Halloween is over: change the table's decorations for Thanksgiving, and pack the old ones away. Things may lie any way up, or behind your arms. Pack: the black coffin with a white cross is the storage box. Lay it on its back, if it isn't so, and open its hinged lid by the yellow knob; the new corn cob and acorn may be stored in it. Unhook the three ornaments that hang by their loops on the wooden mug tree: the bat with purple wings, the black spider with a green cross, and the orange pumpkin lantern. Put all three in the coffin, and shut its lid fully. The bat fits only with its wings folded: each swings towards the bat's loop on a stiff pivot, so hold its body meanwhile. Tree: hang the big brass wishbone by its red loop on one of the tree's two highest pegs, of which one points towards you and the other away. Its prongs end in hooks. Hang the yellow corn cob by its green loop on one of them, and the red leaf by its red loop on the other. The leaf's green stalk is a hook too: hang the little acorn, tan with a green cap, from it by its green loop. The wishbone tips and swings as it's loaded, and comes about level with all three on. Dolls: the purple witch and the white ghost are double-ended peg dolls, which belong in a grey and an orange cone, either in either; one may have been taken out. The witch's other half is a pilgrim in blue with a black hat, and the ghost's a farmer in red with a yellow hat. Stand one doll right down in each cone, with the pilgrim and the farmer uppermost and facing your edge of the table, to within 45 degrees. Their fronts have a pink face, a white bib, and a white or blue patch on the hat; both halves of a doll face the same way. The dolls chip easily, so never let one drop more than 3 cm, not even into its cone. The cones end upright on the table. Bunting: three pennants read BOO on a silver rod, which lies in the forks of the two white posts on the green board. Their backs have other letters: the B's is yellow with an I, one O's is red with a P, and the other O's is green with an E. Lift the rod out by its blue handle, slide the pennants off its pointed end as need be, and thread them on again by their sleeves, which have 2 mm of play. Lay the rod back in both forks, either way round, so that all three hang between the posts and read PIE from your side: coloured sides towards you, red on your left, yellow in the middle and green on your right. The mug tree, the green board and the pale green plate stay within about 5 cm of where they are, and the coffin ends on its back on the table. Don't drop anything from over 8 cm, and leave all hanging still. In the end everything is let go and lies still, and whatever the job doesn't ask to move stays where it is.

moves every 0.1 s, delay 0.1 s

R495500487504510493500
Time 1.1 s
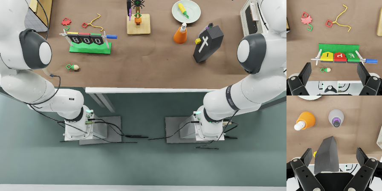C573 R599682429499599484600500495088e601622321 L406674439501600498600499498087e397625323

R490500473509521487500
R486500460514529481500
R485499449518532477500
R486499442521533476500
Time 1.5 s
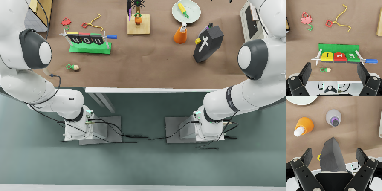C573 R595682424510599490595488471088e600622312 L406674439501600498600499498087e397625323

R489501441524534476500
R492504443527534476500
R494506447529533477500
R496508450531532477500
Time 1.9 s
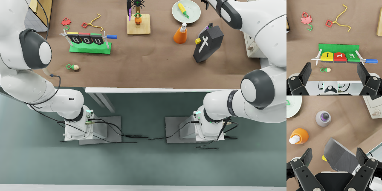C573 R587683408532595504574478437088e597622291 L406674439501600498600499498087e397625323

R498508453533530477500
R501508459532527479500
R503507464531524481500
R507505474527518484500
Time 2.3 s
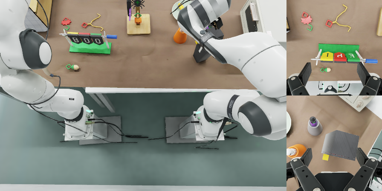C573 R582686394553583516548486414088e594626274 L406674439501600498600499498087e397625323

R509502482523514487500
R511499490518509490500
R512496496513506493500
R512494500510504495500
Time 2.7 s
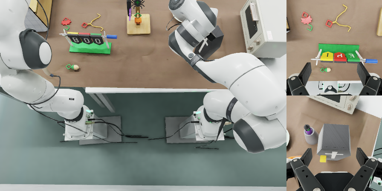C573 R581689389563574522537495407088e591630266 L406674439501600498600499498087e397625323

R511493503507503496500
R510493504506502497500
R509493504506501497500
R508493504506501497500
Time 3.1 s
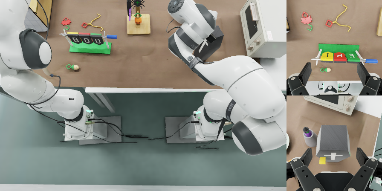C573 R582689389564573522536497407088e590631265 L406674439501600498600499498087e397625323

R507494502505500497500
R505495500503500498500
R503497499
R501498499
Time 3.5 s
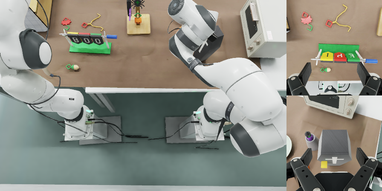C573 R584687389566571525535500406088e589632263 L406674439501600498600499498087e397625323

hold
hold
R499501501
R499501501
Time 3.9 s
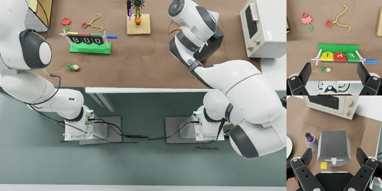C573 R584687389566570525535501406088e589632262 L406674439501600498600499498087e397625323

R504507503
R510513506
R515518508
R518521508
R518520507
R516518506
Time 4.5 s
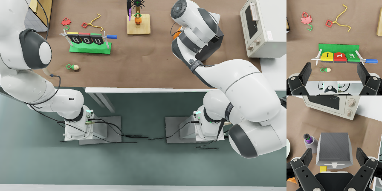C573 R589692391567570525535500407088e589632263 L406674439501600498600499498087e397625323

R511513505
R508509504
R504505503
R502503502
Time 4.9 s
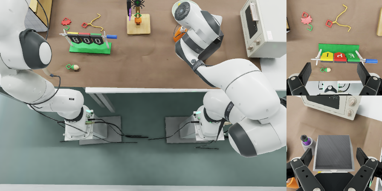C573 R592696392567570525536500407088e589632263 L406674439501600498600499498087e397625323

R501501502
hold
hold
hold
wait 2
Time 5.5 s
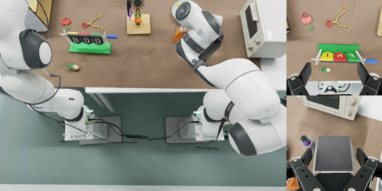C573 R593696392566570525535500406088e589632263 L406674439501600498600499498087e397625323

R498501501
R497502500
R497502500500500500460
R497502500500500500460
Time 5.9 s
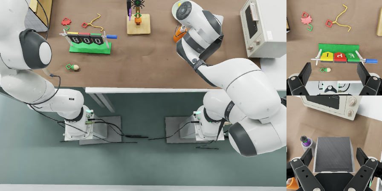C573 R593696392566571525535500406087e589632263 L406674439501600498600499498087e397625323

R498502500500500500460
R498501500500500500460
R499501500500500500460
R499501500500500500460
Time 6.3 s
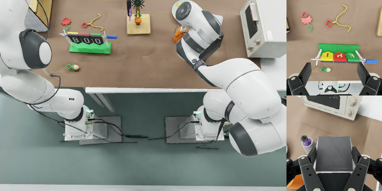C573 R592696392566570526536500407072e589632263 L406674439501600498600499498087e397625323

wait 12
R498494500499501501490
R496486500
R482486499499504504490
R469486499499507507490
R456488498498509510490
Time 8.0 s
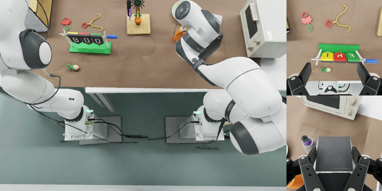C573 R590695393566572524533502406072e589631265 L406674439501600498600499498087e397625323

R447491498497510511490
R444492498496510512490
R444493498496511512490
R445493499496511513490
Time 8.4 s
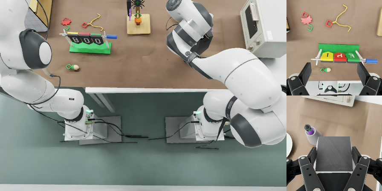C573 R575695392560578518523504403072e588627273 L406674439501600498600499498087e397625323

R445494499496511513490
R444495499496511513490
R443495498495511513490
R443496498495511514490
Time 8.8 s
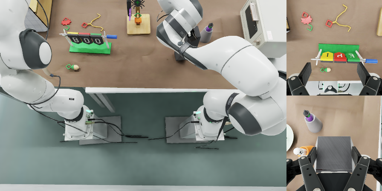C573 R561696392552585510511505401072e587625282 L406674439501600498600499498087e397625323

R442495498495511514490
R441497498496510515490
R441499498496510514490
R445499497496509513490
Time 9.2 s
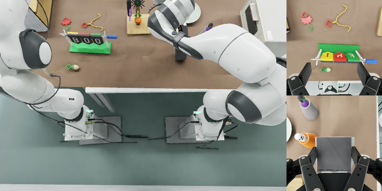C573 R546696392543590504500505400071e586623291 L406674439501600498600499498087e397625323

R450498496495508512490
R459497496495506511490
R467495495495504509490
R475493494496503507490
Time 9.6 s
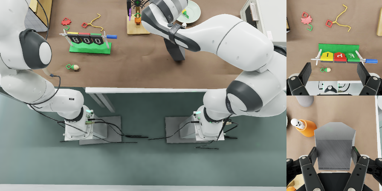C573 R535698393536593500491503400070e585622299 L406674439501600498600499498087e397625323

R481493493496501506490
R486492493497500505490
R489491492497500504490
R491491492497499503490
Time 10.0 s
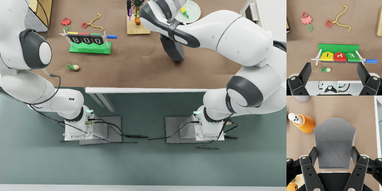C573 R532698393533594499489502401070e585622302 L406674439501600498600499498087e397625323

R492491493497499503490
R492491493497499503490
R495492494498499502490
R498492497
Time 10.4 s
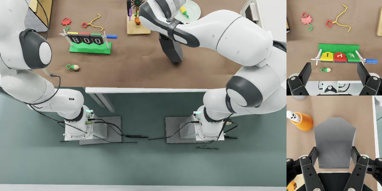C573 R530697392531595496488500401070e585622302 L406674439501600498600499498087e397625323

R501494499
R502496500
R503498500
R503499500
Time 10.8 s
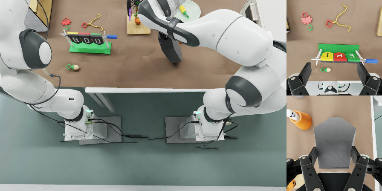C573 R529696392531595496489499401070e585622302 L406674439501600498600499498087e397625323

R502499499
R502499499
R502499499
R502494499501500502490
R502488499501500504490
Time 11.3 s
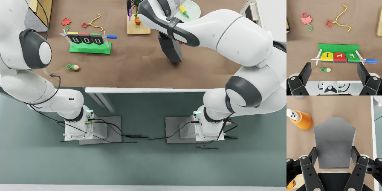C573 R529696392530595496490499401070e585622301 L406674439501600498600499498087e397625323

R502485500501500507490
R503483501502500509490
R503486501502500514490
R502490502503500518490
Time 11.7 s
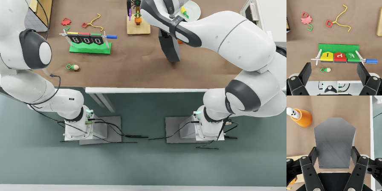C573 R529690391522597496490498400070e585623296 L406674439501600498600499498087e397625323

R502495502504501522490
R503499501505501524490
R503503500505501525490
R503505499505501525490
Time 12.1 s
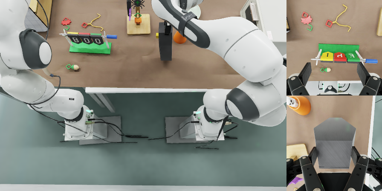C573 R528687392498600498491498400070e587623287 L406674439501600498600499498087e397625323

R503509499504501525490
R502512499504502526490
R501515499503502526490
R501518499503502526490
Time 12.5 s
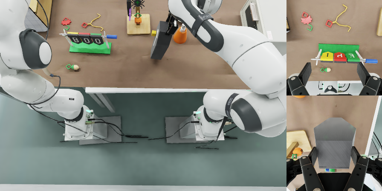C573 R528688392471596502492499400070e590625278 L406674439501600498600499498087e397625323

R501518498503502524490
R501518498502502523490
R501515497501502517490
R500512497501502513490
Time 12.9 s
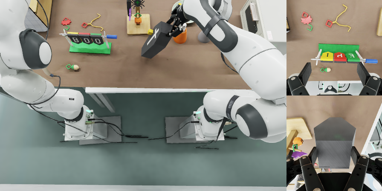C573 R529692393450586504492500400070e594626274 L406674439501600498600499498087e397625323

R499508497500502507490
R498505497500502504490
R497504497499502503490
R497504498499502502490
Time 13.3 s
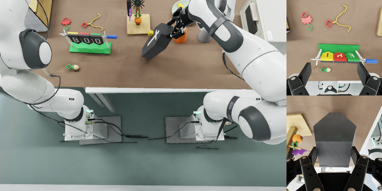C573 R529693392446584505492501400069e596627272 L406674439501600498600499498087e397625323

R498505499499502502490
R499505499
R499503499
hold
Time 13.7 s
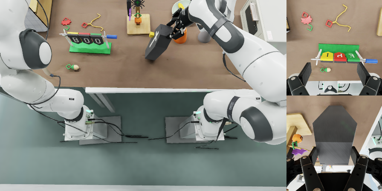C573 R529694392445583506491501400069e597627272 L406674439501600498600499498087e397625323

hold
hold
hold
R502502500
R504505499499499500490
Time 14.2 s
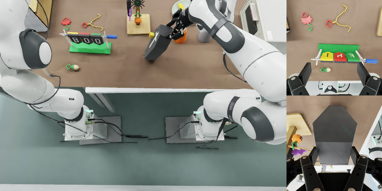C573 R529694392444583506490500400069e597627272 L406674439501600498600499498087e397625323

R508508498
R511510497500498501490
R520512496500497502490
R529514495501497502490
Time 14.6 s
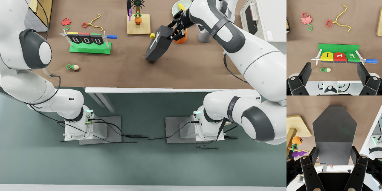C573 R531696392444583505490499401069e598627272 L406674439501600498600499498087e397625323

R540518494501497503490
R549524492501497503490
R554530491501498503490
R556536490501498503490
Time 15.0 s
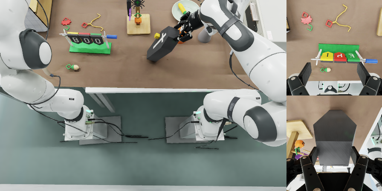C573 R542699391439579505490499401069e600627270 L406674439501600498600499498087e397625323

R556542490501498502490
R555547489501498502490
R550553489501498502490
R544556489501497502490
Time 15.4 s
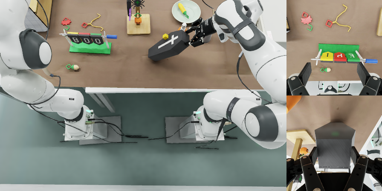C573 R558709390435576507488500401068e601628269 L406674439501600498600499498087e397625323

R536561490500497502490
R529564492500497502490
R521567494499497502490
R517569496499497503490
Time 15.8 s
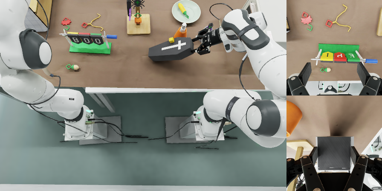C573 R567724387432573509488501401068e602626273 L406674439501600498600499498087e397625323

R512568498499497503490
R510566498499497503490
R507555499499497502490
R504545499499497501490
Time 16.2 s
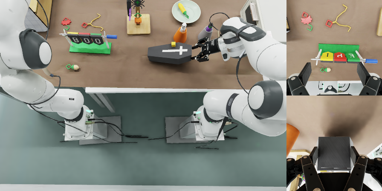C573 R571741386429570510487501401067e603623285 L406674439501600498600499498087e397625323

R502533500499497501490
R501525500500496501490
R501517500500496500490
R501513501500496500490
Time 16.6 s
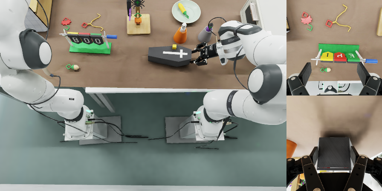C573 R571749386429569509487499401067e604621294 L406674439501600498600499498087e397625323

R500510502501496500490
R500508502501496500490
R500507502501496500490
R500507501500497500490
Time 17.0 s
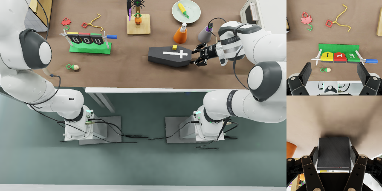C573 R572749386428569509487500401066e604621296 L406674439501600498600499498087e397625323

R500507501500497500490
R500507501500497500490
R500506501500497500490
R499505501
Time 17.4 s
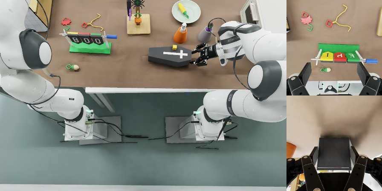C573 R572750386428569509488500401066e604621297 L406674439501600498600499498087e397625323

R499503501
hold
hold
hold
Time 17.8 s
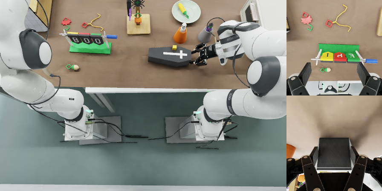C573 R571751387428569507490500401066e604621300 L406674439501600498600499498087e397625323

hold
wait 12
R500499498500500500522 L520514491500509497500
R500499498500500500522 L539528482501518493500
R510490498500500500522 L557541473502526490500
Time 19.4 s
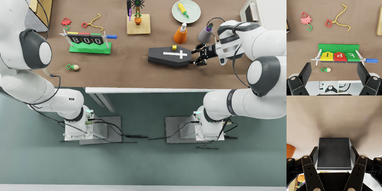C573 R571751386428569507490500401073e604621299 L409676439502600497600497491087e397624321

R520480498500500500515 L565547465503529488500
R529470499501498499500 L566547459504530488500
R534462500501497498500 L564546457505530487500
R523454504501487498500 L563545457507530486500
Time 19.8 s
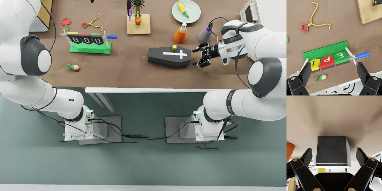C573 R576747385427568506492500400088e604621296 L429691431513599496591486462087e398623316

R510450506500477497500 L562545458508530485500
R497450511500468496500 L561545459509530485500
R489454516499462495500 L561544459509529485500
R482462521499459494500 L561543460510529485500
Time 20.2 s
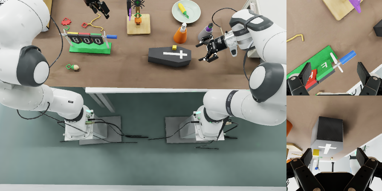C573 R575730385426566488519504402088e604621295 L449705421527596495572477434087e398623310

R477471526499456493500 L562543461511528484500
R473483530499454494460 L562542462513528484500
R470490533499454495460 L561542463514527483500
R468500536499454495462 L560542464515527483500
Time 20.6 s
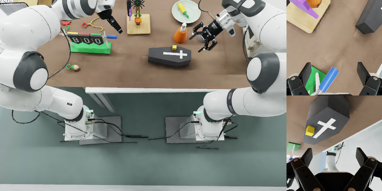C573 R565719389439569460558504418069e602621308 L469719410542591495545475414087e399623309

R468507538499454495479 L560543465516526483500
R468516538500454495500 L560544468516525483500
R469521538500454496500 L560546471517524483500
R474526535501458497500 L555543475516521485500
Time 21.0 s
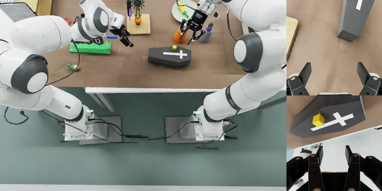C573 R554720395464570438588502452048e597626329 L487732399558582495515483403087e401623311

R478529533501462497500 L551540479515519486500
R486526528501470497500 L540531485513515489500
R491522524501476497500 L532523490511511492500
R497516520501484497500 L523513497508507494500
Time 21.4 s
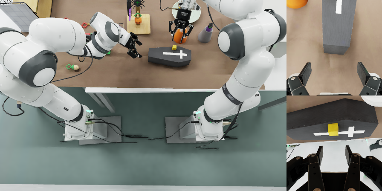C573 R546727400486569429598502482048e590633344 L500744392567574494496495400087e406624318

R500511517502488498500 L518505500506504495500
R503507515502492498500 L512500503504502497500
R504504513502494498500 L509498504503501498500
R504503511502496497500 L507498504
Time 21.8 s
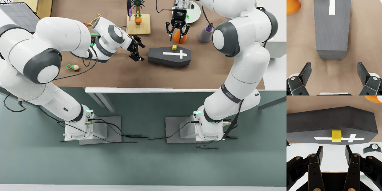C573 R546729402491569428599502489048e588636348 L502745391568573493492498400087e409625320

R503504510502496497500 L507498504
R503505510502496497500 L507499503
R502505508501497498500 L506499503
R500504506 L506499503
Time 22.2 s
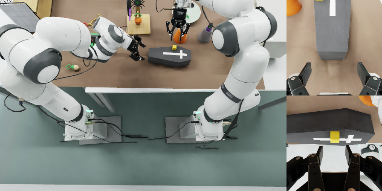C573 R547729403494570429600500492048e587636349 L503745391569572494492499400087e409625320

R500503504 L504500502
R500501502 L502500501
hold
R501498499
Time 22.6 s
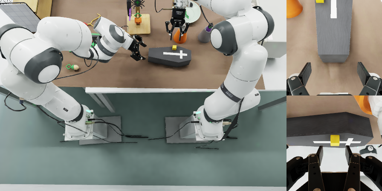C573 R546730405495570429600500493048e587638351 L504745392569572495492500400087e409625321

R501498498
R501499498
R501499498
R501499498
R501499498
R501499498
R501499498
R501499498
R500499498
R500499498
R500500498
R501500498
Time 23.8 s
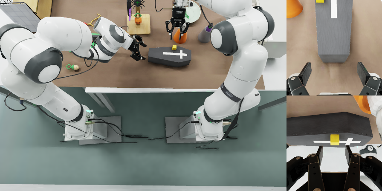C573 R547730405495570429600500493048e587638351 L504745392569572495492500400087e409625321

hold
hold
hold
hold
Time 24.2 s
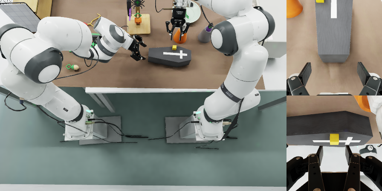C573 R547730404495570429600500492048e587637350 L504745392569572495492500400087e409625321

hold
R499509493 L507507500
R499517485 L515514500
R498522480 L520520499
R498523478 L524525500
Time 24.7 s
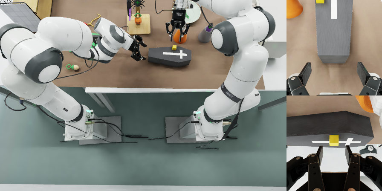C573 R547733402495570429600500493048e587637349 L506746391570571495493500400087e410626322

R498518482 L522523502
R498512487 L518519504
R498506493 L513513505
R497502497 L509508505
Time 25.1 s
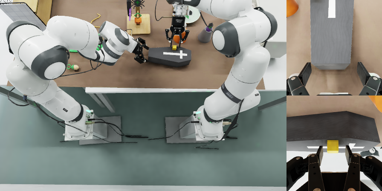C573 R547738397495569428600499493048e588635348 L510751390569572495492500400087e414627325

R496501500 L506505504
R496501501 L505504503
R496501501 L505504502
R496501501 L504503501
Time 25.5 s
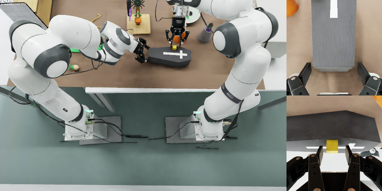C573 R547738396495570429600500493048e588635347 L511752391569572495492500400087e415628327

R497500500 L502503501
R498500500 L501501500
hold
hold
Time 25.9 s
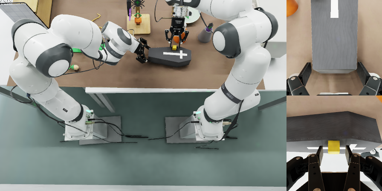C573 R547738396496571429600500493048e587635347 L512752391569572495492500400087e416629328

hold
R498499500
R498499500
R498499500
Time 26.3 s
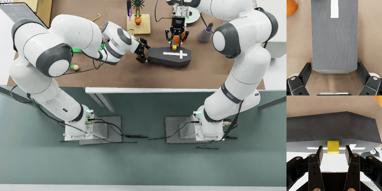C573 R547738397495571429600500493048e587635347 L512752391569572495492500400087e416629328

hold
hold
hold
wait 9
R500500500500500500460 L499500499500500500460
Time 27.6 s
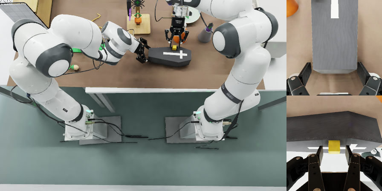C573 R546738397495570429600500492048e587635347 L512752392569572495492500400087e416628328

R500500500500500500460 L499500499500500500460
R500500500500500500460 L499501499500500500460
R500500500500500500470 L499501499500500500460
R500500499500500500477 L499501500500500500460
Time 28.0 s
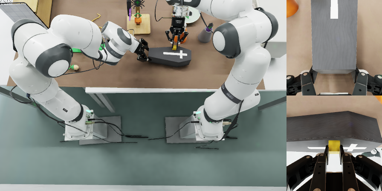C573 R546738397494570429600500492023e587635347 L512752391569572495492500400064e416628328

R500500499500500500477 L499501500500500500460
R500500499500500500477 L499501500500500500460
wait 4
R500495498508500498490
R499489496516500496490
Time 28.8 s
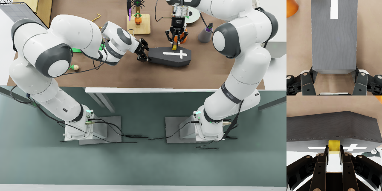C573 R546738397494571430600500492023e588633344 L512752391570572495492500400064e416628328

R499485494523500495490
R499481492528500493490
R499479489530500492490
R499480488530500492490
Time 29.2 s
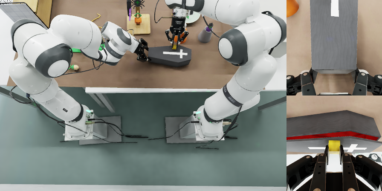C573 R546734396497584446600498492023e590627332 L512752391569572495493500400064e415628328

R499481487530500492490
R499483486529500492490
R499484485529500493490
R499485484529500493490
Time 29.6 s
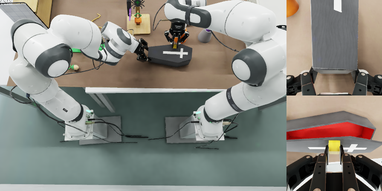C573 R545728392503596471599494491023e595622312 L512752391569572495492500400064e415628327

R499487483529500493490
R498488482530500493490
R498489481530501493490
R498490480530501493490
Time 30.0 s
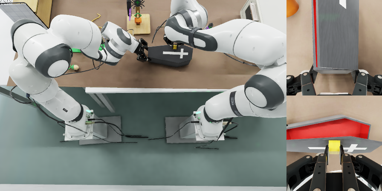C573 R544725388509600498599491489023e600621294 L512752391569572495492501400064e415628327

R498492480529501493490
R498493480529500493490
R498494480529500493490
R498495480530500493490
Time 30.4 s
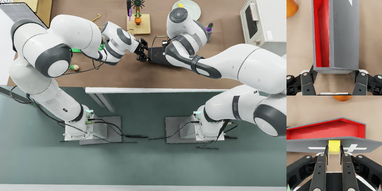C573 R543722382515596525598488485023e604625276 L512752391570572495492501400064e415628327

R498497480530500493490
R498498480530500493490
R498500480530500493490
R498501481529500494490
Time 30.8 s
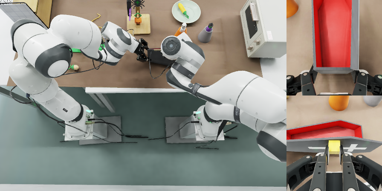C573 R541721376522584550597486481023e606632261 L512752391570572495491501400064e415628327

R498503482529499494490
R499504483529499494490
R499505484530499494490
R499506485530499494490
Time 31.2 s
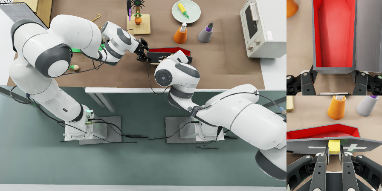C573 R540722370527566570596485477023e607641249 L512752391570572495491501400064e415628327

R500506487528499494490
R500505490526499494490
R501503495520500495490e493516485
R502500499515500496490e492510491
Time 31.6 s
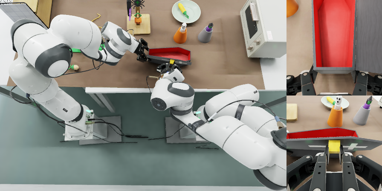C573 R539725365529546584596487474023e607648241 L512752391570572495492500400064e415628327

R502498503509501497490
R502496505506501498490
R502496505505501498490
R502495506505501498490
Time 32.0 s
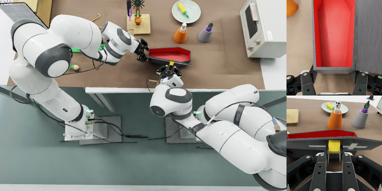C573 R539726364529542586596487474023e606650240 L512752391570572495492500400064e415628327

R502495506505501498490
R502496505504501499490
R502496504
R501497503
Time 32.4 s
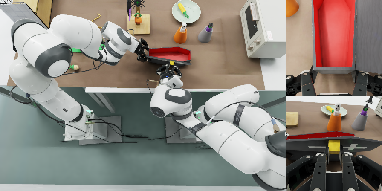C573 R539725365530538587596487473023e606651239 L512752391570572495493500400064e416628328

R500498501
L498501499
L498501499
L498501499
R499499499500500500525 L498501499
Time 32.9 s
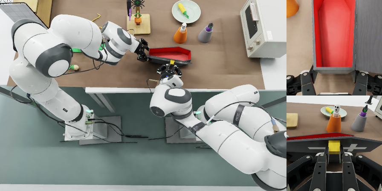C573 R539725365530538588595487473023e605651239 L512752392570572495493500400064e416628328

R499499499500500500525 L498501499
R499499499500500500525 L498501499
R496500498499499500516
R492500497
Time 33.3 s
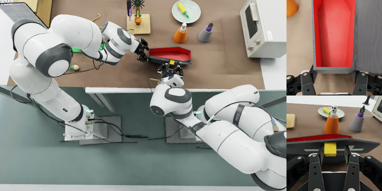C573 R542725366532537587595486471048e605651239 L512752392570572495493500400064e416628328

R491500496
R491500496
R492500496
R494501497
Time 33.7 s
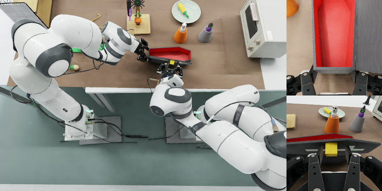C573 R540724366531537587595487472048e605651239 L512752392570572495493500400064e416628328

R497502498
R499502499
hold
R498494491 L499500499500500501524
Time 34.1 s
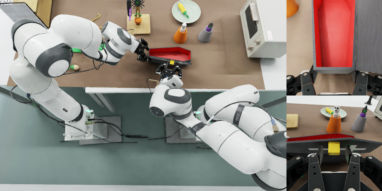C573 R539724365530537588595487473048e606651240 L512752392570572495492500400064e416628328

R495487483 L499500499500500501524
R495478476498501500500 L488489500500500501524
R496473473497503500500 L478477501500499500520
R511461483491510503500 L472461505500498498507
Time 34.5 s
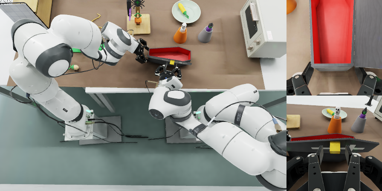C573 R537719361530537588596486474048e610650241 L509754391568573494491501400088e414628326

R525452494485517505500 L468447505499498497500
R539445506479523507500 L465433509499497493500
R547442512476526509500 L462423513498497490500
R553445514475526512500 L458421521498497488500
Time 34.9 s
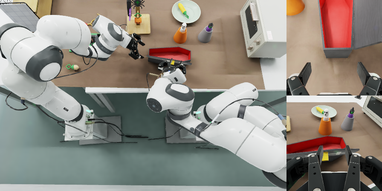C573 R546704361543552574590486458048e614647244 L499741396571571494491501400087e407625320

R555449515476526513500 L455423528498497487500
R559455515476525515500 L453431537499497486500
R560460514477524516500 L452439543499497486500
R561467515478523518500 L453449552499498486470
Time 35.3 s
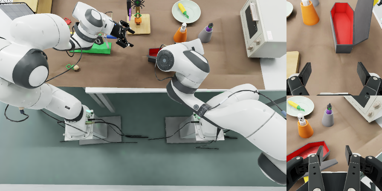C573 R565689369551572548578486439048e612643248 L483722405579561495494499400087e398623313

R561472515479522520500 L454456560500499486470
R560479517480521522500 L456466568501500486471
R559483519480521523500 L458477575501500486486
R558487521482520524500 L464492582500501487500
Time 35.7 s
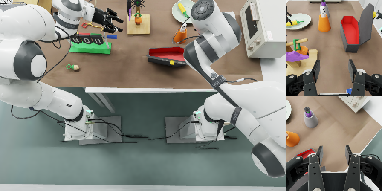C573 R588680375543587524564489424048e608639252 L467711420587548496496499400058e396624319

R557489523484519525500 L469501587500501487500
R556492524486518526500 L484514588500500486500
R555493524489518526500 L497523588501500485500
R548495522491516525500 L515530574501500485500
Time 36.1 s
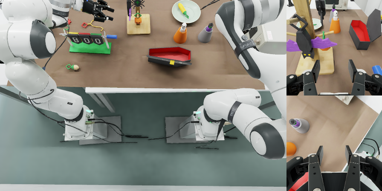C573 R610677383525597506549493413048e606632261 L456715440592538495496498400058e398630338

R542496521494513523500 L528532561501500486500
R528496516496510519500 L534524544502500488500
R518496513497507515500 L535514531502500490500
R506496509498504511500 L528501522502499492500
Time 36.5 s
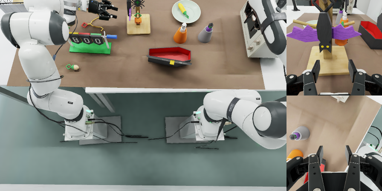C573 R626677388508600501536498407048e607628269 L462729452595530494495497400058e402640355

R499496505499501509500 L521492518502499493500
R492497502499499507500 L514486516502498494500
R489497500499498506500 L510485515503498495500
R488498499499498505500 L509486514503498495500
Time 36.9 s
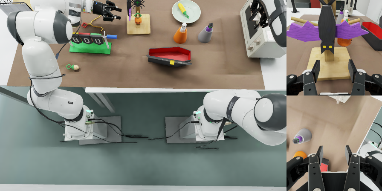C573 R628677390504600501534499406048e607627272 L465730453596528494494497400058e403643359

R488498499499498505500 L509486514502498495500
R488498499499498505500 L509486514502498495500
R488498499499498505500 L509487514502498495500
R491498498499498504500 L507490511502499497500
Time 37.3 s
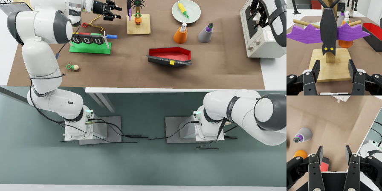C573 R627677390502600501534500406048e607627272 L466728454596526495495499400058e403643359

R494498499 L504494508
R497499499 L502498505
L500500502
hold
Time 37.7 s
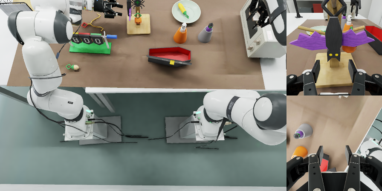C573 R625676389500600500536500407048e606626273 L468726456597525496496500400058e403644359

hold
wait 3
L508501499
L517503499
L524505499
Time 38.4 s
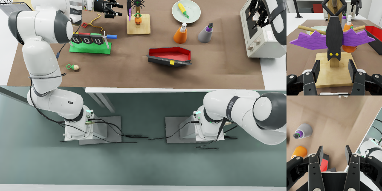C573 R625676389500600500536500407048e606626273 L469726456597524495495500400058e403644360

L527509500
L526511501
L525511501
L519510502
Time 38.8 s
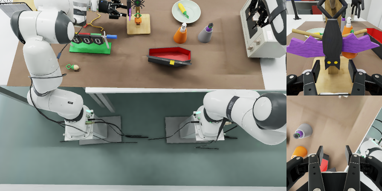C573 R625676389500600500536500407048e606626273 L476727455597523494494499400058e405644360

L514508503
L508506504
L504505504
L503505504
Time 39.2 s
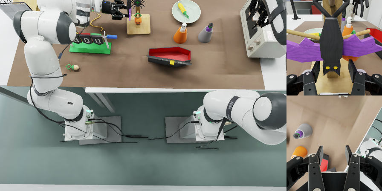C573 R625676389500600500536500407048e606626273 L479728455597523494494499400058e406645360

L503505504
L503505503
L503505503
L503505502
L502503502
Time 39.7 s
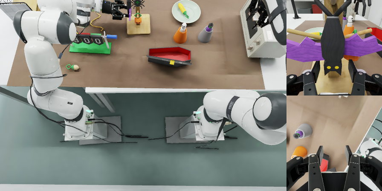C573 R625676389500600500536500407048e606626273 L480729455597524495495500400058e406645360

L500502501
hold
L498500501
hold
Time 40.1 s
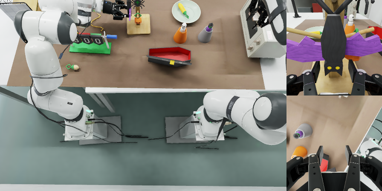C573 R625676389500600500536500407048e606626273 L480730456597525496496500400058e407645360

hold
hold
L500500499499500499460
L500500499499500499460
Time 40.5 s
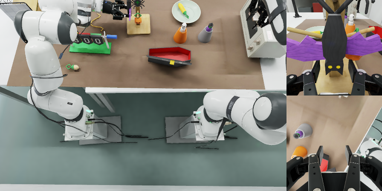C573 R625676389500600500536500407048e606626273 L480730456597525496496500400058e407645360

L500500499499500499460
L500499499500500500460
L500499499500500500467
L500499499500500500468
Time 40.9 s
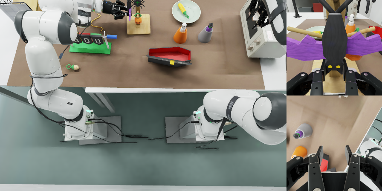C573 R625676389500600500536500407048e606626273 L480730456597525496496500400033e407645360

L500499499500500500468
hold
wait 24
R472502501500492506540 L499497500
R445503501500484513540 L499494501
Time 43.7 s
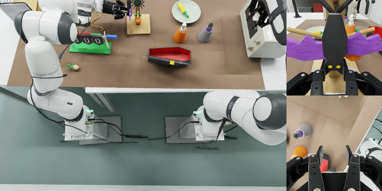C573 R625676389499600500537500407049e607626273 L480729456597525496496500400033e407645360

R421504500501477520539 L499492502
R411504499502474524525 L498491503
R409504498503474527511 L492491503
R410504499505474528500 L486492503
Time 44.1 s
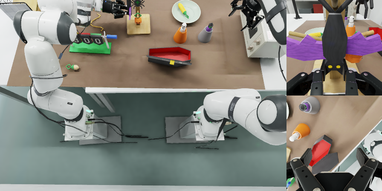C573 R599678390478598498557511418088e611627273 L480727456597524496496501400033e406644359

R411504501508475530500 L479492502
R411504502510476531500 L475493501
R411504501512477533500 L473494499
R411504500513478534500 L473495498498502501490
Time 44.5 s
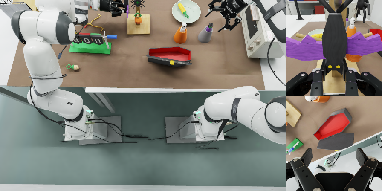C573 R572679391451587496569536437087e616627275 L475724458597523498497501400033e405643359

R411503500515480536500e518501509 L473495497498502501490
R412503500516481537500e516499514 L474495497498502502490
R413503501517484538500 L474494494496502502490
R414503503518486539500 L473493490495501503490
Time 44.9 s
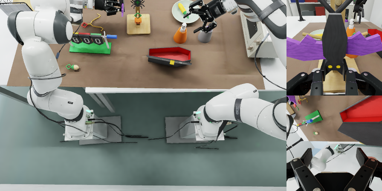C573 R544680390423563494560570461087e622627279 L468722458597523498497501400033e403642358

R415504505519489539500 L472487470484499506490
R416506507519491539500 L470481450475497508490
R424508510518494535500 L475472430466495509490
R432508512517496532500 L480465418462493509490
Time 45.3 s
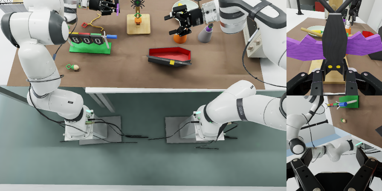C573 R518679388404526492527595484087e624625289 L461718449596527495500481402033e400637350

R446508515514499525500 L491460412460492507490
R457506515511500520500 L501460411460491506490
R471502515507501513500 L514461415459491505490
R481498516505501509500 L524463419459491504490
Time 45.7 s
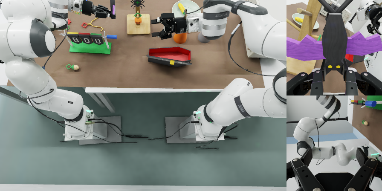C573 R504682388400504491505600497087e620623301 L460704425596527491508443419033e396627329

R489495516504502505500 L536464427459492502490
R493494515502502504500 L544464434459493500490
R495496514501502502500 L553464446459493496490
R495497513 L559465456459493494490
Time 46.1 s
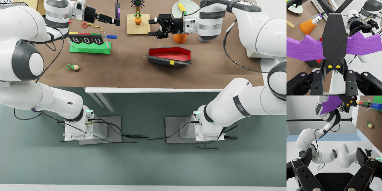C573 R502682389400501491501600499087e617622304 L472692403597520485510413451033e393623310

R495498512 L560470469462495493490
R495498512 L558475478465496493490
R495500511 L547481489472497494490
R496501508 L538486496477498495490
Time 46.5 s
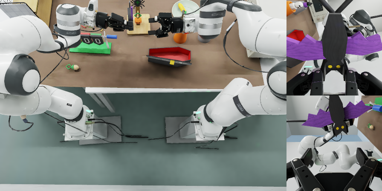C573 R502681391400500493500600499087e616622304 L489683392598505483503401486033e393623303

R497502505 L525491502484499497490
R499501502 L517495506489499498490
L511498508493499500490
R501499499 L508500509496499500490
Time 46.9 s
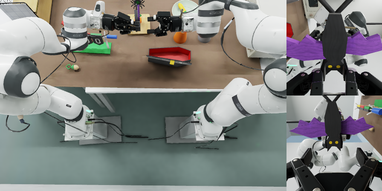C573 R501682392400501493501600500087e614621306 L494681390599500483500400499033e393623303

R502498498 L507501509
R502498498 L506501509
R501498498 L506501508
R501498498 L506501508
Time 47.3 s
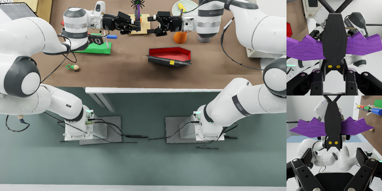C573 R501682393400501493501600499087e614621306 L495681391599499483499400500033e393623303

R501498498 L506501508
R501498498 L505500508
R501498498 L504499507
R501498498 L502499505
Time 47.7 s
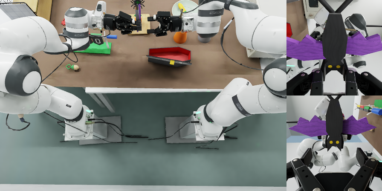C573 R501682393400501493501600500087e614621306 L496681392599499484500400501033e394623305

R501499498 L501499502
R501499498
R501500498
R501501498 L498500499
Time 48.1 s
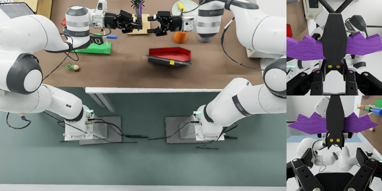C573 R501681392400500493500600500087e614622306 L497681393599500484500400501033e395623306

R501501498 L498500499
R501502498 L498500499
L498500499
L498500499
L498500499
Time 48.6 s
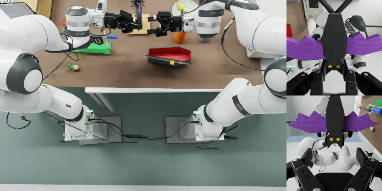C573 R501681392400500493500600499087e615622306 L497681393599500484500400501033e395623306

L498500499
L498500499
L498500499
L498500499
L499500499
L499500498
R486500501 L499500498
R472500502 L499500498
R460500503 L499500498
R452502505500499499500 L499500498
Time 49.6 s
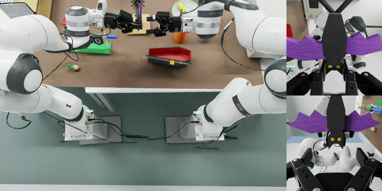C573 R497680391400499494499600499087e613621306 L496681393599500484500400501033e395623306

R456505517 L499500498
R462508527 L499499498
R472509535 L499499498
R479509537
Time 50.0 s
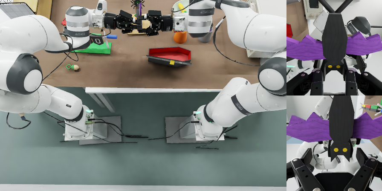C573 R489679394400499494499600499087e608621310 L496681393599500484500400501033e394623305

R484507536
R488506536
R490506537 L501500498
R491506537 L502500497
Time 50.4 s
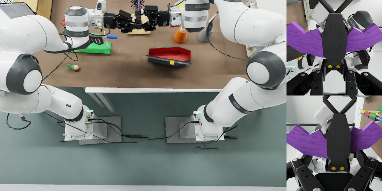C573 R486680401400499494499600501087e601621315 L496681393599500484500400501033e394623305

R492506536 L502500497
R492506534497499499500 L502500497
R492506529497499498492 L502500498
R493506524497498499492 L501500498
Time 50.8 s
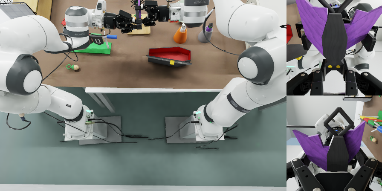C573 R486680409400500495500600501087e597622318 L496681393599500484500400501033e394623305

R494506517497498499485
R494505512497498499492
R495505510497498499485
R495504508497498499492
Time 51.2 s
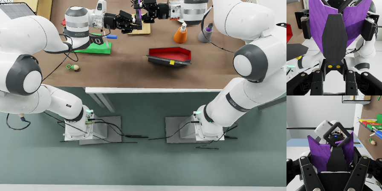C573 R486680411400500495500600501072e595623320 L496681392599500484500400501033e394623305

R496504508497497499485
R496504508497497499492 L500501502
R496504507497497499492 L500502502
R495503507498497499500 L500503502
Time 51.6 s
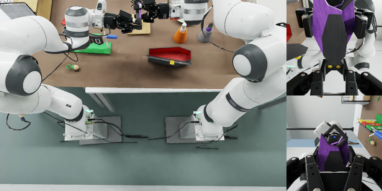C573 R487681412400500495500600500058e595623320 L496680392599500484500400501033e394623304

R495503507498497499495 L500503502
R495503507498497499495 L500503502
R495503507498497499495 L500503502
R496503507498497499490 L501503501
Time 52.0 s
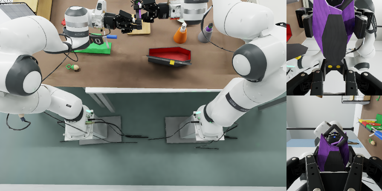C573 R486681412400500495500600500057e594623321 L496680393599500484500400501033e394623304

R497503506 L501503500
R499502505 L502502499
R500501504 L503502498
R501500503 L504501497
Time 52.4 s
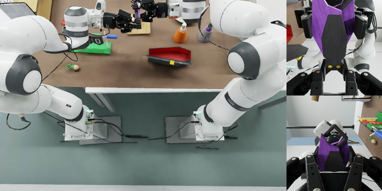C573 R485681413400500492500600499057e592624323 L495681394599500485500400502033e394623305

R502500502 L504501496
R502500502 L505501496
R502500502 L505501496
R502500502 L504501496
R502500502 L504501496
R502500502 L504501496
R502500502 L504501496
R502500502 L504501496
R502500502 L504501496
R502500502500502499523 L504501496
R502500502500502499523 L504501496
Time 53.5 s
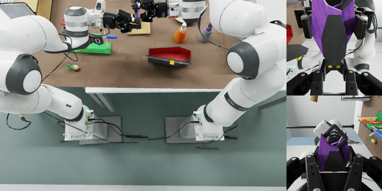C573 R485682413400500491500600498057e591624323 L495681394599500485500400502033e394623305

R502500503500502499523 L504501496
R502500500501501500512 L503500499
R500502495 L499499503
R499503493 L498498505
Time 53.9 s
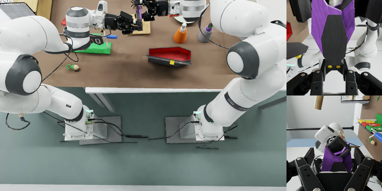C573 R486681415400500493501600498080e591624323 L497681391598500483500400502033e394623305

R499503493 L497498505
R499503493 L497498505
R499503494 L497498505
R500501495 L498498505
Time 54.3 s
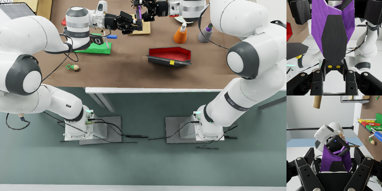C573 R485681415400501493501600497080e591624323 L496681392599500483500400501033e394623305

R500500497 L499498503
R518499500 L500499502
R536498502
R554497503501500500500
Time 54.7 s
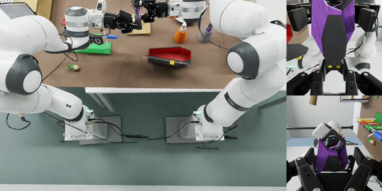C573 R487683414400501493502600499080e593623322 L496681393599500484500400501033e394623305

R566494501501499500500
R577490494505495496500
R582489486509492492500
R586487481512490487500
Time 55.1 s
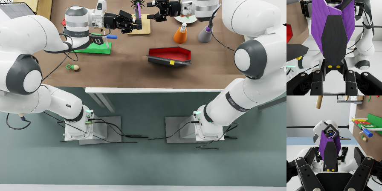C573 R507684415401508490507600504080e600622319 L496681393599500484500400501033e394623305

R588486479514490484500
R589486478514490481500 L513510498491499513490
R589487477513491479500 L525521498483497526490
R588487479512493476500 L535529498476494536490
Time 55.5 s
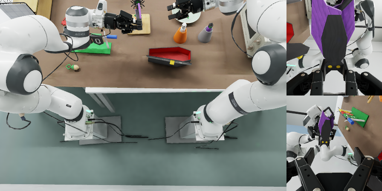C573 R534682409406530483526594523080e611622309 L498685393598508483509401507033e395623305

R588487480511494474500 L540527497474491539490
R588487482510496472500 L540525496474487538490
R588488482510498470500 L538526497475484537490
R587489482509500468500 L538528498476481535490
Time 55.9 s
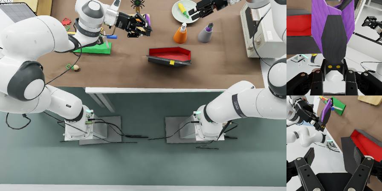C573 R561681403420558484549579538080e620623297 L510694391589544485546418534033e399623304

R587490481508502466500e501506459 L539530500477479534490
R587490481507505465500e496506460 L541532503478476531490
R588490481506507463500 L542532505479474529490
R588491480504509462500 L544532505481472527490
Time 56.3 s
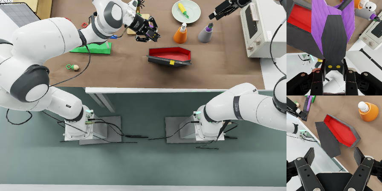C573 R588679398446584493573551545080e621625285 L520704389570571489561450561033e404623308

R587491480503510462500 L543530505483472525490
R560493485501509474500 L534520506488478516490
R553494486500509477500 L535520506489477515490
R553496486499510476500 L536522505489474516490
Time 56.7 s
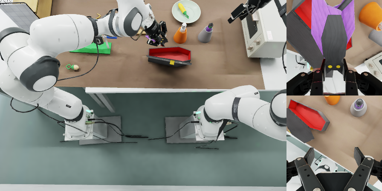C573 R609677394475597500588523542080e618627277 L530713389553585491554474580033e411625318

R550498487498510477500 L540525503489470518490
R543497487498510481500 L548527499489468517490
R531497488498508487500 L548526497490470515490
R522499489498507491500 L544524497491473513490
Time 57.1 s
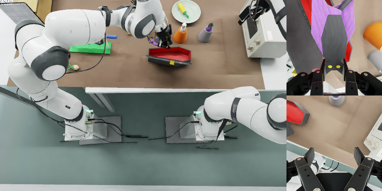C573 R621676392495600502593504537080e616627274 L539722389536593497530491595033e419630328

R514500490498506494500 L534518500493478510490
R509500491498505496500 L527513502496482507490
R507501491498505497500 L519507502498487505490
R506501491498505498500 L513504501499491503490
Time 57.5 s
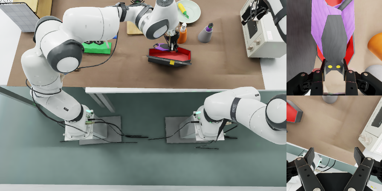C573 R624676392498600502593501536080e615627274 L547728389528596497512500599033e426635336

R506501491498505498500 L508508499500494502490
R506501491498505498500 L506515498501496501490
R504501493498503498500 L505520498501497501490
R502501495 L505523497
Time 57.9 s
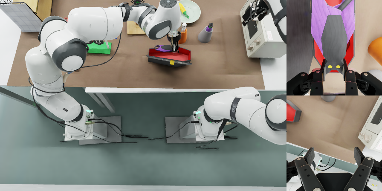C573 R625676390500600501594500533080e615627273 L548732389526596496509502600033e429637338

R501501498 L506519497
L505514497502498499490
L505507496503498499490
L504501496503498499490
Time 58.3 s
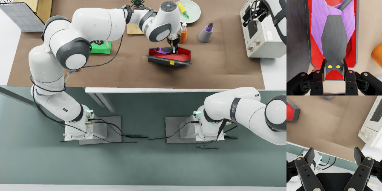C573 R625676389500600500595500532080e615627273 L548738389526596495509503600033e430639340

L503498496503498500490
L503497496503498500490
L503497497503498500490
L503497497503498500490
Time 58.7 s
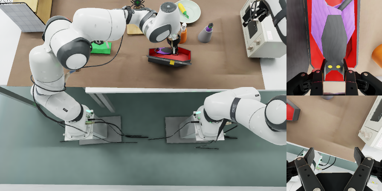C573 R625676389500600500595500532080e615627273 L549738389526596496509502600033e431639340

L502497496503498499490
L500497497
L497497498
L495498500
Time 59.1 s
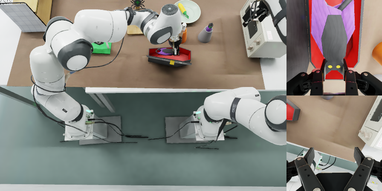C573 R625676389500600500595500532080e615627273 L551738388527596498507500600033e431639339

L495498500
L497499500
hold
hold
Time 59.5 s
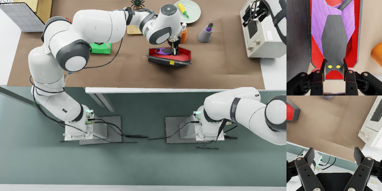C573 R625676389500600500595500532080e615627273 L549737388527596499507499600033e430638338

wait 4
L499506501
L497511501
L496516501
L494520502
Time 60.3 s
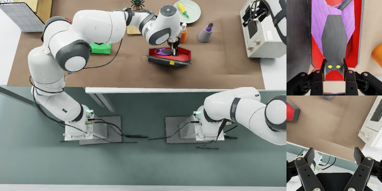C573 R625676389500600500595500532080e615627273 L548739388527596499507499600033e430638338

L494521503
L495521503
L496520504
L498519504
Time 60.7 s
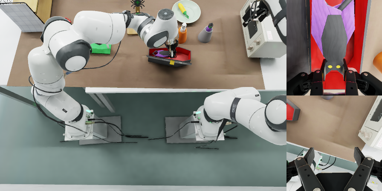C573 R625676389500600500595500532080e615627273 L546744388527596499506499600033e430638338

L499517505
L499516505
L500513505
L501510505
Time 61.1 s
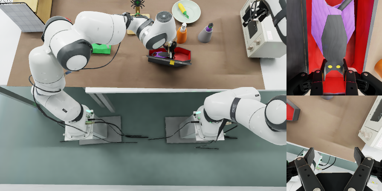C573 R625676389500600500595500532080e615627273 L545748388527596499505499600033e431639339

L502507505
L502506504
L502505504
L502505504
L502505504
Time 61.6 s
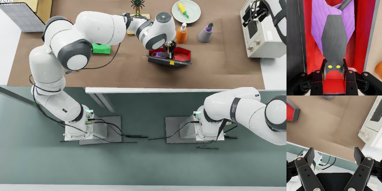C573 R625676389500600500595500533080e615627273 L545749389527596499505499600033e431639340

L503504503
L503503502
L504501501
L504499501
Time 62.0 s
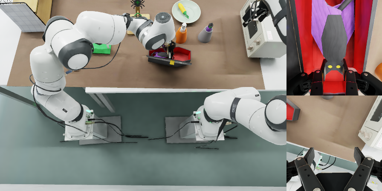C573 R625676389500600500595500533080e615627273 L544750390527596499507499600033e431640340

L504498500
L503498500
L501499499
hold
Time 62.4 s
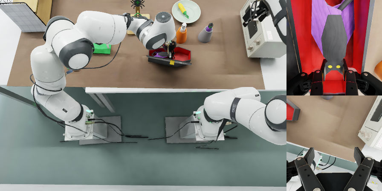C573 R625676389501600500595500533080e615627273 L546750390527596499507499600033e431640341

hold
hold
hold
hold
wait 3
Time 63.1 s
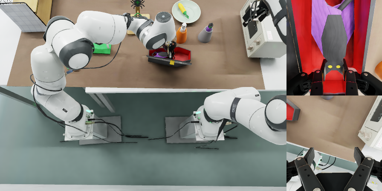C573 R625676390500600500595500533080e615627273 L545750390527596499507499600033e431640341

hold
hold
L500499500500500500514
L500499500500500500508
L500499500500500500508
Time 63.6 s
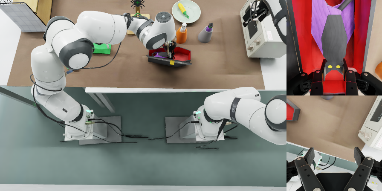C573 R625676390500600500595500533080e615627273 L545750390527596499507500600035e431640341

L500499500500500500505
hold
hold
hold
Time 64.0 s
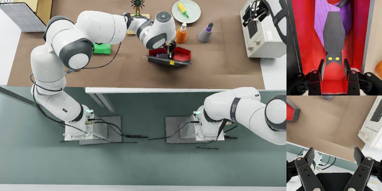C573 R625676390500600500594500533080e615627273 L545750390527596499507500600040e431640341

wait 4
L499482499
L499463499
L498447501500500502500
L495437502501500503500
L483448512505504512529
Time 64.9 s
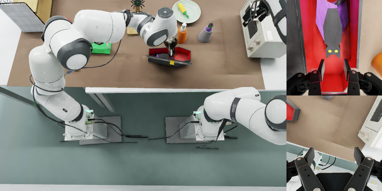C573 R625676390500600500594500533080e615627273 L545739391525597499508499600040e430638339

L472464521508508520529
L464481532512511528529
L463492539514513532517
L465499542515514534505
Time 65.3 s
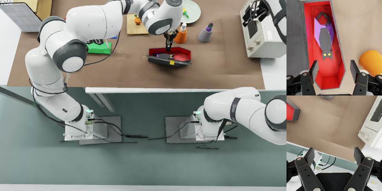C573 R625676390500600500594500533080e615627273 L533728398500600509519492598070e430638337

L469503542515515534500
L470505543514516535500
L470505543514516535500
L469503543514516536500
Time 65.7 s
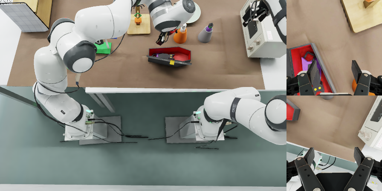C573 R625676390500600500594500533080e615627273 L519728411467590527538487591070e437643339

L468501543515516536500
L468500542515517535500
L468499540515517535500
L470499536513515532500
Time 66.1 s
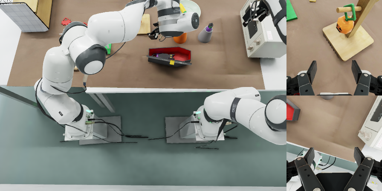C573 R625676390500600500594500533080e615627273 L508728425443567548557490582070e444649340

L471500531512514530500
L477501523509511524500
L482500516507510520500
L489499509504507514500
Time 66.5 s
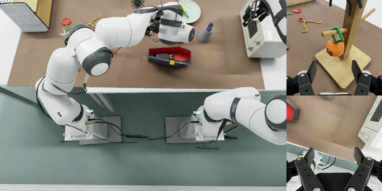C573 R625676390500600500594500533080e615627273 L499728435434545560566497575070e447652341

L494498505503506510500
L499498501502505507500
L501498500501504505500
L502499498501503504500
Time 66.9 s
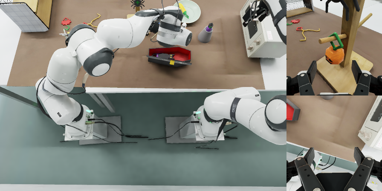C573 R625676390500600500594500533080e615627273 L497728436433539563568500573070e448652341

L502500498500503503500
L502500498500503503500
L502500498500503503500
L502501498501503502500
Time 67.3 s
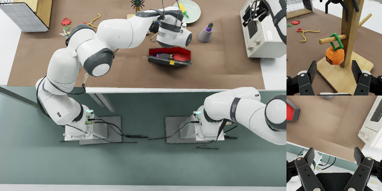C573 R625676390500600500594500533080e615627273 L497727436433538564569501572070e448652340

L502501499
hold
hold
L500500502
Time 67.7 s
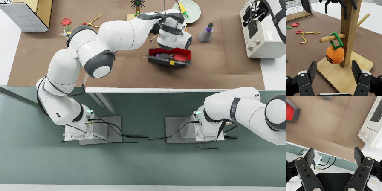C573 R625676390500600500594500533080e615627273 L498728436433536565570502571070e449652339

hold
hold
hold
hold
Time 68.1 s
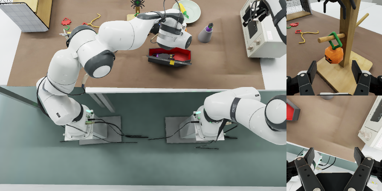C573 R625676390500600500594500533080e615627273 L498728436434537565571501571070e448652339

hold
hold
hold
hold
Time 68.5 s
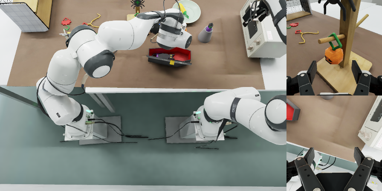C573 R625676390500600500594500533080e615627273 L498727436434537566571501571070e448652339

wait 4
L494504505
L489507510
L484510515
L481510518
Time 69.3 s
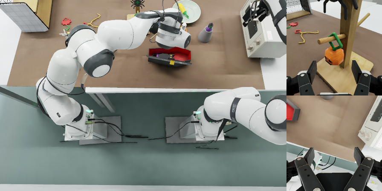C573 R625676390500600500594500533080e615627273 L496729438434538565570501571070e447652340

L482509517
L484507516
L488504511
L492501508
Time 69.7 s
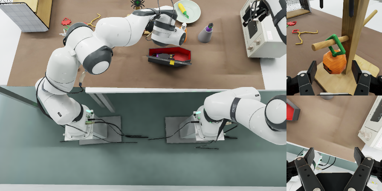C573 R625676390500600500594500533080e615627273 L491732443434538564570502571070e446652342

L496499505
L499498503
L500497502
L500497502
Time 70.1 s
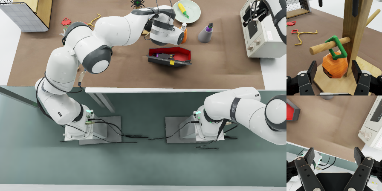C573 R625676390500600500594500533080e615627273 L490733444434538565570501571070e445651343

L500497502
L500498502
L500498502
hold
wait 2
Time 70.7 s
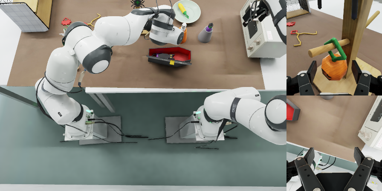C573 R625676390500600500594500533080e615627273 L489732445434538565570501571070e445651343

L501499498
hold
hold
hold
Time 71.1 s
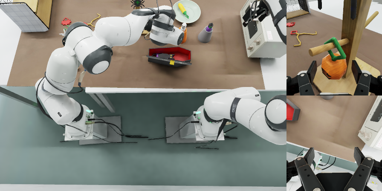C573 R625676390500600500594500533080e615627273 L490732444434537566571501571070e445651342

hold
L499500500499499500460
L500500500499499500460
L500500500499499500460
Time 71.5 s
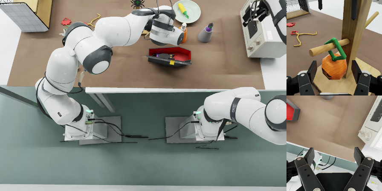C573 R625676390500600500594500533080e615627273 L490732444434537565571501571054e445651342

L500501500499499500460
L500501500499499500460
L500501500499499500460
L500501500499499500460
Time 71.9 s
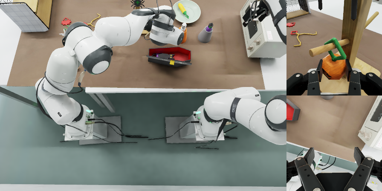C573 R625676390500600500594500533080e615627273 L490732444434537565571501571044e445651342

hold
hold
hold
hold
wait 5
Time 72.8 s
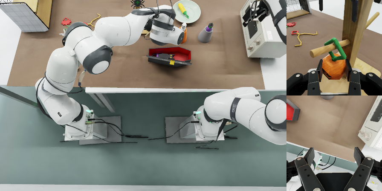C573 R625676390500600500594500533080e615627273 L490732444434537565570501571044e445651342

hold
hold
hold
hold
hold
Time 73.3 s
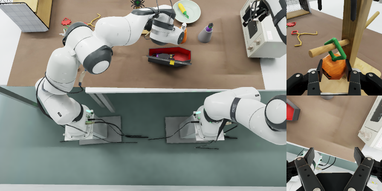C573 R625676390500600500594500533080e615627273 L490732444434538565570501571044e446652342

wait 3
L500496499
L500492498
L499489492
L499488486
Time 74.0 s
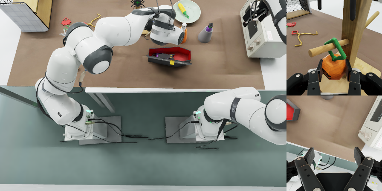C573 R625676390500600500594500533080e615627273 L490732444433537564570501572044e446652342

L499487480
L498486476
L497485473
L496486470
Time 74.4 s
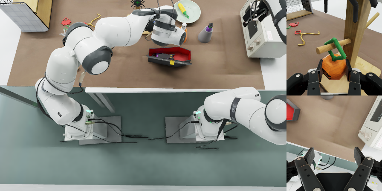C573 R625676390500600500594500533080e615627273 L491730440433538563569502572044e445650341

L495486469
L494486469
L496487468501502498490
L498488468500501497490
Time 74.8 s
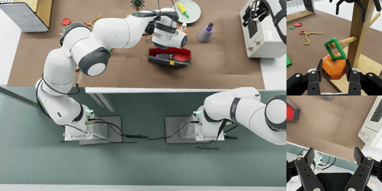C573 R625676390500600500594500533080e615627273 L491728433433538563570504572044e444647338

L513491464493502490490
L528493461485503483490
L543495459478505477490
L552493461474507474490
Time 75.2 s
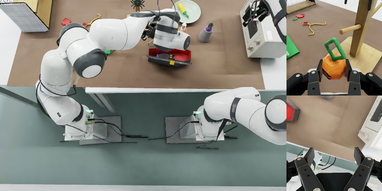C573 R625676390500600500594500533080e615627273 L499729421439555557571505570044e441644335

L556493465472507472490
L558496467471506472490
L558499467471506472490
L560501467471506473490
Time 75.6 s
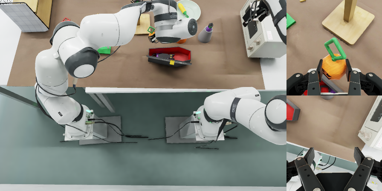C573 R625676390500600500594500533080e615627273 L517728408462585537576507564044e437641335

L560501466472506473490
L562501466472505473490
L563503466472505473490
L563505468472505473490
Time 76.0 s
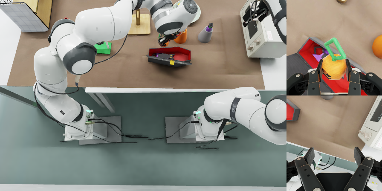C573 R625676390500600500594500533080e615627273 L535728396489599508581505558044e436642339

L558505472474504476490
L553505475477503478490
L543504481482502483490
L535503485486502486490
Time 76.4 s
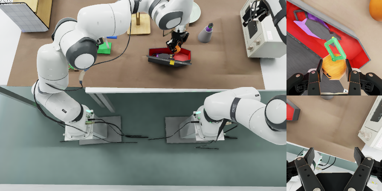C573 R625676390500600500594500533080e615627273 L550730386511597481585501553044e437645344

L525502490491501490490
L518502494494500493490
L511510498497500496490
L506518499
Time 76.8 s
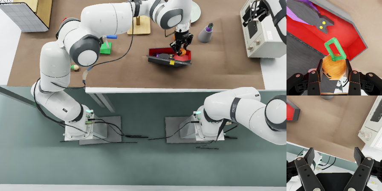C573 R625676390500600500594500533080e615627273 L555731383518594472586499552044e438649348

L504524500
L503527500
L502523499
L500518499
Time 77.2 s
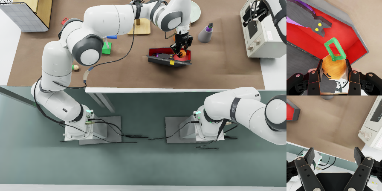C573 R625676390500600500594500533080e615627273 L557737384519594470586499551044e439651349

L499510499
L498505499
L498502499
L498502499
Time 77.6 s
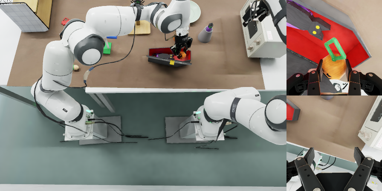C573 R625676390500600500595500533080e615627273 L557739384519594470586499551044e440652350

L498502499
L498502499
L497502498
L496501498
L496499498
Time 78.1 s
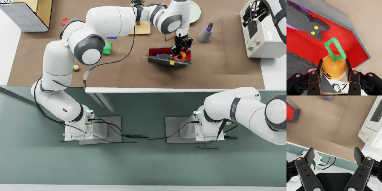C573 R625676390500600500595500533080e615627273 L557741384520594471585498552044e439652350

L496497499
L497496500
L497497501
L498499502
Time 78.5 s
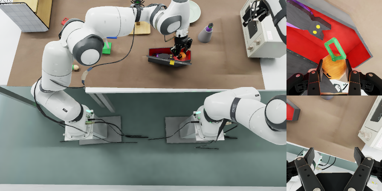C573 R625676390500600500595500533080e615627273 L557740383519594472586498552044e439651349

L499501501
L500502501
L501502500
L502501500
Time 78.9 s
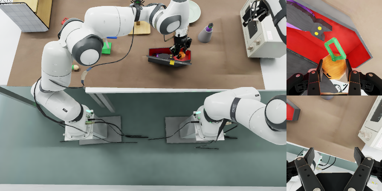C573 R625676390500600500595500533080e615627273 L556740383519594472585498552044e439651349

L502500500
L502500500
L502500500
L502500500
L502501500
L502500500
L502500500
L502500500
L505508500
L507515500
L510522500
L511526501
L511525503
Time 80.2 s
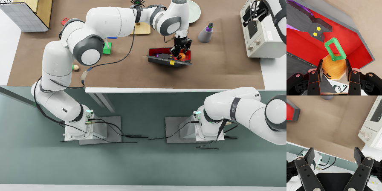C573 R625676390500600500595500533080e615627273 L557744382519594471585499552044e440652350

L510522504
L509516506
L508513507
L507509507
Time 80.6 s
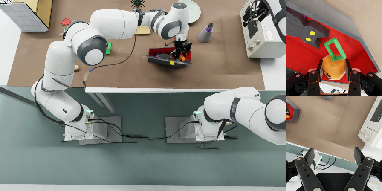C573 R625676390500600500595500533080e615627273 L559749382520593470585499553044e442655351

L506507507
L505505506
L504504506
L504503506
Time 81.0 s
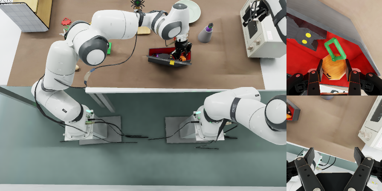C573 R625676390500600500595500533080e615627273 L559750382520593470585499553044e442656351

L503503506
L503503506
L503503505
L502503504
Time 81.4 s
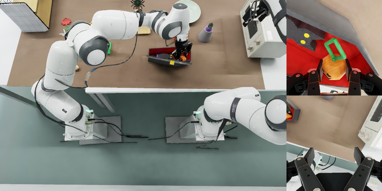C573 R625676390500600500595500533080e615627273 L560751383520594471585499553044e443657351

L501502503
L500501502
hold
hold
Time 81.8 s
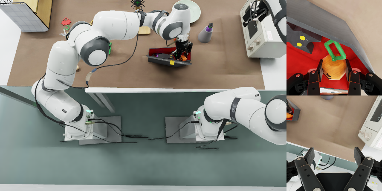C573 R625676390500600500595500533080e615627273 L561751384519594472585498552044e444657352

hold
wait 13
L499500499500500500514
L499500499500500500508
L499500499500500500508
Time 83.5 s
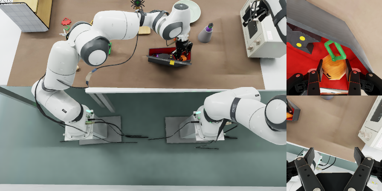C573 R625676390500600500595500533080e615627273 L561751384519594472585498552047e444657352

L499499499500500500505
hold
hold
hold
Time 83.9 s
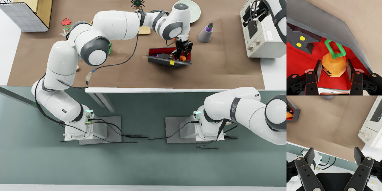C573 R625676390500600500595500533080e615627273 L561751384519594472585498552052e443657351

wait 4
L499482499
L499463500
L497446500
L495435499500499500500
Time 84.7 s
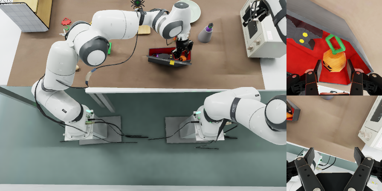C573 R625676390500600500595500533080e615627273 L560745384519594473585498552052e442654350

L480432499499497501500
L465433498499496502500
L449438498499495502500
L437442496499494502500
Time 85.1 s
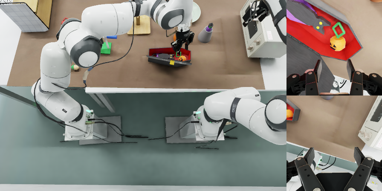C573 R625676390500600500595500533080e615627273 L553725386518596477584498555052e435645344

L429447493499493502500
L424450490499493502500
L421454489500494502500
L420457489500494502500
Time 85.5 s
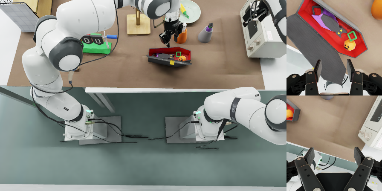C573 R625676390500600500595500533080e615627273 L533708386516597480578500562052e422633333

R476501506501504487500 L419460490500495502500
R453501513502508474500 L419462491500495501500
R433502519505509462500 L419465492501496500500
R427504525507507455500 L419467492501496500500
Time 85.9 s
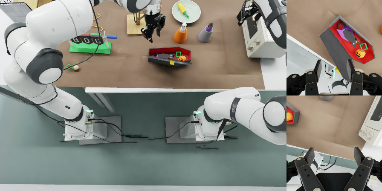C573 R614675391515599501595485526080e611626274 L508697386513598483573502568052e410625318

R428505530510505455500 L419470491501496500500
R432505534511503457500 L419471490501496499500
R433503536514500461477 L420474490501496499500
R431499537515498464477 L421476490501496498500
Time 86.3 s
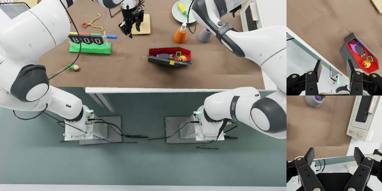C573 R590678396556582510580443517079e602624281 L482689387510599487568503574052e401623302

R427496538518494468477 L421478490501497498500
R423495539520491471494 L421480491501497499500
R420495539521488476500 L419482492502497500500
R418496539522485480500 L418483494502497501500
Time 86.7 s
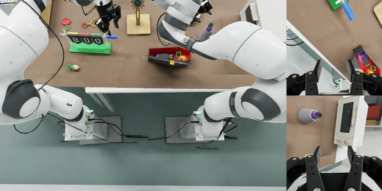C573 R568678404576557530558419507056e593622294 L457683386510599489562503579052e394625288

R416497538523482485500 L417485495503497502500
R415498537523480488500 L417486496503498502500
R414500536523477493500 L417488496503498502500
R413500535522475496500 L417489496503498502500
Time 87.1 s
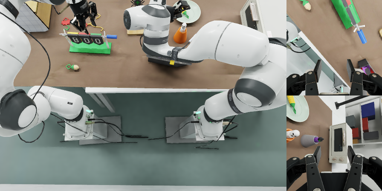C573 R545677412574535557545411496056e587622305 L430679385507599491556503583052e391628278

R411501535521472502500 L417490496503497502500
R410502535520470506500 L417491496503497502500
R411502533519469510500 L417492496503497502500
R413503531518469512500 L417492496503498502500
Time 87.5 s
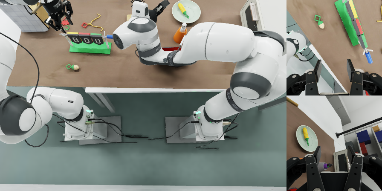C573 R520677421552523582551415491056e584623311 L404678385505600495549502587052e390630272

R420504527515471514500 L418493496503498503500
R427506524512473514500 L419493497503498503500
R442505520509478512500 L428494498503498503500
R454505517507482510500 L435494500503499502500
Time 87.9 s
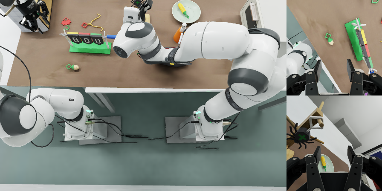C573 R499677427525516595566425496056e582623313 L379677384502600497543502590052e391631270

R467504514505487507500 L449493503503500502500
R475504511503490505500 L459492505503501502500
R483504509502493502500 L472491507503502502500
R487503508502495501500 L481491508502502502500
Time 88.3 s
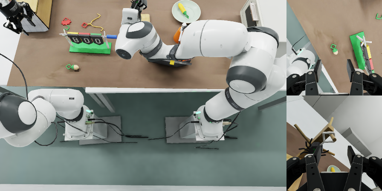C573 R492678429515515598571429500056e582624315 L365678383501600499540501592052e391631269

R490503508502496500500 L488491508501503502500
R491503508502497500500 L491491508501503501500
R491503508502497499500 L493491508501503501500
R491503508502497499500 L493491508501503501500
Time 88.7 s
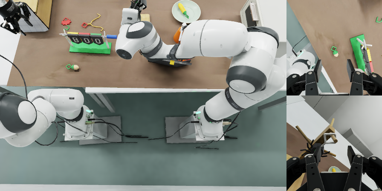C573 R492677429514514598571429500056e582624315 L364678383501600499539501592052e391631269

R492504507 L493491508501504501500
R494503505 L493491508501504501500
R496501503 L494492507501503501500
R497498502 L495495506
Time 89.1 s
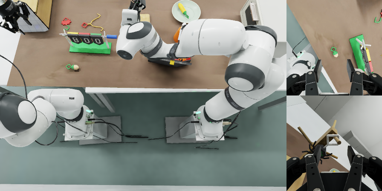C573 R491679431513513598570429500056e581624317 L363676384500600500542500591052e391631270

R497496501 L497498505
R498497500 L499501503
hold
hold
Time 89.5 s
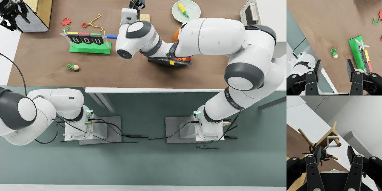C573 R490678431512513598571429500056e581624317 L362676385500600500542500591052e391630271

hold
L501499498
L501499498
L501499498
L501499498
L501500498
L501500498
L501500498
L501500498
L501500498
L501500498
L501500498
L501501499
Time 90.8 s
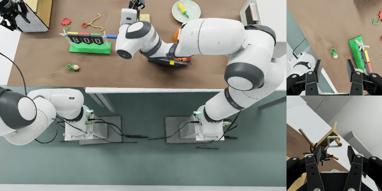C573 R490678431512513598571429500056e581624317 L362675385500600500542500591052e391630271

L501502499
L501502499
L501502499
L501502499
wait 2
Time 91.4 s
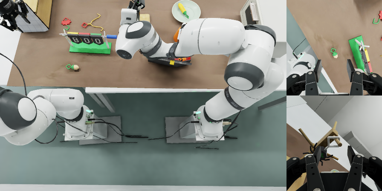C573 R490678431512513598570429501056e581624317 L362676385500600500542500591052e391630271

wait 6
R501501507
R502502514
R503502521
R502503526
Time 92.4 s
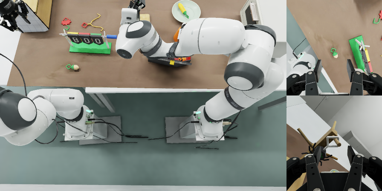C573 R491678432514513598570429500056e581625318 L362676385500600500542500591052e391630271

R499504529
R497505530
R496505529500497500500
R496504527500497500500
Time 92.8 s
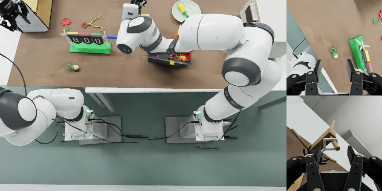C573 R493679439515513598570429499056e580626321 L362676385500600500542500591052e391630271

R496503521500497500500
R495502516500497500500
R495501511500497500500
R495500508500497500500
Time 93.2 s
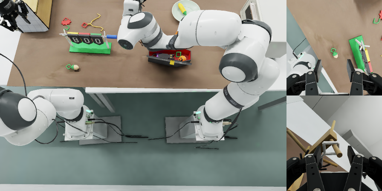C573 R493680444515513598570429499056e580626324 L362676385500600500542500591052e391630271

R495500506500497500500
R495500506500497500500
R496500506500497500500
R496500506
R497500505
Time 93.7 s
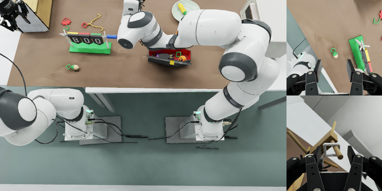C573 R492680444513514598570429500056e580627325 L362676385500600500542500591052e391630271

R498501503
R498501501
hold
hold
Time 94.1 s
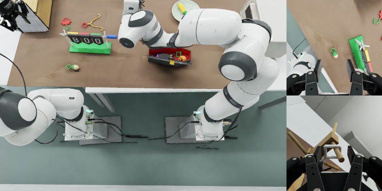C573 R492680445512514598570429501056e580627325 L362676385500600500542500591052e391630271

R499499499500500501460
R500499499500500501460
R500500499500500501460
R500500499500500501462
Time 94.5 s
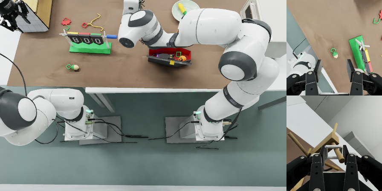C573 R492680445512514598570429501034e580627325 L362676385500600500542500591052e391630271

R501500499501500500466
R501500499501500500466
R501500499501500500466
hold
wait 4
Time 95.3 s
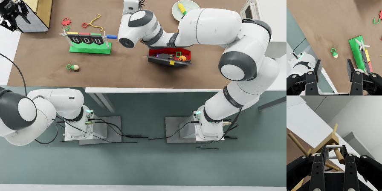C573 R491680445511513598570429501034e580627325 L362676385500600500542500591052e391630271

hold
hold
hold
hold
hold
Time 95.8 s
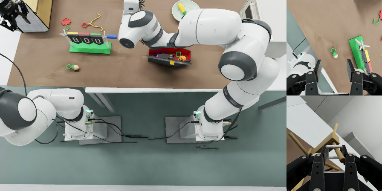C573 R491680445512513598570429501034e580627325 L362676385500600500542500591052e391630271

R500496499
R498492498
R498490492
R498489486
R499487481
R501487477
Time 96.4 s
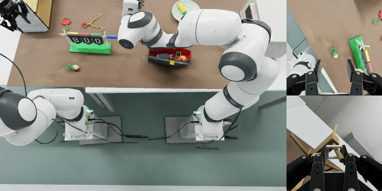C573 R490679444511512599570429501034e580626324 L362676385500600500542500591052e391630271

R504489473
R507491471497502500490
R509492470497502500490
R509491471497502500490
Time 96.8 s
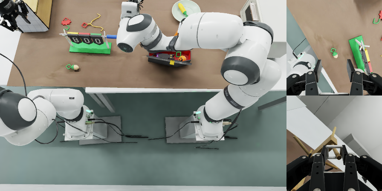C573 R489676438510511599571429500034e581625320 L362676385500600500542500591052e391630271

R510493471496502499490
R511496471494502497490
R518509469483500489490
R524520468473498481490
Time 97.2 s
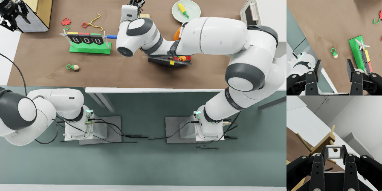C573 R490676431512515598570428503034e583624315 L362676385500600500542500591052e391630271

R529528467465493475490
R532530468462489473490
R533532469461485473490
R532534469461482474490
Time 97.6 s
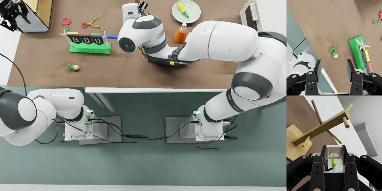C573 R499687422515548587548420536034e587622308 L362676385500600500542500591052e391630271

R530535468462479476490
R527536467462476478490
R525536466463474481490
R524535466464472483490
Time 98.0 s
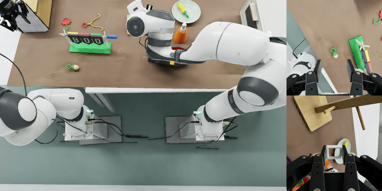C573 R509700414516575564518434573034e591621304 L362676385500600500542500591052e391630271

R523535467466470486490
R524535466467469488490
R524534465468468490490
R524533465468468491490
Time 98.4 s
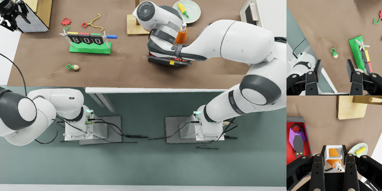C573 R517712405515591539486463592034e593621304 L362676385500600500542500591052e391630271

R523531465470467494490
R522531466471467496490
R518528469474469499490
R515526471476472501490
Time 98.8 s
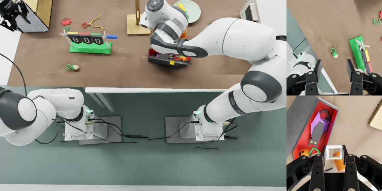C573 R527723397515598515456493590034e595621305 L362676385500600500542500591052e391630271

R508520477481477502490
R503515481485481503490
R497510486489486504490
R494507489491490504490
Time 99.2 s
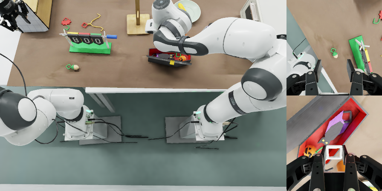C573 R532730391515599503440507580034e596621306 L362676385500600500542500591052e391630271

R492512493493493505490
R491518495495495505490
R490523496496496505490
R488525498497497505490
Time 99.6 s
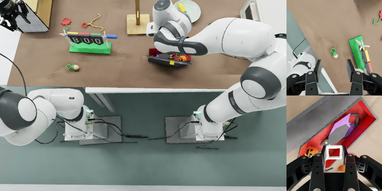C573 R533734390516599500438510578034e595621308 L362676385500600500542500591052e391630271

R488520499497497505490
R488514500498498505490
R488506501498498505490
R489501501498498505490
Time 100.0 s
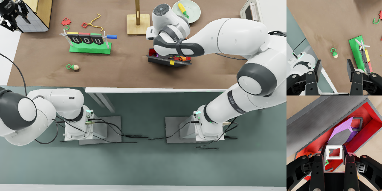C573 R532740389516599499437511577034e593621310 L362676385500600500542500591052e391630271

R489498501499498505490
R489498501499498505490
R489498501499498505490
R489498501499498505490
R490498500498498505490
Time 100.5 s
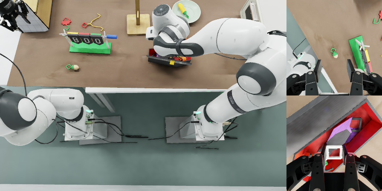C573 R531740390514599499437509577034e593621310 L362676385500600500542500591052e391630271

R493498500498499503490
R497499500
R498499501
R498498501
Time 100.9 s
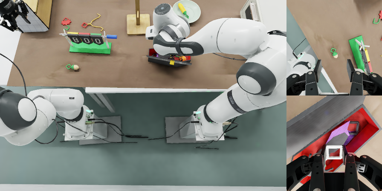C573 R530740389511599498436509576034e593621311 L362676385500600500542500591052e391630271

R498498501
hold
hold
hold
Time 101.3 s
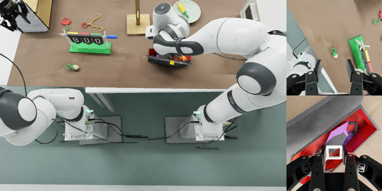C573 R529740390511599498436508576034e593621311 L362676385500600500542500591052e391630271

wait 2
R498506499499500500490
R495511499498500501490
R492515499
R490517500498499503490
R490517501
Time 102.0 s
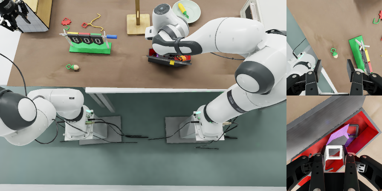C573 R528743389510599496436510576034e592622312 L362676385500600500542500591052e391630271

R491517501
R493514501
R494513500
R495509500
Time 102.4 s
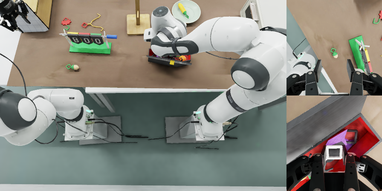C573 R526747389509599495435510575034e590622315 L362676385500600500542500591052e391630271

R496507500
R497504500
R498502501
R498502501
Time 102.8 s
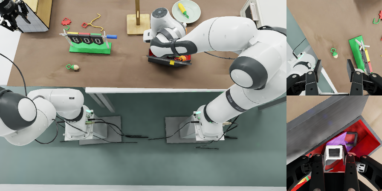C573 R526748389509599494435510575034e589623316 L362676385500600500542500591052e391630271

R498502501
R498503500
R499503499
R500503499
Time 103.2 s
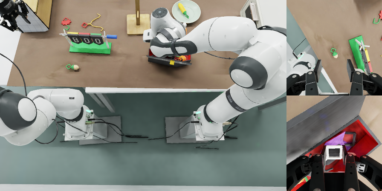C573 R525748389508600495435509575034e589623316 L362676385500600500542500591052e391630271

R500503498
R501503498
R501502498
R501501498
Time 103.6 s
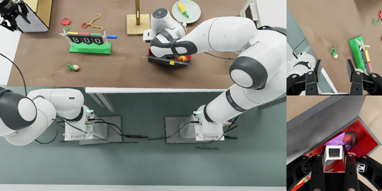C573 R525749389508600496435508575034e589623316 L362676385500600500542500591052e391630271

hold
hold
hold
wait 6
R501500499500500499514
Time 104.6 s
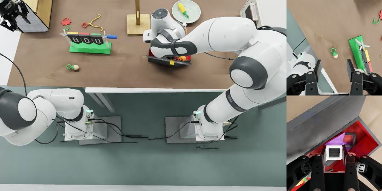C573 R525749389508600496435508576034e589623316 L362676385500600500542500591052e391630271

R501500500500500499508
R501499500500500500508
hold
R499497503
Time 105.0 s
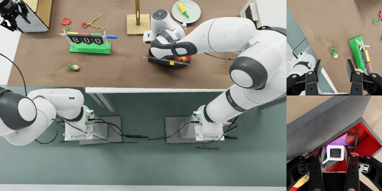C573 R526750388508600495435509576042e589623316 L362676385500600500542500591052e391630271

R499497503
R499497503
R499497503
R499497503
R499497503
R499497503
R499497503
R500479502
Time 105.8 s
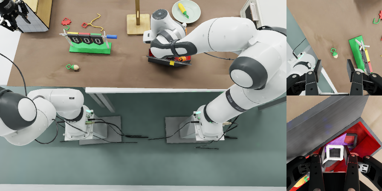C573 R525749388508600496435509576042e589622315 L362676385500600500542500591052e391630271

R501461501
R503445499500501499500
R504435497500503500500
R508429490500511501500
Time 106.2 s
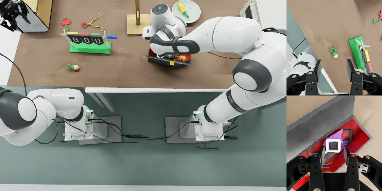C573 R525737390508600497436508576042e593622311 L362676385500600500542500591052e391630271

R511428483500520501500
R517431474501528502500
R521433468501532502500
R527443459502534502500
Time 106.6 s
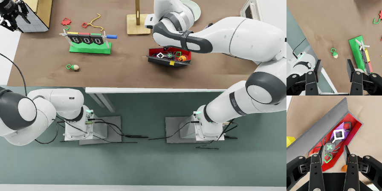C573 R528715385506600497455505589042e601621299 L362676385500600500542500591052e391630271

R532451452502535502500
R537471445502535503460
R541489440503535503460
R539510444503532502460
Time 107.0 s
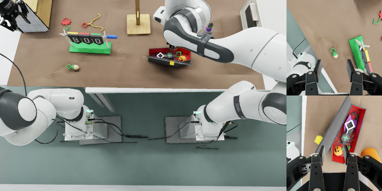C573 R536701372503600497489503599023e611624284 L362676385500600500542500591052e391630271

R537523449503529502477
R529528461502523502493
R522528472502519502500
R514522484502513502500
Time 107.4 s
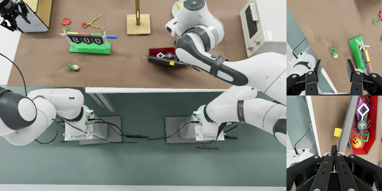C573 R544707359502600499514501599001e619630270 L362676385500600500542500591052e391630271

R508517491501509502500
R504510495501506502500
R502506497500504502500
R501504498501503502500
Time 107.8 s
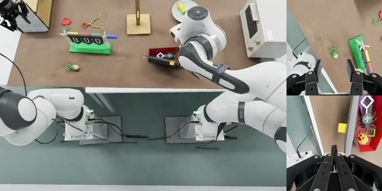C573 R546710357501600500520500598001e621632266 L362676385500600500542500591052e391630271

R500503498
R500503498
R501502497
R501502498
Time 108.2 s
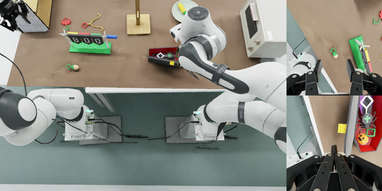C573 R546711357500600500521500598001e621632265 L362676385500600500542500591052e391630271

R502501498
hold
hold
hold
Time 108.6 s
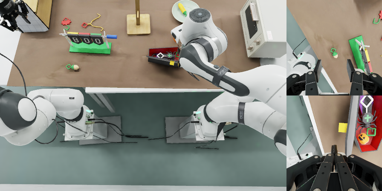C573 R546711356499600501522499597001e622633264 L362676385500600500542500591052e391630271

hold
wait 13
R498514500
R498528500
R499540500
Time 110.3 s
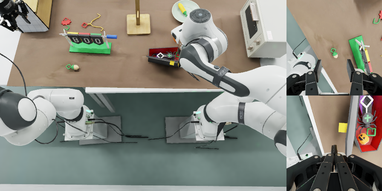C573 R546713356499600501522499597001e621633264 L362676385500600500542500591052e391630271

R501546500
R503535506
R504522511
R504504518
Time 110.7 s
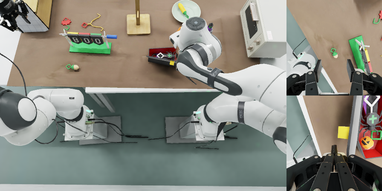C573 R546724358500600500523500597001e619631266 L362676385500600500542500591052e391630271

R506493525
R508487530
R509485534500497499500
R511486537500496498500
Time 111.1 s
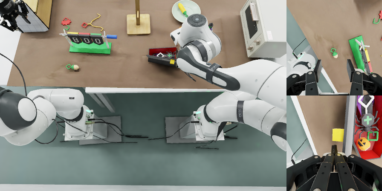C573 R546722363497600500525501597001e617629269 L362676385500600500542500591052e391630271

R512488537500496497500
R513492538500496496500
R513495538500496496500
R513499538500496496500
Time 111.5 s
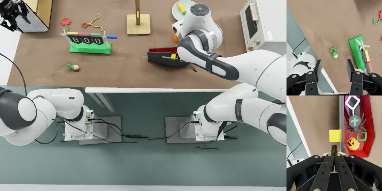C573 R548720372497600499525501597001e613626275 L362676385500600500542500591052e391630271

R513502539501496496500
R513506539501496496500
R513509538501496496500
R513513536501496497500
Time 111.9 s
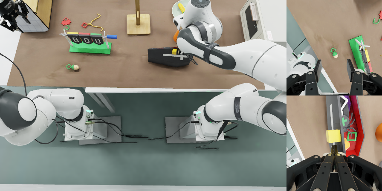C573 R550721381497600499525502597001e610624282 L362676385500600500542500591052e391630271

R513516535501496497500
R512519533501496497500
R512522531501496496500
R511524527501495496500
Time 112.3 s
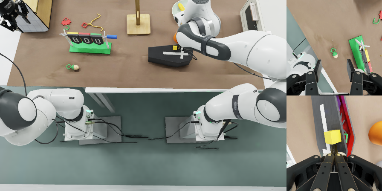C573 R552727389496600499526502597001e606622289 L362676385500600500542500591052e391630271

R511527525501495496500
R510528521501495496500
R510528518501495496500
R509524514501495497500
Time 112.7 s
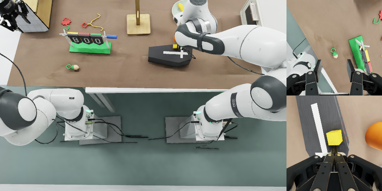C573 R553735394497600499526502597001e603621297 L362676385500600500542500591052e391630271

R509520510501495497500
R509515508502496497500
R509511505502496497500
R509508504502496497500
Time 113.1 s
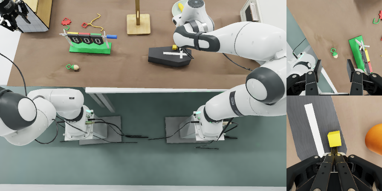C573 R553740396497600499526502597001e601620301 L362676385500600500542500591052e391630271

R509506503502495497500
R509505502502495497500
R510505502502495497500
R510505502501495497500
R510505502501495497500
R510505502501495497500
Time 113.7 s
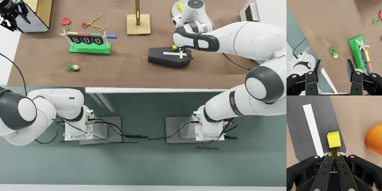C573 R553741396497600499525502597000e600620302 L362676385500600500542500591052e391630271

R509505501501497497500
R506505500501498498500
R505505499
R504505498
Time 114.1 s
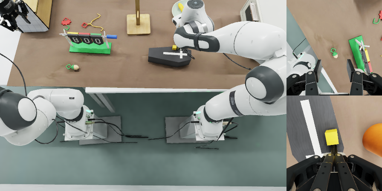C573 R554741397499600500522500597000e601620302 L362676385500600500542500591052e391630271

R504506498
R503507497
R503508497
R503509497
R503510497
R503510497
R503510497
R500500500
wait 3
R504479499
R509457497499501499500
R526441495499507499500 L519500504498511506500
R539429494500513500500 L538500507496523513500
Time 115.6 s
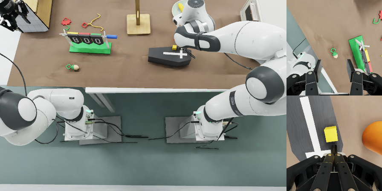C573 R557737397501600499523501597000e602621299 L363676385499600500544500590052e391630271

R553427493502518501500 L554502510494533519500
R561430490502522501500 L559505509493538523500
R563433488502524500500 L558508507493539525500
R562436487501525500500 L554510507493539525500
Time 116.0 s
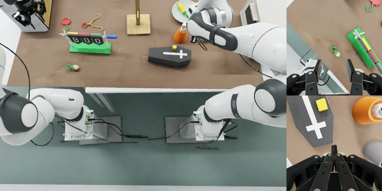C573 R575719396500600499540501592000e607622287 L382675389481598500570514570052e391630272

R560437487501525500500 L551512507493539524500
R559438488501525500500 L549514509493540524500
R559438489501525500500 L549516512494540524500
R559438489501525500500 L549519514494540525500
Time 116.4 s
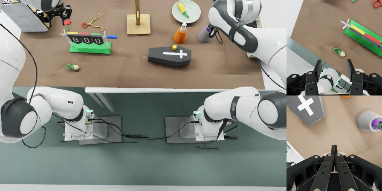C573 R595704394500600500560500580000e609625277 L401678391460592505586535536052e391629275

R558439489501525500500 L549522514495540525500
R557439489500525500500 L549525514495540525500
R551444489500523500500 L548528515495540524500
R545448490500520501500 L547530515494540524500
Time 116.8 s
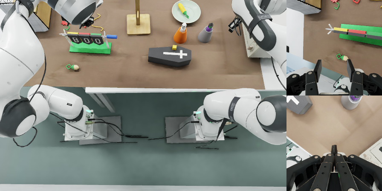C573 R614689392500600500577500564000e608626273 L419685394445581520583556499052e392627279

R533457491500516501500 L545534515494540524500
R525464493500513500500 L544537514494541524500
R514473495499510500500 L542541514495541524500
R507479496499508500500 L541544513495541525500
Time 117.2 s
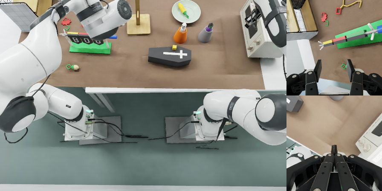C573 R625680390500600501584499554000e608626273 L435696398440570539561571466052e395625285

R501484497499505500500 L537546511495540524500
R498487497499504500500 L536548510495540524500
R497489497498503500500 L530545509495537522500
R497489497498503500500 L525542508496533520500
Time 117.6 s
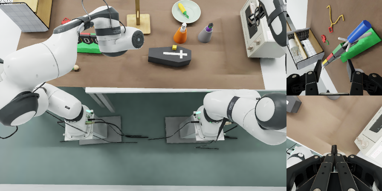C573 R626679390500600501585499552000e608626273 L447710401445560558527579444052e398624291

R497489497499503500500 L518534506497527516500
R497489497499503500500 L513526504498522513500
R497490498 L508516503499516510500
R496493499 L504509502500512507500
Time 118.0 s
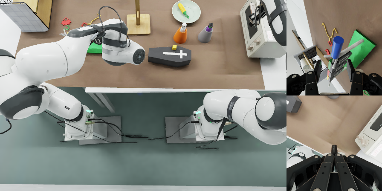C573 R626677389500600500586500550000e608626273 L452720402452556568504578438052e400624295

R496496500 L502503501500508505500
R496499501 L500501501501506504500
R497501501 L499499501501505503500
R498502500 L499499501501504503500
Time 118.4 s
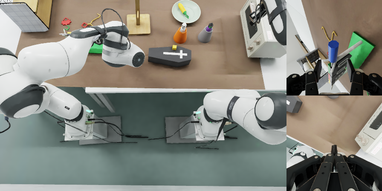C573 R625676389501600500587499550000e607626273 L453721402453555569500578437052e401623296

L499500500501504503500
L499500500501504502500
L499500500501503502500
hold
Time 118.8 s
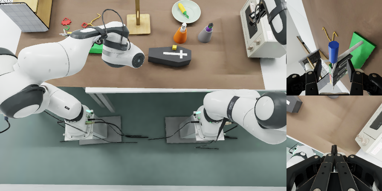C573 R625676390501600500587499550000e607626274 L453721402454554570497578438052e401623296

L498499500
L499498500
L499498500
L499498500
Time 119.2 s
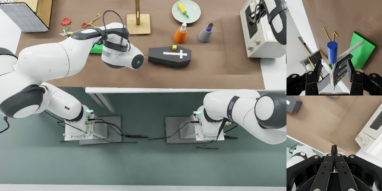C573 R625676390501600500587499550000e607626274 L453721402454553571495578438052e401623296

L496501505
L493505510
L490508514
L488512516
L489514516
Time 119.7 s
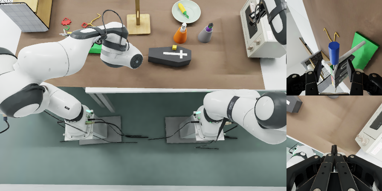C573 R625676390501600500587499550000e607626274 L451722405455553572494579438052e400623296

L490515516
L493514514
L496513512
L498511509
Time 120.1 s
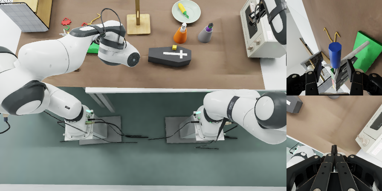C573 R625676390500600500587500550000e607626274 L449724408455553572493578438052e401623297

L500508507
L500507506
L501506505
L501505505
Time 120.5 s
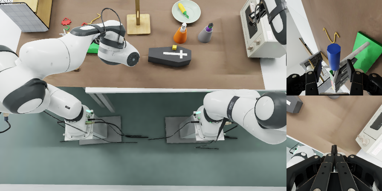C573 R625676389500600500587500550000e607626274 L448725409455553572494579438052e402623299

L502504504
L503502503
L503500502
L502499500
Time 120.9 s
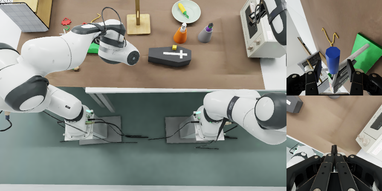C573 R625676389500600500587500550000e607626273 L448727410454554571496578438052e402623300

L501498499
L500498499
L499498499
L498498499
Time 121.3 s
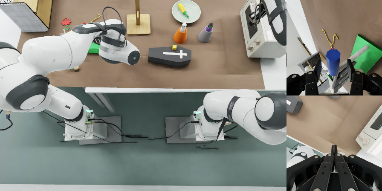C573 R625676389500600500587500550000e607626273 L449727410454554571496578438052e403623301

L498498499
L498498499
L498498499
L498498499
L498498499
L498498499
L499498499
L499498499
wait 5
L499500499500501500460
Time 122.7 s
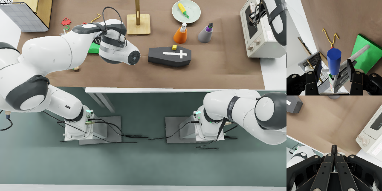C573 R625676389500600500587500550000e607626273 L449726410454553571496579438052e403623301

L499501499500501500460
L499501499500501500460
L499501499500501500463
L500501499500501500478
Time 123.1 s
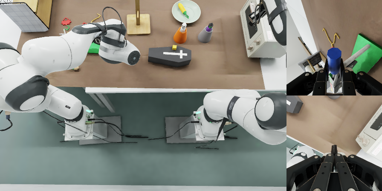C573 R625676389500600500587500550000e607626273 L449726410454553571496579438021e403623300

L500501500500501500479
L500501500500501500479
hold
hold
hold
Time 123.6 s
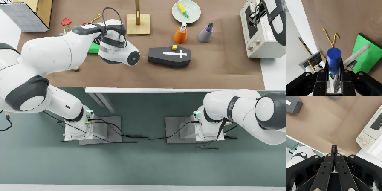C573 R625676389500600500587500550000e607626273 L449726410454553572495579439021e402623300

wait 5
L500489500
L500478500500500501490
L500469498500499502490
L499462495499499503490
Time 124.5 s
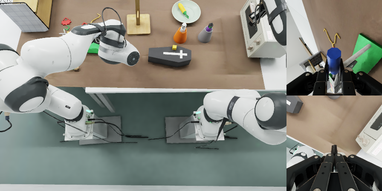C573 R625676389500600500587500550000e607626273 L449724410455552573494579440021e401623298

L499462488499499503490
L499465482498498503490
L500470475498498502490
L499476470498498502490
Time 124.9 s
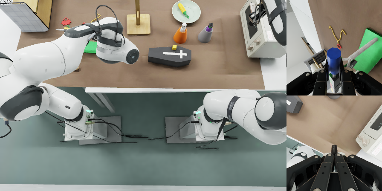C573 R625676389500600500587500550000e607626273 L448715408454551573493580440021e398624292

L499479467498497502490
L499481466498496502490
L506482469498488502490
L514483472498480502490
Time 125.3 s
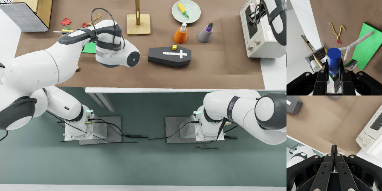C573 R625676389500600500587500550000e607626273 L448710400452551571495580440021e396625287

L524484477498472501490
L534488482497467500490
L540495487495463499490
L542502490493461498490
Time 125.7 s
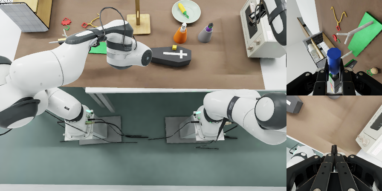C573 R625676389500600500587500550000e607626273 L451701392434547559510583445021e402625295

L542506490492460497490
L542507489491460497490
L541504485491460497490
L541501481491460498490
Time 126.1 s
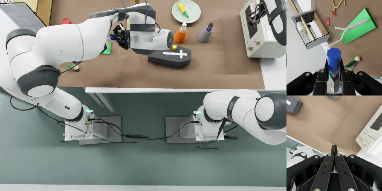C573 R625676389500600500587500550000e607626273 L460700390419549532532582453021e416627318

L541498478492461498490
L542496475492461499490
L542495474492461499490
L541494474492462499490
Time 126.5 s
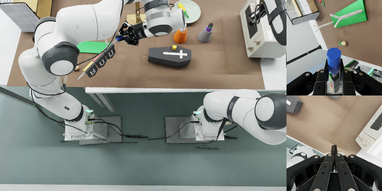C573 R625676389500600500587500550000e607626273 L468698385415552500550581468021e427636335

L540493474492462499490
L538492474492462499490
L536491473492462500490
L535490474492463500490
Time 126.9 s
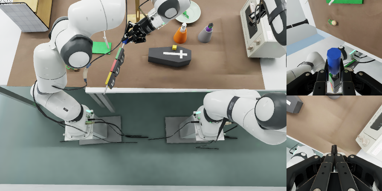C573 R625676389500600500587500550000e607626273 L476696378423555468560579489021e434644345

L531489473492464500490
L528489472493465500490
L520488470493466500490
L512488469493466499490
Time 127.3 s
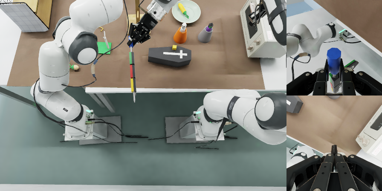C573 R625677389500600500587500550000e607626273 L484693371440555441561579511021e433647349

L501491469494466499490
L489492468495465499490
L479494468494465501490
L474496467493464502490
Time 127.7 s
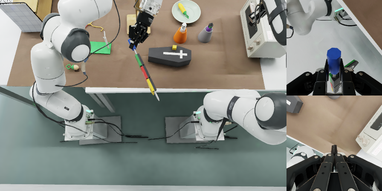C573 R625677389500600500587500550000e607626273 L484692366464554424554578531021e424640345

L471498469490464504490
L472500471488464505490
L474501474486464505490
L477502477484463505490
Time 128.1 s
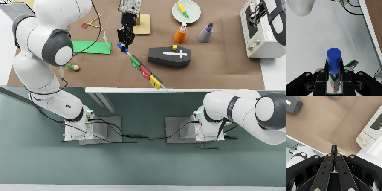C573 R625677389500600500587500550000e607626273 L473692361490549413535584543021e412630335

L479501480483463504490
L480500483482463503490
L481499485482463501490
L482498487483463500490
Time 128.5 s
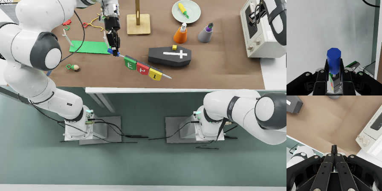C573 R625677389500600500587500550000e607626273 L464695359519537409513591539021e404626326

L482497489483462498490
L482496491483462497490
L482495494483462495490
L483494496483462494490
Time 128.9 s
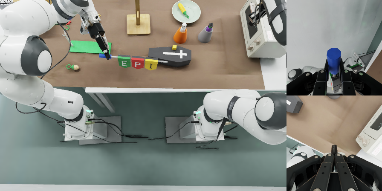C573 R625677389500600500587500550000e607626273 L454698357550524417499596527021e397624316

L483494499484462493490
L483493501485463492490
L485492502487465491490
L487490504488468491490
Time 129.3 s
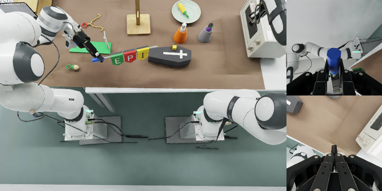C573 R625677389500600500587500550000e607626273 L446701356577511437495599511021e394623306

L492488505491474491490
L495487507493479492490
L499486508496485493490
L501485510497489494490
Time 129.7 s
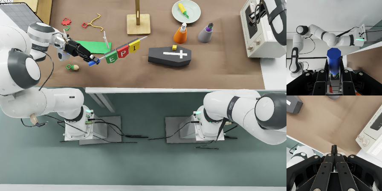C573 R625676389500600500587500550000e607626273 L442702355589503454497600502021e392623300

L503484511498492495490
L504484511499494496490
L504484511500495496490
L504483511500496496490
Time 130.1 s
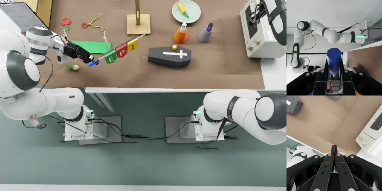C573 R625676389500600500587500550000e607626273 L442702354590502456498600501021e392623298

L504483511500496496490
L502485508500497496490
L501489505500498497490
L500492502
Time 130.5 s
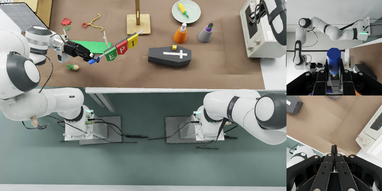C573 R625676389500600500587500550000e607626273 L443699357592500460501600502021e392623297

L499496501
hold
hold
hold
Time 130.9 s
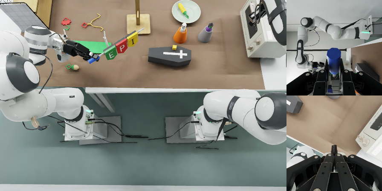C573 R625676389500600500587500550000e607626273 L443698357592499460502600501021e392623296

hold
hold
R474500501498490503540
R447499501496481506540
R422500502495473509540
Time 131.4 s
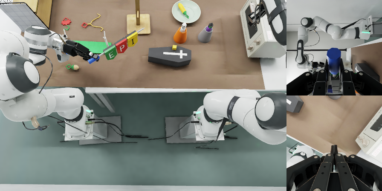C573 R621677390499600500583501556015e608626274 L443698357592499460502600501021e392623296

R408499501494470510535
R406500500494469512521
R407500499494469513508
R409501499495469514500
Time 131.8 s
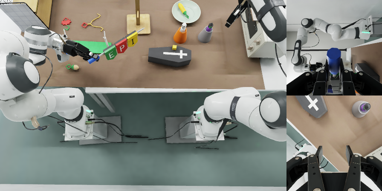C573 R594677391489599494560511579050e611625279 L443698357592499460502600501021e392623296

R410501498495469515500
R410502499496469516500
R409502500496470516500
R409504501498470517500
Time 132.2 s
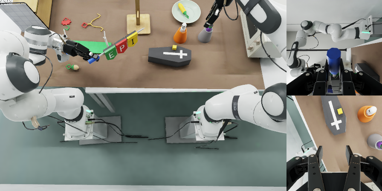C573 R567678392478596485529521593050e611623288 L443698357592499460502600501021e392623296

R409505502498471518500
R409507502499471520500
R409508502500472521500
R409510502501472522500
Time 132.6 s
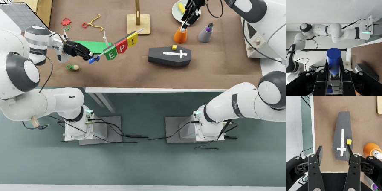C573 R540681393466591476495523597050e608621299 L443698357592499460502600501021e392623297

R410511502501473523500
R411514501502474523500
R413516502502475524500
R421516502502478523500
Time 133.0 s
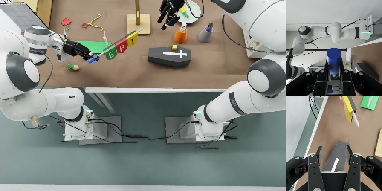C573 R514685394454582468463515592050e600621310 L443698357592499460502600501021e392623297

R429516502502480521500
R444513502502485517500
R456509501502489514500
R469503499501493511500
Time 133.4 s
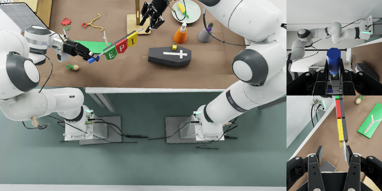C573 R496692395446575461444504583050e592623319 L443698357592499460502600501021e392623297

R478498498500496508500
R486495497499498505500
R490493496499500504500
R491493495499500503500
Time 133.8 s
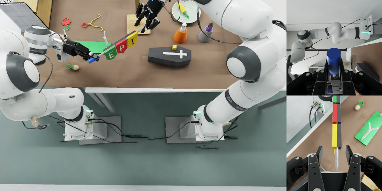C573 R493693396445573459441500581050e590624321 L443698357592499460502600501021e392623297

R492494495498500503500
R492495495498501502500
R493495494498501502500
R494496495
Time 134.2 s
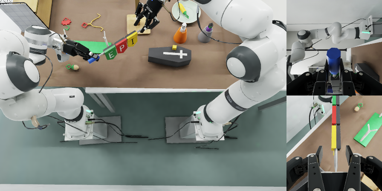C573 R492692395444572459441500581050e590624321 L443698357592499460502600501021e392623297

R497498497
R499499498
hold
hold
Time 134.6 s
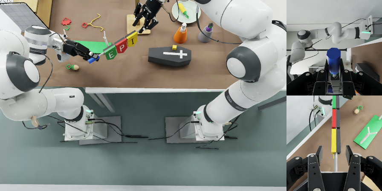C573 R490692395443571459441499581050e589624322 L443698357592499460502600501021e392623297

hold
R496505499
R492511498499500500500
R488517495
R485522492
R486522491
R487520490
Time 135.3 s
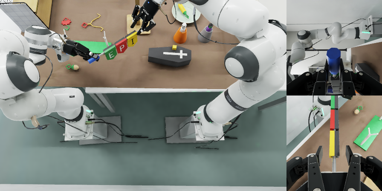C573 R487696393443570458441500581050e588624322 L443698357592499460502600501021e392623297

R491515492
R494511493
R497507496
R499505497
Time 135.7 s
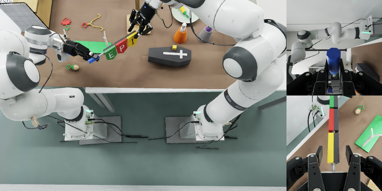C573 R484699391443570458441501581050e587624323 L443698357592499460502600501021e392623297

R500504498
R500503498
R500503498
R500503498
R500503498
R500502498
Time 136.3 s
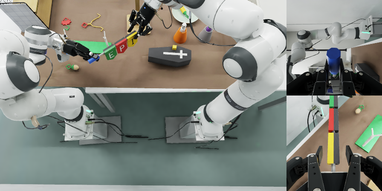C573 R484700391443571458441501581050e587624323 L443698357592499460502600501021e392623297

hold
hold
hold
R502499501
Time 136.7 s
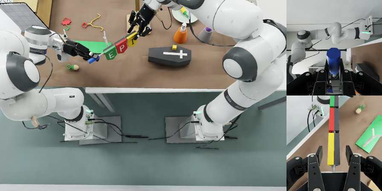C573 R484700391443571458441500581050e586624323 L443698357592499460502600501021e392623297

R501499500500500500460
R501499499500500500460
R500499499500500500460
R500499499500500500469
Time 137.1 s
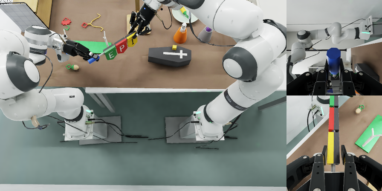C573 R484700391443571458441500581023e587624323 L443698357592499460502600501021e392623297

R501499499500500500477
R501499499500500500477
R501499499500500500477
hold
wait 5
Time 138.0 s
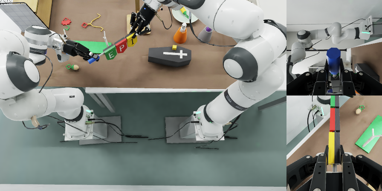C573 R484700391443571458441500581023e587624323 L443698357592499460502600501021e392623297

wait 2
R510500508
R519500515
R528500522
R534500525
R536500526
R535500526
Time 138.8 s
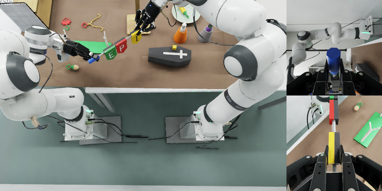C573 R493700397441570459442499582023e588624323 L443698357592499460502600501021e392623297

R534500526
R533500527501498498490
R533500528501497497490
R534501530501497497490
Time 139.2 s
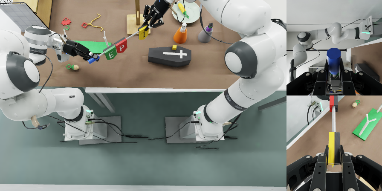C573 R502699403439568459443498582023e590624325 L443698357592499460502600501021e392623297

R535501530501497495490
R535501530502496493490
R533494520506494486490
R531487509509493479490
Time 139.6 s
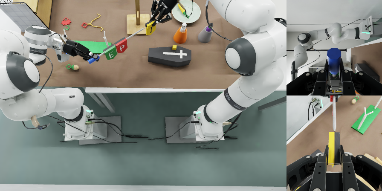C573 R513698409441570460442498582023e591624325 L443698357592499460502600501021e392623297

R519490487514491473490
R508493468518492470490
R495503451523492471490
R489512444528492472490
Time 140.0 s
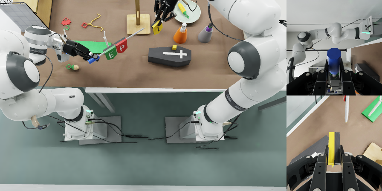C573 R516696403466588467434502575023e593623319 L443698357592499460502600501021e392623297

R488523441532491475490
R490528443534489477490
R490532447536487480490
R490533452537486482490
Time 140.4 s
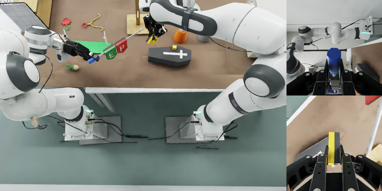C573 R509703384492599494424498565023e599621306 L443698357592499460502600501021e392623297

R488534456538484485490
R485534459538481486490
R482536463537478488490
R480537467536476489490
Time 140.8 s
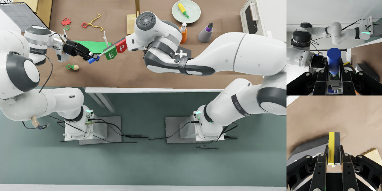C573 R503715369506595530412491546023e601621296 L443698357592499460502600501021e392623297

R477540474533474490490
R475542480530472491490
R474543492525472491490
R473543502520474492490
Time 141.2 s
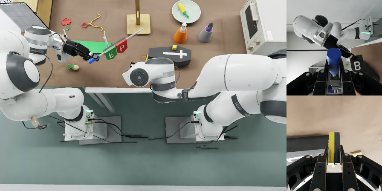C573 R499728359503580560402492516023e598621294 L443698357592499460502600501021e392623297

R476536511514479493490
R478528516509484495490
R481518515506489497490
R482510513505492499490
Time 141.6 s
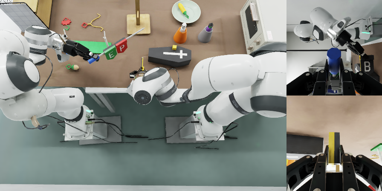C573 R497739361498573568400501497023e592621298 L443698357592499460502600501021e392623297

R483507509504495501490
R483508506503497503490
R483511505502498503490
R484514505501498503490
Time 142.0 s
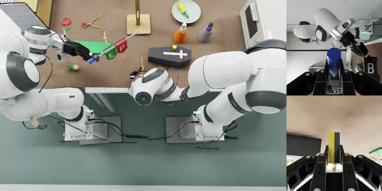C573 R497742362497572570400502494023e589622301 L443698357592499460502600501021e392623297

R484516505501498503490
R484516506501499503490
R484515505501499504490
R483514505501499504490
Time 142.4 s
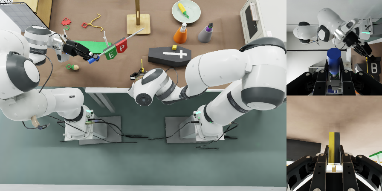C573 R497746362497572570400503494023e586622303 L443698357592499460502600501021e392623297

R482510505501499504490
R482507506501499503490
R482503506502499503490
R481500506502499504490
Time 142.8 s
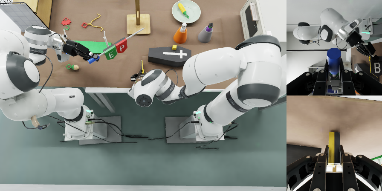C573 R497750362498572569400503494023e584622305 L443698357592499460502600501021e392623297

R481499506502499504490
R482499506502499504490
R482499507502499503490
R485500506
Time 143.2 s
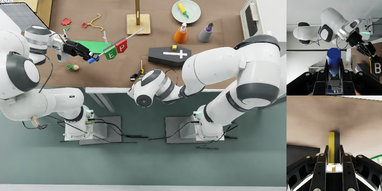C573 R495749362496571570400501493023e583623306 L443698357592499460502600501021e392623297

R489501504
R494501503
hold
R501498500
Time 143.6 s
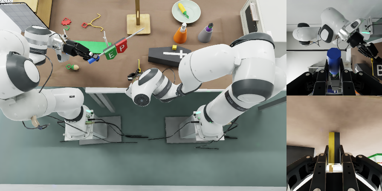C573 R492750364495571570400500493023e581623308 L443698357592499460502600501021e392623297

R503498499
R503498499
R503498499
R503498499
R503498499
R503498499
R503498499
R503498499
R503498499
R503498499
R503498499
R501498499
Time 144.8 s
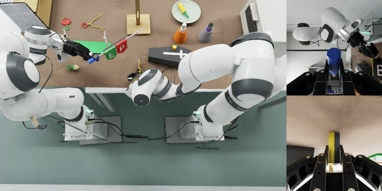C573 R493750364495571571400500493023e581623308 L443698357592499460502600501021e392623297

hold
hold
hold
hold
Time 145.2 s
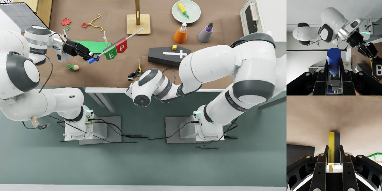C573 R493749363495570571400500492023e581623308 L443698357592499460502600501021e392623297

hold
R500501500499500500521
R500501500499500500521
R500501500499500500521
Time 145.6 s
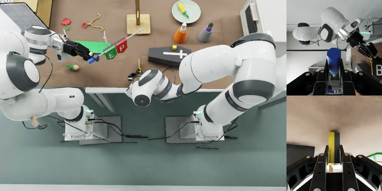C573 R493749363495570571400500492032e581623308 L443698357592499460502600501021e392623297

R500501500499500500513
hold
hold
hold
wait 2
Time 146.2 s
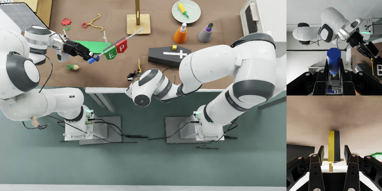C573 R493749364495570571400500492044e581623308 L443698357592499460502600501021e392623297

hold
hold
R502484486499501500500
R503468473498503500500
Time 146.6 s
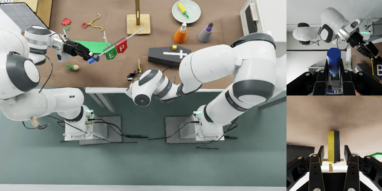C573 R493749363495571570400499494044e583623306 L443698357592499460502600501021e392623297

R502451474494511500506
R502438482491519500506
R500432495487526500506
R496434504482529500500
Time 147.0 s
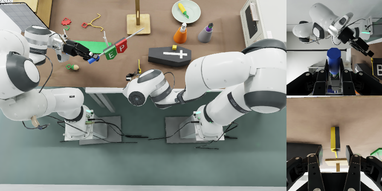C573 R494735356506578562401498512050e589622300 L443698357592499460502600501021e392623297

R493439509477529501500
R491445512473529502500
R489448514471527503500
R488450514470526505500
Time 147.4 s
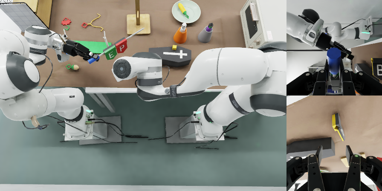C573 R494714358516591538410498543050e592621299 L443698357592499460502600501021e392623297

R485452516468523508500
R482455517467521510500
R480457522467519513500
R479458525467517515500
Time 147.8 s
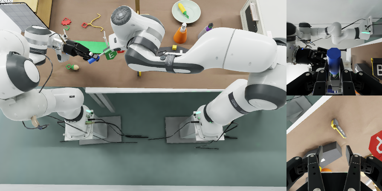C573 R491698363507600504423502564050e592621304 L443698357592499460502600501021e392623297

R476464530468515518500
R474469534469513521500
R472484538472511524500
R472496541474510526500
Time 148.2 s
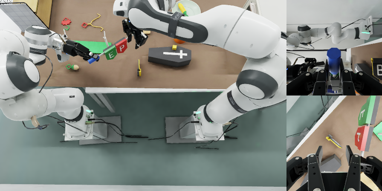C573 R485685372479595476434504575050e590622311 L443698357592499460502600501021e392623297

R474512537478508526500
R476523533481507525500
R481528522486504520500
R486529513490503516500
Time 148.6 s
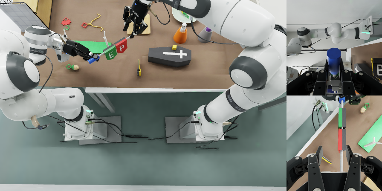C573 R479686384451579463441501580050e589623317 L443698357592499460502600501021e392623297

R490523504493501510500
R493517499495500507500
R496511497496499503500
R497509497497499502500
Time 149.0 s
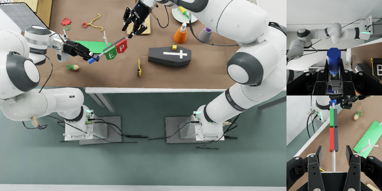C573 R477690386443572461443499582050e588623319 L443698357592499460502600501021e392623297

R497508497
R498508497
R498508496
R498508496
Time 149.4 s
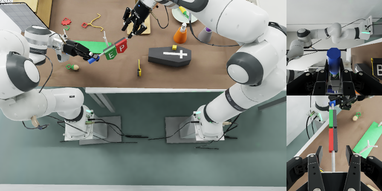C573 R477690386442571461443499582050e588623319 L443698357592499460502600501021e392623297

R498508497
R498506498
R498504499
R498501499
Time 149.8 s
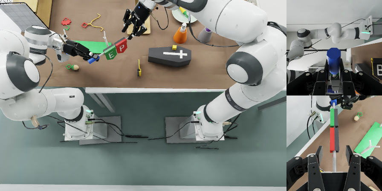C573 R477693386442571459442500582050e588623319 L443698357592499460502600501021e392623297

hold
R499498500
R500497500
R500497501
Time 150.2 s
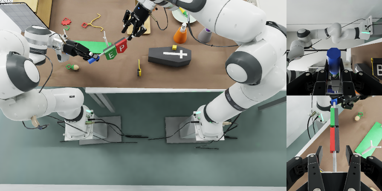C573 R477693385442571459442500581050e587624320 L443698357592499460502600501021e392623297

R500497501
R500498501
hold
hold
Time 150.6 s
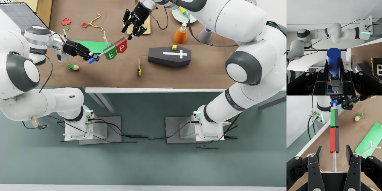C573 R477692385442570459442500581050e587624320 L443698357592499460502600501021e392623297

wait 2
R495506497
R491512494
R487517491
R485520490
R485521491
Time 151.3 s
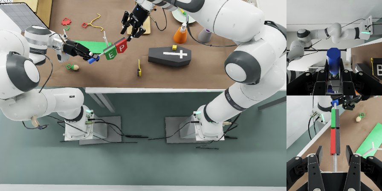C573 R474695384443570457441501581050e586624321 L443698357592499460502600501021e392623297

R487520491
R490516492
R493512494
R496508496
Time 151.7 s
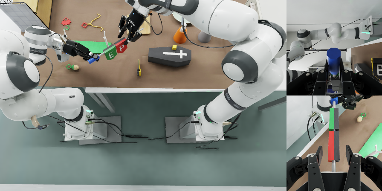C573 R471699382443570457441502581050e584625322 L443698357592499460502600501021e392623297

R499505497
R500504498
R500504498
R500503497
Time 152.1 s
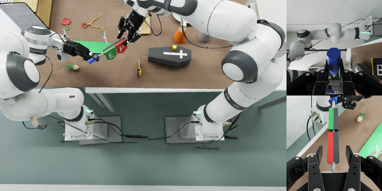C573 R470700382443570458441501581050e584625322 L443698357592499460502600501021e392623297

R501502497
R502499498
R503497499
R504497499
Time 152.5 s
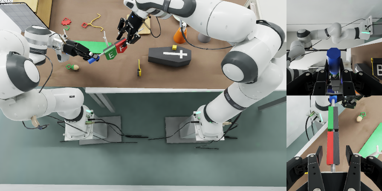C573 R470701381443571458442500581050e584625322 L443698357592499460502600501021e392623297

R503497500
R502499499
hold
hold
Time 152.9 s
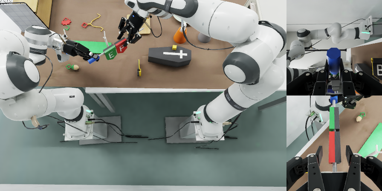C573 R471700381442571459442500581050e585624321 L443698357592499460502600501021e392623297

R499501500500499500460
R499501501500499500460
R499500501500499500460
R499500501500499500468
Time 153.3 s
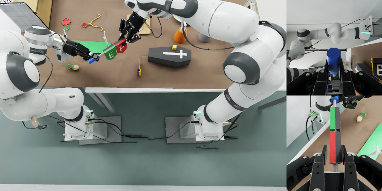C573 R471701381442571459442500581023e585624321 L443698357592499460502600501021e392623297

R499500501500499500477
R499500501500500499478
R499500501499500499478
hold
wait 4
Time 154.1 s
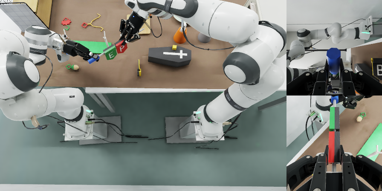C573 R471701381442571459441500581023e585624321 L443698357592499460502600501021e392623297

hold
hold
hold
hold
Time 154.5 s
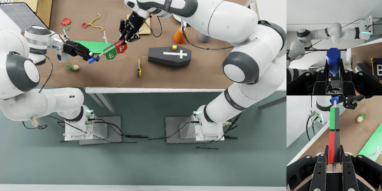C573 R470700381443570458441500581023e585624321 L443698357592499460502600501021e392623297

hold
hold
hold
R511501509
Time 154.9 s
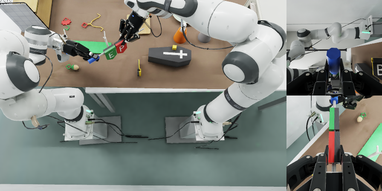C573 R470700381443570458442501581023e585624322 L443698357592499460502600501021e392623297

R522501517
R532501524
R539501528
R541500529502498501490
R540500527503497501490
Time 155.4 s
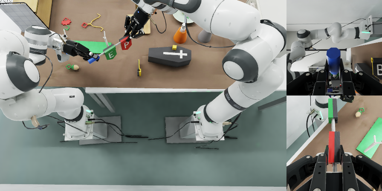C573 R479701389442570458443503582023e586624323 L443698357592499460502600501021e392623297

R540500526503497501490
R539499525503497501490
R539499525502497501490
R539499525502497501490
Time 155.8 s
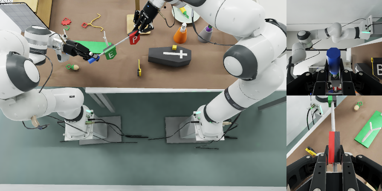C573 R491700397442571459443502582023e588624324 L443698358592499460502600501020e392623297

R538500526502497501490
R538500526502497501490
R537501526502496501490
R537501526502496501490
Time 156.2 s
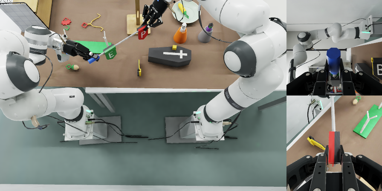C573 R502700404442571459444502583023e589625326 L443698358592499460502600501021e392623297

R535498524502496500490
R533495522503496499490
R522478507507493491490
R512462493512491484490
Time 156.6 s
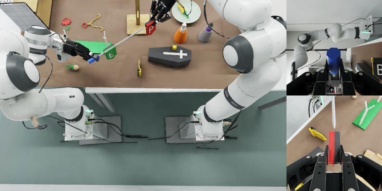C573 R512699411445573459443503582023e590625328 L443698358592499460502600501021e392623297

R494458469517489478490
R479459450521489475490
R469475434525488474490
R466491428528488475490
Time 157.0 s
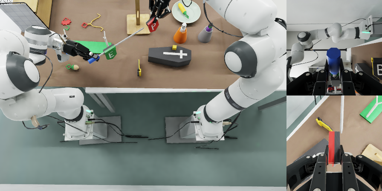C573 R508689402471590468435506575023e590624322 L443698357592499460502600501020e392623297

R466510430532487478490
R468524432533486480490
R471535436534484482490
R473541440535483483490
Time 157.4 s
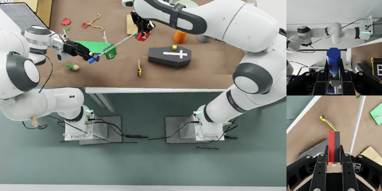C573 R494691382498600497426500567023e589622311 L443698357592499460502600501020e392623297

R473546446535480485490
R473549450535478487490
R473555457533475489490
R472560463531473489490
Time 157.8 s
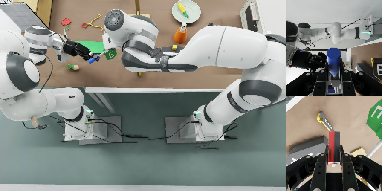C573 R483704365511593535413492549023e586622306 L443698357592499460502600501020e392623297

R472568474527470489490
R472573483524468489490
R478571495519469490490
R483567503515471491490
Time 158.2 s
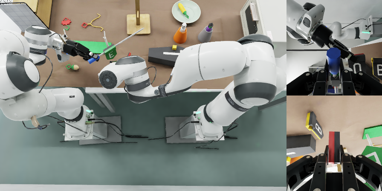C573 R473723359506578562402492519023e579624308 L443698357592499460502600501020e392623297

R491553507510476492490
R496540508507480494490
R500525505504486495490
R503516503503489497490
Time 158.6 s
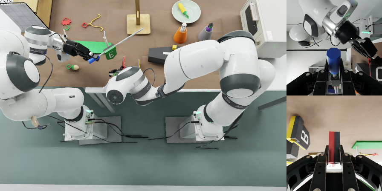C573 R469738362498572569400498499023e572627313 L443698357592499460502600501020e392623297

R504513500502493498490
R505514499501494499490
R506518498500496499490
R506521497500496499490
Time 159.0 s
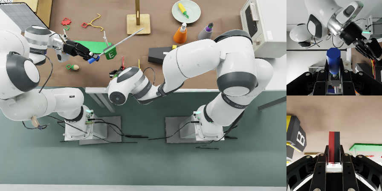C573 R469740363496571571400499496023e570628315 L443698357592499460502600501020e392623297

R506523497500496499490
R505523497500496499490
R505522496500497499490
R505520496500497499490
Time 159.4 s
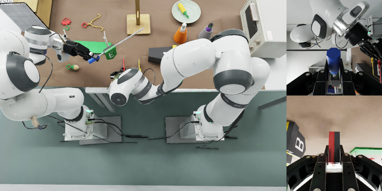C573 R469745364496571571400499496023e568629317 L443698357592499460502600501020e392623297

R505516496500497499490
R504512496500496499490
R504508497500496499490
R504505497500497499490
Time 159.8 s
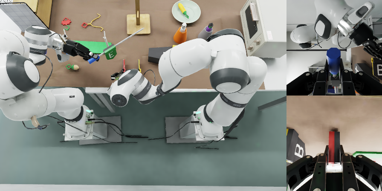C573 R470749363497571571400500496023e566630318 L443698357592499460502600501020e392623297

R504504496500497500490
R503504496500497500490
R503504496500497499490e504499503
R504504497500497499490
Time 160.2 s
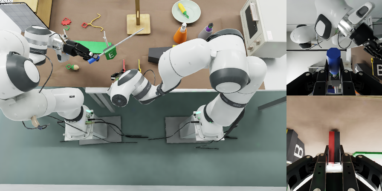C573 R469749363496571571400500495023e566630318 L443698357592499460502600501020e392623297

R505503497
R504502499
R503500500
R503500500
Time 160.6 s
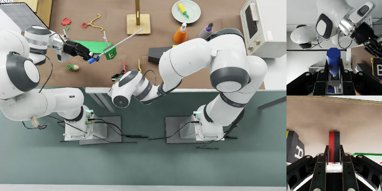C573 R470749362495571571400500493023e566630319 L443698357592499460502600501020e392623297

R503500500
R503500500
R503500500
R502500500
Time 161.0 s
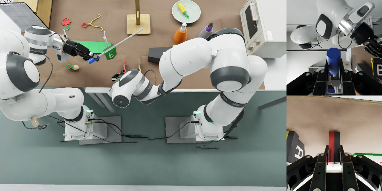C573 R470749363495571570400500493023e567630319 L443698357592499460502600501020e392623297

R502500500500500500522
R502500500500500500522
R502500500500500500522
R501499500500500500513
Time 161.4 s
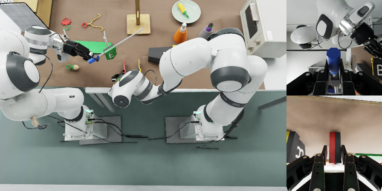C573 R471751362495571570400501493044e567630319 L443698357592499460502600501020e392623297

R497496500
R496494501
R496495501
R496496500
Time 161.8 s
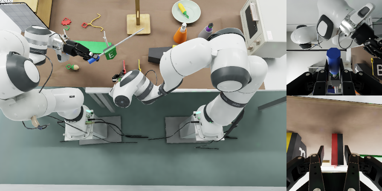C573 R471750362495571570400500493045e567630319 L443698357592499460502600501020e392623297

R497498500
R498500500
R498500500
R499484486498501501500
R500468472497501501500
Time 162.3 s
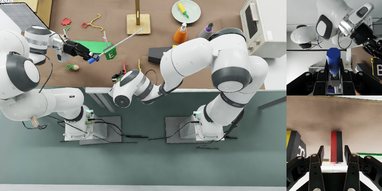C573 R471749362494571570400500492045e569629317 L443698357592499460502600501020e392623297

R502449471489506504506
R504434477482509506506
R505424491476512509505
R504422502473513511500
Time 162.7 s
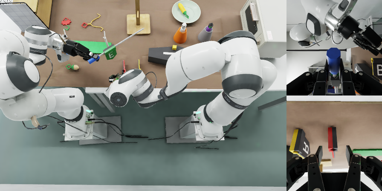C573 R470734354495581559400492503051e577625310 L443698357592499460502600501020e392623297

R503425507471514513500
R501429507470514513500
R499433506469514513500
R498435506468514512500
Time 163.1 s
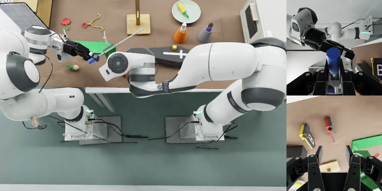C573 R470710356489593535405480523050e588622302 L443698357592499460502600501020e392623297

R496436506468514512500
R494436507467514512500
R492437510466513512500
R490439513466513513500
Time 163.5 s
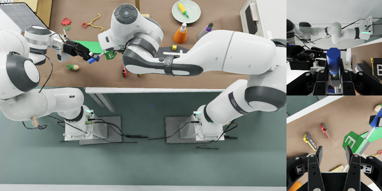C573 R470689360478597508415477546050e591621302 L443698357592499460502600501020e392623297

R486451521466512513500
R480464528465512514500
R477495530465511514500
R476521530465511514500
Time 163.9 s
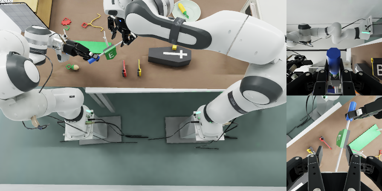C573 R469675369462591484428482567050e590622308 L443698357592499460502600501020e392623297

R479540522468509512500
R482547514471508512500
R485541505478506510500
R489533499483505509500
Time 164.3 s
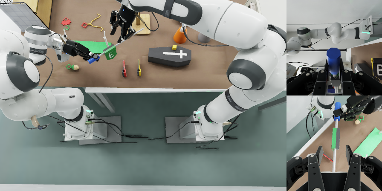C573 R465687377449578464438495578050e585623317 L443698357592499460502600501020e392623297

R492520495488503507500
R494510493492502506500
R495504494495501505500
R496501494496500505500
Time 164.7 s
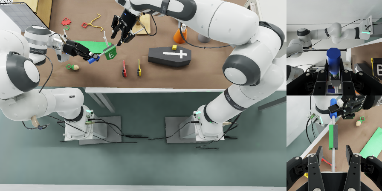C573 R464693377445574461442500581050e584624320 L443698357592499460502600501020e392623297

R496500494497499504500
R497500494497498504500
R497499495497498504500
R497499495497498504500
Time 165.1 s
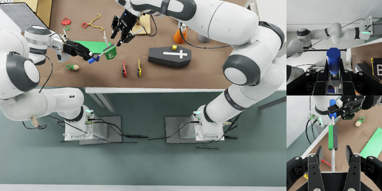C573 R463693377444573460442500581050e584624320 L443698357592499460502600501020e392623297

R498500495498499503500
R499501496
R500501498
hold
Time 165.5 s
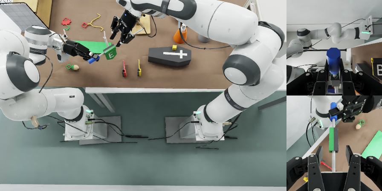C573 R463693376443571459441500581050e584624320 L443698357592499460502600501020e392623297

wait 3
R496505496
R492510493
R488515490
R484519489
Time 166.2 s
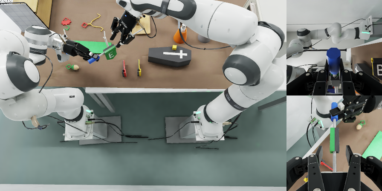C573 R463694374443570458441501581050e584624320 L443698357592499460502600501020e392623297

R482520490
R482520491
R485516494
R488512496
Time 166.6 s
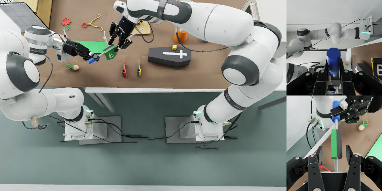C573 R459699371443570458441501581050e582625320 L443698357592499460502600501020e392623297

R491507499
R492504500
R493502500
R493502500
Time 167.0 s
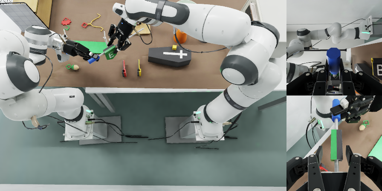C573 R459700371443570458441501581050e582625321 L443698357592499460502600501020e392623297

R493502500
R494503500
R495502500
R497502500
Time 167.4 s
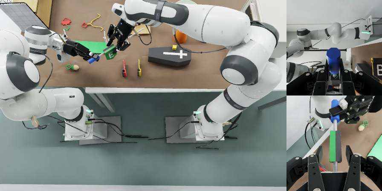C573 R457701371443571459441500581050e581625321 L443698357592499460502600501020e392623297

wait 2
R499498501
R499498501
R499498501
R500498501
hold
R500499501499499500460
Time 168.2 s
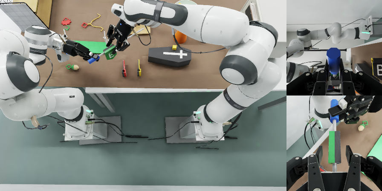C573 R457701371443571459441500581050e581625321 L443698357592499460502600501020e392623297

R500500500499499500460
R500500500499499500460
R501500500499499500469
R501500500499500500478
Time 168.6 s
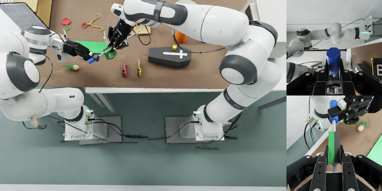C573 R456701371443571459441500581023e581625321 L443698357592499460502600501020e392623297

R501500500499500500478
R501500500500500500478
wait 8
R512500508
R522500516
R531500523
R537500526
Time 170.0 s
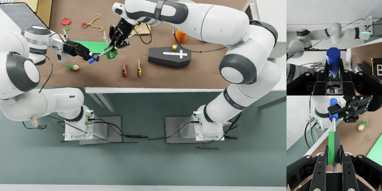C573 R460701374443570457441500580023e581625322 L443698357592499460502600501021e392623297

R539499526
R539499524
R539499522
R539499521
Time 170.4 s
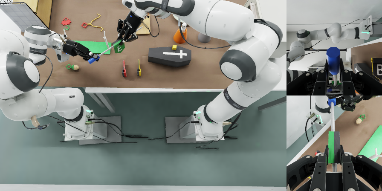C573 R470701383442569457441500581023e584625324 L443698357592499460502600501021e392623297

R541500521
R542500521
R543501521502500498490
R543501521502500497490
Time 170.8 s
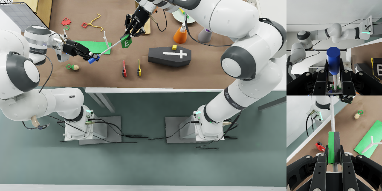C573 R479701391441568457441500581023e586625325 L443698357592499460502600501021e392623297

R544502521502500497490
R543502522503500496490
R542501521503499496490
R541500521503499496490
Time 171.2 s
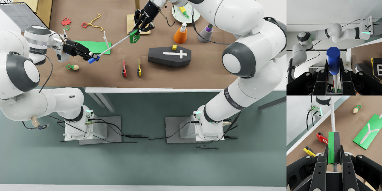C573 R491701398440568457442500581023e588625326 L443698357592499460502600501021e392623297

R540500521502499497490
R539500522502499497490
R539501523502499497490
R538502524502498496490
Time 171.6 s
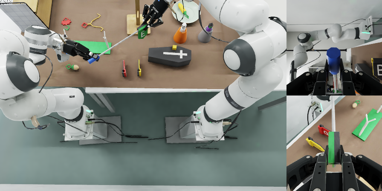C573 R502700405440568458442499582023e590625327 L443698357592499460502600501021e392623297

R537501524501498495490
R537501524501497493490
R538492512501495484490
R539484501500492475490
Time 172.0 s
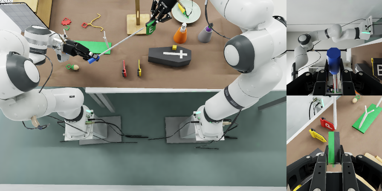C573 R513699410443570457441501580023e591625329 L443698357592499460502600501020e392623297

R530487476502492467490
R521493458505493462490
R509507441510493460490
R504517430514493460490
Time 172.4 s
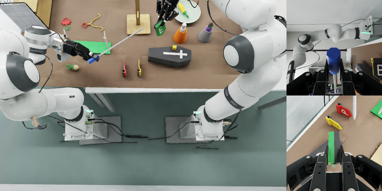C573 R521697402473584453436520574023e590625326 L443698357592499460502600501020e392623297

R503525425520493462490
R506532425525493464490
R508538429530492468490
R510541433534492470490
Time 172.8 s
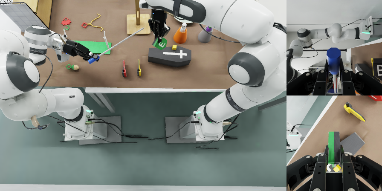C573 R518704379511594467438533572023e589622315 L443698357592499460502600501020e392623297

R511545438537490474490
R512547443540489477490
R514552453542487481490
R515554461543485484490
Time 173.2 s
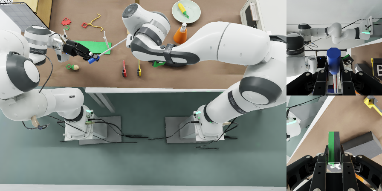C573 R518719359540592502438526574023e590621304 L443698357592499460502600501021e392623297

R518552477540485489490
R519549489536485492490
R517538503529487496490
R513530511523489498490
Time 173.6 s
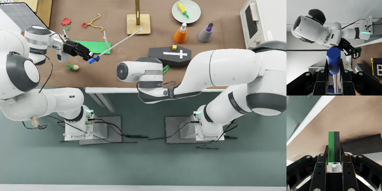C573 R524734350549578538430510571023e590621299 L443698357592499460502600501021e392623297

R507521513516491500490
R502515512511493501490
R498513509508495502490
R495513507506496503490
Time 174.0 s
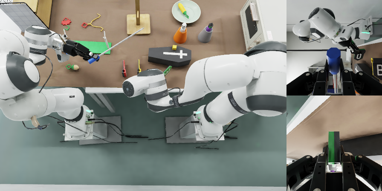C573 R527739353549572549426505567023e588622299 L443698357592499460502600501021e392623297

R494516505505497503490
R494518504505497503490
R494520504505497503490
R495521504504497503490
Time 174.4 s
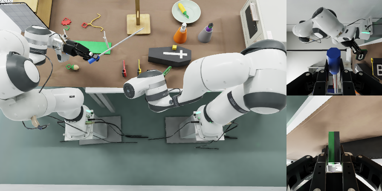C573 R527743353549572550426504567023e586622301 L443698357592499460502600501021e392623297

R495520503504497503490
R495518504504497503490
R495514504504497503490
R495511504504497503490
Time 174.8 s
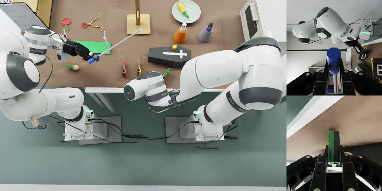C573 R527748353549571550426504567023e584622304 L443698357592499460502600501021e392623297

R495508504504497503490
R495505505504497503490
R494504505504497503490
R494503505504497503490
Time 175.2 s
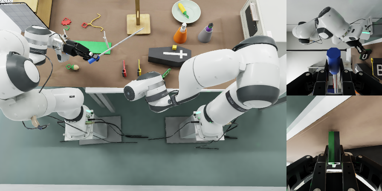C573 R527749353549571550426505567023e583623305 L443698357592499460502600501021e392623297

R494503505504497503490
R496504503503498503490
R499503501
hold
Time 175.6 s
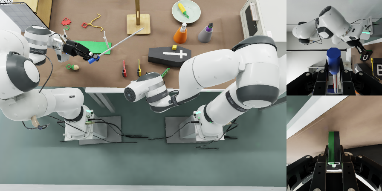C573 R525749354546571553424501565023e582623305 L443698357592499460502600501021e392623297

hold
hold
hold
R500501501500500500522
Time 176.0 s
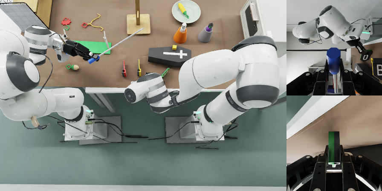C573 R525749354546571554424500565023e582623305 L443698357592499460502600501021e392623297

R500501501500500500522
R500501501500500500522
R501500500500500500513
hold
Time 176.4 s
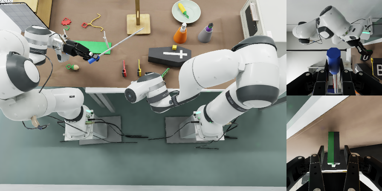C573 R526750354546571554424500565045e582623305 L443698357592499460502600501021e392623297

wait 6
R489483490499499500500 L506500511510505507490
R478468479499498501500 L512499522521509515490
R463454480495491503506 L517498532531513521490
R454446482490485504506 L519494536537517524490
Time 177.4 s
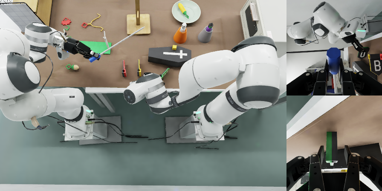C573 R520746352543571555422498563045e584622303 L445700363590512458493599514021e393623296

R446449491488478504506 L515493537540518524490
R441456498488474504500 L511494538540518523490
R437472501491472503500 L506496540541517521490
R434485502493471502500 L503497541541517519490
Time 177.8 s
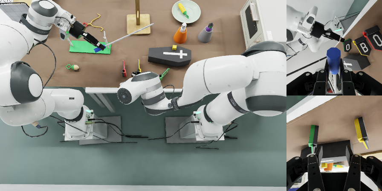C573 R502733351525578557409498542051e587622299 L450698374577549458477582553021e395624292

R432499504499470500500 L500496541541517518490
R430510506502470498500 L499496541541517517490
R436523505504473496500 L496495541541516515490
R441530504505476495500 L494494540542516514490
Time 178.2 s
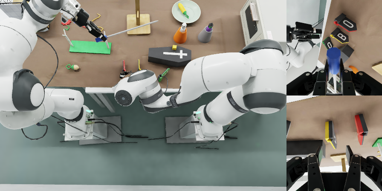C573 R484732353505576565401496513051e583623303 L450698388562574475476548584021e397625288

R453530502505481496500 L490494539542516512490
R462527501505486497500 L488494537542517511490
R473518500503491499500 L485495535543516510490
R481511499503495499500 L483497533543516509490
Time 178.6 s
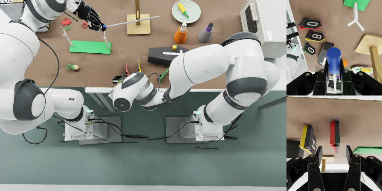C573 R474741354496572569400500495051e575626311 L448695403554584503487505599021e397626282

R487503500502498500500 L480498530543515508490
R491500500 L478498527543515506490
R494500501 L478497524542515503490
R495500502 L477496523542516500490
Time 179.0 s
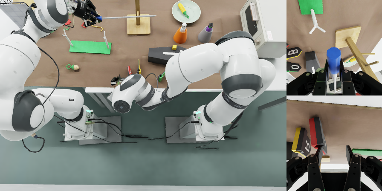C573 R472741354494571570400500492051e572627313 L441694415551579534501460592021e394628276

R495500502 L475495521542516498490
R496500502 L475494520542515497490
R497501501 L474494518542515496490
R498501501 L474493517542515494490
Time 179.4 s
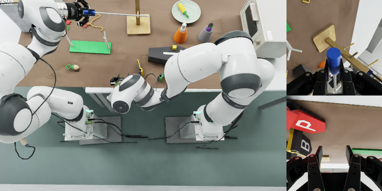C573 R471741354495571570400500493051e571627313 L431693424559557556509425566021e384630275

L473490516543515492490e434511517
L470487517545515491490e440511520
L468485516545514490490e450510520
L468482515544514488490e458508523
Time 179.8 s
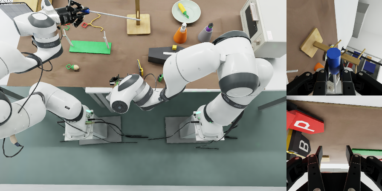C573 R470742354495571570400500493051e570627314 L424694427570534563510408538021e370631280

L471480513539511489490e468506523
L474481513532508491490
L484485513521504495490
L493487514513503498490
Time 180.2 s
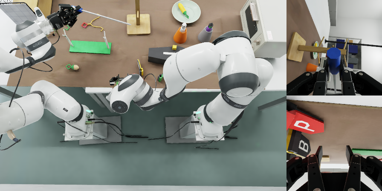C573 R470742354495571570400500493051e570627314 L415691428578503562499400506020e361634283

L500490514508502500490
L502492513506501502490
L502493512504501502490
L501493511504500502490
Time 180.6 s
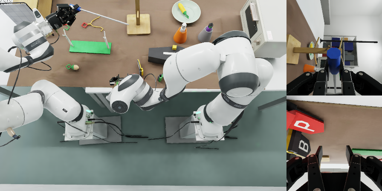C573 R470742354495571570400500493051e570627314 L415691429579500561499400502020e360634286

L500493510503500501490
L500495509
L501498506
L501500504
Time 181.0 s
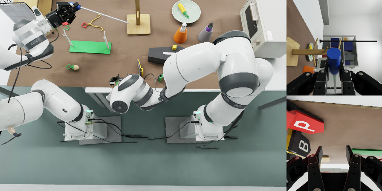C573 R470742354495571570400500493051e570627314 L415689431579499561499400499020e360633287

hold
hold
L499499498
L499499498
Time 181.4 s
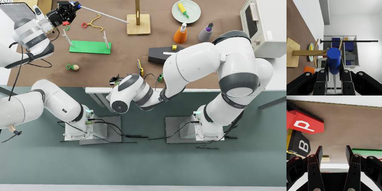C573 R470741354495571571400500493051e571627314 L415689432579500561500400499020e361632289

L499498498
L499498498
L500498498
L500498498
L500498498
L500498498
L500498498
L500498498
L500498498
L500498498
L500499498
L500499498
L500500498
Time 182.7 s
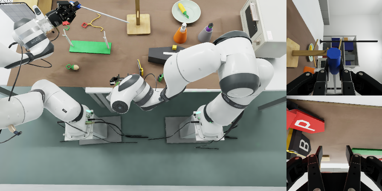C573 R470741354495571571400500493051e571627313 L415689432579499561500400499020e361632288

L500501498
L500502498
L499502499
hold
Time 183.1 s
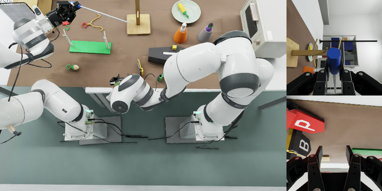C573 R470741354495571571400500493051e571627313 L415689431579499561499400499020e361633288

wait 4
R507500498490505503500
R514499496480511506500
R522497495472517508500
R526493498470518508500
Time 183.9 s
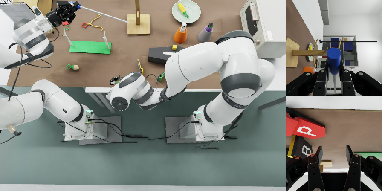C573 R473743352497581559400495503051e574626312 L415689431579499561499400499020e361633288

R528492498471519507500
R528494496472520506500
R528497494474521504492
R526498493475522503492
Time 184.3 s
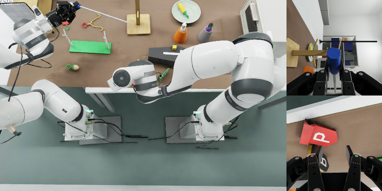C573 R481741351502594534404492527050e581623308 L415689431579499561499400499020e361633288

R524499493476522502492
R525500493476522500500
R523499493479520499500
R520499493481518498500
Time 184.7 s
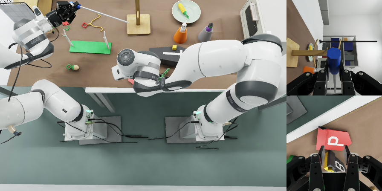C573 R488741349505599511414499550042e584622306 L415689431579499561499400499020e361633288

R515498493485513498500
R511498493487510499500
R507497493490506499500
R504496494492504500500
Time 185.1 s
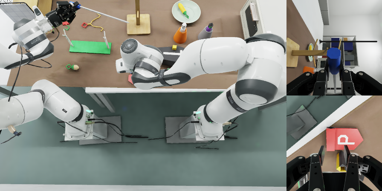C573 R492742349507600500421506561042e585622307 L415689431579499561499400499020e361633288

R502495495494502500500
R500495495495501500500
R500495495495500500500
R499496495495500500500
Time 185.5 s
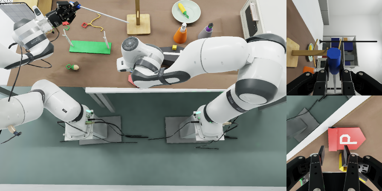C573 R493742348507600498422507563042e585622307 L415689431579499561499400499020e361633288

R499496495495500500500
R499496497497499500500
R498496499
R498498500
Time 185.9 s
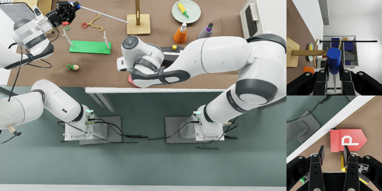C573 R493741347507600495422509563042e586622306 L415689431579499561499400499020e361633288

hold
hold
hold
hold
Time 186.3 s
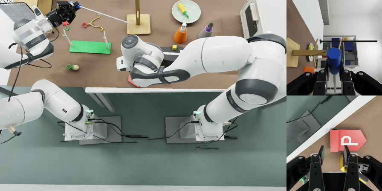C573 R493740347507600495422509562042e585622307 L415689431579499561500400499020e361633288

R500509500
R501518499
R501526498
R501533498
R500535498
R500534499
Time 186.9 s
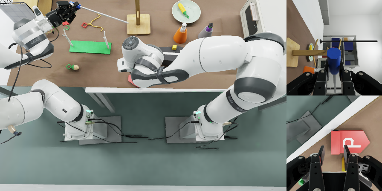C573 R494746346507599493422510562042e584623308 L415689431579499561500400499020e361633288

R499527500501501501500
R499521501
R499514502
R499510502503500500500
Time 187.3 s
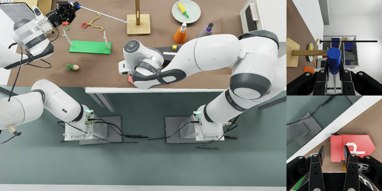C573 R494751346507599491422511562042e582623311 L415689431579499561500400499020e361633288

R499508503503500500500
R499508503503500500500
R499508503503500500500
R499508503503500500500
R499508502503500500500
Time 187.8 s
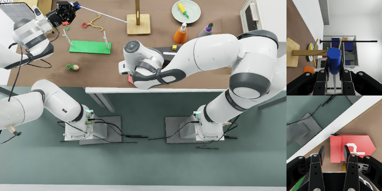C573 R494752346506599492422510562042e582623311 L415689431579499561499400499020e361633288

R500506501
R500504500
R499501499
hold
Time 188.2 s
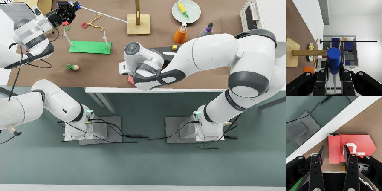C573 R494754347507600494422509562042e581624312 L415689431579499561499400499020e361633288

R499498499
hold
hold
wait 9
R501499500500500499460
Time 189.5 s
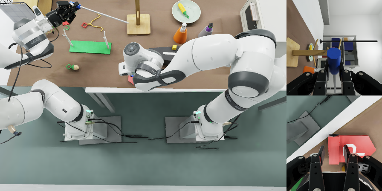C573 R493753346506600494422509562042e581624312 L415689431579499561500400499021e361633288

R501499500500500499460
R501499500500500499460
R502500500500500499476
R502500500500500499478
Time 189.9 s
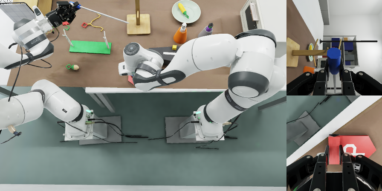C573 R493753346506600494422509562022e581624312 L415689431579499561500400499021e361633288

R501500500500500499478
R501500500500500500478
hold
hold
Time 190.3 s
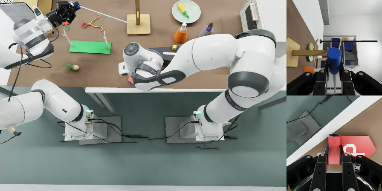C573 R493753347507600494422509562022e582623311 L415689431579499561500400499021e361633288

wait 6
R500488500
R500477500
R501466500500499499490
R500459499500498498490
R500454501501491490490
R500452503502484483490
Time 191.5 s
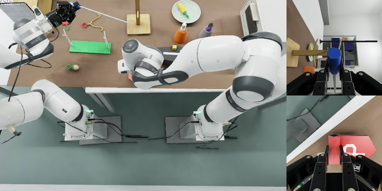C573 R495743347511599497422510562022e584623308 L415689431579499561500400499021e361633288

R498451508504477476490
R495453512504473473490
R491457515503471471490
R488461517502471469490
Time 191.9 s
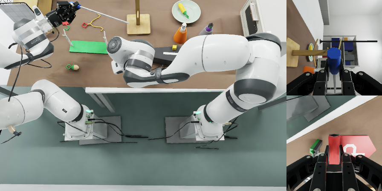C573 R498725350536593511415527545022e581624309 L415689431579499561500400499021e361633288

R487465520502471468490
R486466521501472468490
R486467522501472468490
R487467523501472468490
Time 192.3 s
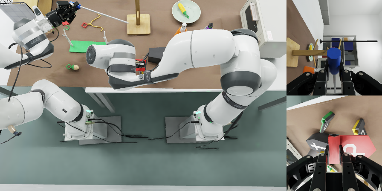C573 R498711357558575531419553524022e571628315 L415689431579499561500400499021e361633288

R488468526501472467490
R489469527501472467490
R490472530501472467490
R491475533502472467490
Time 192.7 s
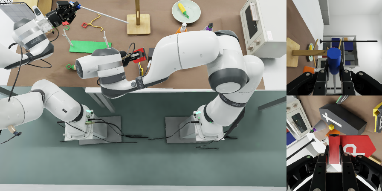C573 R497698366567551554435576509022e563632318 L415689431579499561500400499021e361633288

R493479536502472466490
R496483539503472465490
R499490540503472465490
R501494542504472465490
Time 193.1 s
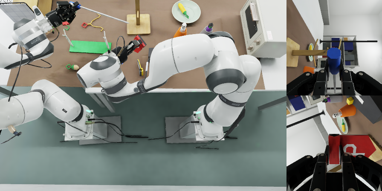C573 R495689378562526574461592500022e562632318 L415689431579499561500400499021e361633288

R502498540503474467490
R505500539503476470490
R506502531501481475490
R506503524500484479490
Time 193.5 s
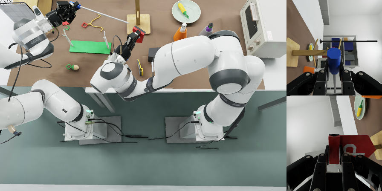C573 R494687390549506587487599501022e566630317 L415689431579499561500400499021e361633288

R504504516499488484490
R502504511498491488490
R496505509498494491490
R490506510497496493490
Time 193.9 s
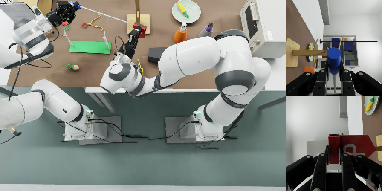C573 R495686393542500591496600502022e569628316 L415689431579499561500400499020e361633288

R486507511497497494490
R483509512496498494490
R483511511496498495490
R483513510495499495490
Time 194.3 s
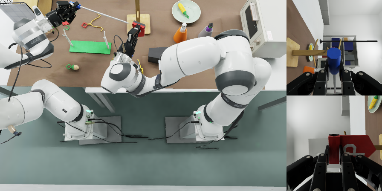C573 R493684394540498592497600503022e569628316 L415689431579499561500400499020e361633288

R486514509495499495490
R488514508496499495490
R490513507496499495490
R491512506496499495490
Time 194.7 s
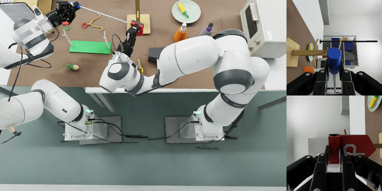C573 R492685395540499592497600503022e568629317 L415689431579499561500400499020e361633288

R491512506496499495490
R492512506496499495490
R492511506497499496490
R495508505497500498490
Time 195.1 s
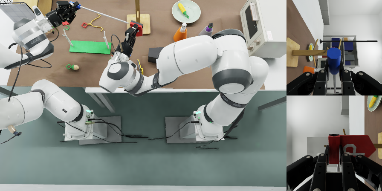C573 R490687396539499592501600501022e567630317 L415689431579499561500400499020e361633288

R497505503
hold
hold
R501498499
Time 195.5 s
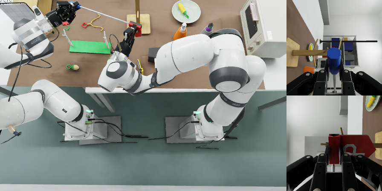C573 R489688397539501592502600499022e566631319 L415689431579499561500400499020e361633288

R502498498
R502499498
R502499498
R502499498
R502499498
R502499498
R503499499
R503499499
R503499499
R503500499
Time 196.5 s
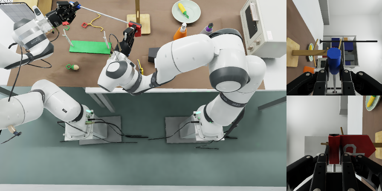C573 R489688397539501592501600499022e566631319 L415689431579499561500400499020e361633288

R503500499
R503501499
R502501499
R502501499
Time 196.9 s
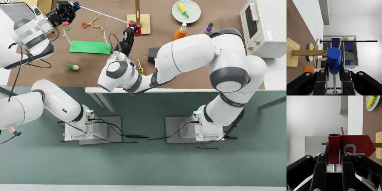C573 R489688397539500592501600499022e566630318 L415689431579499561500400499020e361633288

R502501499
hold
hold
hold
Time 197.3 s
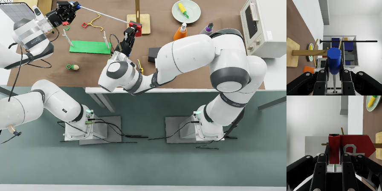C573 R490688396539500592502600499022e566630318 L415689431579499561500400499020e361633288

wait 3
R498501501
R496501502501500500490
R494501503
R492501503502500501490
R490501505
R487501506
R484501507
R483502507
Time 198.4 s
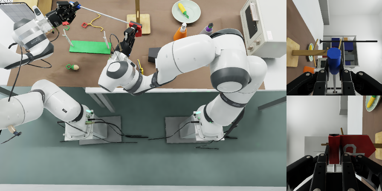C573 R489688396539501592501600499022e566630318 L415689431579499561500400499020e361633288

R481502508
R479503509
R478502509
R478501509503499499490
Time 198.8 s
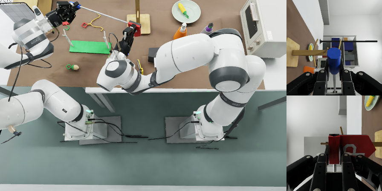C573 R488688397540502592500600498022e565631319 L415689431579499561500400499020e361633288

R478500509503499499490
R478500508503499498490
R478500508503500498490
R478499508503500498490
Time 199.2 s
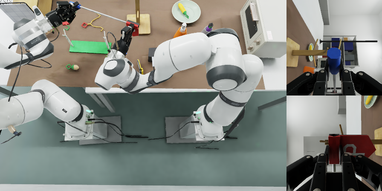C573 R485688399539503592499600497022e563632321 L415689431579499561500400499020e361633288

R478499508503500498490
R478499508504500498490
R478499508504500498490
R479499507504500497490
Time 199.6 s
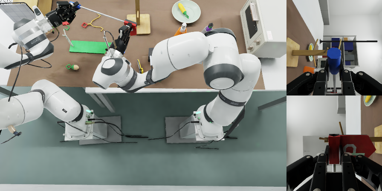C573 R482689400539503592499600497022e562633322 L415689431579499561500400499020e361633288

R479499507504500497490
R480499507504500497490
R479499507504501498490
R480498507504501498490
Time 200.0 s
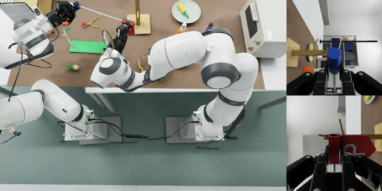C573 R480689401538503592499600497022e560635323 L415689431579499561500400499020e361633288

R480498507504501498490
R480499507504501497490
R480499507504501497490
R481499507505501497490
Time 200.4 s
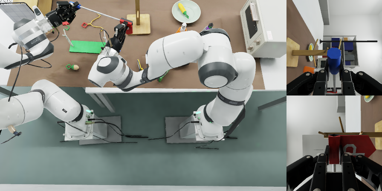C573 R477689402539504592499600496022e558636324 L415689431579499561500400499020e361633288

R480499507505501497490
R480499507505501497490
R480500506504501498490
R481500506504501498490
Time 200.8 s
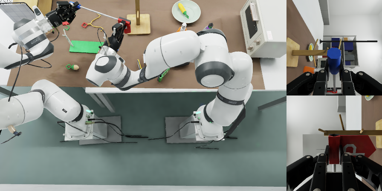C573 R475689403539503592499600497022e556638325 L415689431579499561500400499020e361633288

R481499506504501498490
R480499506504500497490
R481499506505500497490
R482499506505501497490
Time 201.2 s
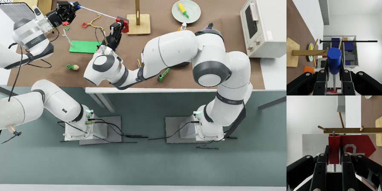C573 R472689404538504592499600497022e555639326 L415689431579499561500400499020e361633288

R483500505504501497490
R486500504504501497490
R487499503504501498490
R489499503505501498490
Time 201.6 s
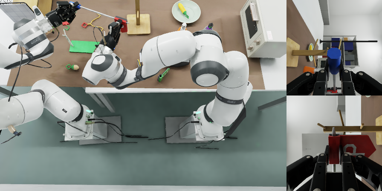C573 R471689405538504592499600496022e553641326 L415689431579499561500400499020e361633288

R489499503505501498490
R490499503505501497490
R491501502504501498490
R493501501
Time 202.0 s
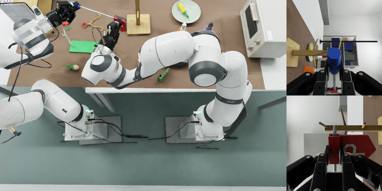C573 R469688405539500592500600500022e552642327 L415689431579499561499400499020e361632288

R496501501
hold
hold
R502498500
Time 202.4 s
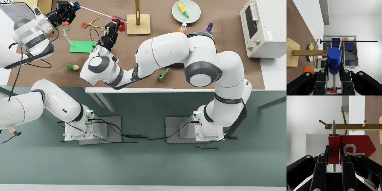C573 R468689406540499592501600501022e550644327 L415689431579499561500400500020e361632288

R502498499
R502499499
R502499499
R502499499
R502499499
R502499499
R502499499
R502499499
R502500499
R502500499
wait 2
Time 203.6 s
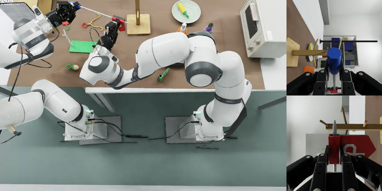C573 R468688406539499592501600501022e550644327 L415689431579499561499400499020e361632288

hold
hold
hold
hold
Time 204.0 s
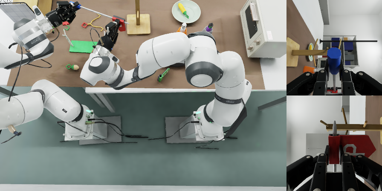C573 R468688405539499592501600501022e550644327 L415689431579499561499400499020e361632288

R500501501499500500522
R500501501499500500522
R500501501499500500522
R500502501499500500513
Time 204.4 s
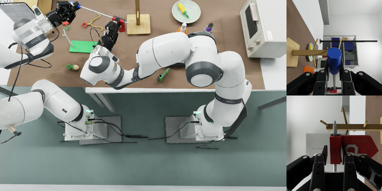C573 R468688406539499592501600501043e550643327 L415689431579499561499400499020e361632288

R500503500
R500503499
R500503499
R500502499
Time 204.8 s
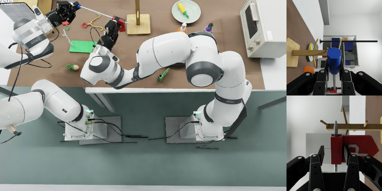C573 R468688406539499592501600501044e550643327 L415689431579499561500400499020e361632288

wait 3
R494503480499500502500
R487505460498500504500
R490517444493498515506
R497528436488497527506
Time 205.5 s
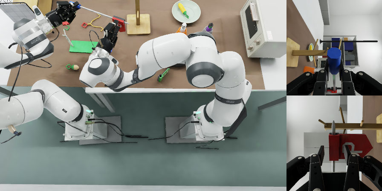C573 R466691398537505593498600496044e551642325 L415689431579499561500400499020e361632288

R507533434484497537506
R516532437483497542500
R525530440483499543500
R531530442484501543500
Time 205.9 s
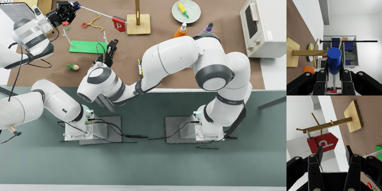C573 R465704376526537589461588475050e558636319 L415689431579499561500400499020e361632288

R536534446486504542500
R539538449487506541500
R544544458488508539500
R548547465489510538500
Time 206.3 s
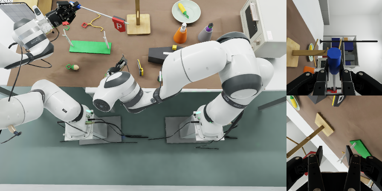C573 R472717358508561579428558462050e574626309 L415689431579499561500400499020e361632288

R553548480490512536500
R555548491490513535500
R554541505491512532500
R550533514492511529500
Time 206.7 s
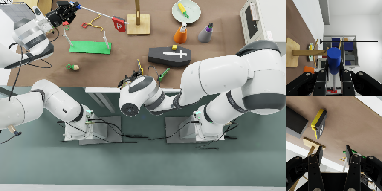C573 R486735351493571570410525466050e587622298 L415689431579499561500400499020e361632288

R539519519496509524500
R529510519498507519500
R517501515500505514500
R508496511501503510500
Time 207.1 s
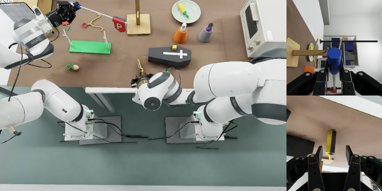C573 R498743355485573566404505473050e593622292 L415689431579499561500400499020e361632288

R500492508502501507500
R497491507503500505500
R495490506503500505500
R495490506503500504500
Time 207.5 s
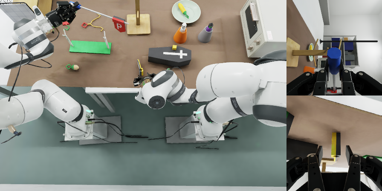C573 R499744355484573566403503474050e595622291 L415689431579499561500400499020e361632288

R495491506503500504500
R495491506503500504500
R496492505502500503500
R497493503
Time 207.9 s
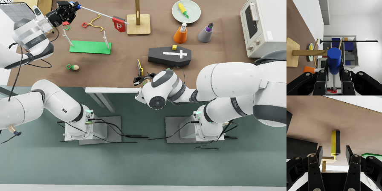C573 R498743356483572568403501474050e595622291 L415689431579499561500400499020e361632288

R497495502
R498497500
R498500499
R498501499
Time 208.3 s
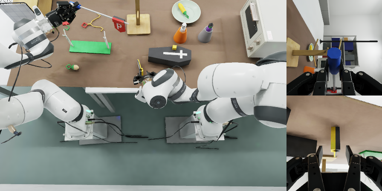C573 R498741357482571568403500474050e596622290 L415689431579499561500400499020e361632288

R499501499
R499501499
R499501499
R499501499
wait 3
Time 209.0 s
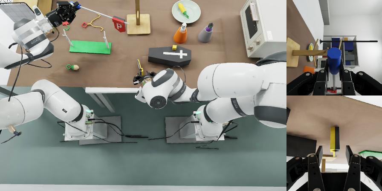C573 R498741357482571568403500474050e595622291 L415689431579499561500400499020e361632288

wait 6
R498507505
R496512510
R495517515
R494521519
R494521519
R493520518
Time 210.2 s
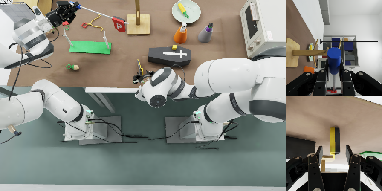C573 R497745361481571568403500474050e591622296 L415689431579499561500400499020e361632288

R494516514
R495511511
R496507507
R498503505
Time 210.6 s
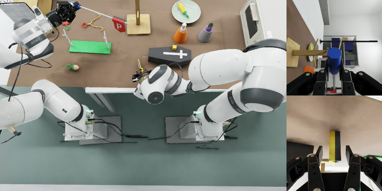C573 R496749364482572567403500474050e587622301 L415689431579499561500400499020e361632288

R499501503
R500500503
R500500503
R500500503
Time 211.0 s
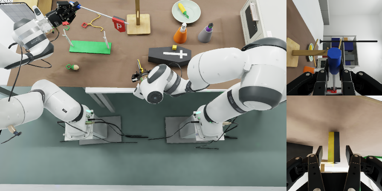C573 R496749364482572567403500474050e587622302 L415689431579499561500400499020e361632288

R500500503
hold
hold
hold
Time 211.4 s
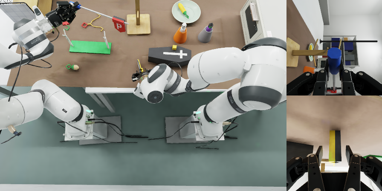C573 R496749365482571568403500474050e587622303 L415689431579499561500400499020e361633288

hold
hold
R500500499500500500460
R500500500500500500460
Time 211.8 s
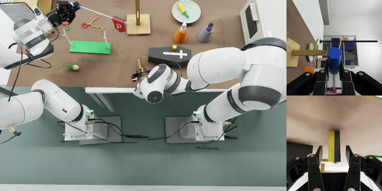C573 R495749364482571568403500474049e586622303 L415689431579499561500400499020e361633288

R500500500500500500460
R500500500500500500469
R500500500500500500478
R500500500500500500478
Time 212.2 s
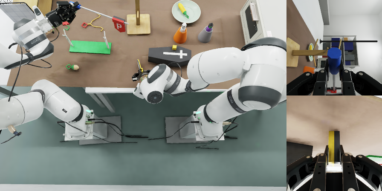C573 R495749364482571568403500474023e586622302 L415689431579499561500400499020e361633288

R500500500500500500478
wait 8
R500489500
R500477500
R501467501500501501490
R503458501499501502490
R505455504494508508490
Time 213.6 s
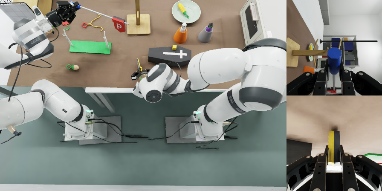C573 R494745365483572568403499476023e588622300 L415689431579499561500400499020e361633288

R506455507489515514490
R507458510484521519490
R507461512482524521490
R507463512480525523490
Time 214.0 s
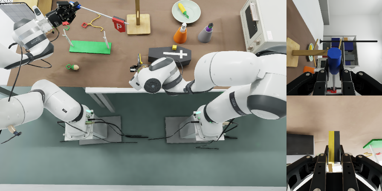C573 R495735369484578561402481498023e594621295 L415689431579499561500400499020e361633288

R505464512479526524490
R503463512479526525490
R501463512480526525490
R500463511480526526490
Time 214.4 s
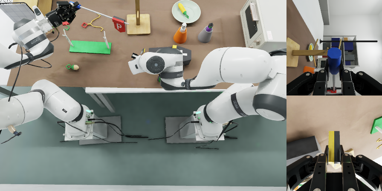C573 R496727375481585549414462533023e599621294 L415689431579499561500400499020e361633288

R500463511480526526490
R500462510479527526490
R500462510479527527490
R499462510479528527490
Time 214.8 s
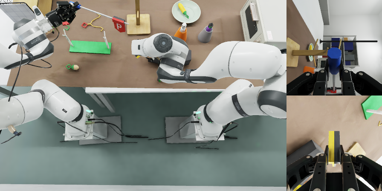C573 R496718381472588538438453563023e604621295 L415689431579499561500400499020e361633288

R499462510479528527490
R499462509478529527490
R499462509478529528490
R499462509478529528490
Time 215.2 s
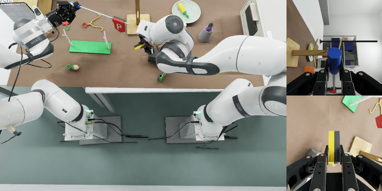C573 R496710386461587531473457586023e607621296 L415689431579499561500400499020e361633288

R499461509478529528490
R499461509478529528490
R499461509478529528490
R499464508480526526490
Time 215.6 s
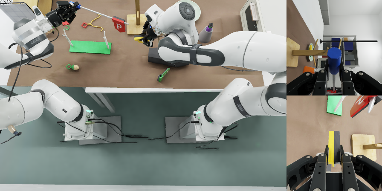C573 R496701392449581527510474596023e611621297 L415689431579499561500400499020e361633288

R499467506482524524490
R499472503485519520490
R499475501488515517490
R498480498491510514490
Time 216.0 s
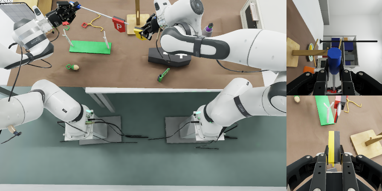C573 R496695395441576528533491594023e613621297 L415689431579499561500400499020e361633288

R498482497493507511490
R493486498496504509490
R489487499497503507490
R485489500498502506490
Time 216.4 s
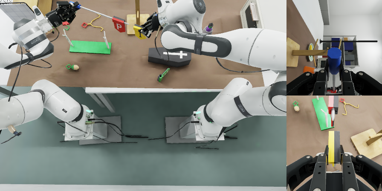C573 R495693396439574528538496592023e613621298 L415689431579499561500400499020e361633288

R483491503498502506490
R484492504498501505490
R486494504498501505490
R490494503498501505490
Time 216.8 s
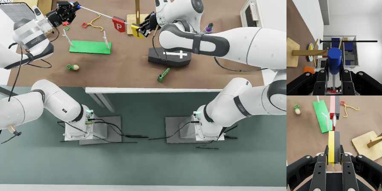C573 R492692397438573528538497592023e611621299 L415689431579499561500400499020e361633288

R493493502498502505490
R495493501498501505490
R496492500498501505490
R496492499498501505490
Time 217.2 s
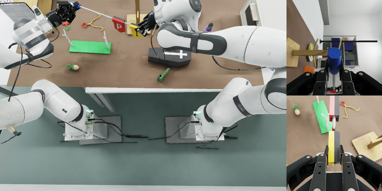C573 R491692397438573528539498592023e610621300 L415689431579499561500400499020e361633288

R497493499499501504490
R498496499
R500498499
hold
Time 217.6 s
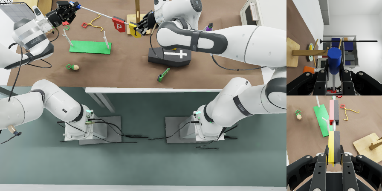C573 R490691397436571528540501591023e610621300 L415689431579499561500400499020e361633288

R502499500
R502500499
hold
hold
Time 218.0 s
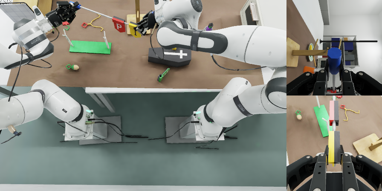C573 R490691397436571528540500592023e610621300 L415689431579499561500400499020e361633288

hold
R500500499
R498500500
R496501500501500500490
R495501501
R492502502
R490503504
R489503505
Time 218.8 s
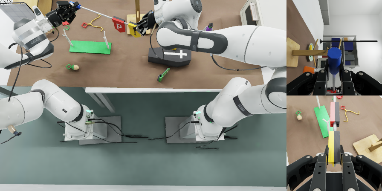C573 R489690397435571528539500592023e610621301 L415689431579499561500400499020e361633288

R488503506
R487503508
R485503509
R483502509
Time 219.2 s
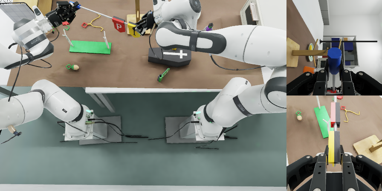C573 R488691398435571528539500592023e609621301 L415689431579499561499400499020e361633288

R483502509
R483502509
R483502509
R483502508
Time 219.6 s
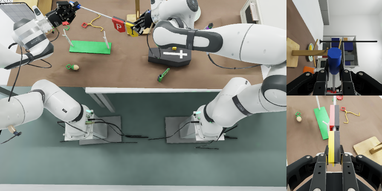C573 R485691399435571528539499592023e607621303 L415689431579499561499400499020e361633288

R483502508
R483502508
R483502509
R483502509
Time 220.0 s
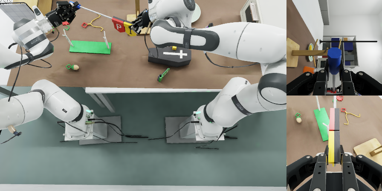C573 R483691400435571528539499592023e605621304 L415689431579499561499400499020e361633288

R484502509
R484502508
R483502508
R483502509
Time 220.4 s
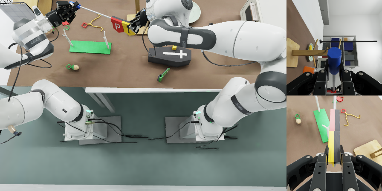C573 R480691401435571528539499592023e602621306 L415689431579499561499400499020e361633288

R483502508
R482502508
R482502508
R482502509
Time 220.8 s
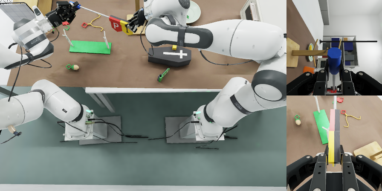C573 R478691402435571528539499592023e600621307 L415689431579499561499400499020e361633288

R483502508
R482502508
R482502508
R482502508
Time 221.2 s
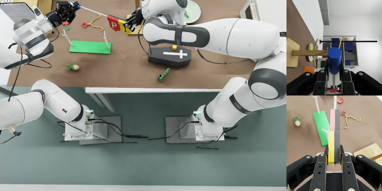C573 R476691403435571528538498592023e598621308 L415689431579499561499400499020e361633288

R482502508
R482502507
R482502507
R482502507
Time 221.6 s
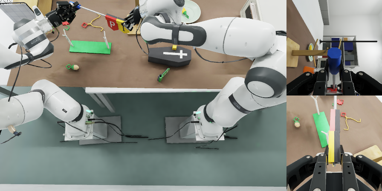C573 R473691404435571528538498592023e596621310 L415689431579499561499400499020e361633288

R483502507
R485502506
R487502505499503501490
R489502504499503501490
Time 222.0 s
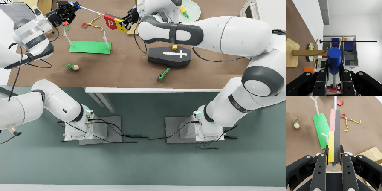C573 R471691405435571528538498593023e594621310 L415689431579499561499400499020e361633288

R490502504498503501490
R491502503498503501490
R491502503498502500490
R492503503
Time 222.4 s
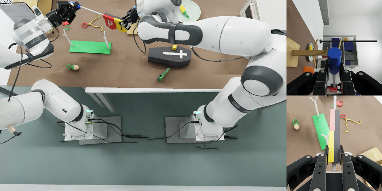C573 R470691405435570529539499592023e593621311 L415689431579499561499400499020e361633288

R494502503
R497502503
R500501502
R502501501
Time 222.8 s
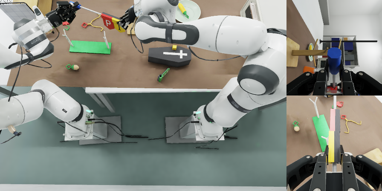C573 R468691406435570529540500592023e592622312 L415689431579499561499400499020e361633288

R503500500
R504500500
R503500499
R503500499
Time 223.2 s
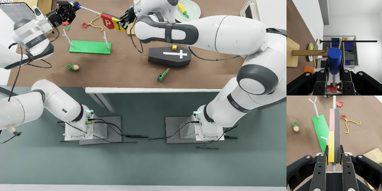C573 R468691406435571529540499592023e591622312 L415689431579499561499400499020e361633288

R503500499
R503500499
R503500499500500500522
R503500499500500500522
R503500499500500500522
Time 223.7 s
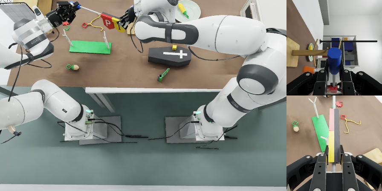C573 R468691407435571529540499592031e591622312 L415689431579499561499400499020e361633288

R502500498500500500513
R502500497
R502500497
R502500497
R502501497
R501501497
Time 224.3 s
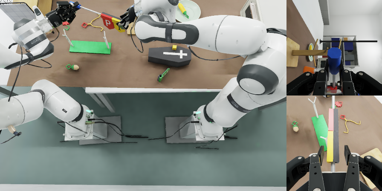C573 R469691407435570529540499592044e592622312 L415689431579499561499400499020e361633288

R501501498
hold
R514486492501499498500
R528472484501498497500
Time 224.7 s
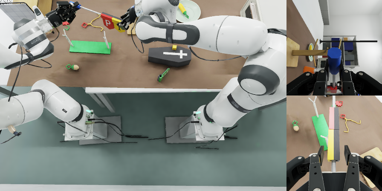C573 R469691406436571529540499592044e594621310 L415689431579499561499400499020e361633288

R542473468503493488506
R553479454504488479506
R557494443506483471506
R555505439507481467500
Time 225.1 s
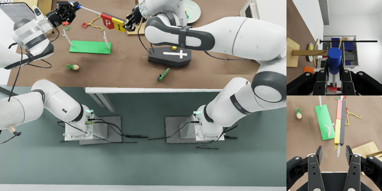C573 R482685395447581525528488595050e603621303 L415689431579499561499400499020e361633288

R551517441508480466500
R548525444508480465500
R544535449508479465500
R541541452508478464500
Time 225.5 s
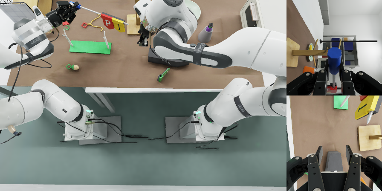C573 R498691375477594524500476597050e611621294 L415689431579499561499400499020e361633288

R537548456508476464500
R534553458507475464500
R530558462507474464500
R526563464506474463500
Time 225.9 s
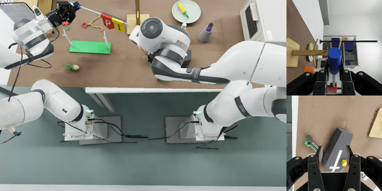C573 R511706362509595531471473592050e610622291 L415689431579499561499400499020e361633288

R520568469505474463500
R515571472503475462500
R509568477502477465500
R504565480501480468500
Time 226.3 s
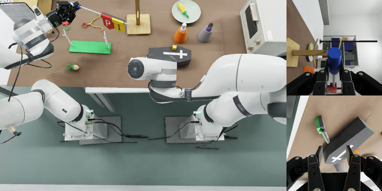C573 R520725353535582545441482579050e602621294 L415689431579499561499400499020e361633288

R499553485500484475500
R496544487499488480500
R494530491498492486500
R492519493498495491500
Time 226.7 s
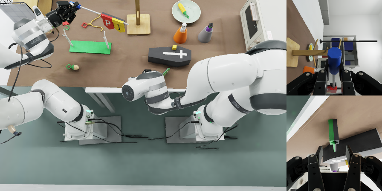C573 R523739350546572552428495569050e590621300 L415689431579499561499400499020e361633288

R489510494498498495500
R488506495497499497500
R488504494497499498500
R489504494497499499500
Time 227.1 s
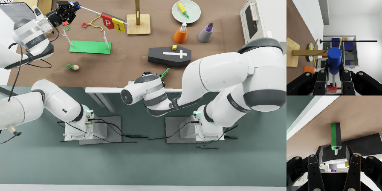C573 R523740349547570553427497568050e586622302 L415689431579499561499400499020e361633288

R489505494497499498500
R489505495497499498500
R491505495497499498500
R493505497497500499500
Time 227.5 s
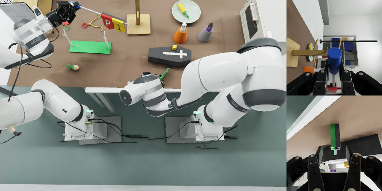C573 R521741349547570553427498568050e585622303 L415689431579499561499400499020e361633288

R496504498
hold
hold
R503498500
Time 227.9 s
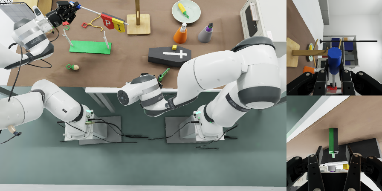C573 R520742348548571552427500568050e582623304 L415689431579499561499400499020e361633288

R503498500
R503498500
R503498500
R503498500
R503498500
R502498499
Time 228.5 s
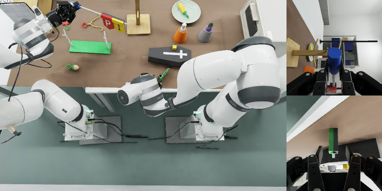C573 R520742348548571552427500568050e582623304 L415689431579499561500400499020e361633288

R502498499
R502499498
R503500499
R503501499
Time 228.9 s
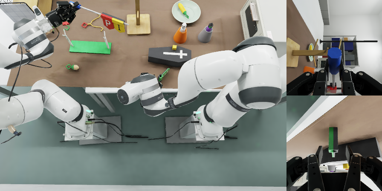C573 R520741348548571552427500568050e583623304 L415689431579499561500400499020e361633288

R502502500
R502502500
hold
hold
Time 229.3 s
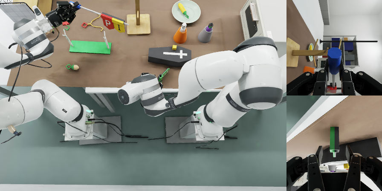C573 R521741348548571552427500568050e583623304 L415689431579499561500400499020e361633288

hold
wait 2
R502506504
R506511508
R509515511
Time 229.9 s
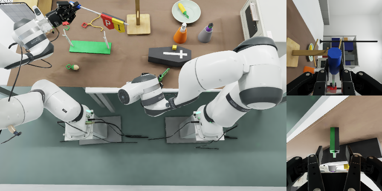C573 R521742348548571551427500568050e583622304 L415689431579499561500400499020e361633288

R511517514
R510516515
R508515516502498499500
R504511515503498499500
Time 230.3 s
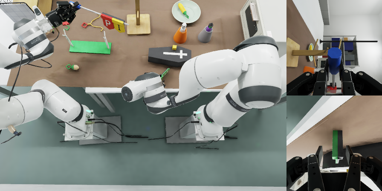C573 R525747351549573549428502569050e584622304 L415689431579499561500400499020e361633288

R501509513504497500500
R498506511504497500500
R497504509504498500500
R496503508503498500500
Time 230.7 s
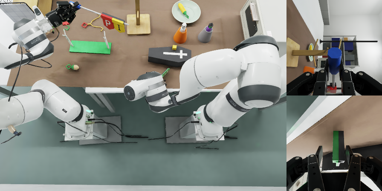C573 R527749352549572549428502569050e584622305 L415689431579499561500400499020e361633288

R495502508503498500500
R495502508503498500500
R496502508504498500500
R496503506503499500500
R497504503
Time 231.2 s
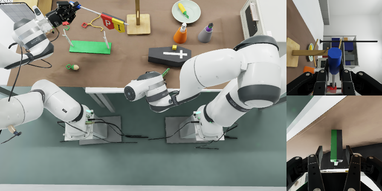C573 R526748354548571551426501567050e583623305 L415689431579499561500400499020e361633288

R498504501
R498504500
R498502500
R498500500
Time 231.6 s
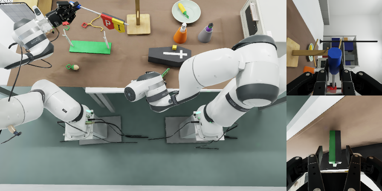C573 R526750354548571552426500568050e582623306 L415689431579499561500400499020e361633288

R497499500
R497498500
R498498500
hold
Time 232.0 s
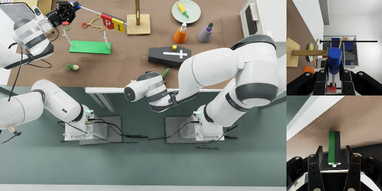C573 R526750354548571552426500568050e582623306 L415689431579499561500400499020e361633288

hold
hold
R501500499500500499460
R501500499500500499460
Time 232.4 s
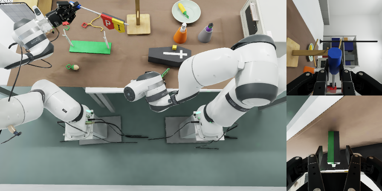C573 R525750354547571552426500568049e582623306 L415689431579499561500400499020e361633288

R501499499500500499460
R501499500500500499468
R501499500500500500477
R500499500500500500478
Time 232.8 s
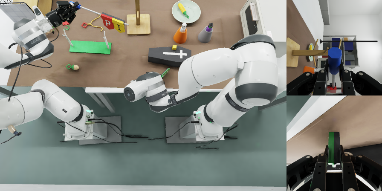C573 R526750354548571552426500568023e582623306 L415689431579499561500400499020e361633288

R500499500500500500478
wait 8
R501488500
R501477500
R500465500499501501490
R500458499498501503490
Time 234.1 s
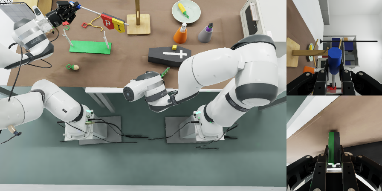C573 R525746355548570553427499568023e584622305 L415689431579499561500400499020e361633288

R499449500494506512490
R498444503490511521490
R496440508488515529490
R492438513487516535490
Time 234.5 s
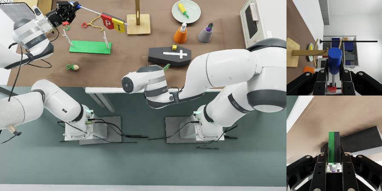C573 R523732356543579544435493575023e594621299 L415689431579499561500400499020e361633288

R489440516488517538490
R487443518488518540490
R484447520489519540490
R481450523489520541490
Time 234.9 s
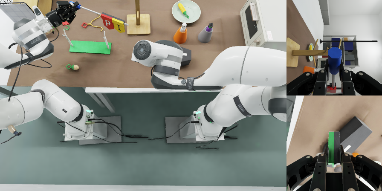C573 R518714363516594529456481588023e610622292 L415689431579499561500400499020e361632288

R478455527490521541490
R475457530490521541490
R472462534491523541490
R471466536491524541490
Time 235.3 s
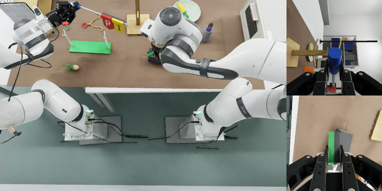C573 R511701373481596520485477596023e618623290 L415689431579499561500400499020e361632288

R470473539491526540490
R471479539491528539490
R472487536491527535490
R473494533491525531490
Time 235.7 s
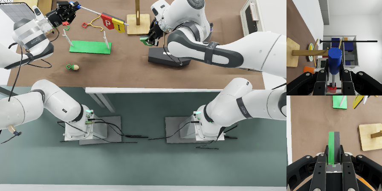C573 R502693386450584522517485597023e619623293 L415689431579499561500400499020e361632288

R477498526493520525490
R481500521494517520490
R487500515495513514490
R491498510496510510490
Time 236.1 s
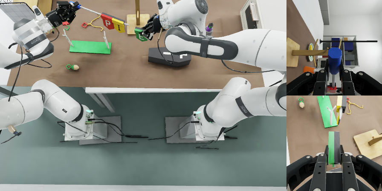C573 R495693393438574526535496594023e618622298 L415689431579499561500400499020e361632288

R491497508497507507490
R489496508498505506490
R486496509499504505490
R484496511499504504490
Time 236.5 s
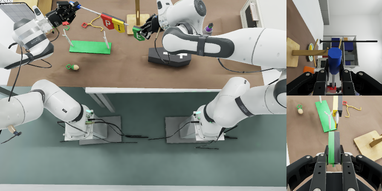C573 R493693394436572527537498593023e616622300 L415689431579499561500400499020e361632288

R485496511499504503490
R488496510499504503490
R492496509499504503490
R494495506499504503490
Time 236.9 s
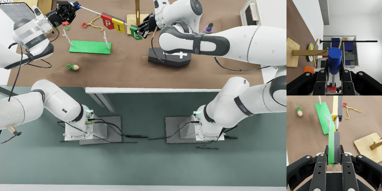C573 R490693396436572527538498593023e613621302 L415689431579499561500400499020e361632288

R496495505499503503490
R497495504499503504490
R498495504499503504490
R498495504499503503490
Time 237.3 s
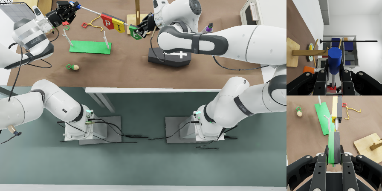C573 R489693396436571528538499592023e612621302 L415689431579499561500400499020e361632288

R499496504499503502490
R499498503
R500499502
hold
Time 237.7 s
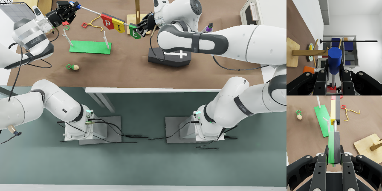C573 R489692397435570528540500592023e612621303 L415689431579499561500400499020e361632288

hold
hold
hold
hold
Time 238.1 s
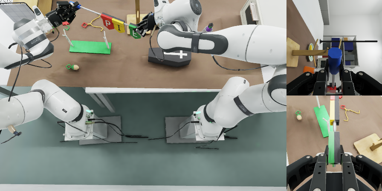C573 R489692397435570529541501591023e612621303 L415689431579499561500400499020e361632288

R499500501
R497500501501500500490
R496501502
R495501502
R495502502501500500490
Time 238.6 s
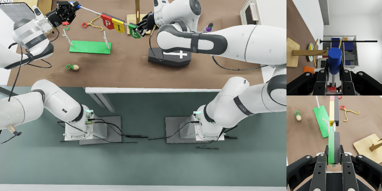C573 R489692397435570529541500591023e611621303 L415689431579499561500400499020e361632288

R494501502
R492501502
R491500503
R489499503
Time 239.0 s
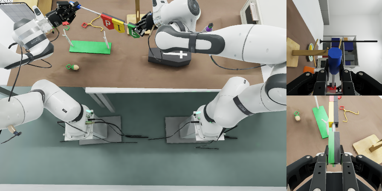C573 R487693398435570530541499591023e609621304 L415689431579499561500400499020e361632288

R489499503
R489499502
R488499502
R488499502
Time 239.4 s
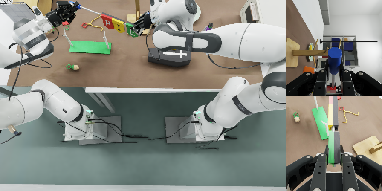C573 R485693399436570530541499591023e607621305 L415689431579499561500400499020e361632288

R488499502
R488499502
R488499502
R488499503
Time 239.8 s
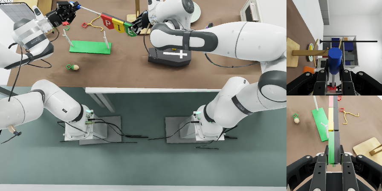C573 R482693401436570530541499591023e605621306 L415689431579499561499400499020e361632288

R488499503
R488499503
R488499503
R487499503
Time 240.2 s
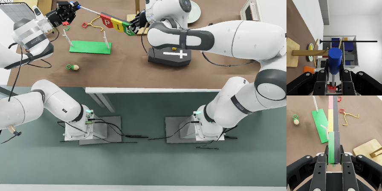C573 R480693402436570530541499591023e602621307 L415689431579499561499400499020e361632288

R488499502
R488499503
R488499503
R488499503
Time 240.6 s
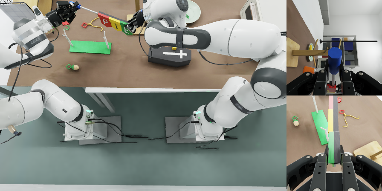C573 R477693403436570530541499591023e600621309 L415689431579499561499400499020e361632288

R488499503
R488499503
R488498503
R487498503
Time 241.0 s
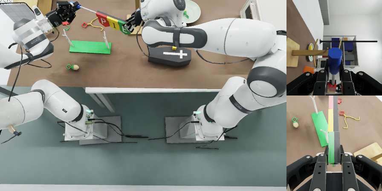C573 R475693404435570530541499591023e597621310 L415689431579499561499400499020e361632288

R488498503
R488499503
R488499503
R488499502
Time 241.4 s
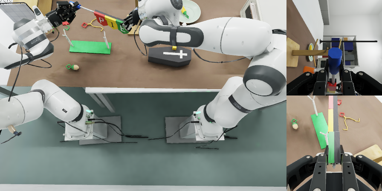C573 R472693405435570530541499591023e595621311 L415689431579499561499400499020e361632288

R488498502
R488498502
R488498502
R488498502
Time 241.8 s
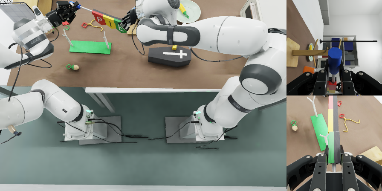C573 R469693406435570530541499591023e592622312 L415689431579499561499400499020e361632288

R488499502
R488499502
R488499502
R487498502
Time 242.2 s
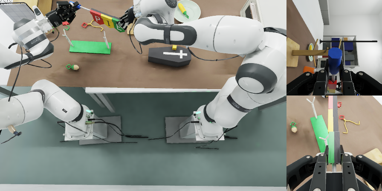C573 R467693408435570531542499591023e590622313 L415689431579499561499400499021e361632288

R488498502
R488499501
R488499501
R488499501
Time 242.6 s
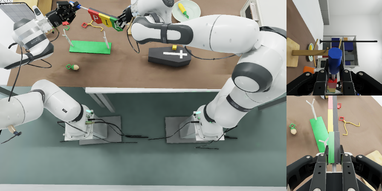C573 R464693409435570531542498591023e588623314 L415689431579499561499400499021e361632288

R489499501
R491498500
R493498499
R495498498
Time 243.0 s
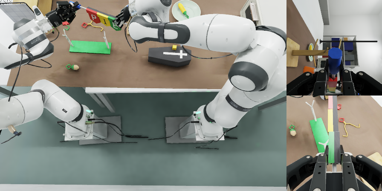C573 R462693410435570531542499591023e586623315 L415689431579499561499400499021e361632288

R497499497
R497499497
R498499497
R498499497
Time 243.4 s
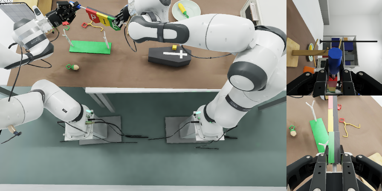C573 R462693410435570530542499591023e585623315 L415689431579499561499400499021e361632288

R498498498
R499498498
R499498499
hold
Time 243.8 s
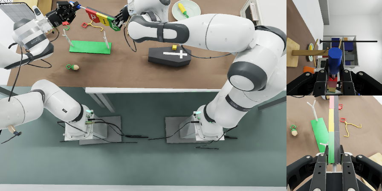C573 R461692409435570530541499591023e585623315 L415689431579499561499400499021e361632288

hold
hold
hold
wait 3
R501500501501501501522
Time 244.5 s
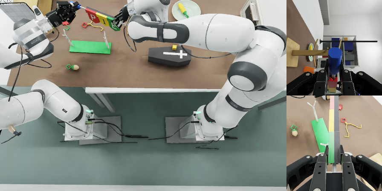C573 R461692409435570530541499591023e585623315 L415689431579499561499400499020e361632288

R501500501501501501522
R501500501501500501522
R501501500501500500513
R501502500
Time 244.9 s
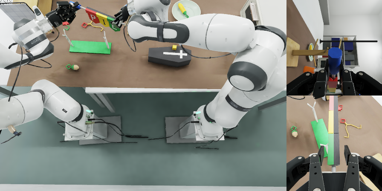C573 R461692409435570530541500591045e585623315 L415689431579499561499400499020e361632288

R501502500
R502502500
R502502499
R502503499
R502503499
R502503499
R518488493
R533473488500501499500
R557470485497504497500
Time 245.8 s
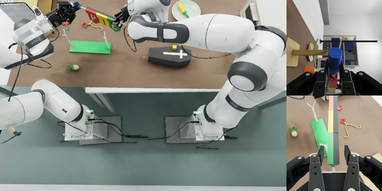C573 R462691409435569531541498591044e589623314 L415689431579499561499400499020e361632288

R578472483493508495500
R593481481490511493500
R599488481489512492500
R599493481488513491500 L487486491495497502490
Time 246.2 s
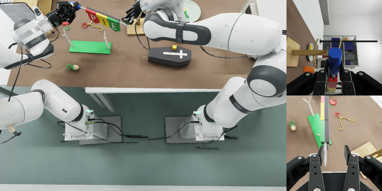C573 R483684407441575531548501588044e603621307 L415689431579499561499400499021e361633286

R597496481489514491500 L475474481488494504490
R595496483489515490500 L460468468483490505490
R594496484490515490500 L449463458483488503490
R594496485490515490500 L444477449483486502490
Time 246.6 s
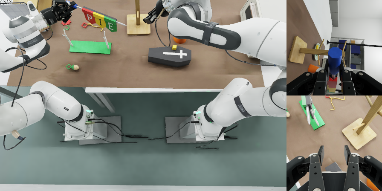C573 R510682404452583528558506581044e617622295 L407684428575516564508401515021e366635276

R594496485490515490500 L446495444482487501490
R594496486490516490500 L452518446481487501490
R594495486490516490500 L459532449480488500490
R594495487491516491500 L467544456479489500490
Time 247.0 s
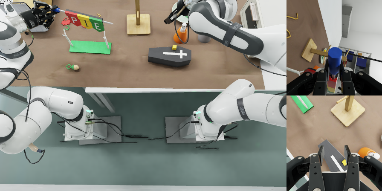C573 R536681400463590525568508573044e624626284 L388684415564531570509406534021e378640259

R594495487491516491500 L472552461478490499490e547501489
R594495487491516491500e505513466 L479552469480491499490
R594495487490516490500e501511470 L484552474481492498490
R593494488490516490500 L489545481484493498490
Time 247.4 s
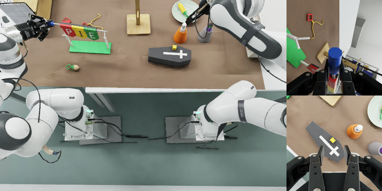C573 R562681397474594520577509563044e627629276 L379697406557545569506414551021e388641255

R592492489491515489500 L493539486486495497490
R592490490491515489500 L496529491489496498490
R592490489490515490500 L498522494491497498490
R591490489490514490500 L499515495493498498490e511492511
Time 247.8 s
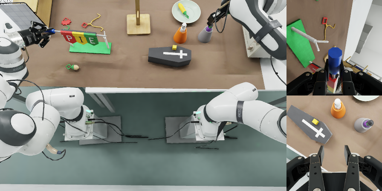C573 R588680394485598513586506550044e625631271 L378705403554550567503419558021e392639256

R591490489490514490500 L499512496495498498490e511493509
R583490490491512490500 L498509496496498498490
R576491492491511491500 L499507496497499498490
R561493495492508492500 L501505496497499497490
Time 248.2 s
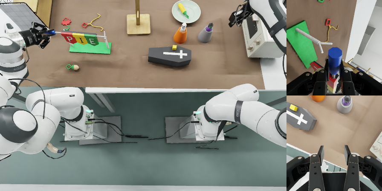C573 R611678391493600507592504539044e624631270 L377707403553553566504420560021e393638258

R550494497493507493500 L502505496497499497490
R536495498494505494500 L502504497498499497490
R527495498495504494500 L501503498
R520495498496502495500
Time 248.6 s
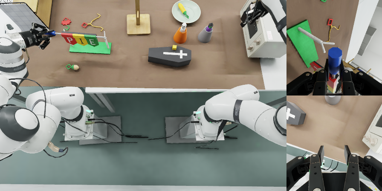C573 R621678390496600503594502534044e623630271 L377708402554553565503422562021e394638259

R516495497497501496500
R514495497497501497500
R513496496498501497500
R513496496498501497500
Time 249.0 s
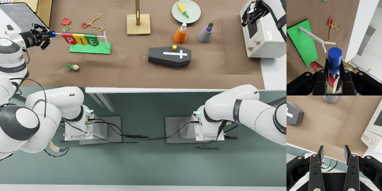C573 R622678391497600502594502534044e622629272 L377708402554553566501422562021e394637259

R513496496498501497500e492497503
R511496497498501498500e492497503
R507497499
R503498500
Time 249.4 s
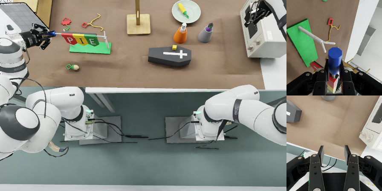C573 R625677390499600501595501533044e621629272 L377708402554553566501422562021e394637259

hold
R498500500
hold
hold
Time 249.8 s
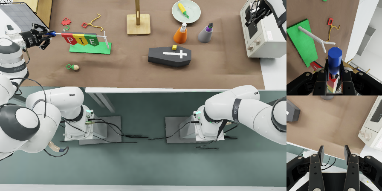C573 R625677390500600500594500533044e620628273 L377708402554553566501422562021e394637259

hold
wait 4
L501504508
L501508516
L501512524
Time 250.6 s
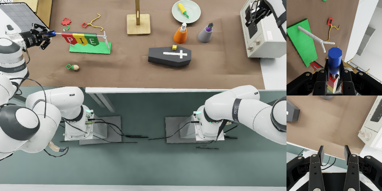C573 R625677390500600500595500532044e620628273 L378708403554551566500421561021e393637260

L500517530498500501490
L498520531
L495521531
L493522525
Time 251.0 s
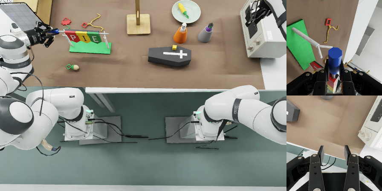C573 R625677390500600500595500532044e620628273 L380712409555552566500421562021e389633266

L492523520
L491525514499499503490
L492525510500499503490e492490528
L493524507500499503490e494491524
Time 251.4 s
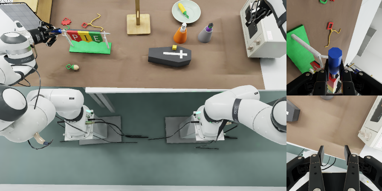C573 R626676390500600500595500532044e620628273 L380718413554552566500422562021e386630274

R498501500 L494523505500500503490
R498502500 L494519504499500503490
R498502500 L495515503
R498502500 L495510503
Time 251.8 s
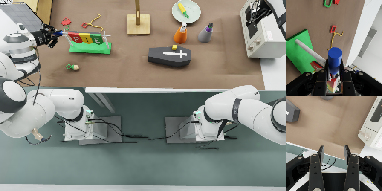C573 R626676390500600500595500532044e620628273 L379723413554553565501422563021e385628278

R498502500 L495507503
L495505504
L495504504
L495504504
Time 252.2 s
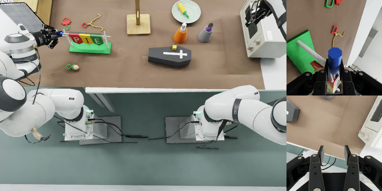C573 R625677389500600500595500533044e620628273 L379724413554553565501422563021e385628279

L495504503
L496504503
L497503503
L498502503
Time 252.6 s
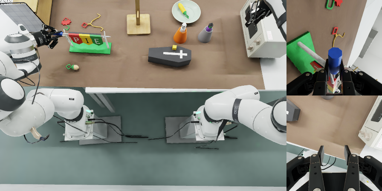C573 R625677390500600500594500533044e620628273 L378725414553554566502422562021e384628280

L498501502
hold
hold
hold
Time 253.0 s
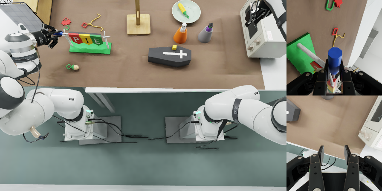C573 R625677390500600500594500533044e620628273 L378725415553554565502422563021e384627281

hold
L499500499500500500524
L499500499500500500524
L499500499500500500524
L500500499500500500516
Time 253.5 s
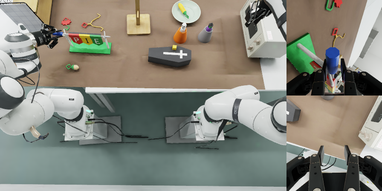C573 R625677390500600500594500533044e620628273 L378725415553554566502422562040e384627281

hold
L501502498
L501502498
L501502498
L501501498
L501501498
L501501498
L501501498
L492489487500500501500
L483476476499501502500
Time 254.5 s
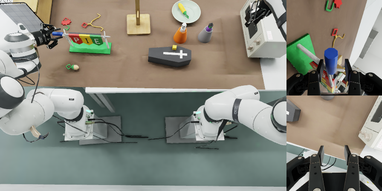C573 R625677390500600500594500533044e620628273 L377725415552554566502422563044e385628280

L486458481494503507518
L493439492490503510518
L510438518486504515517
L523448538484504518506
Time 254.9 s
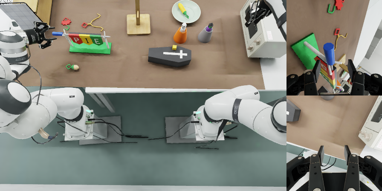C573 R625677390500600500594500533044e620628273 L373714411550564559512428568062e391628277

L532474553481505519500
L535496562479506520500
L532519568478506520500
L530532572478506520500
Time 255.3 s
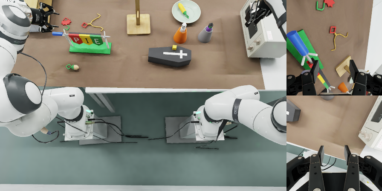C573 R625677390500600500594500533044e620628273 L385707424539581544529444578062e395626287

L528543571478505520500
L527548569479505520500
L525553562481505520500
L523556556482505519500
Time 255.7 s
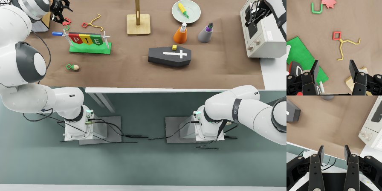C573 R625677390500600500595500533044e620628273 L394722441522595522544470585062e395624313

L517555544484504518500
L512552535485504516500
L507540525488503514500
L504529518491502511500
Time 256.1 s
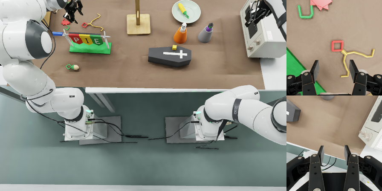C573 R625677390500600500595500533044e620628273 L398740450508600505552492585062e395628334

L503515514495501509500
L502506510497500507500
L501498508499499506500
L501494506500499505500
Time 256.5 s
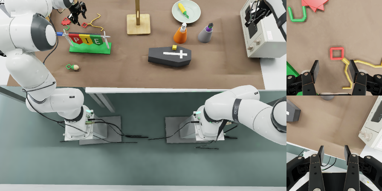C573 R625677390500600500595500533044e620628273 L399747452504600499554499584062e395632342

L501493506501499505500
L502493506501499504500
L502493506501499504500
L502493506501499504500
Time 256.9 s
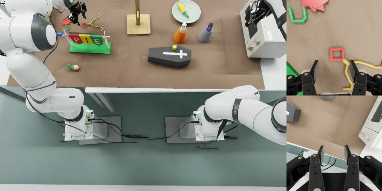C573 R625677390500600500595500533044e620628273 L398746452503600499554499584062e395632343

L502494505501499503500
L502496503
hold
L498500500
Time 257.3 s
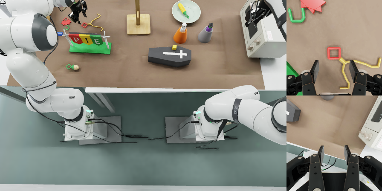C573 R625677390500600500595500533044e620628273 L400745453500600500553500585062e395632343

L497501499
hold
hold
hold
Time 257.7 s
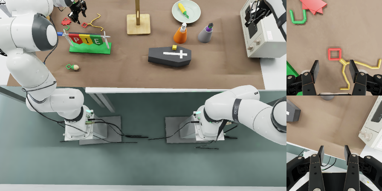C573 R625677390500600500595500533044e620628273 L399745453500600500553500585062e395632343

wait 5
L501509499
L501517500
L501525500
L501529502
L500529503
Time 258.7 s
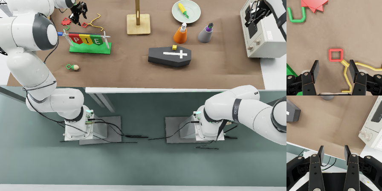C573 R625677390500600500595500533044e620628273 L399750452500600499553501585062e395633345

L499526504
L499519504
L498512504
L498506503
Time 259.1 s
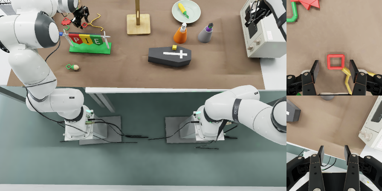C573 R625677390500600500595500533044e620628273 L399757452501600498553501585062e395635348

L498502503
L498500503
L498500503
L498500503
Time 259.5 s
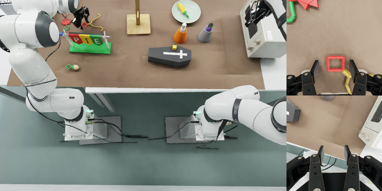C573 R625677390500600500595500533044e620628273 L399757453501600499553501585062e395635348

L499500502
hold
hold
hold
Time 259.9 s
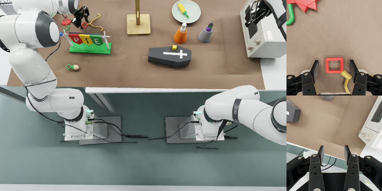C573 R625677390500600500595500533044e620628273 L399757453500600500553500585062e395635348

L500499499500500500460
L500499499500500500460
L500499499500500500460
L500499499500500500460
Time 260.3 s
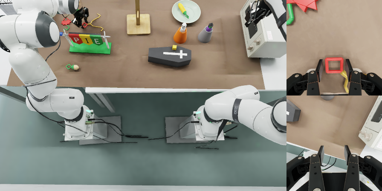C573 R625677390500600500595500533044e620628273 L399757454500600500553500585034e395635348

L500498498499500500466
L500498498499500500466
L500498498499500500466
L500498498
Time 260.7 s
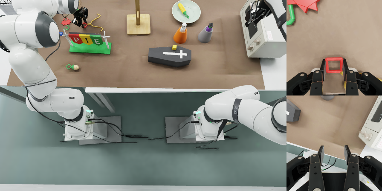C573 R625677390500600500595500533044e620628273 L399757453500600500553500585034e395635348

L500498498
L500498498
L500498498
L500498498
L500498498
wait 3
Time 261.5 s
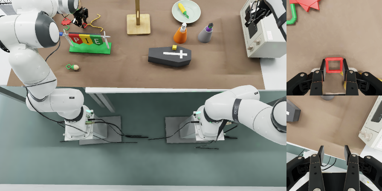C573 R625677390500600500595500533044e620628273 L399757453500600499553501585034e395635348

L501499502
L501499502
L501499502
L500499502
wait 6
L500489500
L500478500
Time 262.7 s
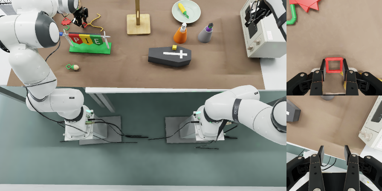C573 R625677390500600500595500533044e620628273 L399756453500600499553500585034e395634347

L501466500501501501490
L502458500502502502490
L507445497507509507490
L512435495512516512490
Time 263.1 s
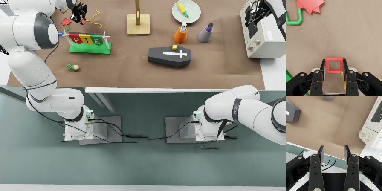C573 R625677390500600500595500533044e620628273 L399745454498600501555500584034e396632342

L519426492517522517490
L524422486519525519490
L529422483521527519490
L532424481521527519490
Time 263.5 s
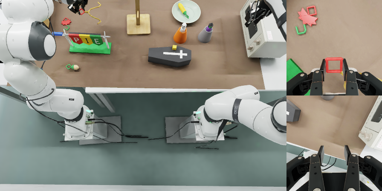C573 R625677390500600500595500533044e620628273 L405721455482596521573499568034e398626327

L535428480521528520490
L538431481521528520490
L543436481521529520490
L547439481521529520490
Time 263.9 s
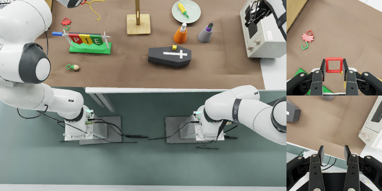C573 R625677390500600500595500533044e620628273 L416697451472583548589504546034e399623308

L553443479521529520490
L556446478520530521490
L562452476520530522490
L565457475520530522490
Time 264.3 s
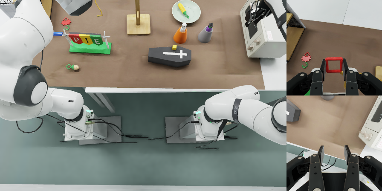C573 R625677390500600500595500533044e620628273 L432678447474564572596516521034e399624294

L570466474520529522490
L572473474520529521490
L574483474520528521490
L575491474520528521490
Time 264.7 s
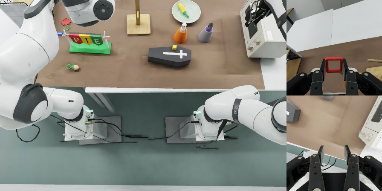C573 R625677390500600500595500533044e620628273 L455666440487541590593536498034e401626285

L574502475519527521490
L573510475518527521490
L566518477516524520490
L559522480514522518490
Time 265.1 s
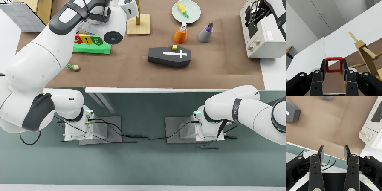C573 R625677390500600500595500533044e620628273 L477665432506518598581557484034e407627282

L546521485510518514490
L536521491507514511490
L523521498503509507490
L516521502501506505490
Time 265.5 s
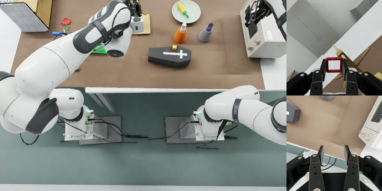C573 R625677390500600500595500533044e620628273 L489668427520507598570569481034e409627282

L511520507499504503490
L508519511498503501490
L508518513497502500490
L508517515497502500490
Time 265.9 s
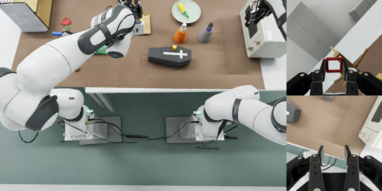C573 R625677390500600500595500533044e620628273 L489670429521506598568571481034e409627285

L508516513497502500490
L508515511497502500490
L507514507497502500490
L506513505497502500490
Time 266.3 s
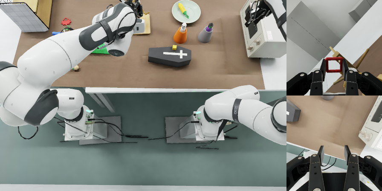C573 R625677390500600500595500533044e620628273 L490671432521506598568571481034e409626288

L506512503497502500490
L505511502497502500490
L505511502497502500490
L505511502497502500490
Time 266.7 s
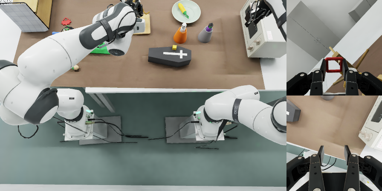C573 R625677390500600500595500533044e620628273 L490671432521506598568571481034e409626289

L505511502497502501490
L504509502497502501490
L502505501
hold
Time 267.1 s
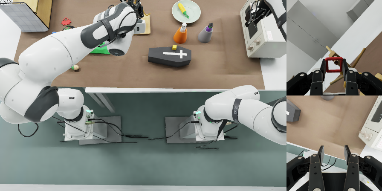C573 R625677390500600500595500533044e620628273 L491674432523509597567571478034e410625290

hold
hold
hold
hold
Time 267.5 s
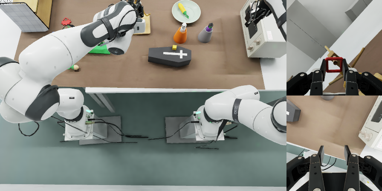C573 R625677390500600500595500533044e620628273 L492674433524509597567570477034e410625291

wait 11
L500500501499500500490
L501500503498500500490
L501500504
L501500505497500500490
L500500505
L500500505
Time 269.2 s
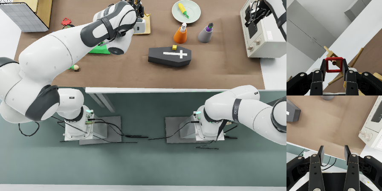C573 R625677390500600500595500533044e620628273 L492674432524510596567570476034e410625291

L499499505
L500500505
L500500505
L500501504
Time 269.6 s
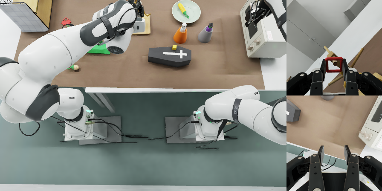C573 R625677390500600500595500533044e620628273 L492673433524511596567570475034e410625291

L501503503
L501503503
L502504502
L502503502
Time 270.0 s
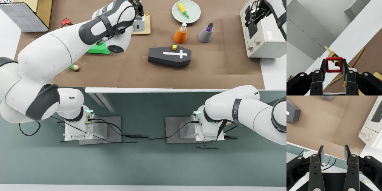C573 R625677390500600500595500533044e620628273 L491673433524512596567570475034e410625291

L502502502
L501501501
hold
hold
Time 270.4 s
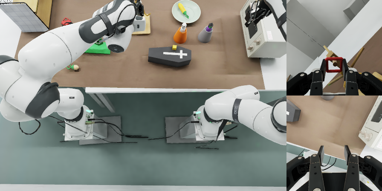C573 R625677390500600500595500533044e620628273 L492674434524513596567570474034e410625293

L500500504
L500502509
L500503513
L499504516
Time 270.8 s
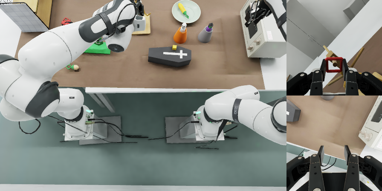C573 R625677390500600500595500533044e620628273 L492675435524513596567569474034e410625294

L500504515
L500503514
L501502513
L501501512503501501490
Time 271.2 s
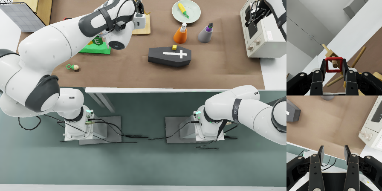C573 R625677390500600500595500533044e620628273 L491676439523514596568569474034e409624298

L502500509503501501490
L502500506503501501490
L502501505503501501490
L502500503503501501490
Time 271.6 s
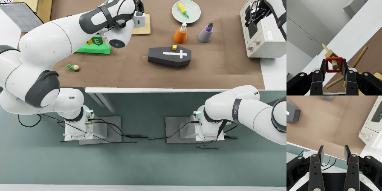C573 R625677390500600500595500533044e620628273 L491678441522514596568569474034e409624301

L502500502503501501490
L502499501503502501490
L503498501503502501490
L503498500503502501490
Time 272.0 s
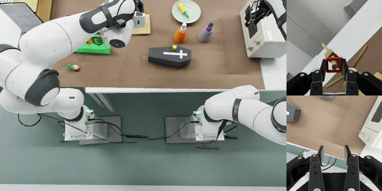C573 R625677390500600500595500533044e620628273 L491678441522514596568569474034e409624302

L503498500503501500490
L502498500
L502499500
L502500499
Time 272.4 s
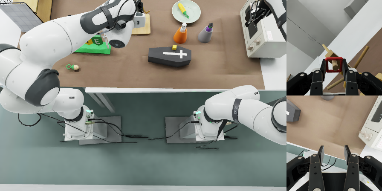C573 R625677390500600500595500533044e620628273 L491678442523512597567570475034e409624302

L502500499
hold
hold
hold
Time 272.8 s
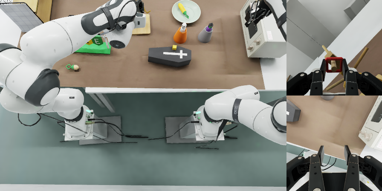C573 R625677390500600500595500533044e620628273 L492677441523512597567570475034e409624302

hold
hold
L499501500500500501522
L499501500500500501522
L499501500500500501522
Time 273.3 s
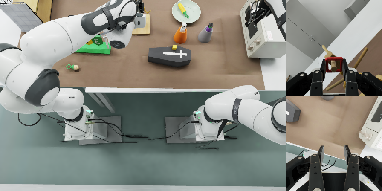C573 R625677390500600500595500533044e620628273 L492677441523512597567570475039e409624302

L499501500500500501517
L499501499500500501505
hold
hold
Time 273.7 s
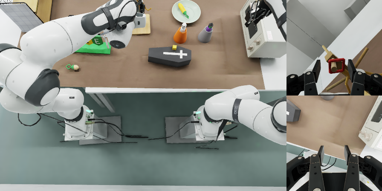C573 R625677390500600500595500533044e620628273 L492677441523512597567570475056e409624302

hold
hold
hold
hold
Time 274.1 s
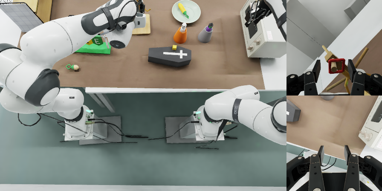C573 R625677390500600500595500533044e620628273 L492677441523512597567570475056e409624302

hold
L497499489
L495498479
L490497471499499499500
L485495465499498499500
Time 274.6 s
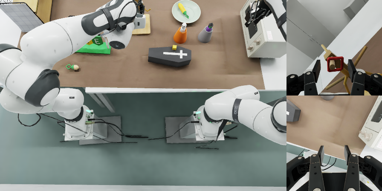C573 R625677390500600500595500533044e620628273 L492679440524513596566571474056e410624300

L466504472495490496531
L448513482491483494531
L432524494487477493531
L424531502484474493519
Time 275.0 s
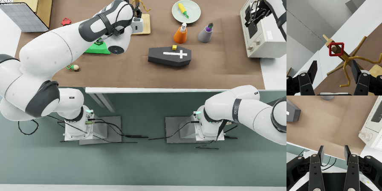C573 R625677390500600500595500533044e620628273 L482683435512519597571567478080e410625293

L420535508481473493507
L421536510480474492500
L422536510480475492500
L425537510479476491500
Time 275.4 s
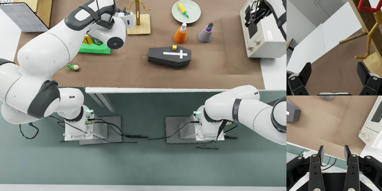C573 R625677390500600500595500533044e620628273 L458694439488538592580559486087e409625292

L427540510478477490500
L429542512477479490500
L431545513476480488500
L432546514476481487500
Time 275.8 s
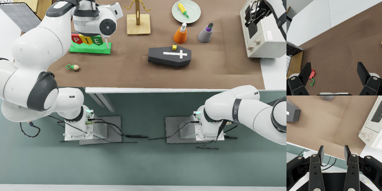C573 R625677390500600500595500533044e620628273 L435705442472558576586550493087e406624297

L433547515477482486500
L435545516477483485500
L436543518479484484500
L437542520479484483500
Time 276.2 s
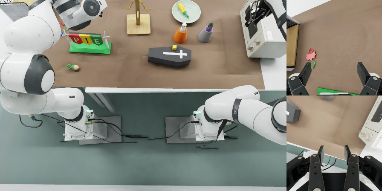C573 R625677390500600500595500533044e620628273 L413719445469578555593537500087e402623307

L437542521481485482500
L437543521482486481500
L437543522485486481500
L437542522486487481500
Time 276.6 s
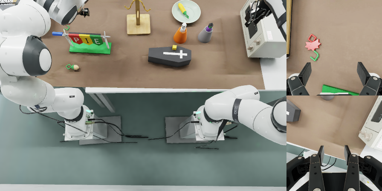C573 R625677390500600500595500533044e620628273 L392731449477591535597521508087e397624320

L444538521489488482500
L450534521491489483500
L462527518494492486500
L472521516495493489500
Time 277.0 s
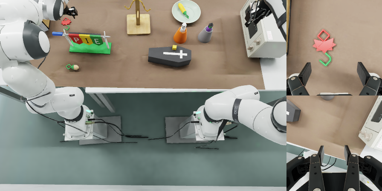C573 R625677390500600500595500533044e620628273 L374741453489597523598507518087e392627332

L484513513497495492500
L492508510498497494500
L499503508499498495500
L501501506499499496500
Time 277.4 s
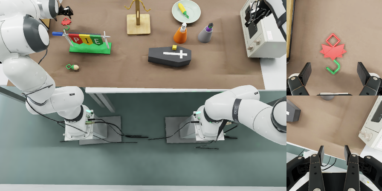C573 R625677390500600500595500533044e620628273 L369745455492597521598503521087e390629337

L502500504499499496500
L501500504499499497500
L501501504499499497500
L501501504499499497500
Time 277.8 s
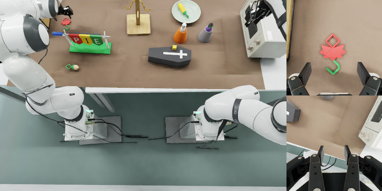C573 R625677390500600500595500533044e620628273 L369745455493598521598502522087e390630338

L501501504
L500502503
L501502502
L501501501
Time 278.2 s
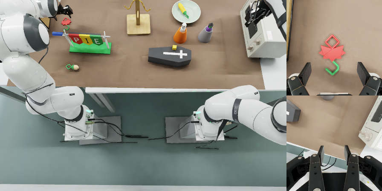C573 R625677390500600500595500533044e620628273 L369745456495598520597500522087e390630338

hold
L502499500
L502499500
hold
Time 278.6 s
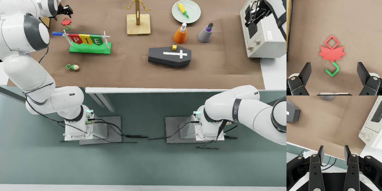C573 R625677390500600500595500533044e620628273 L369745457495598520597500522087e390630339

hold
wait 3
L498507501
L496515502
L495523504
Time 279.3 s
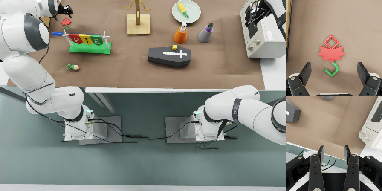C573 R625677390500600500595500533044e620628273 L369746456495598519597500522087e390631340

L494529507
L494530510
L494528511
L495521510
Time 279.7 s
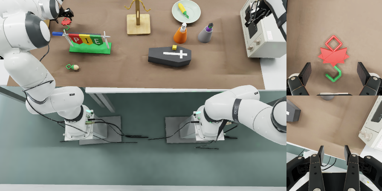C573 R625677390500600500595500533044e620628273 L368754457495598518597500523087e389632343

L496514509
L497507508
L498503507
L499501506
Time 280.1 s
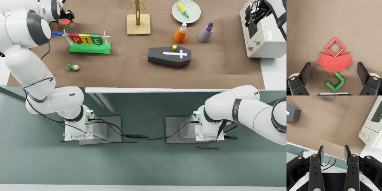C573 R625677390500600500595500533044e620628273 L367757458495598518597500523087e388634346

L499501505
L499501504
L499502504
L499502502
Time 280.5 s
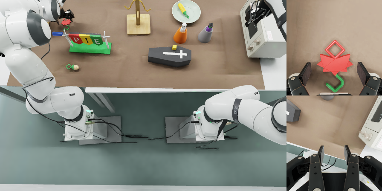C573 R625677390500600500595500533044e620628273 L367757459495598519597500522087e388634347

L500502501
hold
hold
hold
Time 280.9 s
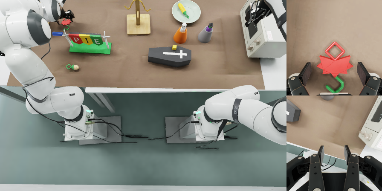C573 R625677390500600500595500533044e620628273 L367757459495598520597500522087e388635347

L500499500500501500460
L500499500500501500460
L500499500500500500460
L500499500500500500460
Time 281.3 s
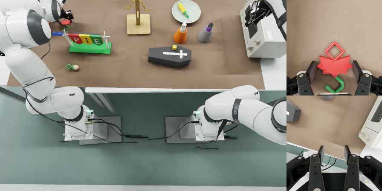C573 R625677390500600500595500533044e620628273 L367757459495598520598500522068e388635347

L500500499500500500460
L500500499500500500460
L500500499500500500460
hold
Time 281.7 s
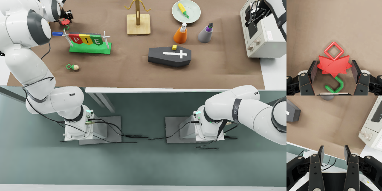C573 R625677390500600500595500533044e620628273 L367757459495598520598500522068e388634346

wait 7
L506489496
L511477494
L517465492500499500490
L522455488499498499490
L526439484497492497490
L528428481496486496490
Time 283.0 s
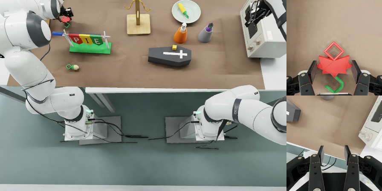C573 R625677390500600500595500533044e620628273 L370748459496598520598500522068e390631341

L535421478495481495490
L540419477495478495490
L550426473494477495490
L556433471494476495490
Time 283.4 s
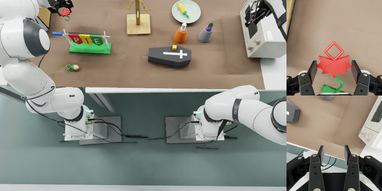C573 R625677390500600500595500533044e620628273 L381725453497599515592496540068e393627330

L563445468494476497490
L567453466494476498490
L570463464494476499490
L571469462495475500490
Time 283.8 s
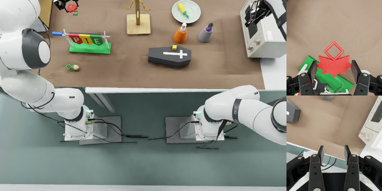C573 R625677390500600500595500533044e620628273 L401711444499600509580496560068e397624320

L572477461495475501490
L572482460495475502490
L572490459496475503490
L572495460496475504490
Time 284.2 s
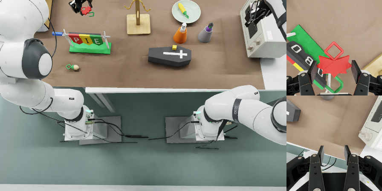C573 R625677390500600500595500533044e620628273 L425706434497600504564499577068e400623315

L570503460497475505490
L569509461498474506490
L566517463499474507490
L564526465499474507490
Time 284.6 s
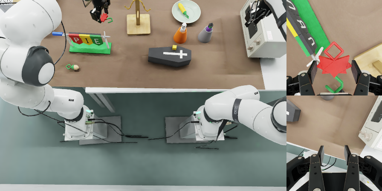C573 R625677390500600500595500533044e620628273 L449708422494600501544502590068e403624314

L559538468499475508490
L554547473500475509490
L547556479502476510490
L543563484504476510490
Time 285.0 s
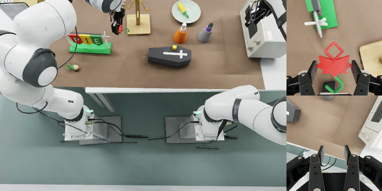C573 R625677390500600500595500533044e620628273 L468719410489599497521506598068e407625318

L534564490504478509490
L525562494505480508490
L515550499505484507490
L508539502505488506490
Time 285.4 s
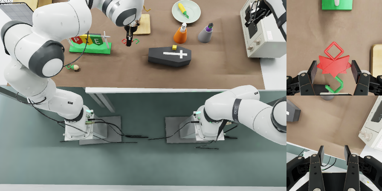C573 R625677390500600500595500533044e620628273 L478738405483598496501505600068e411627328

L503525504504491505490
L500516505505494504490
L498514505505496504490
L497515505505497503490
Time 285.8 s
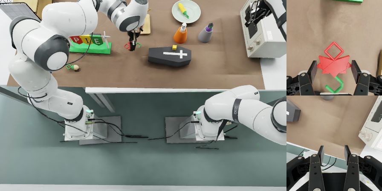C573 R625677390500600500595500533044e620628273 L480746405482598495494504600068e413630333

L497520504504498503490
L497524504504498503490
L497525505503499503490
L497524505503499503490
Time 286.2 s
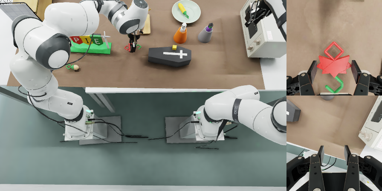C573 R625677390500600500595500533044e620628273 L480751405482598495494503600068e414631335

L497518506503499503490
L497513506504498503490
L497507506504498503490
L497503505504499503490
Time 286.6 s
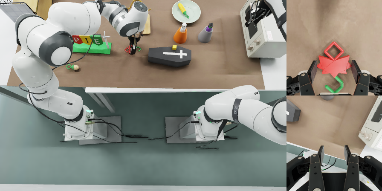C573 R625677390500600500595500533044e620628273 L480756405482598495494504600068e414632338

L497501505504499503490
L497501505504499503490
L497501505504499503490
L497501505504499503490
L498501504503499502490
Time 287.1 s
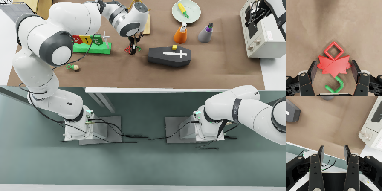C573 R625677390500600500595500533044e620628273 L479756405480598496493502600068e415632338

L499501503
hold
hold
hold
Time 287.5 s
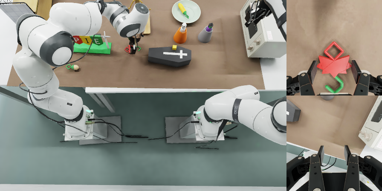C573 R625677390500600500595500533044e620628273 L479756406479598498493501600068e415632338

hold
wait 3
L500499500500500500516
L500499500500500500516
L500499500500500500516
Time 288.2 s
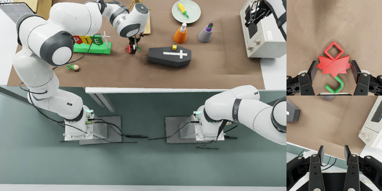C573 R625677390500600500595500533044e620628273 L479756406479598498493501600071e415632338

L500499500500500500513
hold
hold
hold
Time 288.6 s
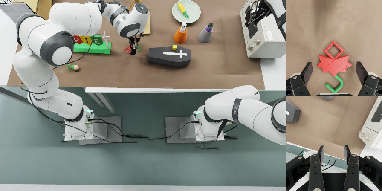C573 R625677390500600500595500533044e620628273 L479756406479598498493501600084e415632338

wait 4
R478510502500496495540 L503486500
R456521504499491491540 L506472500
R436531506499487487540 L506460498
R426540508499486486528 L504451493
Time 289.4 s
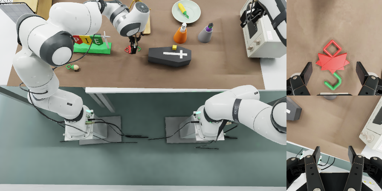C573 R616679390505600499591496540072e619628274 L480753408479598499492499600084e414631336

R425543510500486486515 L488450474499503499500
R428544511500486487500 L473451457498506498500
R429543512500485488500 L453454445497508497500
R429542512499485489500 L437455438498509497500
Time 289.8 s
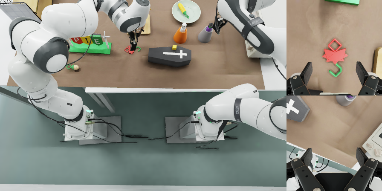C573 R593690392519598500581484556087e617626279 L478740402480598499496500600084e411627324

R429542512499484490500 L425455441499509496500
R428542513499484491500 L419455444499509496500
R427542513498484492500 L418455449499509495500
R427542513498484493500 L420456451499509494500
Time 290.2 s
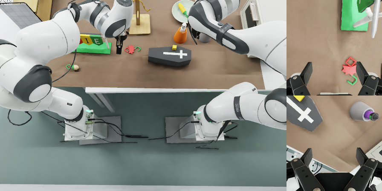C573 R571701394528596503567479571087e611622289 L457726389482598500505501600084e401624298

R426540514498483494500 L423457456499510493500
R424538515498483494500 L426459458499510493500
R423538516497482495500 L428460462499510492500
R422538516496482496500 L429460466499511492500
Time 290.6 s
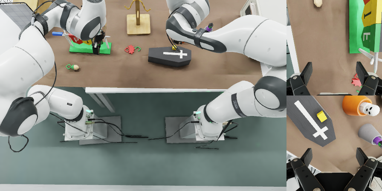C573 R550712395532594506550477583087e601621301 L433713381485599500513502599084e391629275

R421539517495481497500 L428460472499511493500
R421540517494481498500 L424460478500511494500
R421540517493480499500 L422461485500511495500
R421541516493480500500 L422461489500511495500
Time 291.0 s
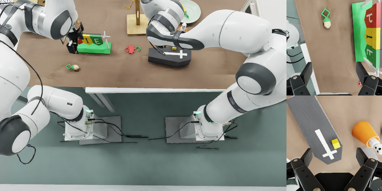C573 R528722398533594508532481593087e589623314 L411701376491600501522501598084e384637261

R420541516492481501500 L423459495499511496500
R419541515492481502500 L424457500499511496500
R419541514491482502500 L427457506498511496500
R419542513491482503500 L428458511498511496500
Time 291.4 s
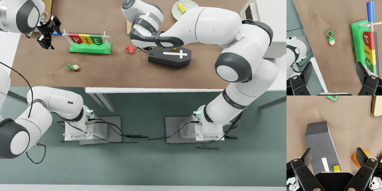C573 R507732401531595508512488598087e575629326 L387689377496600502531499595084e382639258

R424539512491485504500 L435462515497510497500
R430537510491487504500 L441467519496509497500
R442531508492490504500 L455475519496507498500
R453525505492493504500e473533529 L465481518495506499500
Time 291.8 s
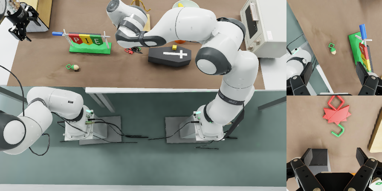C573 R488742404527596507497494600087e564638336 L368679381500600504538497593084e381637262

R467518502493496503500e482525522 L477487513496505500500
R477512500494498502500 L485490508496505500500
R486508501496499502500 L492493502497504500500
R491506500497500501500 L496494499497504500500
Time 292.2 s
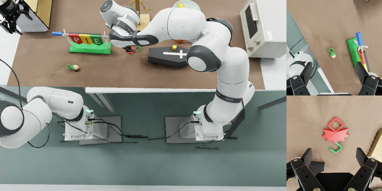C573 R480745406525597504493498600087e559643340 L363677386500600502539498592084e381633268

R494506498497500501500 L498495497498504500500
R495507497497500501500 L498496496498503500500
R495508497497500501500 L498497497498503500500
R495508497497500501500 L498497496498503500500
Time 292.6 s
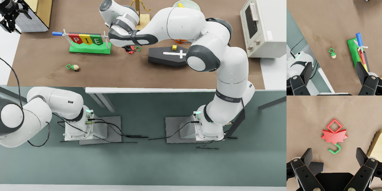C573 R480745406525597504492498600087e559644341 L363676386500600501540499592084e381632269

R496507498 L498497498499503500500
R496505499 L499498499
R497503499
R498501498
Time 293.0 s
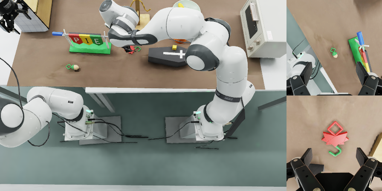C573 R479747406524597503492499600087e558645342 L362675385500600500543500591084e381632269

R499499497
R500498497
R500498498
R501499499
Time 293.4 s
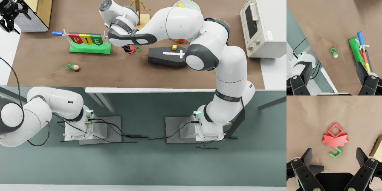C573 R479747405524597502492500600087e558645342 L362675385500600500543500590084e381632270

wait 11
R503507501500499499500
R504514503500497499500
R505522503
R505529504
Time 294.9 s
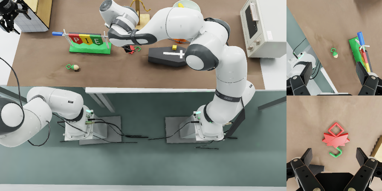C573 R480748405525597501491501600087e558646343 L362675385500600500542500591084e381632270

R504531505
R503531505
R502525505
R501519505
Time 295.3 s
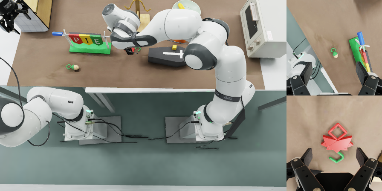C573 R482755405525597500491502600087e558647344 L362675385500600500543500591084e382632270

R499512506503499501500
R498508506503499501500
R498506506503499501500
R498505506
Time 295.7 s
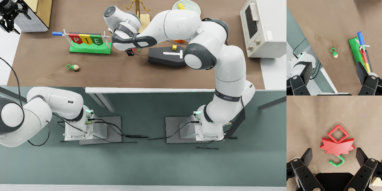C573 R482757405525597500491502600087e558647344 L362675385500600500543500591084e382632270

R498505506
R499505505
R499505505
R500504504
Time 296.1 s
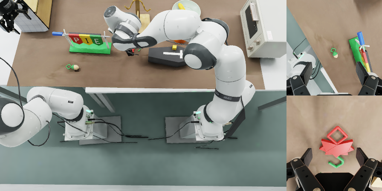C573 R482758405524597501490501599087e558647344 L362675385500600500543500591084e382632270

R500502503
R500501502
hold
hold
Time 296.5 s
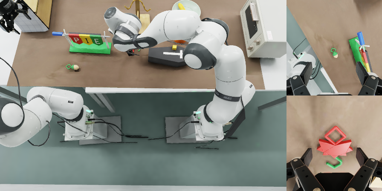C573 R482758406524597503489500599087e558647344 L362675385500600500542500591084e382632270

hold
R499500500500501500460
R499500500500501500460
R499500500500500500460
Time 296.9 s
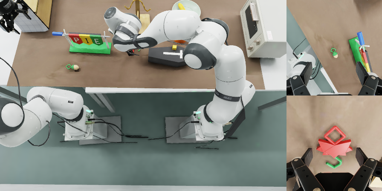C573 R482758406524597503489500599069e558647344 L362675385500600500542500591084e382632270

R499500500500500500460
R499500500500500500460
R499500500500500500460
hold
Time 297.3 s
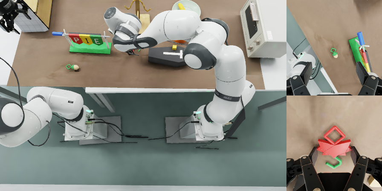C573 R482758406524597503489500599069e558647344 L362675385500600500542500591084e382632270

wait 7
R499489500
R499478500
R500468497499500500490
R503460492497500501490
R508457469491500505490
R512457445484500509490
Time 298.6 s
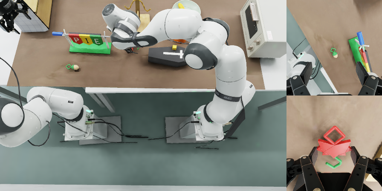C573 R480751406523597502490500600069e560644342 L362675385500600500542500591084e382632270

R519457425479499514490
R528456414478498518490
R539452416480499521490
R546449420482500523490
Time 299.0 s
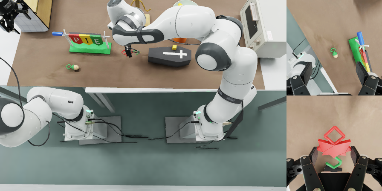C573 R480739386507598481489520597069e570635334 L362675385500600500542500591084e382632270

R557445437486502525490
R563442451489503527490
R566443480493505529490
R567444503495507530490
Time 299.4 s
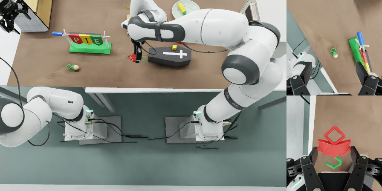C573 R493723371483593467485531594069e586624317 L362675385500600500543500591084e382632270

R561452528497508531490
R553458544498509532490
R540470558500509533490
R529478566502510533490
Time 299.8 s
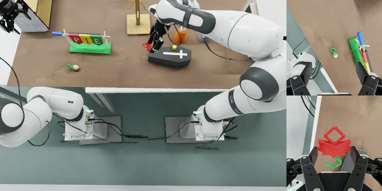C573 R511710385456584470487527595069e596621306 L362675385500600500543500591084e382632270

R519487573505511532490
R512494580508513530490
R504501584510515528490
R500504587512516527490
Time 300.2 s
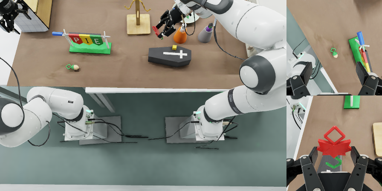C573 R519709407431570483493518598069e597621312 L362675385500600500543500591084e382632270

R496505583513515524490
R496505577513515521490
R496502563511512516490
R496499551510511513490
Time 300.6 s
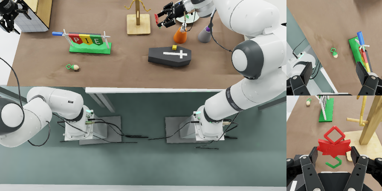C573 R518714429417556501505507600069e595623323 L362675385500600500543500591084e382632270

R496495537508508510490
R497492527507506508490
R495490518506504506490
R492490513505503505490
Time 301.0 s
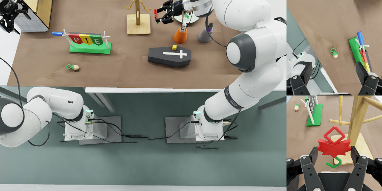C573 R517716436415552507510503599069e593625329 L362675385500600500543500591084e382632270

R490491511504503504490
R487493510504503504490
R489493509504503504490
R491493509503503504490
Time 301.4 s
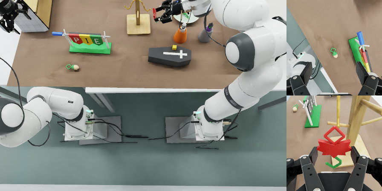C573 R515716437415552508510503599069e592626330 L362675385500600500543500591084e382632270

R495492508503502504490
R497491509503503504490
R498491508503503504490
R498491508503503504490
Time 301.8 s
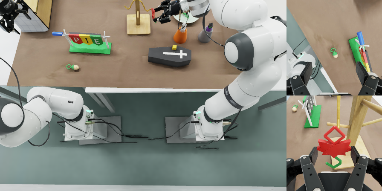C573 R513716437414551508511503599069e592626330 L362675385500600500543500591084e382632270

R499492506503502503490
R500495504503501502490
R501497502
R501498500
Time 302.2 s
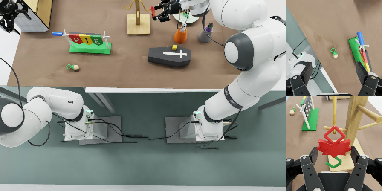C573 R513714439413549511512500599069e592626330 L362675385500600500543500591084e382632270

hold
hold
hold
R498500499
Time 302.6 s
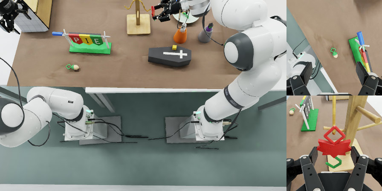C573 R513714439413548511513500599069e592626330 L362675385500600500543500591084e382632270

R495501499
R493502499
R491503500
R490505500
R490506501501500500490
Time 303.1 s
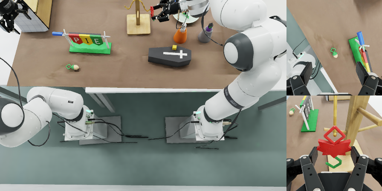C573 R511714439413548511513499599069e591626330 L362675385500600500543500591084e382632270

R490508502
R491510502
R491511503500500501490
R490511503
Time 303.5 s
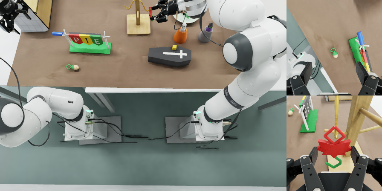C573 R509715439413548512513498599069e590626331 L362675385500600500543500591084e382632270

R490512503500500502490
R490512504
R489511504
R489511504500500501490
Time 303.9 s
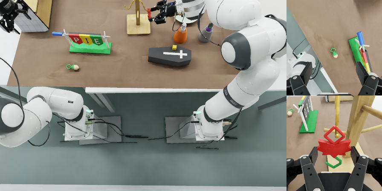C573 R507718439412546512513499599069e589627332 L362675385500600500543500591084e382632270

R488509505
R488509504500499502490
R489508504
R490508504
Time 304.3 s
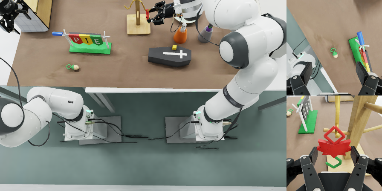C573 R505720439412545513513498599069e588628334 L362675385500600500543500591084e382632270

R490507504
R491506504
R492505503500500501490
R494504503
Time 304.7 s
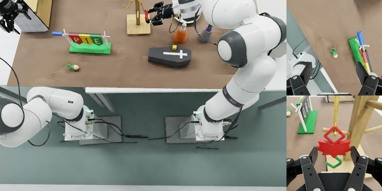C573 R503721439411545512513498599069e588629335 L362675385500600500543500591084e382632270

R495503503
R496503503
R496503502
R496503502
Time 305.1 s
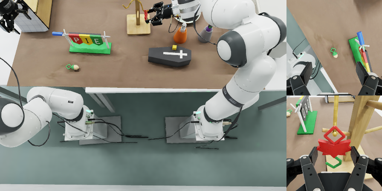C573 R502721440411544513513498599069e587629336 L362675385500600500543500591084e382632270

R498502502
R500501502
R501500502
R502499501
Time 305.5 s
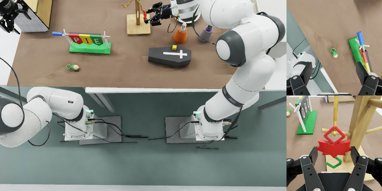C573 R501722440411544512513499599069e587629337 L362675385500600500543500591084e382632270

hold
hold
hold
hold
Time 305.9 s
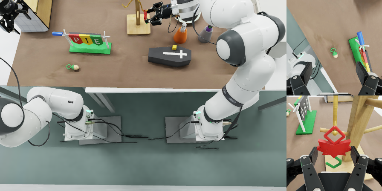C573 R502722441411544513513498599069e587629337 L362675385500600500543500591084e382632270

R500499498500499501519
R500499499500499501519
R500499499500500501519
R500499499499500500513
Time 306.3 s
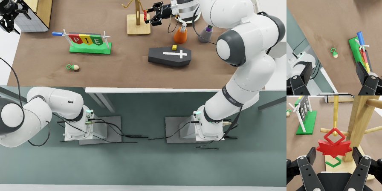C573 R502722440411544513513498599088e587629337 L362675385500600500543500591084e382632270

hold
hold
hold
hold
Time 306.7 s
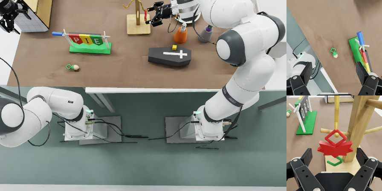C573 R502722440411544512513498599088e587629337 L362675385500600500543500591084e382632270

hold
hold
hold
R510496498
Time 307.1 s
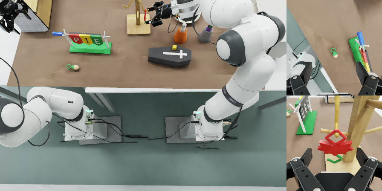C573 R502722440411544512513498599088e587629337 L362675385500600500542500591084e382632270

R520491497
R530488498498500499500
R537487497497501497500
R549497506490505489500
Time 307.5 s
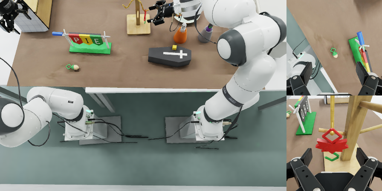C573 R507719442411543513514499599088e589629336 L362675385500600500542500591084e382632270

R557507514482509481500
R563516525477514476500
R564520537475519474500
R564524545476522475500
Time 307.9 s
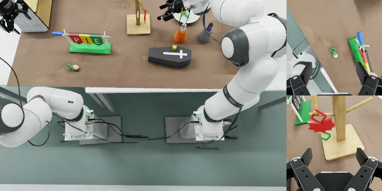C573 R525722447423562511527517595088e591628336 L362675385500600500542500591084e382632270

R563528550477523476500
R563532554479524478469
R563534555480525479469
R562533554481526482471
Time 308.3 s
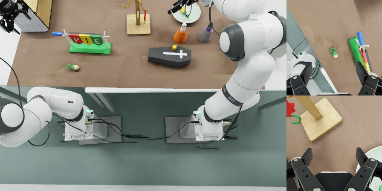C573 R545729460441580511555529579069e591632343 L362675385500600500542500591084e382632270

R561531553482526484488
R556528549485524487500
R551524545487521489500
R540519536490517491500
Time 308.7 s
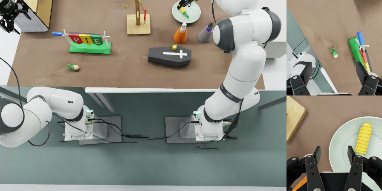C573 R563737473454588511576533555057e590639353 L362675385500600500542500591084e382632270

R531515529493513492500
R520510521495508494500
R513506515497505495500
R507503509498502496500
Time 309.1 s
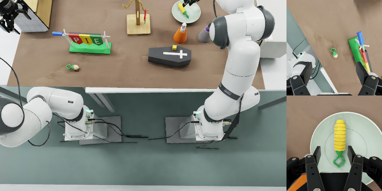C573 R571740479459590510584533544057e590644359 L362675385500600500542500591084e382632270

R505502506499501496500
R503501504499500496500
R503501503499499496500
R503501503499499496500
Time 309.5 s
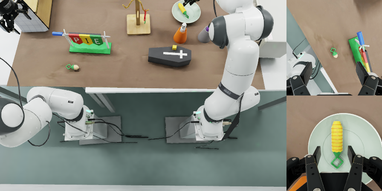C573 R572740480459591510584533542057e590645360 L362675385500600500542500591084e382632270

R503502503499499496500
R502502503
R501502502
R500502501
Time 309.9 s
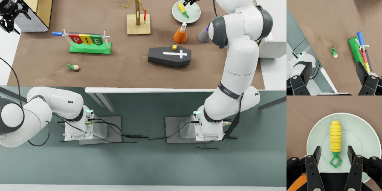C573 R572741481461592509585531543057e590645360 L362675385500600500542500591084e382632270

hold
hold
hold
hold
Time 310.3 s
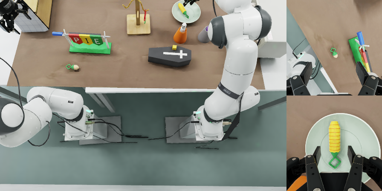C573 R572741481462592509585531543057e590646361 L362675385500600500542500591084e382632270

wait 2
R497506500
R494514501
R491521501
R489527503
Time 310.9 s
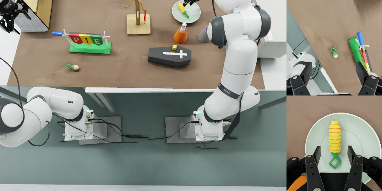C573 R572743480463592508585531543057e589647362 L362675385500600500542500591084e382632270

R488527504
R488525505
R489518505503501502500
R491512506503501502500
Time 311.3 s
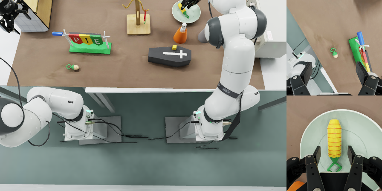C573 R569751480464593507585529543057e588649363 L362675385500600500542500591084e382632270

R493506505503501503500
R494502504503501503500
R495500504502501503500
R495500503502501503500
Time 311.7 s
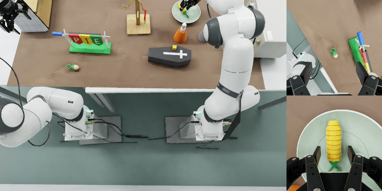C573 R569752481465593508585529543057e587650364 L362675385500600500542500591084e382632270

R495500503502501503500
R495500503502501503500
R495500503502501503500
R496501501502501503500
R498502500
R500502498
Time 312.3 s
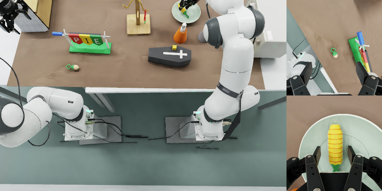C573 R567752482463592510586530542057e587650364 L362675385500600500542500591084e382632270

R502501498
R502499498
R501498499
R499498499
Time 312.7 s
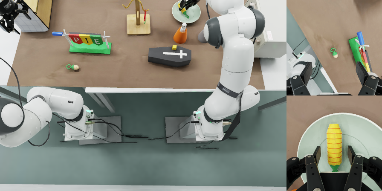C573 R568753482462592510585530543057e588650364 L362675385500600500542500591084e382632270

R499498498
R499498498
R500498499
R500498499
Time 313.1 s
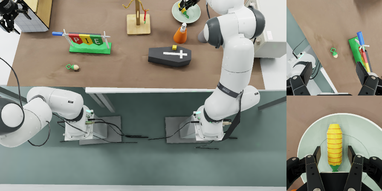C573 R568753482462592510585530543057e588650364 L362675385500600500542500591084e382632270

R500498499
hold
hold
hold
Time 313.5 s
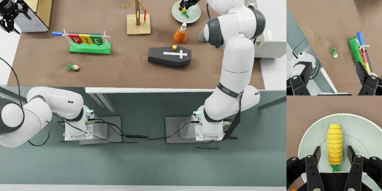C573 R568752482462592511585530543057e588650364 L362675385500600500542500591084e382632270

R500501499499500500460
R500501499499500500460
R500501500499500500460
R500500500499500500461
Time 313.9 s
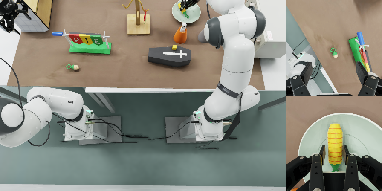C573 R568752482462592511585530543029e588650364 L362675385500600500542500591084e382632270

R500501500499500500471
R500501500499500500471
R500501500500500500471
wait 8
R500489501
R500478501
R500466499500499499490
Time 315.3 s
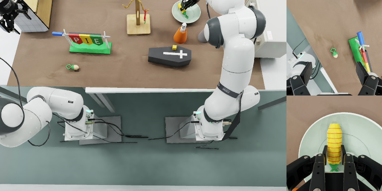C573 R568751482462592511585530543029e588649363 L362675385500600500542500591084e382632270

R500456498
R497442487498499495490
R496434477497498491490
R491429465497498488490
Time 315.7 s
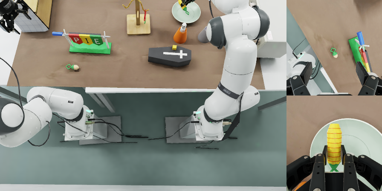C573 R566738480462592510584530545029e588644358 L362675385500600500542500591084e382632270

R486427457497497487490
R484433447497497486490
R484439439497498486490
R484449433498498486490
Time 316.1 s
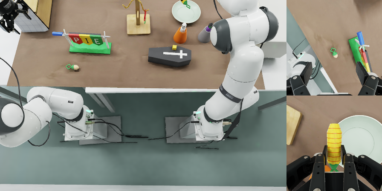C573 R559717469472596506584522549029e588635347 L362675385500600500542500591084e382632270

R484455429498498487490
R483464424498498487490
R482470421498498487490
R481477420498498487490
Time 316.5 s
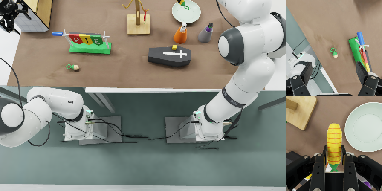C573 R551704449483598503584513553029e590627332 L362675385500600500542500591084e382632270

R480483421499498487490
R483489428500498488490
R487493435500499489490
R491498448501499491490
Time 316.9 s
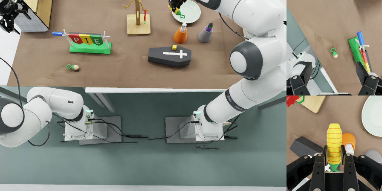C573 R541699428493600499582506556029e594623320 L362675385500600500542500591084e382632270

R493502458501500492490
R482515471504501493490
R470527480506502493490
R456538487509502494490
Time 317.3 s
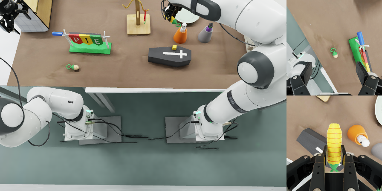C573 R534702416497600500582502558029e595622315 L362675385500600500542500591084e382632270

R447545491511501494490
R443548495511501495490
R442549498511501495490
R441548500511502495490
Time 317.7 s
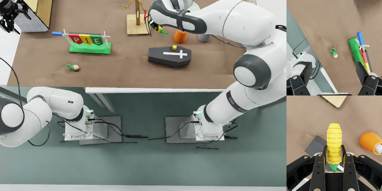C573 R516716411500600508581495558029e590623317 L362675385500600500542500591084e382632270

R441548502511502496490
R440546502511502496490
R439544503511501496490
R443539505511501497490
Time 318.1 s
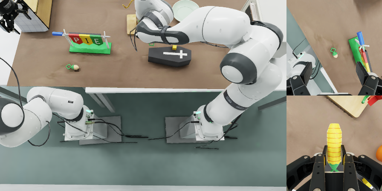C573 R499731408504599516581488558029e580626323 L362675385500600500542500591084e382632270

R445534507510501497490
R456526509509502498490
R464519511508502498490
R474512512507502499490
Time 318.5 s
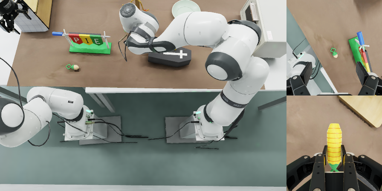C573 R485741406506598521580483557029e571631327 L362675385500600500542500591084e382632270

R482507512506501499490
R488509512505501499490
R492513512505501499490
R494518511505502500490
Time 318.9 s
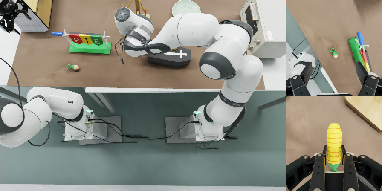C573 R482745407506597522580482557029e567633329 L362675385500600500542500591084e382632270

R494522511505502500490
R495523510504501500490
R497522509504501499490
R498516509504501499490
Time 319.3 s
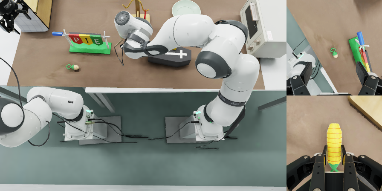C573 R481751407506597522580482557029e565635331 L362675385500600500542500591084e382632270

R499511510505501499490
R498505510505501500490
R499501510505501500490
R499500509504502500490
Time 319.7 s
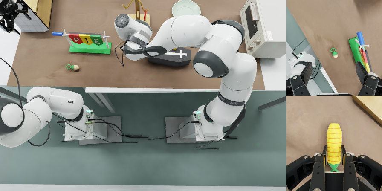C573 R481754407506597523580482557029e564636332 L362675385500600500542500591084e382632270

R499500509504502500490
R499500509504502500490
R499500509504501500490
R499501508504501500490
R499501505
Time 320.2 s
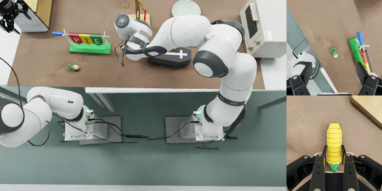C573 R481754409506597525581480555029e563636332 L362675385500600500542500591084e382632270

R499501502
hold
hold
hold
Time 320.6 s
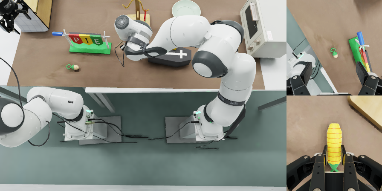C573 R481754409507596526581479555029e563637332 L362675385500600500542500591084e382632270

hold
hold
hold
R500499501500500500516
R500499500500500500516
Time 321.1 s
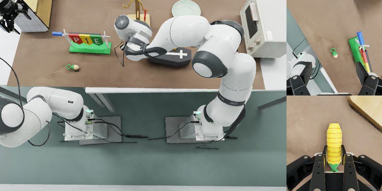C573 R481754410507596526581479555029e563637332 L362675385500600500542500591084e382632270

R500499500500500500516
R500499500500500500509
hold
hold
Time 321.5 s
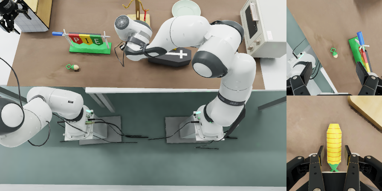C573 R481754410507596526581479555045e563636332 L362675385500600500542500591084e382632269

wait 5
R499486496 L524502503501502502500
R498473493 L548504507503505504500
R501461489 L570509509504507505500
R506454485499501500500 L583513509506508505500
R528454483497507502500 L586518507507508504500
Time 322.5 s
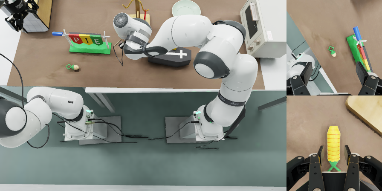C573 R480746409506596528581479554045e566634330 L377677387492600502548502588084e384633268

R548457482496513504500 L585522505507508503500
R569462480494519506500 L583525504507508502473
R583465479493522507500 L582527503506508501473
R590466477492524508500 L581529504506508501473
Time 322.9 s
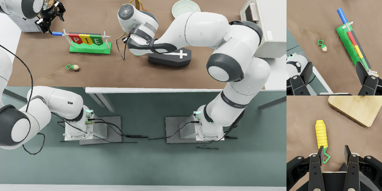C573 R493733409507596526589482542045e577627323 L402683389485598510556500583069e385633267

R590466475492524508500 L580530504505508501488
R588467473492524509500 L580532505505508502500
R586467472493524509500 L580534507504508502500
R584468472493524509500 L580537509503507502500
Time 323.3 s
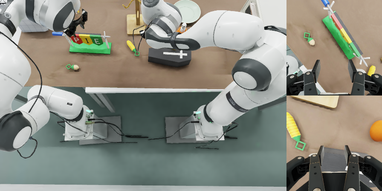C573 R519722406508598521597488519045e594622311 L424692390481596520563497577057e388632268

R582468473493524509500 L581539511502507502500
R580468473493524509500 L580542512501507502500
R579468474494524509500 L580544512501508502500
R577468474494524509500 L578545513501508503500
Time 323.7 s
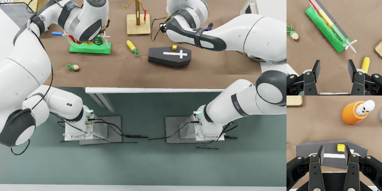C573 R545711403508599515600493495045e609621298 L446703391478594527570496571057e393629275

R576469474494524509500 L576545515502508504500
R574469475494524509500 L573546519502507505500
R572469476494524509500 L571549522502507505500
R570469477495524508500 L566554526502507505500
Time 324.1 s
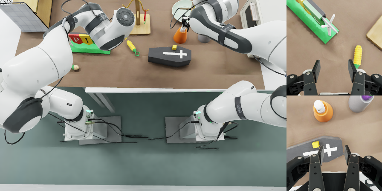C573 R571700400507599510595496469045e618624285 L466717393474590535576497564057e401625289

R569469478495523508500 L562558529501507504500
R569468479495523507500 L550559529500506503500
R569466482496523507500 L540558529499505502500
R569465484496523506500 L527548526499503500500
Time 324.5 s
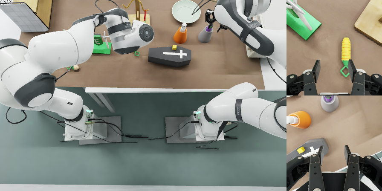C573 R595691395505600505584499446045e621627276 L479733398471586542582500557057e409624308

R568465486496523505500 L518539523499502500500
R562468487497520504500 L512525518
R556470489497518503500 L508515514
R543477491498514502500e489498500 L507507511
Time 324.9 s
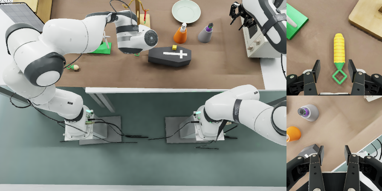C573 R616681392502600502570500428045e620629272 L482743402471586542583501555057e413626321

R532482493498510502500 L506503509
R519489496498506501500 L506502508
R511493498497504501500 L505502508
R504497499497502501500 L505503508
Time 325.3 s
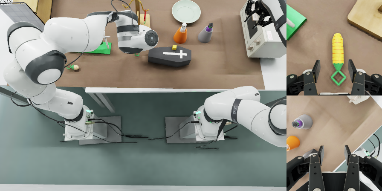C573 R625676390501600502562501421045e618629271 L483743403471586542584501555057e413626322

L505503507
L504504505
R498500500 L503504503
R498500499 L501503501
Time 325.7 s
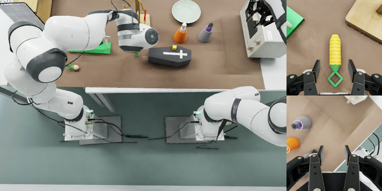C573 R626676390501600501561500420045e618628272 L484744405472586542583500556057e413627324

R498500500
R497500500
R497500500 L499497499
R497499500 L499497499
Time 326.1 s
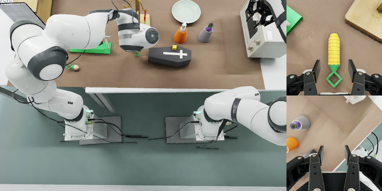C573 R626676390502600500560499420045e617628272 L484745405472587541583500556057e414627325

R497499500 L499497499
R497499499 L499498499
R497500499 L499498499
R497500500 L499498499
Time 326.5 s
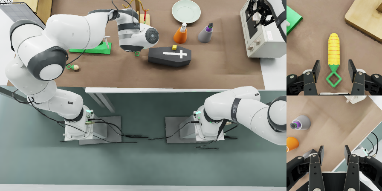C573 R626676390501600500561499421045e617628273 L484745405472587541583500556057e414627325

R498500500 L499498499
L499498499
L499498499
L499498499
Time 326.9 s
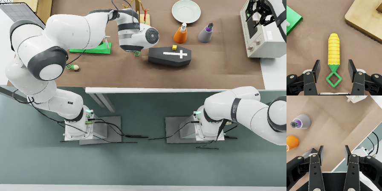C573 R625676390500600500561500421045e617628273 L484744405472587541583500556057e414627325

L499498499
L499499499
L498500499
L498500499
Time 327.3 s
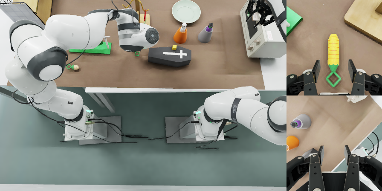C573 R625676390500600500561500421045e617628273 L484744405472587542583500556057e414627325

L498501499
L498501499
L498501499
L498500499
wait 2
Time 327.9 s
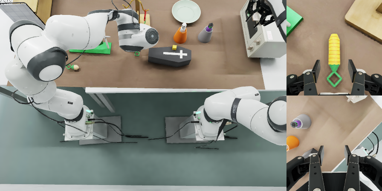C573 R625676390500600500561500421045e617628273 L484744405472586542583500556057e414627325

hold
hold
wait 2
L497507503502500497500
L495514505504500494500
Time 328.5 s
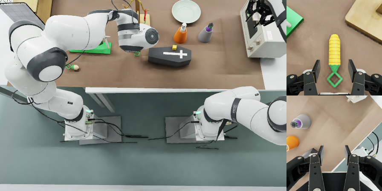C573 R625676390500600500561500421045e617628273 L484744405472586542583500556057e413627324

L492520509504500494500
L490524510503499495500
L492523511502499497500
L495522512
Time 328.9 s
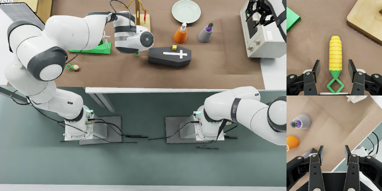C573 R625676390500600500561500421045e617628273 L480749407476586545583494556057e413627325

L500520510
L503519509
L505516507
L506513506
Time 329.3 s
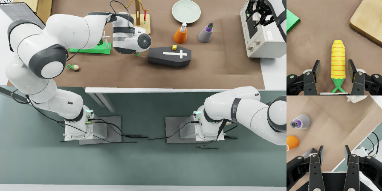C573 R625676390500600500561500421045e617628273 L479752409476585546582493556057e413627327

L507510505
L507508505
L506507505
L505505505
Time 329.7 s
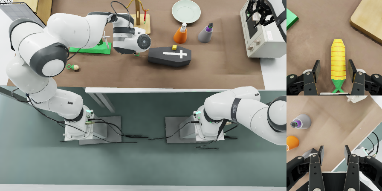C573 R625676390500600500561500421045e617628273 L479754409476586546583493556057e413628329

L504503504
L503501502
L502499500
L501498498
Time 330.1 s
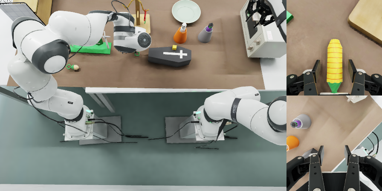C573 R625676390500600500561500421045e617628273 L480755410477587545582493557057e413629331

L499497498
L498498498
L497498499
L497498500
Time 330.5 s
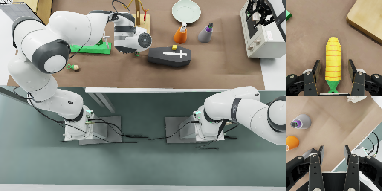C573 R625676390500600500561500421045e617628273 L481755410477586545582493556057e414629331

L497498500
L497498499
L497498499
L497498499
L497498499
L498498499
L498498499
L498498499
L499499499
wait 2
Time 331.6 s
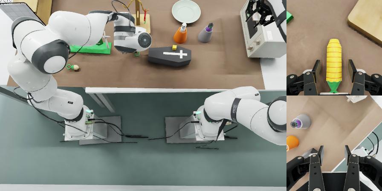C573 R625676390500600500561500421045e617628273 L480755410477586545582493556057e413629331

L500500499500500500460
L500500499500500500460
L501500499500500500460
L501500499500500500460
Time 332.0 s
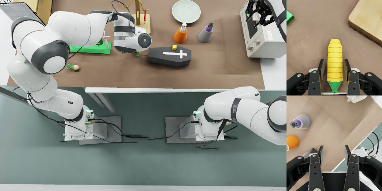C573 R625676390500600500561500421045e617628273 L480755410477586545582493556028e413629331

L501500500500500500472
L501500500500500500472
L501500500500500500472
hold
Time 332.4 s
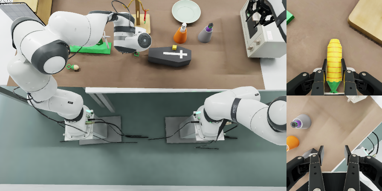C573 R625676390500600500561500421045e617628273 L480754410477586545582493556028e413628329

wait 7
L500489501
L500478501
L500466500499500499490
L500458499498499498490
L498448497493495491490
L495443496489491485490
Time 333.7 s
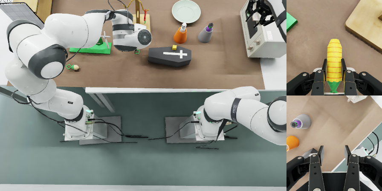C573 R625676390500600500561500421045e617628273 L481745409478587543580491559028e411626322

L486440506485487479490
L479439517484485475490
L472445530484484473490
L468452536483484472490
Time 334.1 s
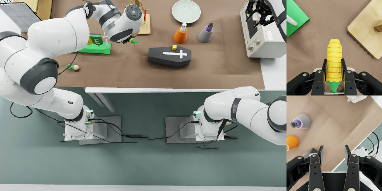C573 R625676390500600500561500421045e617628273 L476727411493596526567485573028e407624311

L467461541482484472490
L469466544481484471490
L470471549481483471490
L472474553481483471490
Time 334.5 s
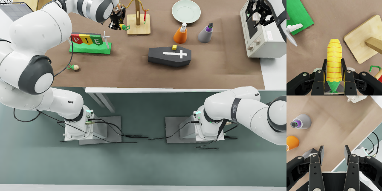C573 R625676390500600500561500421045e617628273 L464715422517598509546483587028e403623311

L476482559481484471490
L479489563482485470490
L489502561483486472490
L496512557485487475490
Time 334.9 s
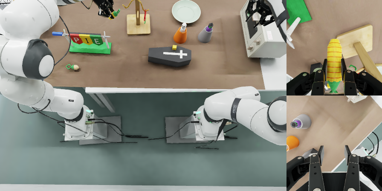C573 R625676390500600500561500421045e617628273 L455709435542591498525491596028e401625321

L506518544488490479490
L512519533491493483490
L512514522494496487490
L510508516497497490490
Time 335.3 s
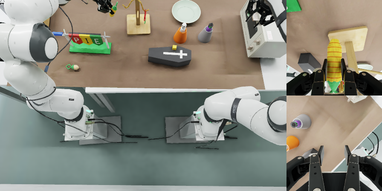C573 R625676390500600500561500421045e617628273 L457714443556583492514500599028e400628333

L509504512499498492490
L510503511500499494490
L512504510501500495490
L514506510501500495490
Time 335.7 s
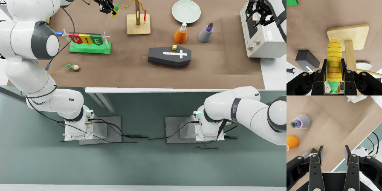C573 R625676390500600500561500421045e617628273 L459715443558581491513501599028e400628335

L513506510501499496490
L510507512501499496490
L507507513501498496490
L505506514501498496490
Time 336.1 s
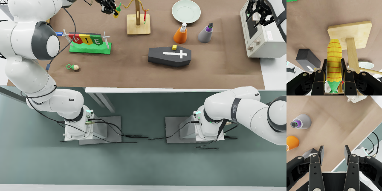C573 R625676390500600500561500421045e617628273 L462715442558581490515501599028e401628335

L504506514501498496490
L504505514501498496490
L504505514501498496490
L503505512501499497490
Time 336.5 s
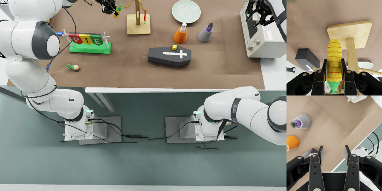C573 R625676390500600500561500421045e617628273 L462716443560580491513501599028e401629336

L501503510
L500501506
L499498503
L498497501
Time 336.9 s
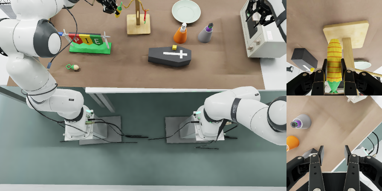C573 R625676390500600500561500421045e617628273 L463717446561579492513500599028e401630338

L498497499
L499498498
L499499497
L500500496
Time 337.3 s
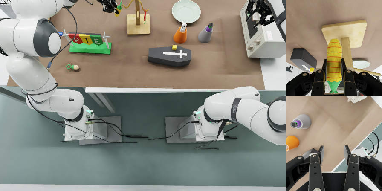C573 R625676390500600500561500421045e617628273 L463717447561579492513499599028e401630338

L499500496
L499500496
L499500497
L499500497
L499500497
L499500497
L499500498
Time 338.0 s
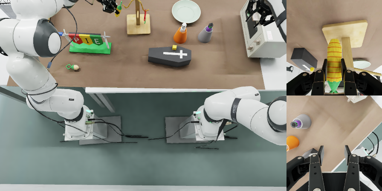C573 R625676390500600500561500421045e617628273 L463717446561579492513500599028e401630338

L499500498
L499500498
L499500498
L499499498
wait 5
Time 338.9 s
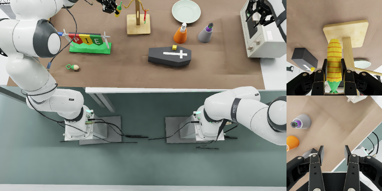C573 R625676390500600500561500421045e617628273 L463717445561579492513500599028e401630338

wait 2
L502502501
L505504500
L507505500500499500490
L510506500
L512506501
L513506502
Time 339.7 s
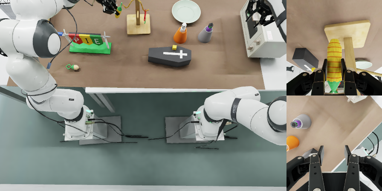C573 R625676390500600500561500421045e617628273 L464718444561579491514501599028e401630338

L514507503501498498490
L514507504500497496490
L514508504500498494490
L513509504500498493490
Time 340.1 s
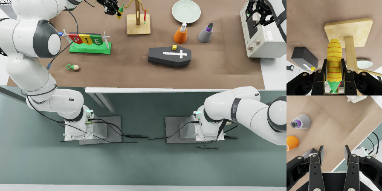C573 R625676390500600500561500421045e617628273 L466719443563577491513501599028e401630338

L512510505500499493490
L512511506500499493490
L511512507500499493490
L511512508500499492490
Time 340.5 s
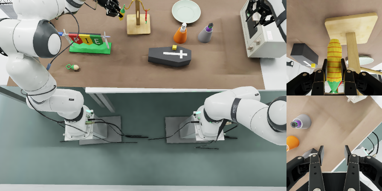C573 R625676390500600500561500421045e617628273 L469720442569572491513501599028e401630338

L510512509500499492490
L510512509500499492490
L511512508499499492490
L513512507499499492490
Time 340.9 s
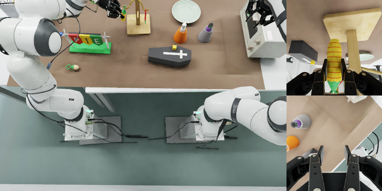C573 R625676390500600500561500421045e617628273 L471722442574567491512500599028e401631340

L515511506499499492490
L516511505499500492490
L516511505499500492490
L516510505499500492490
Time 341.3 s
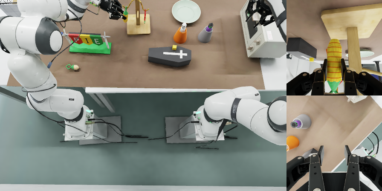C573 R625676390500600500561500421045e617628273 L474724442579561491512500599028e401632342

L512509505499500494490
L511508505498500494490
L511507504498500494490
L512507504499500494490
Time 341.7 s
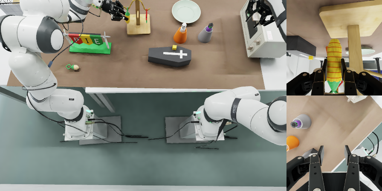C573 R625676390500600500561500421045e617628273 L477725442582557490512500599028e401633344

L512508504499500494490
L513508504499500494490
L510507504498500495490
L509507504498500496490
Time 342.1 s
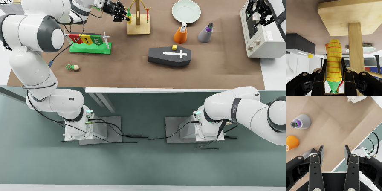C573 R625676390500600500561500421045e617628273 L479726442584553490512500599028e401633345

L507506504499500496490
L506504505499500497490
L506504505
L505504505
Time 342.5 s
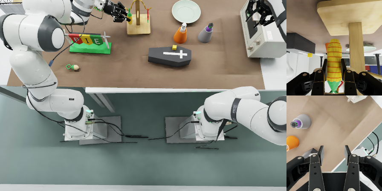C573 R625676390500600500561500421045e617628273 L480727442585552490512500599028e401634346

L505504505
L505504505
L505503505
L504502505
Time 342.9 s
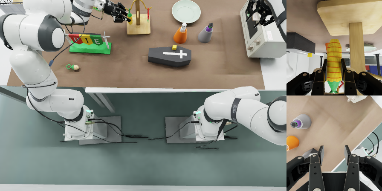C573 R625676390500600500561500421045e617628273 L480728442585551490512501599028e401634347

L503500505
L501499504
L500499502
hold
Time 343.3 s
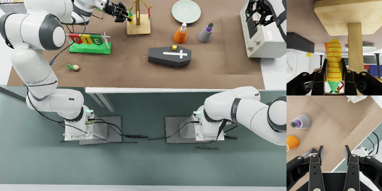C573 R625676390500600500561500421045e617628273 L481728443586551490512501599028e401635348

hold
hold
hold
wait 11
L500499498500500500522
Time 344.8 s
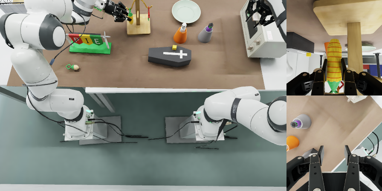C573 R625676390500600500561500421045e617628273 L481728443586550490512501599028e401635349

L500499498500500500522
L500499498500500500522
L500500499500500500516
hold
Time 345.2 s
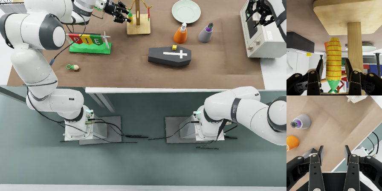C573 R625676390500600500561500421045e617628273 L481728443586550489512501599050e401635349

hold
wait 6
L491495501
L481489502
L473483502
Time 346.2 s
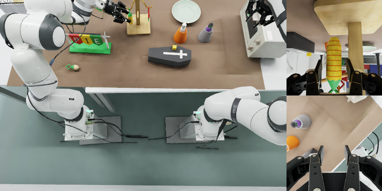C573 R625676390500600500561500421045e617628273 L480727443586550489512501599050e401635348

L466478501
L462467491500500504511
L461458480500500508511
L455454467500500511511
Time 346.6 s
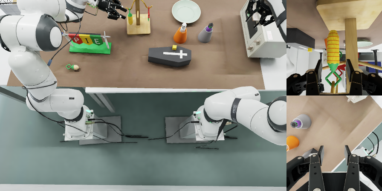C573 R625676390500600500561500421045e617628273 L471718443586550490511499599060e399632342

L451453457499499512500
L443461448499499512500
L438470444499498512500
L435481441499498513500
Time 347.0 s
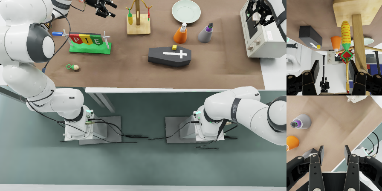C573 R625676390500600500561500421045e617628273 L457704432582557491512498599061e397626325

L434488441499498513500
L434496441498498512500
L434500441498497512500
L434507442499497512500
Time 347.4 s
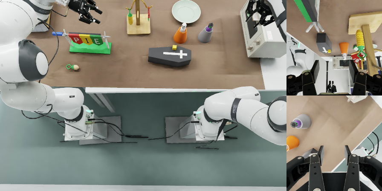C573 R625676390500600500561500421045e617628273 L438700416576565492511499599061e397623306

L435511442500498512500
L436518442500499512500
L436522443501499511500
L438529446501499511500
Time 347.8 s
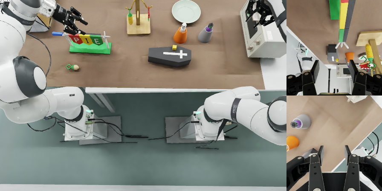C573 R625676390500600500561500421045e617628273 L419705400569572493509501600061e398624292

L439534447501499511500
L443541450501499511500
L446546453501499512500
L450554460502499512500
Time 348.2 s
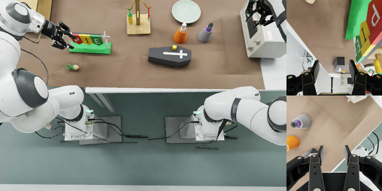C573 R625676390500600500561500421045e617628273 L402716385563577494509501600061e400626283

L454559465502499512500
L462558472502499512500e510502497
L468555477501499511500e507500503
L474544485501500510500
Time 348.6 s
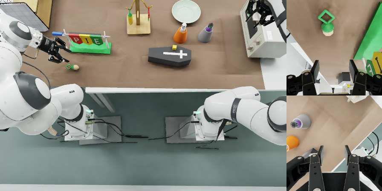C573 R625676390500600500561500421045e617628273 L392734375557582496507500600061e402627281

L479536490501500509500
L482524496500501508500
L484516498500501507500
L485509500499502506500
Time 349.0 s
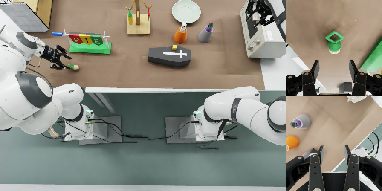C573 R625676390500600500561500421045e617628273 L390743372554584498506499600061e403627281

L486505502499502505500
L486504502499502505500
L486503502499501505500
L486503502499501505500
L486503502499501505500
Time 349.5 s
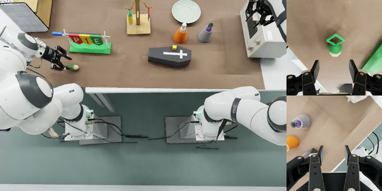C573 R625676390500600500561500421045e617628273 L390744372552585498506499600061e403627281

L489502502498501503500
L492501502
L495500503
L497499503
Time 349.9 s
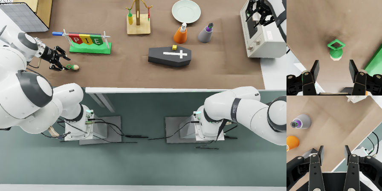C573 R625676390500600500561500421045e617628273 L387744372550587497507500600061e403626282

L499499503
hold
hold
L501499499
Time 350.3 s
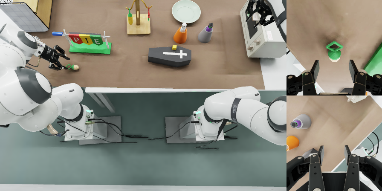C573 R625676390500600500561500421045e617628273 L386744373550587496507501600061e402626284

L502498499
L502498499
L502498499
L502498499
L502498499
L502498499
L501499499
hold
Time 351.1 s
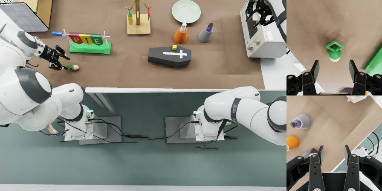C573 R625676390500600500561500421045e617628273 L387744373550586496507501600061e402626284

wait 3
L505506499
L509513499
L513521499
L516527500
L518529502500499501500
L518529504
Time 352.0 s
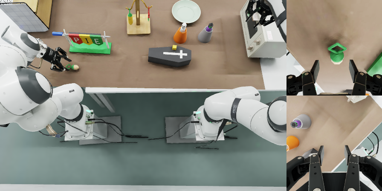C573 R625676390500600500561500421045e617628273 L389749371549587495508501600061e402626285

L514524504
L511520505
L508515505
L506512506
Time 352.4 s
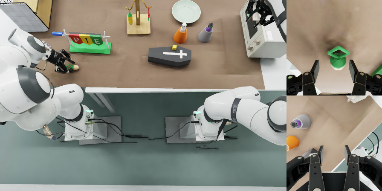C573 R625676390500600500561500421045e617628273 L392753371549587494508502600061e401625286

L505510506
L505509506
L505509506
L505509506
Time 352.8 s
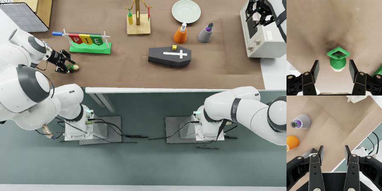C573 R625676390500600500561500421045e617628273 L392753371549587495507502600061e401625287

L504508504
L503506502
L501503501
hold
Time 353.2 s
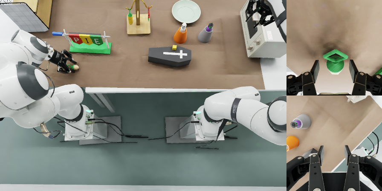C573 R625676390500600500561500421045e617628273 L393756372549587495506502600061e400625289

hold
L499498501
L499498501
L499498501
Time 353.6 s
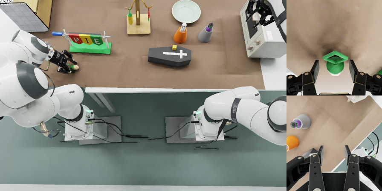C573 R625676390500600500561500421045e617628273 L393756372549587495507502600061e400624290

L499498500
L499498500
L499498500
L499498500
L499498500
L499498500
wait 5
L500499499500500500460
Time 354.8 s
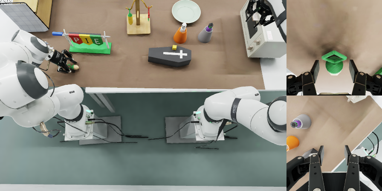C573 R625676390500600500561500421045e617628273 L393755373549587495507502600061e400624289

L500499499500500500460
L500499499500500500460
L500499499500500500460
L501499498500500500468
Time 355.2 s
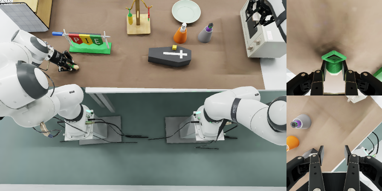C573 R625676390500600500561500421045e617628273 L393755373549587496507501600032e400624289

L501500498500500499468
L501500498500500499468
hold
hold
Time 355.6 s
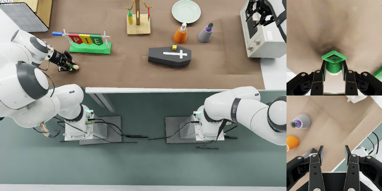C573 R625676390500600500561500421045e617628273 L393755373550587496507501600032e400625289

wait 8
L500489501
L500478501
L501465502499501502490
L500457503499501504490
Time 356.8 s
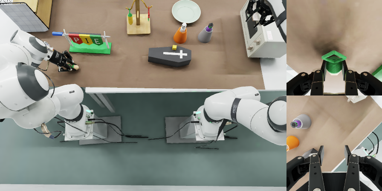C573 R625676390500600500561500421045e617628273 L394752372552586496508500600032e402626285

L505446507496506513490
L511438510493511521490
L524435516493516528490
L536436522494519532490
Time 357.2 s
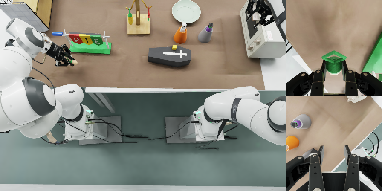C573 R625676390500600500561500421045e617628272 L398735374541591490516504599032e406629277

L549444527496521532490
L557452529497522532490
L562461531500523530490
L566467533501524529490
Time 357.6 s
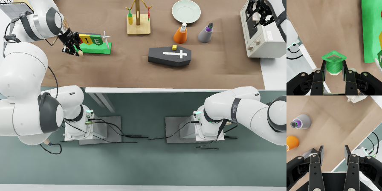C573 R625676390500600500561500421045e617628272 L414719380508598485535511593032e410631273

L571475537503525526490
L575481540504525524490
L579487542506526521490
L583492544508526518490
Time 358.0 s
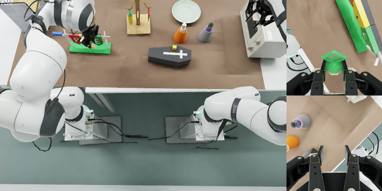C573 R625676390500600500561500421045e617628272 L433711387479598494554517583032e412630277

L586497546510527515490
L589501547511528512490
L591506547512529509490
L593509547512530506490
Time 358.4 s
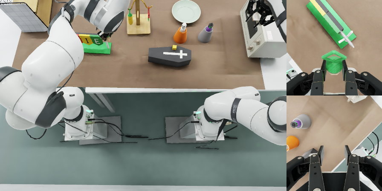C573 R625676390500600500561500421045e617628272 L455709397463592515572518567032e414627289

L593515547512530503490
L593519548512531500490
L592526548512531497490
L591532548511531494490
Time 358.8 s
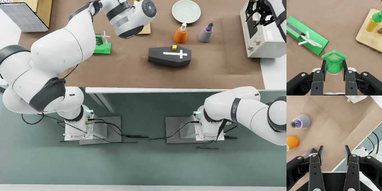C573 R625676390500600500561500421045e617628272 L476713409464584541588517544032e414625305

L587541546509531490490
L584548545506531488490
L573552539504529487490
L564554533503527487490
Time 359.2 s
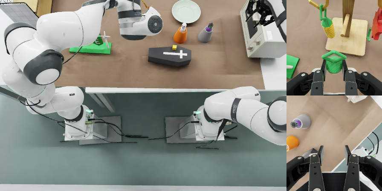C573 R625676390500600500561500421045e617628272 L494723423482578560598511516032e411627326

L551547524501521488490
L542539517501517489490
L535526510500512491490
L531516506501509492490
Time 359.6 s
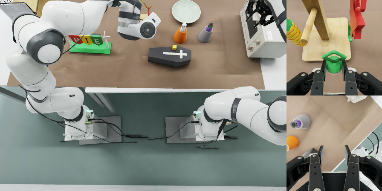C573 R625676390500600500561500421045e617628272 L500736431497578563600505499032e409632340

L529509505501506493490
L528505507501504493490
L527505509500503493490
L527506510499503493490
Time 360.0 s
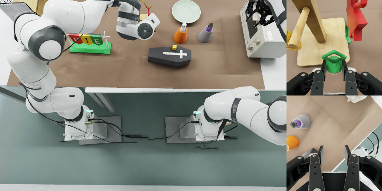C573 R625676390500600500561500421045e617628272 L500737433499577564600504496032e408633343

L527508508499503493490
L527509506498503494490
L527509503498503494490
L527507501499503494490
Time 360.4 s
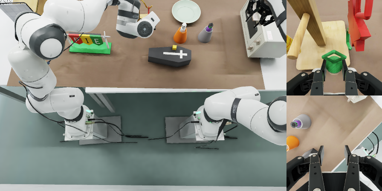C573 R625676390500600500561500421045e617628272 L501737435500577564600503497032e408634345

L526506500499504495490
L526506499499504495490
L526506499499504495490
L522506499499503495490
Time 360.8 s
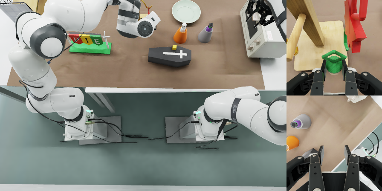C573 R625676390500600500561500421045e617628272 L503737435502577564600502494032e408635346

L515507500499501496490
L508506501
L502503501
hold
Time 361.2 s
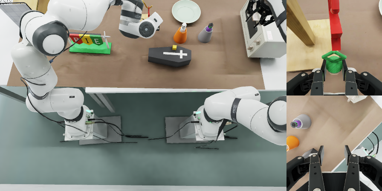C573 R625676390500600500561500421045e617628273 L508740435506578563600498493032e409637349

L498497500
L498496499
L498496499
L498496499
L498496498
L498496498
L498496498
L498497498
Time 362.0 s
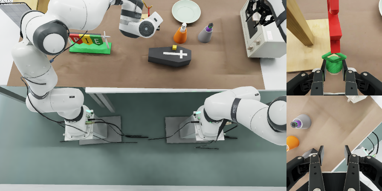C573 R625676390500600500561500421045e617628273 L508739436506578563600498493032e409637350

L498498498
L497500498
L497502497
L497502497
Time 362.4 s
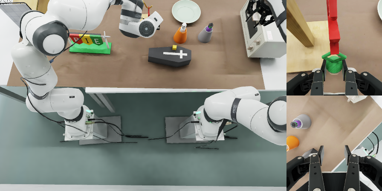C573 R625676390500600500561500421045e617628273 L508738436506577564600498493032e409637349

L498502498
hold
hold
hold
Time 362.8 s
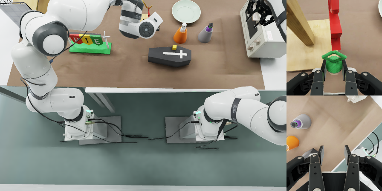C573 R625676390500600500561500421045e617628273 L507739435505577563600498494032e409637349

hold
L499501504498500500490
L499502507
L499503510496499500490
L500503513495500500490
L502505514494500500490
L503506516494501500490
L505510515496501500490
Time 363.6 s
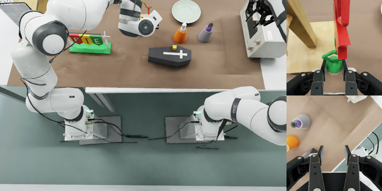C573 R625676390500600500561500421045e617628273 L506738438504578563600498495032e409637349

L506513514498501500490
L506516514500501500490
L508516515503502500490
L510516515505502500490
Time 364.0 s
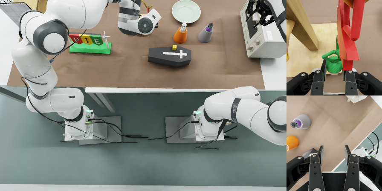C573 R625676390500600500561500421045e617628273 L504739440504577564600499495032e409638350

L511516514506501500490
L511515515506501499490
L510513516506501500490
L509512517506500500490
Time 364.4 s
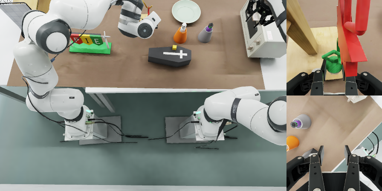C573 R625676390500600500561500421045e617628273 L505741443505572569600499494032e410639352

L509511518506500500490
L509511516504500500490
L509512515504500500490
L509512515504500500490
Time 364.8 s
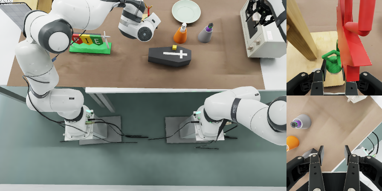C573 R625676390500600500561500421045e617628273 L505742445505568573600499494032e411640353

L509512514504500500490
L509512512
L509511510
L509510509
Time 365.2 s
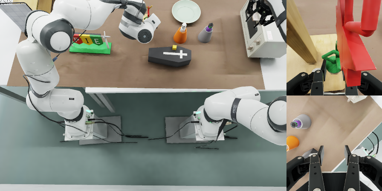C573 R625676390500600500561500421045e617628273 L505742447505565576600499494032e412641354

L508510509
L508510507
L506509505
L503506503
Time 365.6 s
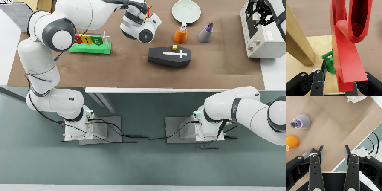C573 R625676390500600500561500421045e617628273 L507744449505565576600500494032e413642356

L501501501
L499498500
L498496499
L498497498
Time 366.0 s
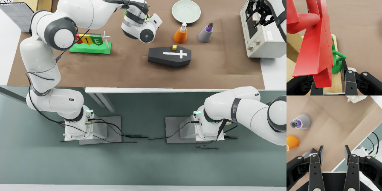C573 R625676390500600500561500421045e617628273 L508745449505565575600499494032e413644358

L498497498
L498497498
L498497498
L498497498
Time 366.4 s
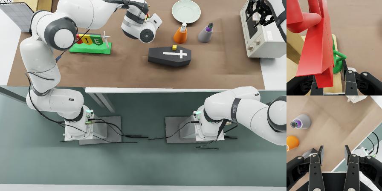C573 R625676390500600500561500421045e617628273 L508745449505565576600499494032e413644357

L498497498
L498497498
L498498497
L498500497
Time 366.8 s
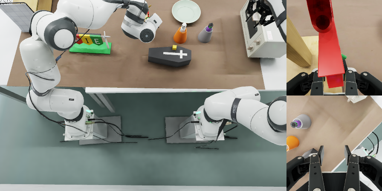C573 R625676390500600500561500421045e617628273 L508745450505565576600499494032e413644357

L498501497
L499501498
hold
hold
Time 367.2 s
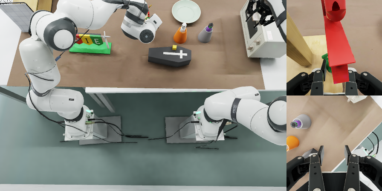C573 R625676390500600500561500421045e617628273 L507745449505565576600500494032e413643357

hold
hold
hold
hold
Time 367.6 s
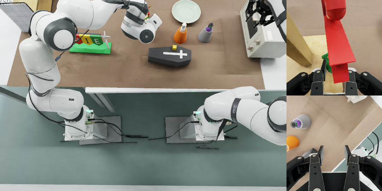C573 R625676390500600500561500421045e617628273 L507745449505565576600500494032e413643357

hold
hold
hold
hold
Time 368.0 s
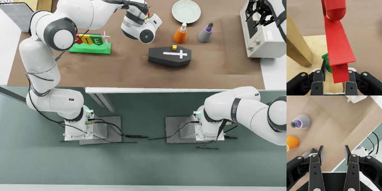C573 R625676390500600500561500421045e617628273 L507745449505565576600500494032e413643357

hold
hold
L500500500500500500522
L500500500500500500522
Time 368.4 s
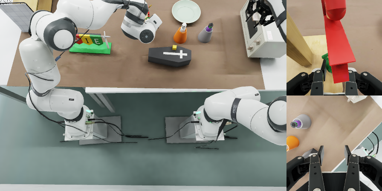C573 R625676390500600500561500421045e617628273 L507745449505565576600500494032e413643357

L500500500500500500522
L500500500500500500517
L500500500500500500505
hold
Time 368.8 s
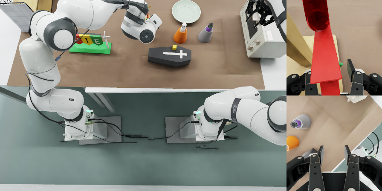C573 R625676390500600500561500421045e617628273 L507745449505565576600500494053e413643357

hold
hold
hold
hold
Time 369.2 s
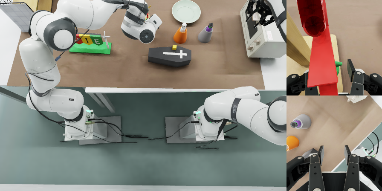C573 R625676390500600500561500421045e617628273 L507745449505565576600500494054e413643357

hold
hold
L499493492
L499486485
L499481475
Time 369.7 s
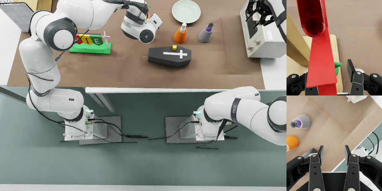C573 R625676390500600500561500421045e617628273 L508744448505565576600499494054e413642355

L498476467500502501500
L501477452500507501500
L503480440499511502500
L510483433499515502500
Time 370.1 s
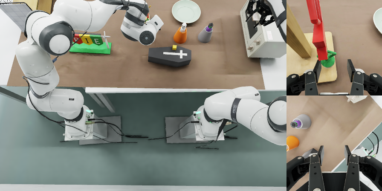C573 R625676390500600500561500421045e617628273 L511738437510566574599498488054e413637347

L516483430499516503500
L528482438500517503500
L539480446500518503500
L551479463500518503500
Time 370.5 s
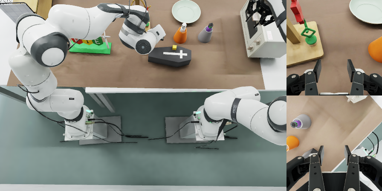C573 R625676390500600500561500421045e617628273 L519733418522567570596499471054e413631337

L560481477499518502500
L568483496498518502500
L574486510496519501500
L572493522495518500500
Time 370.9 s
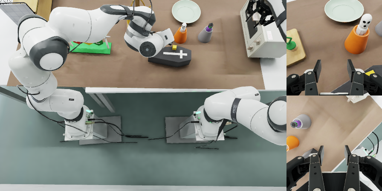C573 R625676390500600500561500421045e617628273 L535724411533567567588503454054e415632338

L567501530493516500500
L554508530493513499500
L545511527494510499500
L533510519496507499500
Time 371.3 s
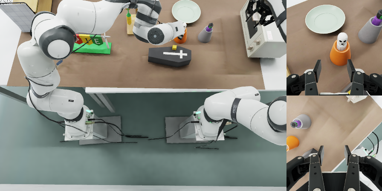C573 R625676390500600500561500421045e617628273 L549722419541569559581502441054e417639349

L525508512497505499500
L518505506498503499500
L513503503
L510503503
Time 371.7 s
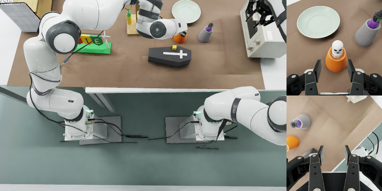C573 R625676390500600500561500421045e617628273 L553723421544570556579501438054e419644355

L509504502
L508505503
L506506502
L503505502
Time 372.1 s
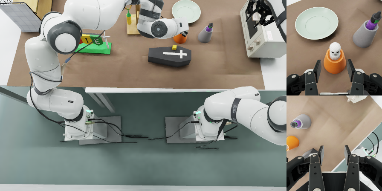C573 R625676390500600500561500421045e617628272 L555723421544570556578500438054e420645356

L501503502
hold
L498498501
L498497500
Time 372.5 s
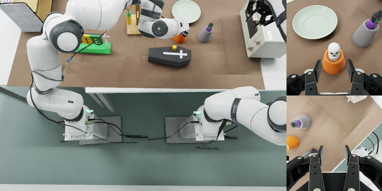C573 R625676390500600500561500421045e617628272 L556724422545571555578499437054e421646357

L498497499
L498498499
L498498499
L498498499
L497498499
L497498499
L498498499
L498498499
L498499499
L498500499
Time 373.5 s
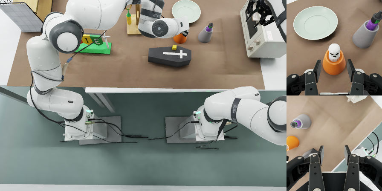C573 R625676390500600500561500421045e617628272 L556724422544570555578500438054e421646357

L498501498
L498502498
L498502498
L498501499
hold
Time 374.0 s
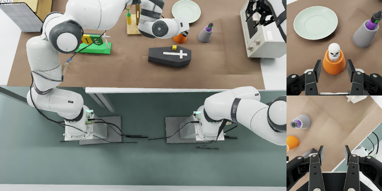C573 R625676390500600500561500421045e617628272 L556724421544571555578500438054e421646356

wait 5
L503506505
L507512509
L511517513
L516522516
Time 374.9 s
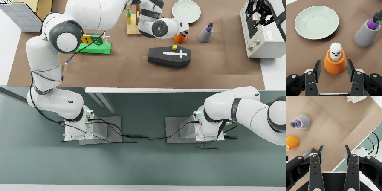C573 R625676390500600500561500421045e617628272 L554725423543571556579501438054e421646357

L522524517
L526524517
L525520515
L523517514
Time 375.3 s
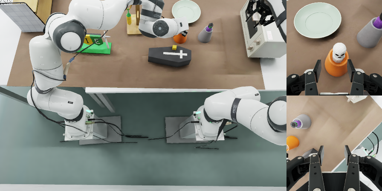C573 R625676390500600500561500421045e617628272 L556730426542572555579500439054e423649359

L519512511
L517508510
L515506508
L514505507503502500500
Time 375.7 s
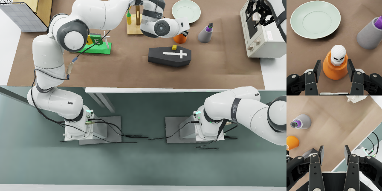C573 R625676390500600500561500421045e617628272 L558731427543572555579499439054e424652361

L514506507503502500500
L513506507502502500500
L512507506
L509506505
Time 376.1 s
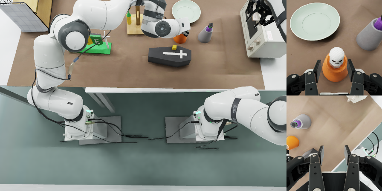C573 R625676390500600500561500421045e617628272 L560732427543571555579500438054e425653361

L505503504
L502500503
L500497501
L499496499
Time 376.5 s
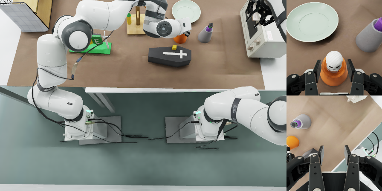C573 R625676390500600500561500421045e617628272 L561734429544571555579499438054e427655363

L498496498
L498498497
L498498497
L498498497
L497498498
L497498498
L497498498
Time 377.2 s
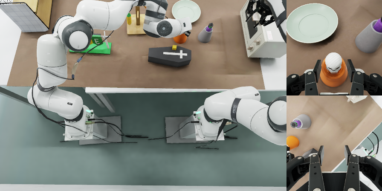C573 R625676390500600500561500421045e617628272 L562733429544571555578500438054e427655363

L497499498
L497500498
L497501498
L497502499
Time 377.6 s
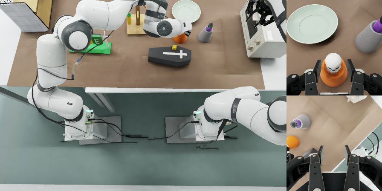C573 R625676390500600500561500421045e617628272 L562732428544571555578500438054e427655362

L497502500
L497501501
L498501501500499500460
L498500501500499500460
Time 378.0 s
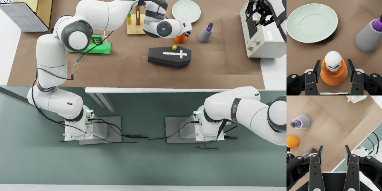C573 R625676390500600500561500421045e617628272 L561733428544571555578500438053e427655362

L499500500500499500460
L500500500500499500462
L500500500500499500472
L500500500500499500472
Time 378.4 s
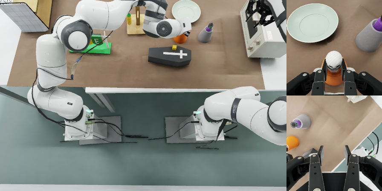C573 R625676390500600500561500421045e617628272 L561733428544571555578501438028e426655362

L500500500500499500472
hold
hold
hold
hold
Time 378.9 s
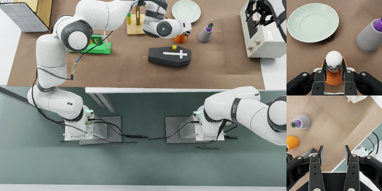C573 R625676390500600500561500421045e617628272 L561733428543571556579500438028e426655362

hold
hold
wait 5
L501488500
L501476500
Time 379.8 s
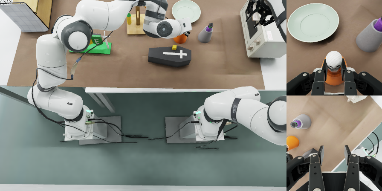C573 R625676390500600500561500421045e617628272 L561733428543571556579501438028e426654361

L500465501
L500458501
L500456501
L500457501
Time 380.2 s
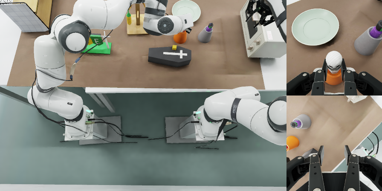C573 R625676390500600500561500421045e617628272 L561722428543571557580500440028e426650359

L500458502
L500460503
L498461502500504502490
L497463501500505503490
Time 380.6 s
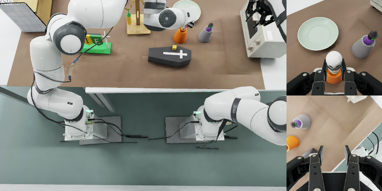C573 R625676390500600500561500421045e617628272 L561710427542570557580501440028e424646355

L483473490503511511490
L470482480507518519490
L457492469510524527490
L446498461512527531490
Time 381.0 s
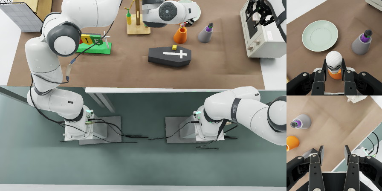C573 R625676390500600500561500421045e617628272 L556704423540573555570514430028e419641350

L440502457513528534490
L437504456513529535490
L437505457514529535490
L444506461512527532490
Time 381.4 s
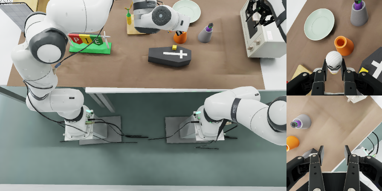C573 R625676390500600500561500421045e617628272 L541705409531580552538540416028e413632336

L454503474512522525490
L454505477515523525490
L450505478519525528490e517496392
L449503470519529530490
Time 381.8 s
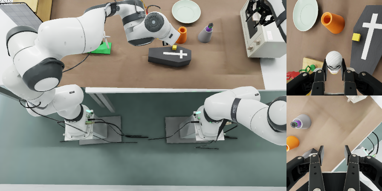C573 R625676390500600500561500421045e617628272 L526711400521584551505551414028e413626311

L452501461516532530490
L455506459513533530490
L454515459511533532490
L453523459510533533490
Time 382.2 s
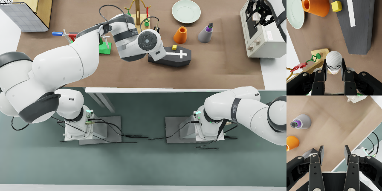C573 R625676390500600500561500421045e617628272 L511713389512581557464557427028e410626289

L454529459509533534490
L455533460508533535490
L456535463509533536490
L459537466509533537490
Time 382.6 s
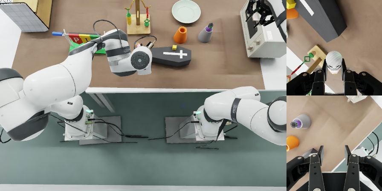C573 R625676390500600500561500421045e617628272 L497723377503580560428544446028e404628279

L462539469509533537490
L468538473507531535490
L475536476506529532490
L483529481505524527490
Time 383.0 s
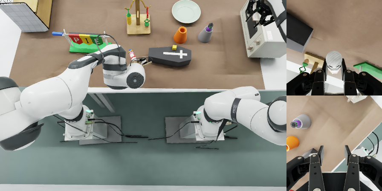C573 R625676390500600500561500421045e617628272 L485735369494576565407519470028e400629274

L490523486505520522490
L497515490504516516490
L502511493503513512490e505498506
L505513496502510509490e510497510
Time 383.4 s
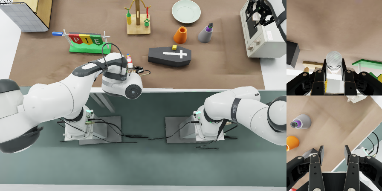C573 R625676390500600500561500421045e617628272 L480741366491572569402506481028e401630272

L507518497501509507490
L509525496500507505490
L510531495499506504490
L512532495498506503490
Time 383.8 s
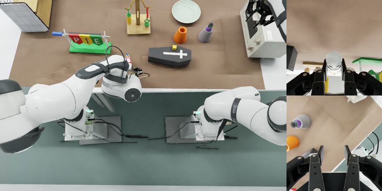C573 R625676390500600500561500421045e617628272 L478744366489569572401502483028e403630273

L514532494497506502490
L515527494496506501490
L516522494496506501490
L517515493496506501490
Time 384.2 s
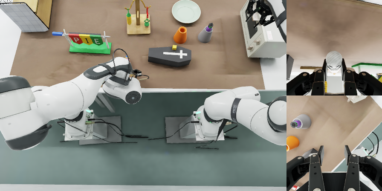C573 R625676390500600500561500421045e617628272 L477750367488569571401501483028e408630275

L518511493497507501490
L519508493497507501490
L519508493497507500490e507495518
L519508493497507500490
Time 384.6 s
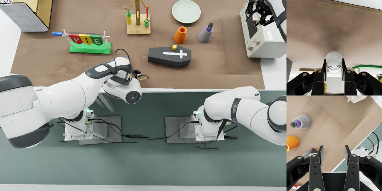C573 R625676390500600500561500421045e617628272 L477751367488569571401501483028e409629276

L519508493497506500490
L516507493497505501490
L512506496497503501490
L506503498
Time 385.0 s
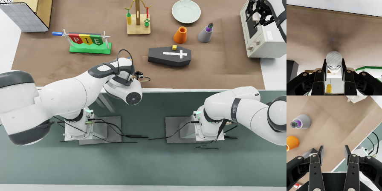C573 R625676390500600500561500421045e617628272 L481753365492570570401500488028e410628279

hold
hold
L498498501
L497497501
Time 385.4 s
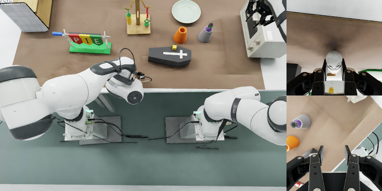C573 R625676390500600500561500421045e617628272 L482754365492572569401500488028e411628282

L497497501
L497497501
L497497501
L498498501
L498498501
L499498500
L499498500
L499498500
L499498500
L499498500
L499498500
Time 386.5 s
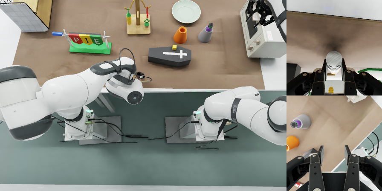C573 R625676390500600500561500421045e617628272 L482753365491571570401499489028e411628281

hold
hold
hold
hold
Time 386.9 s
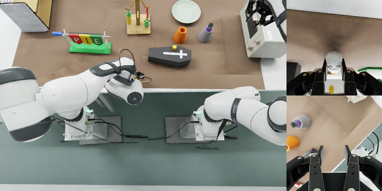C573 R625676390500600500561500421045e617628272 L482753365492570570401499489028e410628280

hold
hold
hold
L500501500499499499520
L500501500499499499520
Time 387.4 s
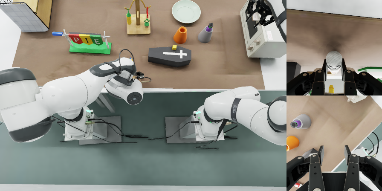C573 R625676390500600500561500421045e617628272 L482753365492570570401499489028e410628280

L500501500499499499520
L501501499499500499515
L501501499
L501502498
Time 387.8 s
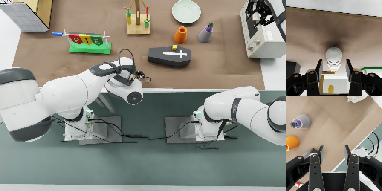C573 R625676390500600500561500421045e617628272 L482753365491571570401499488048e410628280

L501502498
L500502498
hold
hold
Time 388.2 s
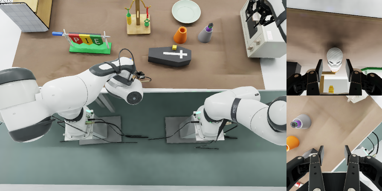C573 R625676390500600500561500421045e617628272 L482753365492571570401500489048e410628280

hold
hold
L501489492499499500500
L502479484498498501500
L501473491491495504506
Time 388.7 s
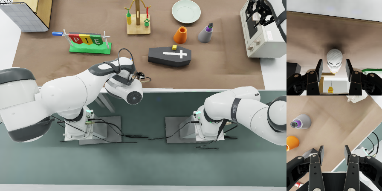C573 R625676390500600500561500421045e617628272 L482752363492573567401500487048e408628280

L499470502485493507506
L498473517475491508506
L497479526468490509500
L497489530461492507500
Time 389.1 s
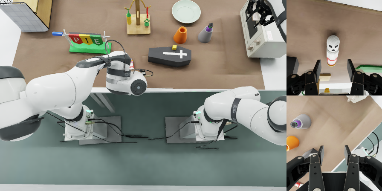C573 R625676390500600500561500421045e617628272 L481742365483583553402493480054e402626284

L499498529456493506500
L501506528453496502500
L503509528452498499500
L504513529453500493500
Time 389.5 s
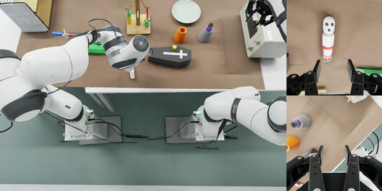C573 R625676390500600500561500421045e617628272 L479737373481597514403484480054e404624298

L503515530455501489500
L502519525460501487500
L502522520465502486500
L503522511473502487500
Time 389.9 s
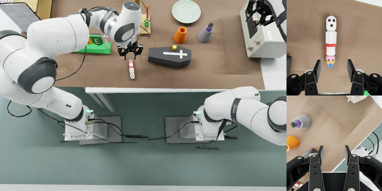C573 R625676390500600500561500421045e617628272 L479740380495597476401492487054e408624316

L503521504478502489500
L502516499484502493500
L500512498488501496500
L499508499491501499500
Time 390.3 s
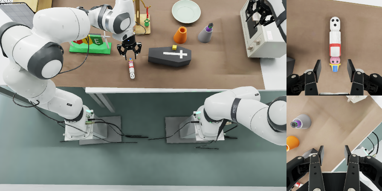C573 R625676390500600500561500421045e617628272 L481744381505592462401501489054e409626324

L498506500493501500500
L497505501494501500500
L497506501494501501500
L496506501494500501500
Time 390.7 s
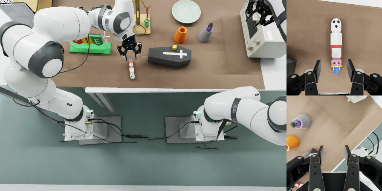C573 R625676390500600500561500421045e617628272 L481744381505592460401501489054e410627326

L497506502495500501500
L499506502496500500500
L501504501
L502502500
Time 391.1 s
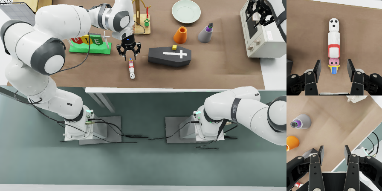C573 R625676390500600500561500421045e617628272 L480746381505590456401500489054e410627328

L502499499
L500497498
L499497498
L497498499
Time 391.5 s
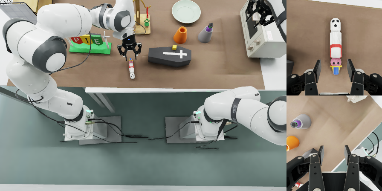C573 R625676390500600500561500421045e617628272 L481746381505589455401501490054e411628330

L497498499
L497498499
L497498499
L497498499
L497499498
L497500498
L498501498
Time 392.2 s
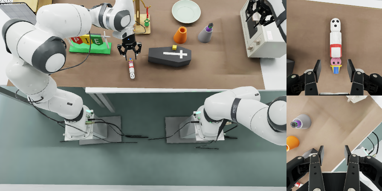C573 R625676390500600500561500421045e617628272 L481745381505590456401501489054e410628329

L498502498
L499502499
hold
hold
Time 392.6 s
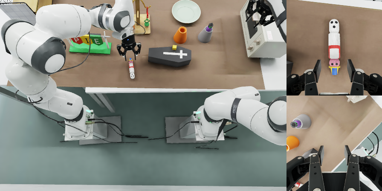C573 R625676390500600500561500421045e617628272 L480745381505589456401500489054e410627329

L501500502
L501500502
L501506499
L501512497
L501518494
L502521491
L504521491
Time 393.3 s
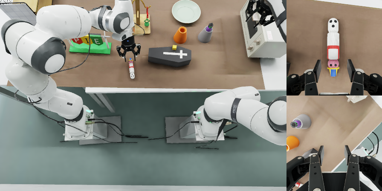C573 R625676390500600500561500421045e617628272 L479748380505590456401500489054e410627329

L505520491
L506517494499500499500
L507514496
L507510498
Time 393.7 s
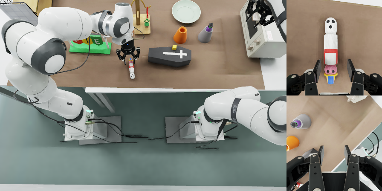C573 R625676390500600500561500421045e617628272 L478752377504590457401499489054e410627328

L508508499
L509507499
L509506499
L509506499
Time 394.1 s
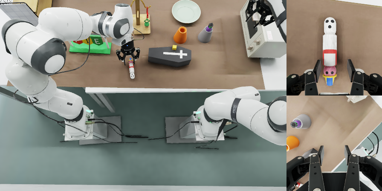C573 R625676390500600500561500421045e617628272 L478753377505590457401499488054e411628329

L508506500
L506504501
L505502501
L504499502
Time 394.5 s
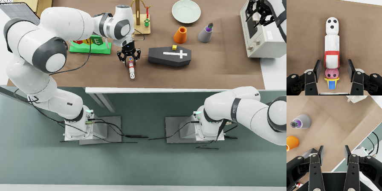C573 R625676390500600500561500421045e617628272 L480755377505590456401500488054e411628330

L503498502
L501497502
L499498501
L498499500
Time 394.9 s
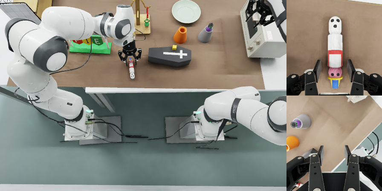C573 R625676390500600500561500421045e617628272 L481754377506590456401501488054e411628331

L497499499
L497499499
L497499499
L497499499
L498499499
L498499499
hold
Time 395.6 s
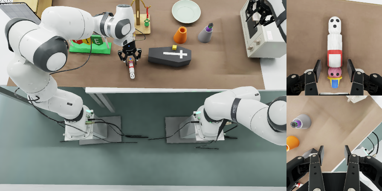C573 R625676390500600500561500421045e617628272 L480754377505590456401500488054e411628331

L499499500500500500460
L500499500500500500460
L500499500500500500460
L500499500500500500462
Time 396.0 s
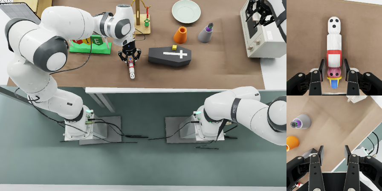C573 R625676390500600500561500421045e617628272 L480754377505589456401500489028e411628331

L500499500500500500473
L500499500500500500473
L500499500500500500473
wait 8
L500489499
L500478499
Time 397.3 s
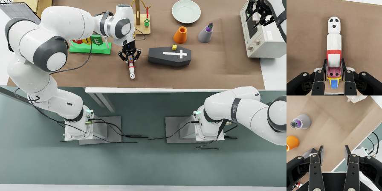C573 R625676390500600500561500421045e617628272 L480754377505589455401500489028e411628330

L501466501501500500490
L501458502503499501490
L507447509510499501490
L512440514516498502490
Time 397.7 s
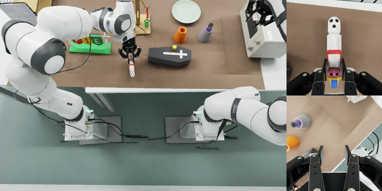C573 R625676390500600500561500421045e617628272 L481743378505590457400501490028e410627325

L522434518522498503490
L528433520526499505490
L535436522529499506490
L542441524529499506490
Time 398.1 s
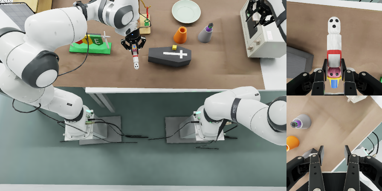C573 R625676390500600500561500421045e617628272 L490723383505597478400503491028e408624315

L550449527530498506490
L556455530530498505490
L563462533531498504490
L570467534530499503490
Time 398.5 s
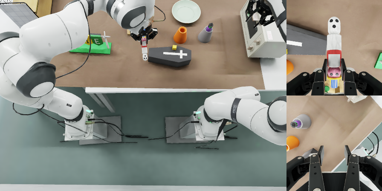C573 R625676390500600500561500421045e617628272 L504705389500600509400501492028e410624312

L578474536529499502490
L583480538528499501490
L587488540528500500490
L588494542528499500490
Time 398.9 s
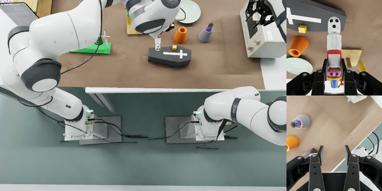C573 R625676390500600500561500421045e617628272 L523695397496591541400499493028e417628320

L586502545528499500490
L585508547529499500490
L577518552529499500490
L570526556529499500490
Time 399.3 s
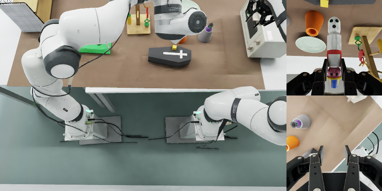C573 R625676390500600500561500421045e617628272 L545695408495573568400498494028e432637333

L555532555527499500490
L542534553526499500490
L528529544521499499490
L519523535517499499490
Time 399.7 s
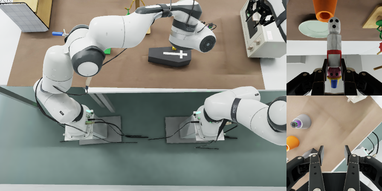C573 R625676390500600500561500421045e617628272 L557705422492552585400497493028e446649338

L514514524512500498490
L511507517509500497490
L510502510506501497490
L509501507505501497490
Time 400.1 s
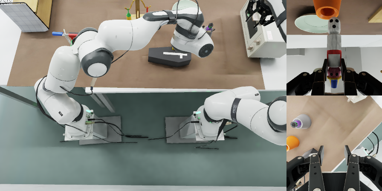C573 R625676390500600500561500421045e617628272 L558708427491545589400497492028e450654340

L509502505504501497490
L509503504503501497490
L509503504503501497490
L509504504503501497490
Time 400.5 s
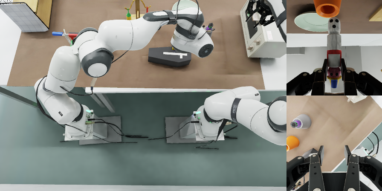C573 R625676390500600500561500421045e617628272 L558707428492544589400497492028e450655340

L508505503502501497490
L507505502
L506504502
L504501501
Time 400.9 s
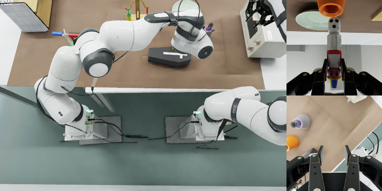C573 R625676390500600500561500421045e617628272 L560709428493542590400499492028e451656340

L502499501
hold
Le501498496
Le501498496
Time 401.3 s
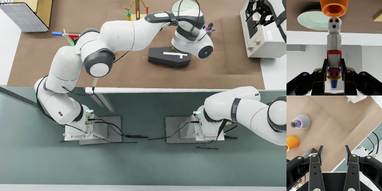C573 R625676390500600500561500421045e617628272 L561709429494543590400500493028e451656340

hold
L497500498
L497500498
L497500498
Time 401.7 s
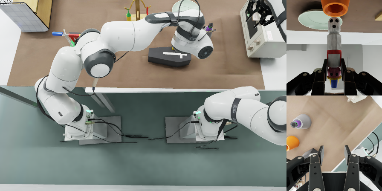C573 R625676390500600500561500421045e617628272 L561709429494542591400500493028e452656340

L497499498
L497499499
L498499499
hold
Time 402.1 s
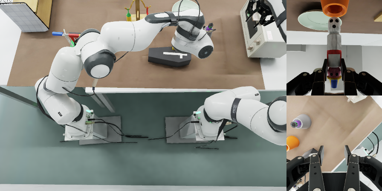C573 R625676390500600500561500421045e617628272 L561708429494543590400501493028e452656340

hold
L499501499
L499501499
L499504499
L499507498
L500507498499500500490
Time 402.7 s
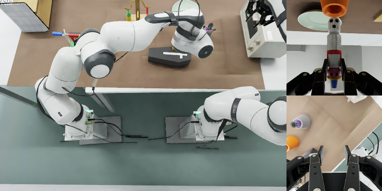C573 R625676390500600500561500421045e617628272 L561709428493543590400500493028e451656340

L500508499
L501508499
L501508500499500499490
L501510500
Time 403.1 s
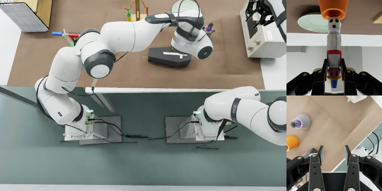C573 R625676390500600500561500421045e617628272 L561711428494544590400499493028e451656340

L501511500
L501511501
L501512501
L502513501
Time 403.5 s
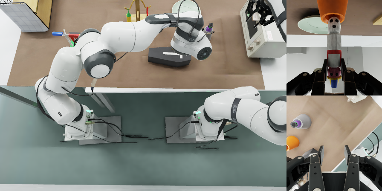C573 R625676390500600500561500421045e617628272 L560713428494544590400498494028e451656340

L502512501
L503513502
L503514502
L503515502
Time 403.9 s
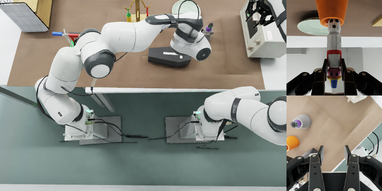C573 R625676390500600500561500421045e617628272 L560715428494544589400499494028e452656340

L503516502
L503518501
L503516501
L503515502
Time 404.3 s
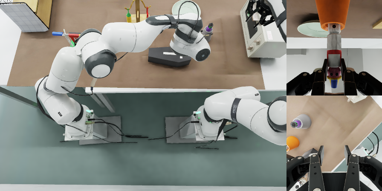C573 R625676390500600500561500421045e617628272 L560718427494545589400499494028e452657340

L504514502
L504513502
L504513502
L504513502
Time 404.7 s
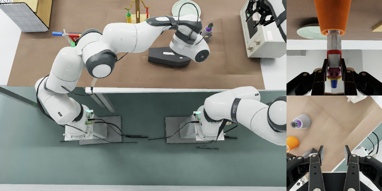C573 R625676390500600500561500421045e617628272 L560721427493546589400499493028e452658341

L505512502
L505512502
L505513503502500498490
L505512503502500498490
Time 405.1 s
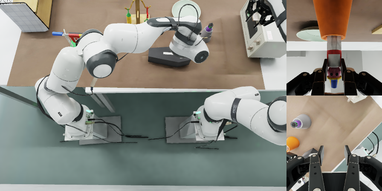C573 R625676390500600500561500421045e617628272 L559723427493546588400499493028e453658341

L505515503
L505517502
L505519502
L504521502
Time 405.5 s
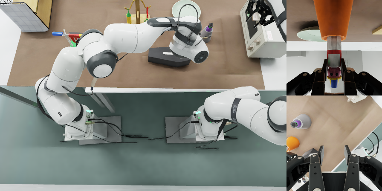C573 R625676390500600500561500421045e617628272 L560724427493546588400499493028e453659341

L505520502
L505515503503500498490
L506512503503500498490
L506510503504500498490
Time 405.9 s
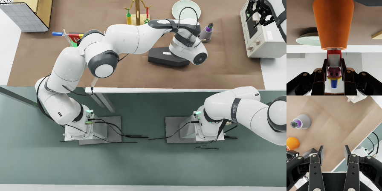C573 R625676390500600500561500421045e617628272 L559729427493547588400499493028e454660342

L506509503504500498490
L507507504504500498490
L507505504504500498490
L507503504504500498490
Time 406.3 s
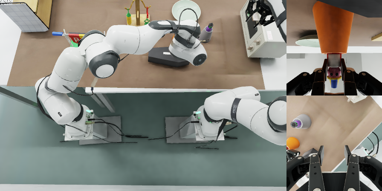C573 R625676390500600500561500421045e617628272 L559731427493547588400499492028e454661342

L507502504504501498490
L507502504504501498490
L507502504504501498490
L506503503
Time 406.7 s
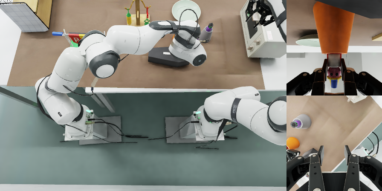C573 R625676390500600500561500421045e617628272 L560731427493545589400500493028e454661342

L504502502
L503501501
L503499501
L503498501
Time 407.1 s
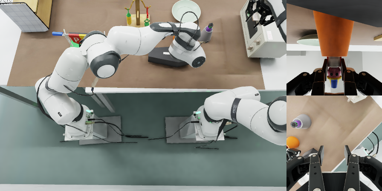C573 R625676390500600500561500421045e617628272 L560732428494544590400500493028e455662342

L502498501
L502499500
hold
hold
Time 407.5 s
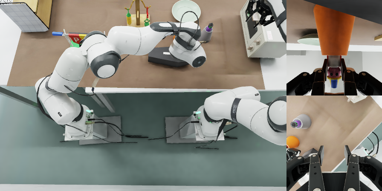C573 R625676390500600500561500421045e617628272 L561731428494544590400501493028e455662342

hold
hold
hold
L499500500499500501519
L499500500499500501519
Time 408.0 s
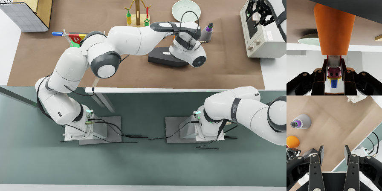C573 R625676390500600500561500421045e617628272 L561731428494544590400501493028e455662342

L499500500499500501519
L498500500499500501513
L498501501
L497501501
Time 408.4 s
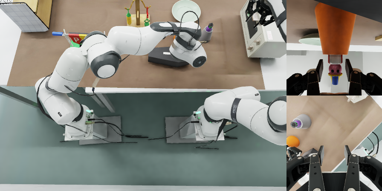C573 R625676390500600500561500421045e617628272 L561731428495544589400501493046e455662342

L497501501
L498501500
hold
hold
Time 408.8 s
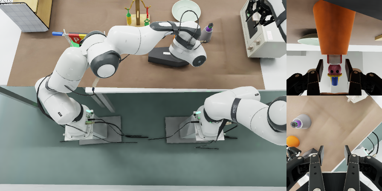C573 R625676390500600500561500421045e617628272 L561731428494545589400501493046e455662342

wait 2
L500488491
L500475484
L498464477499499499500
L494456474499498498500
R484503518501505494510 L470459474495495491500
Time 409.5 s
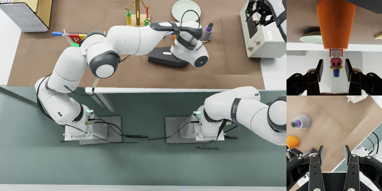C573 R625676390500600500561500421045e616627273 L562725424494545589400502493046e453659341

R468505536502511489510 L447465475492491485500
R455514552503516483509 L424473478489488480500
R448525561502518479500 L409477480488486476500
R453539563502519476500 L400479480488484474500
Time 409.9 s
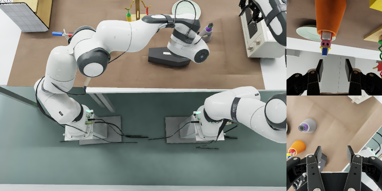C573 R614678399510599503552498414054e613625279 L550716419493556583403516481046e442647337

R459547562504520475500 L396481478488482474500
R465556557506520474500 L395482475488481475500
R469561551508519474500 L397482473489480476500
R474566544510518473500 L398482473489478477500
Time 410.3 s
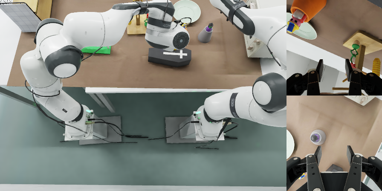C573 R602693415535594503533491406054e604621296 L525710415495570571414533461046e422631326

R477570539511517473500 L399481474490476477500
R482568532512515474500 L400481475490475477500
R485565527512513476500 L401480476490475477500
R489552521510509481500 L402480476490475478500
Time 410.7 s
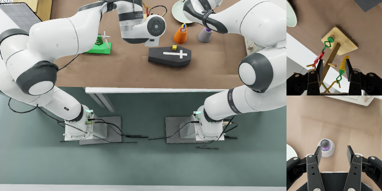C573 R596713424559581503514493401054e597621313 L499705410494580560434542437046e406624309

R490540518509507485500 L403480477491475480500
R492524515507504489500 L406480476491474481500
R494513513506502492500 L408481474490474481500
R495504510505501494500 L410482472490474482500
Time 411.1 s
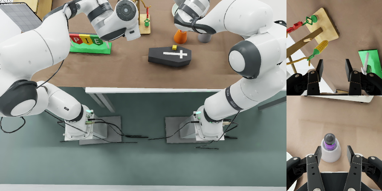C573 R594724427568573503508497400054e593624323 L472699407494587549461543418046e393624292

R497500507504501496500 L412483471489474483500
R497498506504500496500 L413483470489473483500
R497498505503500496500 L415484471490473484500
R497499505503500496500 L416484472490472484500
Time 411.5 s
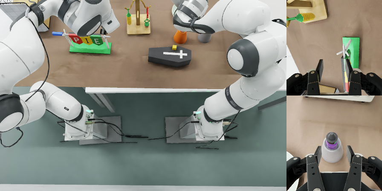C573 R594724427568573503507498400054e592624325 L447693402494593536490536407046e382628280

R497499504503500496500 L416485473491471485500
R496501504502500497500 L417485473491469486500e489522458
R497502503 L418486474491469487500e496519463
R499502502 L419485475491468488500
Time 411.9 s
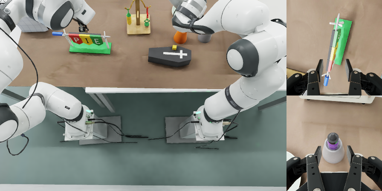C573 R593724428570571505508500400054e592624325 L421688397495597524519525405046e378632271

R500501502 L421483476491468489500
L422481477492468489500
L424481478492468490500
L424481479492468491500
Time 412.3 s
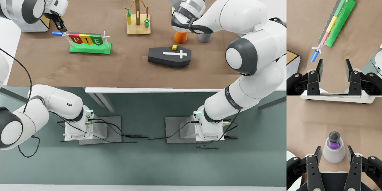C573 R593724429571570505507500400054e591625326 L395683392496599513548514413046e380635266

L425481480492468492500
L431483484493470494500
L436486488493472496500
L448490493493477498500
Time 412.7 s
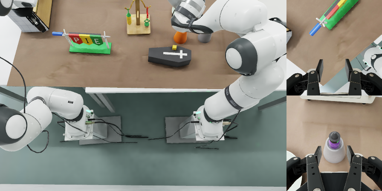C573 R593724429571570505507500400054e591625326 L374677386500600506570504429046e383634266

L457493495494481500500
L469496498495486501500
L478498498497489501500
L485499498498492501500
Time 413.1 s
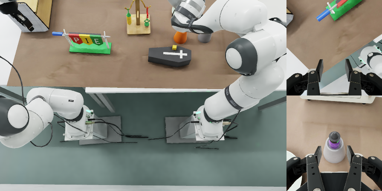C573 R593724429571570505507500400054e591625326 L365675385501600501579500439046e385632269

L489500498499494501500
L491501497499495501500
L491501497499495500500
L491501497499496500500
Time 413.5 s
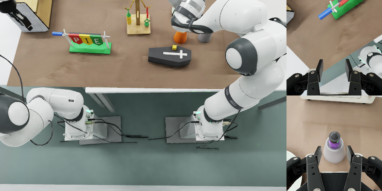C573 R593724429571570505507500400054e591625326 L365675385500600501580500440046e385631270

L491501497499496500500
L493501498500497500500
L496501499
hold
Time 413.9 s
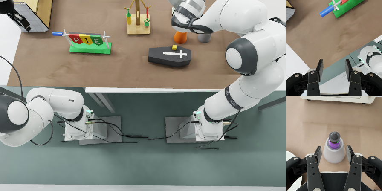C573 R593724429571570505507500400054e591625326 L362675385500600500582500442046e385631270

hold
hold
hold
hold
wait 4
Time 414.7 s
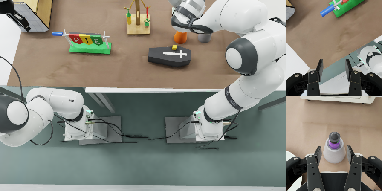C573 R593724429571570505507500400054e591625326 L362675385500600500582500442046e385631270

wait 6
R506506501
R512512502
R517517503
R521520504
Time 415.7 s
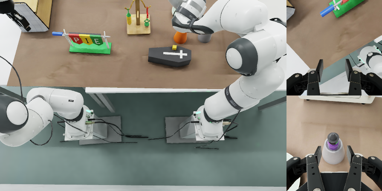C573 R596726428571571504507499400054e592625326 L362675385500600500582500442046e385632270

R520520506
R519518507
R513514507
R509511507
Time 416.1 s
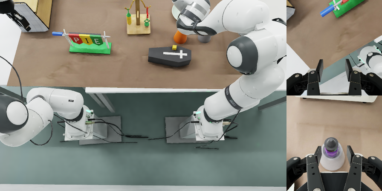C573 R601731428570571504506499400054e593625327 L362675385500600500582500442046e385632270

R505508508
R502506508
R501504508
R501504508
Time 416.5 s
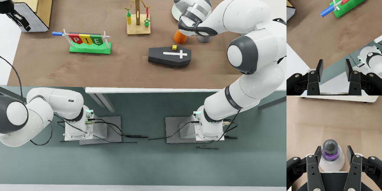C573 R602732427570571504507499400054e593625327 L362675385500600501582500442046e385632270

R501504508
R501504507
R501504506
R500503504
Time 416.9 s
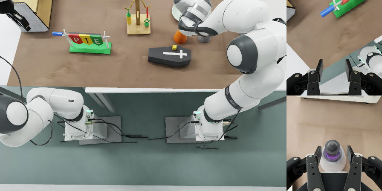C573 R603733429570571505508499400054e593625327 L362675385500600501582500442046e385632270

R499501503
R498499503
R498498503
R498498502
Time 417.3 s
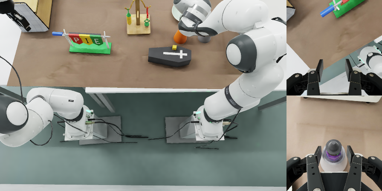C573 R603733429571571505508499400054e593625328 L362675385500600500582500442046e385632270

hold
hold
hold
R500500498500500500460
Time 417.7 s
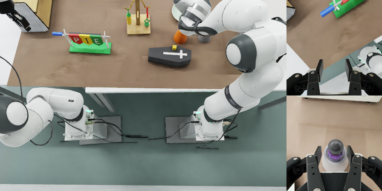C573 R603733430570571505507500400054e593625329 L362675385500600500582500442046e385632270

R500499498500500500460
R500499498500500500460
R500499498500500500464
R500499498500500500470
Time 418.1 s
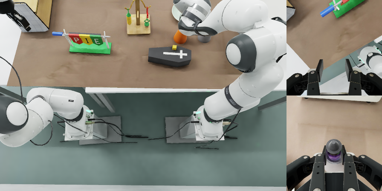C573 R603733430571571505507500400030e593625329 L362675385500600501582500442046e385632270

R500499498500500500470
R500499498500500500470
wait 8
R501488499
R501476499
R500465499
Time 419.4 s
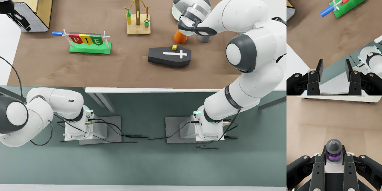C573 R603732429571570505507500400030e593625327 L362675385500600500582500442046e385632270

R499458500
R498456500
R498457500497499502490
R497460500497499503490
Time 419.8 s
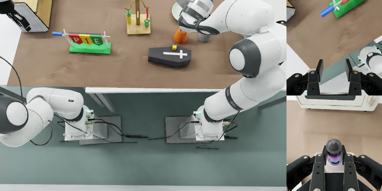C573 R604719430573568507507503400030e594623322 L362675385500600500582500442046e385632270

R496462499496500503490
R493464498495499504490
R489465497494499505490
R469473489490497511490
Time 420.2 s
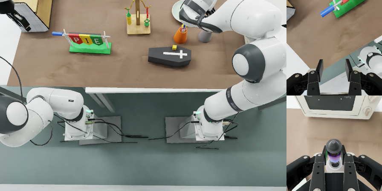C573 R604707429573569506507502400030e595622318 L362675385500600500582500442046e385632270

R451479481485495516490
R434488474482493521490
R425494471480491523490
R421501471480490524490
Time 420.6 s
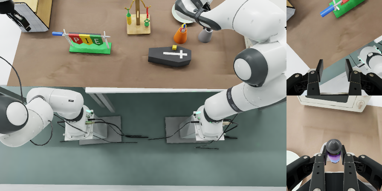C573 R588703422560580499511491401030e595622315 L362675385500600500582500442046e385632270

R421506472480489525490
R421510473480489526490
R421513474480489526490
R421517476481488526490
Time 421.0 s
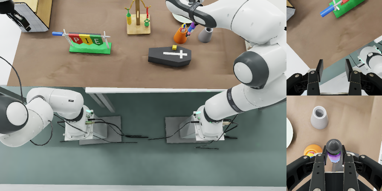C573 R565705412540591489524478405030e594622315 L362675385500600500582500442046e385632270

R420520477482488526490
R419523478483488527490
R418525479484488528490
R419527479485488529490
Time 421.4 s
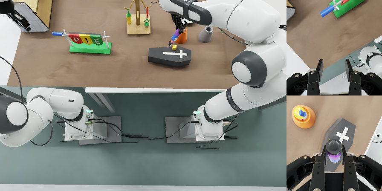C573 R543711402518596477539471412030e592622317 L362675385500600500582500442046e385632270

R420529479486488529490
R422531477487489530490
R423534475488489530490
R426536473489490530490
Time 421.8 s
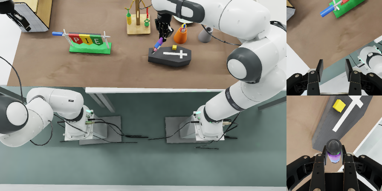C573 R521719394495593465555473421030e589624322 L362675385500600500582500442046e385632270

R428538472490490531490
R431539472491491531490
R434541472491491531490
R443539475493493528490
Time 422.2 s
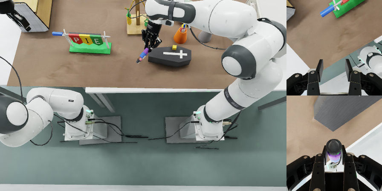C573 R501730384474585454569483429030e585626326 L362675385500600500582500442046e385632270

R450537477494494526490
R461530484496496522490
R469524488497498518490
R477516495498499514490
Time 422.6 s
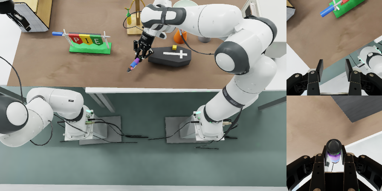C573 R490741376461575447575493435030e581628331 L362675385500600500582500442046e385632270

R482510500499500511490
R486511504500500509490
R488515506501501507490
R489520506501501506490
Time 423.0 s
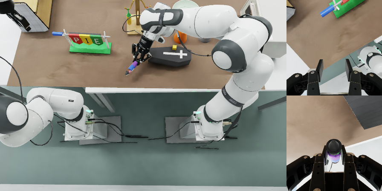C573 R488744374458573445576496436030e580630334 L362675385500600500582500442046e385632270

R489524506501501506490
R489525506500501506490
R489524506500502506490
R490518506500502506490
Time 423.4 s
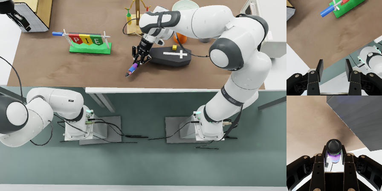C573 R488751374458572445577496436030e578631336 L362675385500600500582500442046e385632270

R490513507501502505490
R490507507501501505490
R490503506501501505490
R490501506501501505490
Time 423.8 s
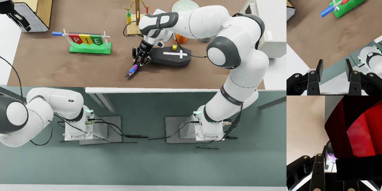C573 R488754374458572445576496436030e577633338 L362675385500600500582500442046e385632270

R490501507501501505490
R490501507501501505490
R490501507501502505490
R491501506501501505490
R494502505500501503490
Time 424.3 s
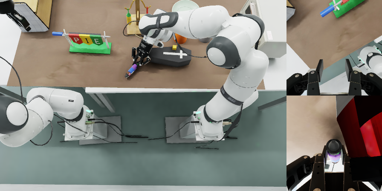C573 R486754375455572446576499435030e577633338 L362675385500600500582500442046e385632270

R496501503
R497500503
R498499503
R499498502
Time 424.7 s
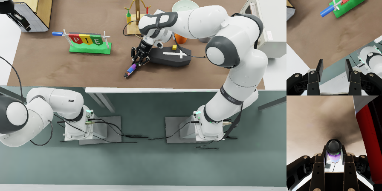C573 R485755375454571446576500435030e576633339 L362675385500600500582500442046e385632270

hold
hold
hold
hold
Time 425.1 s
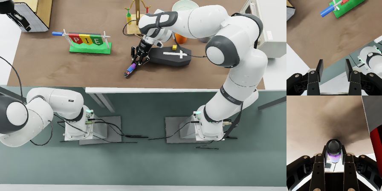C573 R485754376454571447576500435030e577634339 L362675385500600500582500442046e385632270

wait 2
R501500499500500500519
R501500499500500500519
R501500499500500500519
R501500499500500500511
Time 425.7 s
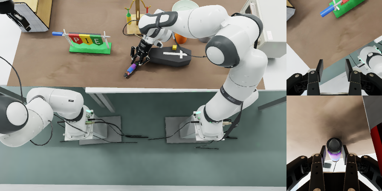C573 R485754376454571447576500435049e577634339 L362675385500600500582500442046e385632270

hold
hold
hold
hold
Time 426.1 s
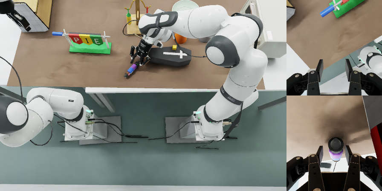C573 R485754376454571447576500435048e577633339 L362675385500600500582500442046e385632270

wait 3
R507490506501500499500
R512480512502500498500
R509475509510499492506
R505473503517499486506
R498476493525499479506
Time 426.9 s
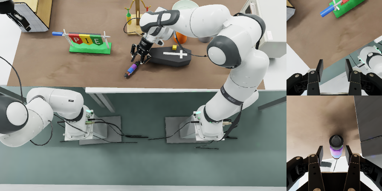C573 R487750378456574449576501435054e578631336 L362675385500600500582500442046e385632270

R491480484530500475500
R488484478532500474500
R489487477533500475500
R490490481533500477500
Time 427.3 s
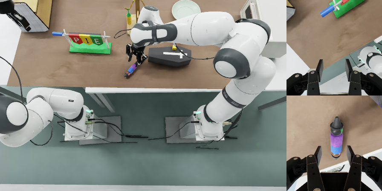C573 R482745372480594472578498437054e578627325 L362675385500600500582500442046e385632270

R490492485532501478500
R488493487532501479500
R484493488532501479500
R481493489532500479500
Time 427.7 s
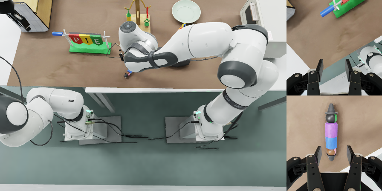C573 R480744365504600502578498438054e575627319 L362675385500600500582500442046e385632270

R476494490532500479500
R473500493532501479500
R471505495531501480500
R474511501529501482500
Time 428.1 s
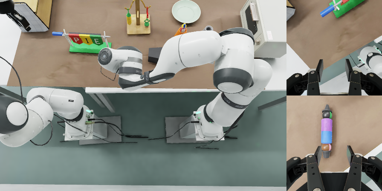C573 R478743358528591531579497438054e567630317 L362675385500600500582500442046e385632270

R477514507527500484500
R481513513523500488500
R484509516520500492500
R486503517515501496500
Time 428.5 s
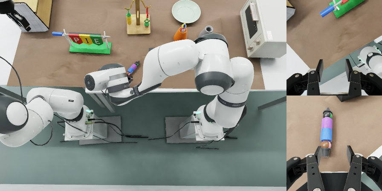C573 R476748357543577548579494439054e555637318 L362675385500600500582500442046e385632270

R487498515512500499500
R487494513510500501500
R487493511509500502500
R487493510508500502500
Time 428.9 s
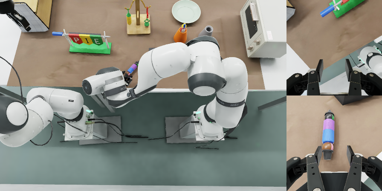C573 R476749359546573550578494438054e551640319 L362675385500600500582500442046e385632270

R487495509508499503500
R487496509508499503500
R490498506506500502500
R493499503504500501500
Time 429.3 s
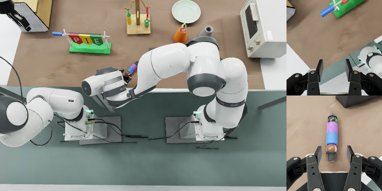C573 R474748360544571554578498438054e550641318 L362675385500600500582500442046e385632270

R496500502
R498500502
hold
hold
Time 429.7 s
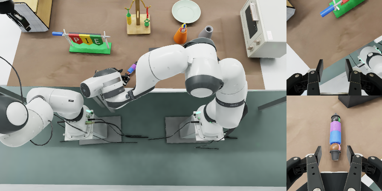C573 R473748361544570556578500438054e549642318 L362675385500600500582500442046e385632270

R501499500
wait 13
R505504503
R508508507
R511513510
R513517513
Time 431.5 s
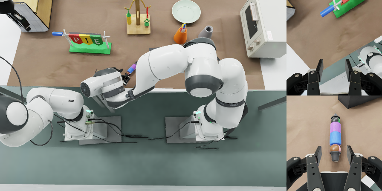C573 R474749362545570555578499437054e549642318 L362675385500600500582500442046e385632270

R512518513
R511517513
R508513510
R505510508501500502500
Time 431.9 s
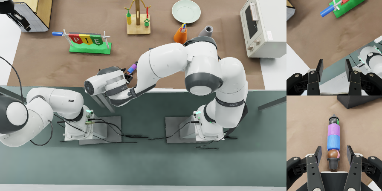C573 R478753365546570555578498437054e549642320 L362675385500600500582500442046e385632270

R503507505
R501505504
R500504503
R500504503
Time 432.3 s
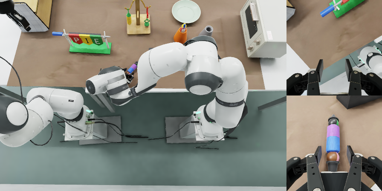C573 R478754365546570555578497437054e549642320 L362675385500600500582500442046e385632270

R500504503
R500504503
R501503503
R501502502
hold
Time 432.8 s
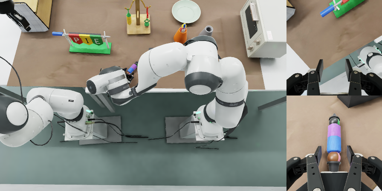C573 R478755366545570555578499437054e549642320 L362675385500600500582500442046e385632270

hold
R500497499
R500497499
R500498499
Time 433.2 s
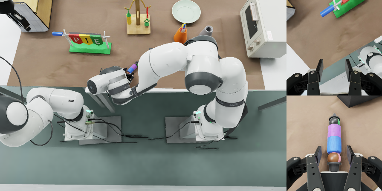C573 R478755366545570555578500437054e549642320 L362675385500600500582500442046e385632270

hold
hold
R500501500500500500460
R500501500500500500460
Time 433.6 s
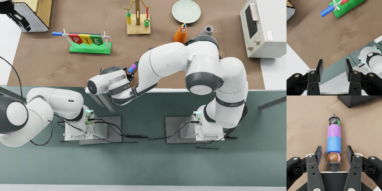C573 R478754366544570555578500437053e550642320 L362675385500600500582500442046e385632270

R500500501500500500460
R500500500500500500464
R500500500500500500472
R500500500500500500472
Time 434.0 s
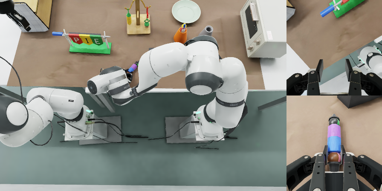C573 R478754366545570556578500437028e550641320 L362675385500600500582500442046e385632270

R500500500500500500472
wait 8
R500489500
R500478500
R502466501499501499490
R505457501497502498490
R518447505490506493490
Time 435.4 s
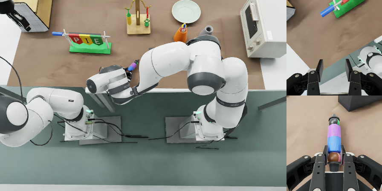C573 R478748367544570557578502437028e552639319 L362675385500600500582500442046e385632270

R530441509482511489490
R541438516475515488490
R546438521470518489490
R551444524467518492490
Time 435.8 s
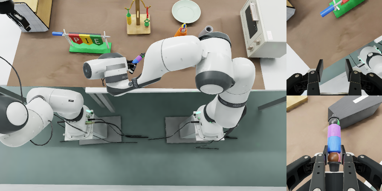C573 R490729372557572540568485429028e559635320 L362675385500600500582500442046e385632270

R554450524465517495490
R556457524464515499490
R558461523464514502490
R560465524464513507490
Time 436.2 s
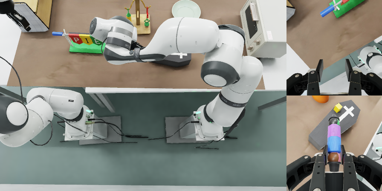C573 R509715383564576506554460426028e567632325 L362675385500600500582500442046e385632270

R560468524465513510490
R560472525466512515490
R560475525467511518490
R560479526470509522490
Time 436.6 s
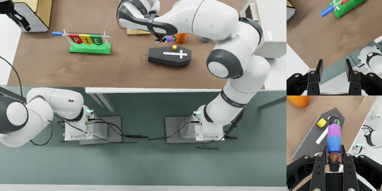C573 R532707393555579473548444433028e576630330 L362675385500600500582500442046e385632270

R559481527472509525490
R558484529475508529490
R558486530477507531490
R557490532481506534490
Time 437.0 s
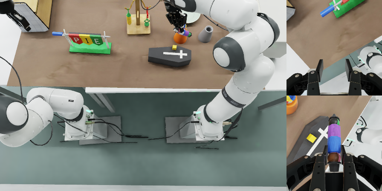C573 R555703403531581450555442440028e585629334 L362675385500600500582500442046e385632270

R556492534484506536490
R554497536488505537490
R554501540491505538490
R552506542495504539490
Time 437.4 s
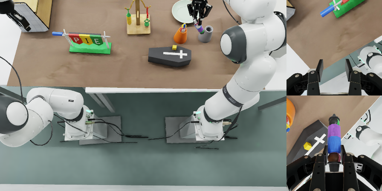C573 R577702412500580440567456440028e594630339 L362675385500600500582500442046e385632270

R551510544499503539490
R545512542502502536490
R540513540504501533490
R527510533505500527490
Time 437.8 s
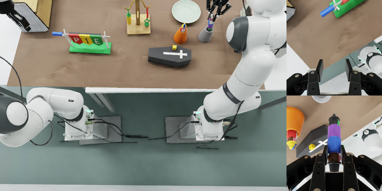C573 R597707422470577443573480434028e602634347 L362675385500600500582500442046e385632270

R517508528505498523490
R505503521504497517490
R498499517503497513490
R492496513502497510490
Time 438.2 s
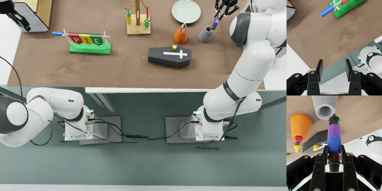C573 R605711427459574447574493433028e606637352 L362675385500600501582500442046e385632270

R490494511502497509490
R490494509501497508490
R491494508501497508490
R491494508501497508490
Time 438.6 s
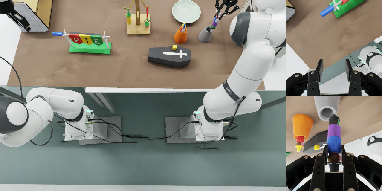C573 R604711427458574448574494433028e607638353 L362675385500600501582500442046e385632270

R491494508501497508490
R494496508501498506490
R497498506500498504490
R499499504
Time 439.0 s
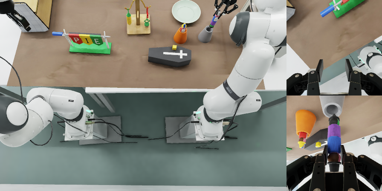C573 R602710429455572447575499434028e607639354 L362675385500600501582500442046e385632270

R499499502
hold
R499499499
R499498499
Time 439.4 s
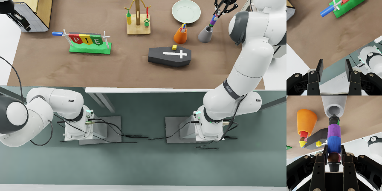C573 R602710430455571447576500435028e607640356 L362675385500600501582500442046e385632270

R499499498
R500499498
R500499498
R500499498
R500499498
R499499498
R499499498
R499499498
R500500498
R500500498
R500501498
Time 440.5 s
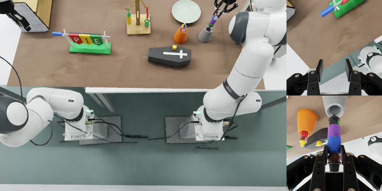C573 R602709430455571447576500435028e607640356 L362675385500600501582500442046e385632270

R500501498
R500501498
hold
hold
hold
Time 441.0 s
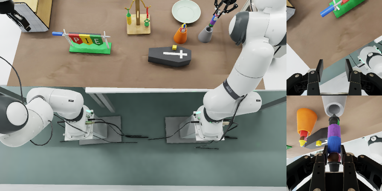C573 R602709429454571446576500435028e607640355 L362675385500600501582500442046e385632270

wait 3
R500504501
R500507501
R500509500
R501511500
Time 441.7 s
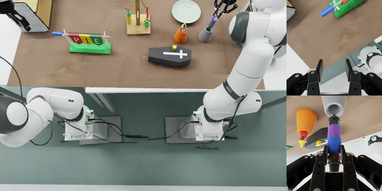C573 R602710429454571447576500435028e607640355 L362675385500600501582500442046e385632270

R501511500
R501511500
R501511500
R501511500
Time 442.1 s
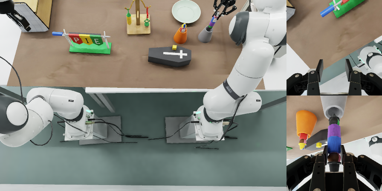C573 R602713429454571447575499434028e607640355 L362675385500600501582500442046e385632270

R502510500
R502511500
R502511501
R502511501
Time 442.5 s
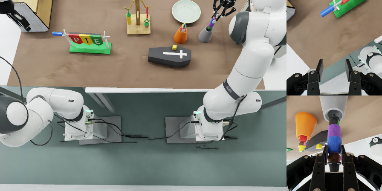C573 R602715429454571447575499433028e607640355 L362675385500600501582500442046e385632270

R502512501
R502512501
R502512501
R503513501502497500490
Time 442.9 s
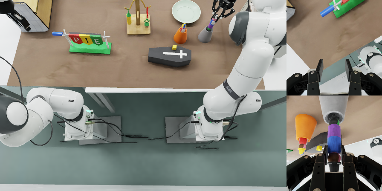C573 R601717429453571447574499433028e607640355 L362675385500600501582500442046e385632270

R503513502502497500490
R503513501502497500490
R503514501501497500490
R503515501501497500490
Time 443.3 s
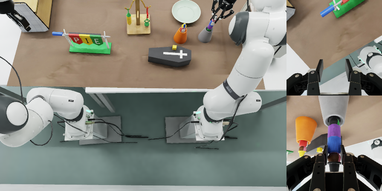C573 R601720429453571448574499432028e607640355 L362675385500600501582500442046e385632270

R503513501501496500490
R503514501501496501490
R503515501501496501490
R503515501501496501490
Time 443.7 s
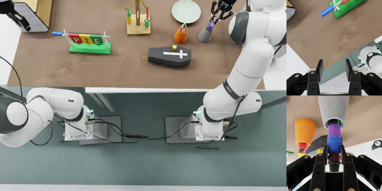C573 R601722429453571448573499432028e607640355 L362675385500600501582500442046e385632270

R503516502501496500490
R503517502501496500490
R503516502501496500490
R504516502501496501490
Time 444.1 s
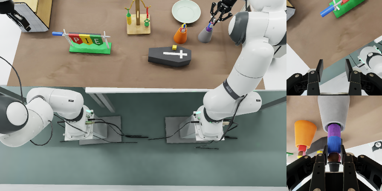C573 R601724428453571448573499432028e607640355 L362675385500600501582500442046e385632270

R504519502501496501490
R504521502501496501490
R504524502501496500490
R503526502501496500490
R503528501501496500490
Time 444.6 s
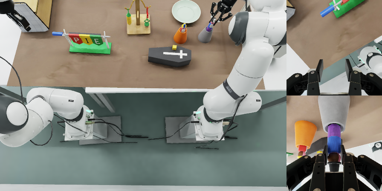C573 R601724429453572449573499432028e607640356 L362675385500600501582500442046e385632270

R503529501500496501490
R503523501500496501490
R503516502501496501490
R503512502501496501490
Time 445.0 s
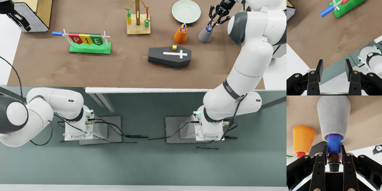C573 R601731428453571448573499432028e607641357 L362675385500600501582500442046e385632270

R503509502501496500490
R503507502501496500490
R503507502501496500490
R504507502501496500490
R504507502501496500490
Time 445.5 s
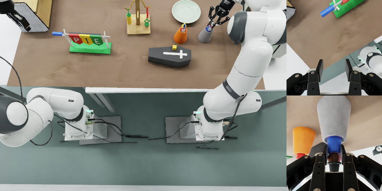C573 R601731428453571448574499432028e607641357 L362675385500600501582500442046e385632270

R504507502501496500490
R504505502
R504503502
R503500503
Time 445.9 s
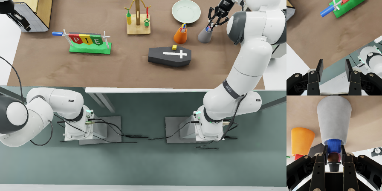C573 R601733428454571447576500435028e607642358 L362675385500600501582500442046e385632270

R503498503
R502497503
R502498502
R502498501
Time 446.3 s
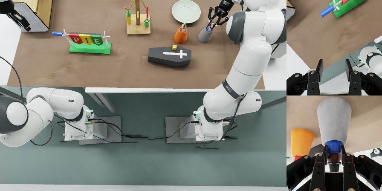C573 R602733429455572447576500435028e606642358 L362675385500600501582500442046e385632270

hold
hold
hold
hold
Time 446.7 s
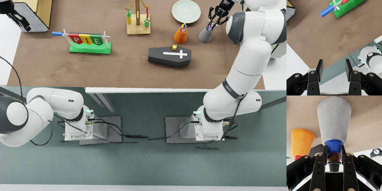C573 R602733429455572447576500435028e606643358 L362675385500600501582500442046e385632270

hold
R500500499500501500518
R499500499500501500518
R499500499500501500518
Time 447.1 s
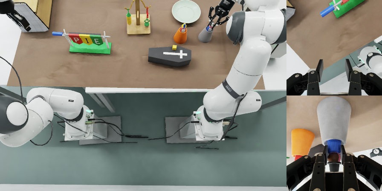C573 R602733429455572447576500435035e606643358 L362675385500600501582500442046e385632270

R499500499500501500511
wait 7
R502485504
R506470508
R510455512
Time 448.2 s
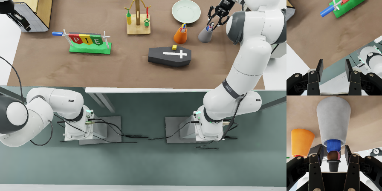C573 R603731429455572447576500435046e607642358 L362675385500600501582500442046e385632270

R513445515501501499500
R514439508505501495500
R513437499509501492500
R512436487513500489500
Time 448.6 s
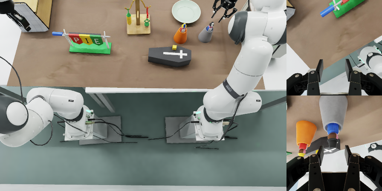C573 R607716432456575450575500434046e608640355 L362675385500600501582500442046e385632270

R511434478514500487500
R510437469516500486500
R510443463517501486500
R512450457517501486500
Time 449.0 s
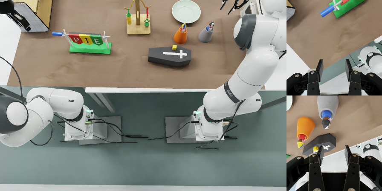C573 R611696427468587462576499435046e606630339 L362675385500600501582500442046e385632270

R514456453517501486500
R516464448517501487500
R517469446517501487500
R518478443517501487500
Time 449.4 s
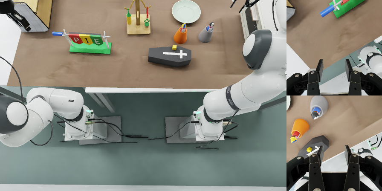C573 R617681414481595476576499435046e606622315 L362675385500600501582500442046e385632270

R518484441517501487500
R516491444516501488500
R515496448515501489500
R512501459513501491500
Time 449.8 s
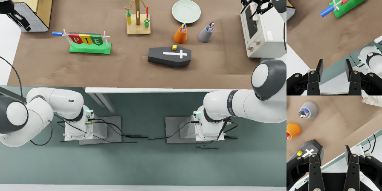C573 R623675398493599490576499435046e606622291 L362675385500600501582500442046e385632270

R510504468510501493500
R507505479507501495500
R506504487505501496500
R505503494504502497500
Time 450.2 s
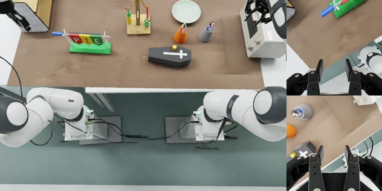C573 R624676390498600498576500435046e606625276 L362675385500600501582500442046e385632270

R504502498503502497500
R503501500502502498500
R503501500
R503500500
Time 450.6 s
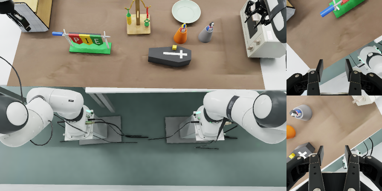C573 R625676389498600498576500435046e606626274 L362675385500600501582500442046e385632270

R503500500
R503500499
R502499499
hold
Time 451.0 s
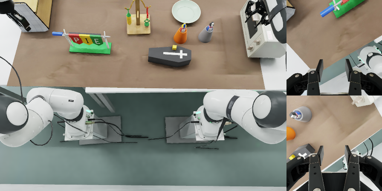C573 R625676389500600499575500434046e606626274 L362675385500600501582500442046e385632270

hold
hold
hold
hold
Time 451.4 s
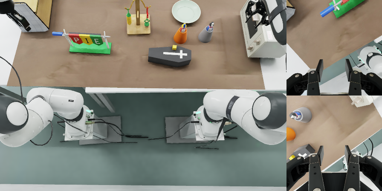C573 R625676389500600500575500433046e606626273 L362675385500600500582500442046e385632270

hold
hold
hold
hold
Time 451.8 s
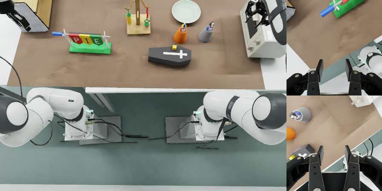C573 R625676389500600500575500433046e606626273 L362675385500600500582500442046e385632270

hold
hold
hold
hold
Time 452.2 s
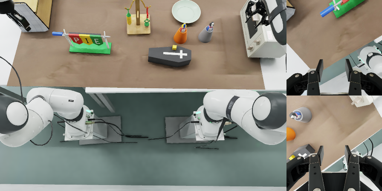C573 R625676389500600500575500433046e606626273 L362675385500600500582500442046e385632270

hold
hold
hold
hold
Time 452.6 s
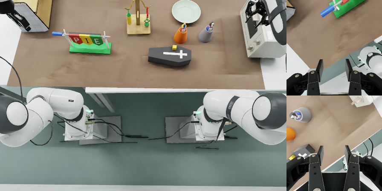C573 R625676389500600500575500433046e606626273 L362675385500600500582500442046e385632270

done
